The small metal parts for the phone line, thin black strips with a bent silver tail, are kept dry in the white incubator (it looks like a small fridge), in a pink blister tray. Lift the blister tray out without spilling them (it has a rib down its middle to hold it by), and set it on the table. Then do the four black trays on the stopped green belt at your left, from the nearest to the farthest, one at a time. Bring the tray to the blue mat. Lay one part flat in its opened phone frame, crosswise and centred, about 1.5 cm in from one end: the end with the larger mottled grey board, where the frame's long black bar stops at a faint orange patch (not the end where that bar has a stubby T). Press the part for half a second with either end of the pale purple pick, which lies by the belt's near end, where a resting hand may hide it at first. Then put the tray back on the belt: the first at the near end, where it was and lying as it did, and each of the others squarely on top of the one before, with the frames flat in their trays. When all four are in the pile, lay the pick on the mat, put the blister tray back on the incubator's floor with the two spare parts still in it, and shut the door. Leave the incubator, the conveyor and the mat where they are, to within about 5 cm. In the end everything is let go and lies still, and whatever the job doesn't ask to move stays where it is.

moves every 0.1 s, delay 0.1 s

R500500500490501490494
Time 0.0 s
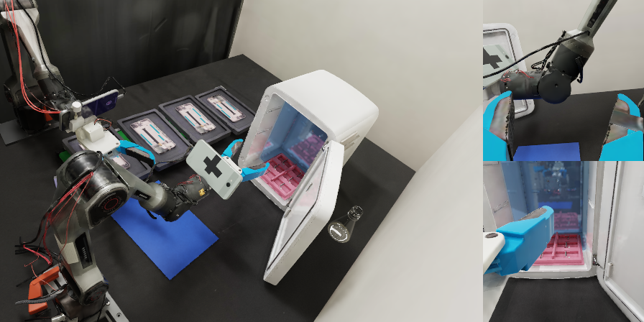C543 R553660424572499570569509429091 L477653375577498437437510423091

R500500500480501480494
R500500500465502466490
R501498499456503457493
R502494499451504451490
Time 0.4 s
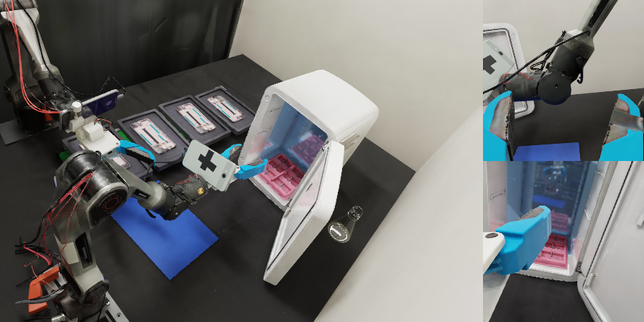C543 R552663424571501570568474431080 L477653375577498437437510423091

R502490498450504448493
R503489498449503448490
R503490498449503448493
R502490498449503448490
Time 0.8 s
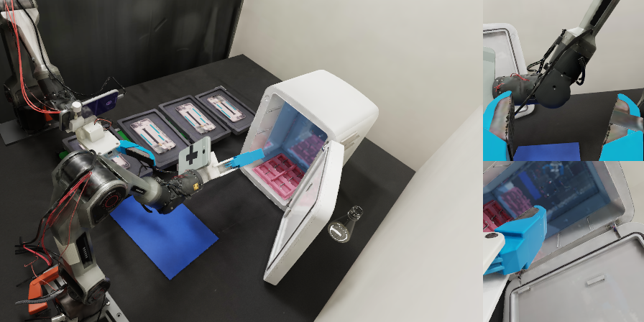C543 R553663423572500569534413465067 L477653375577498437437510423091

R502490499449503447493
R507496503460502462492
R512499506472501478495
R518503511479499490490
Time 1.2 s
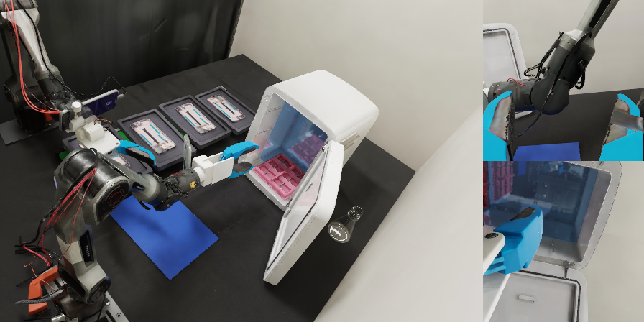C543 R554662423572501570486402515056 L477653375577498437437510423091

R522508513479499494492
R525512514477498494489
R524513516475496494493
R524512516474495494490
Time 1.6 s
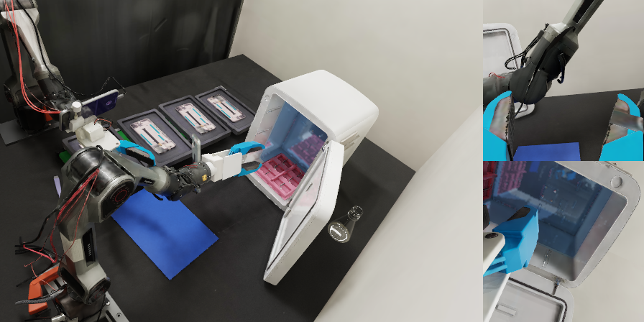C543 R561665427571512570481409535043 L477653375577498437437510423091

R524511516474494494492
R524511515474494493489
R524512514474493493493
R524512514475492493491
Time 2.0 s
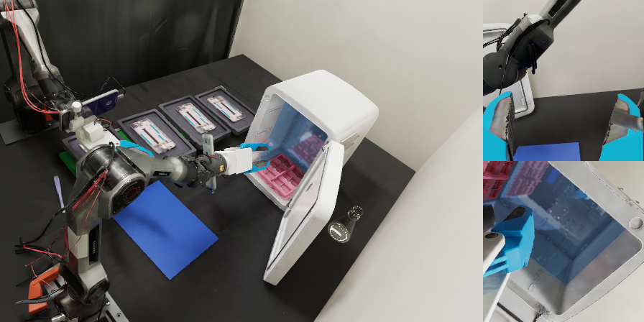C543 R568669433567527569474422557029 L477653375577498437437510423091

R525511513475491493494
R525511513475491493500
R526511512475490493500
R526512512475490494500
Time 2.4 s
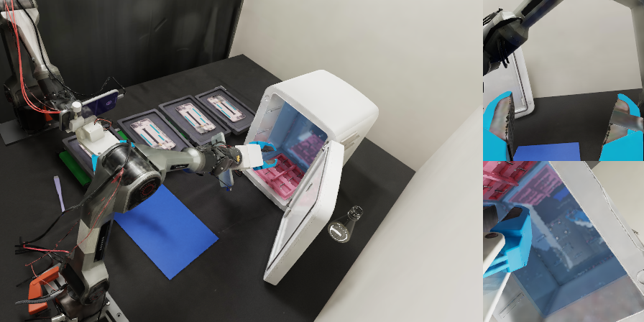C543 R575673439562542566463441572022 L477653375577498437437510423091

R525513512476489494500
R524514512478488495500
R524514511478488495500
R525515511478488494500
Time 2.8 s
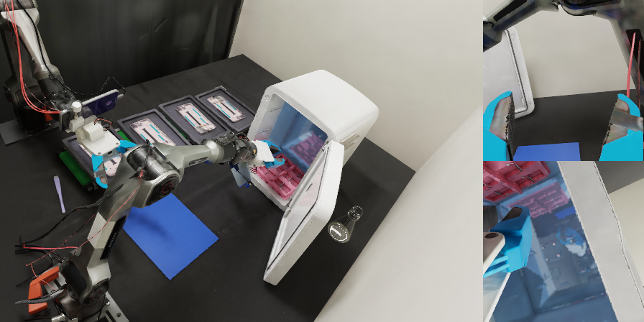C543 R583679445556555562450463578022 L477653375577498437437510423091

R525516511478488494500
R524516509480488494500
R522514505482489494500
R519511502486491494500
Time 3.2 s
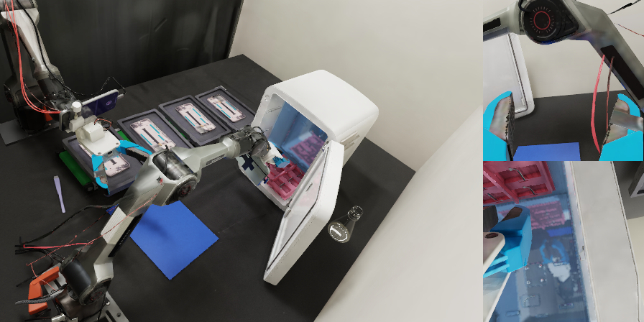C543 R589685451550565557438482576022 L477653375577498437437510423091

R514505499491494496500
R512503498493496496500
R511501498494497496500
R511501498495497496500
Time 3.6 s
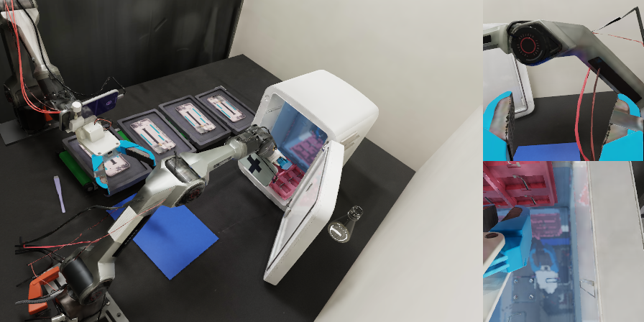C543 R592689453548569554432491573022 L477653375577498437437510423091

R510501498495497496500
R509500498496498497500
R508500497497498497500
R507501496498499498500
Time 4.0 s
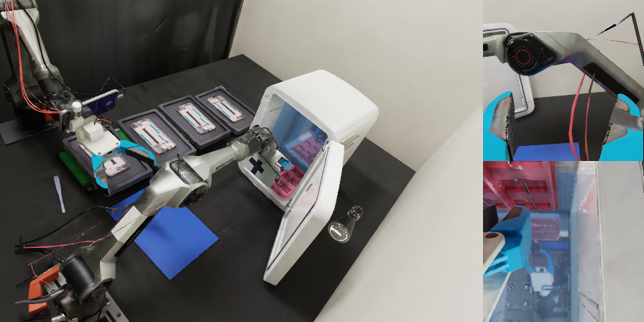C543 R594692454548571552430495571022 L477653375577498437437510423091

R507500496498499498500
R507498496
R506495495
R506493495
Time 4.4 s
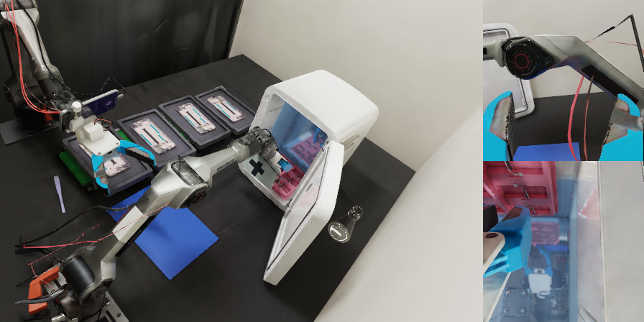C543 R594694454547572552429496570022 L477653375577498437437510423091

R506493495
R505493496
R504494497
R502495499
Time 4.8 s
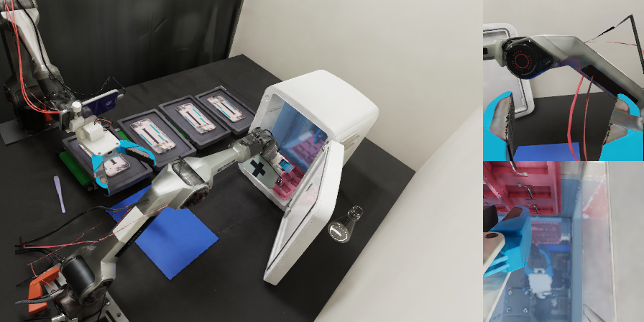C543 R595694453548571551429497570022 L477653375577498437437510423091

R501496499
R500497500
R500497500
R500498500
R500498500
R500498500
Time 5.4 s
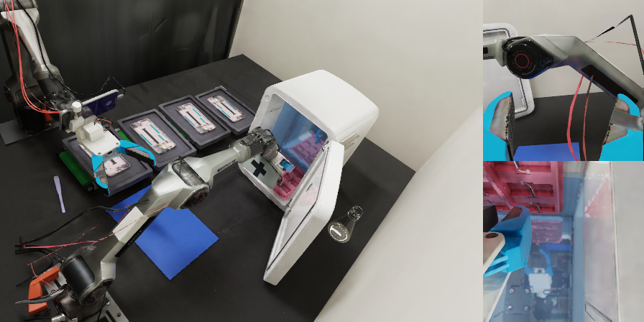C543 R596693453548571551429497570022 L477653375577498437437510423091

hold
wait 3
R501504499
R503506497
R503510496
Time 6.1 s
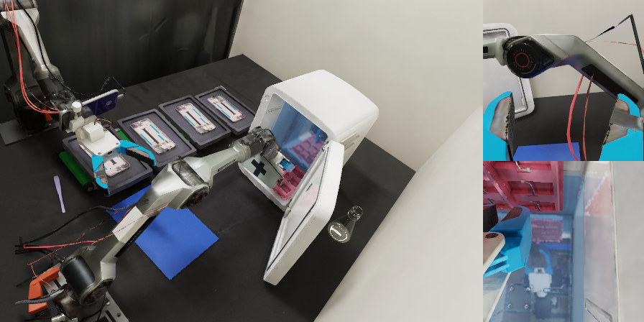C543 R596693453548571551429498570022 L477653375577498437437510423091

R504511497
R503510499501501499500
R502505501
R501504503
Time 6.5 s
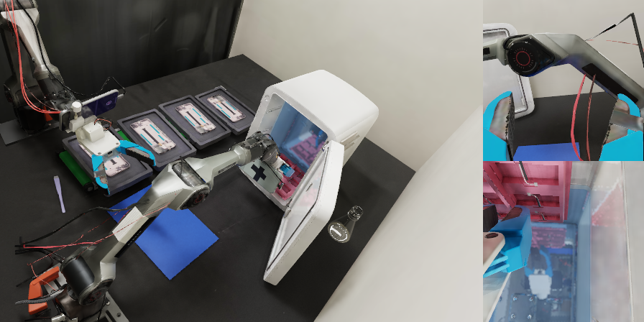C543 R597697451548572550429499570022 L477653375577498437437510423091

R501504503
R501505503
R500505503
R500505503
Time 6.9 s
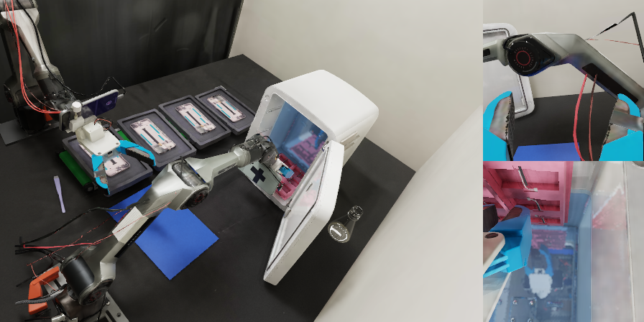C543 R597698451549571550429499570022 L477653375577498437437510423091

R500503503
R500502503
R500501503
R500501503
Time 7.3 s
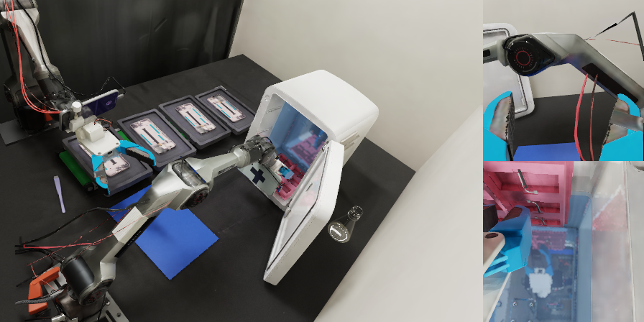C543 R597699451549571550429499570022 L477653375577498437437510423091

R499502503
R500501503
R499502502
R499502502
R499502502
R499501501
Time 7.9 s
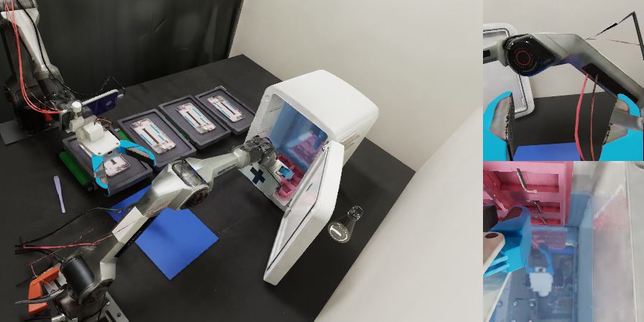C543 R597699451549571551429498571022 L477653375577498437437510423091

hold
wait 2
R499501501500500500477
R499501500500500500477
R500501500500500500491
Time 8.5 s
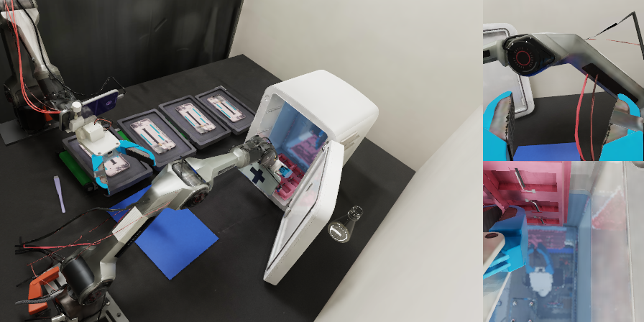C543 R597699451549571551429498571007 L477653375577498437437510423091

R500501499499500500495
R500501500499500500495
R499501500500500500495
hold
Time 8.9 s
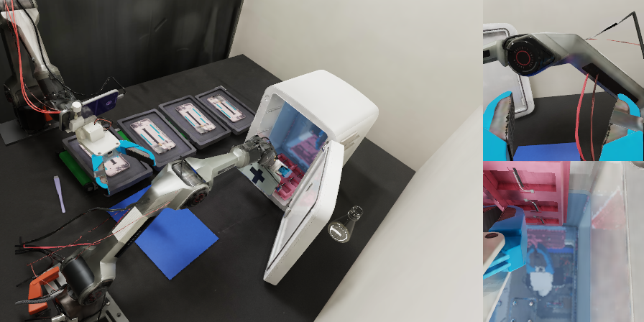C543 R597699451549570551429498571005 L477653375577498437437510423091

hold
R500494500
R500487500
R500481500
R500475500
R501477501
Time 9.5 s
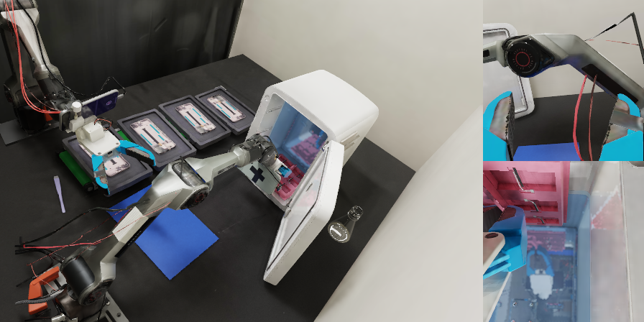C543 R596699451548572550430498571005 L477653375577498437437510423091

R503478503502499498495
R505479504503499497495
R505479504503499496495
R505479504504500496495
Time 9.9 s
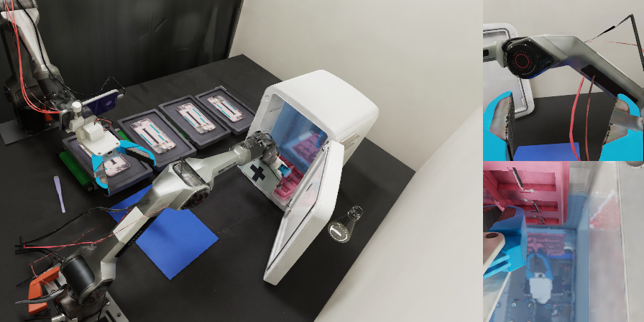C543 R596698450547574549429498571005 L477653375577498437437510423091

R505479504504500497495
R505480504504500497495
R505481503503500497495
R504485502503500497495
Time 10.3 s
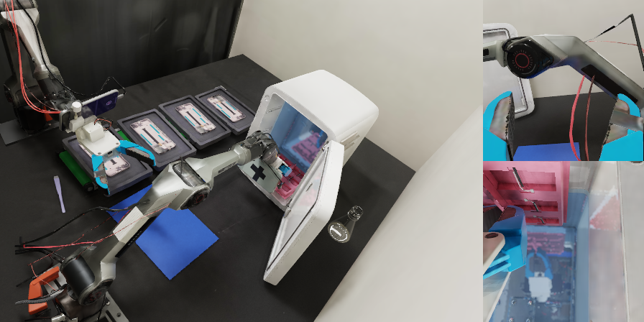C543 R596697451547573549429499570005 L477653375577498437437510423091

R503489502
R503494500
R501501499
R500505498
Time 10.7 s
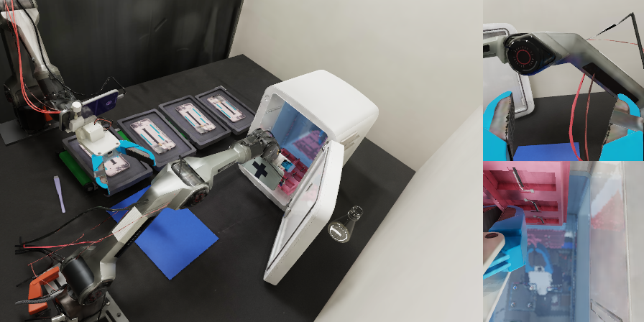C543 R597692452549570551429499570005 L477653375577498437437510423091

R499505499
R499505500
R499504500
R499503500
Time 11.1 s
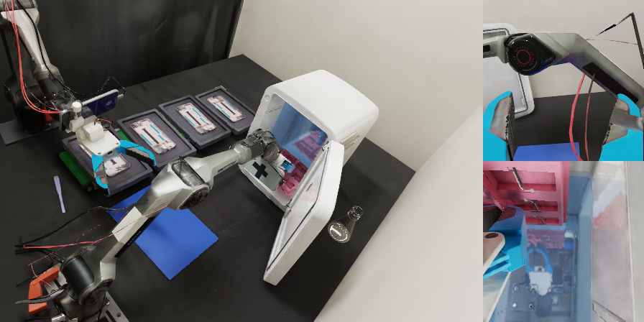C543 R597692451549570551429499570005 L477653375577498437437510423091

R499503500
R494504496 L500500500489501509493
R489504491 L500500500478502518493
R482502485 L500500500462503531489
R478496481 L499500500452503539492
R474492478503500498495 L499499500447504543489
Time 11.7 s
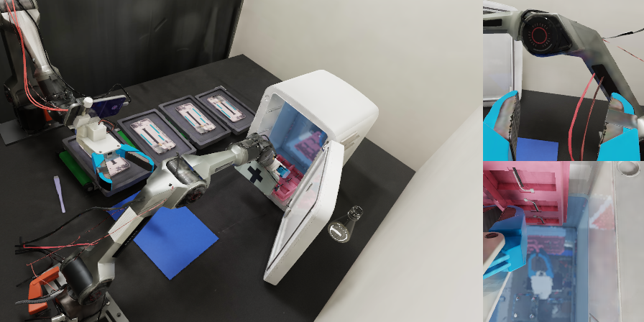C543 R592697447548573550429499570005 L477653375577499436438476425079

R472492476503500497495 L500498500446504544493
R480492484503500497495 L500498500460502532500
R480493483502500497495 L499498500462502530492
R476495481502500497495 L499499501461502531492
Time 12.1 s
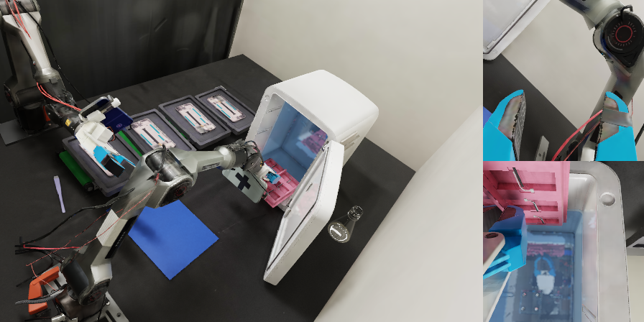C543 R584696439549571550429498571005 L478652375577498436460421454069

R477495482502500498495 L500499501463502529500
R475496481 L498502503475501523500
R472497480 L496505505486500517500
R475497482502499498495 L495506505493500512500
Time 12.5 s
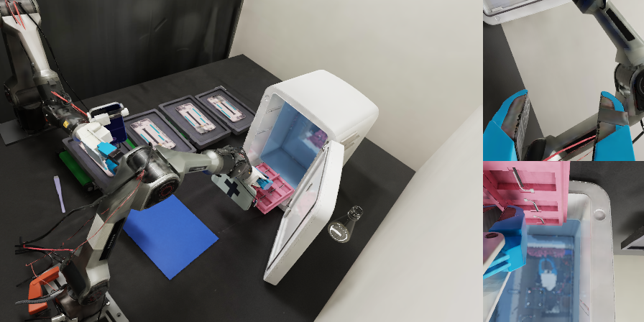C543 R576696430550571551430498571005 L478652376577499436485402485063

R473498481502499498495 L493508507494500514491
R471499480502499498495 L492510508493500516491
R475499482 L492510508494500515500
R473502486502499498495 L491513509493499518494
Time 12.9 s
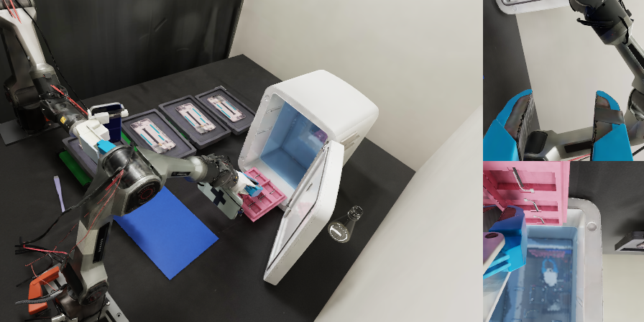C543 R567696422550570552430498571005 L476655378576506436500401490055

R471506489502498498495 L490514511492499520495
R470512495502497498495 L489516512491498523492
R471518502502496499495 L489517513491497524494
R477521506501497499495 L488518513492496524492
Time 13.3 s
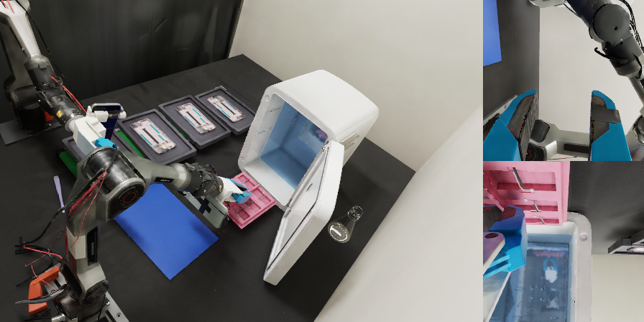C543 R558699417550568553429498570005 L473660381575517436521402498046

R482521506 L488518513492496523494
R489518505 L488517514492495523492
R494518504 L488516514491494523494
R497515502 L488515514492493523492
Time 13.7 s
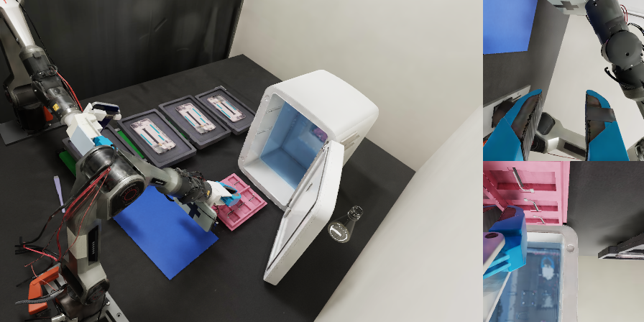C543 R552705418550567555427498569005 L469666385571531437544411506035

R498512502499500500495 L488513513492493522494
R498509503 L489510513492492522493
R497507503 L490508513492491522495
R497506502500500501516 L489507513492490521495
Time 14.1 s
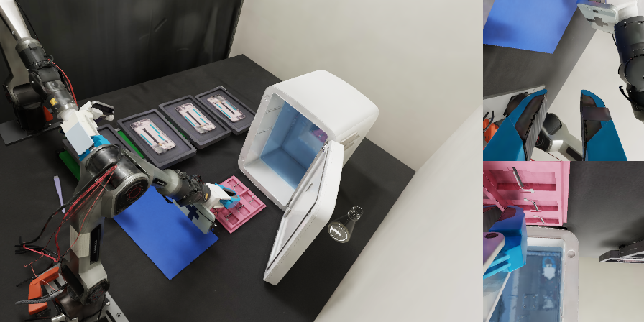C543 R552707418551567554428498569005 L464673390567545440564424515026

R497505502500500501516 L488508513493490521500
R497505502500500501512 L487508513493489521500
R494509501 L486508513494488521500
R494505499498498502500 L486508514495487520500
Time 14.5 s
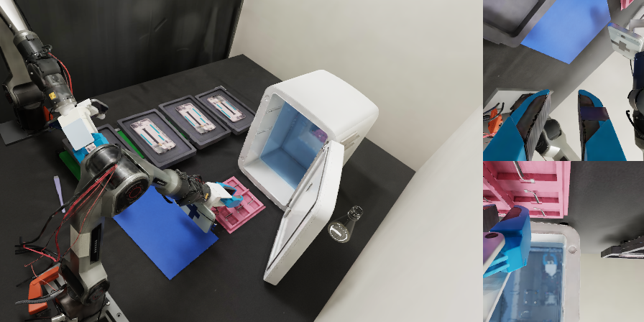C543 R553705419552565555428498570020 L460678395561557444578443526022

R495498499498498502500 L486508516496487519500
R495491494496497504500 L485507516497488519500
R495485489494497505500 L483507515497488519500
R495487478489498509500 L481507515497487519500
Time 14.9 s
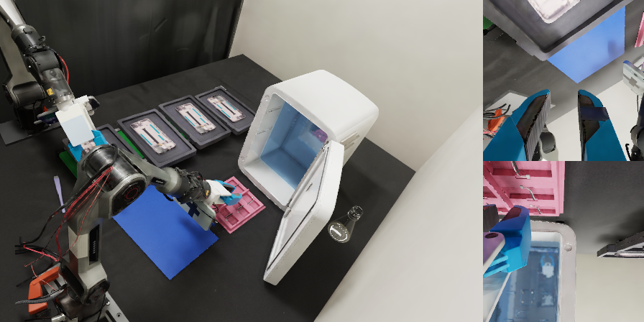C543 R552703419550567556427497568020 L455682401554568451584461538022

R493492470485499512500 L481508516497485519500
R491500463482500515500 L480508517498485519500
R490506458480501517500 L480508519499485519500
R490511461482500515500 L479508519500485518500
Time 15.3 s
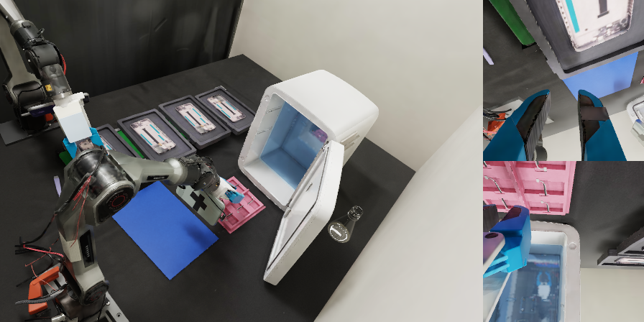C543 R551698413541578547426498568020 L448687407545579459583479551022

R490515466484500513500 L477508519501484518500
R492519475489500509500 L478507518501485517500
R494520483492500506500 L481506517502487515500
R496518488495500504500 L484506514502490512500
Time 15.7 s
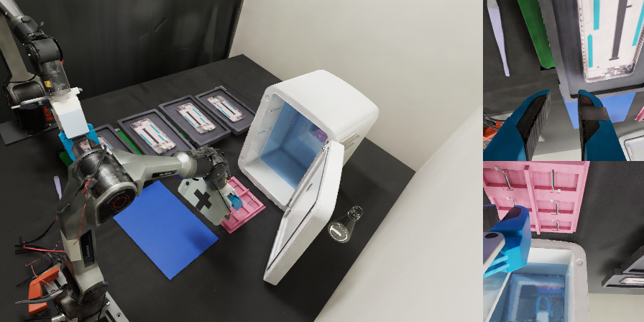C543 R549699406532587537427498568020 L441690413536587467577493564022

R497514490496500503500 L489504508502493508500
R497512491496500503500 L491504505501494507500
R497511491497500502500 L493504504501494506500
R497511491497500502500 L494504505501495505500
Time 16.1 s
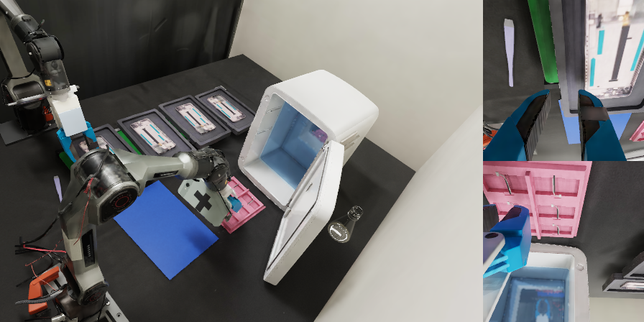C543 R549700405531588536427498568020 L438692417530591472572497569022

R497510491497500502500 L494504504501495505500
R497510492497500502500 L496503503500496504500
R498508493497500502500 L497505502500497503500
R497507494498499502500 L498506501
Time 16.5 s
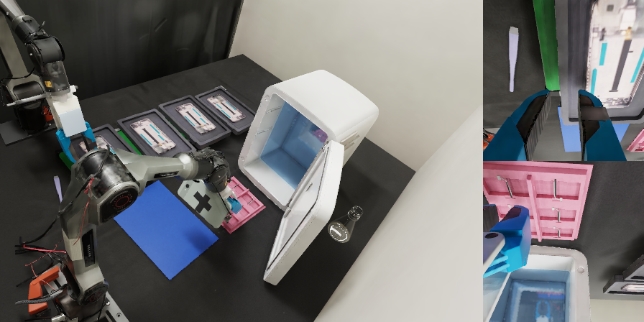C543 R549701404531588535427498568020 L436693418528592474570499572022

R498505496 L497506500
R498503498 L498505500
R498501500 L498504499
L498503499
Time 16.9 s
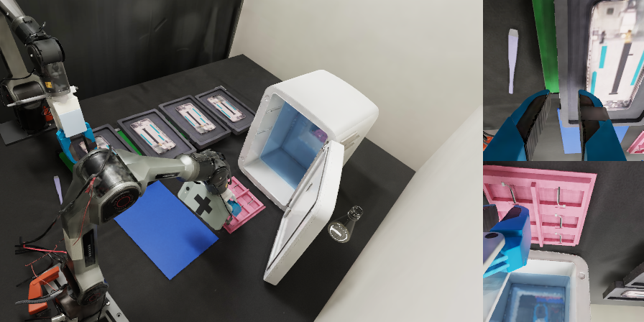C543 R549703403530589534426499567020 L436694418528593474570499572022

L498503499
L498503499
L499502499
hold
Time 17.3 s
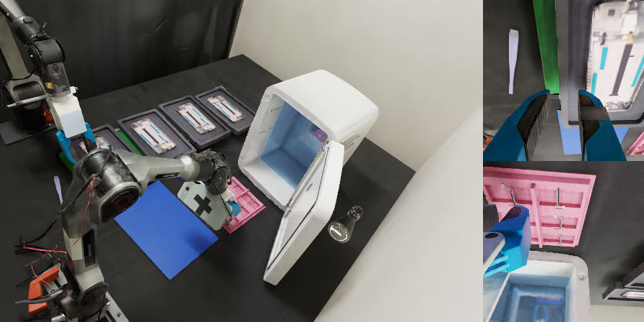C543 R549703403529590534426499567020 L436695418527593474569500572022

hold
hold
hold
R500503499499501500500 L500507499
R500507497 L500513499
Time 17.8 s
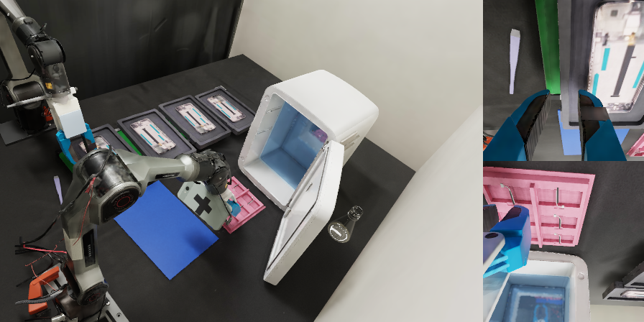C543 R549703403529589534426499567020 L436695418527593474569500573022

R500513497 L500518499
R501518497500501499500 L500518499
R503518499 L500513498
R505516501 L501509498
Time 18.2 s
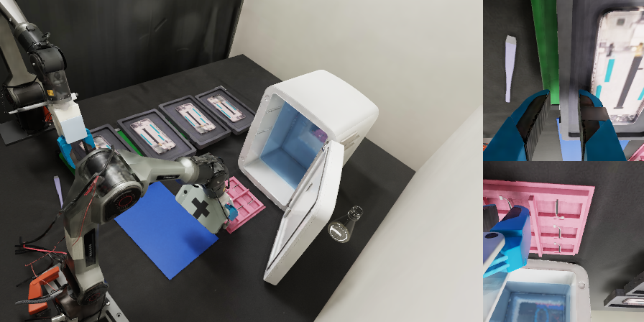C543 R547708401528590532427498568020 L436701418527593475568501573022

R505510502 L500504498
R504509501 L500502498
R502505501 L500502498500500500488
R501503501 L500502498500500500488
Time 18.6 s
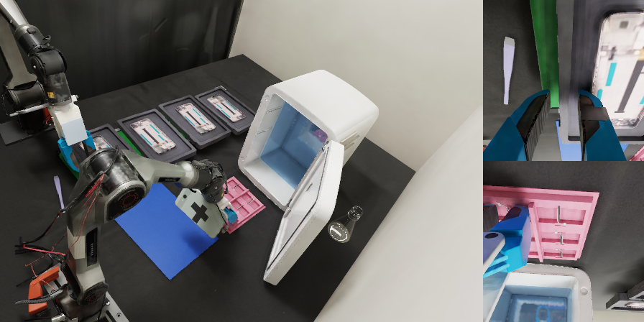C543 R548711401530590533427499569020 L436702419527593475568500574020

R500503500 L498502497500501500493
R500502500 L497502498
R500502500 L497502498
R500502500 L497502499
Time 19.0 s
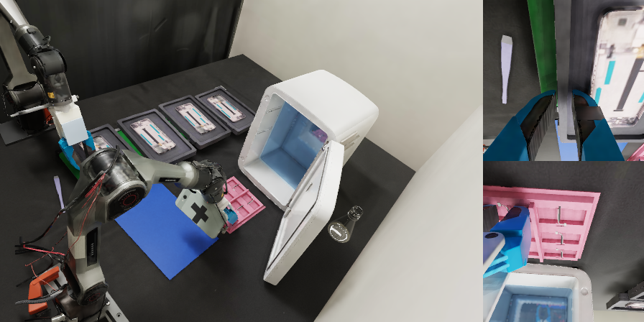C543 R549711401530589533427499569020 L436702418528593475568500574011

R500502500499500500479 L498502499
R500502500499500500479 L498502499
R500501500500500500491 L498502499
R499501501500500500491 L498502500
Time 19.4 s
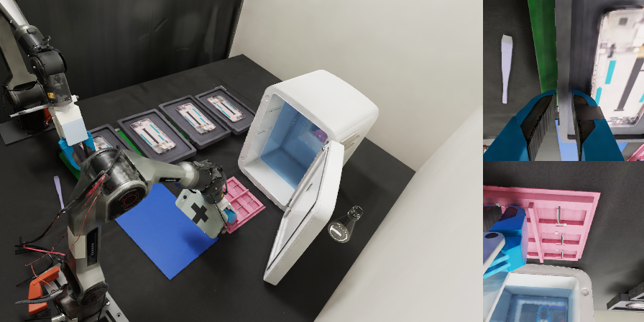C543 R549711401530589533428499569009 L436702418528593474568500574011

R499501501499500500491 L498502500
L498502500500500501489
L498502500500500501489
L498502500500500501492
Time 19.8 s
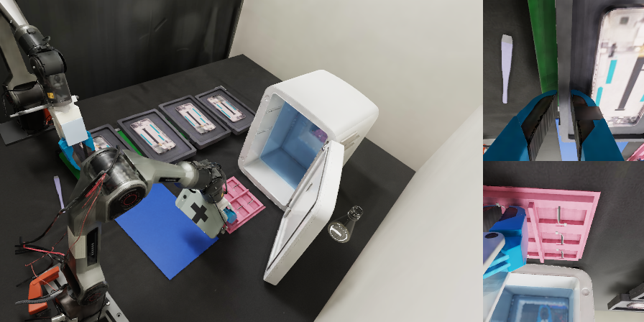C543 R549711401530589533428499569009 L436702418528593474568500573008

L498502500500500501492
L498502500500500501492
L498502500
L498501500
R499496499 L498495500
R499491499 L498489500
R499485499 L498483500
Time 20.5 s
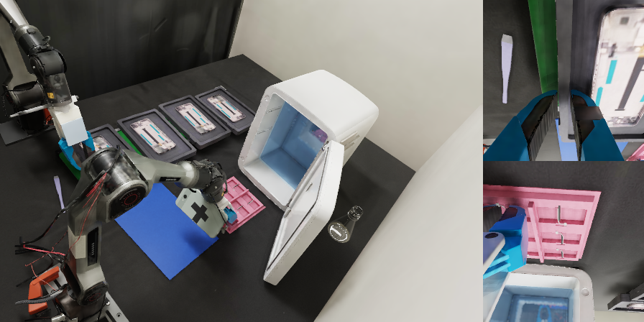C543 R549711401530590532428499569009 L436701418528593474568500574008

R500478500 L499477500
R501477500 L502479500
R502476501 L506481499499500497492
R503477503503500498491 L508483498499500496492
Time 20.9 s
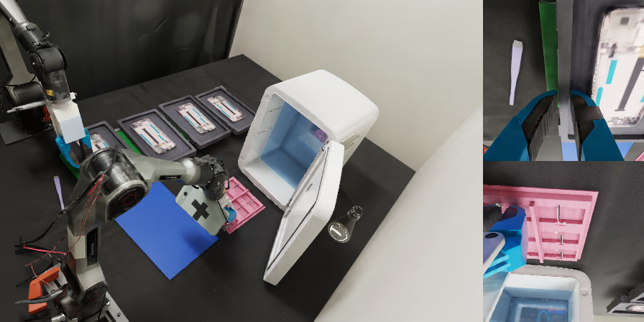C543 R548709401528591530428499569009 L433700419523594476568502574008

R504480503503500498490 L509484498498500495492
R504483503503500497490 L510484498498500495492
R504485503503500497491 L510484499499501495492
R505485503503500497491 L509487499499500496492
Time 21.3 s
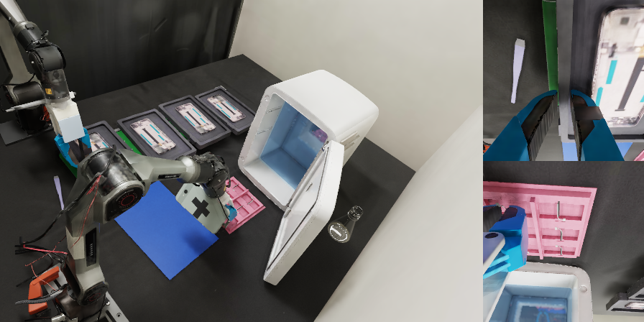C543 R547708401528591530428499569009 L433699418524594475567502574008

R504486503503500497491 L506492501
R504486503503500498491 L504497502
R504489503502500498490 L502499502
R503493501
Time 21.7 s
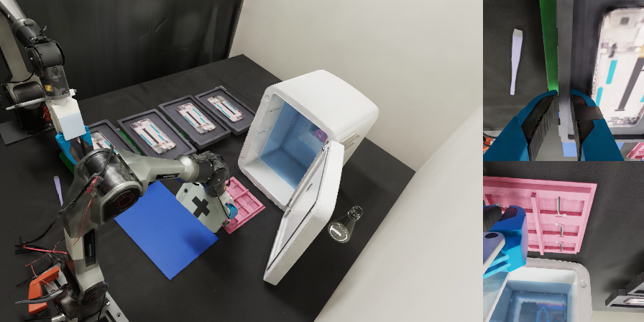C543 R548705401529590531427499569009 L435696417527593474568501574008

R502496501
R501498500
hold
hold
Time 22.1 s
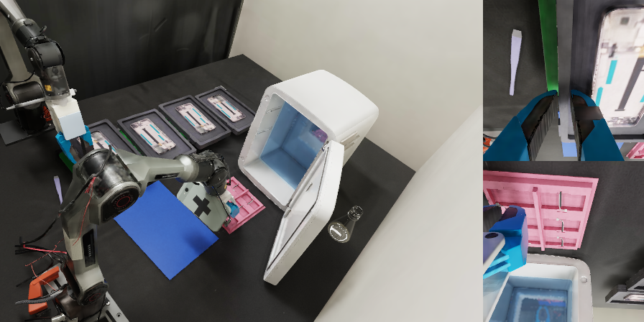C543 R549704401530590532427500569009 L435696418527593474568501574008

hold
L509499491
L518498482
L527498473500501500492
L530499469
L530500468
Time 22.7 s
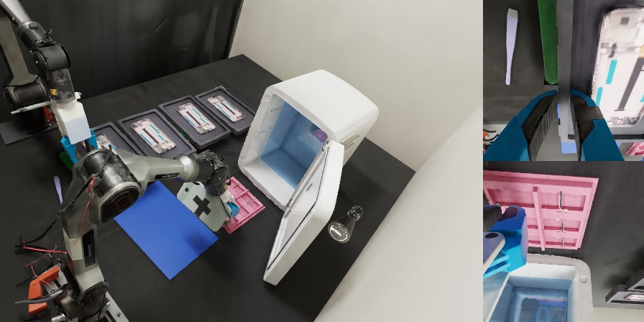C543 R549704401530590532427500569009 L441695413527593475567501574008

L529500466
L530501466
L530501465
L530502466
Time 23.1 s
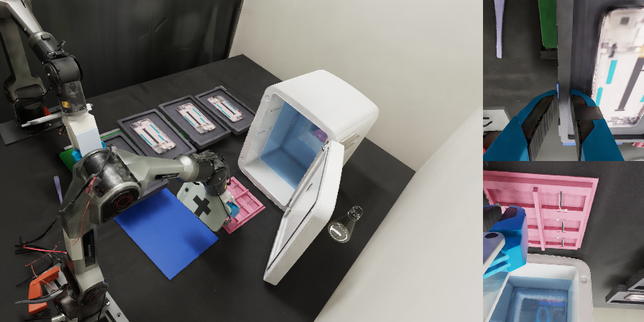C543 R549704401530590532427500569009 L452694402527593474568501574008

L529503466
L528504468
L528505469
L528506469501501500492
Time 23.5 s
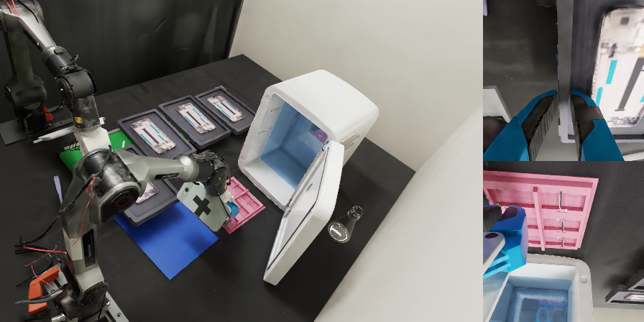C543 R549704401530590532427500569009 L463694391527592474568501574008

L526507471
L527510472
L528512473
L526512475501500500492
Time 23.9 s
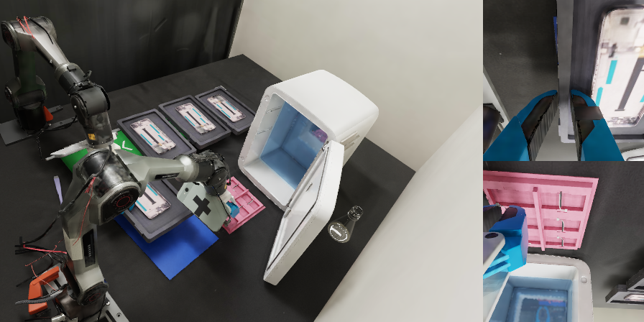C543 R549704401530590532427500569009 L473696381528592474568500574008

L528515478
L530518480501499500492
L524517485
L520520489
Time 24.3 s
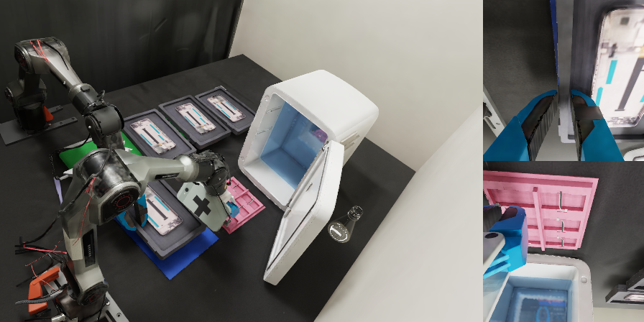C543 R549704401530590532427500569009 L483700373528592474568500574008

L519522493
L514522496
L509520499501499501492
L504514499
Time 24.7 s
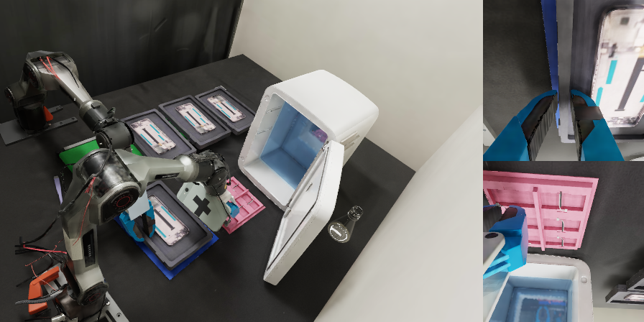C543 R549704401530590532427500569009 L488707371528593475567500574008

L503508497
L503503497
L503503497
L502503498499501500514
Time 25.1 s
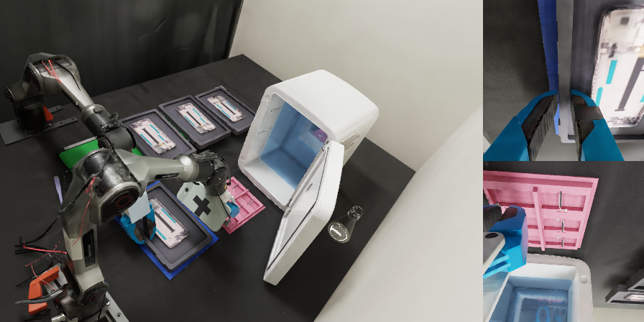C543 R549704401530590532427500569009 L488709371527593476567500575008

L502503499500500500513
L501503499500500500510
L500504499
L499506500
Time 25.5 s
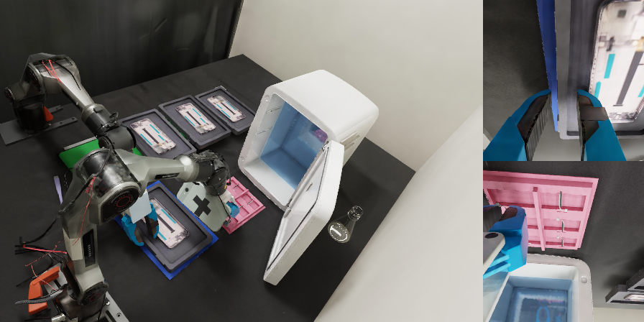C543 R549704401530590532427500569009 L489708371528593475567500575020

L498506500
L499504500
L499502500
L499496500
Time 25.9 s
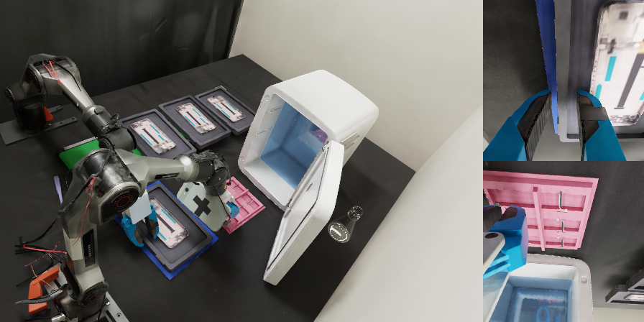C543 R549704401530590532427500569009 L489710371528593476567500575020

L499490500
L499481508500501500500
L498476517
L499474529499502501500
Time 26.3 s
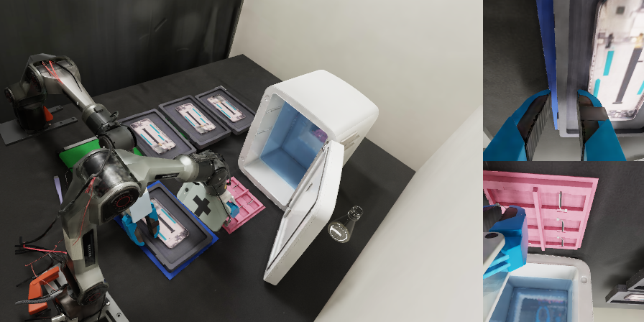C543 R549704401530590532427500569009 L490707371528593475567499574020

L500475538
L498481538499502502500
L497484538499502502500
L495485539499503502500
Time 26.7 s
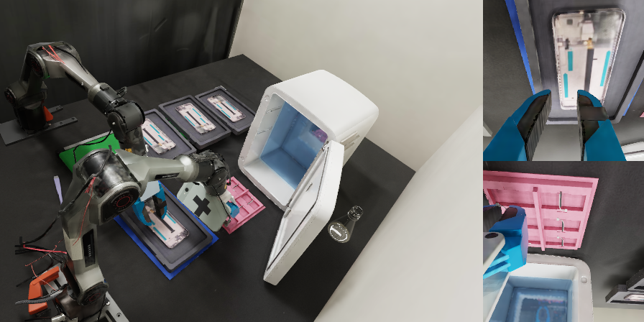C543 R549704401530590532427500569009 L492698382529592474568499574020

L495486537499503502500
R490498501501501500491 L496486539498502501500
R480497501 L496486540
R474498501 L496488537498502501500
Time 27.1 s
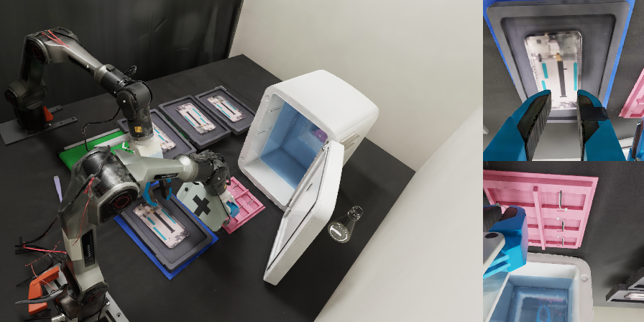C543 R548703401530590533428499569009 L493694395528592472569501572020

R465499502500501501490 L497488536498501500500
R461499501 L496489536497501500500
R457498500500501500490 L495490536
R456500497 L497490535497501499500
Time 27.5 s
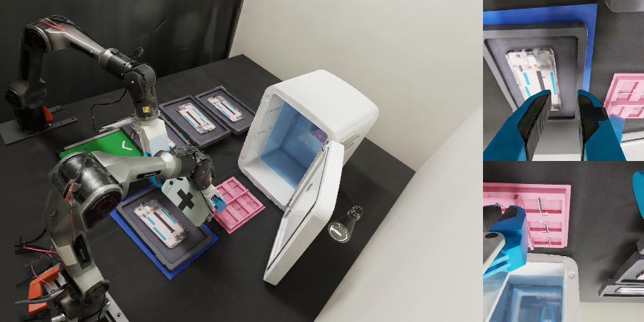C543 R537701403530589534429497571009 L494690408530591470569501572020

R455501496500501500491 L497490534497501498500
R455502495 L497490534497500498500
R455502495499501500490 L498491532497500498500
R456502494 L499491531497500498500
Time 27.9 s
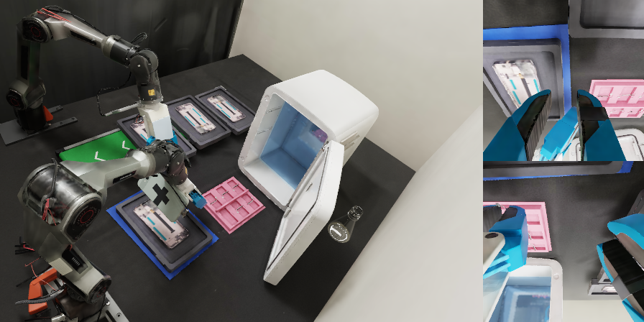C543 R521700403530589535430495572009 L495687421532589468569501572020

R458503493499501500491 L499492528497500498500
R459503492499501500491 L498493524498500498500
R459504491500502499491 L497494520498500498500
R464504491 L496495515
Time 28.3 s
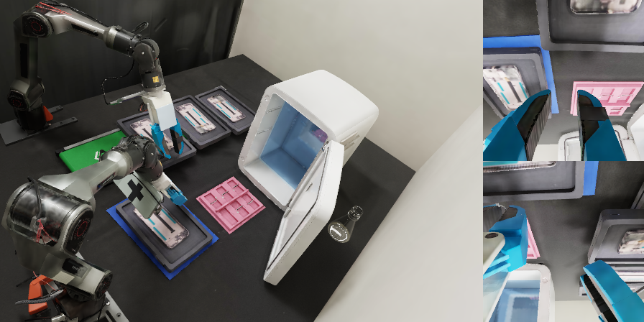C543 R507699402530589536431494573009 L496684431535588467568500573020

R467504490 L496497507
R471503491499501499491 L496498501
R475503491 L495499497
R482503492 L494499496
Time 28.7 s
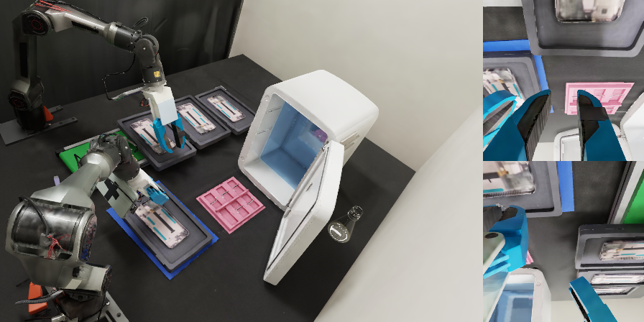C543 R494699400530588536433493574009 L497683435536587467568499573020

R487505492 L494499496
R490505493 L495500496
R492506493498500498491 L496500497
R493505494 L497501499
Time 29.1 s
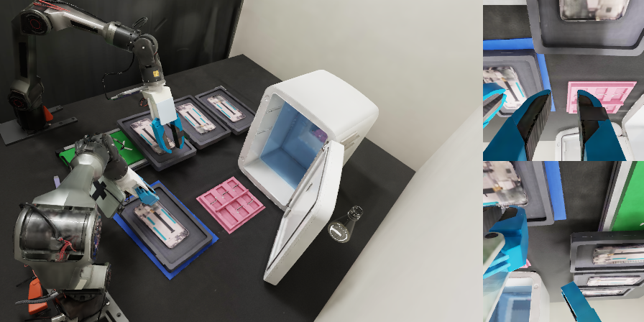C543 R488700399530588536434492574009 L496683434536587466568500573020

R495505494498500497491 L498501500
R498505494498499497491
R500507495498499497491
R502510495498499497491
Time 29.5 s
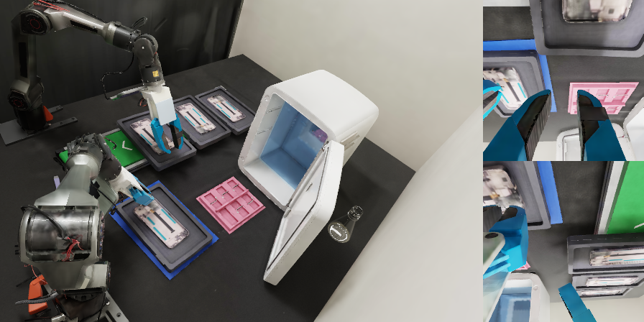C543 R486700398530588536435491575009 L495683434536587466568501573020

R502509496498499497491
R502507498498498497491
R502505500499498498490
R502505500498497498491
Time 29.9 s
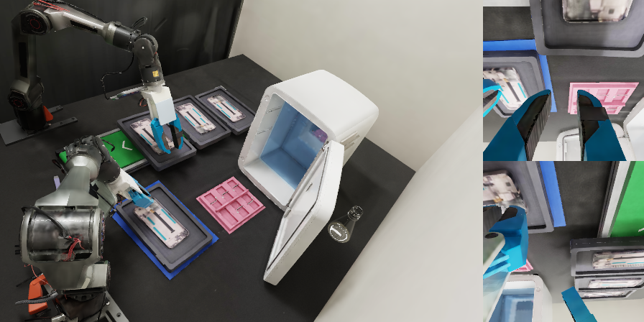C543 R486701397531588536435492576009 L495683434536587466569501573020

R502505500498497498491
R502505500498498498491
R501504499499498498490
R501502500
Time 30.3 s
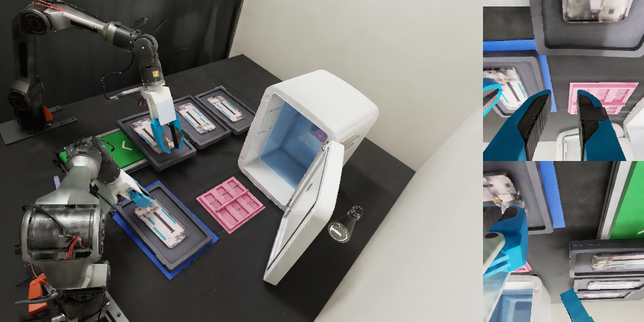C543 R486702397531588535434493575009 L495683434536587466569501573020

hold
hold
hold
hold
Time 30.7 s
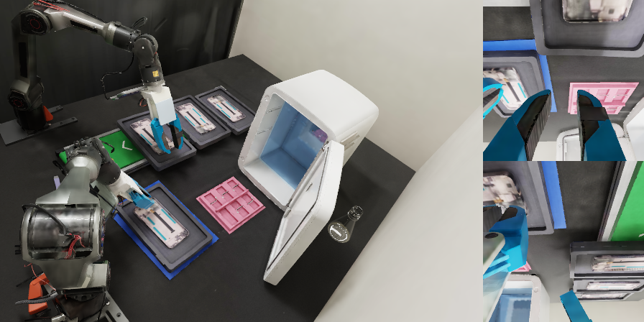C543 R486702397532588535433494574009 L495683434536587466569501573020

R498502500499500500491
R497504501498499500491
R497505501497499499491
R497506502497499499491
R497503502
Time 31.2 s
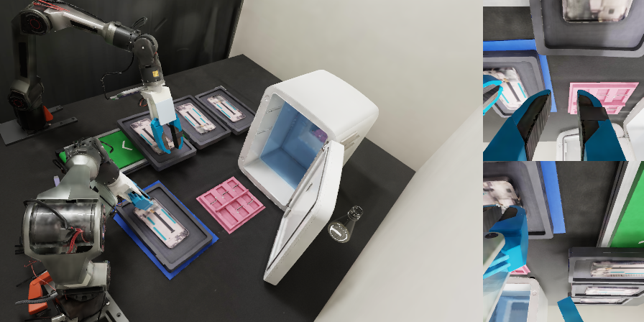C543 R485704397532589533432497574009 L495683434536587466569501573020

R499502502499500500490
R500502503499500500491
R500501503
R499499503
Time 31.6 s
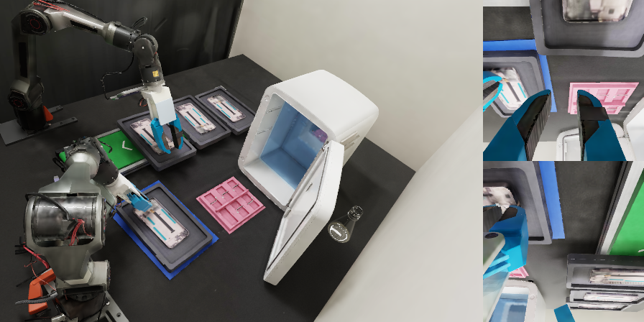C543 R485706397532589531432499573009 L495683434536587466569501573020

R499498503
R499497503
R500497503
R500497503
R500498502
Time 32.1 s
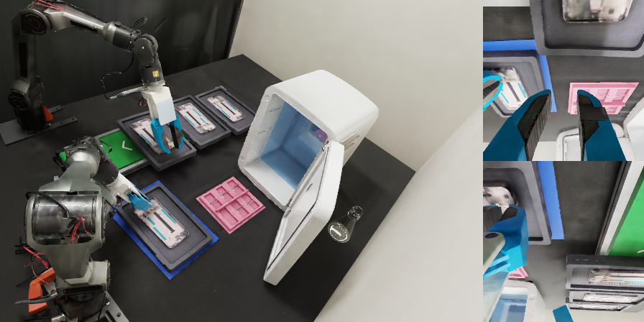C543 R485706397532589531432499573009 L495683434536587466569501573020

hold
hold
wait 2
R500500499499500500514
R500500499499501500511
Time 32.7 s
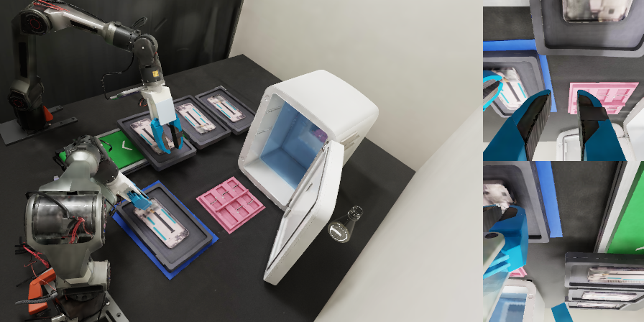C543 R485706398532589532432499573010 L495683434536587466569501573020

R500501499499501500508
R500501498
hold
hold
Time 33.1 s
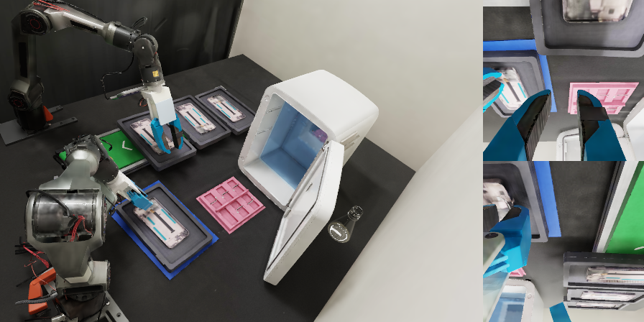C543 R484706398532589532431499573020 L495683434536587466569501573020

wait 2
R499494499
R499487500500499500500
R492483503502494501500
R485480507504489501500
R475483511505484502500
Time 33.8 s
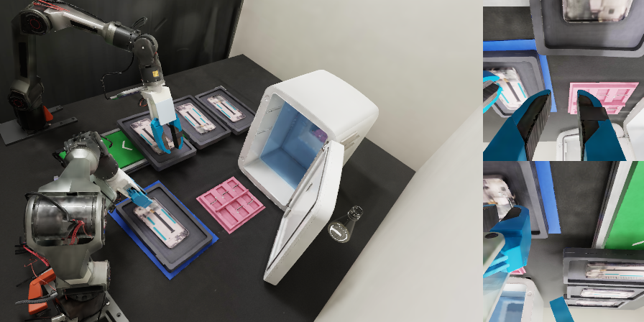C543 R484703399531589533430498572020 L495683434536587466569501573020

R468486514506480502500
R463488515506477502500
R461490516507476502500
R459492516507475502500
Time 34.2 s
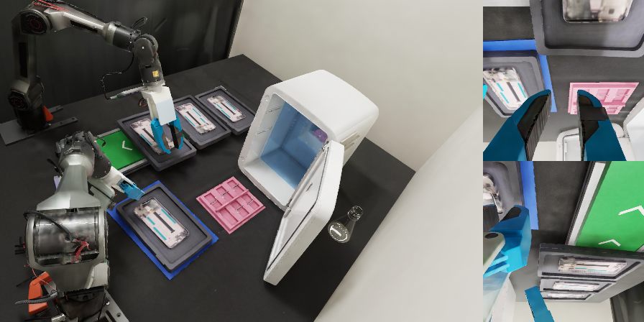C543 R475698402522588542418494557020 L495683434536587466569501573020

R458492515507475502500
R456493514507475501500
R455493514507475501500
R455494513507475500500
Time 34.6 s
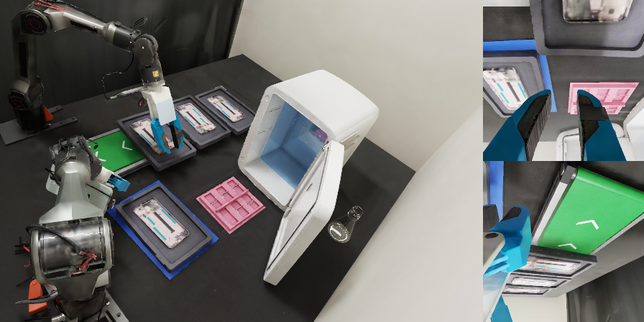C543 R463697406509586550406490533020 L495683434536587466569501573020

R455494512506475500500
R454495510506475499500
R454496509506475499500
R453499508506476499500
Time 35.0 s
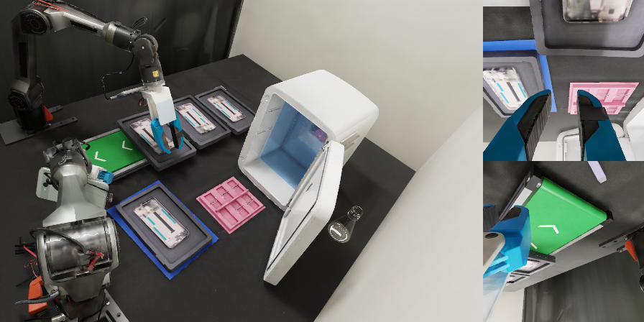C543 R449696410495584554401490508020 L495683434536587466569501573020

R453502507505476498500
R453505505505476498500
R453506504505476497500
R467503503504483498500
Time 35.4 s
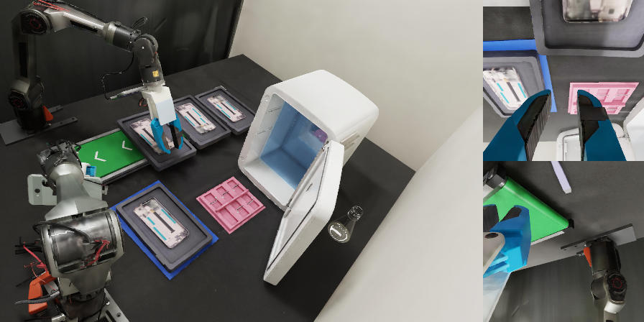C543 R436697411484582555402493482020 L495683434536587466569501573020

R470504502503485499500
R471504501503486499500
R470505501503485499500
R476503501503489499500
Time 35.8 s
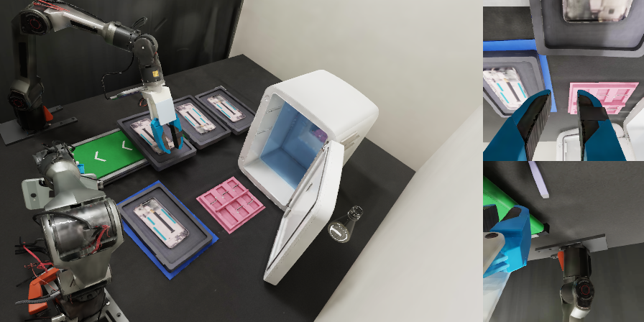C543 R427699412477582553406496466020 L495683434536587466569501573020

R481503501503491499500
R483504501502493500500
R485504502503493500500
R486503501503493500500
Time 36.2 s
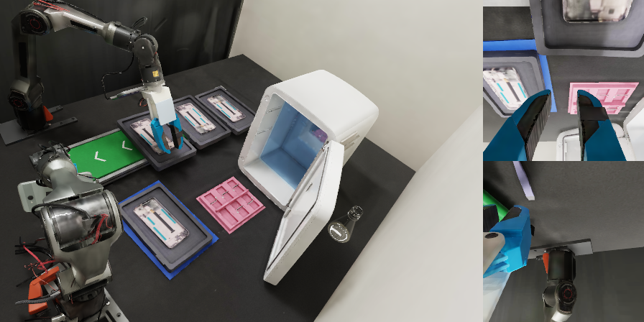C543 R422701412474582552409497458020 L495683434536587466569501573020

R486503501502493500500
R488504501502495500500
R490505501502496501500
R492503501502497502500
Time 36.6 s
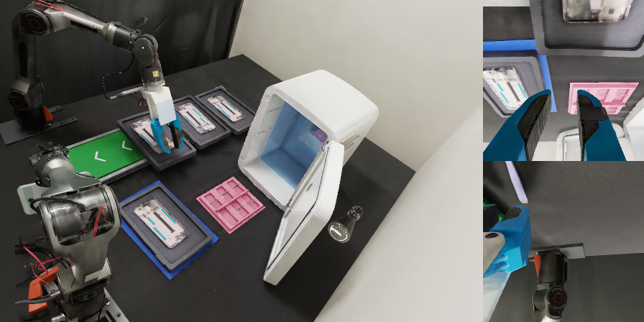C543 R419703411472582550411499453020 L495683434536587466569501573020

R494501501502498501500
R494499501502498501500
R495499501
R495498502
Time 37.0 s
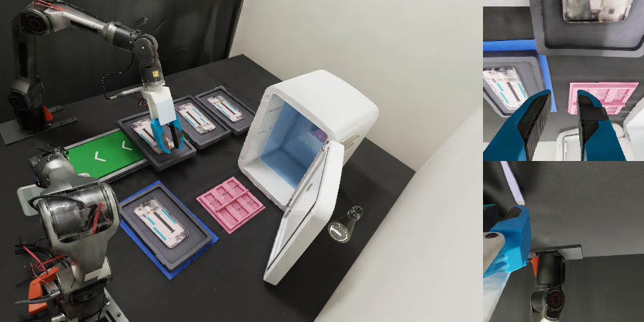C543 R419704411472582550412498453020 L495683434536587466569501573020

R495498502
R496499501
R498499501
hold
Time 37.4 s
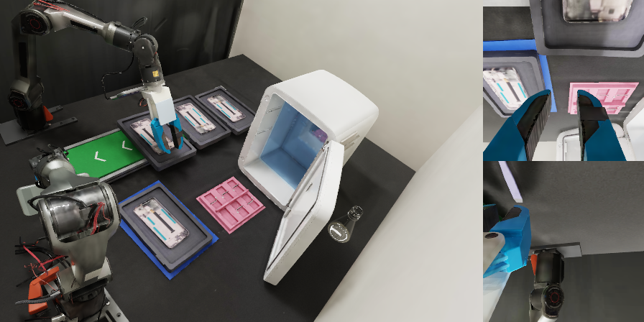C543 R418704412470581551412498452020 L495683434536587466569501573020

hold
hold
hold
R499503499
R499505499
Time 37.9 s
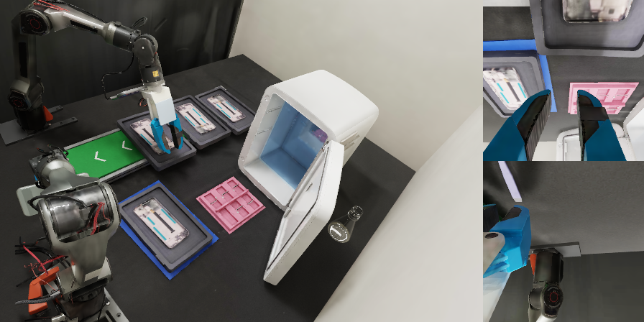C543 R417704412470581551412498452020 L495683434536587466569501573020

R499510498500499500500
R499513498
R499516498
R499518499
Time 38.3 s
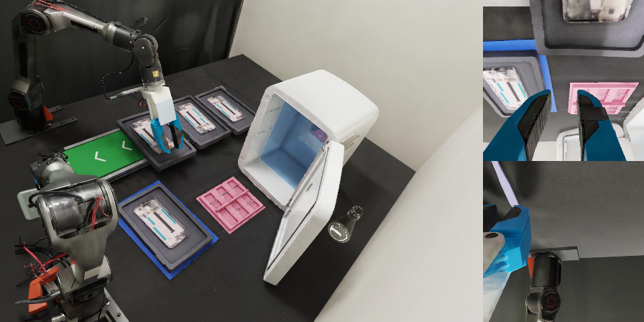C543 R417707411470581551413499451020 L495683434536587466569501573020

R499516500500499500500
R499513500
R499509501501497500500
R500508500
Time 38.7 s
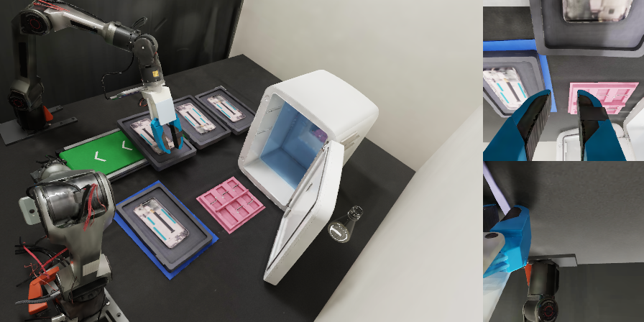C543 R416712411469580551414498449020 L495683434536587466569501573020

R503507499
R505507498
R506508497498501499479
R506508497497501499479
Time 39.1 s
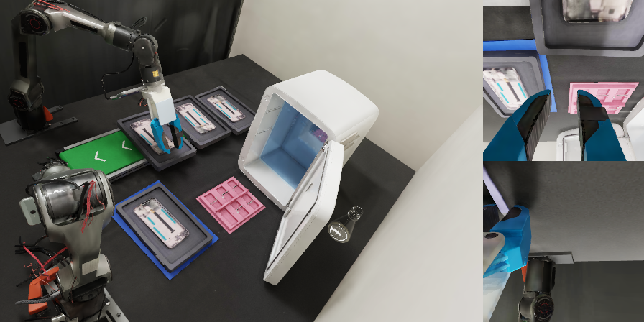C543 R415712412467579552415499447014 L495683434536587466569501573020

R507507497497502499492
R506506497498502499492
R506506497498502499492
R506506497498502499492
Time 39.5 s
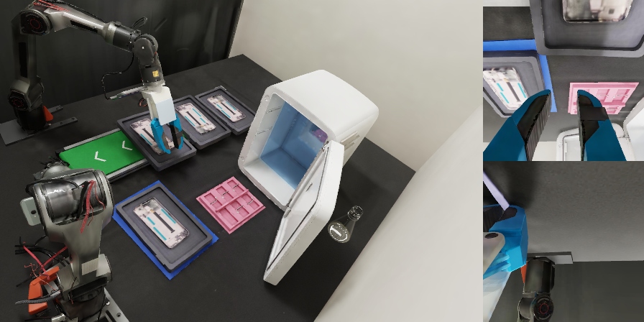C543 R415712412466579552415498447008 L495683434536587466569501573020

R505506497
R505501497
R505497497
R505491497498501498492
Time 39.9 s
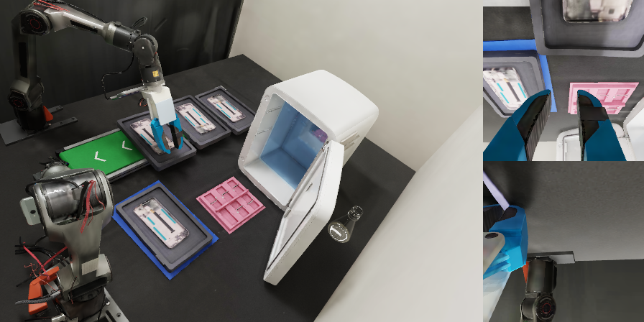C543 R415712412466579552415498448008 L495683434536587466569501573020

R504484499
R502480500500503500492
R497478502
R494478505503501503492
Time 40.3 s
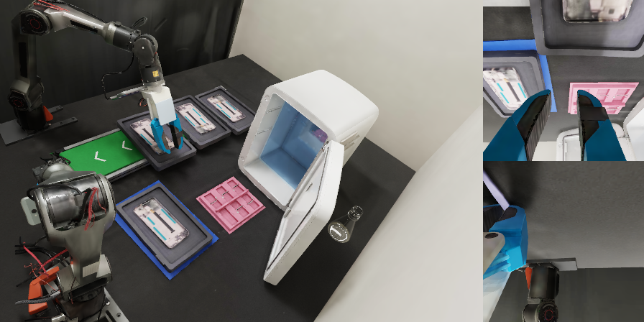C543 R419712409471583548413499450008 L495683434536587466569501573020

R490479508504500503492
R489480508505499503492
R489480509505499504492
R488481509505499504492
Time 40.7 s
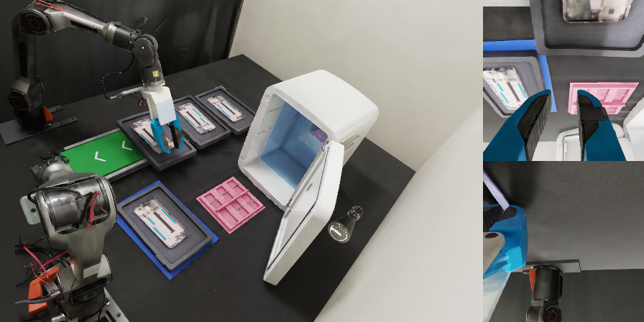C543 R420711409473584548413500451008 L495683434536587466569501573020

R488481509505498504492
R490484507504499504492
R493489505503499503492
R495493503
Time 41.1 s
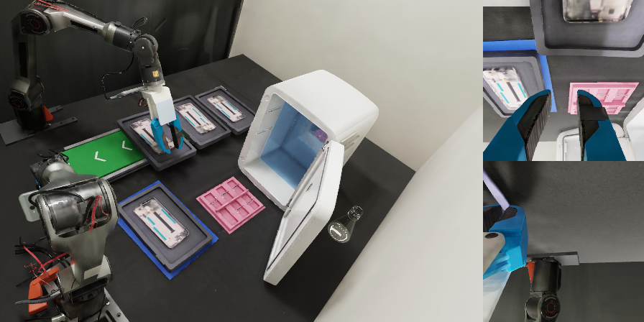C543 R418708410471582550413500450008 L495683434536587466569501573020

R496496502
R498498502
hold
hold
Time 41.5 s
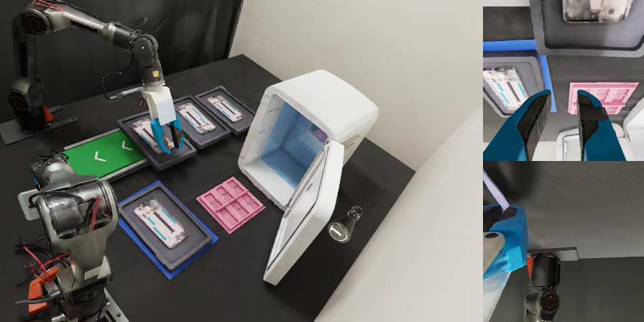C543 R417707411469581551414499450008 L495683434536587466569501573020

hold
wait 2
R509492497499505502492
R517484494499510504492
R530480490498516505492
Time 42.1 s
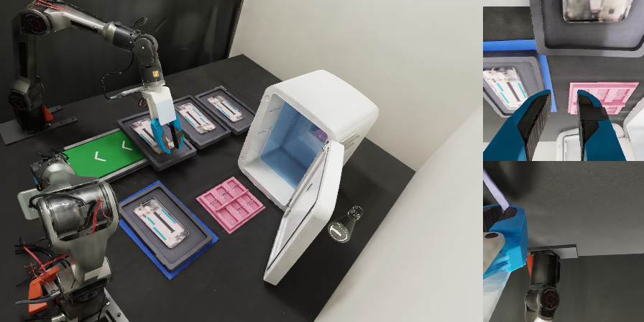C543 R417704411469579552413498451008 L495683434536587466569501573020

R540481488496521506492
R547487489494523504492
R550493489493523503492
R551497491492523502492
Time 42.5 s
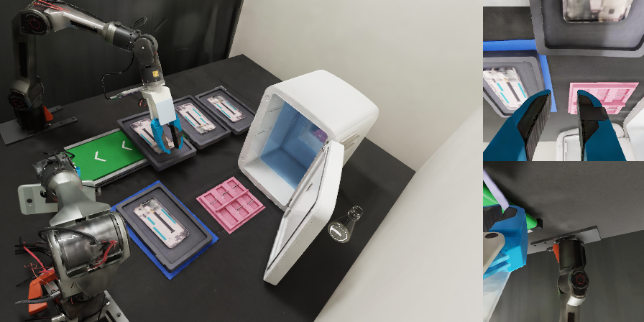C543 R427697408473578556405489471008 L495683434536587466569501573020

R550498493492524502492
R548500493491524502492
R547503492490525502492
R546505491490524502492
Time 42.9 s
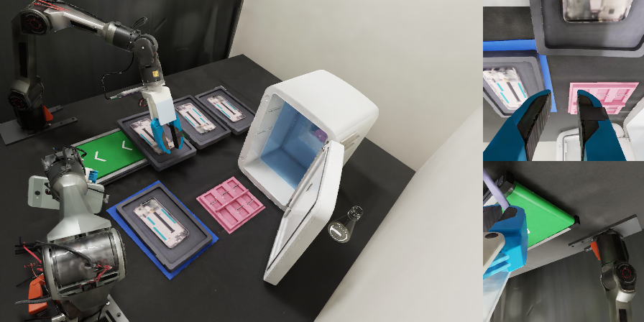C543 R442695407485582556401485496008 L495683434536587466569501573020

R545506490490524501492
R544508489489524501492
R542511488488524501492
R542512487487524501492
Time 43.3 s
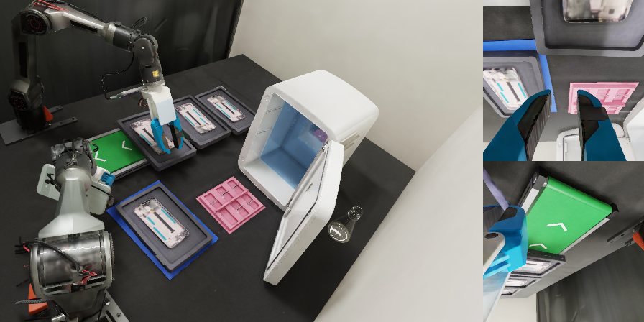C543 R455694406497586551404483522008 L495683434536587466569501573020

R541512486487524501492
R540512485487524501492
R539512484487524501492
R528510486490517500492
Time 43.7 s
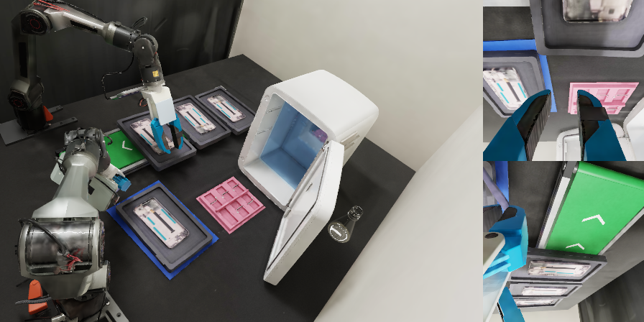C543 R467696404507591542413485547008 L495683434536587466569501573020

R524510485490516500492
R523509485490515500492
R525509484490515500492
R519508486492511500492
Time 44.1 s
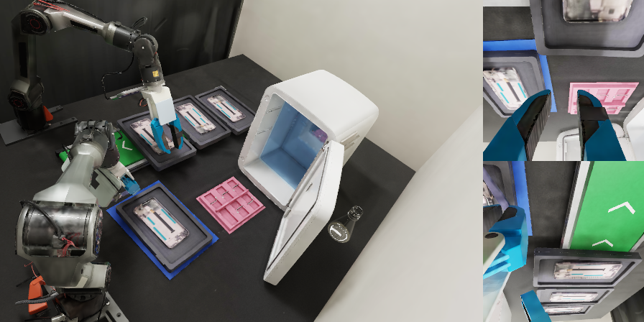C543 R474697402512593533422488562008 L495683434536587466569501573020

R515509486493510500492
R513509486493509500492
R513510486492509500492
R513509486492508500492
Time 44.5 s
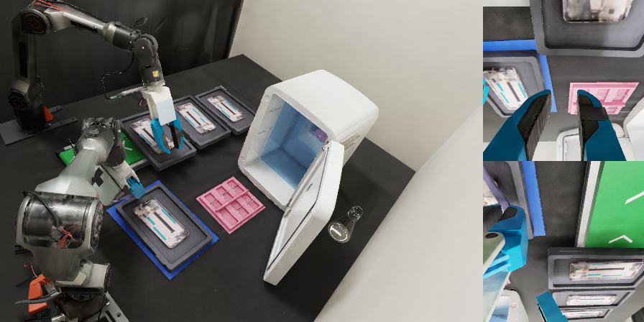C543 R478698400514595529428490569008 L495683434536587466569501573020

R510509487493507500492
R508510487493505500492
R506512487492504500492
R505512488493503500492
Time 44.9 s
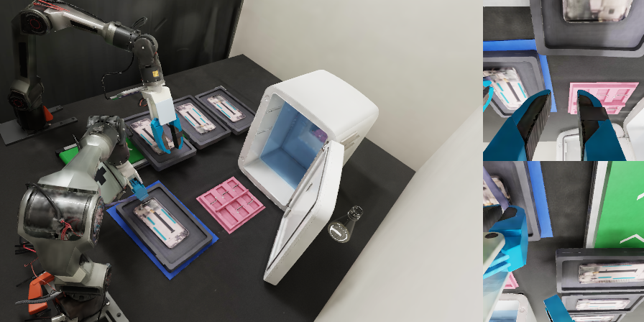C543 R481700399515596524432492573008 L495683434536587466569501573020

R504509488494503500492
R504507489495502500492
R504506489495502500492
R504506490495502500492
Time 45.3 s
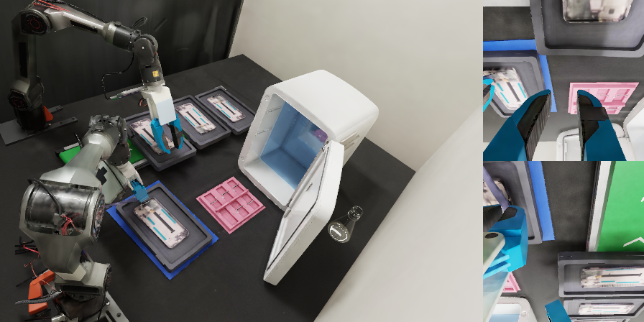C543 R481701399515596523432494573008 L495683434536587466569501573020

R503505490496502499492
R503504492497501499492
R502503494
R502502496
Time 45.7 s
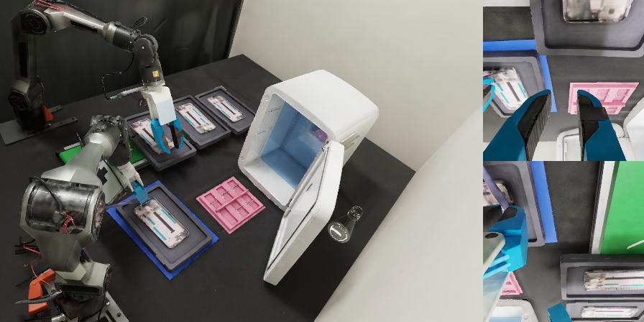C543 R481702398515597521433495574008 L495683434536587466569501573020

R501502497
R501502498
R501501499
hold
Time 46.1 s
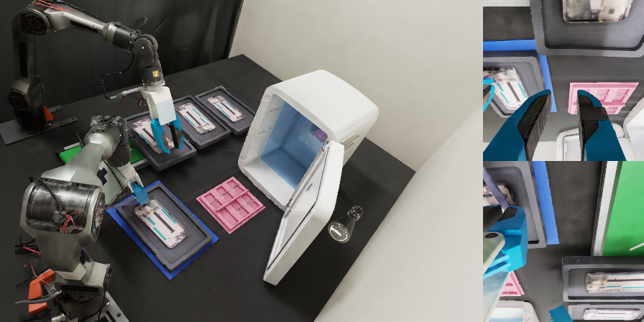C543 R481702397516597520434496575008 L495683434536587466569501573020

hold
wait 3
R500503499499500500492
R500506498498500500492
R500508497497500500492
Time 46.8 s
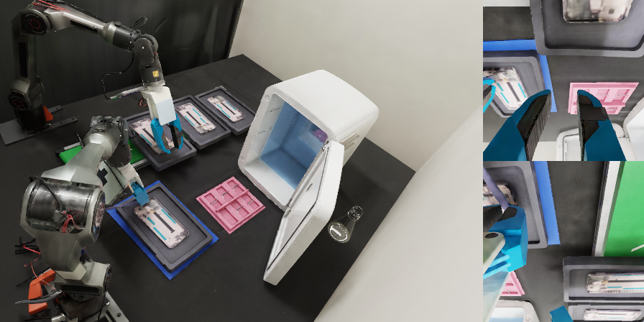C543 R482702397516597519434497575008 L495683434536587466569501573020

R500508497496500500492
R500507498497501500492
R500506499497500500492
R500506499
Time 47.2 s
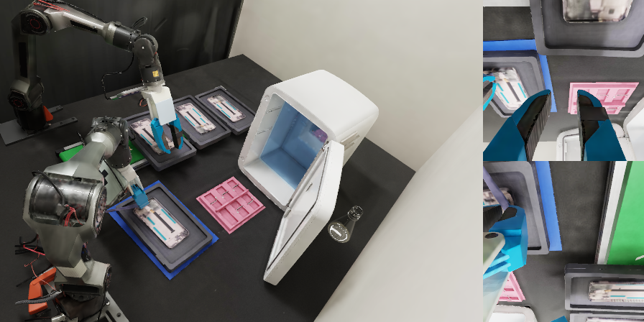C543 R482705396516597516434499575008 L495683434536587466569501573020

R500506499
R499506499
R499506498
R499506497
R500505497
R500505497
R499506497
R500505498
R500505497
R500505497
R501498497
R503491496
R516485495499502499492
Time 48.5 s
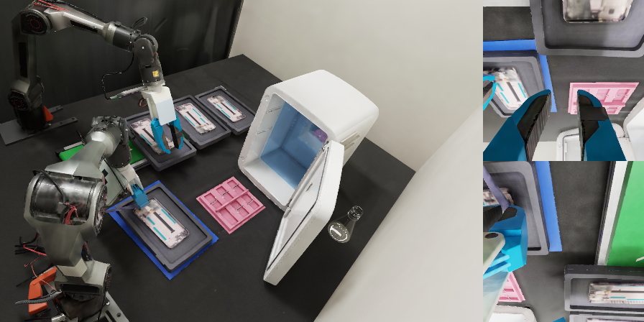C543 R482705396517598515433500575008 L495683434535587466569501573020

R528480493501504498492
R537482493503505496492
R542484493505505495492
R544486493506504494492
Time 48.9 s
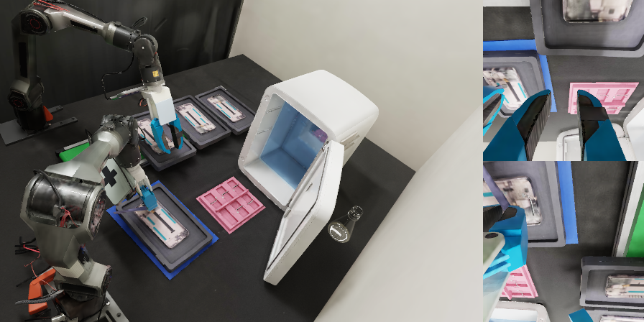C543 R490702393519597512437503578008 L495683434535587466569501573020

R544489491505504494492
R544490492506503494492
R544490493507503494492
R545491491507503494492
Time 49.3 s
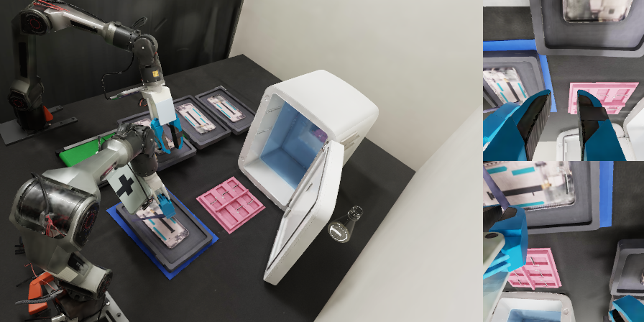C543 R504700387525596513442504582008 L495683434535587466569501573020

R545491490507504493492
R543492490507504493492
R543493489507504492492
R543494488507503492492
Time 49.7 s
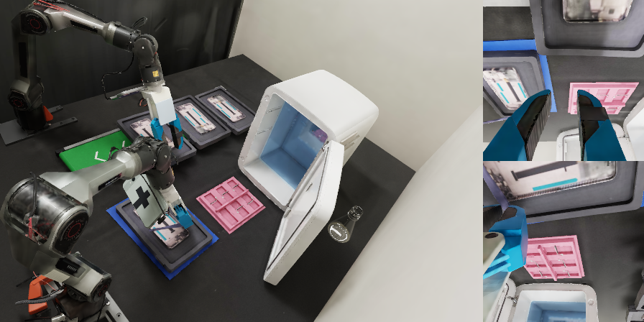C543 R517700382531594515448504585008 L495683434535587466569501573020

R542494488507503492492
R542494486507503492492
R542495485507504492492
R540495485507504492492
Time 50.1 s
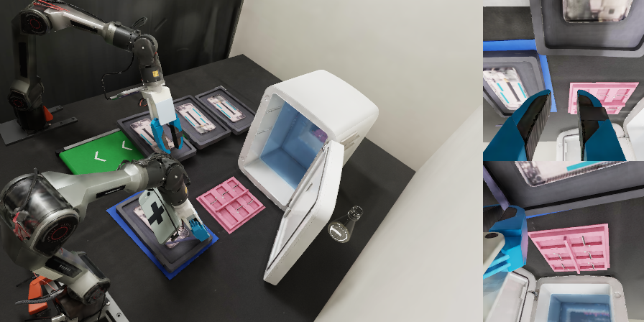C543 R530702374537591516452504588008 L495683434535587466569501573020

R539496485507504492492
R538499484507504492492
R538500482507505492492
R538502481507505491492
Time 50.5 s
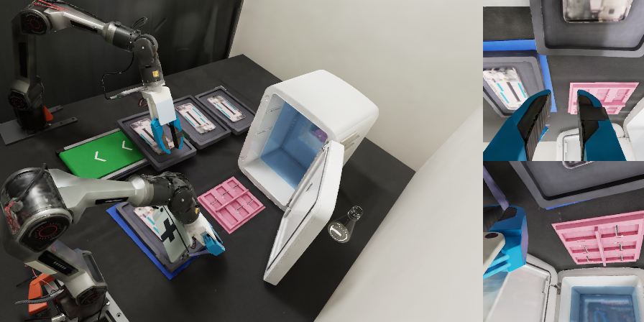C543 R542703367544588518457503590008 L495683434535587466569501573020

R539502479507505491492
R534501483507504492492
R532502484506504492492
R530503485505504492492
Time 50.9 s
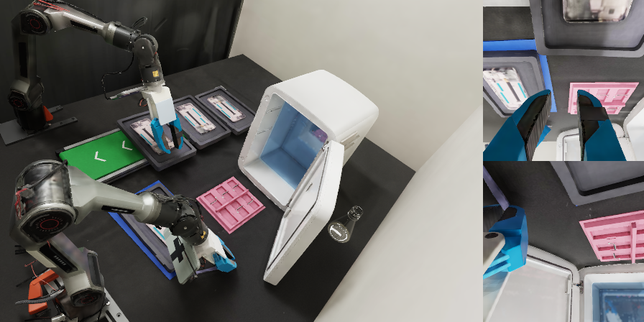C543 R551707359549585519462501593008 L495683434535587466569501573020

R524504489504504493492 L498502488
R518503494503503494492 L497505476500499501500
R514499498503502495492 L496508464501499501500
R511497499503501496492 L497509459502499501500
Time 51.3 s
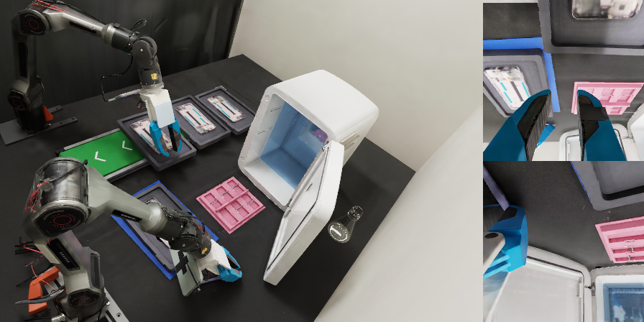C543 R555712355553582520464500593008 L494684430535587466569501573020

R509498499502501497492 L498510464
R506497499501502498492 L499511464502498502500
R505497499501502498492 L500510463502498501500
R504497499 L501507464
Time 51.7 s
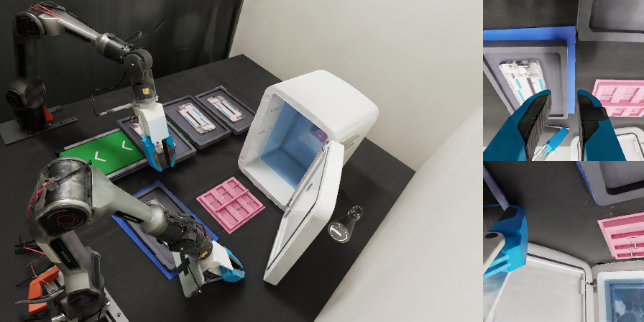C543 R557711355554581521465499594008 L492687417532589467568502573020

R504497499501500498514 L502505462502499500500
R503498499501500498513 L503505461
R503498499501501499510 L503505463502499500500
L500507463
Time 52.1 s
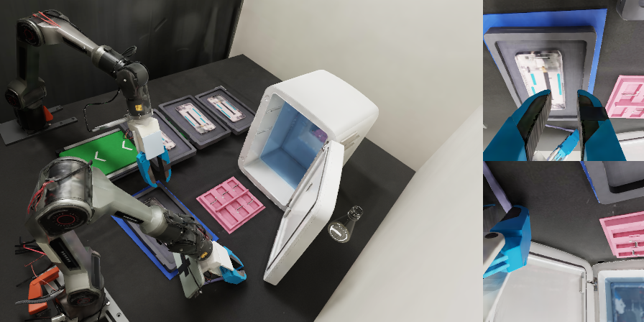C543 R558711355555580522464499593019 L490690404531590469568502573020

L500508461502499501500
L499508463
R501495500 L499509462502499501500
R500492500 L498510462503499501500
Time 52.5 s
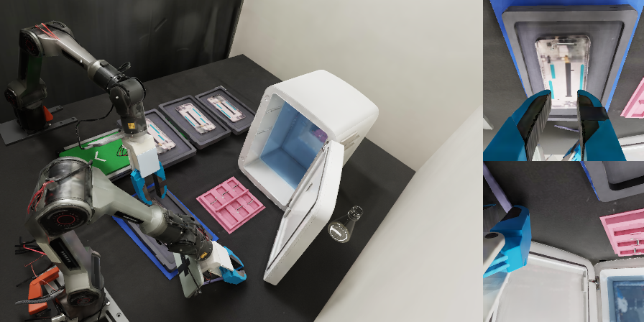C543 R558711355556580522466498594020 L489693391529591470568502573020

R500491500 L499509467
R500485500499499500500 L498510469
R502481501499498500500 L499509472502499500500
R503478501499498500500 L500508474
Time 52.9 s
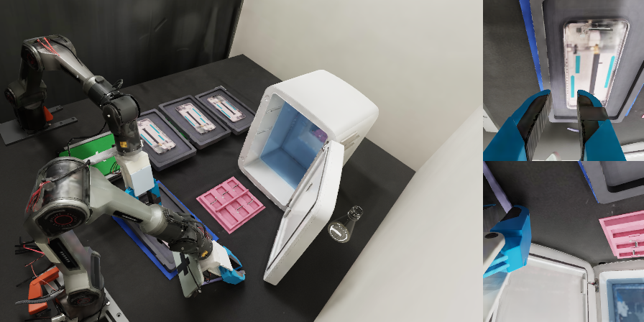C543 R557711355553582521466498594020 L488697380528592472567502574020

R504480501 L501505483
R503479500499497501500 L501505487501499500500
R503478499498496502500 L502506490
R503477500498495502500 L502506490
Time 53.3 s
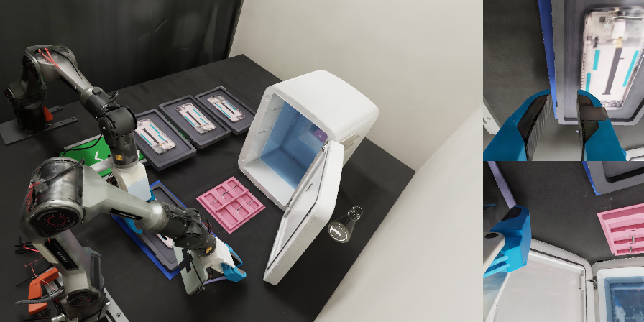C543 R557707355550584521463499593020 L487700374527592473567502574020

R502479501499495502500 L501505490
R502484502500497501500 L502502493
R501484502500497501500 L503501495
R502484502500497501500 L503502497
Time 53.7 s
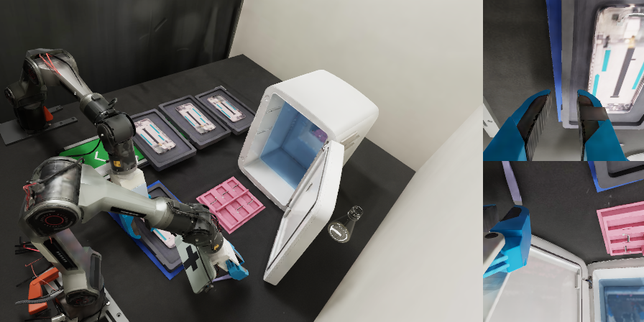C543 R557703354546586521459500591020 L487702371526593473567503574020

R502483502499497502500 L504502498
R502483502499497502500 L504503497
R501488502 L504503498
R501492501 L503503498
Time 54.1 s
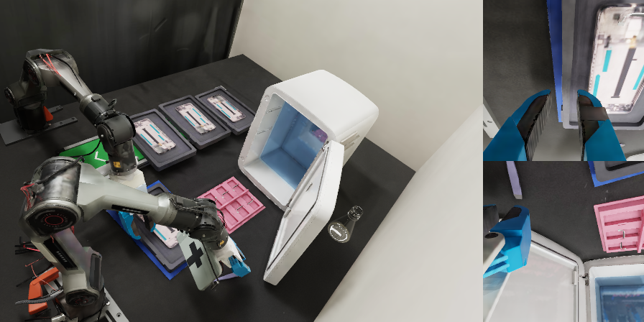C543 R557700355543588522456499590020 L487702371526593473567502575020

R502495500 L503502498
R503495500 L503502499
R503494500 L503502499
R503494501 L502502499
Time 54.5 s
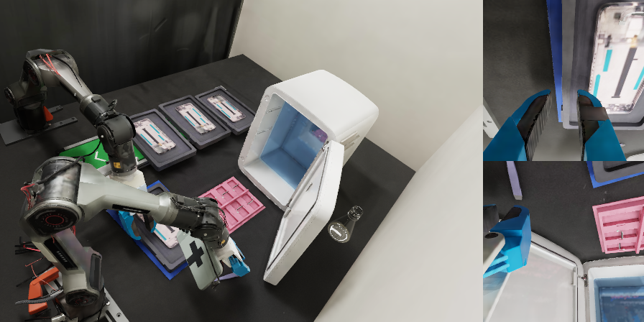C543 R556700355542588522456499590020 L487702371527593473567502575020

R503495500 L502501499
R502496500 L501501499
R501497500
hold
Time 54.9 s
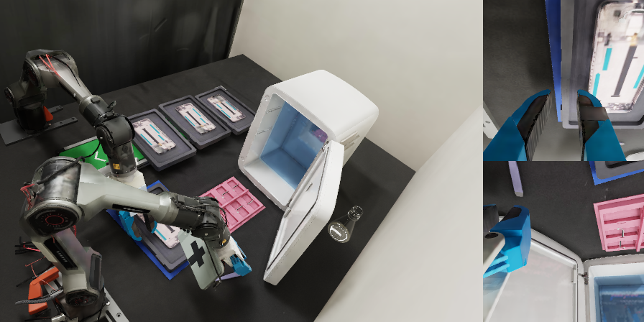C543 R557699355542588522456499590020 L488703371528592474567501575020

hold
hold
L500507500501500501500
L500514499
L500518499
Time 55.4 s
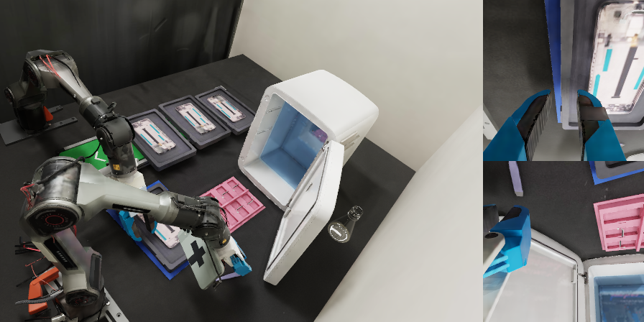C543 R557698355542588522456499590020 L488704371527593474567501575020

L500518499
L500514499
L500510500
L500505500500500500489
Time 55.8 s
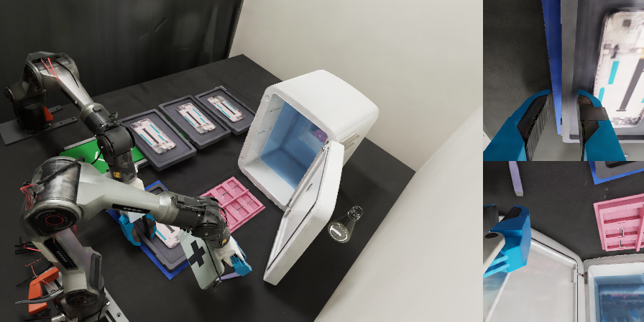C543 R557698355542588522456499590020 L487709371527593475567501575020

L500502500500501500489
L499502499500500500495
L498502499
L498502499
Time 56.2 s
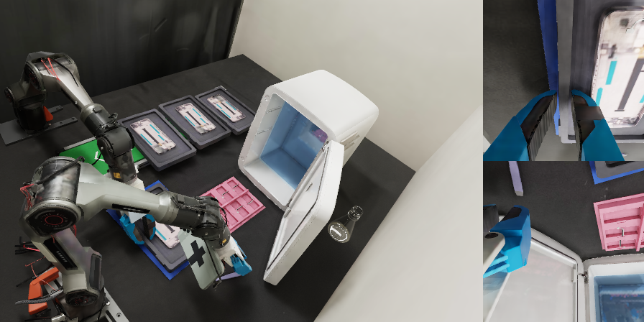C543 R557698355542588522456499590020 L488710371528593475567500575010

L498502499
L498502499
L498502499
L498502499500501501490
L499502499500501501490
L499502500500500501492
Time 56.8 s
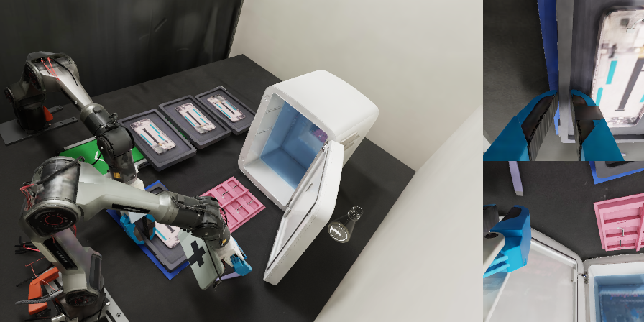C543 R557698355542588522456499590020 L488710371528593475567500575008

L498502500500500501492
L498502500500500501492
L499502500
L499502500
L499495500
L499488500
L499482500
L499477500
L500478500
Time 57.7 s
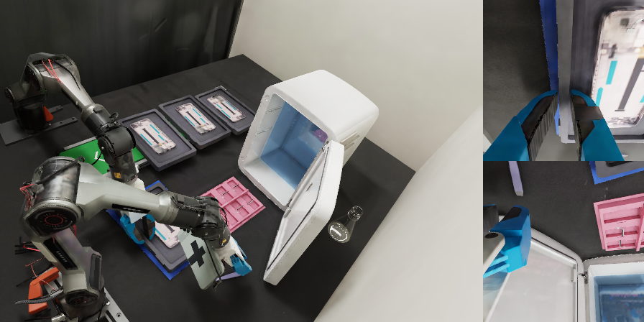C543 R557698355542588522456499590020 L488709371526593476567501575008

L502481500
L506483499498500496492
L507483498498500496492
L507484498498500496492
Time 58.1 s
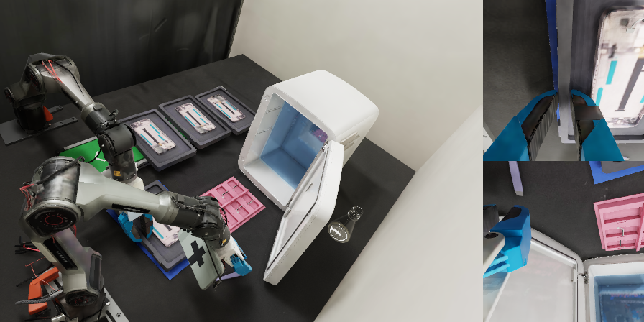C543 R557698355542588522456499590020 L486708371524594476567502575008

L507484499498500496492
L506485499498500496492
L505489499499500497492
L504495499
L502500501
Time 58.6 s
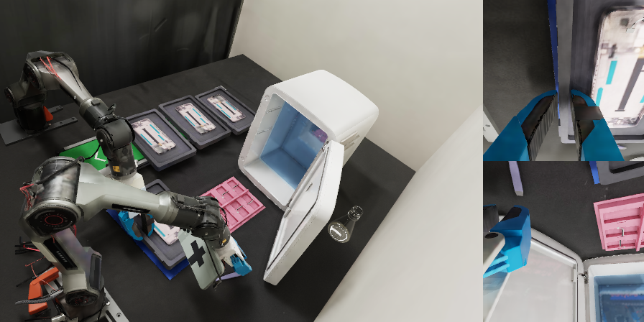C543 R557698355542588522456499590020 L487704370526593474567502575008

L502501501
L501501501
hold
hold
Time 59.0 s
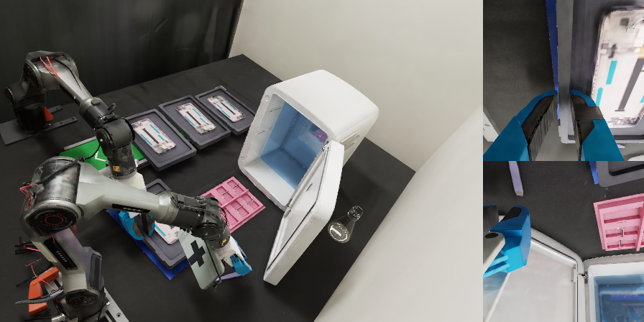C543 R557698355542588522456499590020 L487704371527593475567501574008

hold
hold
L500502500
L500502500
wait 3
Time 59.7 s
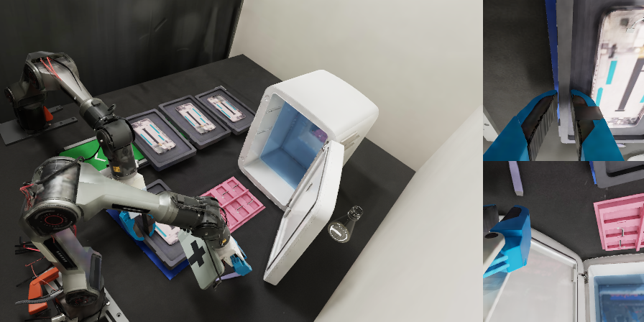C543 R557698355542588522456499590020 L488704370527593475567501574008

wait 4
L490496507
L481491514500501500492
L472487522
L470484524499502499492
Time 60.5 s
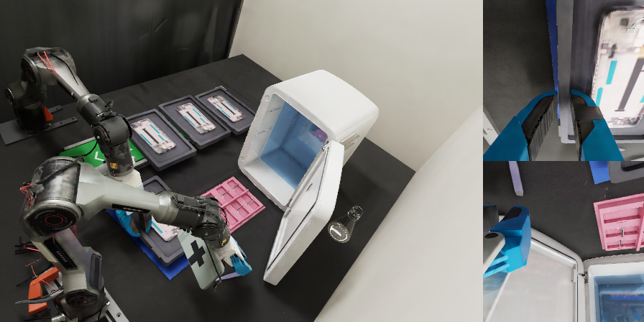C543 R557698355542588522456499590020 L484703374526593476567501574008

L472485522
L472488523
L471491524499502499492
L471493525
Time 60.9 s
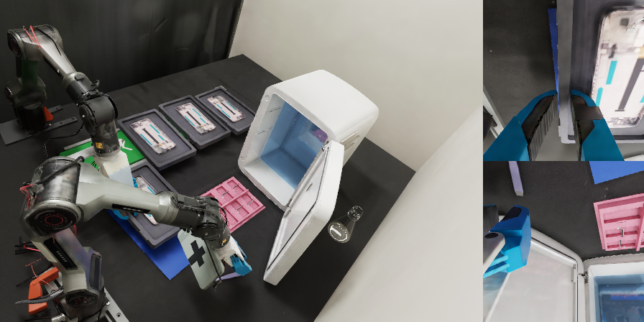C543 R557698355542588522456499590020 L474698382526593476568500574008

L470495526
L470497528
L472498527
L472499528
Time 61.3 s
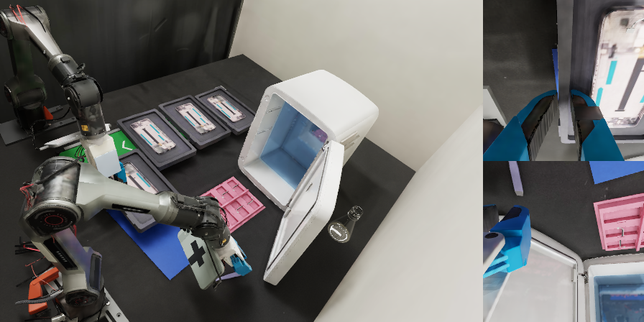C543 R557698355542588522456499590020 L464696392526593476569500573008

L471500529
L473501527
L473503528
L472504528
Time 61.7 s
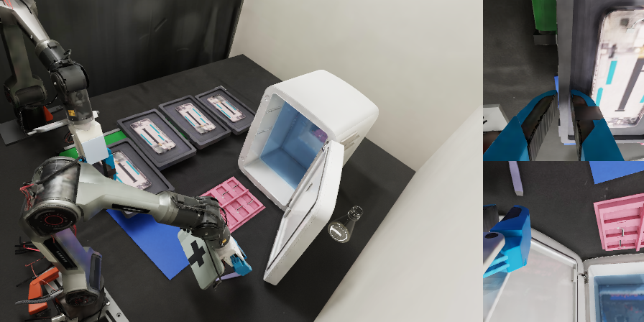C543 R557698355542588522456499590020 L454696401527593475569499572008

L473504526
L471505527499499500492
L470506528
L475505522
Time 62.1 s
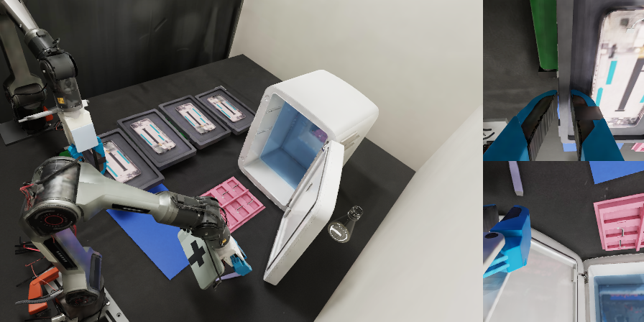C543 R557698355542588522456499590020 L445696410527593475569499572008

L479508520
L481510518500499501492
L485514514
L491515508
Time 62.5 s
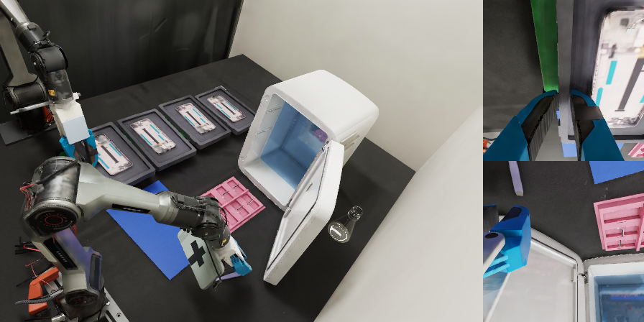C543 R557698355542588522456499590020 L437698417527593475569499572008

L496513503
L499510501
L500506500
L499505500
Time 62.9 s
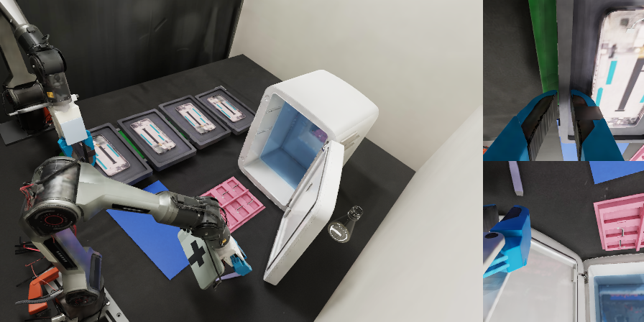C543 R557698355542588522456499590020 L436701418527593476569499572008

L499504501499499500514
L499504501499499500513
L499504501500499500510
L497506502
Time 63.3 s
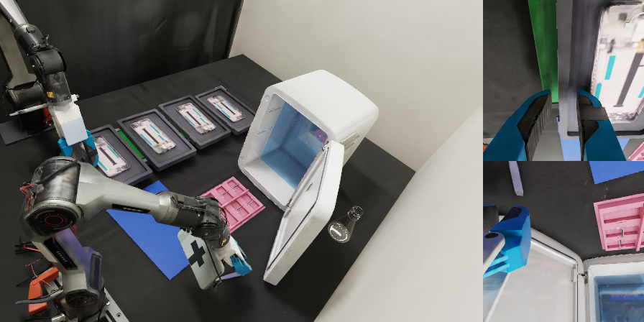C543 R557698355542588522456499590020 L437700417528593475569499572020

L496506503
L497505503
L498503502
hold
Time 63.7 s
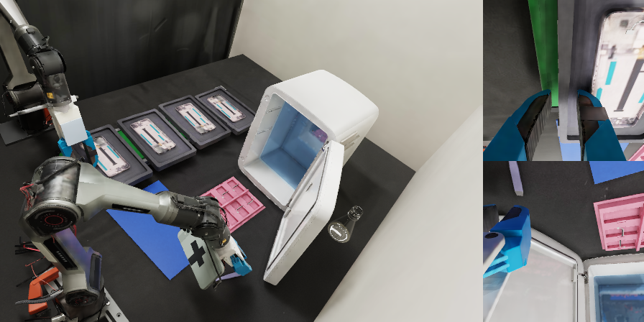C543 R557698355542588522456499590020 L436701418527593475568499573020

L500494500
L500488500
L504483505502503498500
L509478509503505496500
L516481517507510493500
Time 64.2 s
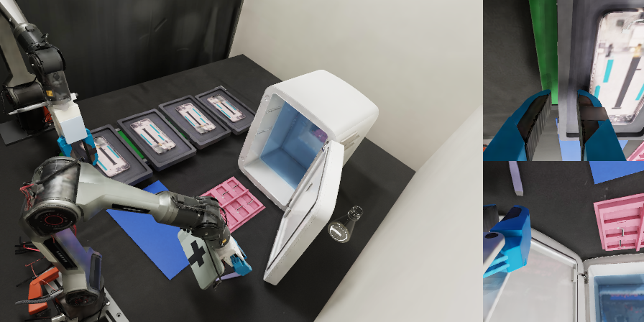C543 R557698355542588522456499590020 L436699419528593476569498572020

L521485524510514491500
L523488528513517490500
L523489530514518489500
L522489530514518490500
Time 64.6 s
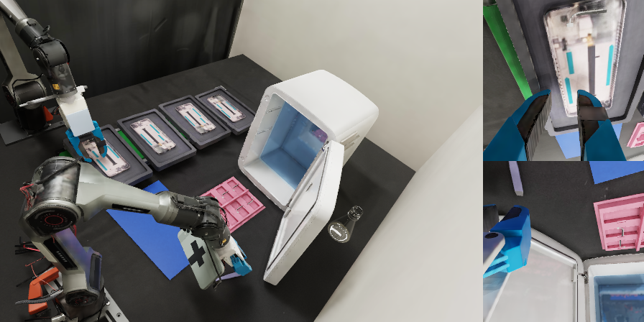C543 R557698355542588522456499590020 L442696426533593481578485561020

L520490531515517490500
L517492530515517492500
L516493531516517492500
L513495532516517494500
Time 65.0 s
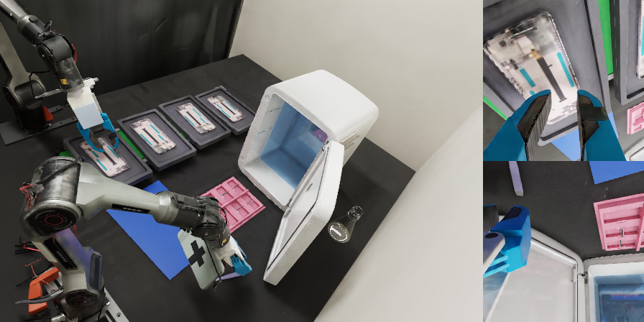C543 R557698355542588522456499590020 L449693435539591488585469542020

L512495532517517494500
L510496531517517495500
L510496532517517496500
L509496532518517497500
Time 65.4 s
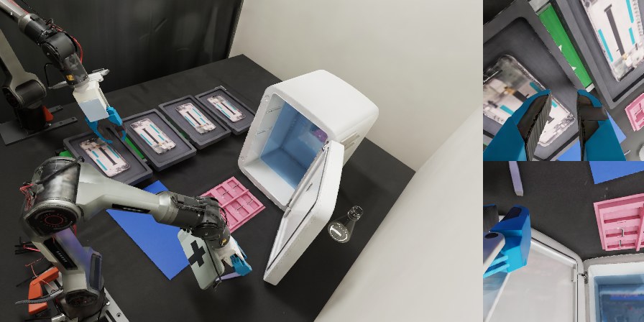C543 R557698355542588522456499590020 L453691445543590496589458519020

L508496532518517497500
L507497532518517498500
L507497533519516499500
R501499515500497500500 L506497533519516501500
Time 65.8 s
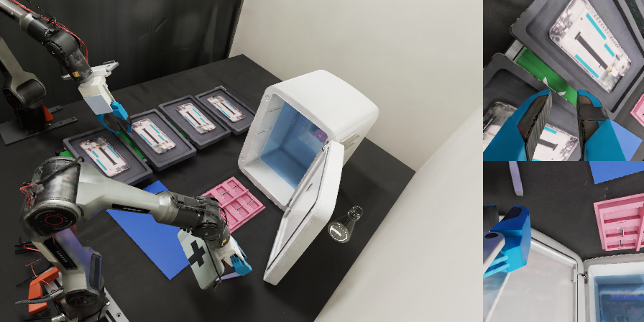C543 R557698355542588522456499590020 L455690455546589505589455494020

R503497530500495500500 L505497533519516502500
R503498527500495501500 L503499523513511502500
R502501529500495502500 L503499519511509502500
R501503532499494502500 L503500519511508502500
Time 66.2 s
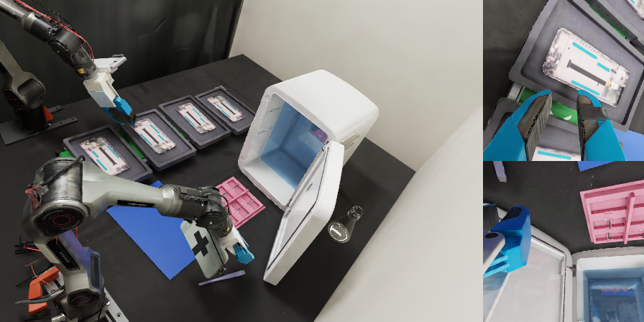C543 R558696363542587525452499587020 L457690464546588514587458473020

R502503540498493502500 L503501521512510503500
R501504529499495502500 L503501516509508503500
R501505529499495502500 L502502517510508504500
R500506533498494501500 L502502518511508505500
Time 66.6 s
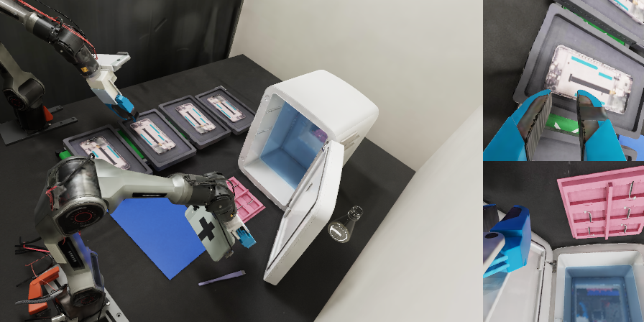C543 R559695374540588527446498584020 L458690469546587518584463461020

R500506540498493501500 L503500522512509505500
R500506528498495501500 L503499516509507503500
R500507528499495502500 L504498517509507504500
R500508531498494502500 L506498519510508504500
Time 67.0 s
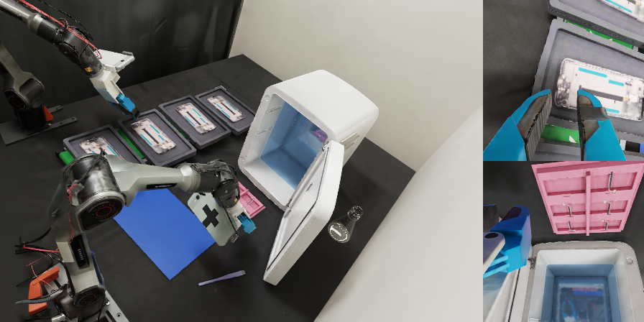C543 R559695386538588530440499580020 L457691474544587524582472450020

R499509538498493502500 L506498522512510505500
R498510540498492501500 L506498523512511506500
R497511535499493501500 L506498522512510506500
R497511529498494501500 L506497519510509506500
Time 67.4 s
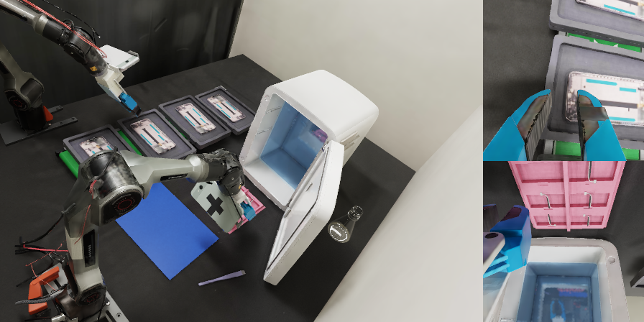C543 R559697399534588532434499575020 L458691480541586529578483440020

R498510523499495501500 L505497516508507504500
R499510518499496501500 L505498514507505504500
R499510514499497501500 L504500512506505503500
R499510513 L504501510505504503500
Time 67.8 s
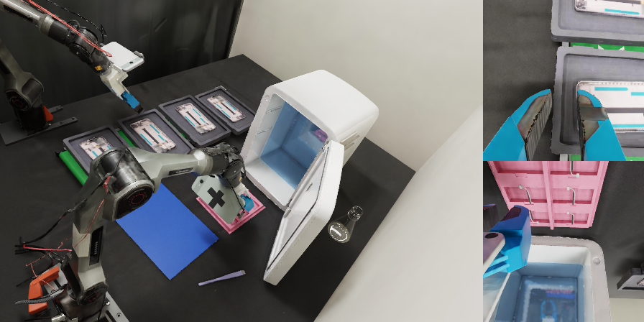C543 R558699406532589533430499572020 L459692484539586533573492433020

R499509511499498501500 L503500509504503502500
R499508510 L502501508504503503500
R500507508499498500500 L502501507503502502500
R500510505 L502503506503502502500
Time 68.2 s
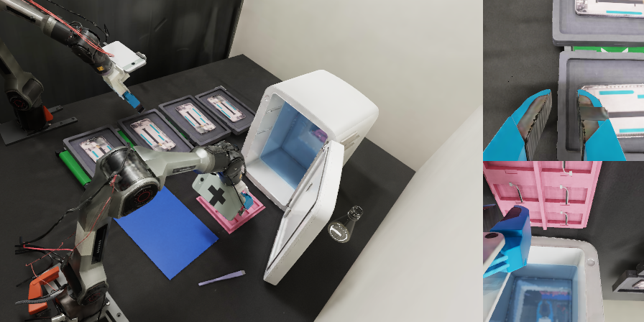C543 R558700410531589534429499570020 L459692486539585535571496430020

R500511504 L503505505
R501511503 L501506504
R501509502 L499505503
R501508501 L498504503
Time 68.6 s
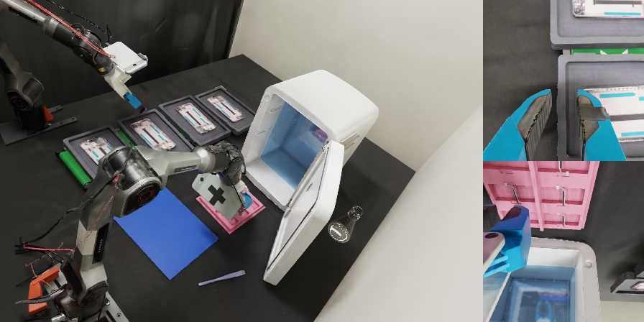C543 R558702411531589534428499569020 L461693487540585535570497428020

R500508500 L498504503
R500507500 L498504503
R500506500 L498503503
R500504500 L498502503
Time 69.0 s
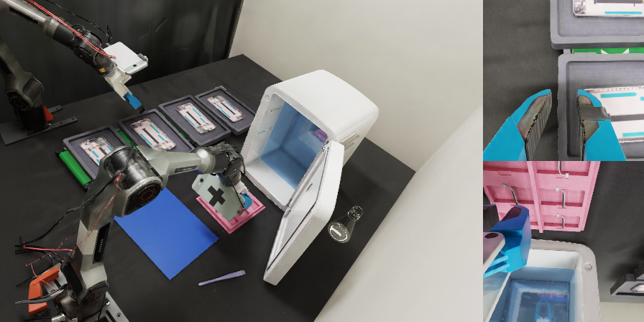C543 R558703411531589533428499569020 L461693487539585536570498428020

L498502502
L499501501
hold
hold
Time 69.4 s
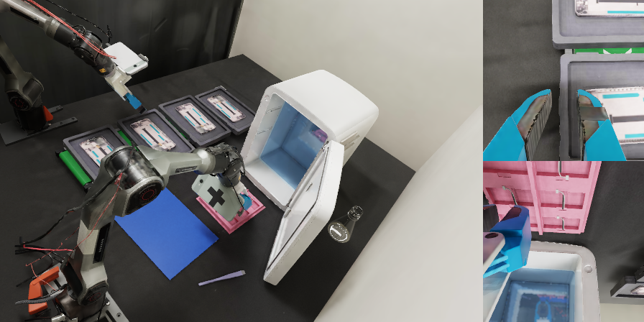C543 R558704411531589533428499569020 L460694488539585536570498429020

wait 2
R500505499 L499507500
R500510499 L498514500
R500514499 L499518500
R500516499 L501518499
R500514500 L503513498
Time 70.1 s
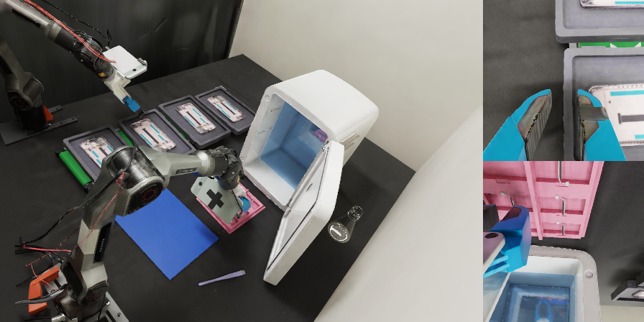C543 R558707410531589533428499569020 L459698488537585536570500429020

R500511501 L504509498
R500508501 L504504498
R500505501 L503501499
R500503501 L502501499499500499490
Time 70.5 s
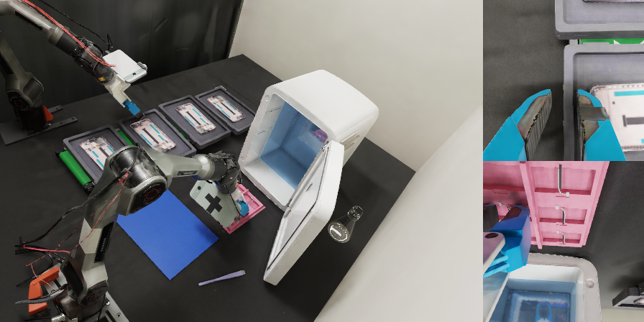C543 R558711410531589533428499570020 L459701489537585537571499429020

L502501498499500500490
L501501498500501500494
hold
hold
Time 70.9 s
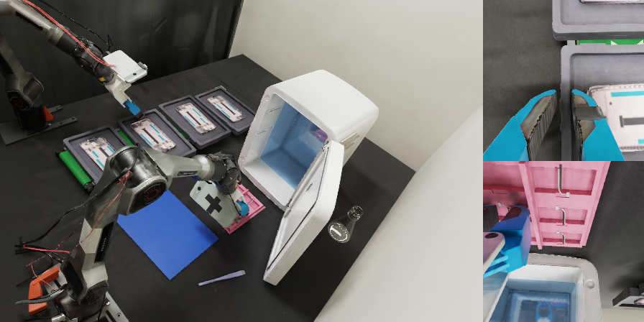C543 R558711410531589533428499570020 L460701488538585536570499429011

hold
R499501500500500501479
R499501500500500501479
R499500500500500501491
R499500500500500501490
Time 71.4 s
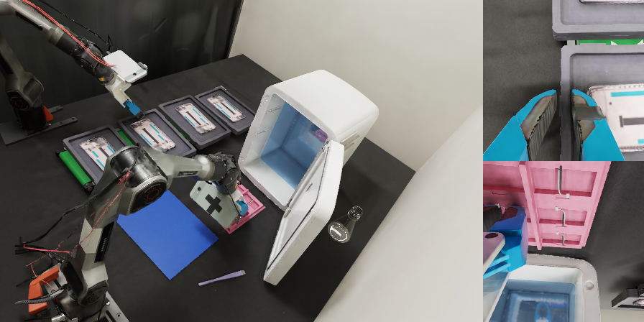C543 R558711410531589533428500569009 L460701488538585536570499429010

R499499500500500501490
R500500500 L499500500500500500490
L499500500500500500490
L499500500500500500492
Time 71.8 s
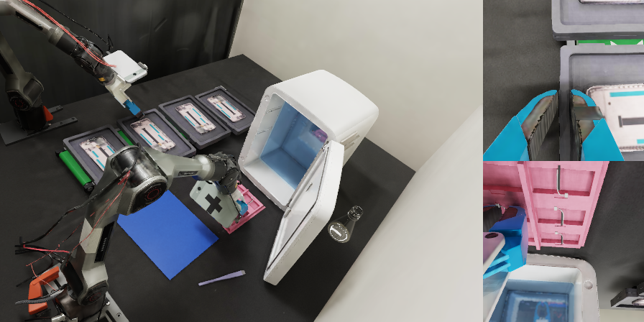C543 R558711411530589533427499569009 L460701488538585536570499429008

L499500500500500500492
L499500500500500500492
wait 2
R500495499 L499494500
R500490499 L500488500
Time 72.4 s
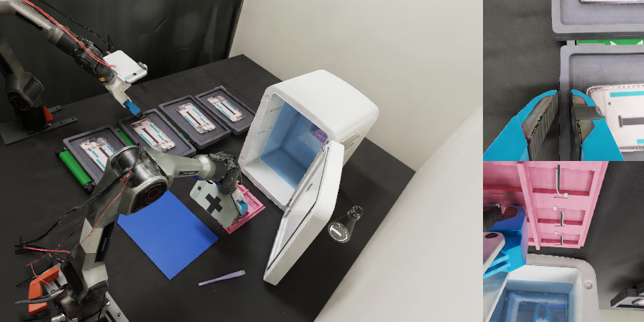C543 R557711411530590533427499569009 L460701488538585536570499429008

R500484499 L500481501
R501479499 L503475500
R502478500 L506478499
R503479501 L510482497499499496492
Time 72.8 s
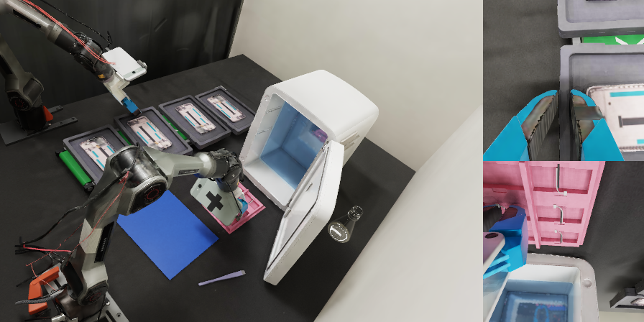C543 R557709410528590532427499569009 L457699489535586537569503428008

R503481501 L512484497498499494492
R503485500 L513485497498499494492
R503488500 L513485497498499494492
R503490500 L514485497498499494492
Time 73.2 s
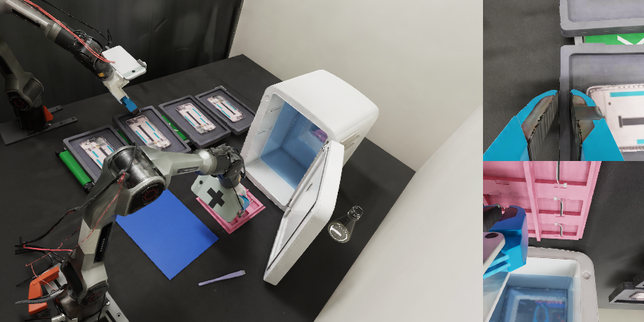C543 R557706410528590532427498568009 L457698489534586537569504428008

R503491500 L512487497498499495492
R504491500 L509491498499499496492
R503493501 L505495499
R502496501 L502498500
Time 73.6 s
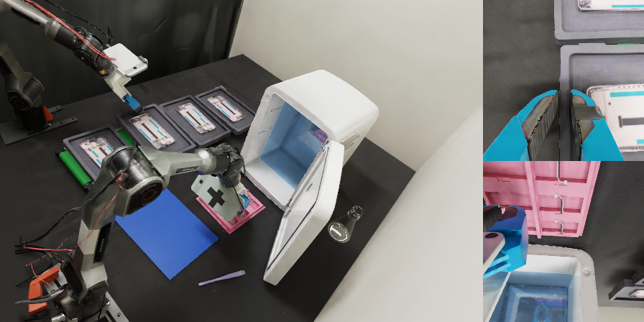C543 R557704411529590533427498569009 L459695488537586536570500429008

R502498500
R502498500
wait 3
R495488495 L510497489
R490476489 L519495478
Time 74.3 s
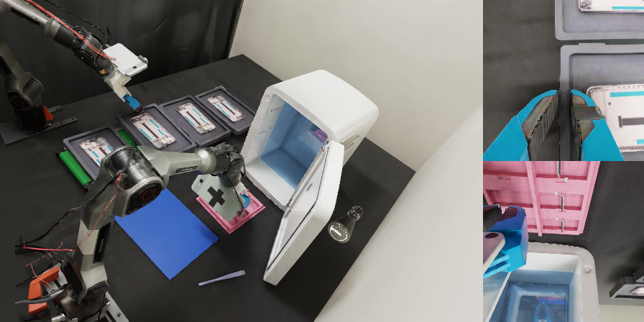C543 R557703411529590533428498569009 L460695488538585536571499429008

R483468482 L525495470500499500492
R478469478 L525497469
R477473477 L523498471
R476478477498500502490 L523498472
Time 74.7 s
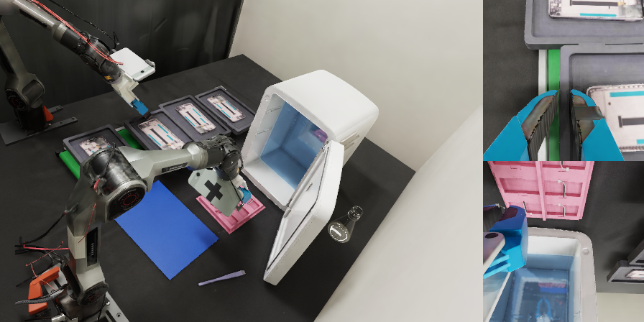C543 R554691407532588535428499569009 L469692478540585535571496430008

R476481477498500502490 L524497472501500502492
R478483477498500503490 L523497473
R480487480497500503490 L523498473501501502492
R482490482497500503490 L524498472501502502492
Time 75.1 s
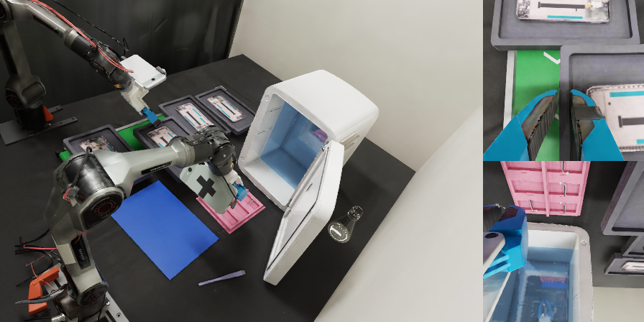C543 R548681400532588535428499569009 L479689468540585535571495429008

R484491487 L522499474502502503492
R490495492 L521500472501502503492
R494500495 L521501470501502503492
R497503497 L518502471501502502492
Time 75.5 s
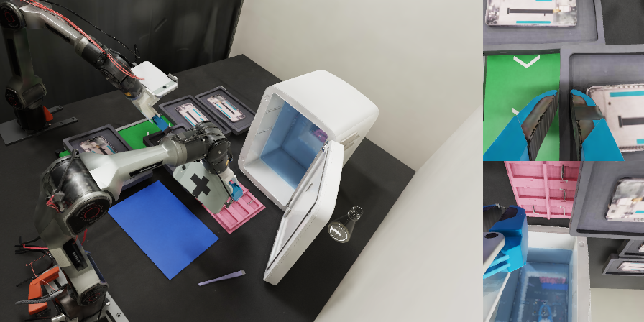C543 R544678397531589534428499569009 L489687458541584534569496427008

R498503498 L517504468501503502492
R498503498 L517505467500504502492
R498503498 L516506468500504503492
R498503498 L513508465500504503492
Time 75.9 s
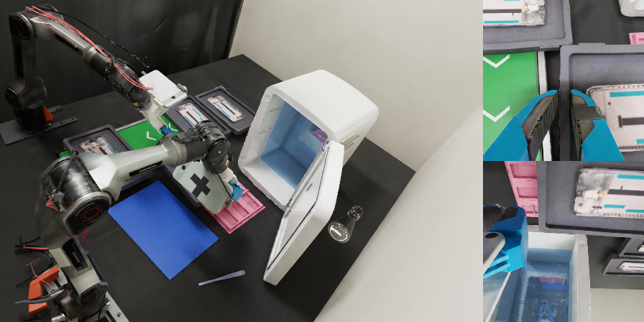C543 R544678397530589534428499569009 L497687448543584532566495425008

R499502499 L510510462501505503492
R499502499 L507511464501505503492
L502515462501505502492
L498517461501504502492
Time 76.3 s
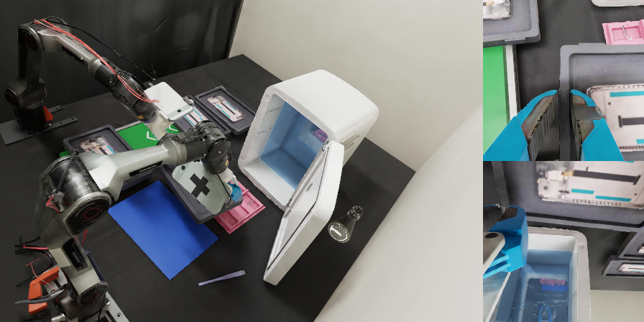C543 R543678396530589533428498569009 L502689435545585529561494421008

L496518464501504502492
L493519465501504502492
L490520466501503501492
L489519467501503501492
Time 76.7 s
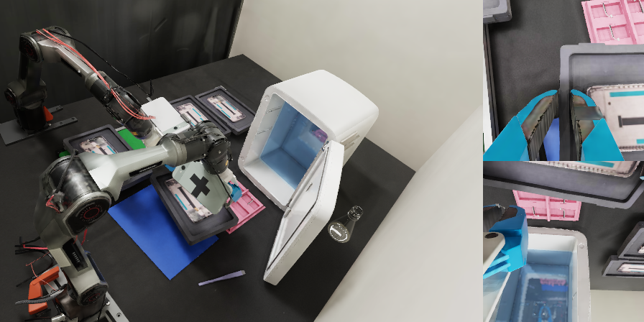C543 R543678396530589533428498569009 L501694423545585526558495419008

L486521467501503500492
L485522467501503500492
L487519475
L486522481503502500492
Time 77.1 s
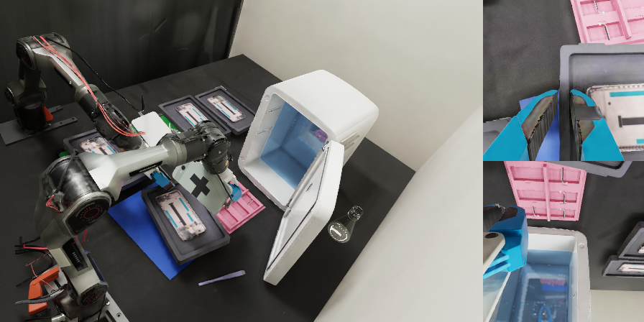C543 R544678396530589533428498569009 L497699411546586524556493417008

L485525486503502501492
L488525492503501501492
L491523496503501501492
L494518501503501501492
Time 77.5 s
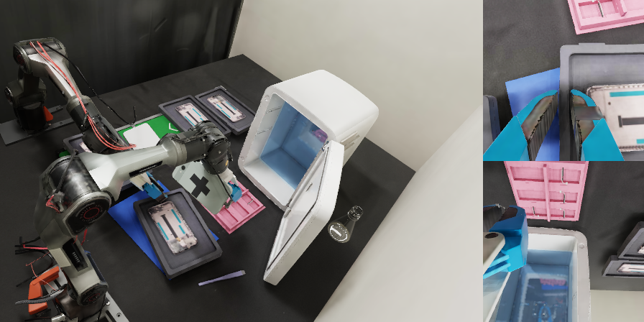C543 R543678396530589533428498569009 L494705405547585523555493417008

L496514504503501501492
L497510504503501501492
L497508504503500501492
L497506505503500501514
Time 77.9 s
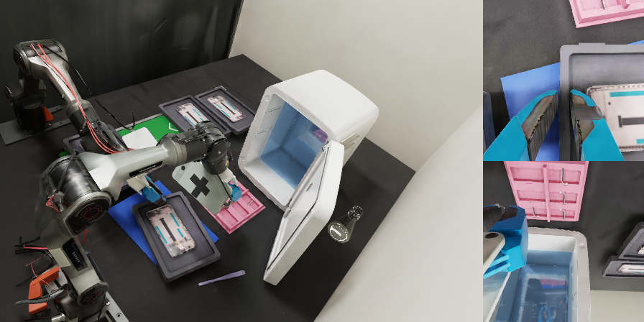C543 R543678396530590533428499569009 L494708404547585523555493417008

L497506505503501501513
L497505505503501501510
L496505505503501501500
L495506506503501502500
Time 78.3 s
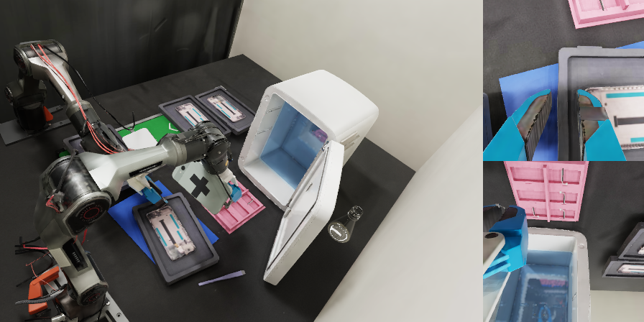C543 R543678396530590533428499569009 L494708404547585523555492417020

L495506505503501502500
L496504503
L497503502
L498497501
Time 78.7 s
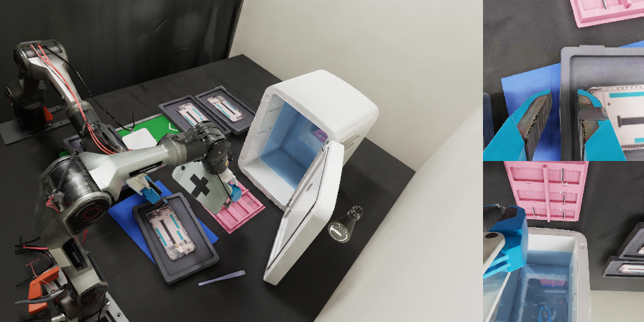C543 R543678396530590533428499569009 L494708405547585524554493416020

L498491502
L498484504498497501500
L500477503495494500500
L501475504489490500500
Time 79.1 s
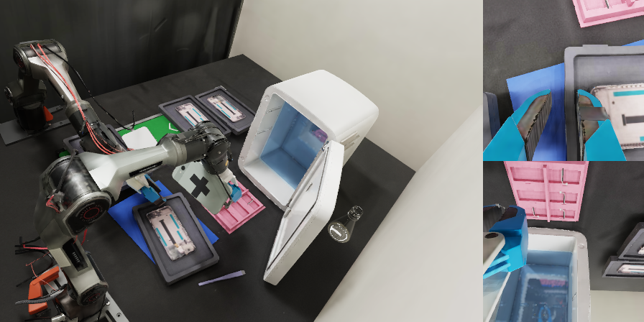C543 R543678396530590533428499569009 L493707406546585525554496416020

L502478506485486500500
L502481510482483501500
L502483510481481501500
L502484509481481501500
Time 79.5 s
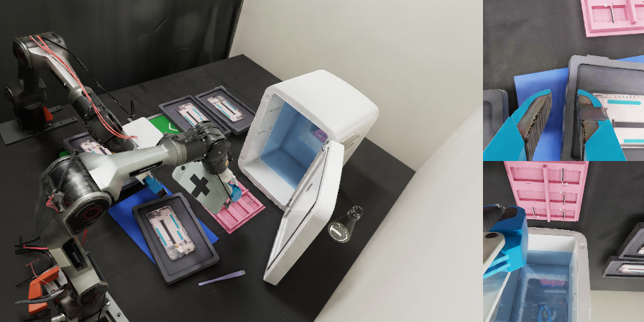C543 R543678396530590533428499569009 L493701408542588519564486425020

L502484508481482501500
L502485508481482501500
L502486507481482501500
L502487507480481501500
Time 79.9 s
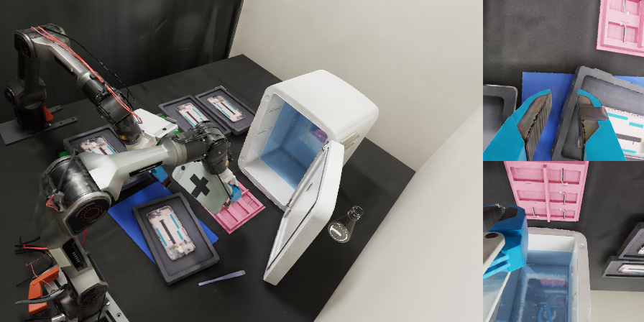C543 R543678396530590533428499569009 L493697412538592511578475442020

L502488507480481501500
L502488507480481501500
L503488507481481502500
L503488507481480502500
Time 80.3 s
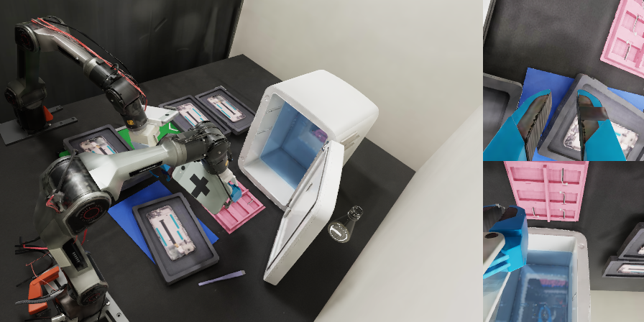C543 R543678396530590533428499569009 L493694416535594502588468464020

L503488507481480502500
L503487507480480501500
L503488507480480501500
R492505493501502499490 L504488506480480502500
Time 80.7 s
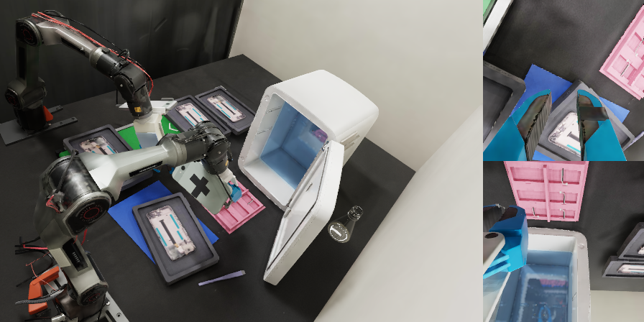C543 R543678396530590533428499569009 L493691421533594493593466489020

R485510485502505499490 L504488506481480502500
R478514478503507499490 L504489505482482502500
R476514477503508498490 L504489505484483501500
R478511481504508498490 L505490503486486501500
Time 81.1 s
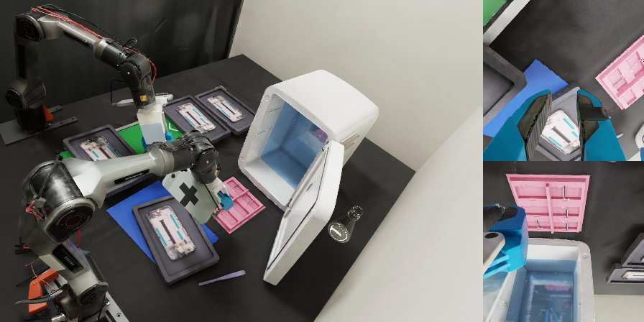C543 R538683389531590531431498573009 L493689424532593483594469513020

R478512481504508498490 L505489503486486501500
R477513480504508498490 L505489504486485501500
R478513481504508498490 L505489504487485500500
R478514480504508498490 L505489504486485500500
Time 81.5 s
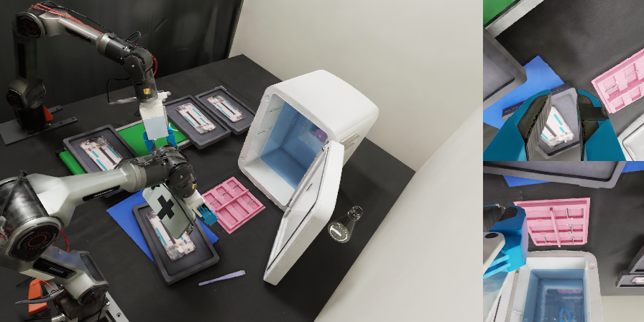C543 R529689381535589530438497579009 L493688427533592477592475530020

R478515479504508497490 L506489504485485501500
R481513483503507497491 L506490504487486501500
R483512484503506498490 L506489504487486501500
R486510487503506498490 L506489504488486500500
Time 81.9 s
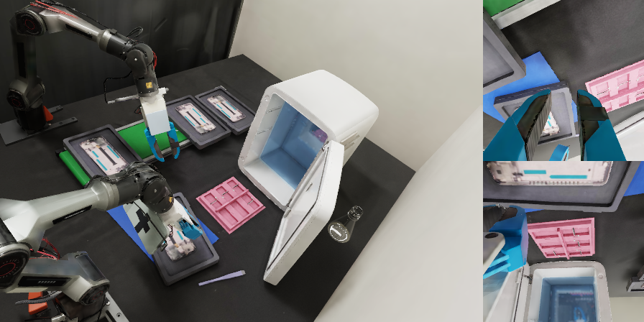C543 R522695373538588528445497584009 L494687429534590472587481545020

R487508489503505498490 L506489503488487500500
R490506493503504498490 L506490502490489500500
R493505495503503499490 L506490503490490500500
R494505496503502499490 L506490503490490500500
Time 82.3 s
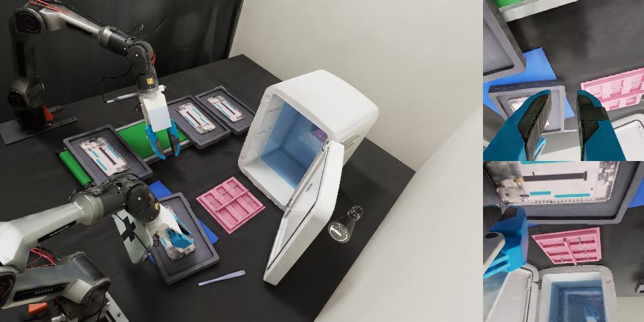C543 R517699368541587527450496587009 L494686431536588468582487556020

R495505498 L506490503490490500500
R496504499502501499490 L506490502490490499500
R497503500 L506490502491491499500
R498504501 L507489503490489500500
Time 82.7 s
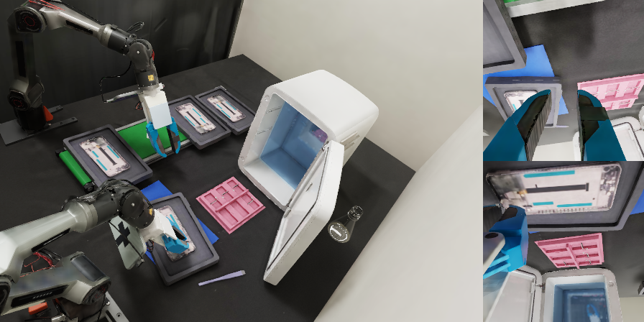C543 R515701366541587527451496587009 L494686432537586464577493563020

R499505502 L507489504489488500500
R500503503 L506490503491490500500
R501500504 L506491501493493499500
R501498504 L506491500496496498500
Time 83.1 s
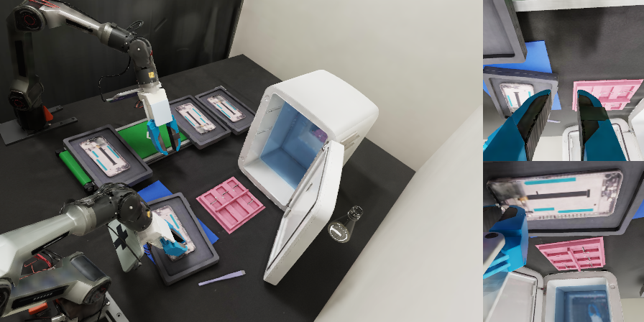C543 R515703365542587527452496588009 L494685434538584462571499570020

R501498504 L506491499497497498500
R500498503 L506492499497497498500
R500498503 L506492499497497498500
R500499503 L505493500497497498500
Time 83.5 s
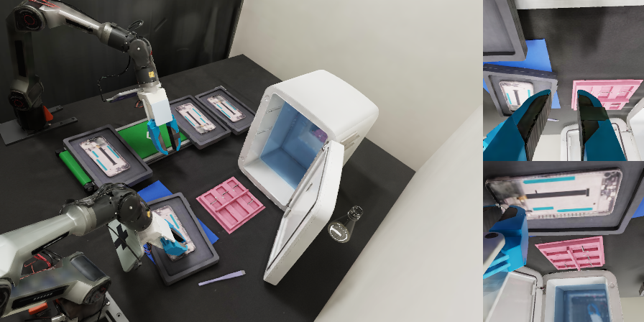C543 R515703365542586528452495588009 L494684434539583461570500571020

R500499502 L503495500
L502498500
hold
hold
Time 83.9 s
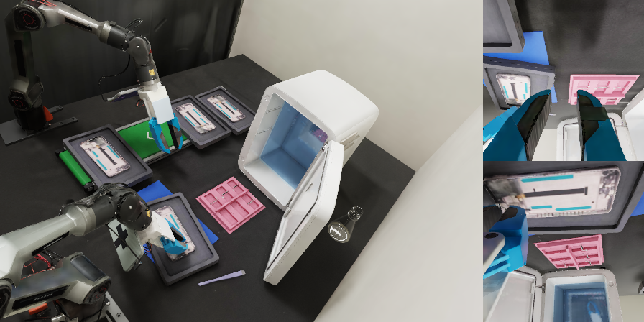C543 R515703366542586528452495587009 L495683434542582460569501573020

hold
R501501498500502500490
R502502497499503500490
R503504496498503501490
R503506495497503502490
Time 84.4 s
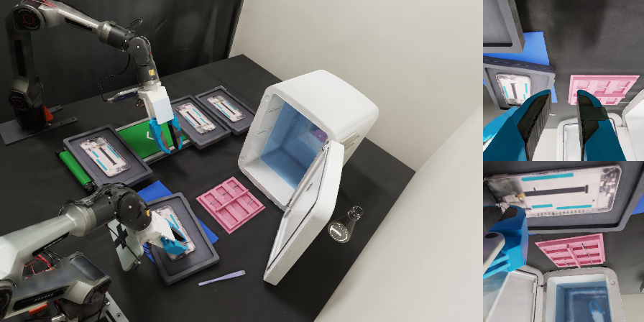C543 R515703366543586528453495588009 L495683434542582460568501573020

R502506496496501502491
R502507497496501503490
R502504498497501502490
R502501499
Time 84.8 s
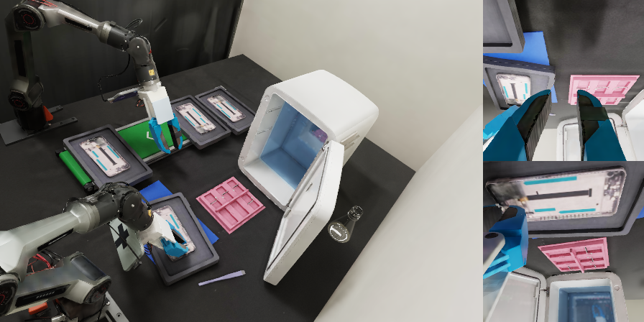C543 R516705365542587525454497589009 L495683434542582460568501573020

hold
hold
hold
hold
hold
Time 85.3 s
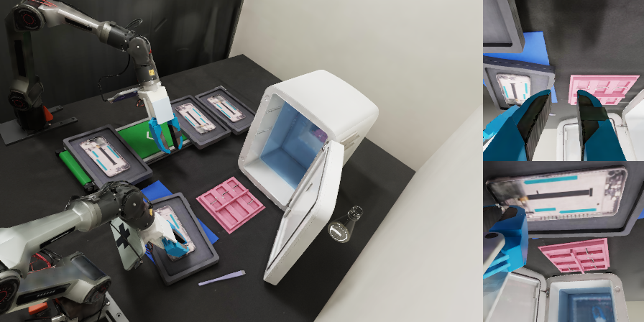C543 R516704365542587525454497589009 L495683434542582460568501573020

hold
R499501499
hold
hold
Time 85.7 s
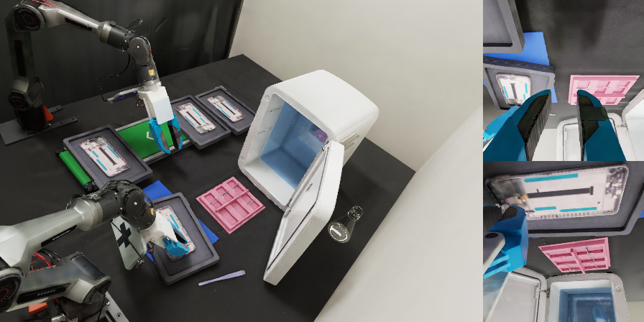C543 R516704365542587524455497589009 L495683434542582460568501573020

hold
hold
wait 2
R500500500500500500514
R500500500500500500511
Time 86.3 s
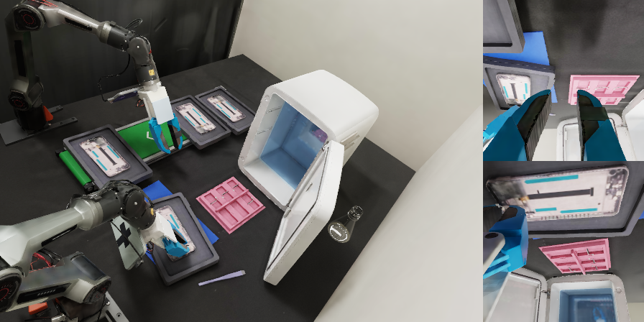C543 R516704365542588524455497589010 L495683434542582460568501573020

R500500500500500500508
hold
hold
hold
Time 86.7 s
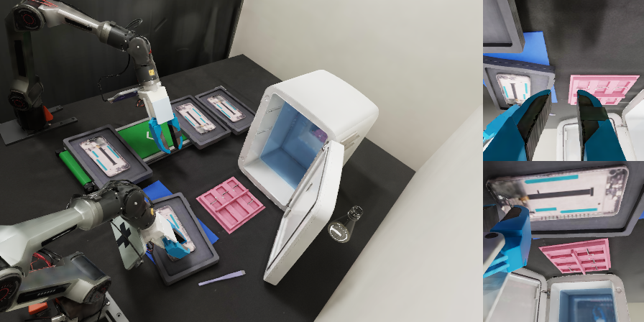C543 R516704365542588524455497589020 L495683434542582460568501573020

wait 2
R501494500
R502488500
R509483498502502499500
R516480496503503498500
R528482493505505496500
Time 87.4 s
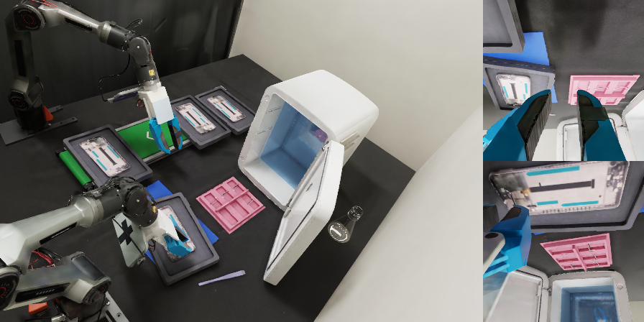C543 R518701364542588523456497590020 L495683434542582460568501573020

R536485492505506495500
R529489496505504496500
R533490498504502495500
R538493497504502494500
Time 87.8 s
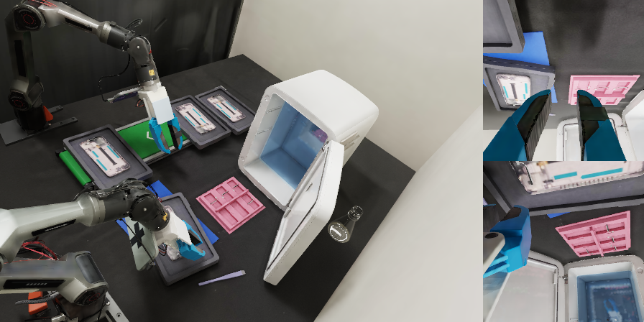C543 R527697361546585524463494593020 L495683434542582460568501573020

R537494497503501494500
R540495497502500494500
R543497495501500494500
R540498495501500494500
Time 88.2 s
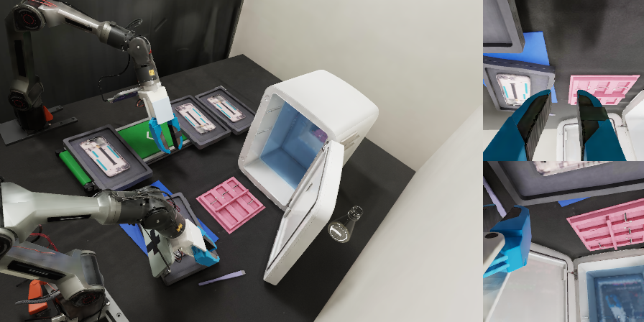C543 R537698358548584524464494593020 L495683434542582460568501573020

R537499495500499493500
R532500495500498494500
R529501495499498495500
R525499496499499495500
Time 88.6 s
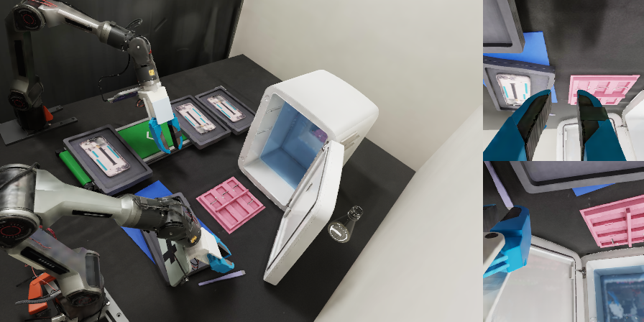C543 R547701356551583524463496593020 L495683434542582460568501573020

R521500497500500495500
R518500497500500496500
R515500498500499496500
R513501498500500497500
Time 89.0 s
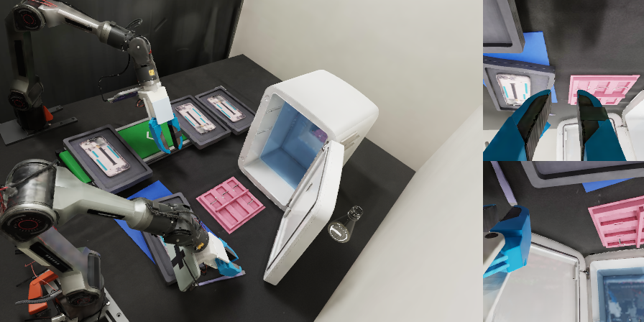C543 R552702356552582524462497592020 L495683434542582460568501573020

R513500498500500497500
R510501498500500497500
R509502498500500497500
R508500498500501497500
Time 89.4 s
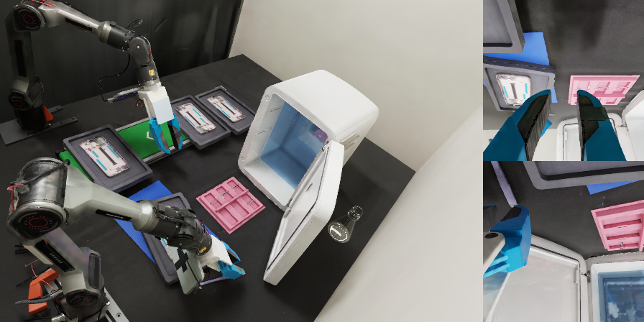C543 R554704355552582524461498592020 L495683434542582460568501573020

R505500498
R503499498
R502499498
R502499498
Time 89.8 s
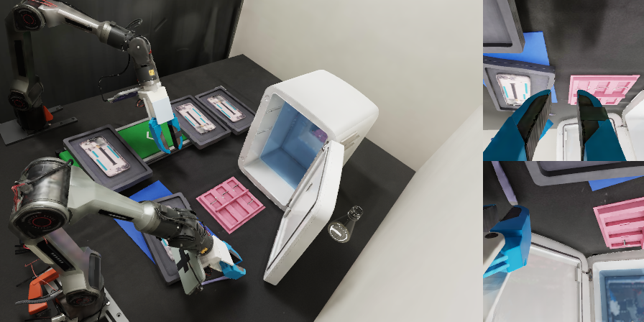C543 R555704355553582524462498592020 L495683434542582460568501573020

R502499499
R502499499
hold
hold
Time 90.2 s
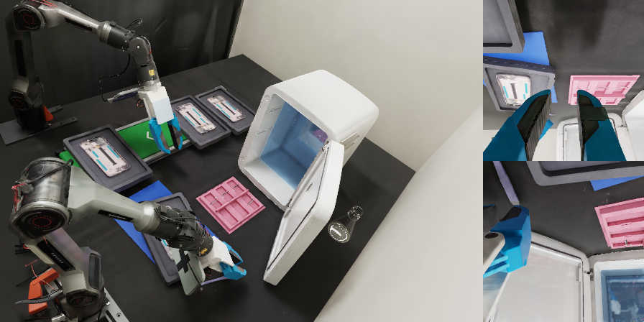C543 R556704355554581523462498593020 L495683434542582460568501573020

hold
hold
R500505500
R501512500500499499500
R501518500
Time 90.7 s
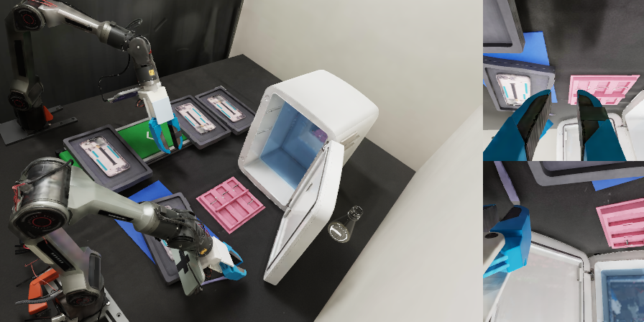C543 R556705355554581523462499592020 L495683434542582460568501573020

R501522501
R502518500501502500500
R503515500501503500500
R502510500501504500500
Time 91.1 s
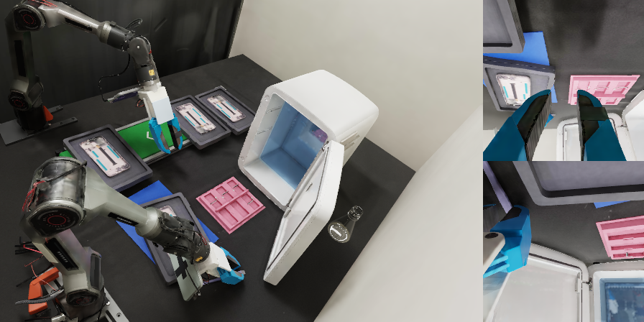C543 R556711355555580523461500592020 L495683434542582460568501573020

R500509501501503500500
R496509500501503502500
R495509500
R494509500499500503479
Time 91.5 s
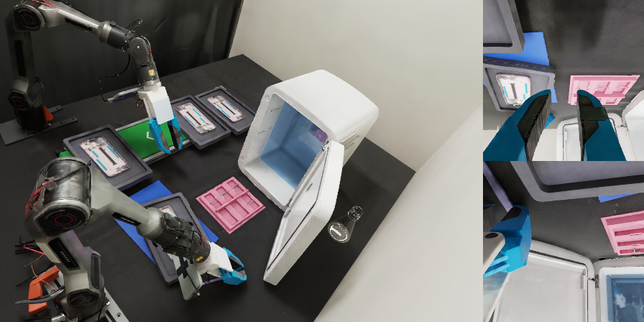C543 R558711355558578522465499594020 L495683434542582460568501573020

R494509500499499503479
R494508499499500503492
R494508499500499503492
R494507500500500503492
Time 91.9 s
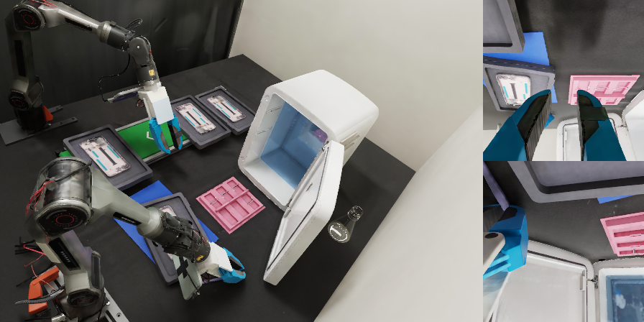C543 R558711355558579522465500594008 L495683434542582460568501573020

R495507500
R495507499
R495502499
R495498499500498502492
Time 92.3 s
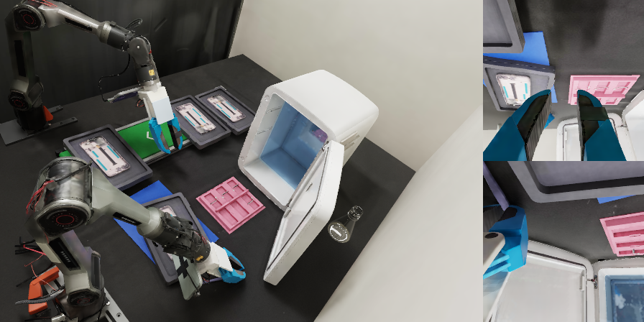C543 R558711355558579522465499594008 L495683434542582460568501573020

R495492499500497503492
R496486499499496502492
R497482500
R500480500501498499492
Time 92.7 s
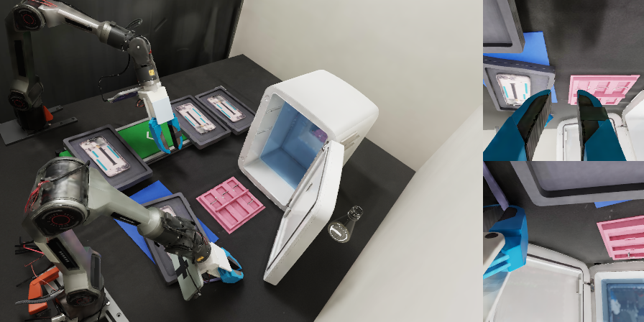C543 R556711355553581523462499592008 L495683434542582460568501573020

R505480500501499497492
R509480500501499496492
R511481501501500495492
R512481501501501494492
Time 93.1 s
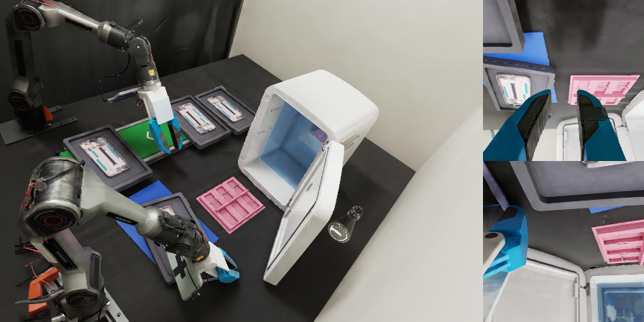C543 R553711355550583524460498591008 L495683434542582460568501573020

R512481501502501494492
R512481501502501494492
R511484501501500495492
R508489500501501496492
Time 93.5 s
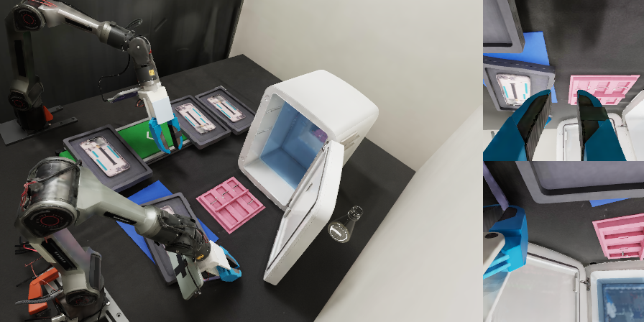C543 R555709355552582524460498591008 L495683434542582460568501573020

R505494499
R502497499
hold
hold
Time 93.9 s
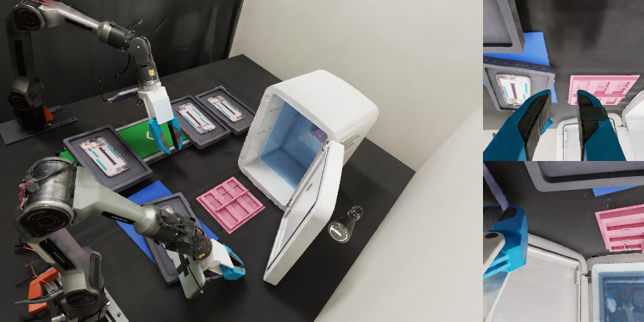C543 R556706355554580525460499592008 L495683434542582460568501573020

hold
hold
hold
R499502500
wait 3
R486495504501500503492
R473489507503500505492
R461488510503500508492
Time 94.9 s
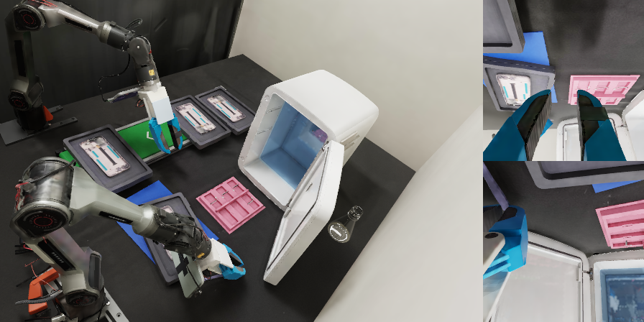C543 R555705355555580525462497592008 L495683434542582460568501573020

R454491512501498510492
R453494511500498511492
R454495509498498511492
R455495508496497511492
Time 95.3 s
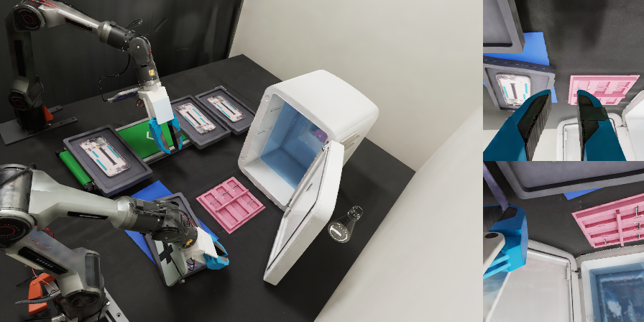C543 R542701359547584528462490592008 L495683434542582460568501573020

R456496507495497511492
R457498505493495510492
R460500504492495509492
R465500502491495508492
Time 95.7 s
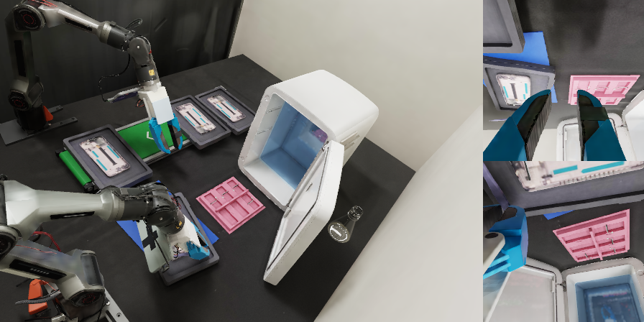C543 R528700363536589526460489591008 L495683434542582460568501573020

R474499500492496506492
R479500498492496505492
R483501497493496504492
R486502497493497504492
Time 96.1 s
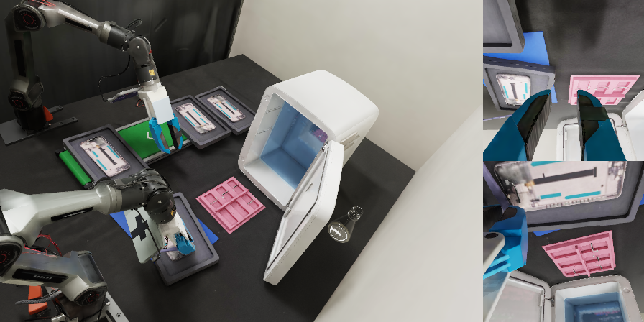C543 R519700364529593522457492590008 L495683434542582460568501573020

R488502496494497504492
R490502496494497503492
R491503496494497503492
R493506495494498503492
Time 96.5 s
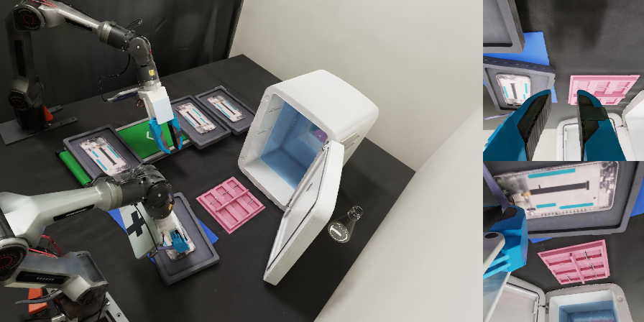C543 R515700365525595520455494589008 L495683434542582460568501573020

R495507494494499503492
R496507493494499503492
R497505494494499502492
R498503494495499502492
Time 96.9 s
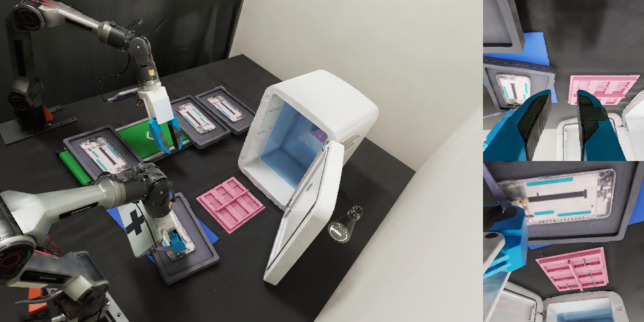C543 R513702365523596517455495589008 L495683434542582460568501573020

R499502494496499501492
R500501495497498501492
R500501495497498501492
R500501495497498501492
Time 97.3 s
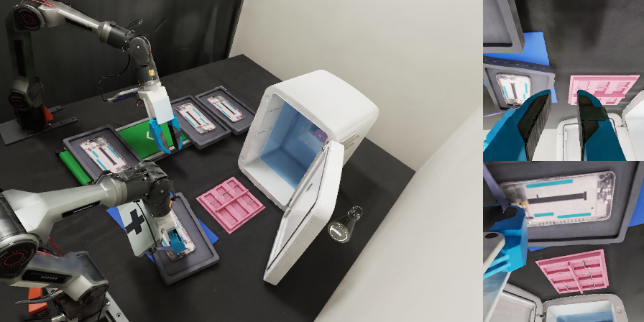C543 R513702364522596516454496589008 L495683434542582460568501573020

R499501495497499501492
R500501496
R500501498
hold
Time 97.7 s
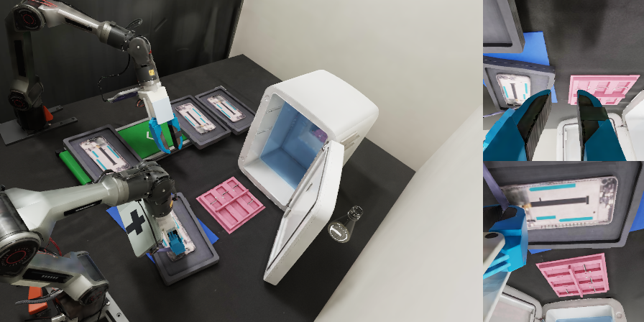C543 R513703363521597514454497589008 L495683434542582460568501573020

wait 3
R500502500
R499503499499500501492
R498506498498500502492
R498508498497500502492
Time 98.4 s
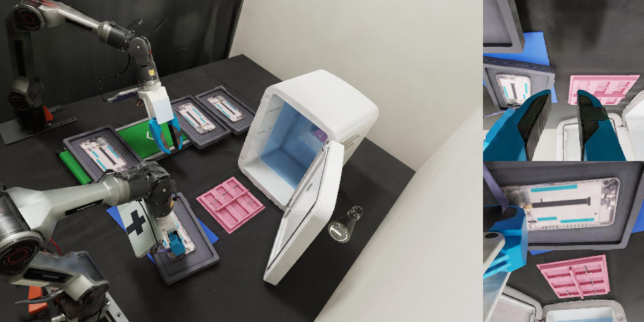C543 R513703363521597513453498588008 L495683434542582460568501573020

R498508498497500503492
R498508498497500503492
R498507498
R497508498498501502492
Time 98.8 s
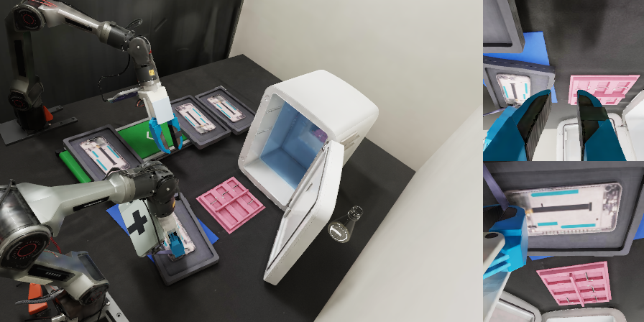C543 R512705362518598510453500588008 L495683434542582460568501573020

R497507498
R498506499
R498505499
R498505498
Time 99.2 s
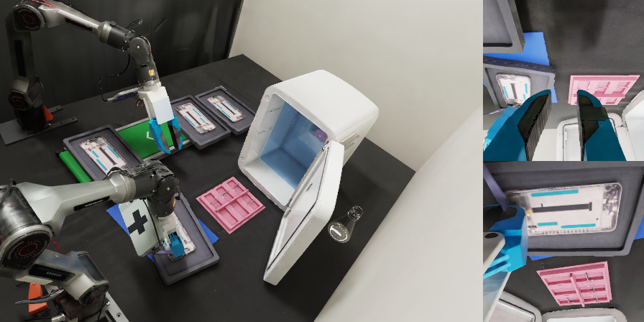C543 R512705362518598510454500589008 L495683434542582460568501573020

R498505499
R498505499
R498505498
R498505498
R498505499
R498505499
R500497498
R502490498500500500492
R515485497502501497492
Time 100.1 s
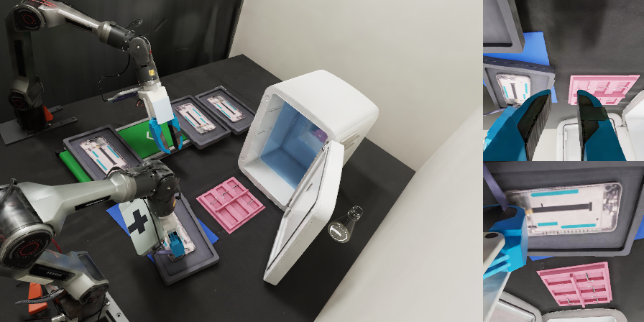C543 R513705362518598509454500589008 L495683434542582460568501573020

R528483495503502493492
R525486497503502494492
R530489497504502492492
R539491498506502489492
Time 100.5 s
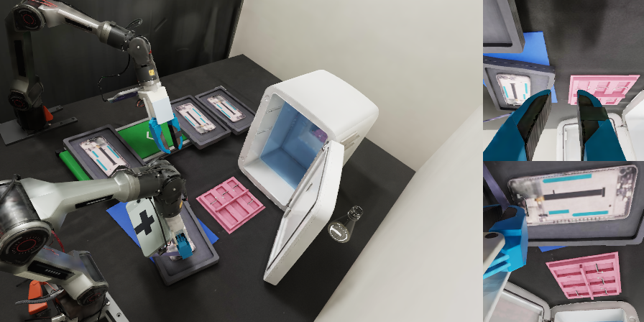C543 R518702360521597509456501590008 L495683434542582460568501573020

R547492498507502487492
R549497497507502487492
R548502496506503487492
R547504496507503487492
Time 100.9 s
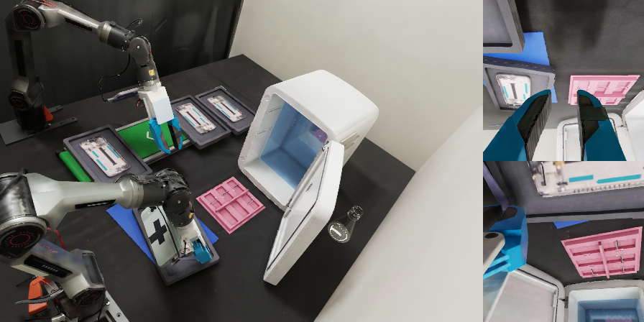C543 R532700358533593514459501591008 L495683434542582460568501573020

R533502499506502491492
R533504500506502491492
R536507499506503490492
R537508498506503489492
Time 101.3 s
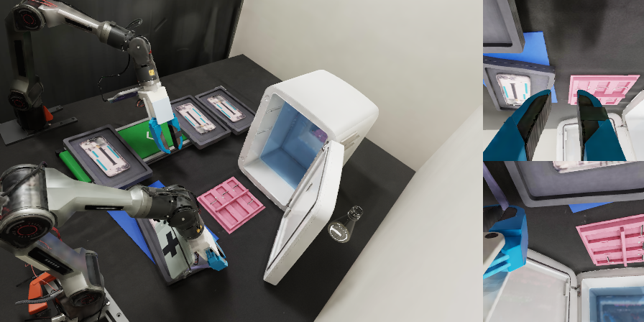C543 R544703356543589517462501592008 L495683434542582460568501573020

R537510497506503489492
R537512497506503489492
R528512498505503491492
R520510498504502493492
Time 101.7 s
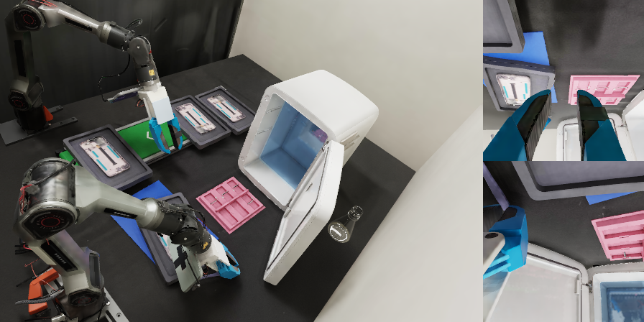C543 R554709355551584520464500593008 L495683434542582460568501573020

R512505499503502495492 L506503489500502500500
R508502499502502496492 L513506478500504500500
R505500499502502497492 L520507469500505500500
R503499498 L524505463500505498500
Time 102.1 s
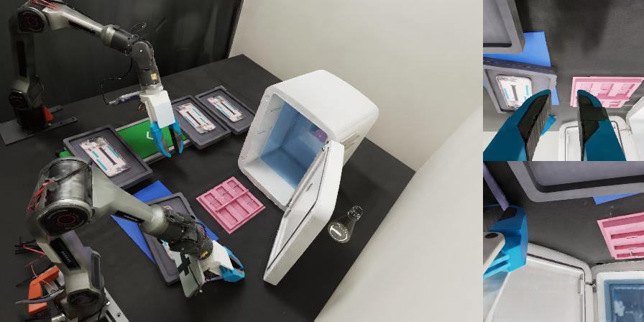C543 R557711356554581522464499593008 L497685430539582459570502572020

R501500498 L524503465501505498500
R501500498501502500514 L524504465501505498500
R501500498501502500513 L525504465501505498500
R501500497501502500510 L522504467501505498500
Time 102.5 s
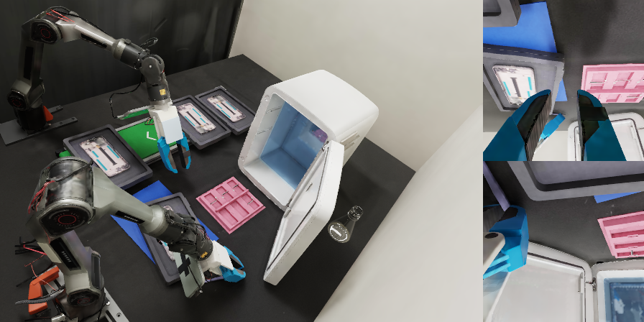C543 R558711356555580522464499593015 L504689419537582457574502568020

R499501498 L522505466501505498500
R499501498 L522506465501506499500
R499501498 L521506466501506499500
R499497498 L519508465501506499500
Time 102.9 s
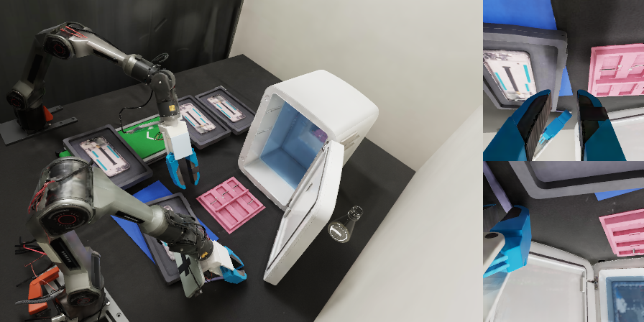C543 R558711356555580522465498594020 L512692407536582455577502564020

R499494499 L518509464501506499500
R499492500 L516508469501505500500
R499487500499499501500 L514508471501505500500
R500482501498497501500 L513507475501505500500
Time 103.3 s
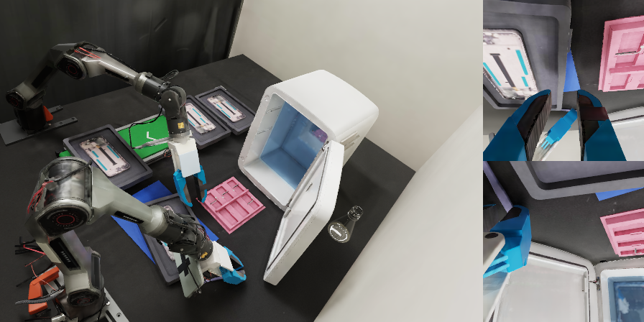C543 R557711355554581521466498594020 L519696396533582453581502559020

R502479501498497501500 L511506478501504499500
R504481501 L506502486501503499500
R504479501499497500500 L503502490
R503478501498495502500 L503501492
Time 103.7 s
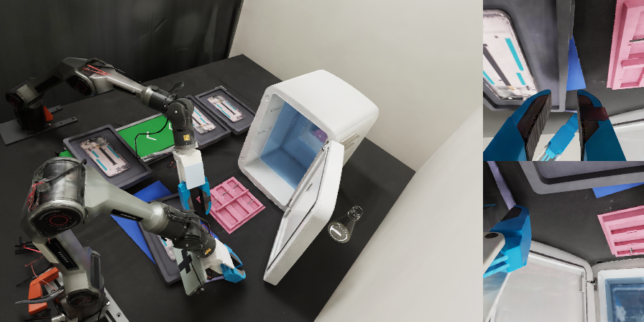C543 R556708355551583521465498593020 L523700390531582451583502556020

R502476501498494502500 L504502492501502499500
R502478502498495502500 L503502492
R502483503500497501500 L501500495
R502484503500497501500 L500499497
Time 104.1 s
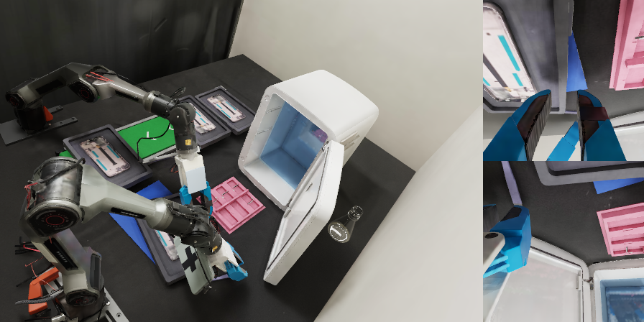C543 R556704354546586521460499592020 L524702388531582451583502556020

R502484502499496501500 L500498498
R502482502499496501500 L500499498
R502483502499496502500 L500500497
R502487502 L500499498
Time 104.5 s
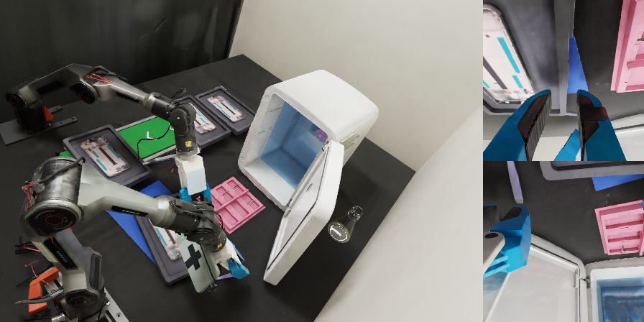C543 R556701354543588522457499590020 L524703388530582451583502555020

R502490503 L500499498
R502494503 L500498498
R502494502 L500497498
R503494503 L500497498
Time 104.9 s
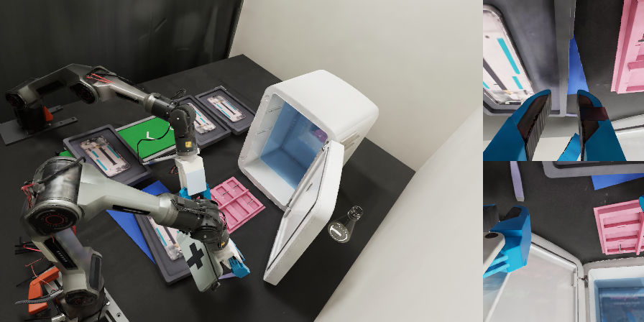C543 R556700354541589522456499590020 L524703388530582451583502556020

R503494503 L501497498
R503494502 L501497499
R501496502 L501497500
R500498501 L501497500
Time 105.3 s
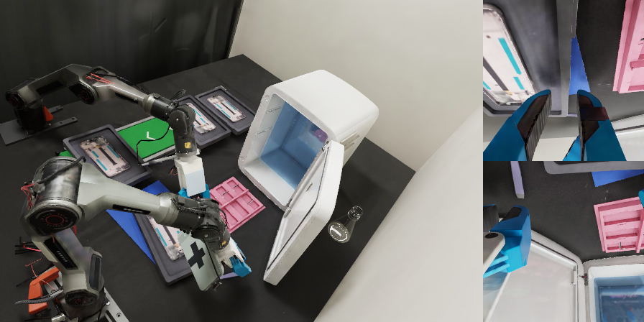C543 R557699355542588522455499589020 L524703387530582452584502555020

L501497500
L501497500
L501497500
L501498500
L501498500
L501498500
L500498500
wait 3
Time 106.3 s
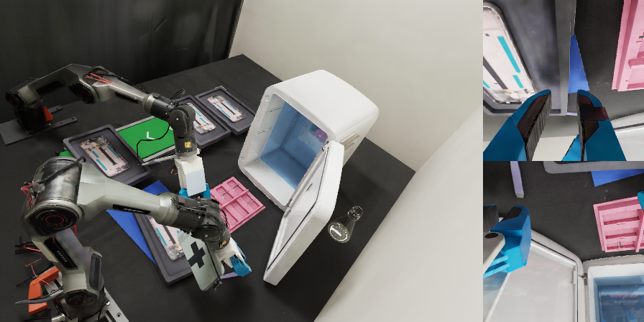C543 R557699355542588522455499589020 L524703387531582451583501555020

hold
hold
L500508500
L500515500
L499520500
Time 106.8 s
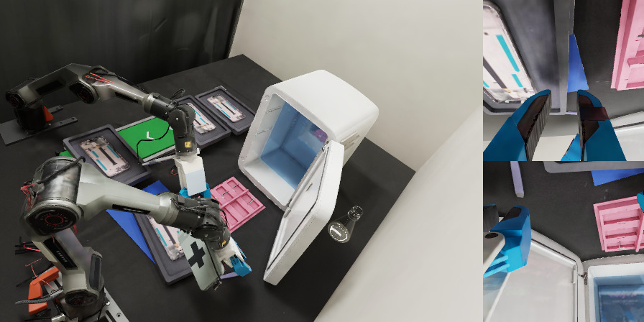C543 R557699355542588522455499589020 L524703387531582452583501555020

L499522499501500501500
L498517497
L499512496
L497510497
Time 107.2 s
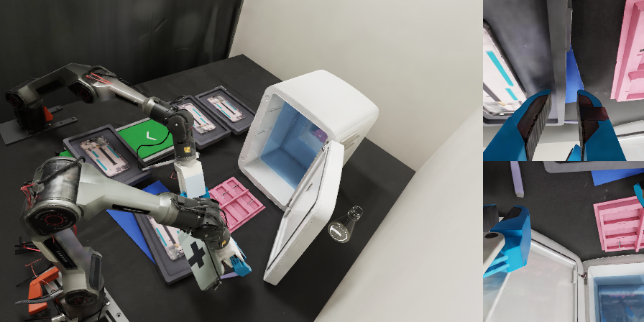C543 R557699355542588522455499589020 L525708388532582453583500556020

L497508498
L496508498500501502480
L496507497500501502480
L497507498500501502492
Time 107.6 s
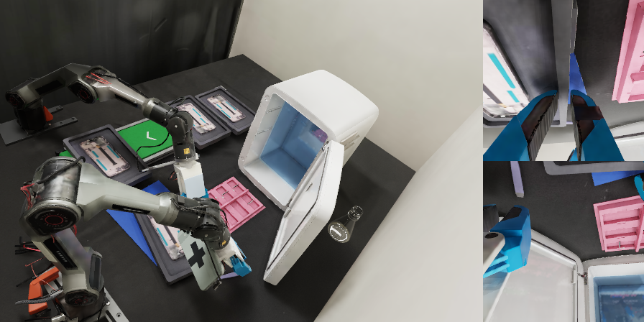C543 R557699355542588522455499589020 L525708388532582453583500556008

L497507499500501502493
L497507499500501502493
L497506499
L497506499
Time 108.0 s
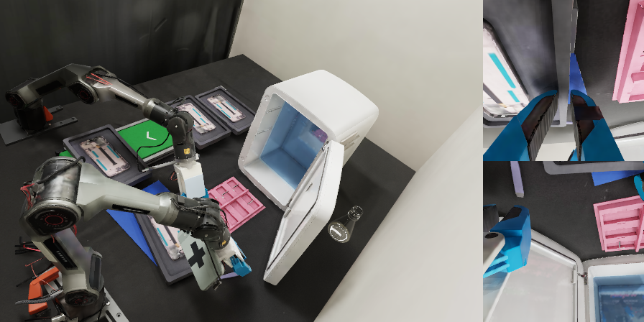C543 R557699355542588522455499589020 L525708387532582453583500555008

L497499499
L497492499
L497486499
L497480499499500500493
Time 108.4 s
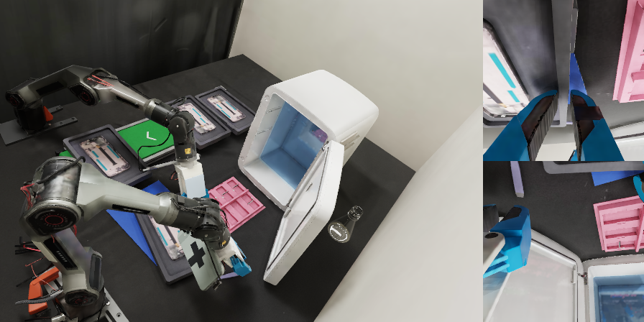C543 R557699355542588522455499589020 L525708387531582452584500554008

L498481500
L501482500
L502482500
L502482500
L502482500
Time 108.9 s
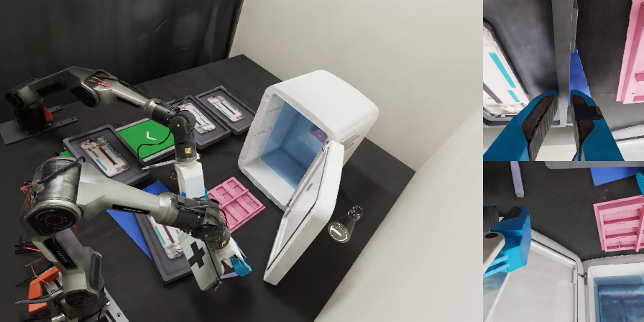C543 R557699355542588522455499589020 L523708387529583452584502554008

L503484500
L504487500
L503493500
L503498500
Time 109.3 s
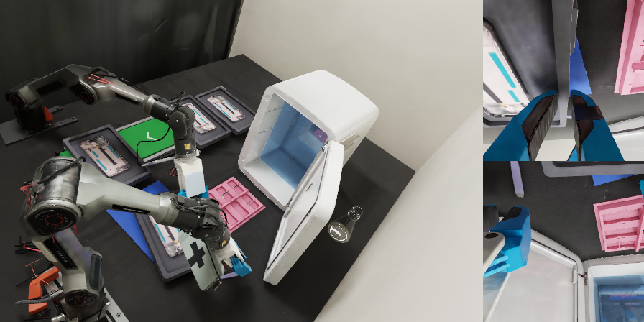C543 R557699355542588522455499589020 L523704387530582452584501554008

L503499500
L502499500
L502500500
hold
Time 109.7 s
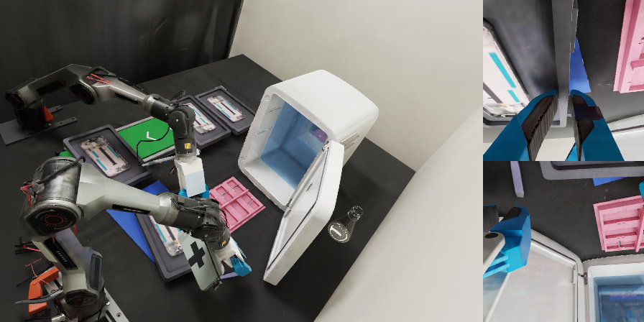C543 R557699355542588522455499589020 L524704387530582452584501554008

hold
L497496504500497500493
L493491508500494500493
L484484515500490500493
L477479520500488500493
L482484514500491500493
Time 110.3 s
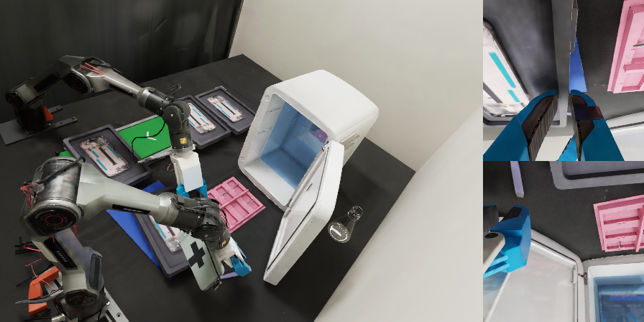C543 R557699355542588522455499589020 L521700391534582454580501560008

L481487516500492500493
L477489521500492501493
L474491523501492501493
L472491526501493501493
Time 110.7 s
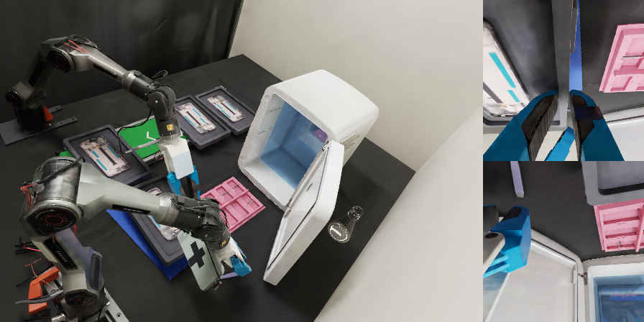C543 R557699355542588522455499589020 L514694397538582458573501568008

L472492529500494500493
L471494529500494501493
L470497531500495501493
L470498531500496501493
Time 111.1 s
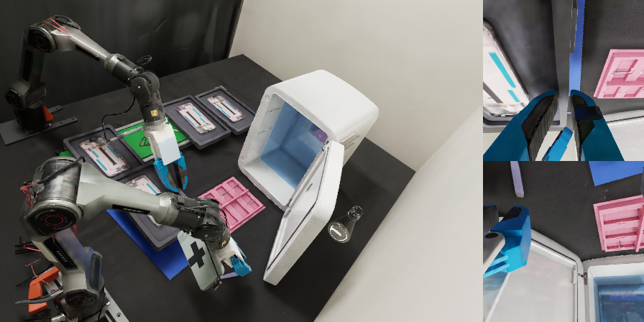C543 R557699355542588522455499589020 L504690404541583461569500572008

L471500530500497500493
L470501529
L469502529
L470503528499499501493
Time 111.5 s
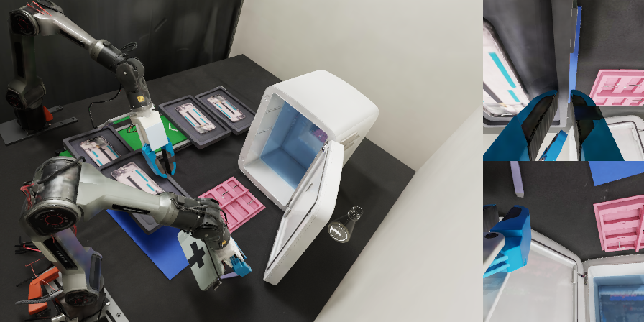C543 R557699355542588522455499589020 L494689415542583463567500575008

L469505528
L468506528
L468507528
L467507528499502502493
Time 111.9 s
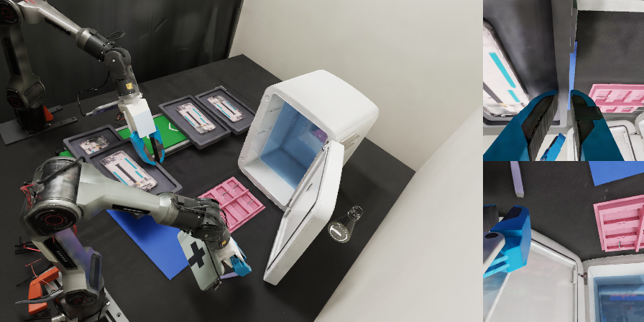C543 R557699355542588522455499589020 L484689424543582463566500575008

L466508528499502502493
L465509525499503502493
L462511524499503503493
L461511524499503503493
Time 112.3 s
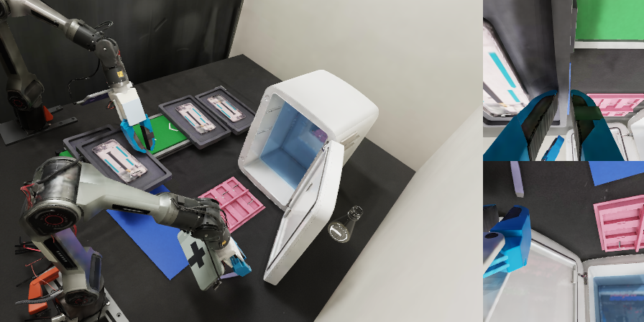C543 R557699355542588522455499589020 L475689435544582462566499575008

L467510519499503504493
L470512515498503504493
L471514513498502504493
L476517507497502503493
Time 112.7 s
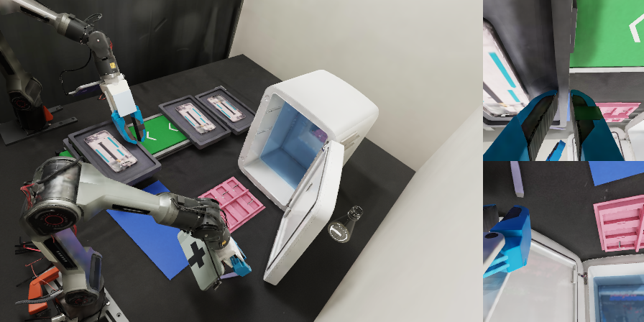C543 R557699355542588522455499589020 L467690443543582462568498574008

L482518502498502503493
L488516496497502503493
L492513495498501503493
L494509495498500503493
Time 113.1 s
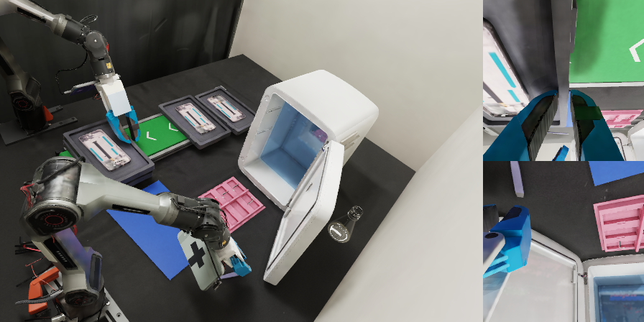C543 R557699355542588522455499589020 L463694445542582461569499572008

L495508496498500503493
L494508496497500503514
L494507496497500503514
L494508496498500503510
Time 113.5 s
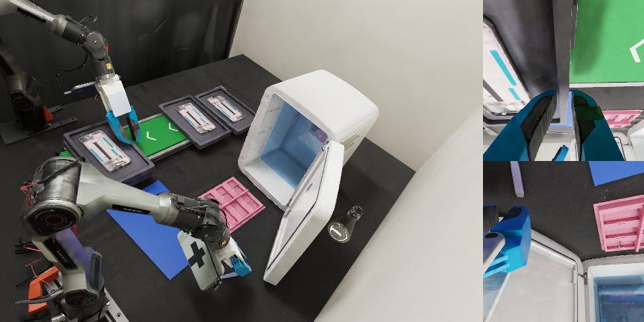C543 R557699355542588522455499589020 L463694445542582461569499573015

L493509496498501503500
L493509497499501503500
L495507498499501503500
L496505498
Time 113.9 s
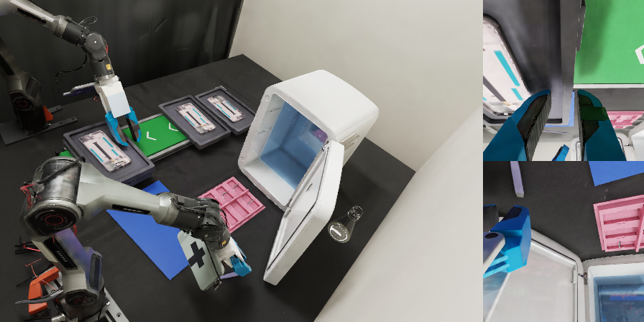C543 R557699355542588522455499589020 L462695445542582460569501573021

L497503499
L498495499
L499489500
L500484504503502499500
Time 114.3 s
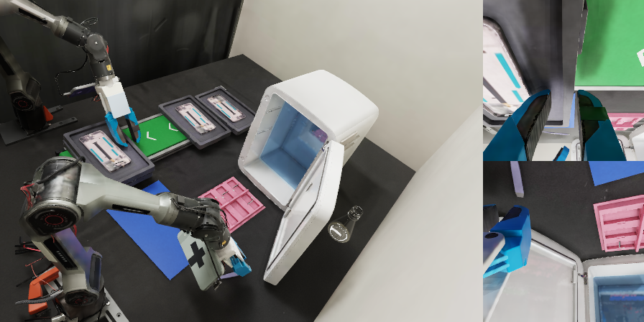C543 R557699355542588522455499589020 L462695444540582460569502573021

L504479510506503497500
L508480518511506493500
L511483525515508491500
L512486531518511490500
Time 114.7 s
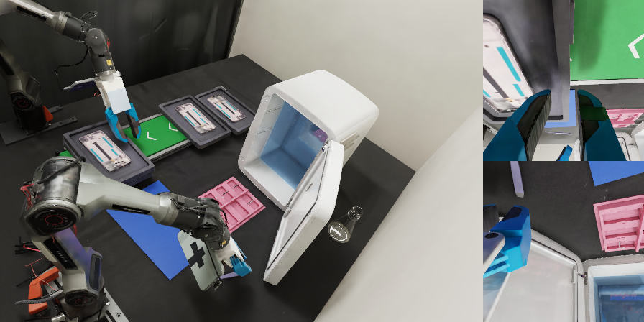C543 R557699355542588522455499589020 L462691446540584462572497570021

L514487534520512489500
L516486536521512489500
L517486536521512490500
L519486538521512491500
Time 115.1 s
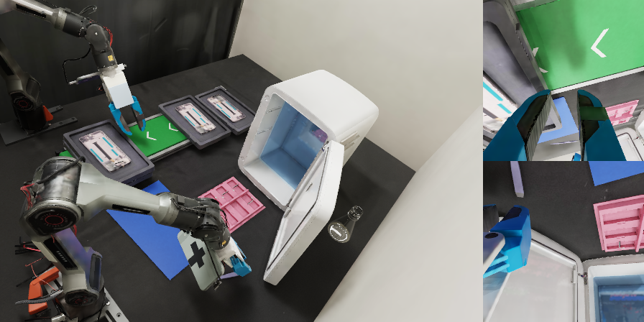C543 R557699355542588522455499589020 L464690455542586472579480557021

L519487538522513491500
L519490539522513493500
L518490539522513494500
L518491539522513495500
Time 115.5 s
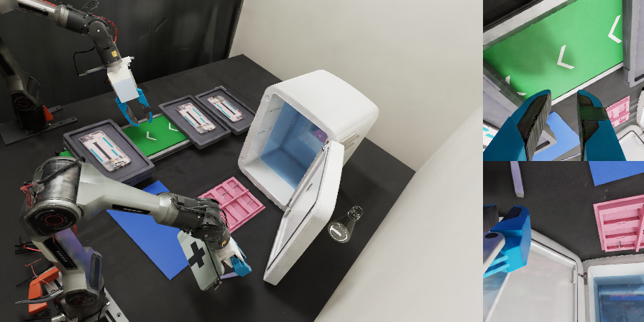C543 R557699355542588522455499589020 L468687465545588484585464539021

L518490539522513495500
L518491539522514496500
L519491539522514497500
L519491539522514498500
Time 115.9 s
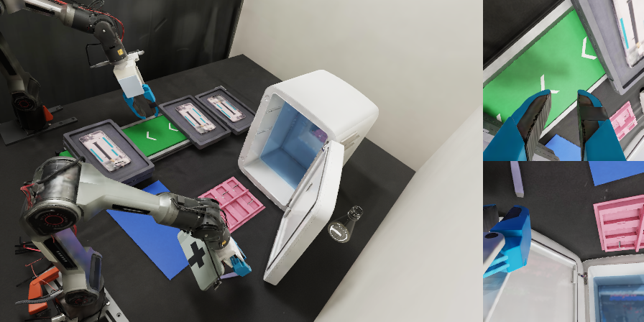C543 R557699355542588522455499589020 L472687476545589495588456517021

L519491539522514498500
R498498514500498500500 L518492539522514499500
R496497527500496500500 L518492540521514500500
R493496538500495500500 L518492536519513500500
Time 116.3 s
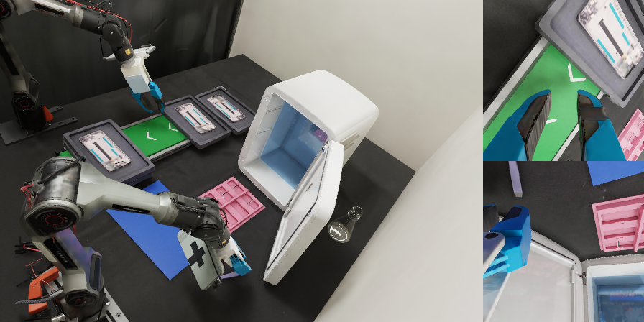C543 R556699357541588523454498589020 L476688486544590506590456494021

R493495541499494500500 L517491533518512500500
R493497538498494501500 L515491529516511500500
R492499537498494501500 L514491528515510500500
R490501538498494501500 L514492529515510500500
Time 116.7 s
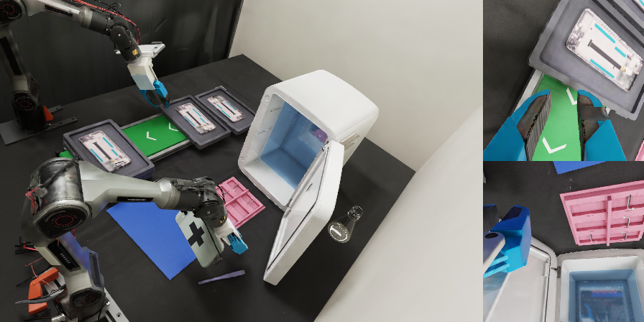C543 R553696371540588526448498585020 L479688494542589515589462475021

R490502538498494501500 L515492528515510500500
R489503539498494501500 L515492528515510501500
R488503539498494501500 L515492528515510501500
R487504539498493500500 L515492528515510502500
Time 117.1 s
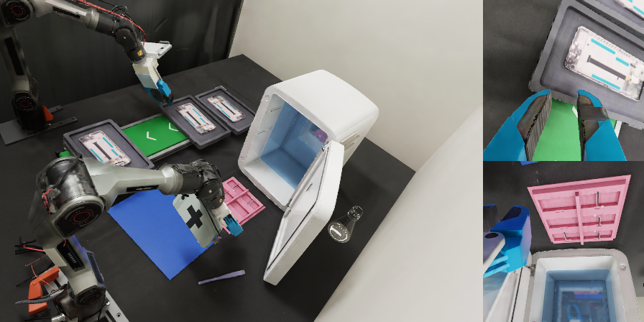C543 R549696384537588529442498581020 L482690501541589521587469461021

R486505539498493500500 L515492529515511502500
R485506539498493500500 L515492529515511502500
R486505538499494500500 L515492528515511502500
R486506535499494500500 L515492528515511502500
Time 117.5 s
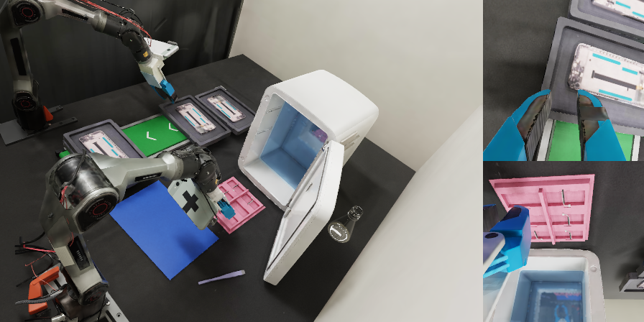C543 R543698397534589531436498576020 L484691508539588528583479448021

R487506531499494500500 L515492527514510502500
R489506527498495500500 L514492524512509502500
R493505522499496499500 L512491521511508501500
R495505517499497499500 L511492518510507501500
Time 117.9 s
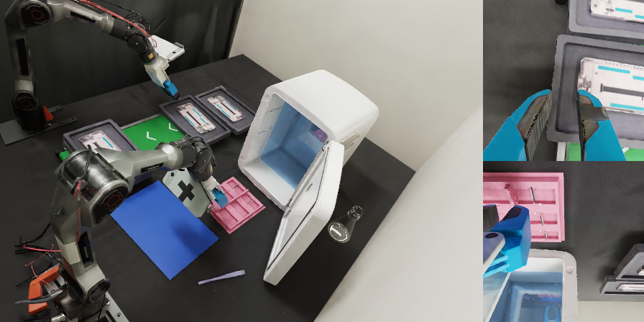C543 R538699408531589533431497572020 L486693514538586533578490438021

R496506513499497499500 L511492516509506500500
R498505513 L511492515508505499500
R499504512 L510492513507504499500
R500503512500498498500 L510491512506504499500
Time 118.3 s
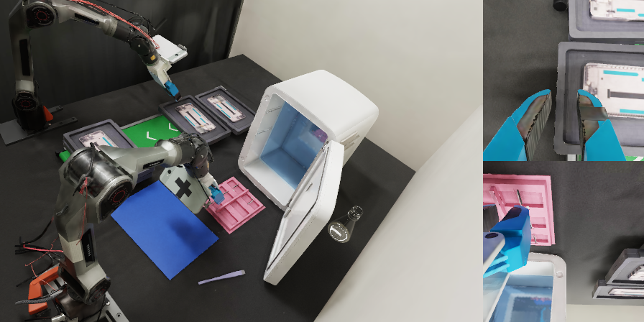C543 R535702411529590532429498571020 L487694517537585536574496433021

R502502510 L509491511505503499500
R503503508 L509492509505503498500
R504505507 L508495508504502498500
R504505506 L508495507504502498500
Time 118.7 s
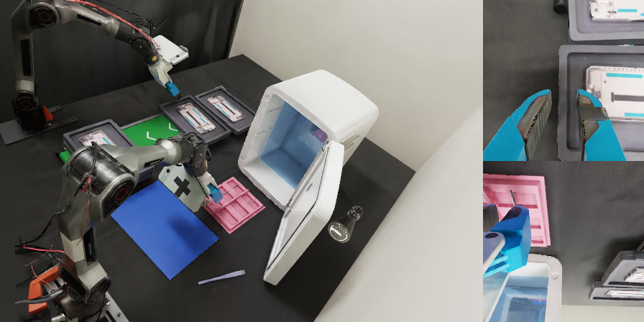C543 R535703412529590532429498570020 L488695518537585537573498431021

R503504505 L506495506503501498500
R502504503 L505494505503501498500
R502504502 L504493505503501498500
R502504502 L504494505503501498500
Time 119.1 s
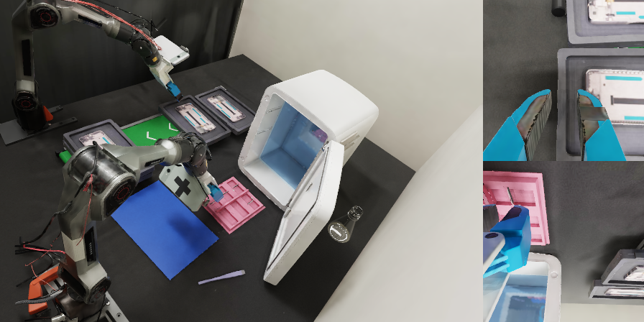C543 R535703413530590533429498570020 L489695519538584538572498431021

R502504502 L503494504503501498500
R501503501 L502495504
L502495502
L501496501
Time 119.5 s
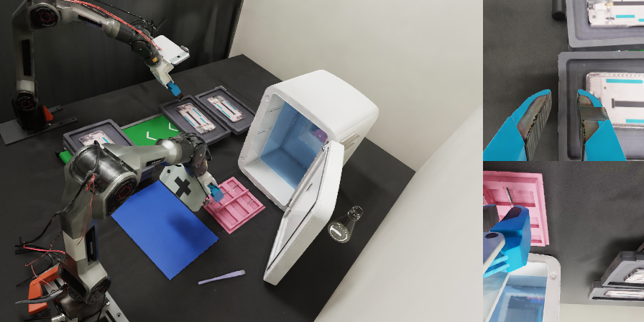C543 R535704414530589533428499570020 L490695520539583539572499430021

L501496500
L501497500
hold
hold
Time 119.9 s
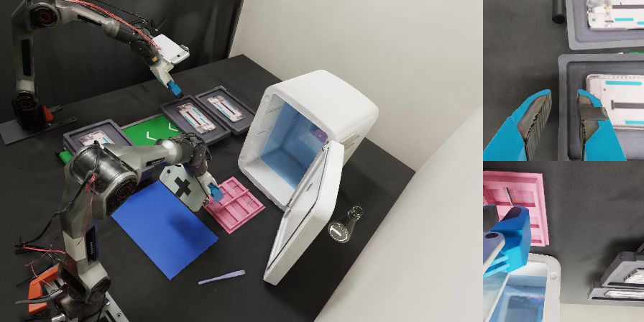C543 R535704414531589533428499570020 L490694520540583540572499430021

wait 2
R500503501 L500505500
R500506501 L500510500499500501500
R499511502 L499515500
R499515502500499500500 L499519500
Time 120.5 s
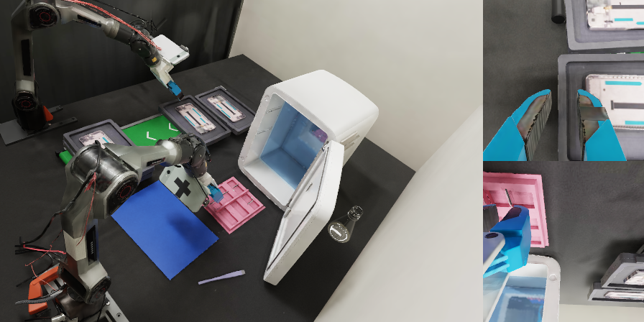C543 R535705414530589533428499570020 L490694520540583540571499430021

R500516502 L498520500
R500515501 L499519500
R501511501 L499515500
R501508501 L500512500
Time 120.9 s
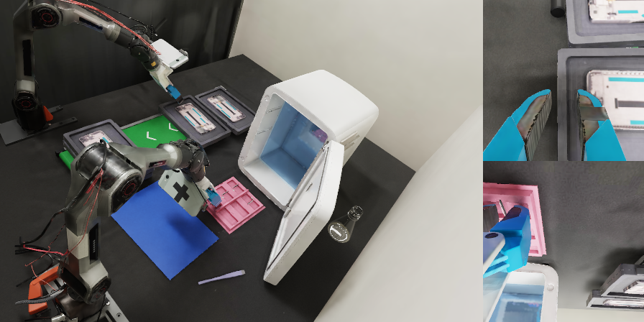C543 R535710414530590533428499569020 L490698520540583539572499430021

R501503501 L499509500499499501489
L499507500499499501489
R500502499 L499507500500500501495
R500502499 L499507500
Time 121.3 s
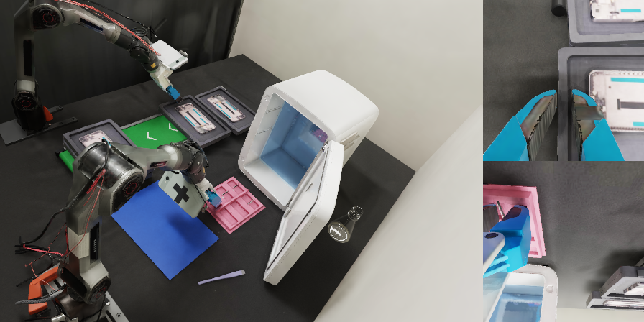C543 R535711415530589533428499569020 L490699520540583540572498431010

R500502499 L499506500
R499502498 L499505500
R499502498499500501479 L500503499
R499502498499500501479 L500502500
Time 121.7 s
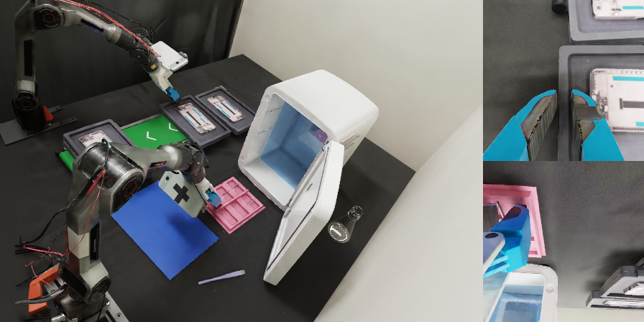C543 R535711415530589533428499569015 L490701520539583540572499431010

R499501499500500501490
R499500499500500501490
R499500499500500501490
L500500500500500500490
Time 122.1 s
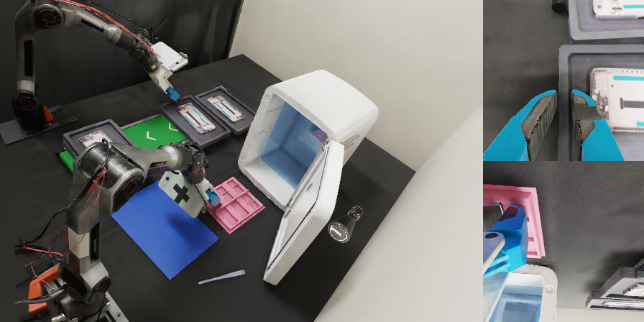C543 R535711415530589533427499568010 L490701520539583539572499431010

L500500500500500500490
L500500500500500500492
L500500500500500500492
L500500500500500500492
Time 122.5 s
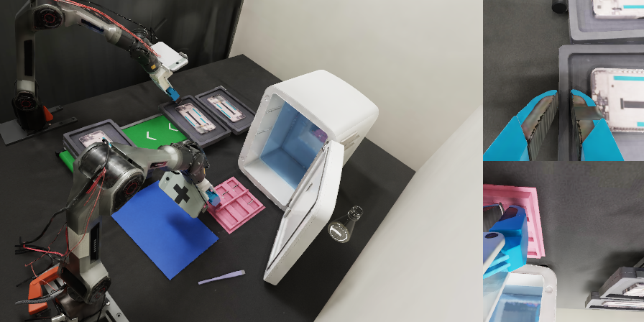C543 R535711415530589533427499568010 L490701520539583539572499431008

hold
hold
R500496499 L500494500
R500491499 L500487500
R500485499 L500481500
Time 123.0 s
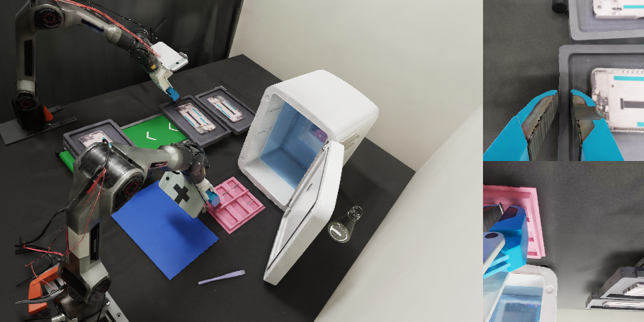C543 R535711415529590533427499569010 L490701520539583540572499431008

R501479500 L500475500
R502477502 L501478500
R503479504 L503481499
R504480505502500497490 L506483499500499496492
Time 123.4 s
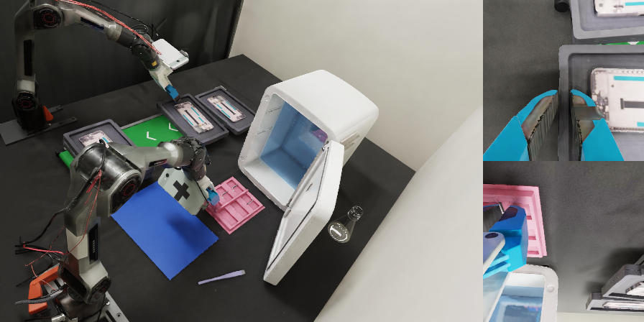C543 R534708413528591531428499569010 L488699521536585539571502430008

R505484505502500497490 L507483500500499495492
R504486505502500497490 L507483500500499495492
R504488506503499497490 L506483500500499495492
R504489507503499497490 L507485500500499496492
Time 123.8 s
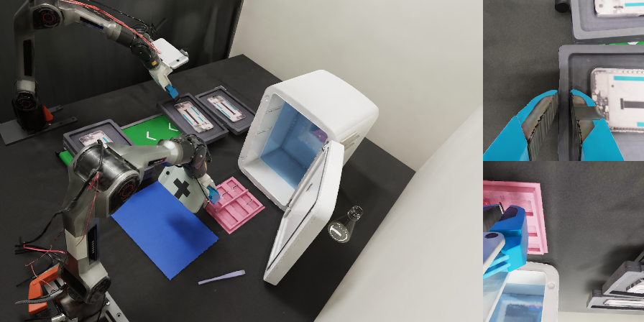C543 R534707413528591530428499569010 L488698520537584539571502430008

R504489507503499497490 L505489500500499497492
R504490507503499497490 L503495500
R504491506502500498490
R504493506
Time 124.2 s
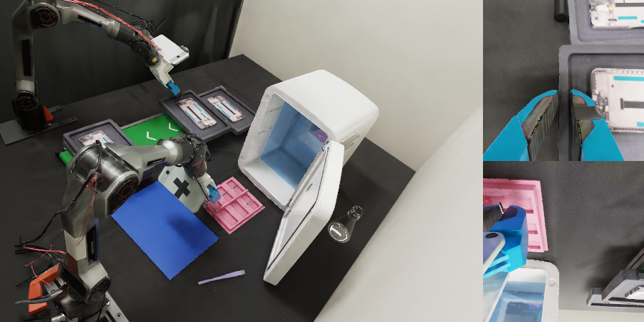C543 R534705413528591531428499569009 L489695521539583540572500430008

R503495504
R502498502
hold
hold
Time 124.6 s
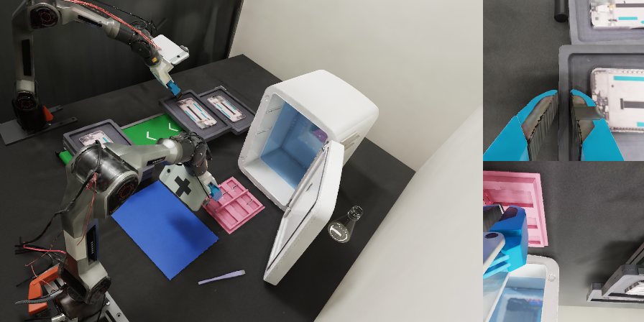C543 R535704414530590532428499569009 L489695521539583540572500431008

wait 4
R498492492 L506500491500505500492
R496483485 L512499483499510500492
R494474476 L519498471499516500492
R492471469 L526495463500520499492
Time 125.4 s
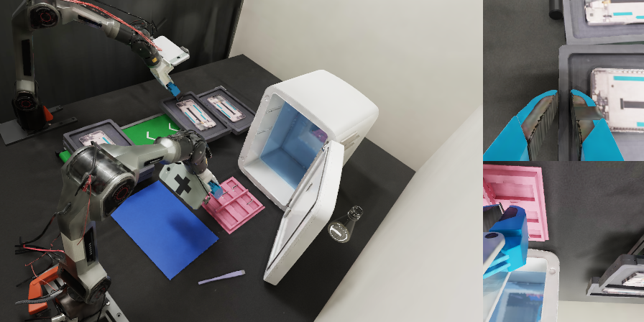C543 R535699413531589534427499569009 L490695518540584537569499427008

R492478470 L525494467500518498492
R490481472 L524493466501516498492
R491481472 L523494464500515499492
R491481472 L523495463500515499492
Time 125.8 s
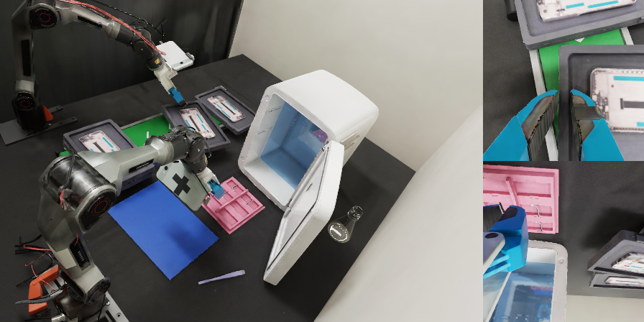C543 R534690405532589533427500569009 L497694507547584528554498416008

R491481473 L521496460500514499492
R491483475 L518499458500513500492
R491484476 L517500457500512501492
R491487480 L516500457500510501492
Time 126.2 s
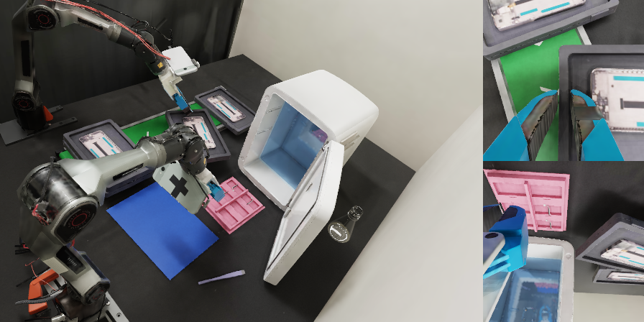C543 R533683398532589533428500569009 L503692494552583521541497409008

R491490483 L514500456499509501492
R492492485 L513501456499508501492
R493496489 L511501456500507501492
R494499493 L510501456500506501492
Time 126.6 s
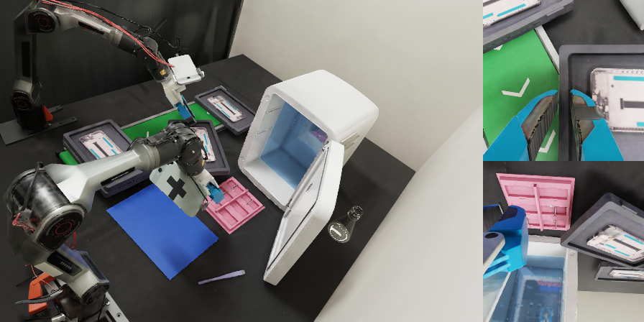C543 R532679393532589533428500569009 L508691479553583514531496405008

R495501497 L509501456500505501492
R496502498 L506502473501503501492
R496502498 L505502473
R496501498 L504502469501502501492
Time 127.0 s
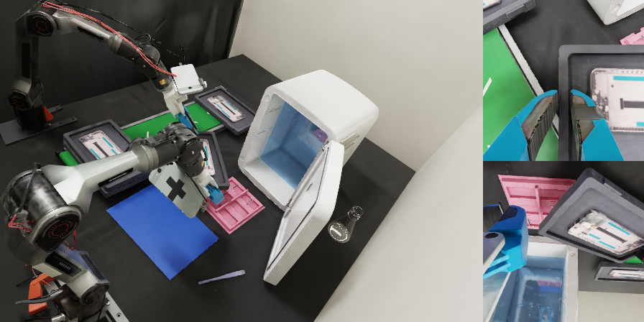C543 R531679392531589533428500569009 L510691466554584511526495404008

R497501499 L505502462
L504502457
L503503457
L502504458500500500492
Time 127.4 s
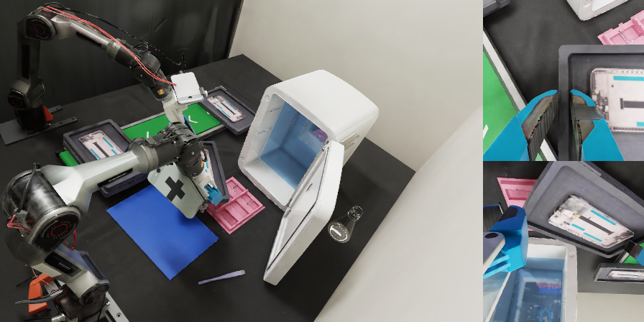C543 R530679392530590533428499569009 L512691453554584510525495403008

L501503474
L499504474501498500492
L498504470501497500492
L497505463502496500492
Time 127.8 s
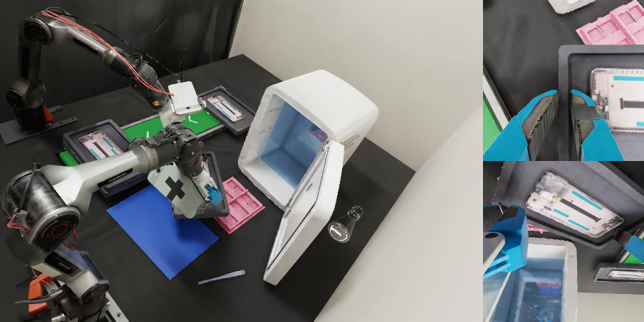C543 R530679392530590533428499569009 L511692442553584510526495404008

L498504472
L496505472501497500492
L494506470501496500492
L492508469501494500492
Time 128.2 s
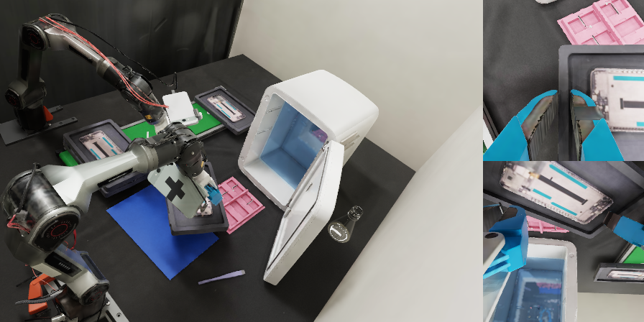C543 R530679392530590533428499569009 L510693430553584511529494405008

L488510464502493500492
L485512465502492500492
L483512468502491500492
L480514472502489499492
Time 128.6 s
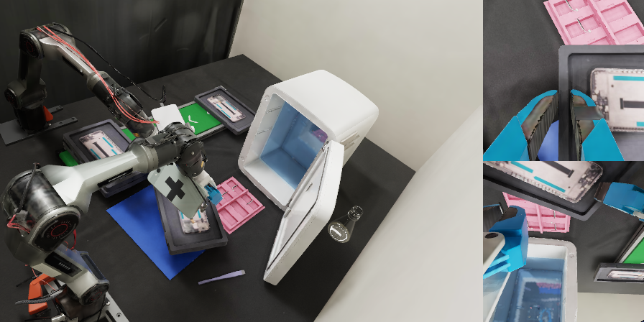C543 R530679392530590533428499569009 L505697417552584515537495407008

L477515475502488499492
L480514481502489499492
L480516486502490499492
L480518489502490499492
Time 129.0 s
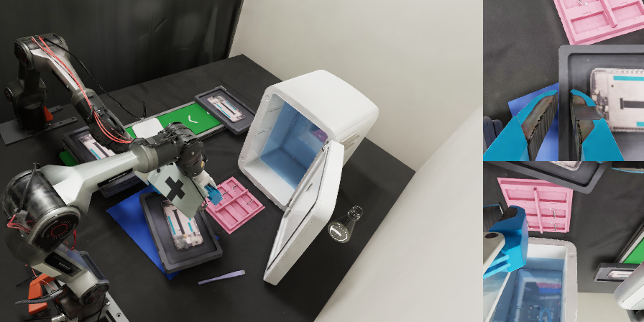C543 R530679392530590533428499569009 L498702407549584521547494412008

L486518495503493499492
L491518500503496500492
L497514505504498500492
L499511508504499500492
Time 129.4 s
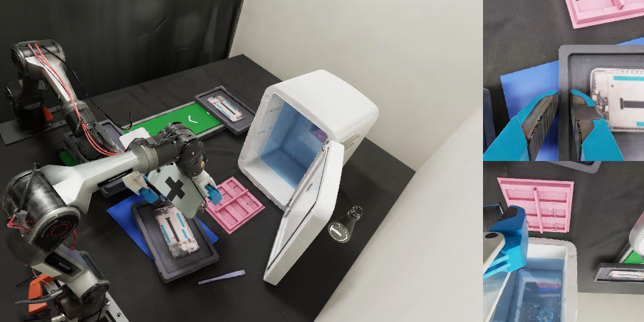C543 R530679392530590533428499569009 L493707403548584524554493416008

L500507507504500499492
L501505506504501499492
L501504505503501499514
L501503504503502500513
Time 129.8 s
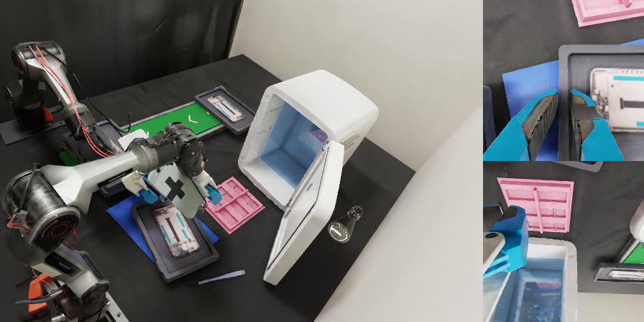C543 R530679392530590533428499569009 L493708404548584525555494417009

L501503505503502500510
L499504507504502501500
L498504507504501501500
L498503505503501501500
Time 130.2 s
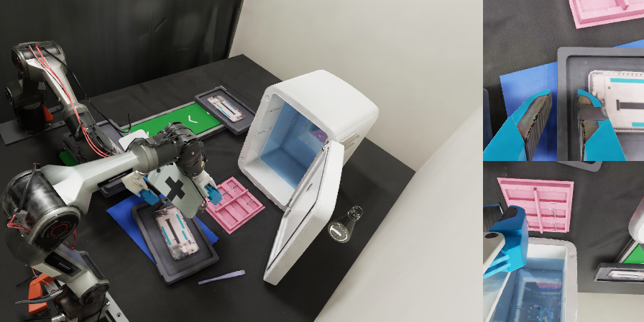C543 R530679392530590533428499569009 L493708404549583525555493417020

L499503503
L499503502
L499496501
L499490501
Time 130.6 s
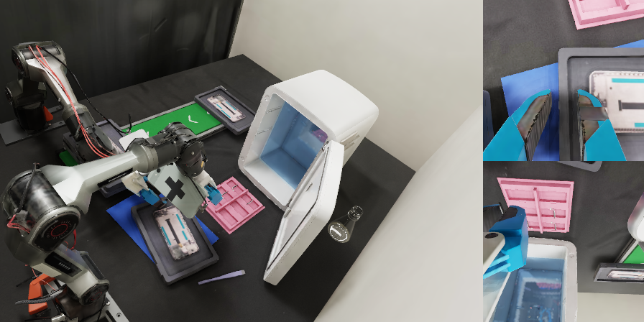C543 R530679392530590533428499569009 L493708404549583526554494416020

L499483503498497500500
L500476503494494500500
L501475505488489500500
L500476507484485501500
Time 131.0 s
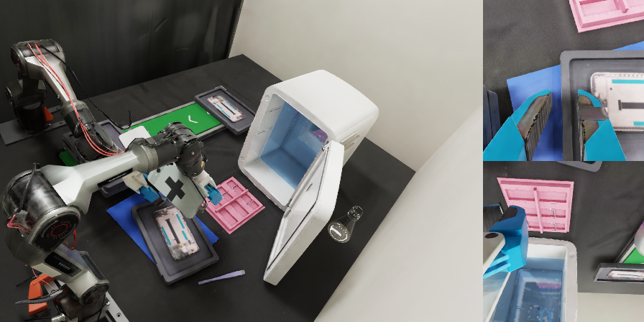C543 R530679392530590533428499569009 L493705405548584526555494416020

L501480510482482501500
L500481510480481501500
L501482509480481501500
L501482508480481501500
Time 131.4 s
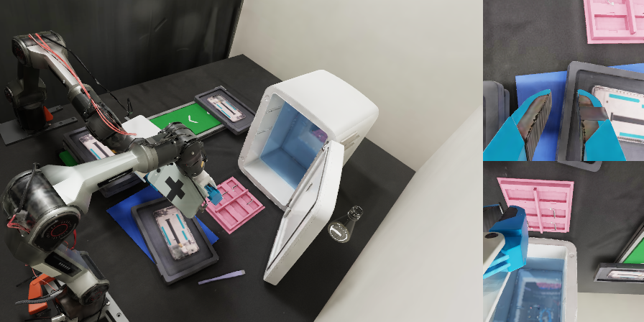C543 R530679392530590533428499569009 L493699409544588519568482429020

L500484508480481502500
L501484507480481501500
L501483506480481501500
L502483506480481501500
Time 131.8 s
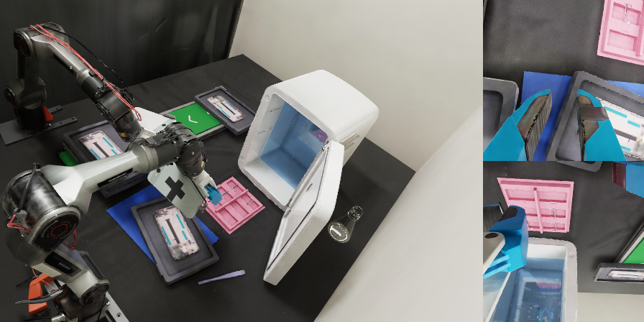C543 R530679392530590533428499569009 L493695413539592511581472448020

L502485505480481501500
L502485505480481501500
L502485505481482501500
L501486505481482502500
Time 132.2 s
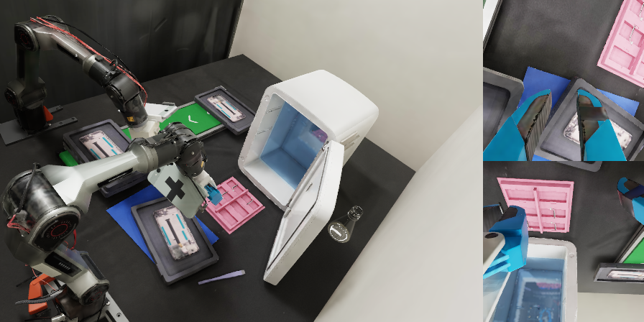C543 R530679392530590533428499569009 L494691417536593502590466471020

L502487505480481502500
L502487506480480502500
L502486506480480502500
L502486505480480502500
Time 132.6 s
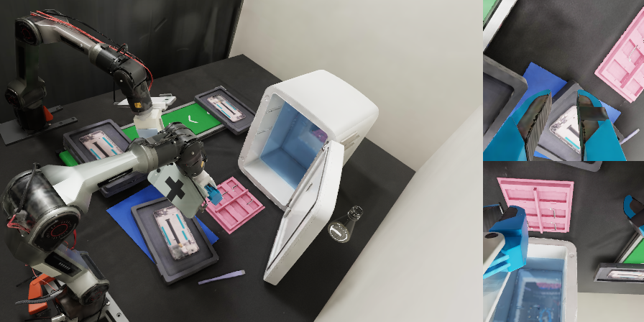C543 R530679392530590533428499569009 L494688421534594493594466495020

R496506492500504499490 L503486505480480502500
R492513483501508499490 L503486505480480502500
R489520476502512499490 L503486505481482502500
R490522472503513498490 L503486504482483502500
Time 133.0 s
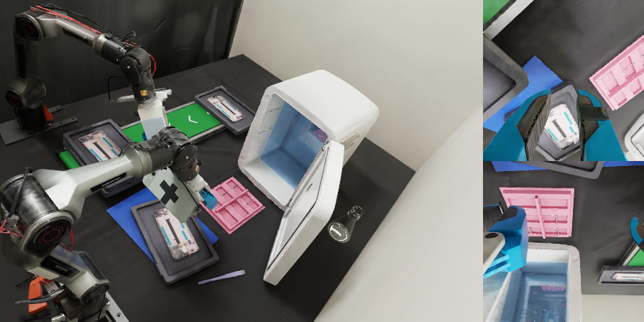C543 R527682388531590531432498573009 L494685425533593483593470521020

R493518477503512497490 L504487502485486501500
R493519477503512497490 L504488502486486501500
R492520476503512497490 L504487502485485501500
R493518478502511497490 L504488502486486501500
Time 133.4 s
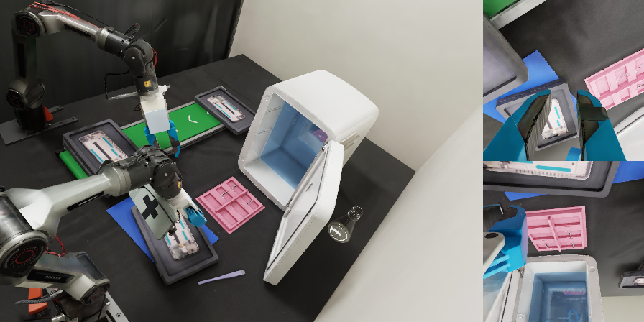C543 R523690378536589529443496582009 L494684428534591476590477538020

R494517480502510497490 L504488502486486501500
R496514484502509497490 L505488502487487500500
R497512486502507497490 L505488502487488500500
R499509490502505498490 L505488501489490500500
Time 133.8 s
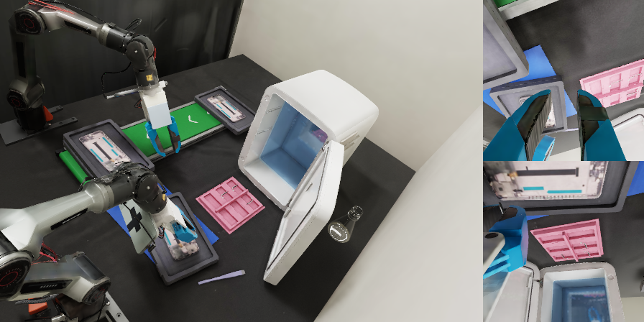C543 R519697370540588525454496589009 L494682430535589470584484552020

R500508493501504498490 L505488501489490500500
R501507496501502498490 L505488500489490500500
R501506497501502498490 L504489500490490500500
R501505497 L505489500490491500500
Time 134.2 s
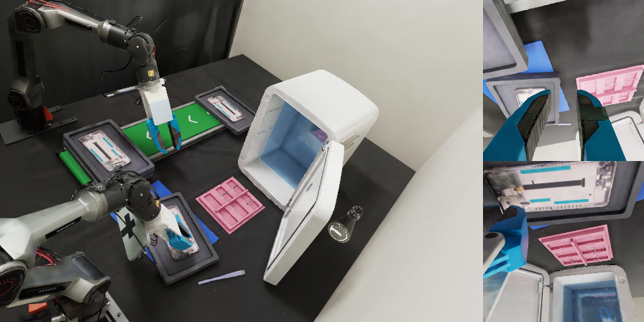C543 R518700367541588524459494591009 L494681432536587466579490560020

R501504498500501498490 L505489500491491500500
R502505499 L505488501490490500500
R503505501 L505487502488488500500
R504504502 L505488501490490500500
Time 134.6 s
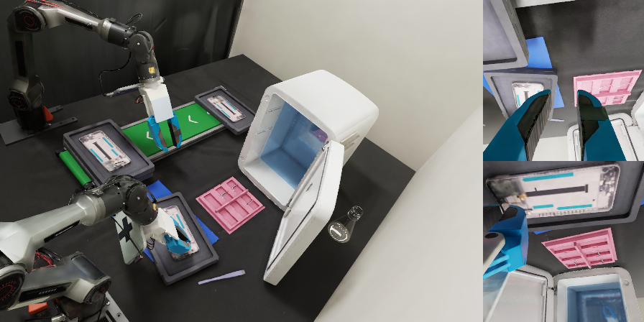C543 R517702365542588523461494592009 L494680433538585464574496567020

R503501502 L505490499492493499500
R503500502 L505491498495496499500
R503500502 L504491497496497498500
R503500501 L505491498497498498500
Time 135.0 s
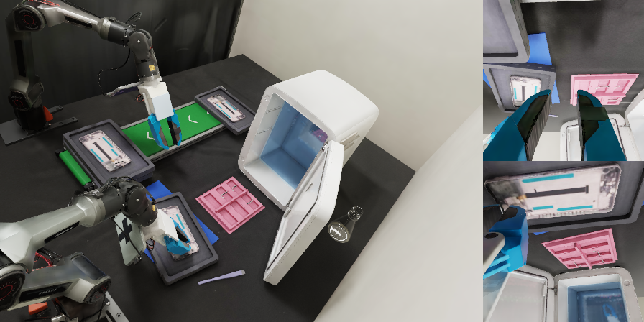C543 R517703366543587524461494592009 L494680434539584462570500571020

R503500501 L505491497497498498500
R502500501 L504493498497498499500
L504494499
L503495499
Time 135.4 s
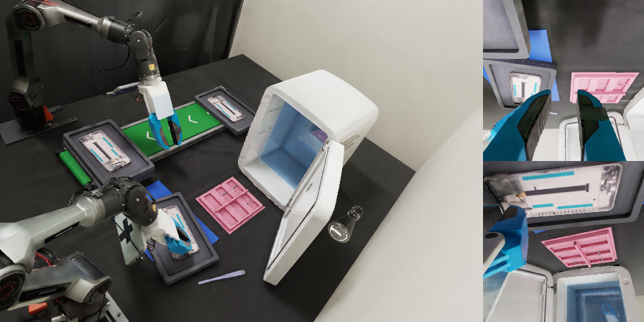C543 R518703366544587524460495592009 L494679434539583460569502572020

L503496500
L502497500
L501498500
hold
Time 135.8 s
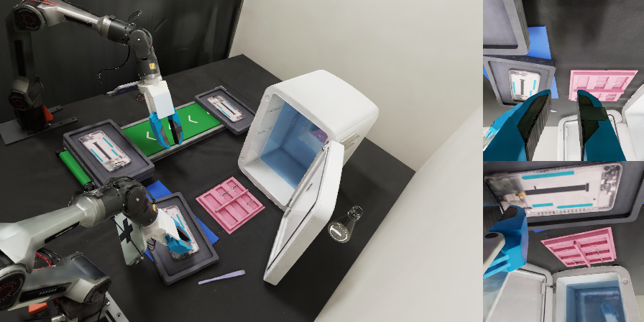C543 R518703366544587524460495591009 L495678434540582460569502573020

hold
R500501499
R501503497500501500490
R501505496498502501490
R501507495497502502490
R501507496497502502490
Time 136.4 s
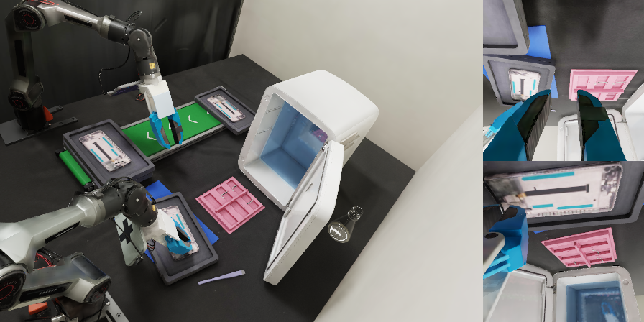C543 R518703366544587524460495592009 L495678434540582460569502573020

R501506497497501502490
R501503498
R502500499
R502499500
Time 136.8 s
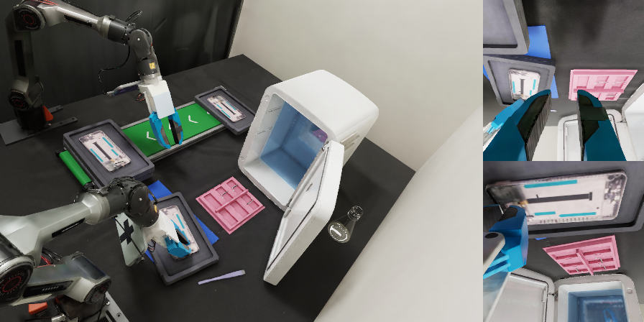C543 R518706365542588521461497592009 L495678434540582460569502573020

R502498500
R502498500
R502499499
hold
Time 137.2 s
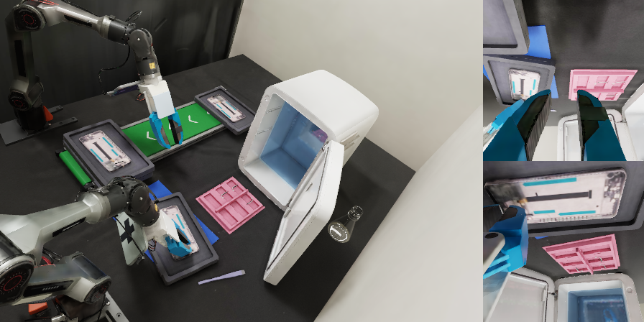C543 R518705365542588521461497592009 L495678434540582460569502573020

hold
hold
hold
R500500500500500500514
R500500500500500500511
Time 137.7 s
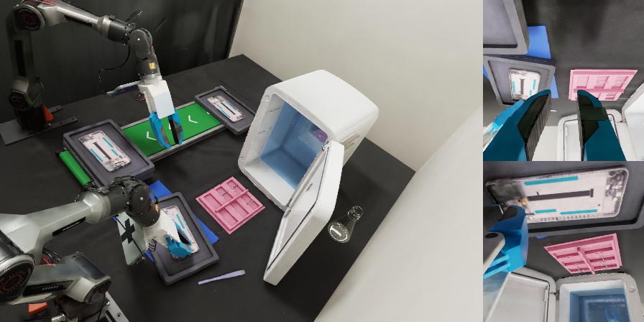C543 R518705365542588521462497592010 L495678434540582460569502573020

R500500500500500500508
hold
hold
hold
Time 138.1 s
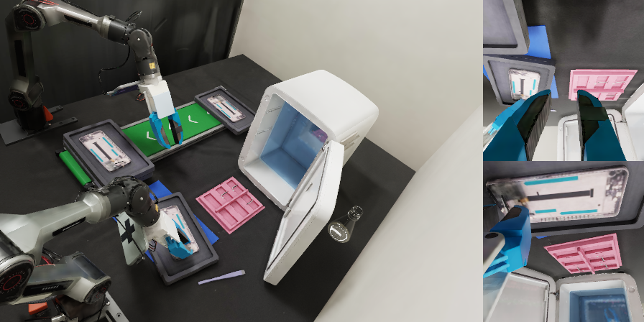C543 R518705365542588521462497592020 L495678434540582460569502573020

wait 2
R501493500
R502487499
R511481497502502499500
R518481494503504498500
R528484492505504497500
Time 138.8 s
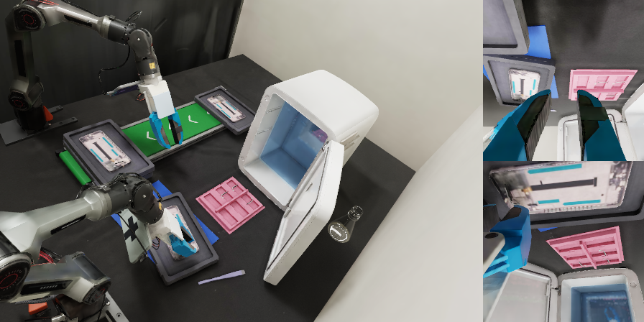C543 R521701364544588520463497593020 L495678434540582460569502573020

R534486492506504496500
R532489496506502495500
R535492498505500494500
R539496497503499494500
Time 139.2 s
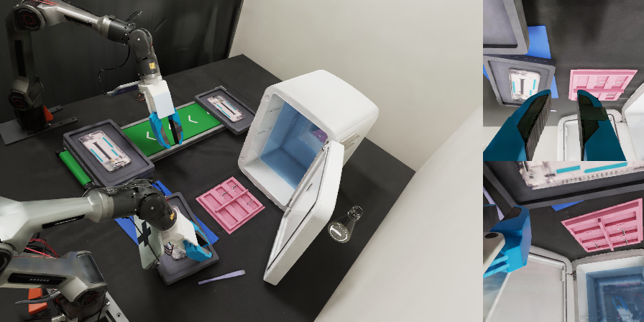C543 R532697360548585522468494594020 L495678434540582460569502573020

R540497496502499494500
R539500497501498494500
R536501497501498495500
R532501497501498495500
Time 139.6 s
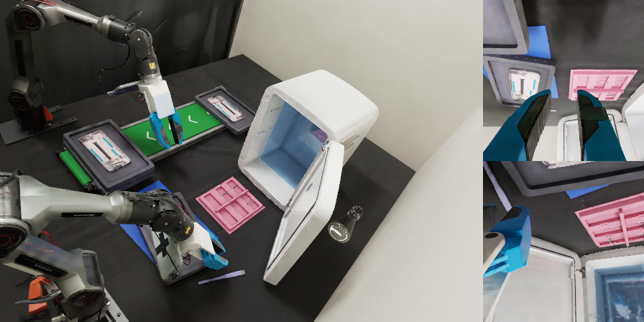C543 R543699357551583522466496594020 L495678434540582460569502573020

R527500498501498496500
R522501499500499496500
R518502500500499497500
R514502501501500497500
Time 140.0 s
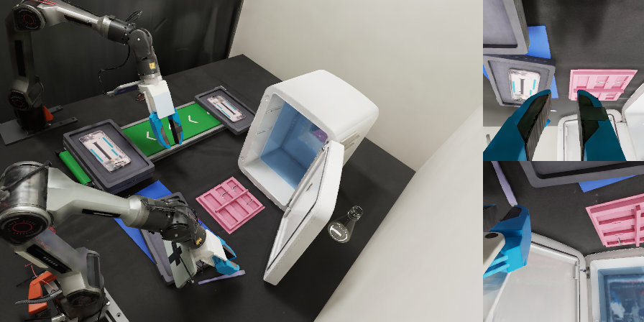C543 R551701356552582522464498593020 L495678434540582460569502573020

R513501500501499497500
R512500501501500497500
R509500501
R506501501
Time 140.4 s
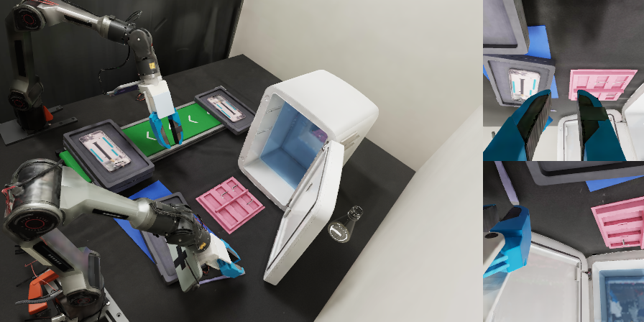C543 R554703355553582522463499593020 L495678434540582460569502573020

R505503501
R504503500
R502503500
R501501501
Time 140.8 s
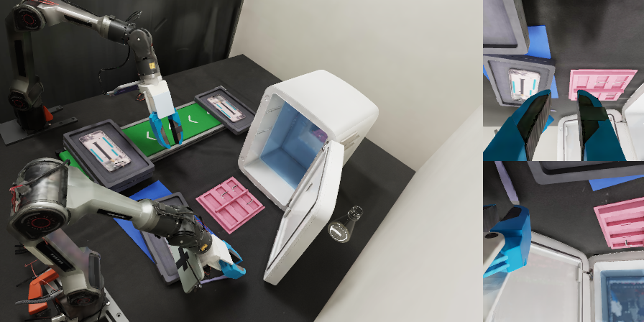C543 R555704355554581522463500593020 L495678434540582460569502573020

hold
hold
hold
hold
hold
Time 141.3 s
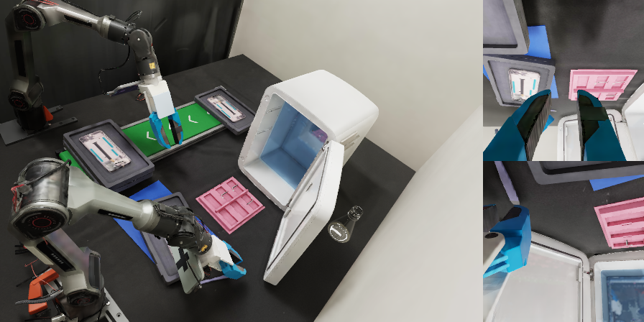C543 R556704355554581522463499593020 L495678434540582460569502573020

hold
hold
hold
R500506500
R500512500
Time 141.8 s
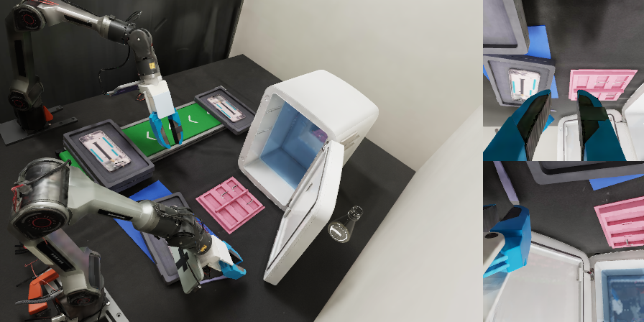C543 R556704355555581522463499593020 L495678434540582460569502573020

R500519500
R500522500
R501519500
R501515500500500499500
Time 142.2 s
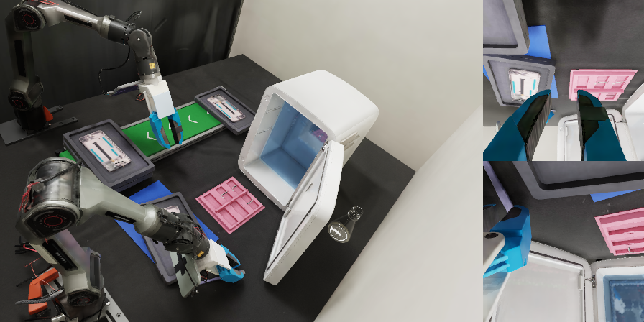C543 R555710355554581522464498593020 L495678434540582460569502573020

R501510500
R498510500
R495510500
R494510500498499503500
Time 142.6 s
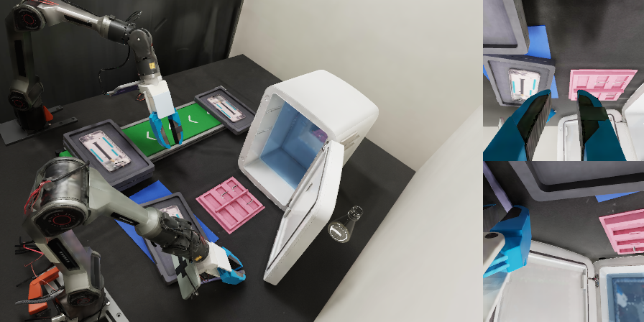C543 R557711355558578523466498594020 L495678434540582460569502573020

R493510500498498503479
R493510500499499504479
R493510500498498503492
R493509500498498503492
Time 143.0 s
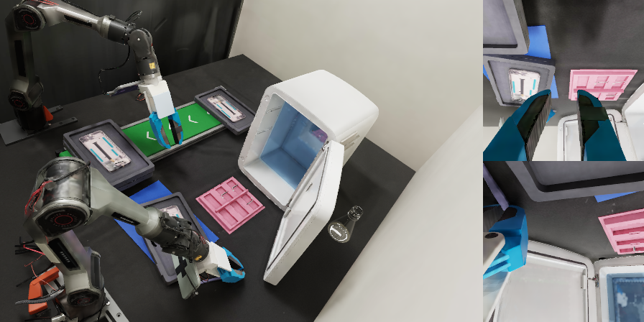C543 R557711355558578523466498594008 L495678434540582460569502573020

R493509500499499503492
R493509500499499503492
R494509500499499503492
R494504499499499503492
R494500499499499503492
R493495500499499503492
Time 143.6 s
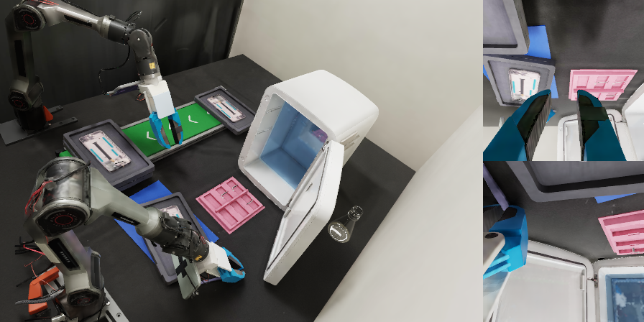C543 R557711355558578523465499594008 L495678434540582460569502573020

R493489500500500503492
R495485499
R499482500
R504482500
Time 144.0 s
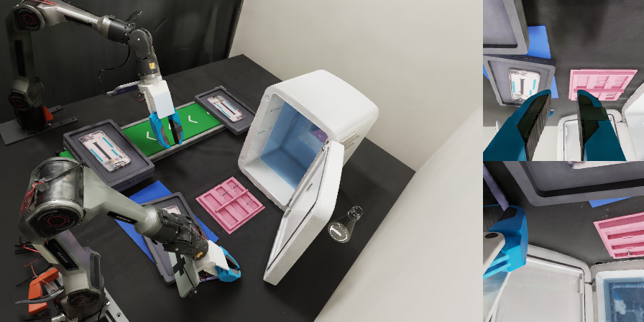C543 R554711355553581522465497594008 L495678434540582460569502573020

R506485499
R506487499
R506488499
R506488499
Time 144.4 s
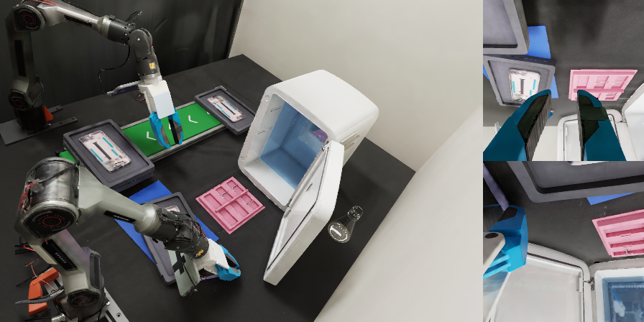C543 R554710356553582522464497593008 L495678434540582460569502573020

R507488499
R506490499
R504494500
R501498500
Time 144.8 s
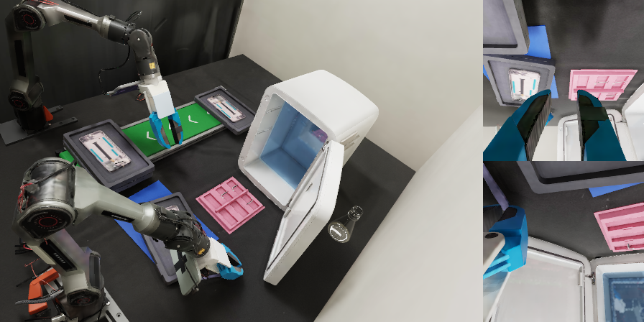C543 R555707355555581523465498593008 L495678434540582460569502573020

hold
hold
hold
R488494504501500502492
R476488507502500504492
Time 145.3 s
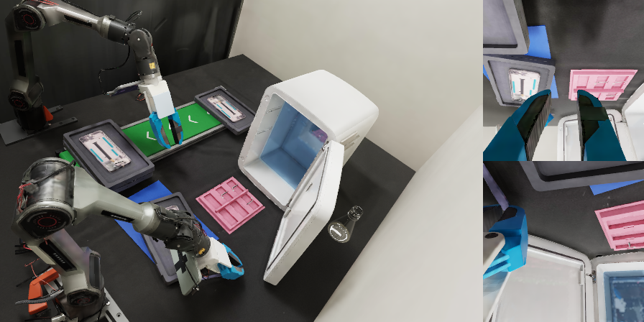C543 R555707355555580522465498594008 L495678434540582460569502573020

R464486510502500507492
R459487511502500508492
R459489511502500509492
R458493510500499510492
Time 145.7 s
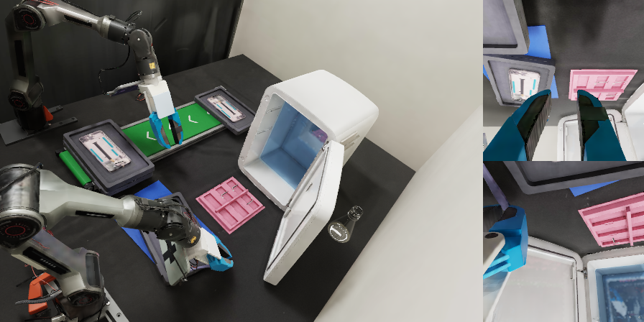C543 R545701358550583524466493594008 L495678434540582460569502573020

R456496511498498511492
R456498510497498511492
R458500508495498511492
R462501506494497510492
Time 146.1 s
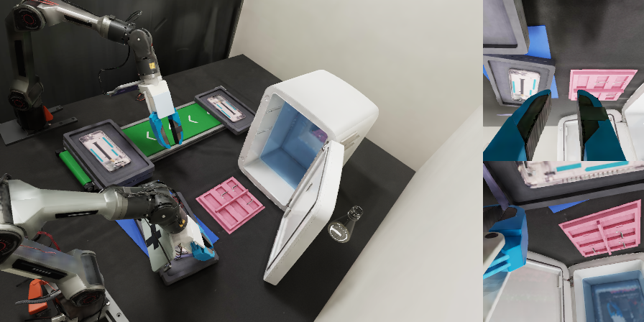C543 R531699362540588524464491593008 L495678434540582460569502573020

R467502504493497509492
R474502503494498507492
R479503502495498506492
R483505501495498506492
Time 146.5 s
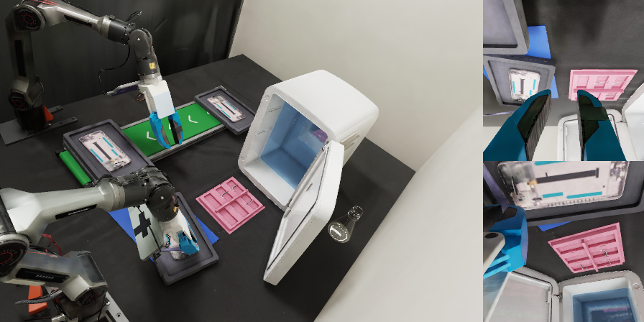C543 R521699364532593520462493592008 L495678434540582460569502573020

R486506500495498506492
R487507500495498505492
R488507500495498505492
R491506499496499504492
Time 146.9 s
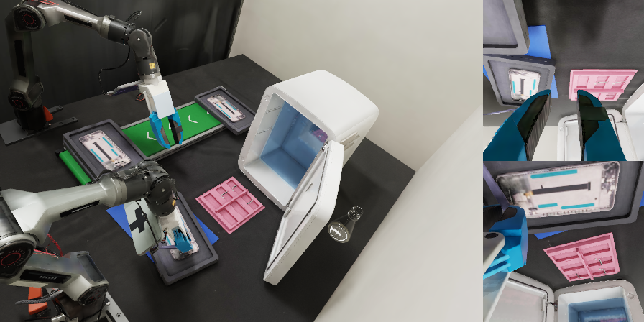C543 R517699364527595517461495592008 L495678434540582460569502573020

R493508498496499504492
R494510497496499504492
R495510498496499504492
R496508498497499503492
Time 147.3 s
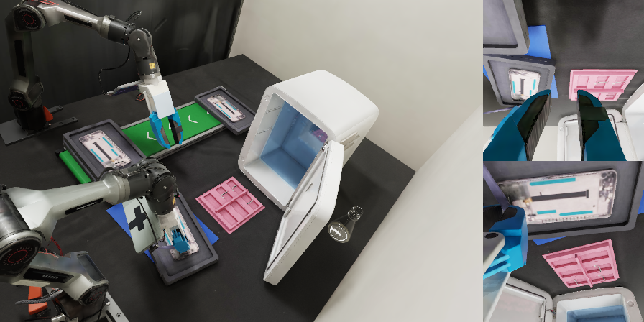C543 R516701364524596514461496592008 L495678434540582460569502573020

R496506499497499502492
R497504499
R497504499
R497504498
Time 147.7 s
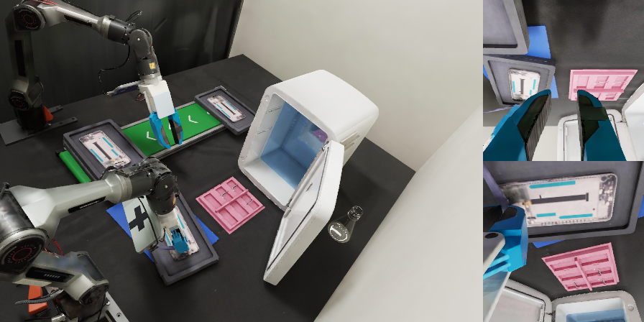C543 R515701364523596513460497592008 L495678434540582460569502573020

R498504499
R498502499
hold
hold
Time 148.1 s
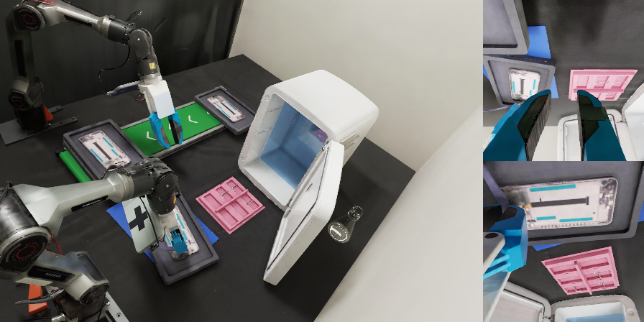C543 R515702364522597512460498592008 L495678434540582460569502573020

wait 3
R500502500
R499504499499500501492
R499507498498500502492
R498509498498500503492
R498509498498500503492
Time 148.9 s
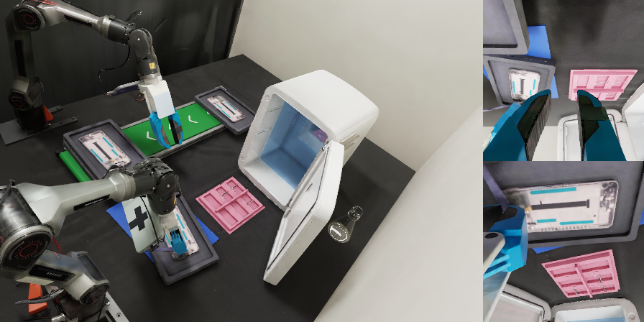C543 R514703363521597510460499592008 L495678434540582460569502573020

R498508498498500503492
R498508498498500502492
R498508498
R498507499
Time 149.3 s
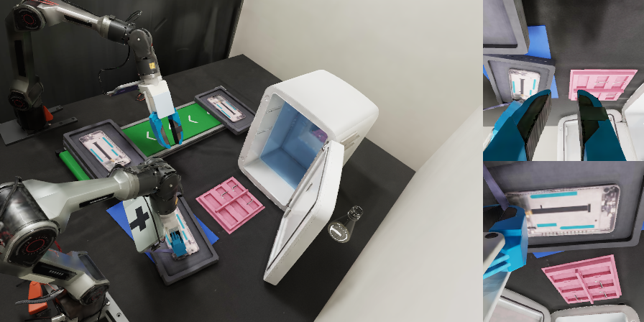C543 R514705363519598509460500592008 L495678434540582460569502573020

R498506499
R498506499
R499506498
R499506498
R499505499
R499505499
R499504499
R499504499
R499504499
R500497499
R502490499
R516485497501501497492
R529482494503502493492
R527484496503501493492
R533487497504500491492
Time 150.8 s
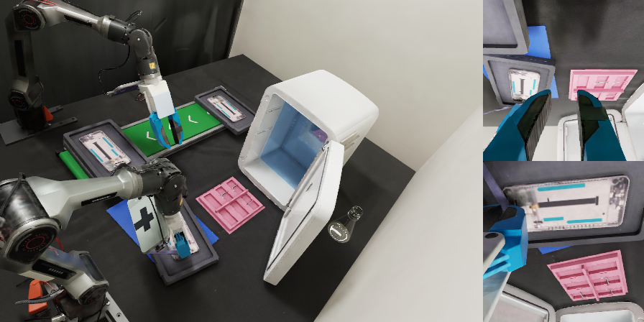C543 R518703361521598508462501592008 L495678434540582460569502573020

R541489499506500488492
R549490498507501486492
R550495497507501486492
R549498495506501486492
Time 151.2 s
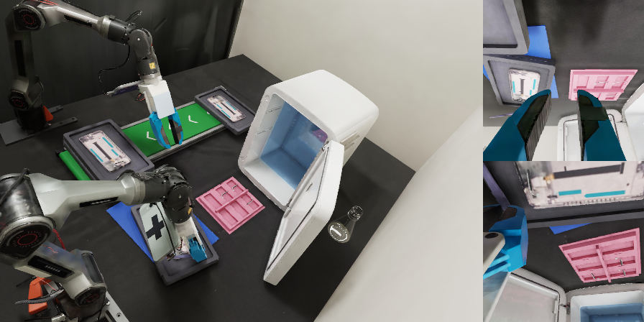C543 R530701359531594512463500593008 L495678434540582460569502573020

R547500496506500487492
R546503497507501487492
R547506497507501486492
R540504498507501488492
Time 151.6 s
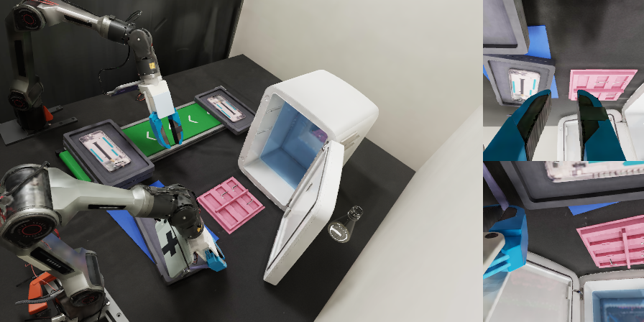C543 R544704356542589516464501593008 L495678434540582460569502573020

R537506498506501488492
R536507498506502488492
R529508499505502491492
R521506499504502493492
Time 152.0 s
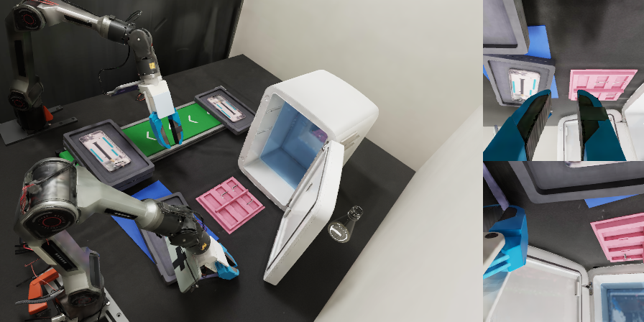C543 R553710355550584520464499593008 L495678434540582460569502573020

R514502499502501495492 L507504490500502499500
R510500499502501496492 L513509479500503499500
R505500498 L521513470500504499500
R502500498 L524516463500505500500
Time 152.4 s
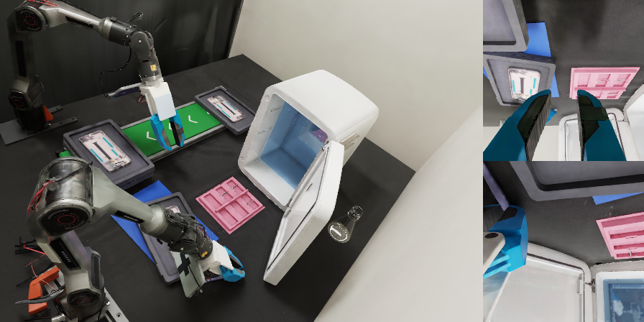C543 R557711356555581522464499593008 L497678431540582459570501571020

R501500497 L523516465500504500500
R500500497500502500514 L523516466500504500500
R500500497500502500513 L523516467501504500500
R500501498501502500510 L523516468501504499500
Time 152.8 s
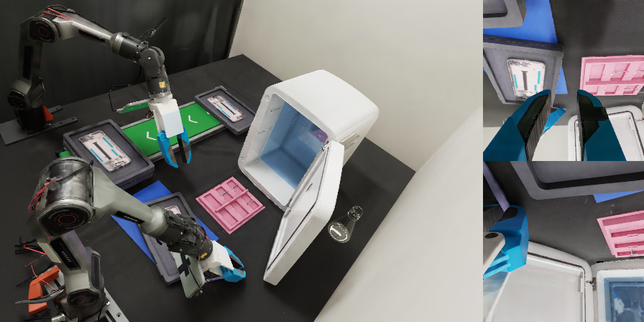C543 R558711356555580522465499594015 L504683419538582456574502567020

R498502499 L523517467501504499500
R498501500 L523518467501504499500
R498502500 L523517468501504499500
R498498499 L522518467501505500500
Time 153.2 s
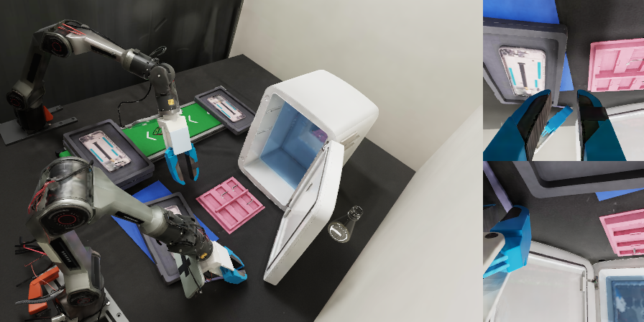C543 R558711355556580522465499594020 L511688408536582454577502564020

R498494499 L522519466501505500500
R498492500 L517520470502504501500
R498482500499499502500 L515522470502504501500
R500475500498497503500 L514523471502504501500
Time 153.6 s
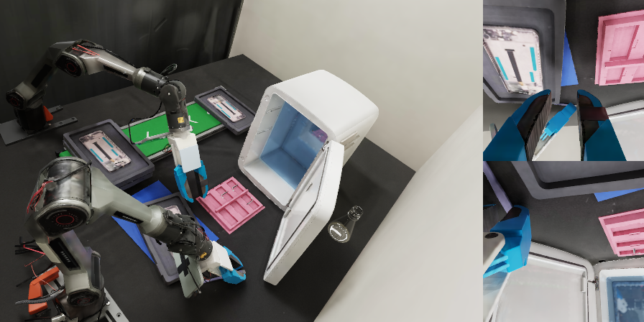C543 R557711355554581522466498594020 L519693397534581453580501560020

R503473500499497501500 L511519478501504501500
R507467499499497500500 L507517485501503501500
R507465500498496500500 L504515490
R507465500498495501500 L504513491
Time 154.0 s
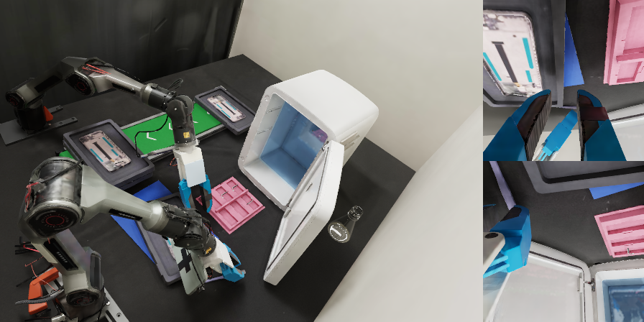C543 R555707355548585522463497593020 L523698390532581452582501557020

R507468500498495500500 L502512491
R506475499498496499500 L500509494
R506477500499497498500 L499508497
R507477500499498498500 L499508499
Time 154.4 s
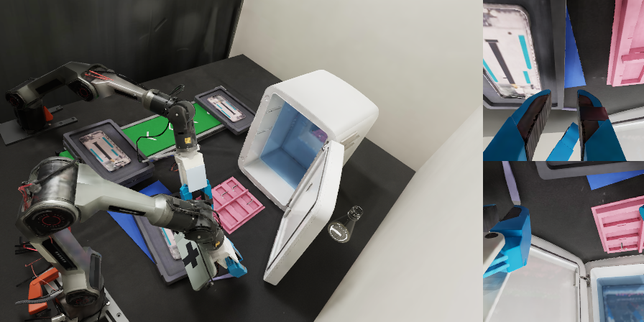C543 R555702355543588522459497591020 L524700388532581451582501557020

R508476500499498498500 L500508499
R508476499499498498500 L500509499
R507477499499498498500 L500509499
R507479498499497498500 L500509498
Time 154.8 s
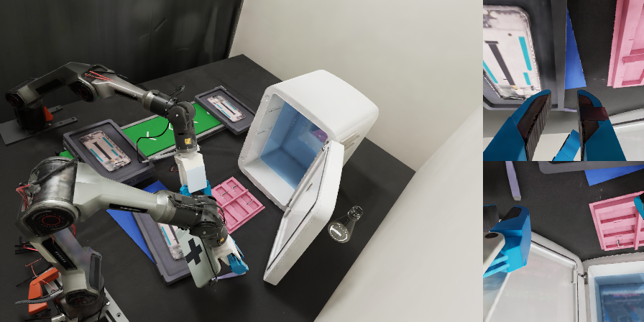C543 R555698355541589522458497590020 L524701388532581451582502557020

R507482499499498498500 L500508498
R508485499500498497500 L500508499
R508487500500499497500 L500508499
R508488500500500496500 L499508499
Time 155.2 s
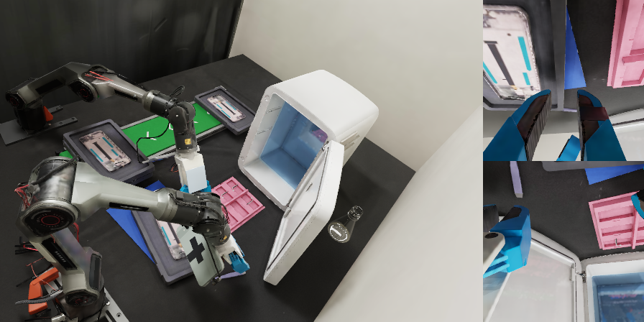C543 R555696355539589522456497590020 L525701388532581451582502557020

R508489500500500497500 L499508499
R508489501500500497500 L499508499
R507490501500500497500 L499506499
R504494500 L500505499
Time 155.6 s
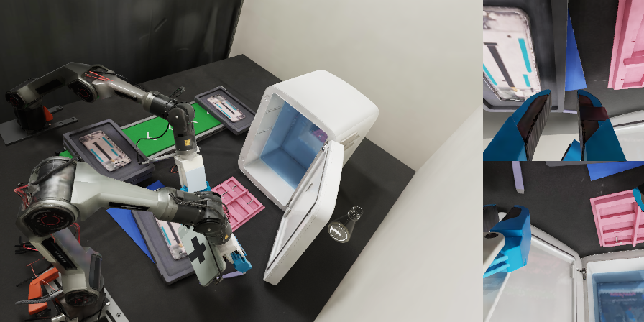C543 R556694355541589522455498589020 L524702388532582452582502557020

R501497500 L500503500
R501497500
R501497501
R501497501
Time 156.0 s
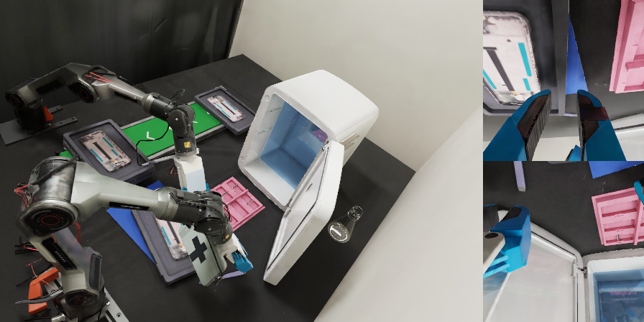C543 R556694355541589522456498590020 L524703388531582452582501557020

R501498501
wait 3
L501505500500501500500
L501512500
L501517500
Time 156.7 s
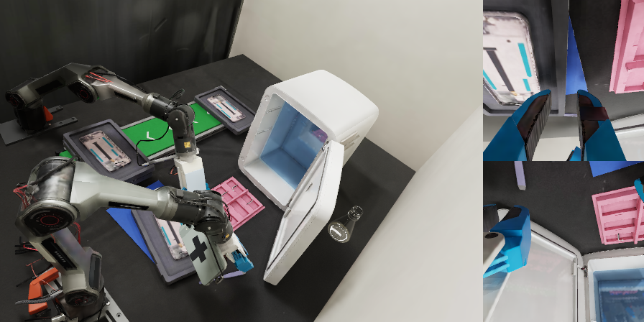C543 R557693355541588522456499590020 L524703388531582452583501556020

L500520499
L499516499
L499511498
L500505498499500500489
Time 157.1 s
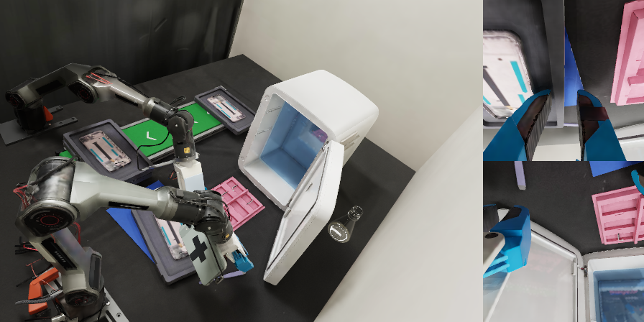C543 R557693355541588522456499590020 L524709388532583453583500556020

L499504498499500500489
L499504499499500500495
L500504501
L501504501
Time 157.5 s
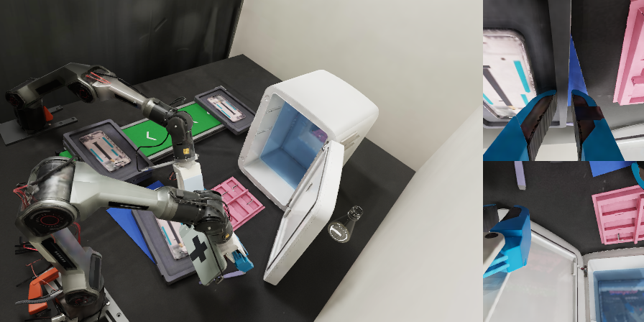C543 R557693355541588522456499590020 L524709388532582452583500556010

L501504501
L500503500
L500503500
L500503500500500501490
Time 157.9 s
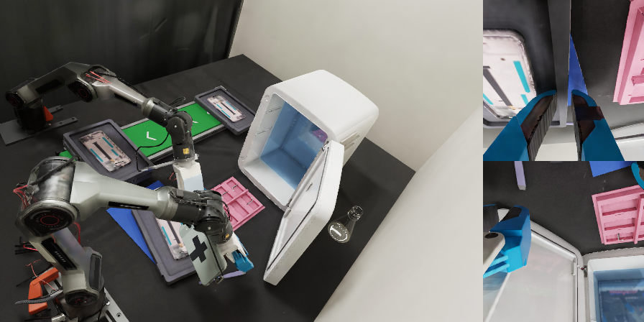C543 R557693355541588522456499590020 L524709388532582452583500556010

L500503500500500501490
L500503501500500500492
L500502500500500500492
L500503500500500500492
L500502500
L500502500
L500496501
L500489501
L500483500
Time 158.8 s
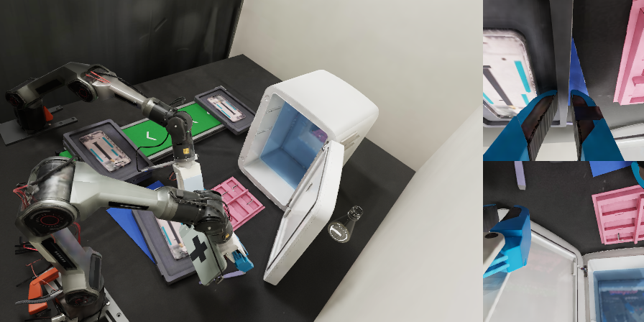C543 R557693355541588522456499590020 L524709387532582452583501556008

L500477500
L499478501
L499479501
L500479499
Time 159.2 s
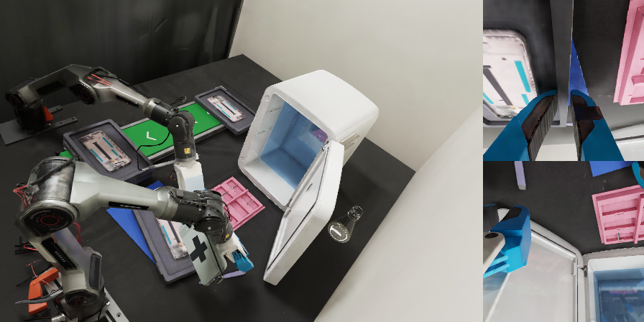C543 R557693355542588522456499590020 L524709388530583452583501555008

L501479499
L501480499
L501480499
L501481499
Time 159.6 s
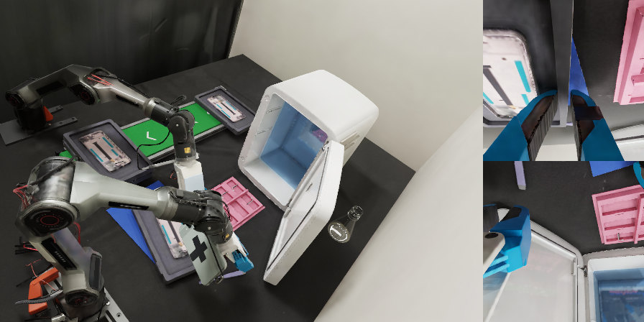C543 R557693355542588522456499590020 L524708388530583453583502555008

L502484499
L502488500
L501494500
hold
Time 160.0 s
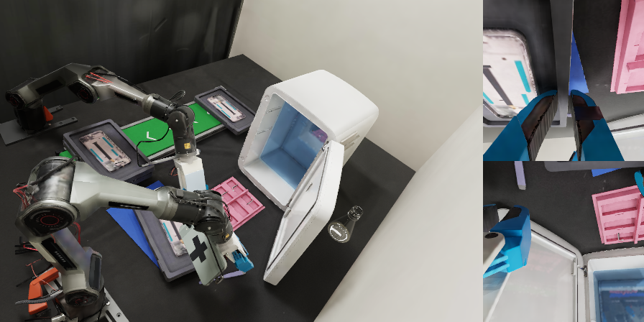C543 R557693355542588522456499590020 L524704388532582452583501556008

hold
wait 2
L494491506500497500492
L489481512500494501492
L484473518500490500492
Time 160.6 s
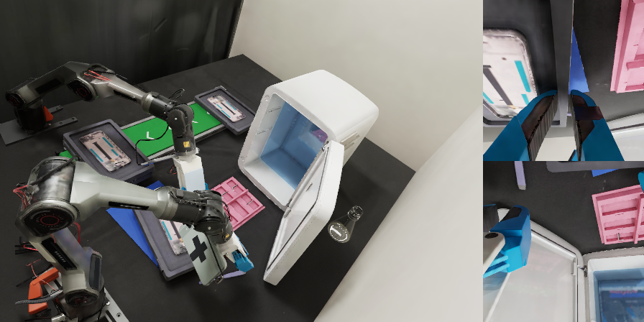C543 R557693355542588522456499590020 L523702389531582453582501557008

L483469522500489499492
L485473521500489499492
L483479523500490499492
L479483526500491500492
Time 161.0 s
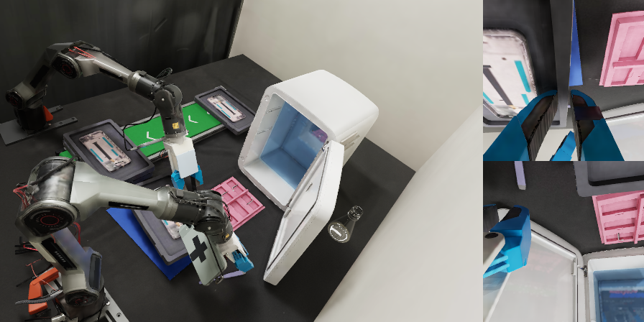C543 R557693355542588522456499590020 L516692395537582457576501565008

L478486526500491500492
L477489528500492500492
L477491531500492499492
L477494531500493499492
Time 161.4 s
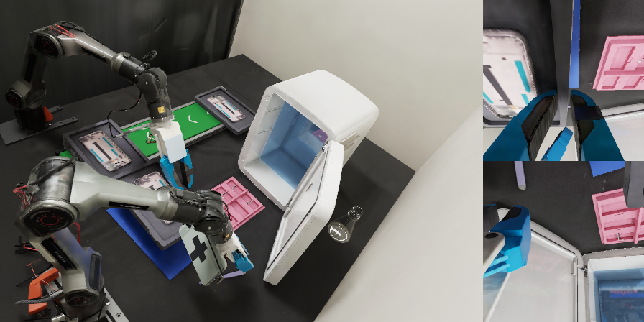C543 R557693355542588522456499590020 L507686403539583460570501571008

L476497531500494499492
L475499532500495499492
L477501529500496499492
L476502528
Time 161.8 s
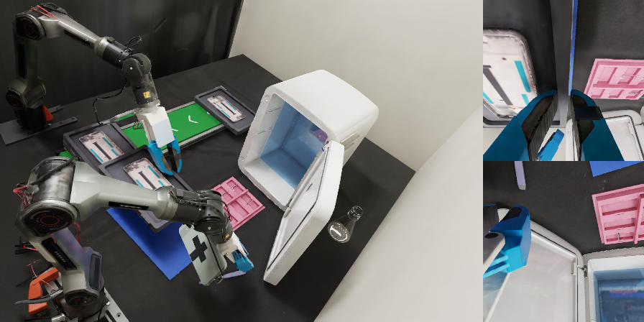C543 R557693355542588522456499590020 L498684414542583463565501576008

L474503527499498499492
L474504526
L473505526
L472506526
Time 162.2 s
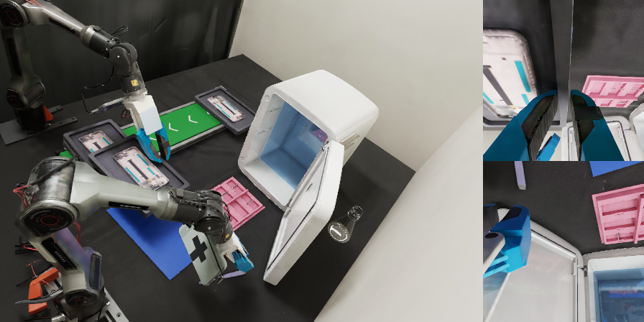C543 R557693355542588522456499590020 L488684423543583464563501577008

L471506525499501500492
L470507525
L468507525499503501492
L468509522499503502492
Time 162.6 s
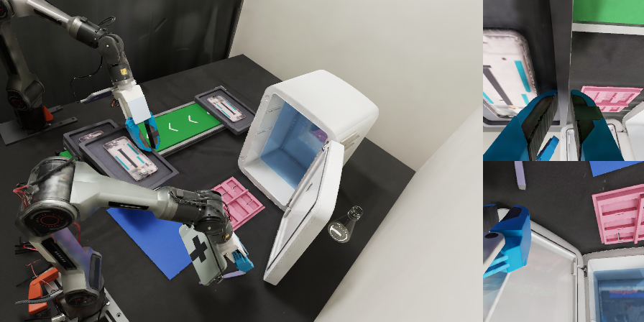C543 R557693355542588522456499590020 L479684433544582464563500577008

L466509521499505502492
L464509521499505502492
L471507515499504502492
L475509510499505502492
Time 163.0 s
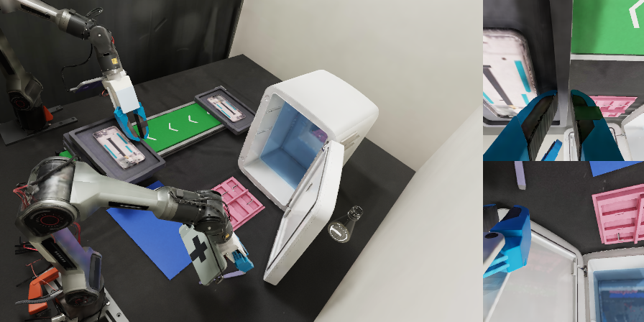C543 R557693355542588522456499590020 L469685442543582462566500575008

L478511508498504502492
L482515504498504503492
L487517500498503503492
L492515497498502502492
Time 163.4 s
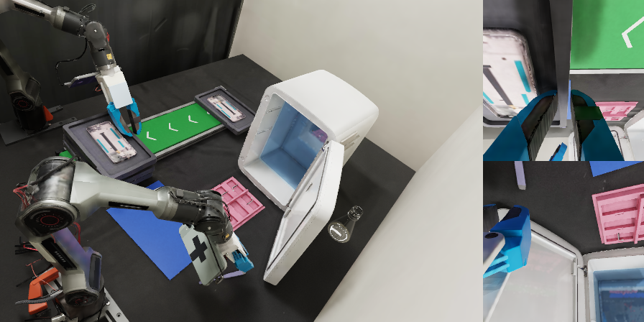C543 R557693355542588522456499590020 L463687446542582461569500573008

L495513495498501502492
L498509496
L500506497
L499506497498499501514
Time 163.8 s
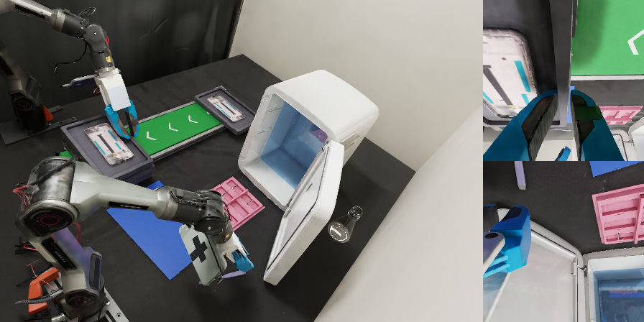C543 R557693355542588522456499590020 L462689446540582460570500572008

L499506497498499501513
L499506497498500502510
L497507498
L497507498
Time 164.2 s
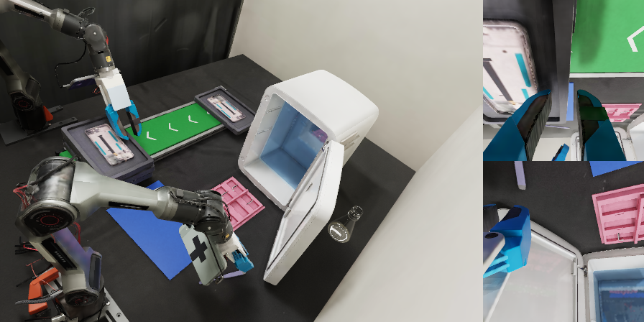C543 R557693355542588522456499590020 L462688445542582460569500572020

L496507498
L497506499
L497504499
L498496499
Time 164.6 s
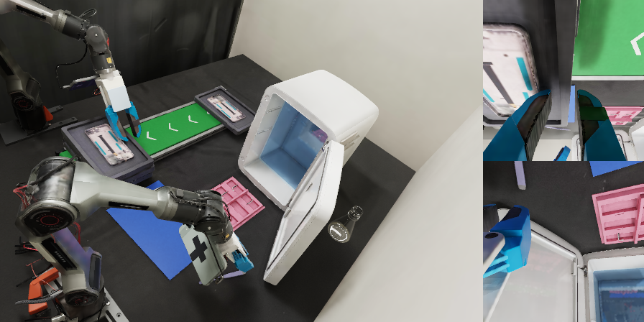C543 R557693355542588522456499590020 L462690445540582459569502572020

L498490499
L503484506502501499500
L508480513505502497500
L515482526511505494500
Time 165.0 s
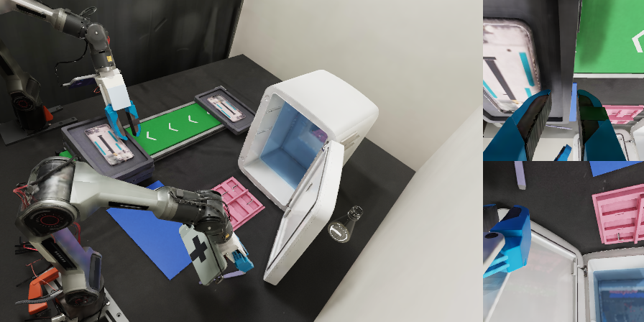C543 R557693355542588522456499590020 L462687445539582459570502571020

L520486536515508493500
L516492530513507495500
L517494531514508495500
L518494534515509495500
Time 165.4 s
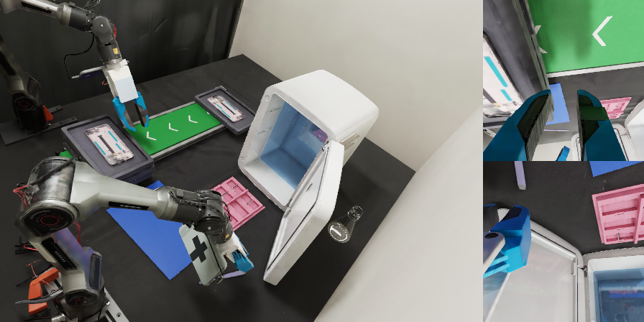C543 R557693355542588522456499590020 L467684453541584466574491567020

L516494529513507495500
L517493533514508495500
L520493536516509495500
L518493531514508495500
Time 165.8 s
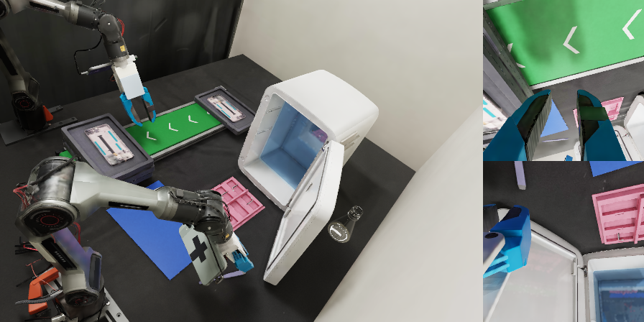C543 R557693355542588522456499590020 L471684461542587472579480558020

L519493534515509496500
L522493538516509496500
L519492532513508496500
L519493535515509496500
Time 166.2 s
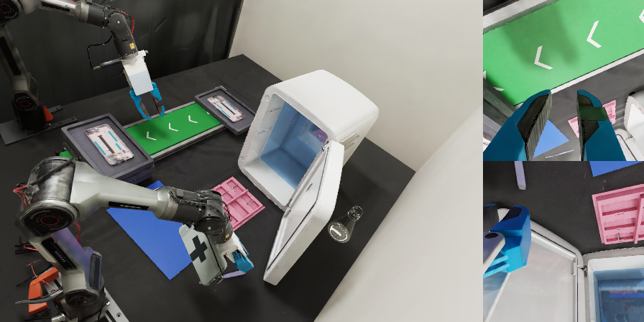C543 R557693355542588522456499590020 L477683471542589480584471546020

L522493538516510496500
L519493532514508497500
L521493535515509497500
L523492539516510497500
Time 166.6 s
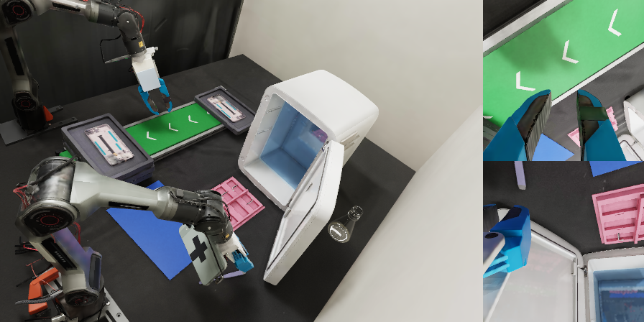C543 R557693355542588522456499590020 L482684480541590487588465533020

L519492533514508497500
L520493536515509498500
L522493539517510498500
L519493533514509498500
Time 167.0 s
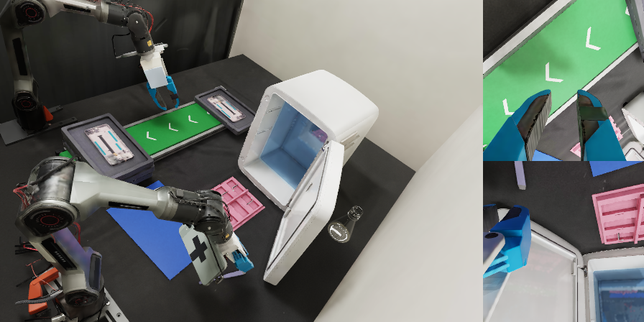C543 R557693355542588522456499590020 L487684489541591494590461518020

L519493535515509498500
L522493539516510498500
L519492533514508498500
R503500513500498500500 L520492537516509499500
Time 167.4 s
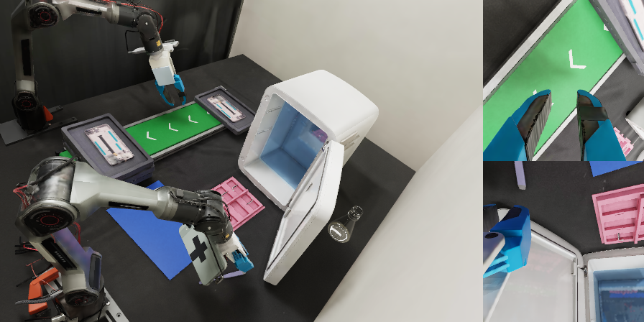C543 R557693355542588522456499590020 L493685498540592502591460503020

R506499527500496500500 L522492540517511500500
R506500525500496500500 L519492533514509499500
R507502529500496501500 L516493532514508500500
R507504533500496502500 L516493531514508500500
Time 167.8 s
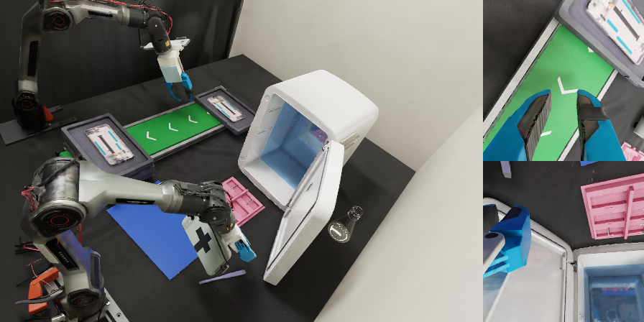C543 R558692362542588524452499588020 L498686507540591509591461488020

R508504540499495502500 L519492534515509500500
R505505527500497502500 L514491527512507499500
R504506527499496502500 L514491528512507499500
R504507531499495502500 L516491530513507499500
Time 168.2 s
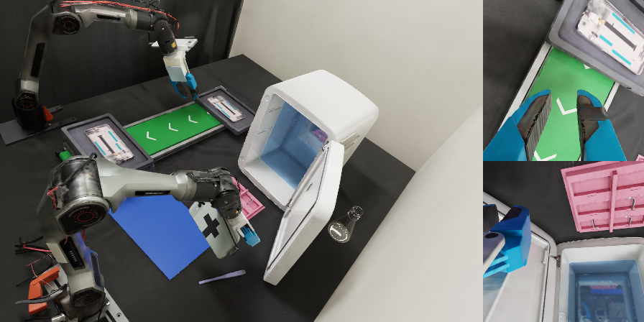C543 R561692374540588526447499585020 L502687514539591515591465476020

R505507539499494502500 L520491534515509500500
R504509541499494502500 L521491537516509500500
R504510541498494502500 L521491537516510501500
R503511539498494502500 L519491537516509501500
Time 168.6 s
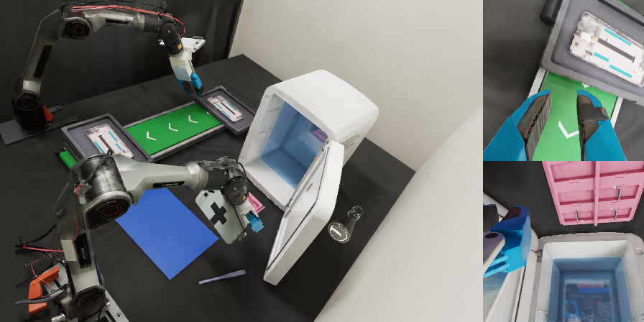C543 R564692387539588529441499581020 L507689522539590522588471463020

R502512539498494503500 L519492536516509501500
R501513539498494503500 L518492536516509501500
R501514538498494503500 L519492536516509501500
R500515536498494503500 L520491537516509501500
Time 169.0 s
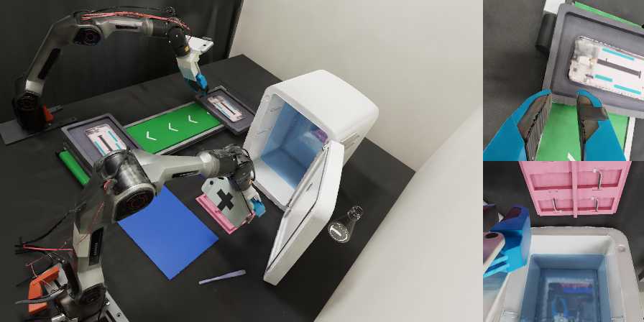C543 R566694402536588532436499576020 L512691531538588529584480450020

R499515532498494503500 L519490536516509501500
R498514526498495503500 L517489532515508501500
R497513520498496502500 L514488527513506500500
R497513515498497502500 L512489523511505500500
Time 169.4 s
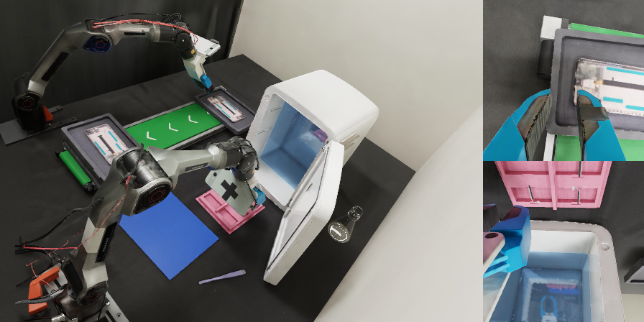C543 R567697413534588534431499572020 L517693539538585536579490440020

R497513512498498503500 L511489521510504499500
R497513510498498502500 L510489519509503499500
R497512507498498502500 L509488518508503498500
R497511505498498502500 L509487517507502498500
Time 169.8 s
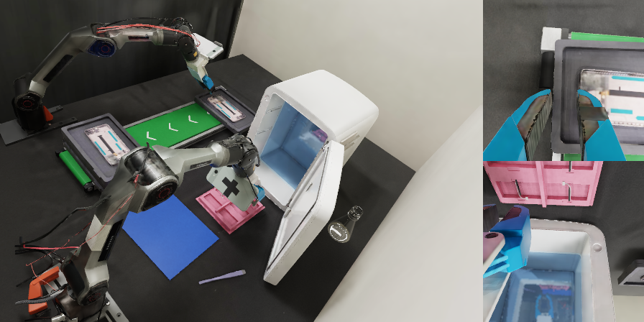C543 R567699418532588534429499570020 L519695543538584539577495436020

R498509504 L508486515507502498500
R497510503 L507487512506501498500
R497513501 L505490510505501498500
R497513500 L505490509505501497500
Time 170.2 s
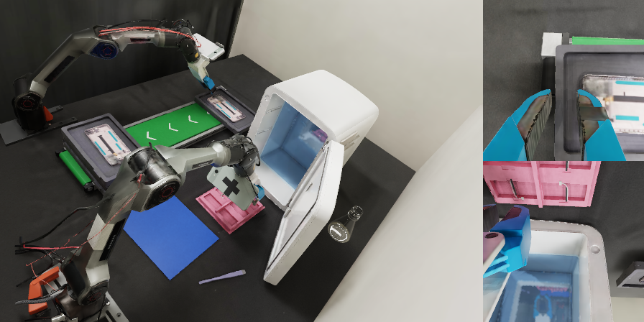C543 R567701420532589534428499570020 L520696545538583541575498434020

R498510499 L505488509505501497500
R498508499 L503488508504500498500
R497508498 L502486507504500498500
R497508498 L502485508504500498500
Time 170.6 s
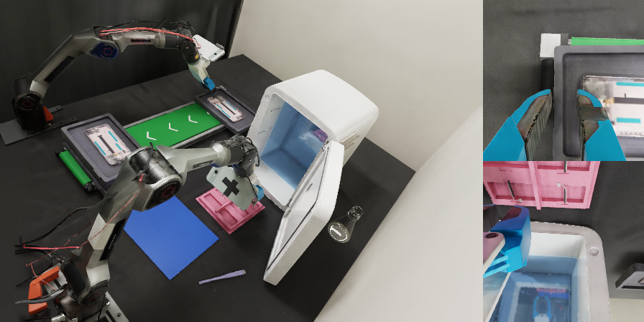C543 R567701420531589534428499569020 L521697545539582541575498434020

R497508498 L502485507504500498500
R498507498 L502487506503500498500
R498505499 L503488504502500498500
R499502500 L503489503
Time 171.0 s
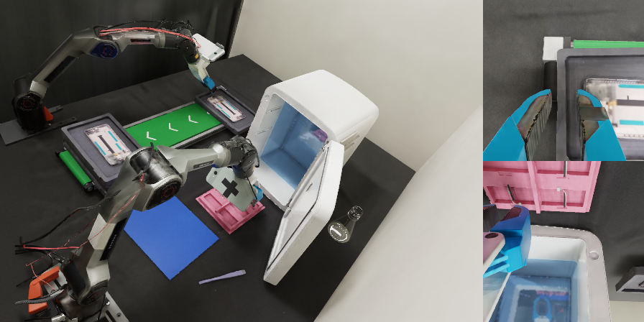C543 R567703420531589533428499569020 L521696547539582543575499434020

L502492502
L500497500
hold
L498502499
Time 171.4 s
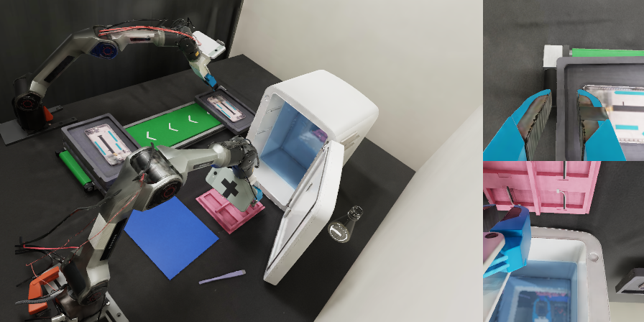C543 R567703420530589533428499569020 L522693547541580544575498434020

L498502500
L498502499
L499503499
L499503499
L499503499
L499503499
L499502499
L499502499
L499502499
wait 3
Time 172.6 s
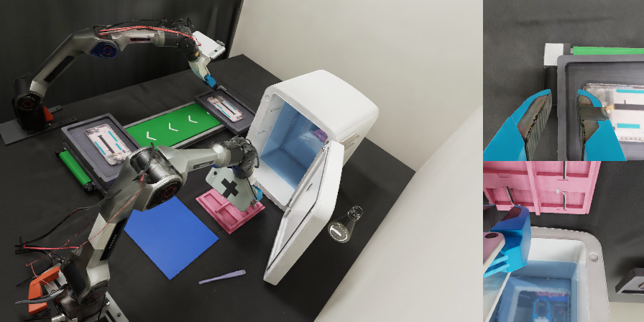C543 R566703420530589533428499569020 L521694547540581544575499434020

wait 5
R500507500 L501506501
R499514500 L501513501
R499519500 L502517501
R498521500 L503518501
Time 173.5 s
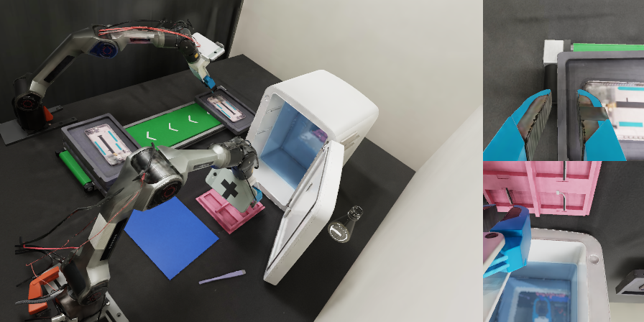C543 R567705420530589533428499569020 L521697547540581543575499433020

R499517500 L503512502
R500511500 L503508502
R500506500 L503504502501500498490
R500503501 L502502501501500499490
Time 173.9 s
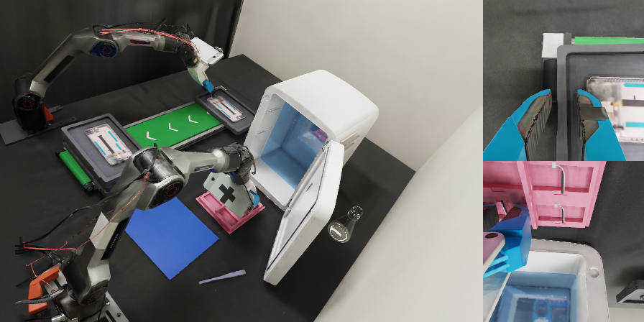C543 R566710420530589533428499569020 L521701547540581543575499433018

R499503500 L502501501501500499494
R499503500
R499503500
R499503500
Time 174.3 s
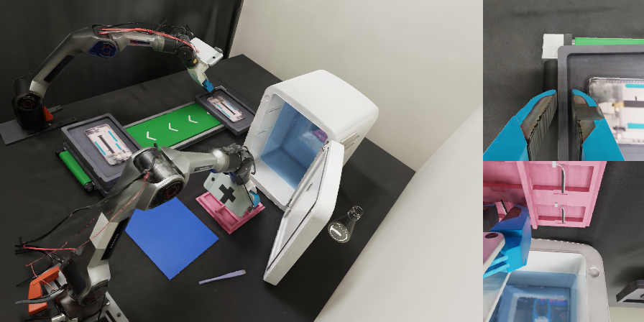C543 R566710420531589533428499569020 L521701547540580544575499433010

R499502499500499501479
R499502499500499501479
R498501500500499501491
R499501500500500501491
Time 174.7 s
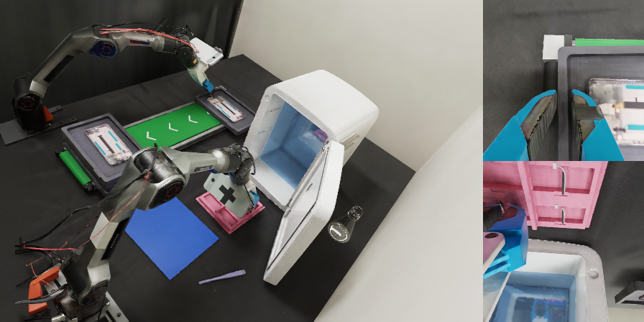C543 R566711420531589533427500568009 L521701548541580544575499434010

R499501500500500501490
L500501500500500500490
L500501500500500500490
L500501500500500500492
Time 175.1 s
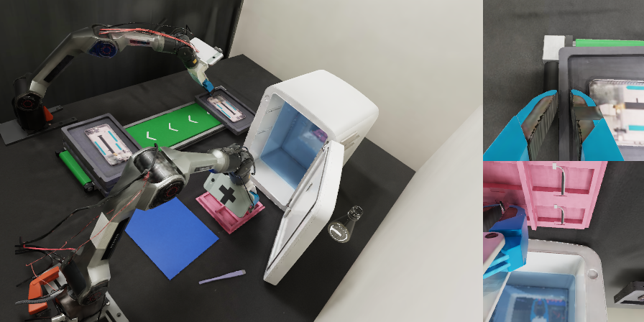C543 R566711420530589533427499568009 L521701548541580544575499434008

L500501500500500500492
L500501500500500500492
hold
hold
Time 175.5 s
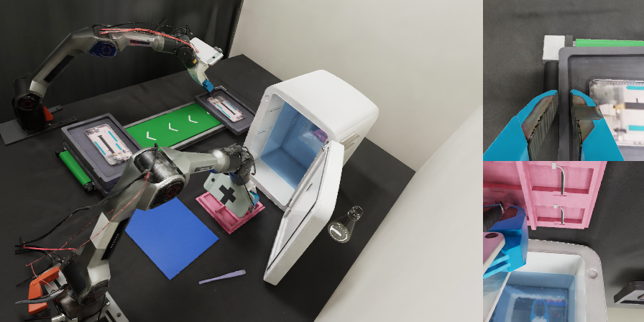C543 R566711420530589533427499568009 L521701548541580544575499434008

R499496499 L500494500
R499491499 L500487500
R499485499 L500481500
R500479499 L500475500
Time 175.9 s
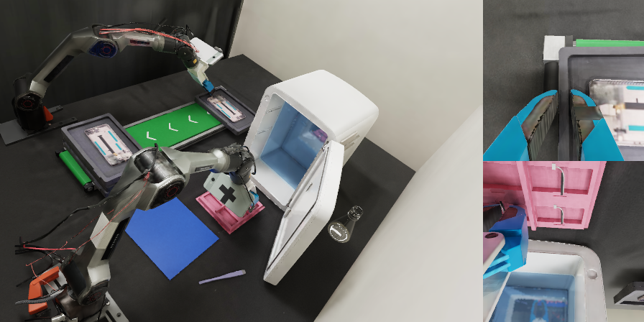C543 R566710420529590533427499568009 L521700548540580545575500434008

R502478500 L501478499
R503477501 L504481499499499497492
R504478501502501497490 L505485498499499496492
R504481501502501497490 L506485498499499496492
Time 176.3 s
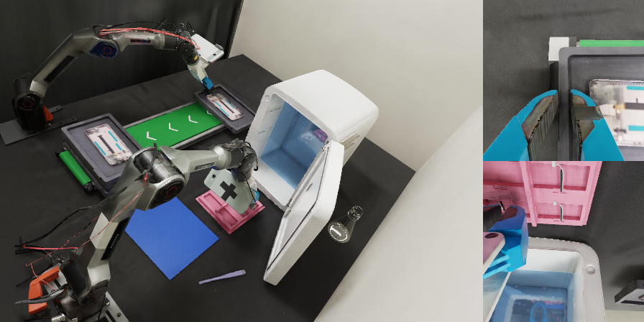C543 R565707420528591532427499568009 L519698548538581545575502434008

R504484501502501497490 L506486498500500496492
R504486501502501497490 L506486498500500496492
R504487501502501498490 L505487499500499496492
R504488501 L505487500500500497492
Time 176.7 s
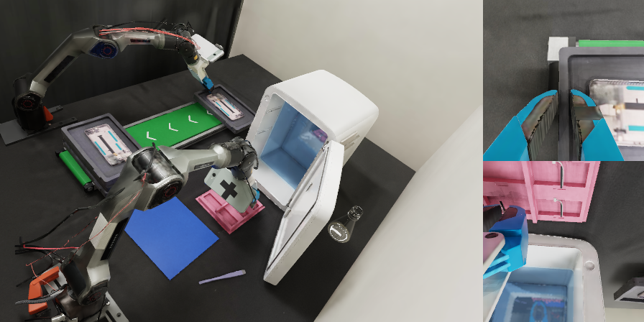C543 R565706420528591532427498568009 L520698548538581544575501434008

R504488501501501497490 L504489501
R504490501 L502492500
R503493501
R502496501 L499502500
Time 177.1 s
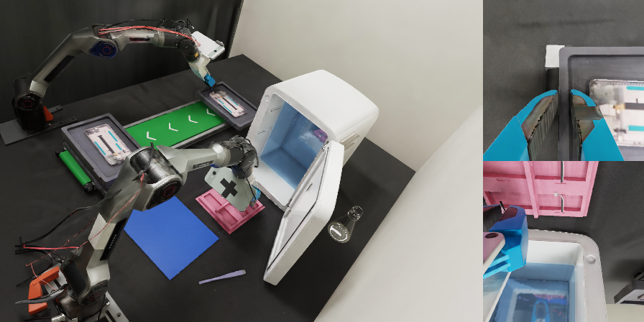C543 R565704420529590533428498569009 L521694548541580545575499434008

R502498501 L499503500
R501499502 L499503500
L499502500
L499502500
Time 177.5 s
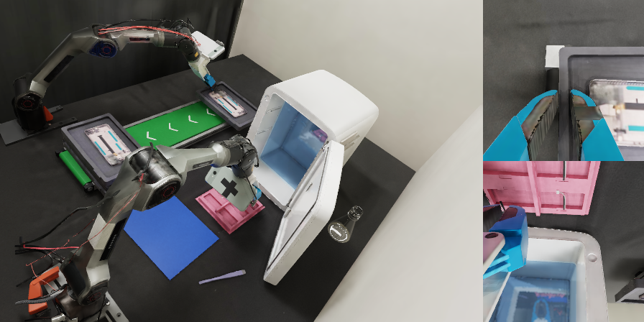C543 R566703419530590533428499569009 L521694548541580545575499434008

L499502500
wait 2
R503493498 L494501496500503500492
R505486495 L488501492500506500492
R507479491 L480499484500512499492
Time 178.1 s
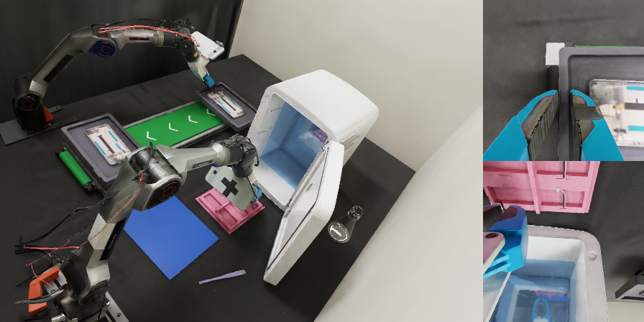C543 R566702420531589533428499569009 L520695547540580544574500432008

R508477486 L475495480500516498492
R507482484 L475492473500517498492
R505488486 L478491467500516498492
R501493489 L482492469500514498492
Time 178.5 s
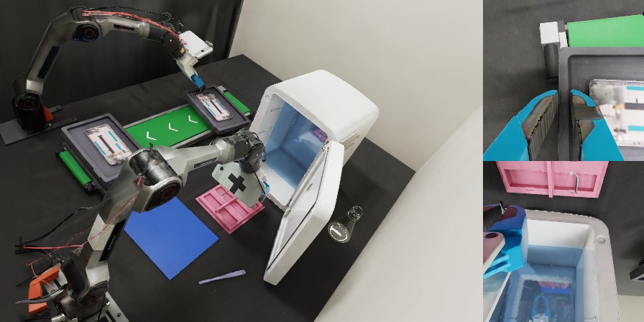C543 R571694418532589533427501569009 L510694540547581535562499421008

R498498493500500503491 L486494465500512498492
R497501495500500503491 L488495461500510498492
R496502497 L489496461500509499492
R496502497 L493497457499508499492
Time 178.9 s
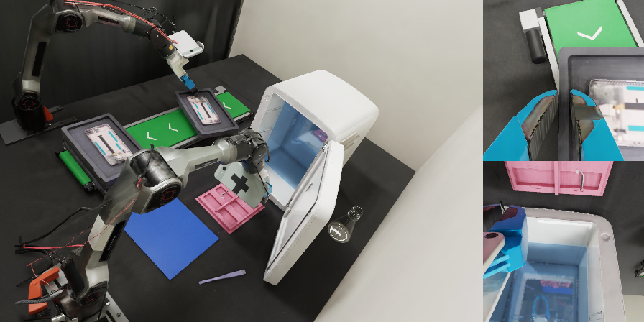C543 R571693416532589533427501569009 L504692529552581529551498414008

R496502497 L496497454499507499492
R496502497 L497497452499505499492
R497502497 L499498452499504499492
R499501498 L499498454
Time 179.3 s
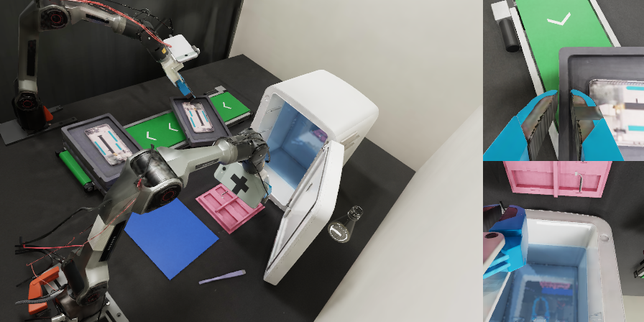C543 R571693416531589533427500569009 L502690514554581524544497410008

L499499456
L500499456
L502499456
L502500456500500499492
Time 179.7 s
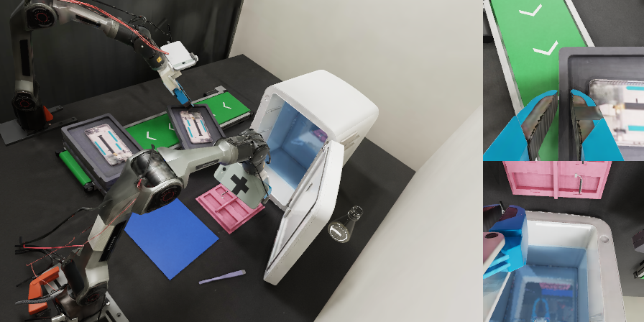C543 R570693415530590533427499569009 L503689499555580522542496410008

L500501470
L499503471
L500503467500499501492
L500503460
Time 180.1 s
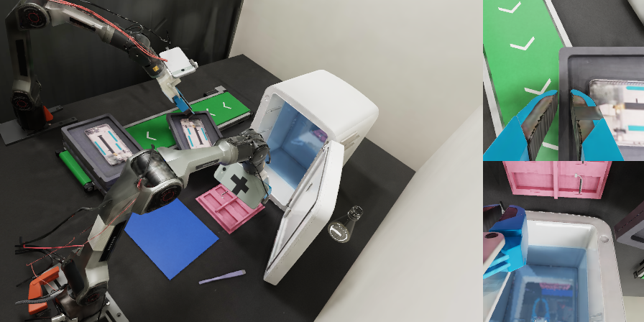C543 R570693415530590533427499569009 L504688487556580522542496409008

L499503468
L501502469500498501492
L502501467500497501492
L504501462500496500492
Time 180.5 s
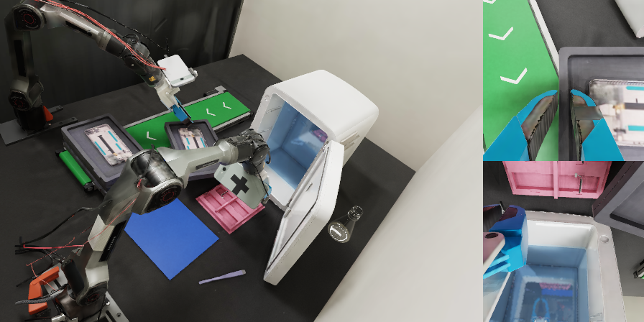C543 R571693415530590533427499569009 L504688475555580523543496410008

L504502470
L504503470501497500492
L504504467501497501492
L504504462501496501492
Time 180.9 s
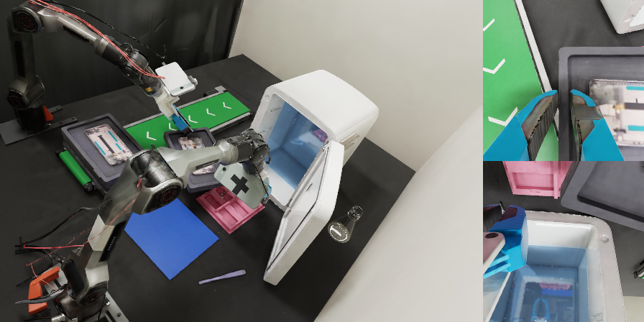C543 R571693415530590533427499569009 L506688464555580524546495411008

L503503472
L503504472501497500492
L503505469502496500492
L504505465502495500492
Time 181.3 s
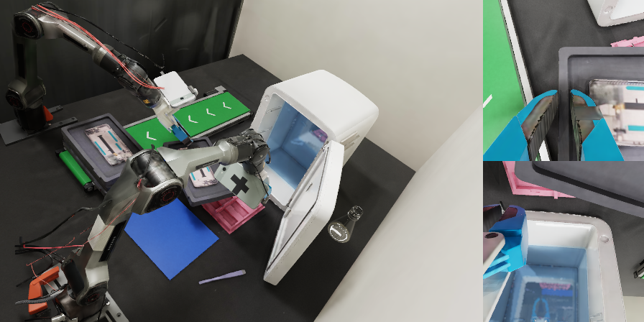C543 R571693415530590533427499569009 L507689452554581525548495413008

L502506459501496500492
L501506459501496500492
L500507461501496500492
L499508462502496500492
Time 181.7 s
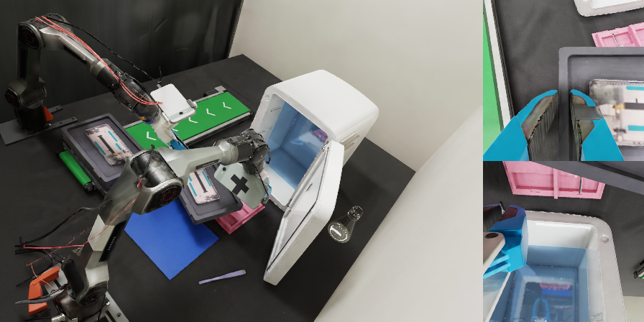C543 R571693415530590533427499569009 L508691438552581527552495415008

L497509462502496500492
L496510463502496500492
L492512464502497500492
L489514466502497499492
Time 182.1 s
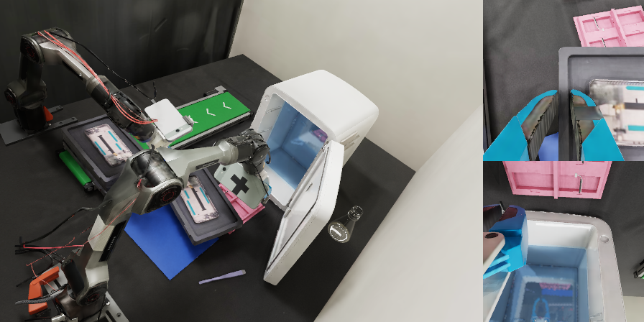C543 R571693415530590533427499569009 L507694423551581528555495416008

L487514468502497499492
L483516471502498499492
L480517473
L482515480
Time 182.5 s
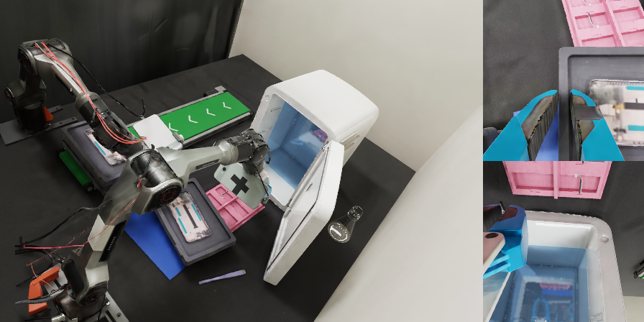C543 R571693415530590533427499569009 L502699411551581528556494417008

L480519486503501499492
L478523491504501500492
L483524497504501500492
L491519498503501499492
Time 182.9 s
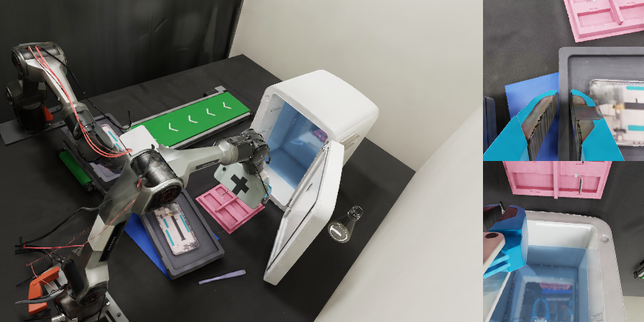C543 R571693415530590533427499569009 L495704404551581529556495417008

L498514501
L500511503
L500508504
L500506504
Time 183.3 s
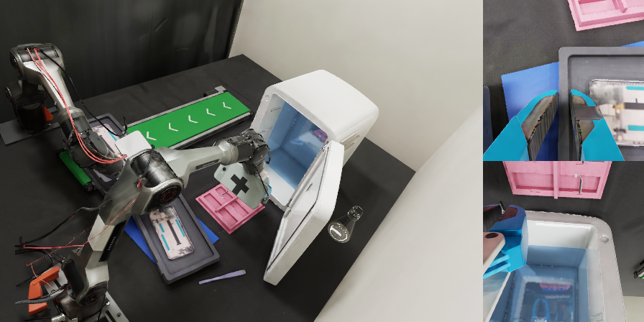C543 R571693415530590533427499569009 L493708403551581528556494417008

L500505504503501499514
L500504504503501500513
L500504505503501500510
L498505505503501501500
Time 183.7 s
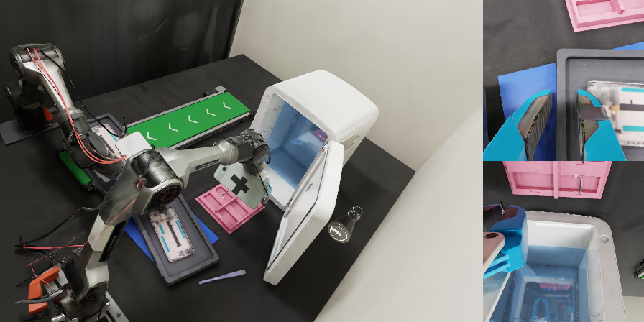C543 R571693415530590533427499569009 L494708403553580528555492417020

L497506505503501501500
L497504503
L498503502
L499502501
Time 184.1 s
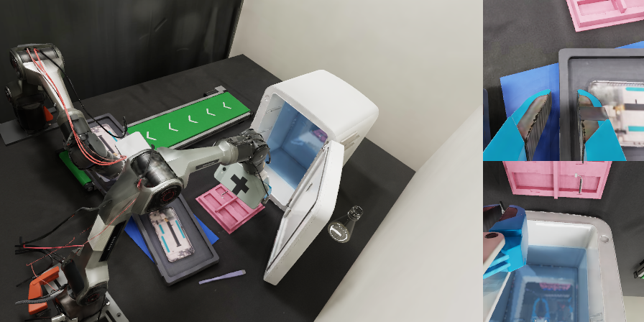C543 R571693415530590533427499569009 L494709404553580529554494416020

L500495501
L500488501
L500481503497497500500
L501475503494494500500
L501472505488489500500
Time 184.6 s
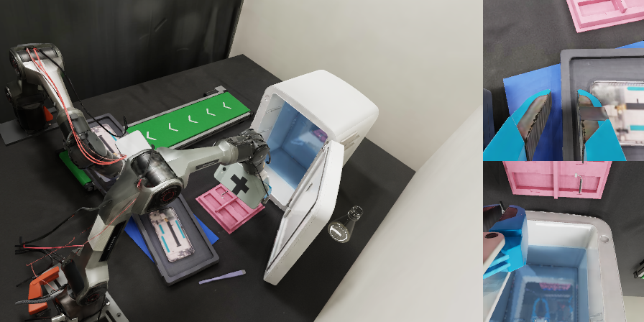C543 R571693415530590533427499569009 L493707404552580529554495416020

L502473507484486500500
L502476511482483501500
L502478511480482501500
L501479510480482501500
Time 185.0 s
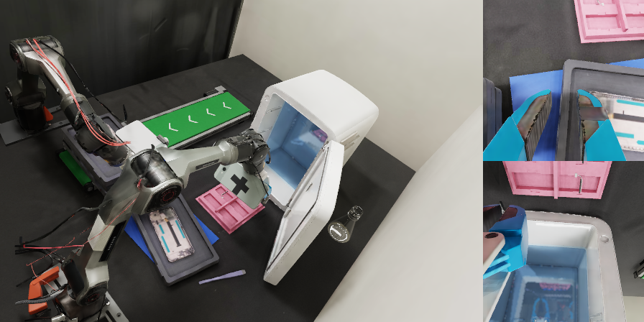C543 R571693415530590533427499569009 L494700406548584524565484425020

L501479509480482501500
L502479508479482501500
L502478508479481501500
L502478508479481501500
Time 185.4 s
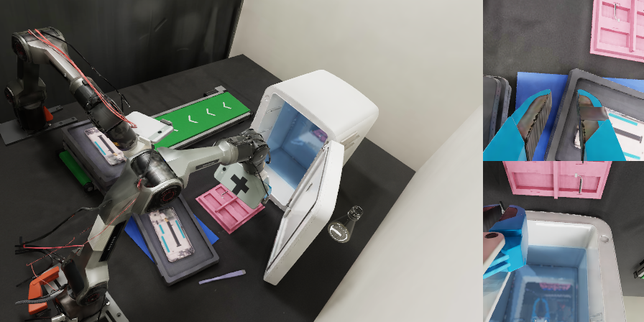C543 R571693415530590533427499569009 L494696410543589516578473443020

L501478508479481501500
L501479507479482501500
L501479507480482501500
R486501497500502500491 L502480507480482501500
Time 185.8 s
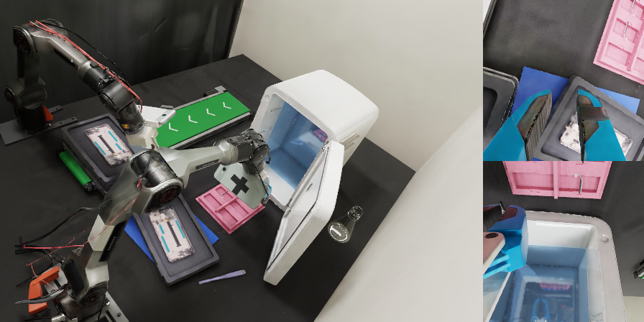C543 R571693415530590533427499569009 L494691415539592507587466466020

R472502494501504500491 L502480507480482501500
R461504491501506500491 L503481505481483501500
R458505493501507500490 L503482504483485501500
R459505492501507500491 L502483503484487500500
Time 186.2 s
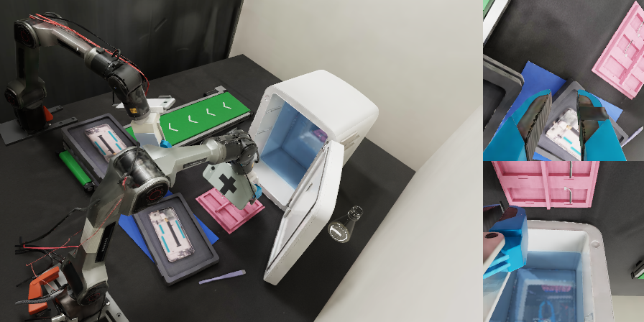C543 R561693413530590532431497572009 L494687419536593498593464489020

R474504495501505499491 L502485500488491499500
R474504494501505499491 L502485500488491499500
R470504492501506499491 L503487502488490500500
R463505490500507499491 L502487502486488501500
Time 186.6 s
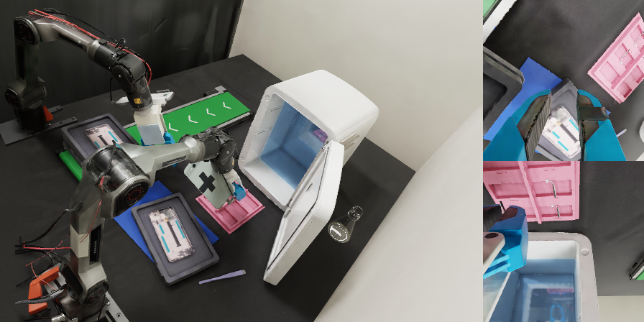C543 R550694410532590531436496577009 L495685421536593492593464502020

R473504494500505499491 L502488501489490500500
R473505494501505499491 L502488502488490500500
R470506492501505499491 L502487503487489501500
R464507489501506499490 L501486503486488501500
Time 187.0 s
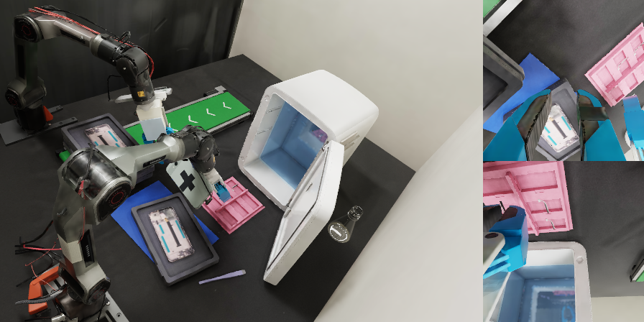C543 R539695407534589529441496581009 L495683423535593487593467516020

R461507489500506499491 L502485504485487501500
R461507489501507499490 L502485504485487501500
R461507488501507499491 L502486504485487501500
R461508486500507500491 L502486504486487501500
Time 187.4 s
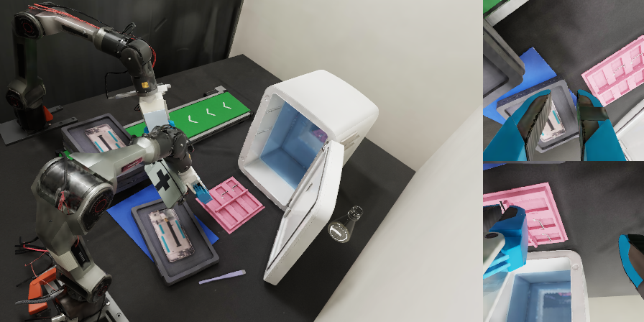C543 R526696404536589528447494585009 L495681426535592480591472532020

R460509483499507500491 L502486504485487501500
R462509482499507500491 L503485504485487500500
R464510482498507499491 L503485504485487501500
R469509483498506499490 L504485503486488500500
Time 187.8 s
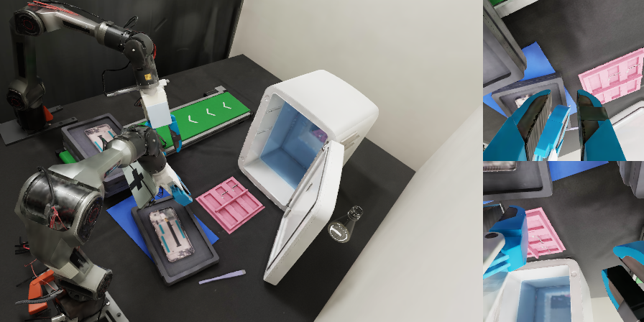C543 R512697400537589527453493588009 L494679429536590474586479546020

R475508484498505499491 L503485502487489500500
R481506486498504499491 L503486501489491500500
R486507487498503498491 L504486502489490500500
R490507489498502498491 L503486502489491500500
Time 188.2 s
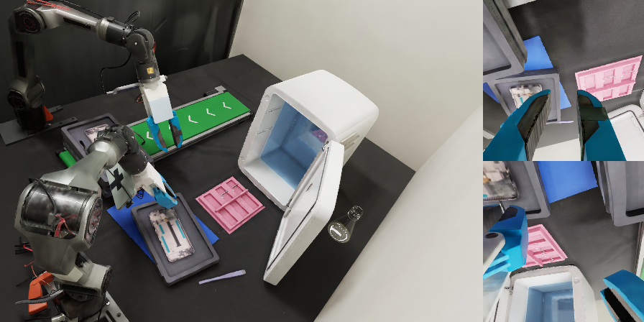C543 R502699397538589526458492590009 L495677431537588469581486557020

R492507490498502498491 L503486502490491500500
R494506491498502498491 L503487501491492499500
R495506491498502498491 L502488500491493499500
R498505491498501498491 L503489499492494499500
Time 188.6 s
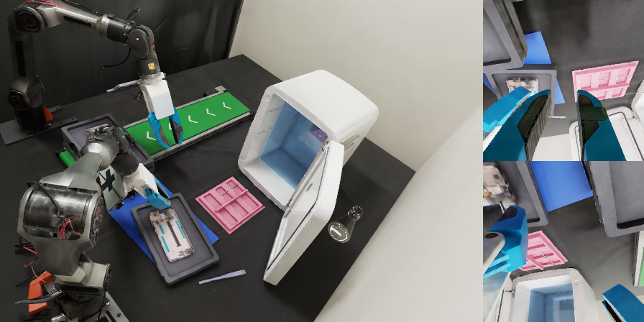C543 R498700396538589526460491591009 L494676432538586465576492564020

R500507492497500498491 L504487501491493499500
R502509493497500498491 L504486502489491500500
R502509493497500497491 L504486502490491499500
R503507494497500497491 L504488500493494499500
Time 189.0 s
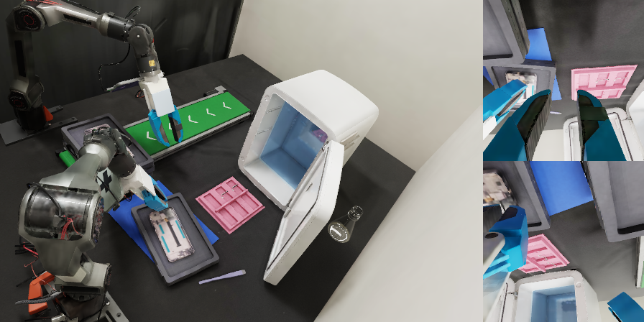C543 R497701395539589525461491592009 L494675434539584462572498570020

R503506495497499497491 L504489498495496498500
R503505495497499498491 L504489497496498498500
R503505495497499498491 L504490497496498498500
R503505495497499498491 L504490497497498498500
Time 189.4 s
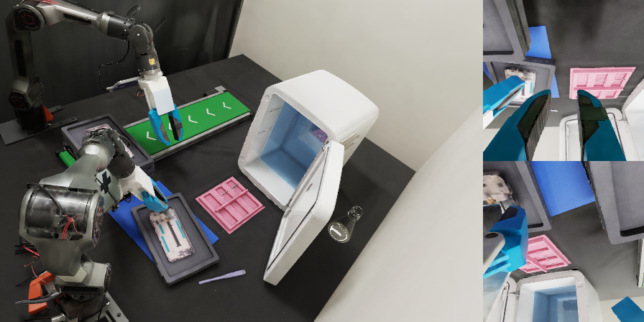C543 R497702394539589525462491592009 L494675434540583461570500572020

R503505496497499498491 L504491498498499498500
R502503497 L503493499
R501501499 L503495500
L503495500
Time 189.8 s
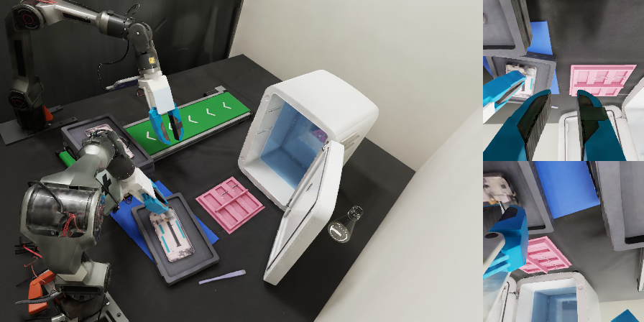C543 R498703394541588523460494592009 L495673433540582460569502572020

L502496500
L501498500
hold
hold
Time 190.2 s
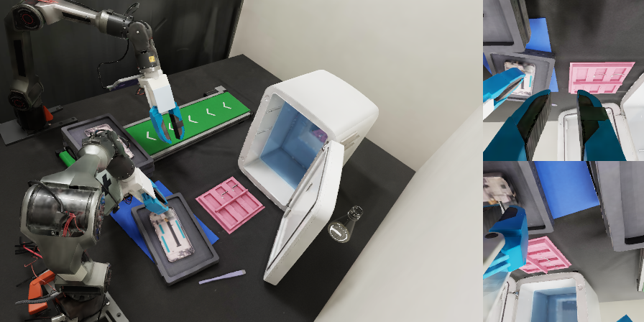C543 R498703394541588523460494592009 L495672433541582460569501573020

hold
R500502499
R500503498
R500506496498500500491
R499507496497500500491
R499507498497500500491
R500507499497500500491
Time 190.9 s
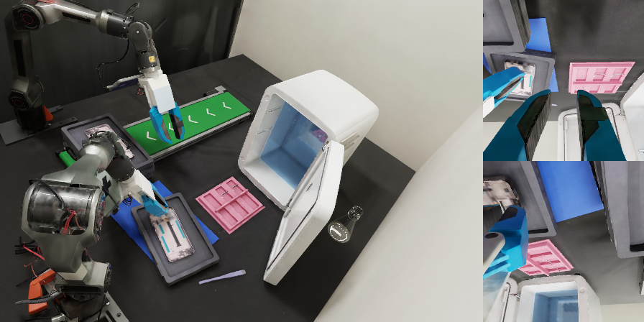C543 R498705392541589521461496592009 L495672433541582460569501573020

R500504500
hold
hold
R499499502
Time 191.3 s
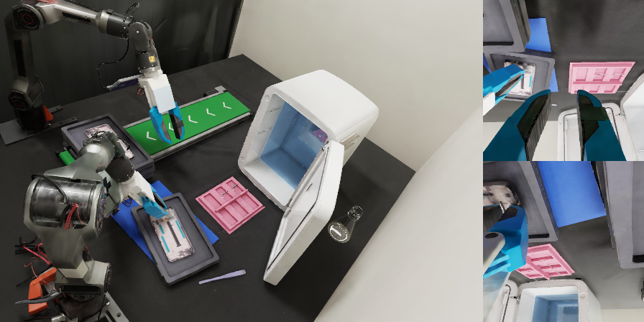C543 R498706392541589519461499592009 L495672433541582460569501573020

R500499502
R500499502
R499499502
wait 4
R500500500500500500514
R500500500500500500512
R500500500500500500508
hold
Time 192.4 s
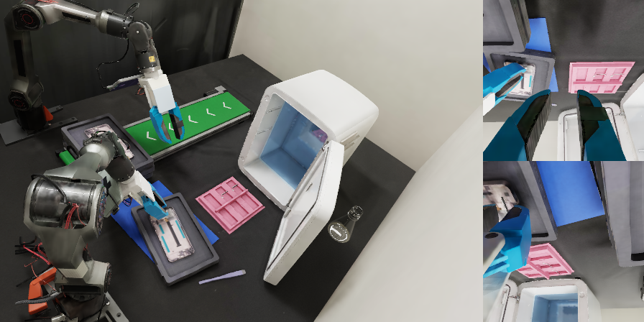C543 R498706392541589519461498592020 L495672433541582460569501573020

hold
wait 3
R501494499
R503487499
R513482495502502502500
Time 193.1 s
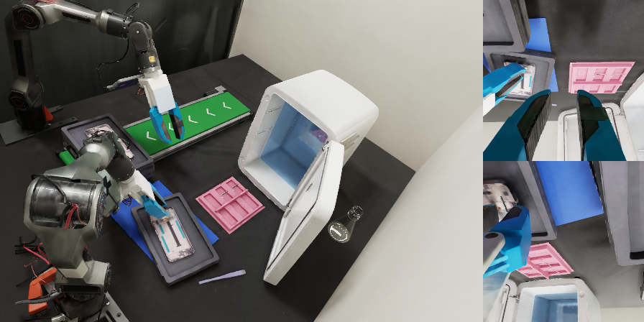C543 R498705393541589520460498592020 L495672433541582460569501573020

R523479489504503503500
R533483482505504503500
R537488481505504503500
R529494484504502502500
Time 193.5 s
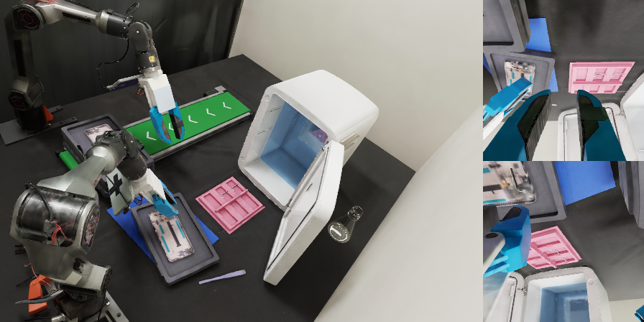C543 R506699390540589522464493593020 L495672433541582460569501573020

R528496485505501501500
R531496484505501500500
R529496486505501500500
R530497485504501499500
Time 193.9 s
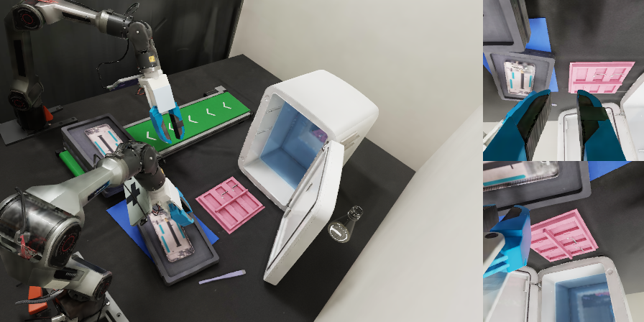C543 R517698384540589524467489594020 L495672433541582460569501573020

R531497483504500498500
R531497483504500497500
R532498482503500496500
R533499481503500495500
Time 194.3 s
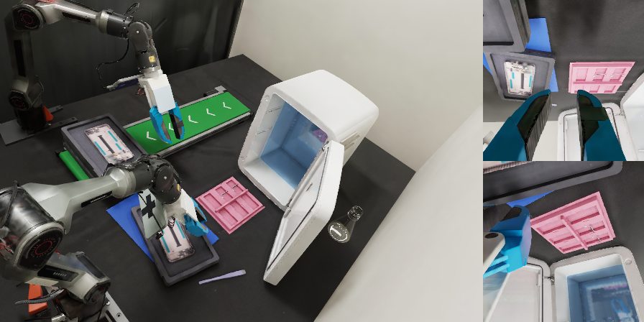C543 R528697378542587526469487594020 L495672433541582460569501573020

R534499480502499494500
R534501478501499493500
R535502476500498493500
R534504476499498494500
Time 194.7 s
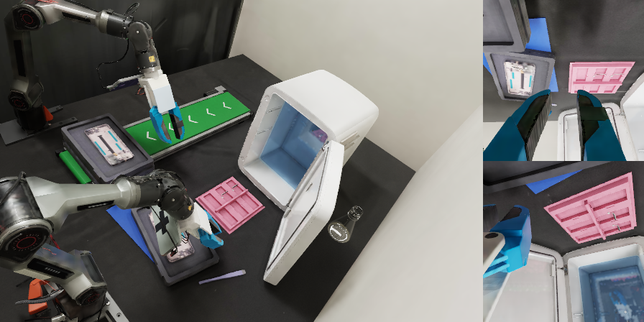C543 R539697370547584526468489594020 L495672433541582460569501573020

R531506477498498494500
R527506479497498494500
R523506481498499495500
R519504485498499496500
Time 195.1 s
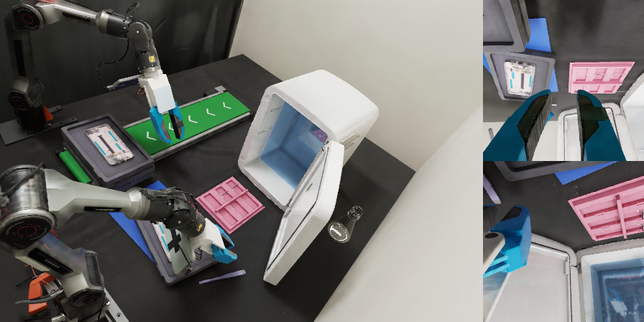C543 R549699362551583525465494593020 L495672433541582460569501573020

R516504488499499496500
R513505490499500497500
R511505491
R509504492500501498500
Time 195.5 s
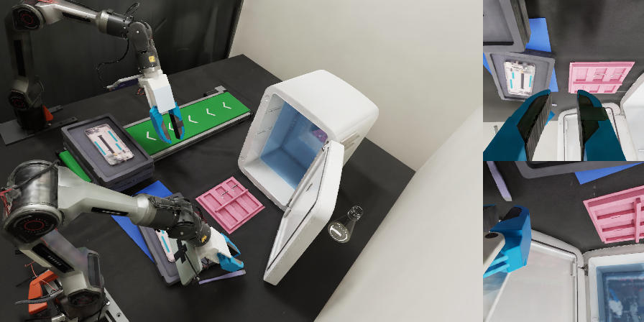C543 R553701358553582523463497593020 L495672433541582460569501573020

R508504493500500498500
R506503495
R505504496
R504506497
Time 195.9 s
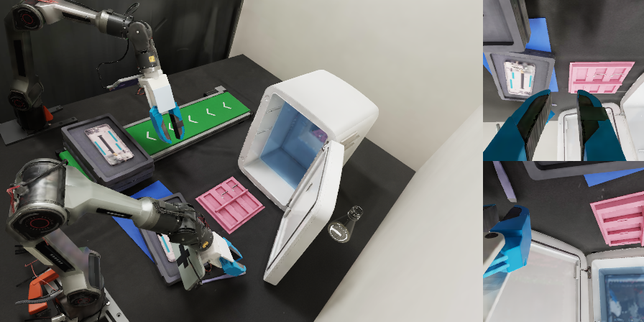C543 R555703357553581523462498593020 L495672433541582460569501573020

R504506497
R503503498
R503500498
R502499498
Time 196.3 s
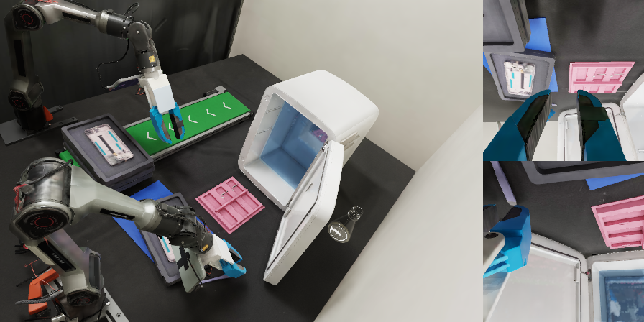C543 R555704356553582523462498592020 L495672433541582460569501573020

R502499498
R502500498
R502499498
hold
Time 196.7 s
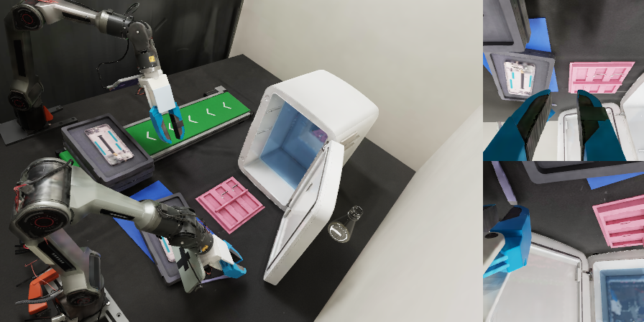C543 R556704356554581523463498593020 L495672433541582460569501573020

hold
hold
hold
R500506500499500499500
R501512500
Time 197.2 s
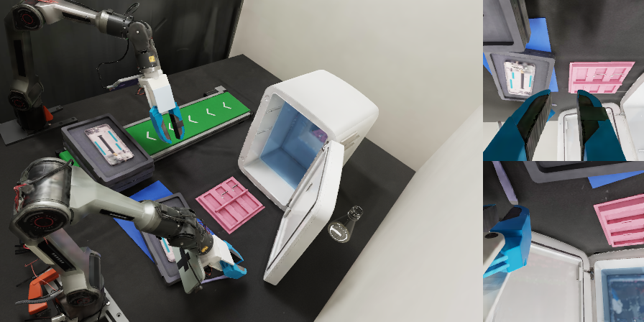C543 R556704356554581523463498593020 L495672433541582460569501573020

R501518500
R501521501
R500519502
R501515503
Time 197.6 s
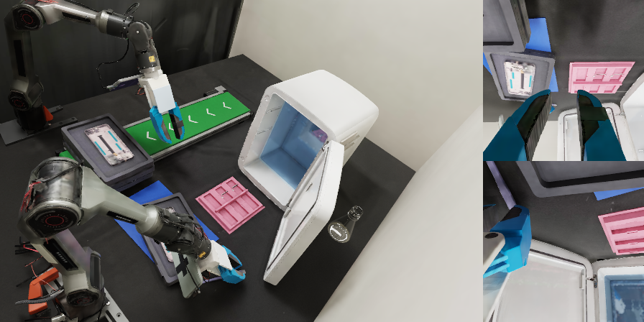C543 R556710355555581522464499593020 L495672433541582460569501573020

R501510503
R499509503500500500500
R495509503
R494509502
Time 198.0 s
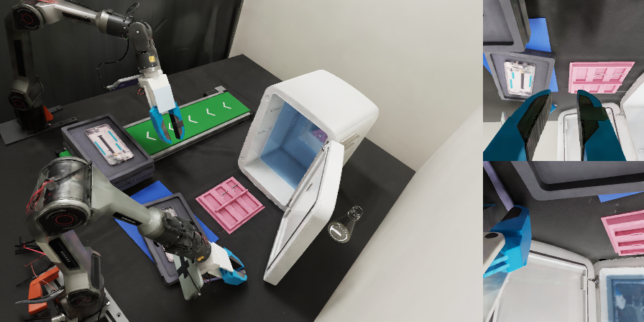C543 R558711355558579522465499594020 L495672433541582460569501573020

R493509502500499503479
R493509502499499503479
R493509503499499503491
R493508502500500503492
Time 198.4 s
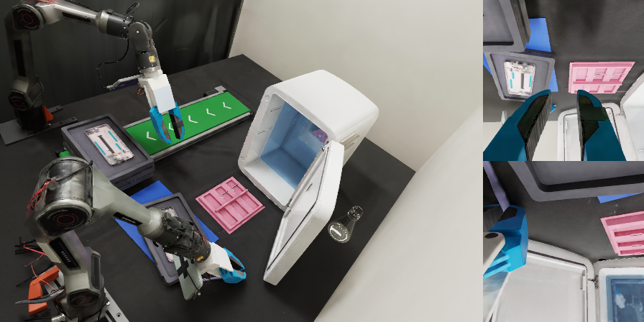C543 R558711355558579522465499594008 L495672433541582460569501573020

R494507501500499503492
R494507501
R494507501
R494503501
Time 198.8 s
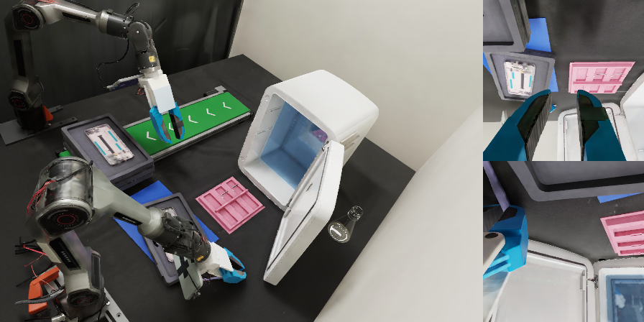C543 R558711355558578522465500593008 L495672433541582460569501573020

R494498500
R494493501
R495487501500499502492
R497483501
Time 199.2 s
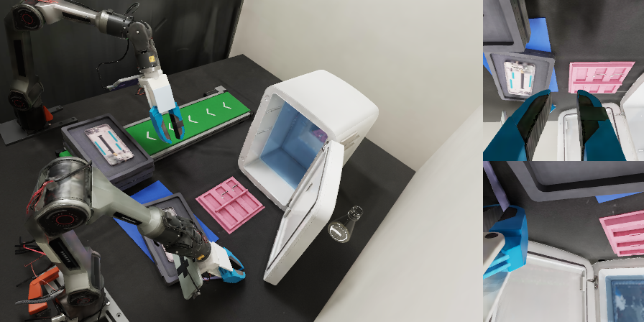C543 R557711355556580522465498594008 L495672433541582460569501573020

R500480500
R504480500
R508480500500499496492
R510482500500500495492
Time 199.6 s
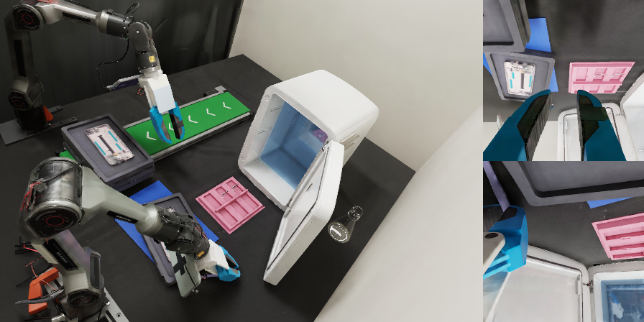C543 R554711356552583523463498593008 L495672433541582460569501573020

R511483500501500495492
R511484500501500495492
R510483501501500495492
R509486501501501496492
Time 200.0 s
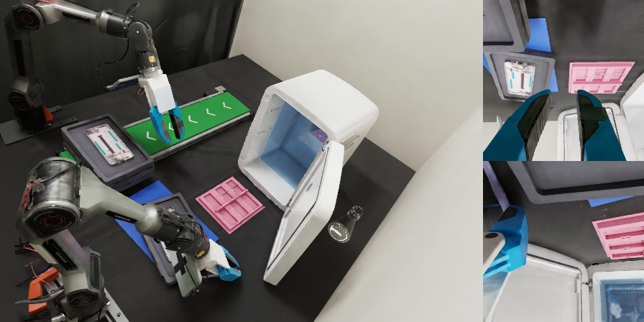C543 R554709356553582523462499593008 L495672433541582460569501573020

R506491500
R503496499
hold
hold
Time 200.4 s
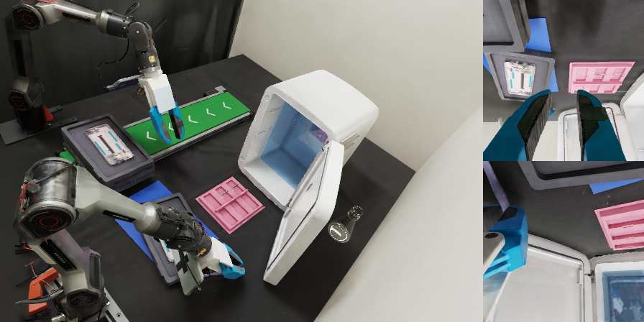C543 R556707356555580523464498593008 L495672433541582460569501573020

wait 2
R492493509503500501492
R483485518505500502492
R474482526507501504492
R469484529508501506492
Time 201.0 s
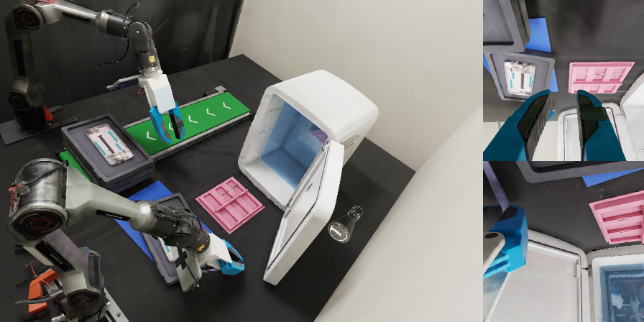C543 R554703358555579525464495593008 L495672433541582460569501573020

R467486528508501507492
R465490528506500508492
R463493528505500509492
R462495527504500509492
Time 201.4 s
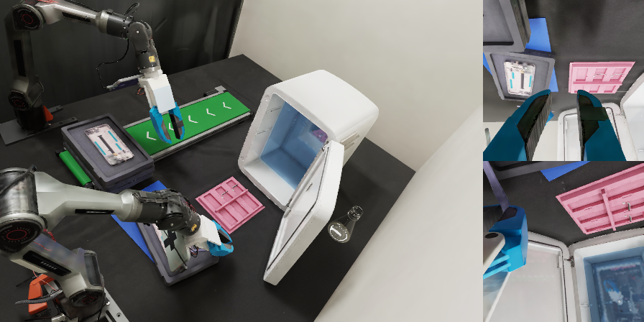C543 R544697368550580532465486592008 L495672433541582460569501573020

R461498525502500510492
R460501524501499511492
R459502523499499511492
R471503515499499508492
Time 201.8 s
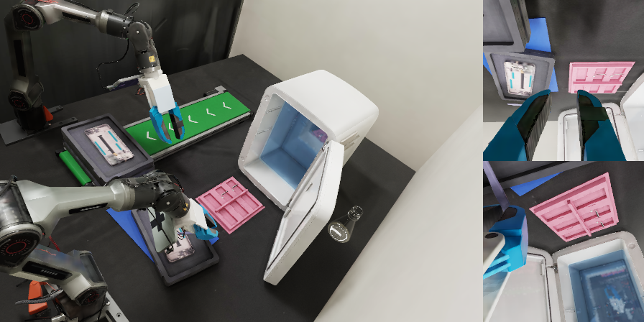C543 R532696377542584534466479592008 L495672433541582460569501573020

R470504513497499507492
R466506514496498508492
R460507517495498509492
R458509515493498510492
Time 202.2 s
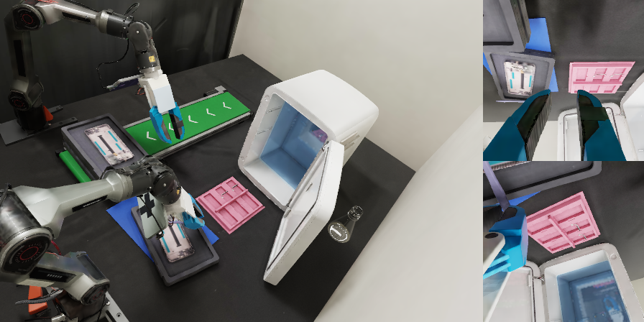C543 R522695383535587534465478591008 L495672433541582460569501573020

R457512513491498509492
R459512511490498508492
R461512509490498506492
R465511506490498505492
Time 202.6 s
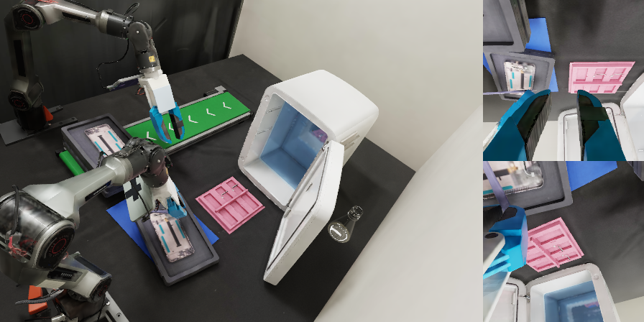C543 R509697389526592529464481591008 L495672433541582460569501573020

R469510504490498504492
R476509501491498503492
R480509499492499502492
R484509498492499501492
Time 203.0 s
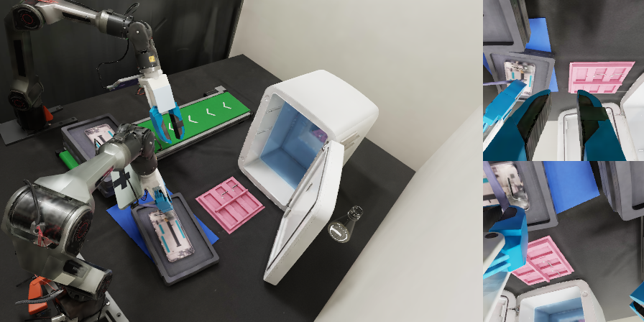C543 R500698392522595523462487592008 L495672433541582460569501573020

R486509497493499501492
R489509496493499501492
R490509496494499501492
R492508495494500500492
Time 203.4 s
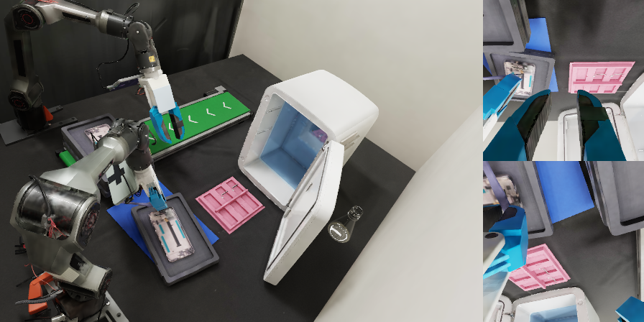C543 R496699393521596519461490592008 L495672433541582460569501573020

R494510494494500500492
R496511493493500501492
R497511493494500501492
R497509493495499500492
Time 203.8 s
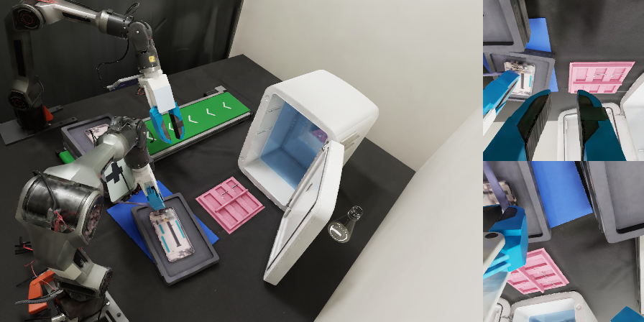C543 R494701394521596517461492592008 L495672433541582460569501573020

R497507493496499500492
R497506493496500500492
R498506493496500500492
R498507492496500501492
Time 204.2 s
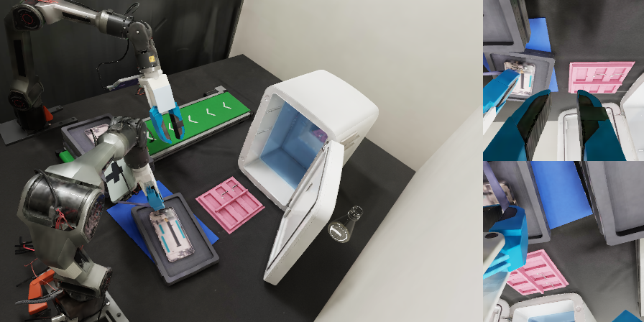C543 R494701394521596516461493592008 L495672433541582460569501573020

R498505493496500501492
R499504495
R498503497
hold
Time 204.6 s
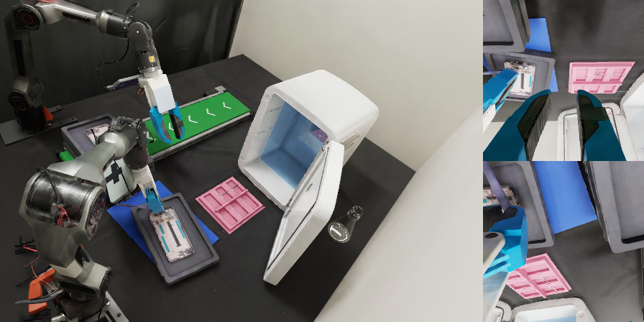C543 R494702392521597513461496592008 L495672433541582460569501573020

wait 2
R499502500
R499505499498500500492
R499508498
R499509497497500501492
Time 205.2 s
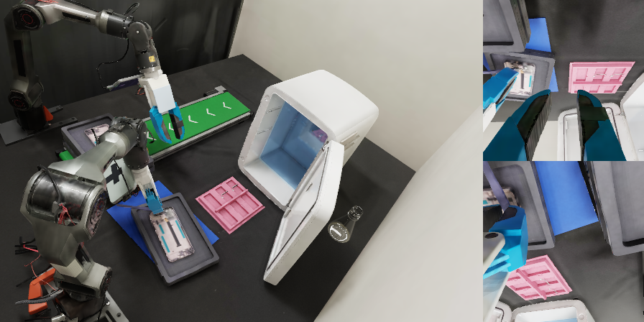C543 R494703391520597512461497592008 L495672433541582460569501573020

R500508498497500500492
R500508498497500500492
R500507498498500500492
R500506498
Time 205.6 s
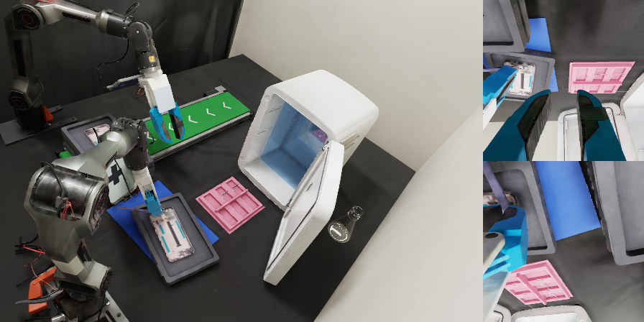C543 R494705391520598509461499592008 L495672433541582460569501573020

R500506498
R500506498
R500506498
R500506498
R500506498
R500506498
R500506497
R500506497
R500506497
R502499497
R503492496
R515485493499500499492 L507505489499501500500
R527478490500499498492 L513511479499502500500
R523481493 L513510481
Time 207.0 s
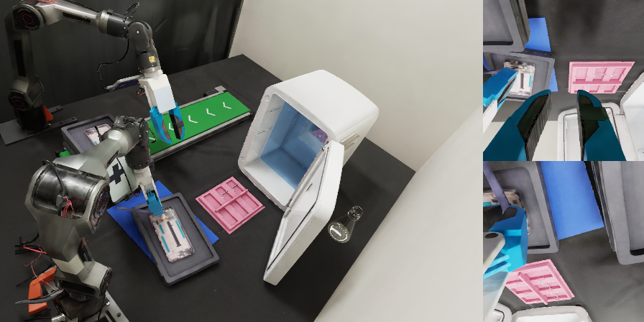C543 R496704389520598507461502592008 L496673433541582460569501572020

R527482493503499497492 L516512475500503500500
R533484491504499496492 L520512470500504499500
R539483489504499495492 L523514466500504499500
R542484487504499495492 L524517464500504499500
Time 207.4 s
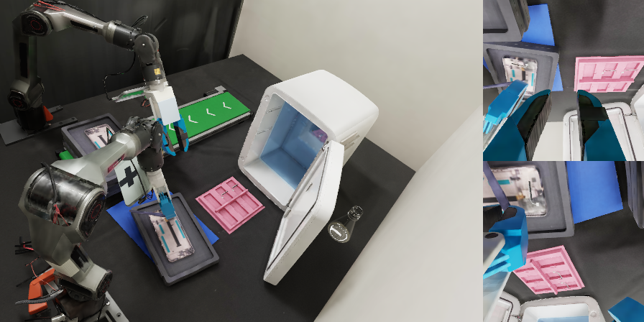C543 R505700386522597507460502592008 L501677424540581458572501570020

R542485486504498494492 L524518465500504500500
R542485487505498494492 L523517465500504499500
R541485486505498494492 L523517465500505499500
R542485485505498494492 L523517465500505499500
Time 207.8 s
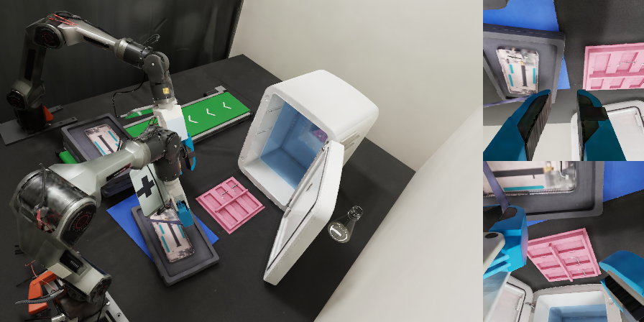C543 R518696380526596509460503592008 L508683413538581455575502566020

R540485486505498494492 L523517465500504499500
R539485485506497494492 L522518465501504500500
R538485484506497493492 L522519465501504500500
R538485484506498493492 L520519466501505500500
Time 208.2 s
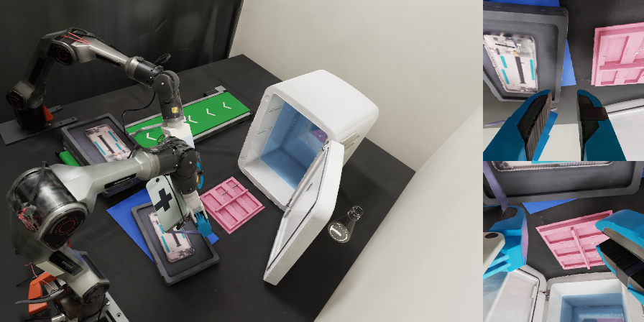C543 R530694373530595511459502591008 L515689402536581454578501562020

R538485482506498493492 L516521469500505501500
R539485481506498493492 L514521471500504501500
R537485482506498492492 L512520473501504501500
R534485485505498492492 L508517478501503501500
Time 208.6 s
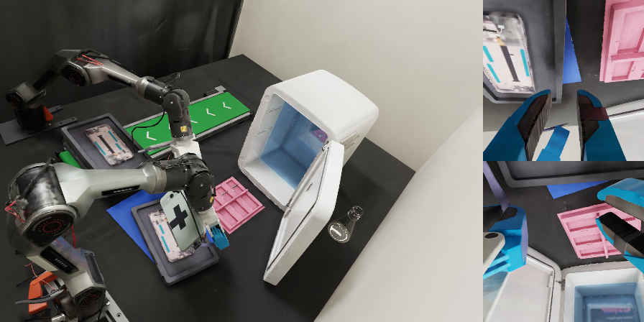C543 R542692365534593515457501590008 L522695392535581452581501559020

R530486487505498493492 L504515484
R526488489504499494492 L503512489
R524489492504499494492 L503510492501502501500
R521488495504500494492 L501508494
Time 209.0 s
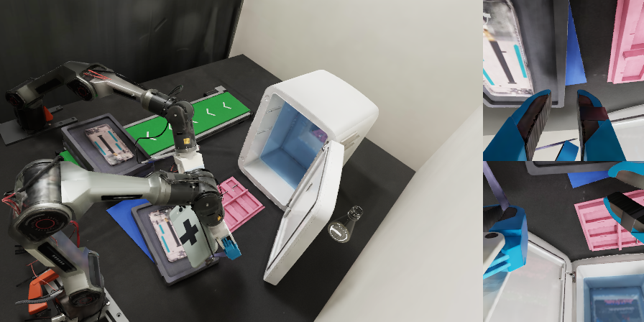C543 R549691359536591518456500590008 L525699387533581451582501557020

R519488496503500494492 L499507496
R517488497503500495492 L498506497
R516488497503500495492 L498506497
R516488497503500495492 L498505497
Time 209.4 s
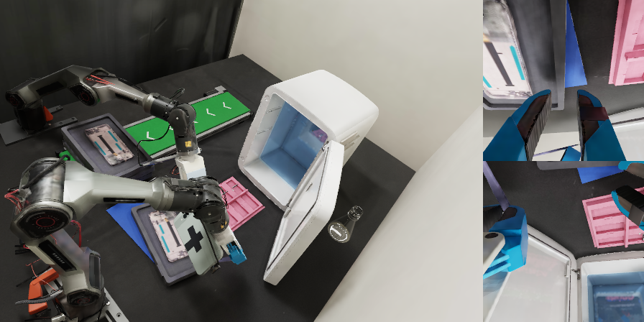C543 R552690357538591519455500589008 L525701386533581451582501557020

R516488497503500495492 L498506497
R517488497503501495492 L498507497
R515488499503501495492 L498507497
R512488501503501495492 L499506497
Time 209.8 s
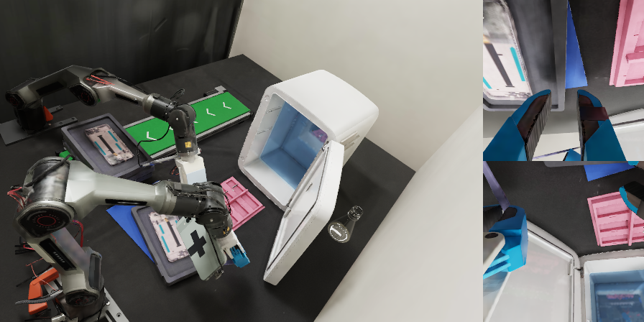C543 R554690355538590521454499589008 L525702386532581451582501557020

R511488502502501495492 L499504497
R510489502502501495492 L499504497
R510489502502501496492 L499504497
R509489502502501496492 L499504497
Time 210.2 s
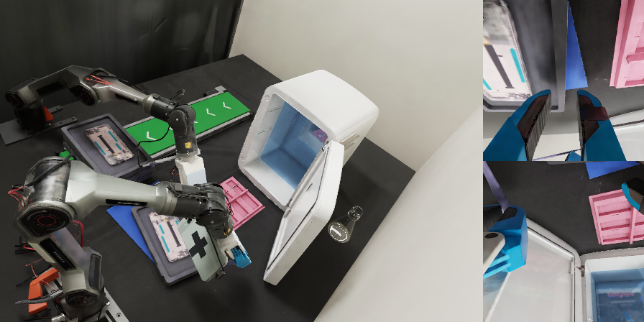C543 R555690355539590521454499589008 L525702386532581451582501557020

R507491501502501496492 L499503497
R505494501501500497492 L500501498
R503495501
R500498500
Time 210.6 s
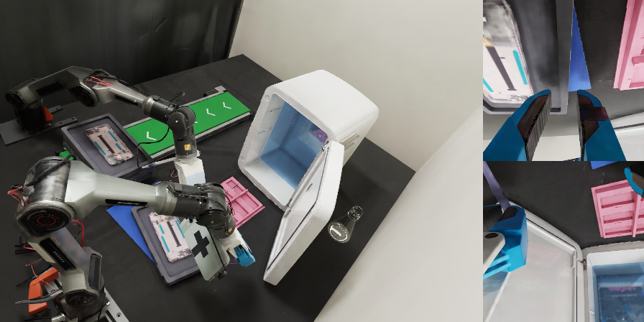C543 R557688355542588522455499589008 L525703385531582452583502556020

L501498501
L501498500
L501498500
hold
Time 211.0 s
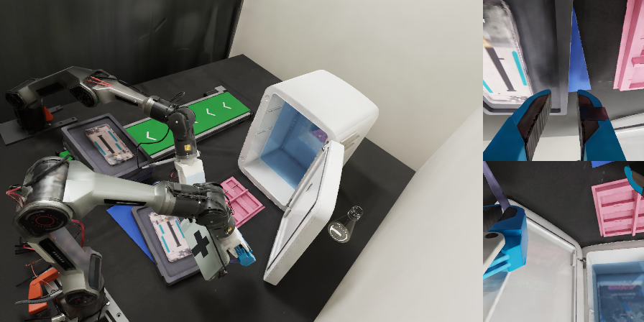C543 R557687355542588522455499589008 L525703385532582452583501556020

hold
hold
L500506500
L500512500
L499518501
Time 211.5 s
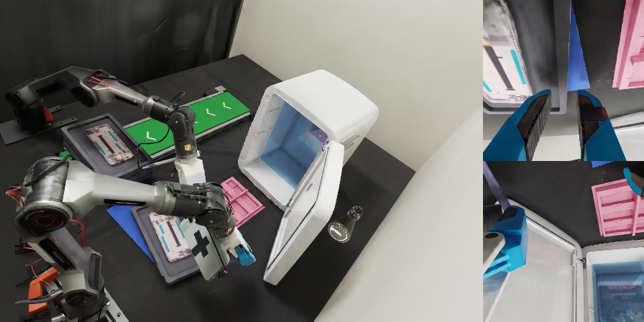C543 R557687355542588522455499589008 L525704386532581452582501557020

L498519500
L498513499
L498506497
L498505498
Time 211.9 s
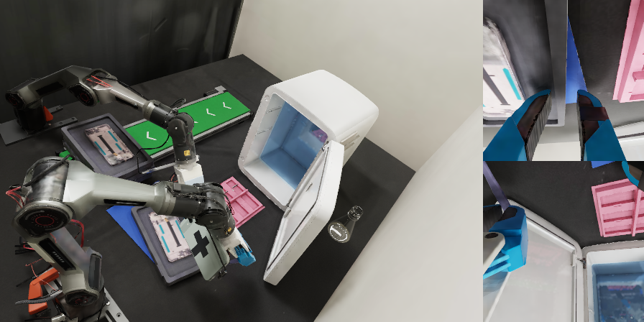C543 R557688355542588522455499589008 L526709386533582453583500556020

L497505498
L497506498499500501480
L496506498499500501480
L497505499499500501492
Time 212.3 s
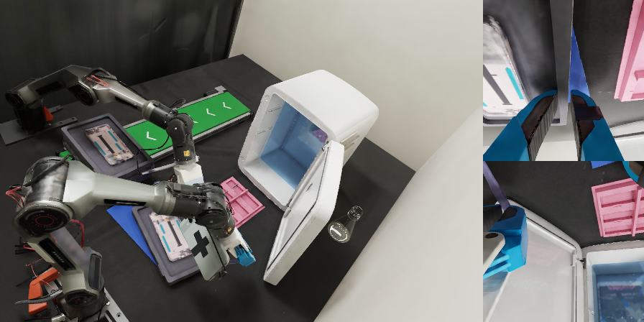C543 R557688355542588522455499589008 L526709386533581452583500556008

L498505500499500501492
L498505500500500501492
L498505500
L498504500
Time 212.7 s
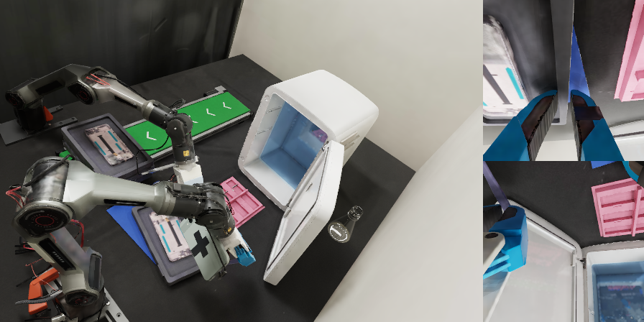C543 R557688355542588522455499589008 L526709386533581451582500557008

L498498500
L498491500
L498484500
L498478500
L498480500
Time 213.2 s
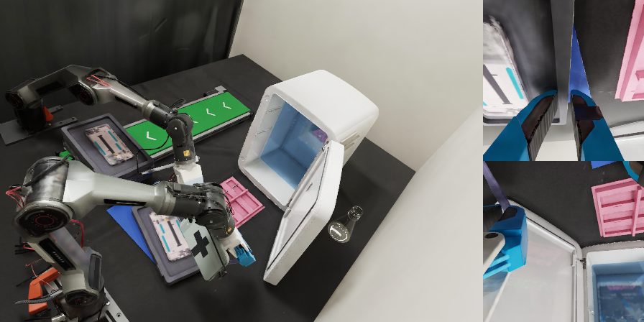C543 R557688355542588522455499589008 L525708386532581452583501556008

L501481500
L503483500
L504483500499499497492
L504483500498499497492
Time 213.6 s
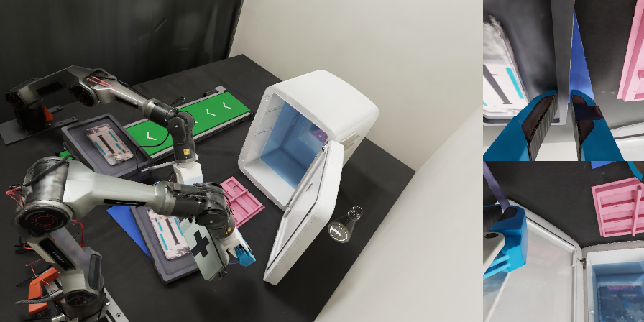C543 R557688355542588522455499589008 L524708386530582452583502555008

L504484500499499497492
L505484499499499497492
L505487499
L504490499
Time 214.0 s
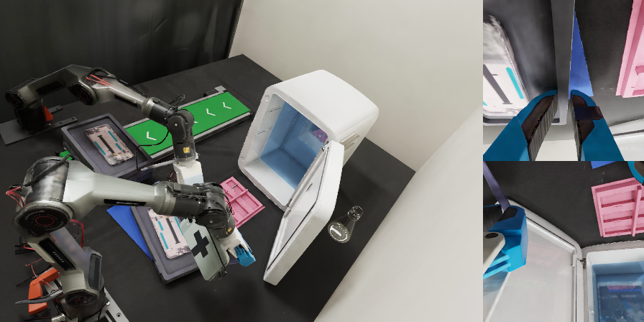C543 R557688355542588522455499589008 L524706386531582452583501556008

L502494500
L500497500
hold
hold
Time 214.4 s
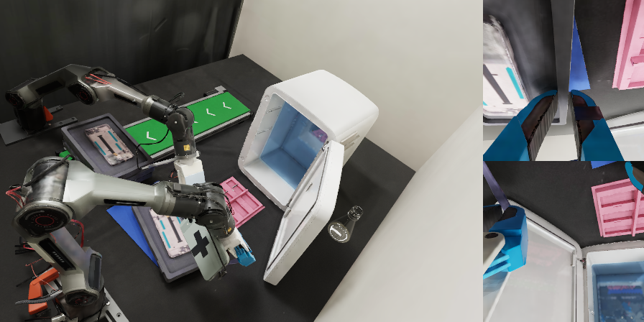C543 R557688355542588522455499589008 L525703386533581451583500556008

L499503500
L499503500
L499503500
L499502500
L499502500
L499502500
L499502500
L499502500
L499502500
L499502500
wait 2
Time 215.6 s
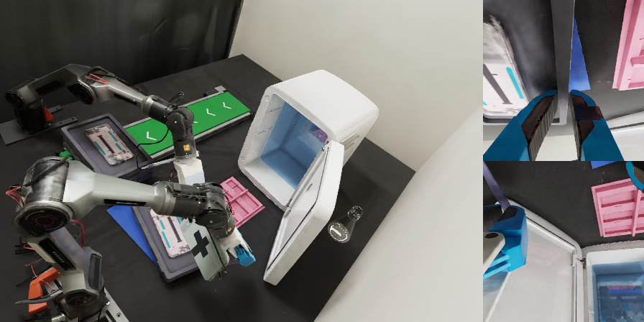C543 R557688355542588522455499589008 L525704386533581452583500556008

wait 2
L496487504499496500492
L492474508499492500492
L487463513499490500492
L486457515499489499492
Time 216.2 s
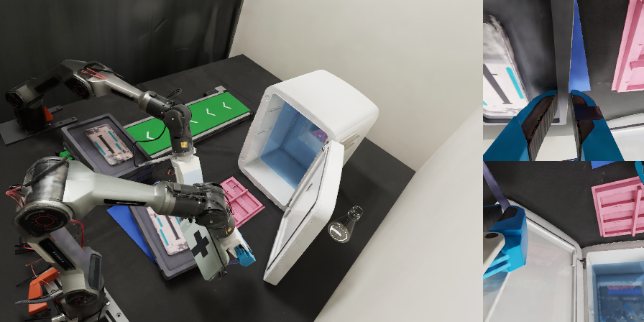C543 R557688355542588522455499589008 L522701388533582453580502560008

L485459517500490499492
L482466521500491499492
L478473524500492500492
L477478525500493500492
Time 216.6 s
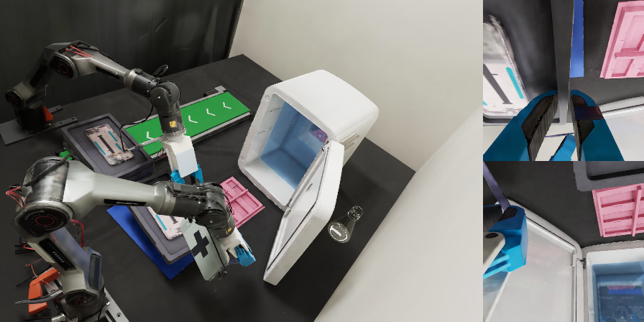C543 R557688355542588522455499589008 L516688393539582457573501568008

L477482528500494499492
L476484530500494499492
L477487531500495499492
L477491533500496499492
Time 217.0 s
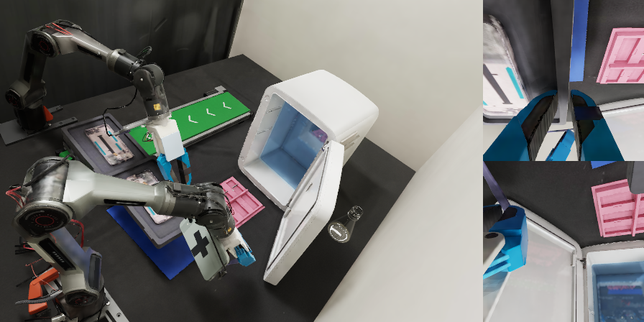C543 R557688355542588522455499589008 L505682400540582459570502572008

L476493533
L477495531
L475497529
L474498528
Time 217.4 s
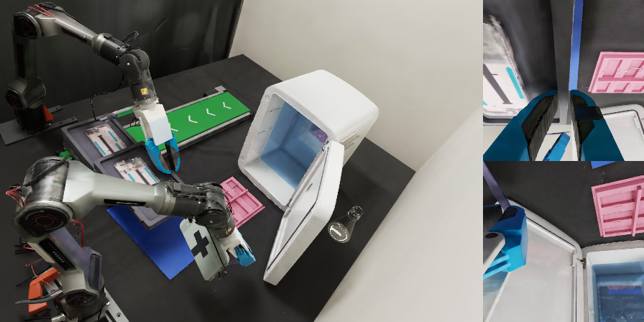C543 R557688355542588522455499589008 L496680411541583461568501574008

L475499527
L475500527
L474500528498501500492
L474500527
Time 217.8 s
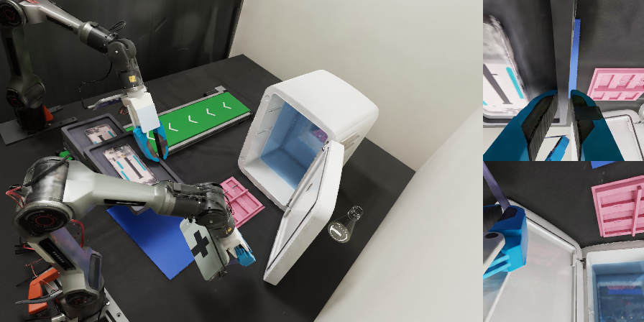C543 R557688355542588522455499589008 L486680420542582461568501574008

R493504506501501500492 L472501527
R486508512501501499492 L469503527
R482510516501501498492 L468504527
R477513521501501497492 L468504525499502501492
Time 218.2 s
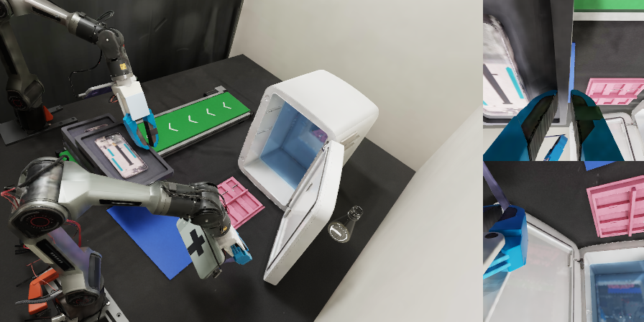C543 R554689357543587523455498589008 L477680430542581460568501574008

R474514522501502497492 L469504524
R473514522501502497492 L471503521499502502492
R472514521501502496492 L474505517498502502492
R472514522501502496492 L477506514498502502492
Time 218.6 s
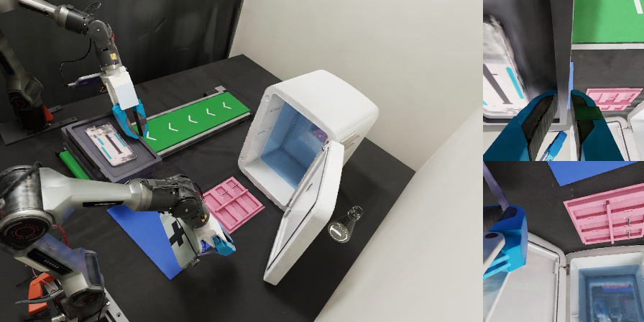C543 R544694365545586524457498590008 L468680439542581460569500573008

R478511517501502496492 L481507509498501502492
R477511517501502496492 L487508504
R475512518501501496492 L491510501
R481509514501501497492 L494509498498501502492
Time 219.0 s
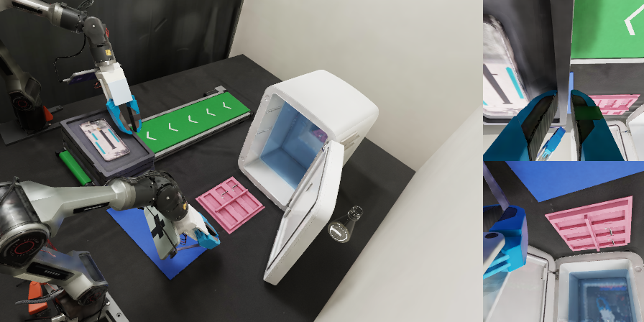C543 R535699371548585524458498591008 L463682444542582460569500572008

R480511514501502496492 L497507498
R476513516501501496492 L500505498
R482511511501501497492 L500505498
R483513508500502497492 L500505498
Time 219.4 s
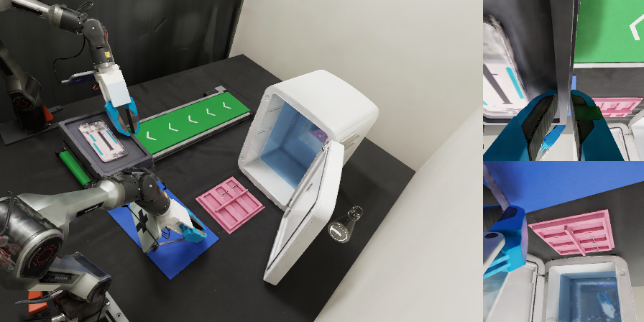C543 R526703377551582526459497591008 L462684443541582459570501572008

R481518507498501497492 L499504499
R483520505498502497492 L499504499498500501514
R491519500497502497492 L499504499498500501513
R499513497497501497492 L499504499498500501510
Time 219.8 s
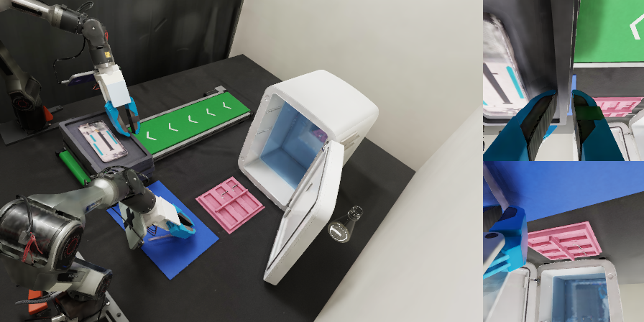C543 R519708381552581527460495592008 L462684443541581459570501572015

R502509496497500498492 L499504499
R503505497497500498492 L499498500
R502504497497499498492 L499492500
R502503497497499498514 L498482506501498499500
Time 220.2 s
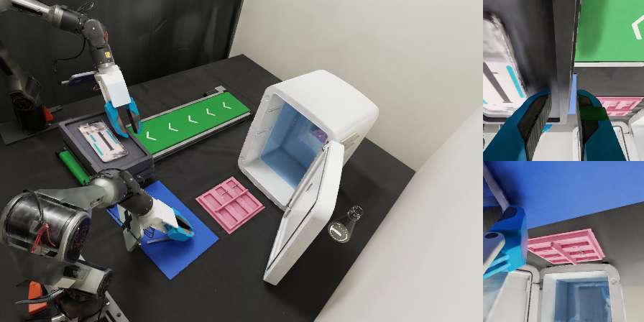C543 R519710380553581525462496592008 L463684443542581458569502572020

R502502498497499498513 L498473512501496497500
R502502498497499498510 L496468523503492494500
R502501498497499499500 L495466530504489491500
R502500498 L495472528504490492500
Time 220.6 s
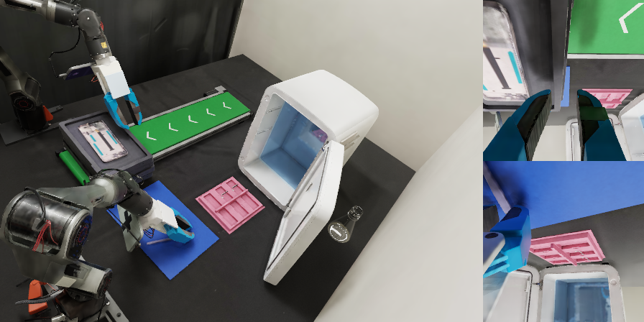C543 R519711380554581525461497592020 L462676447548579461565498576020

R502495499 L496475527504491492500
R501489500 L495478526504491493500
R508481507502500500500 L495485519503494495500
R514475512504500501500 L495493510502497498500
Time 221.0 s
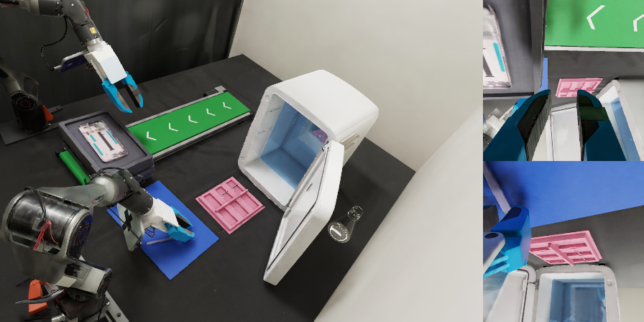C543 R519709381553581525459499591020 L462667456560574470555489583020

R521475520506498501500 L496499504
R524477528507495501500 L496501501
R523480531508494501500 L496501500
R524484534507492500500 L497501500
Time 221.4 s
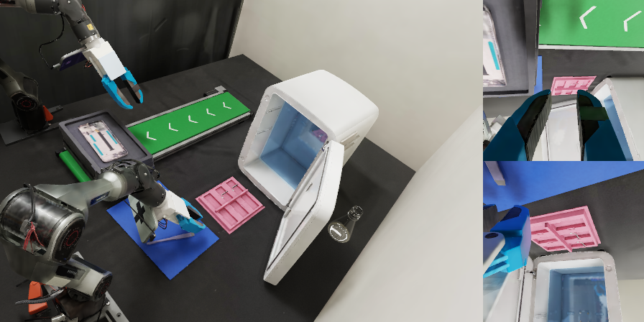C543 R526703386553580529457495590020 L461666457561574471553488584020

R526487536506490499500 L497501500
R526487536505490498500
R528488537505489496500
R529489538505488494500
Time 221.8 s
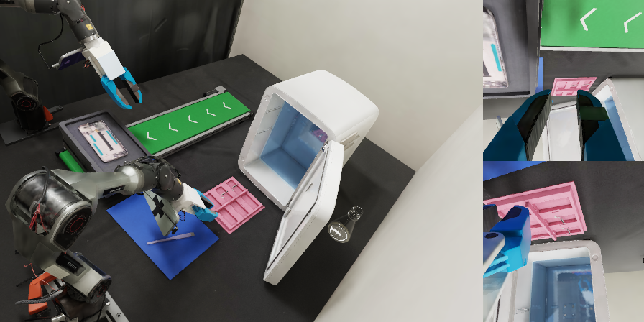C543 R534700396549578538448492585020 L461666457561574472554488583020

R528490536505488494500
R527490535504488493500
R525491532504490493500
R523491528504492493500
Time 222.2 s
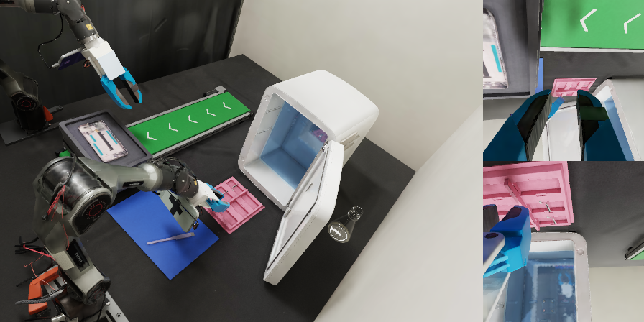C543 R542700407547575546436494577020 L461666457561574472554488583020

R520491523504494493500
R518492519504495494500
R515492516504496495500
R514492514503496496500
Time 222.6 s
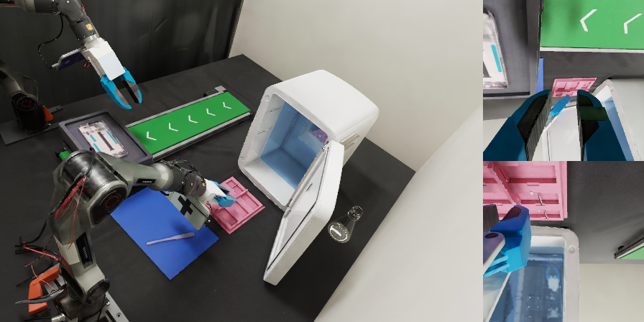C543 R547701413547573550430497571020 L461666457561574472554488583020

R513492512503498496500
R513491511504498497500
R511491509504499497500
R510492507504499497500
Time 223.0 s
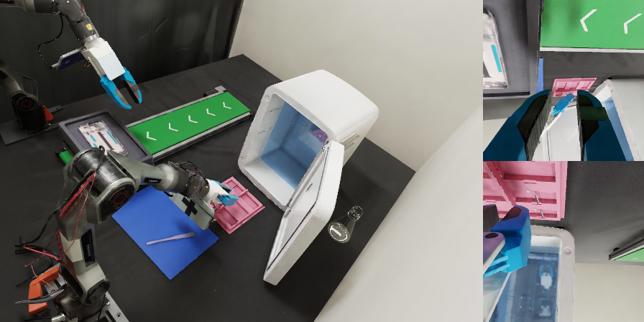C543 R548703416547572552426499568020 L461666457561574472554488583020

R510495506504500498500
R509495505504500498500
R507494503503501499500
R507492502503501499500
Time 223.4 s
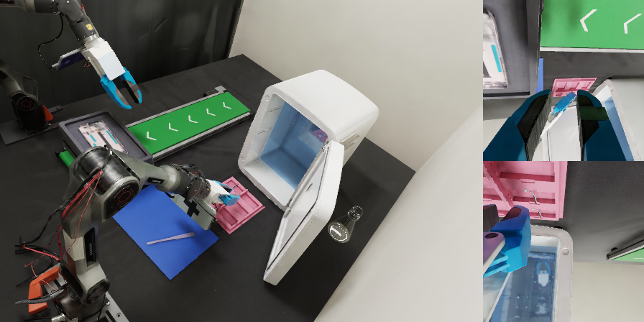C543 R549703417547571553425500566020 L461666457561574472554488583020

R506492501503501499500
R506492501503501499500
R507492501503502499500
R505493501503501500500
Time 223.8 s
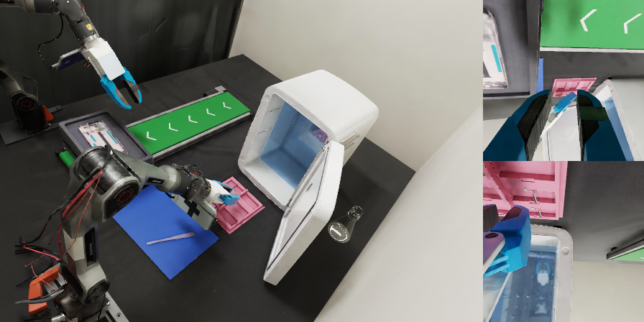C543 R550703417547570553425500566020 L461666457561574472554488583020

R504494501
R503495502
R502495501
R501496501
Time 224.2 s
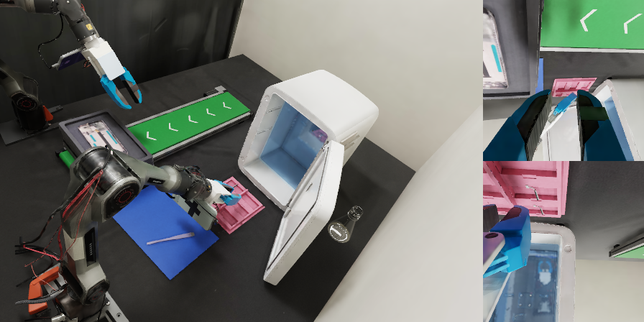C543 R551703417548570554426499567020 L461666457561574472554488583020

R501498501
R501498501
R500498500
hold
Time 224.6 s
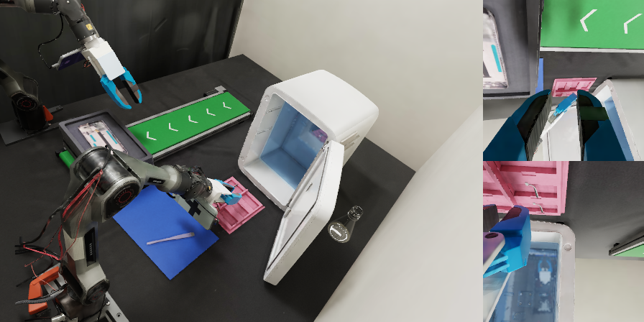C543 R551702418548569554426498567020 L461666457561574472554488583020

hold
hold
hold
hold
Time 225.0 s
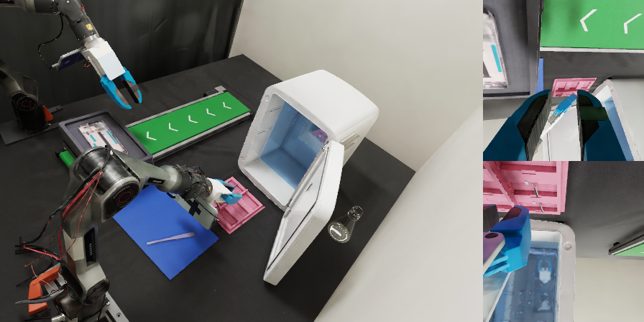C543 R551702418548569554426498567020 L461666457561574472554488583020

hold
hold
R501506499
R501511499500500500500
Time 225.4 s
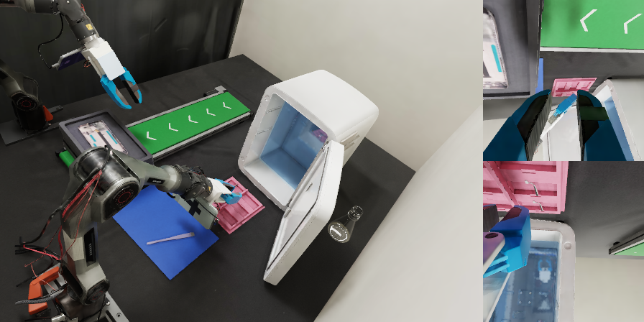C543 R551701418548569554426498567020 L461666457561574472554488583020

R501512499
R500516499
R499517499
R499517499
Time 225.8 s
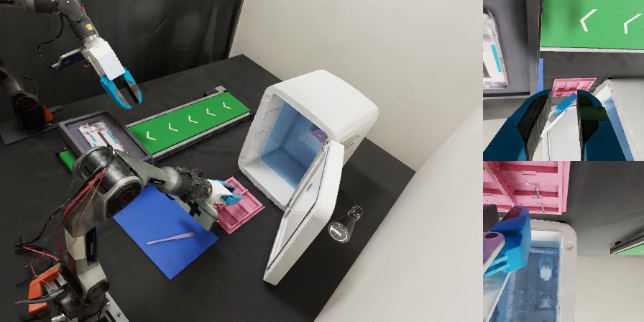C543 R552703418549568555427498568020 L461666457561574472554488583020

R498515499
R498514499499500501500
R498514499
R499512499
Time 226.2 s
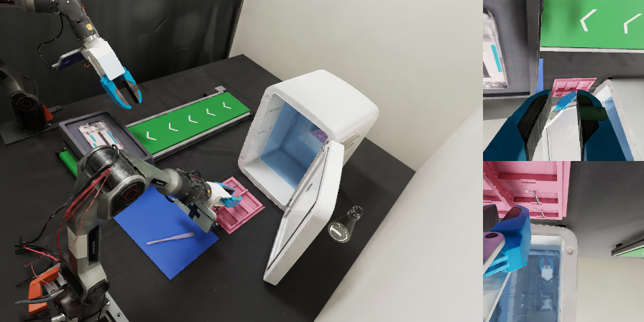C543 R552705418549568555427498568020 L461666457561574472554488583020

R498510499
R498508499
R498508499
R497508499
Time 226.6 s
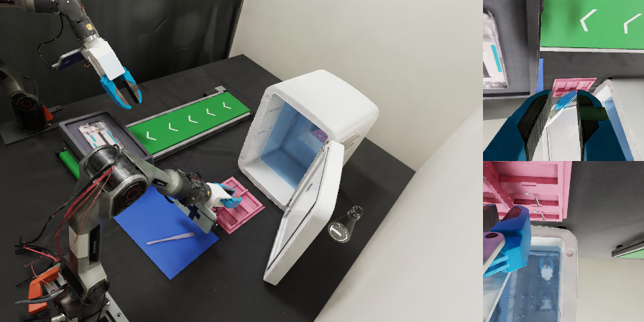C543 R552706418549568555427498568020 L461666457561574472554488583020

R497508499
R497507499
R498504500
R499502501
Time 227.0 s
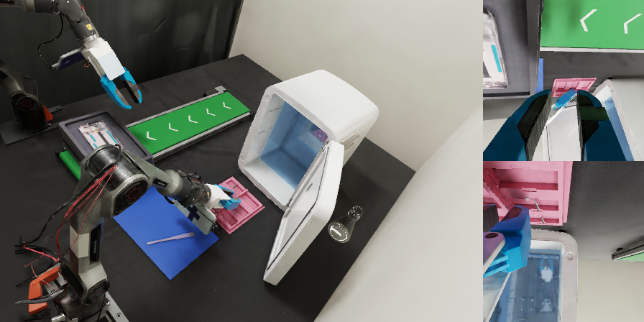C543 R552708417549569554427498568020 L461666457561574472554488583020

hold
hold
hold
R500499501500500500479
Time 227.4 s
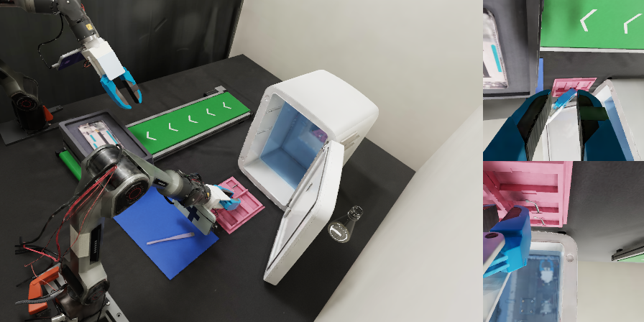C543 R552708417548569554427498568020 L461666457561574472554488583020

R500499500500500500479
R500500500500500500492
R500500500500500500495
R500500500500500499495
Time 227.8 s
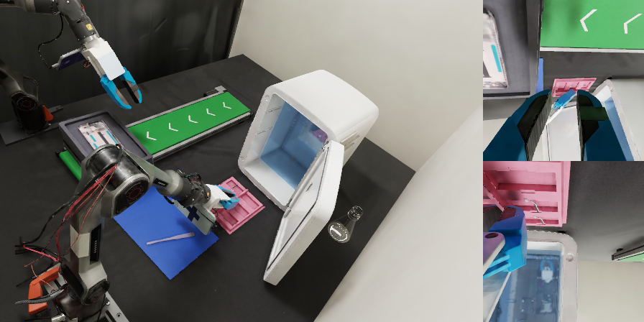C543 R552708417549569554427498568005 L461666457561574472554488583020

R500500500500500499495
hold
hold
R500493501
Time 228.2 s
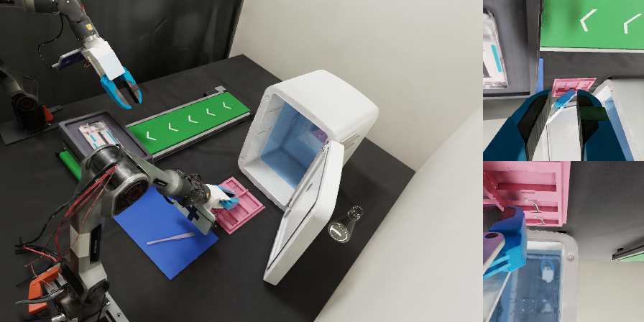C543 R552708417549569554427498569005 L461666457561574472554488583020

R499487501
R499482502500498499495
R500476503
R501477504
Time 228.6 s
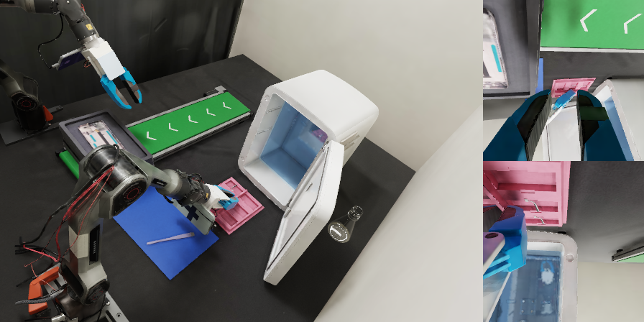C543 R551708417548570553427498568005 L461666457561574472554488583020

R503479505
R506480506503500497495
R507480506504500497495
R507480506504500497495
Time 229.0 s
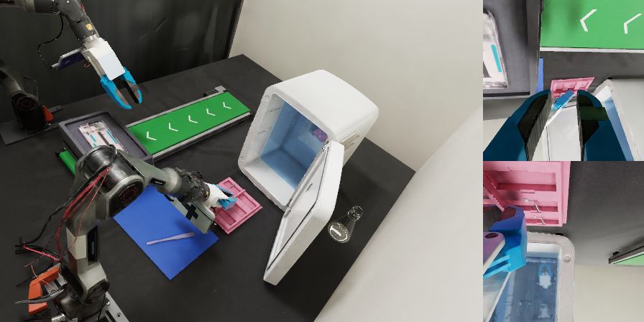C543 R549707416546571553426498567005 L461666457561574472554488583020

R507480506504500497495
R507482506503500497495
R505488504
R503494501
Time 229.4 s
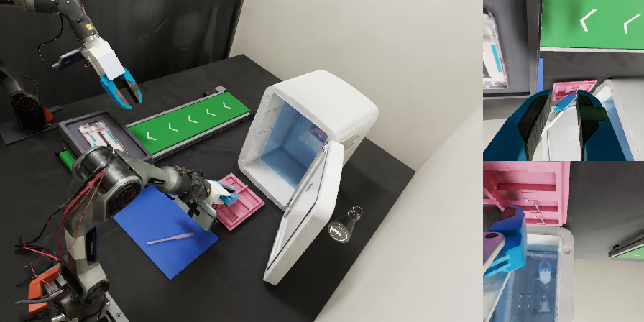C543 R550703418548569554426498567005 L461666457561574472554488583020

R501499499
hold
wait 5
R509494499500501500495
R517488498500502500495
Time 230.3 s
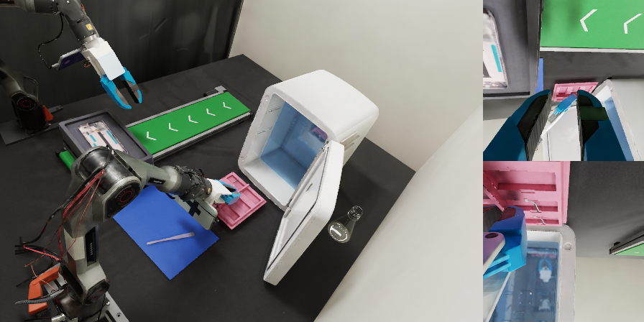C543 R551702418548569555426498567005 L461666457561574472554488583020

R528482502501503500495
R534479507501503500495
R525488507
R523495513
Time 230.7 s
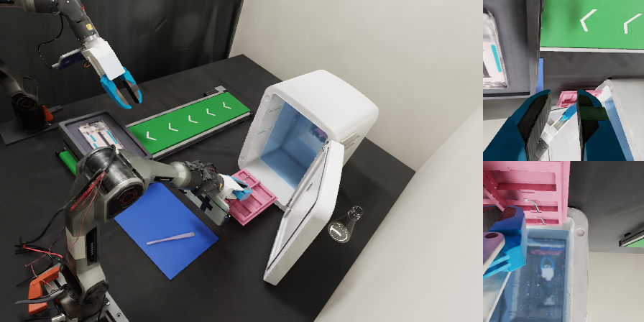C543 R560695419551567554428499569005 L461666457561574472554488583020

R524501519
R522503519
R525502522
R528501524
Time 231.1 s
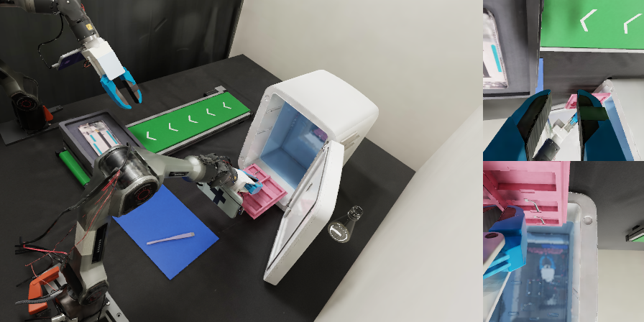C543 R568693425550568554428498569005 L461666457561574472554488583020

R524502521
R525502523
R528503525
R524503522
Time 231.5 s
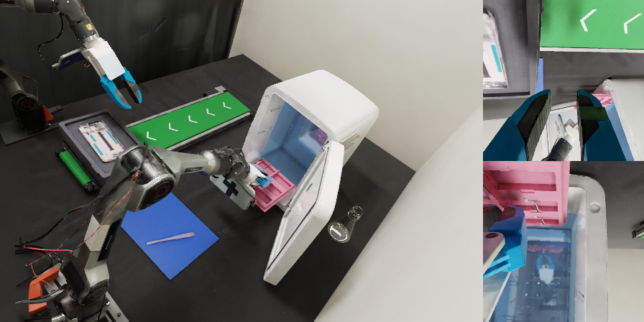C543 R577693433550568554428498569005 L461666457561574472554488583020

R525503522
R527503524
R523503521
R525503521
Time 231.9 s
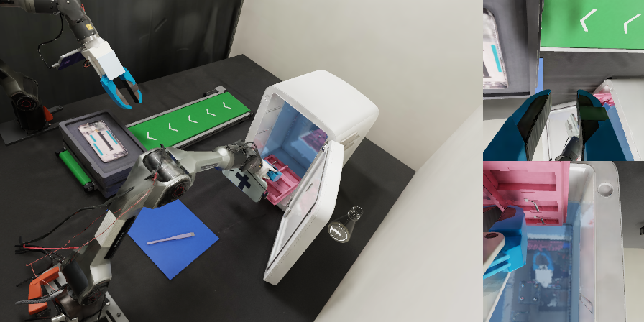C543 R586693441550568554428498569005 L461666457561574472554488583020

R527503524
R520503517
R516506513499501501495
R514510512
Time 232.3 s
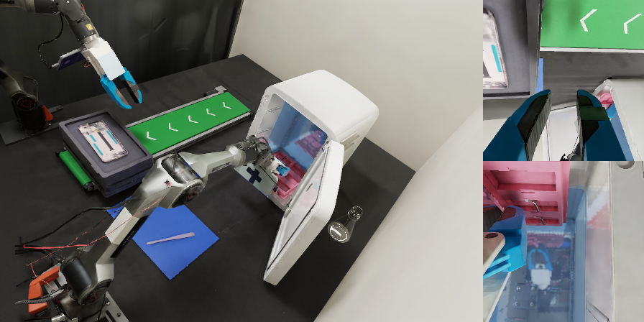C543 R593694448550568553428498569005 L461666457561574472554488583020

R511513510
R506516507
R501514503
R500510503
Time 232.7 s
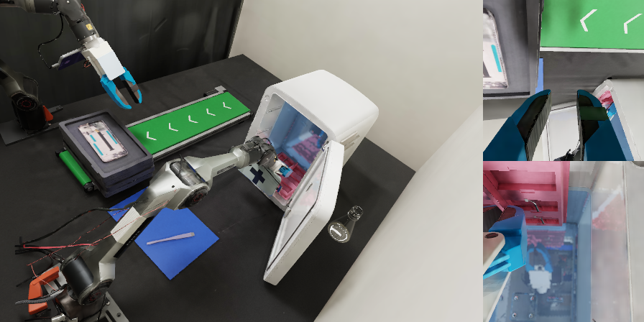C543 R597698451549570552428498570005 L461666457561574472554488583020

R500504503
R500504503
R500504503500500501516
R500504503500500501516
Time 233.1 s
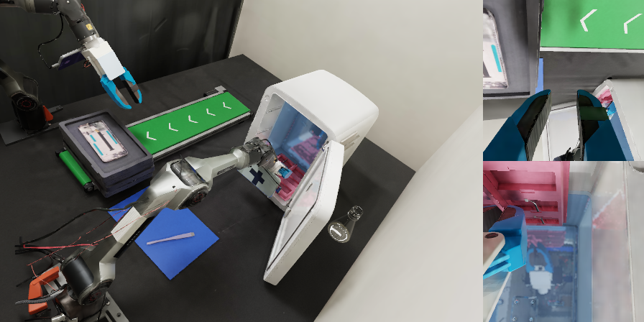C543 R597698451549570552429498570007 L461666457561574472554488583020

R499504502500500501512
R496513499
R495515499498500503500
R496513499
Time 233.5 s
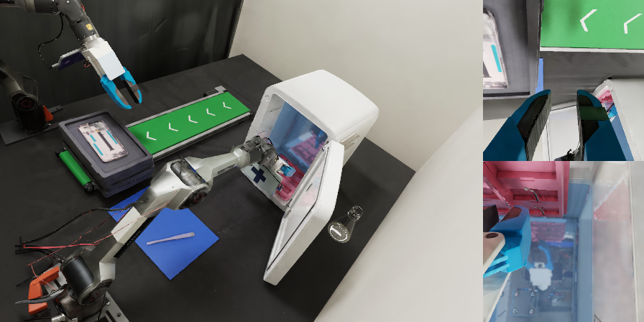C543 R598696452550568553429498570020 L461666457561574472554488583020

R496511500
R497508500
R496500498
R496491497500501501500
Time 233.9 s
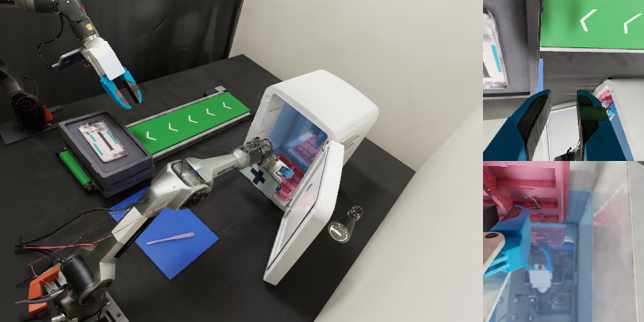C543 R597698451550569552429498570020 L461666457561574472554488583020

R492482486500505500500
R488474475500508500500
R487471466500510499500
R487470464501510498500
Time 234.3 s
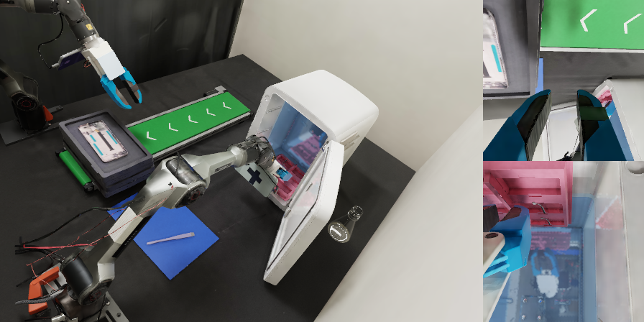C543 R594697445550572548433497574020 L461666457561574472554488583020

R487474464501510498500
R492480475501506498500
R492482475501505498500
R489482472501504497500
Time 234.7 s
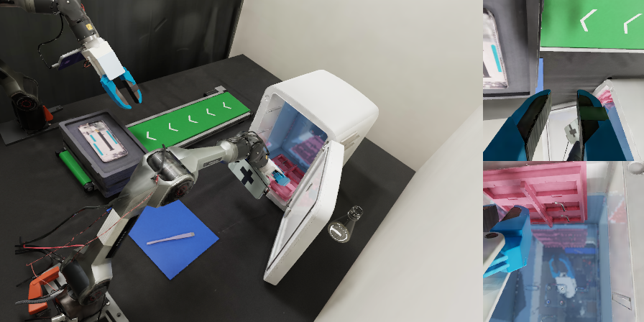C543 R590691433555572542441498581020 L461666457561574472554488583020

R487481464501505498500
R493482471502504498500
R494482470502504498500
R493484466501503497500
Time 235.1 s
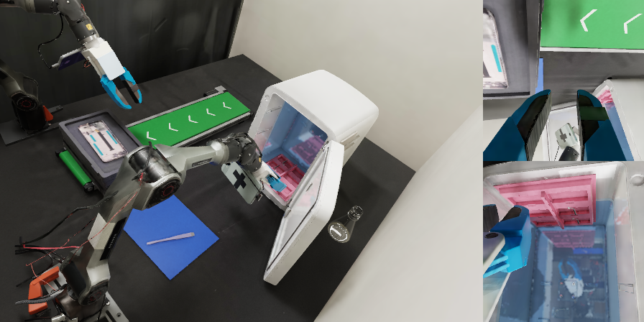C543 R585688423556573539445498583020 L461666457561574472554488583020

R489485461500503498500
R494486469501502498500
R494485469501502498500
R492486467
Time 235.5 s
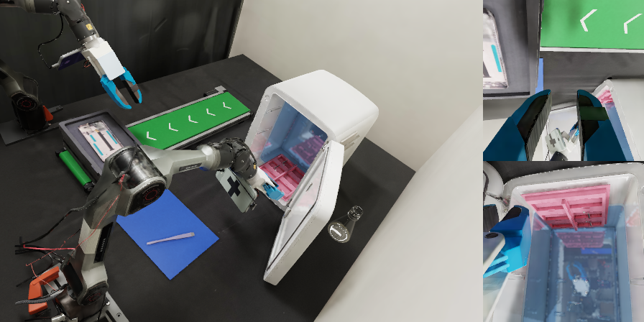C543 R581685412558573537448499585020 L461666457561574472554488583020

R488486462
R490488470
R491489469
R490489467501500499500
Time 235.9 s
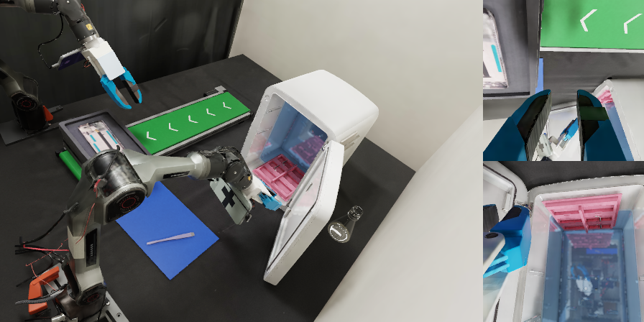C543 R577683400558573536448499586020 L461666457561574472554488583020

R488488462
R491489471
R490492470
R488494466
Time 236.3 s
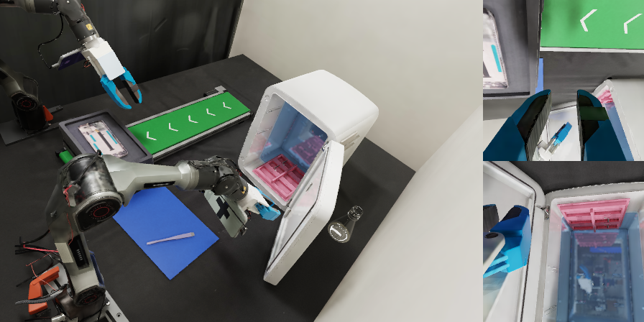C543 R574680389559572536448499586020 L461666457561574472554488583020

R486494460500499500500
R488494469
R488495469500497500500
R487495466
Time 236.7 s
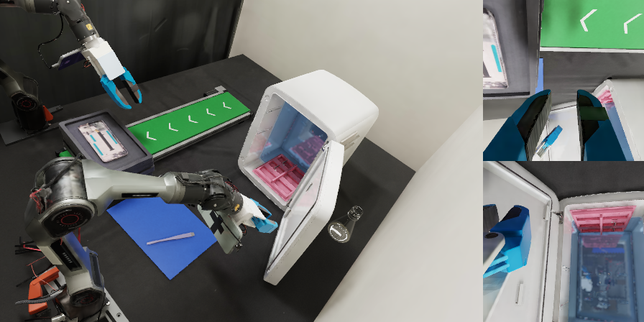C543 R570678378559572537448499585020 L461666457561574472554488583020

R485495461500497500500
R488495472
R488495472500497501500
R487495468501496501500
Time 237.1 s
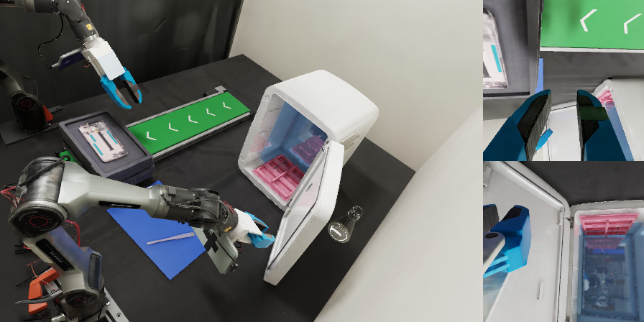C543 R567677366558572538446499584020 L461666457561574472554488583020

R486496465500496501500
R486495465500495500500
R486495465501495500500
R487495469501495500500
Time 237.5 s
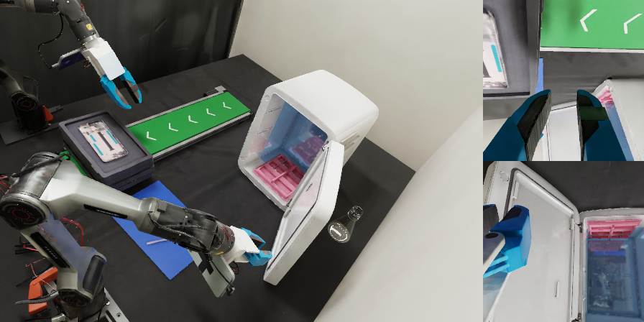C543 R563676353556573539444499583020 L461666457561574472554488583020

R497493471501495500500
R508490471501495499500
R510491480501496499500
R520492487501498499489
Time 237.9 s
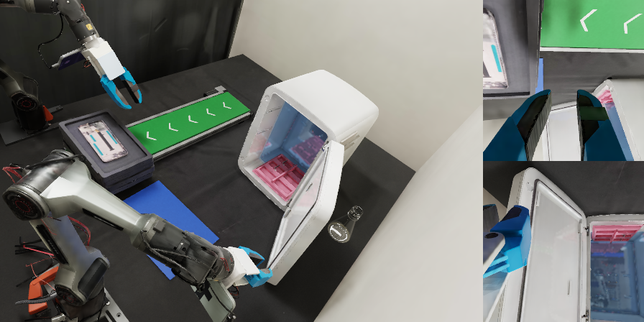C543 R563675341554573541441500580020 L461666457561574472554488583020

R529492492502498500489
R535491491502499500495
R538491490
R539492490
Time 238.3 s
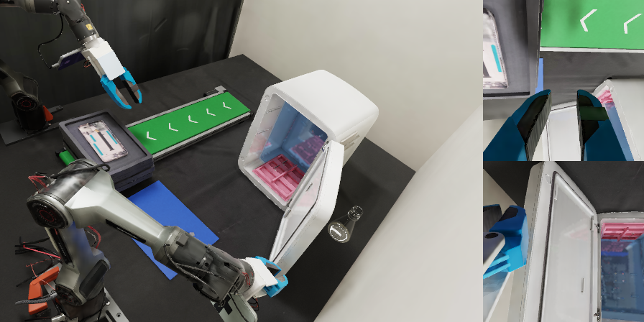C543 R573672337554573541439500579010 L461666457561574472554488583020

R537493491
R537494498502499500489
R538496505501499501489
R527498508
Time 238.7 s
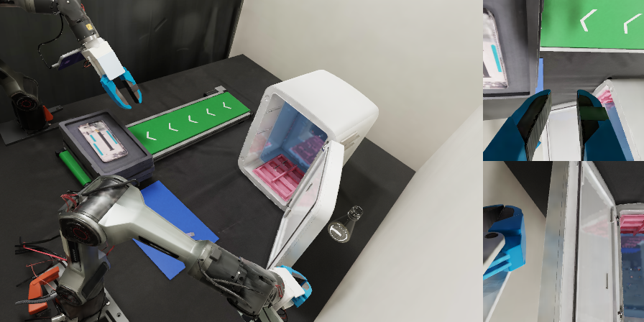C543 R587670333555572542440500580000 L461666457561574472554488583020

R525499517
R524499523
R520499519
R520499519
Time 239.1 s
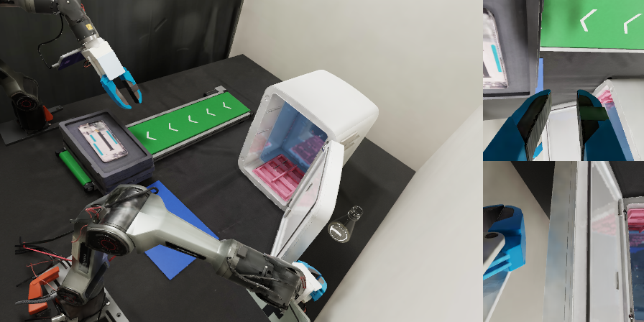C543 R595670338554573542439499579000 L461666457561574472554488583020

R520498515
R520497513500501499500
R518497512
R513497508
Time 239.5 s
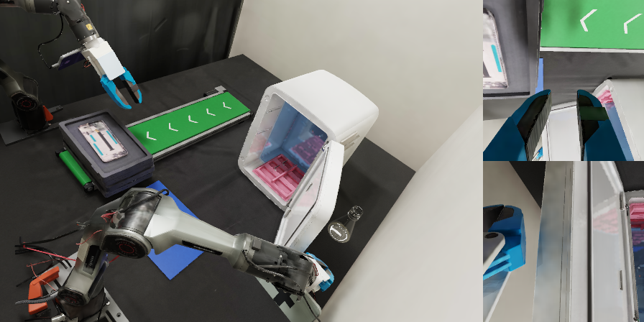C543 R601671344553573543439498579000 L461666457561574472554488583020

R512497506
R511497506
R511497505
R510498506
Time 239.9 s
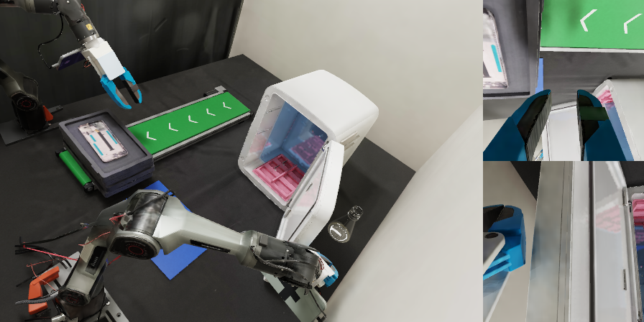C543 R604670346553573543439498579000 L461666457561574472554488583020

R510498506
R510497506
R508497504
R506497503
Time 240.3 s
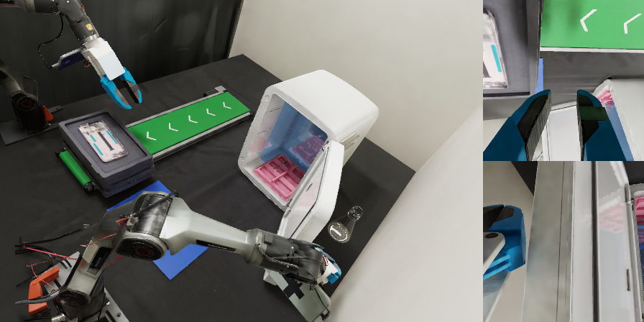C543 R606671348553573542439498579000 L461666457561574472554488583020

R504497501
R503497501
R503497500
R503498500
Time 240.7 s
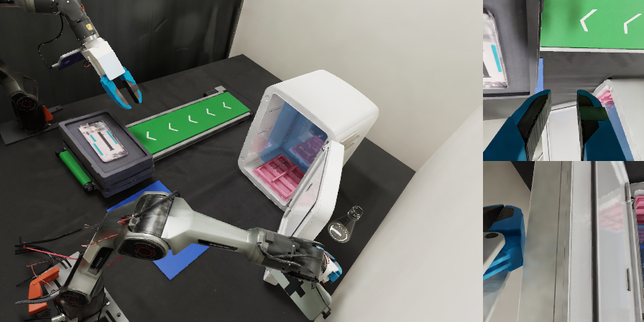C543 R606671349553573543439498579000 L461666457561574472554488583020

R503498500
R502499500
hold
hold
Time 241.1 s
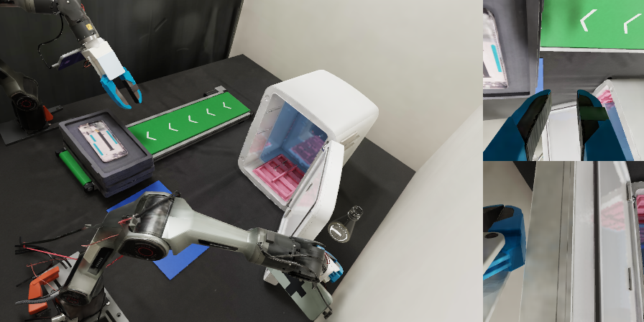C543 R607670348554573542439499579000 L461666457561574472554488583020

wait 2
R494500502501500499500
R489500503
R477500505
R467497508501498499500
R460495510501497499500
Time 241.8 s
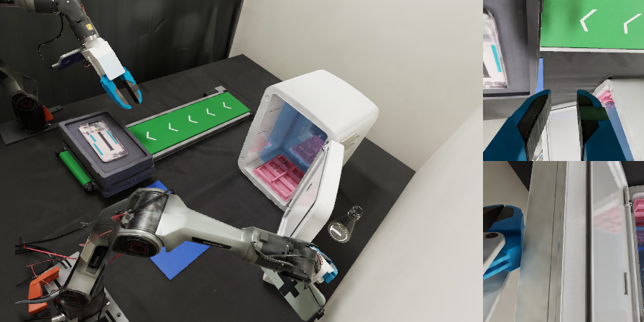C543 R603672348554573542440499580000 L461666457561574472554488583020

R455496512501497499500
R460497510
R460497511501498499500
R460498513501497499500
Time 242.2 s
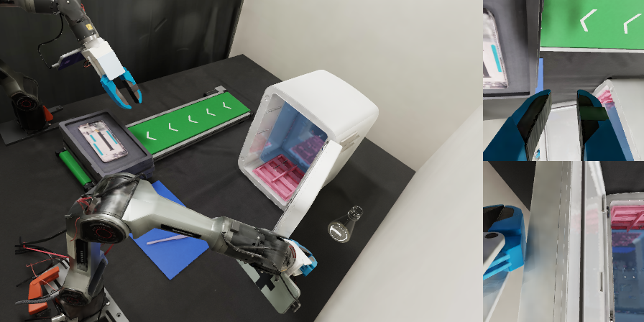C543 R590671351553573543438499579000 L461666457561574472554488583020

R461498514501497500500
R460498517501497500500
R459499521502497500500
R461500522502497500500
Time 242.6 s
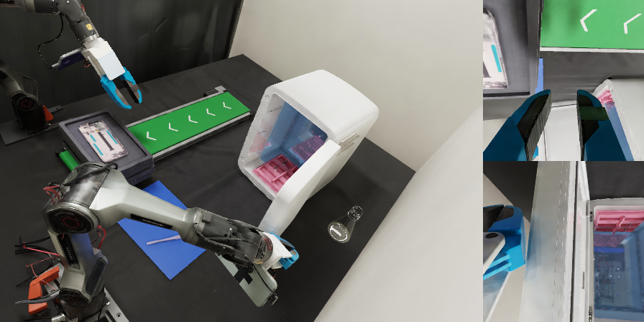C543 R578671354553573543437500578000 L461666457561574472554488583020

R462500524502497500500
R462499527502497500500
R465499526
R465500528501498501500
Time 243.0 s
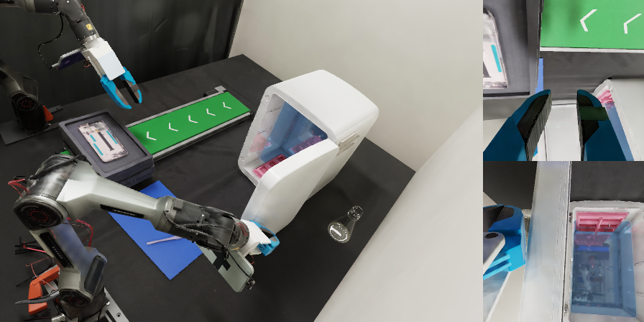C543 R566670361552572546434499575000 L461666457561574472554488583020

R466501528500498501500
R467502527
R469502529500498501500
R470503531500498501500
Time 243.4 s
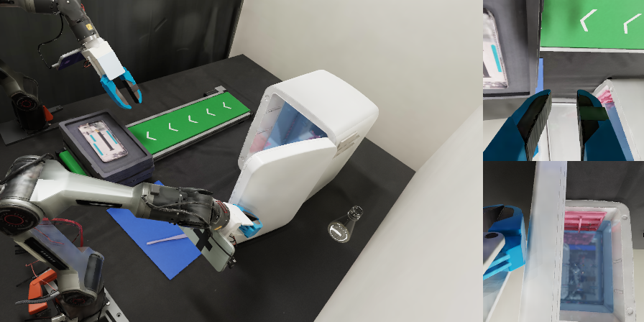C543 R556670371551572547432499574000 L461666457561574472554488583020

R473503530
R475502531500498500500
R477502533
R481501530500498500500
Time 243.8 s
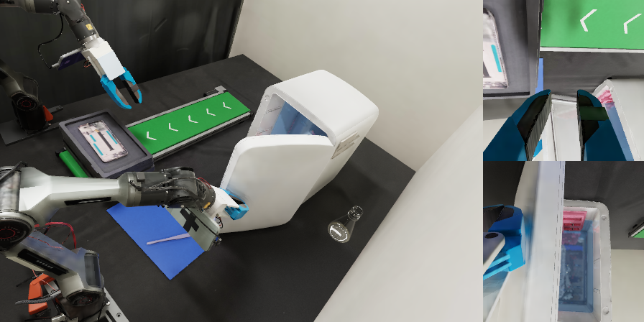C543 R547670382549572549430499572000 L461666457561574472554488583020

R483501532
R485500534500498500500
R488499534
R492499536501498499500
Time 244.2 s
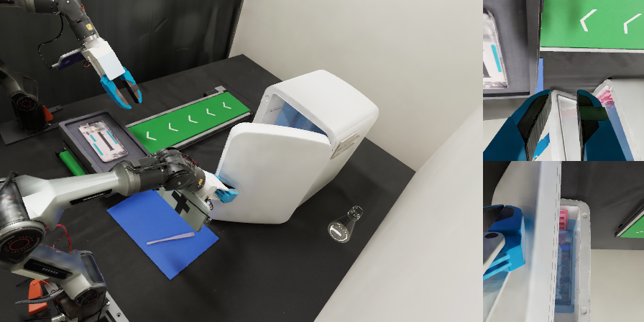C543 R541670394547573550429498570000 L461666457561574472554488583020

R495499539
R496499537501498499500
R499498538
R501498540500498499500
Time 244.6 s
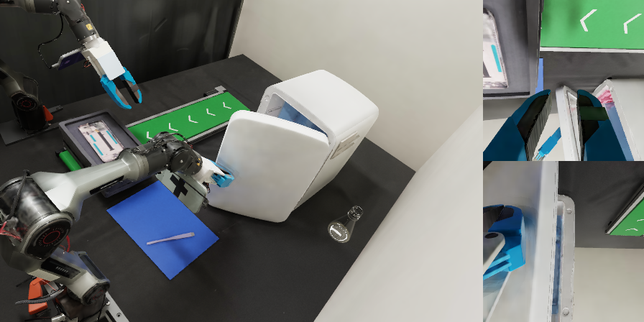C543 R538671406546572551427498569000 L461666457561574472554488583020

R502497538
R504497539500497499500
R506497540
R507497536
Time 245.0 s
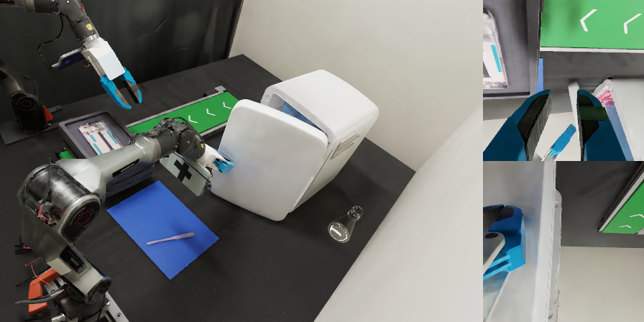C543 R539670419545573552426498567000 L461666457561574472554488583020

R509497536500498499500
R511498536500497499500
R509500525
R509499521
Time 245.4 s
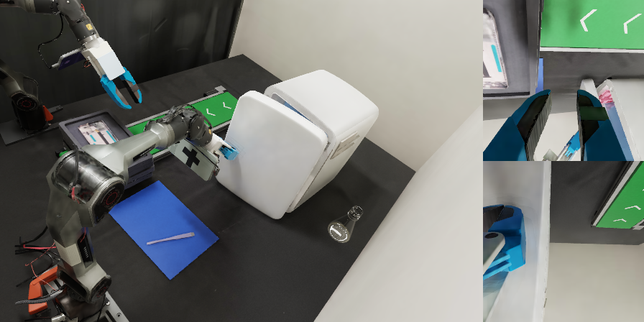C543 R542670432544572554424498565000 L461666457561574472554488583020

R509499522
R510499523499498500500
R509499521
R507500516
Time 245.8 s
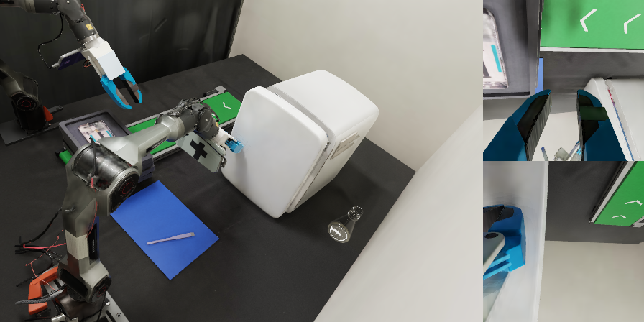C543 R545670439544572554423498564000 L461666457561574472554488583020

R506501512499498500500
R503502506
R500501503
R495497498500499500514
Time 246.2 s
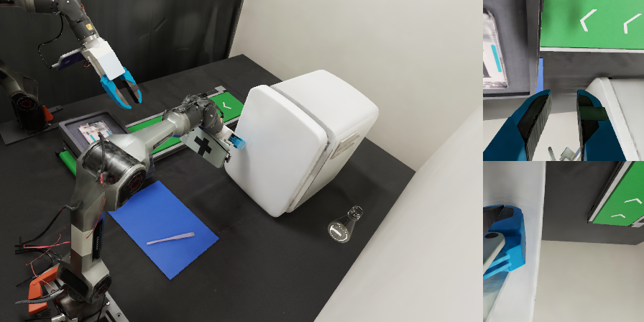C543 R547669443543572554423499563000 L461666457561574472554488583020

R490494492500499500508
R485490487500499500511
R484488483500500500506
R484489483500500500505
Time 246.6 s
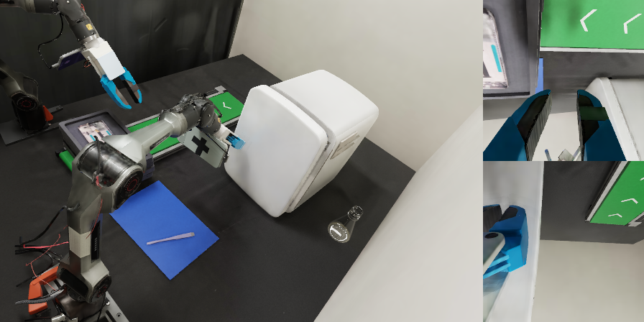C543 R544668441543572555422498563012 L461666457561574472554488583020

R486493484
R491497487
R494498488498500500506
R494498488498500500506
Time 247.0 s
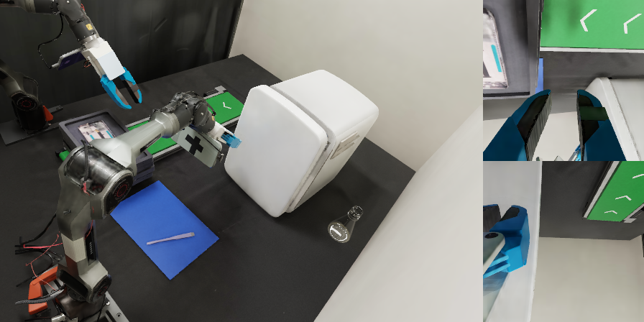C543 R540664439542571556422497562016 L461666457561574472554488583020

R493498487
R493498488
R493498488
R494498488
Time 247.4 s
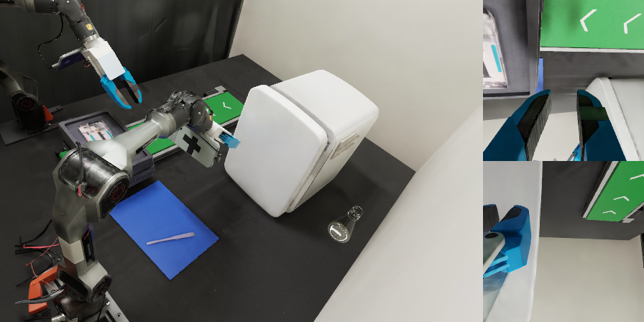C543 R538663437542571556422497562020 L461666457561574472554488583020

R496499490
R497501492
R499502493
R499502493
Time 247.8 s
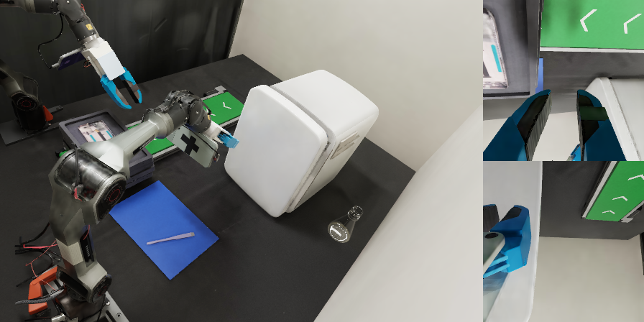C543 R537662436542571556422497562020 L461666457561574472554488583020

R499501493
R499501494
R500501495
R500501497
R500501498
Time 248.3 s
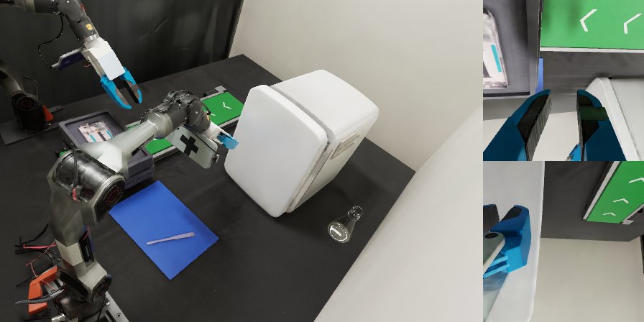C543 R537662435542572555422498562020 L461666457561574472554488583020

hold
hold
hold
hold
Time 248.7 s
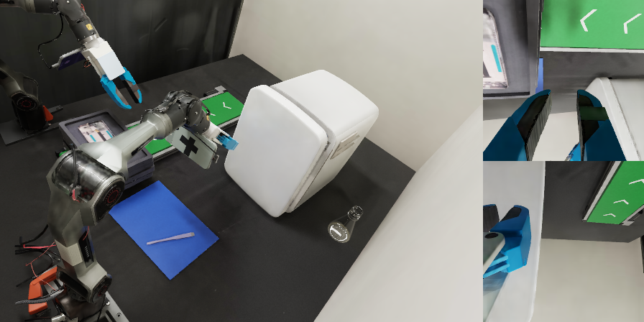C543 R537663434542572555422498562020 L461666457561574472554488583020

hold
hold
hold
hold
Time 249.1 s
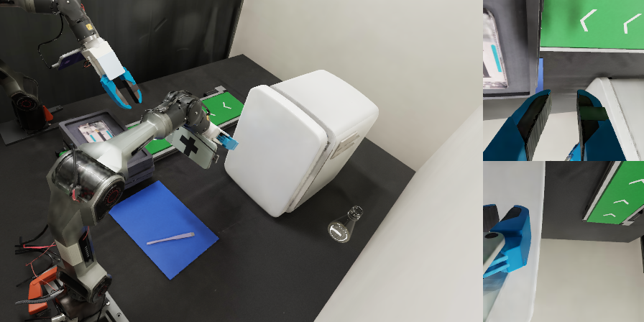C543 R537663434542572555422498562020 L461666457561574472554488583020

hold
hold
hold
hold
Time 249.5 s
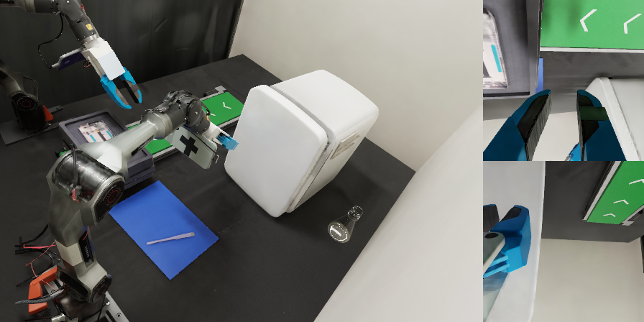C543 R537663434542572555422498562020 L461666457561574472554488583020

hold
hold
hold
hold
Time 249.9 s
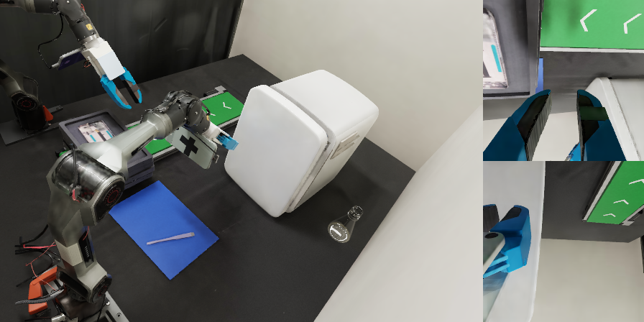C543 R537663434542572555422498562020 L461666457561574472554488583020

done
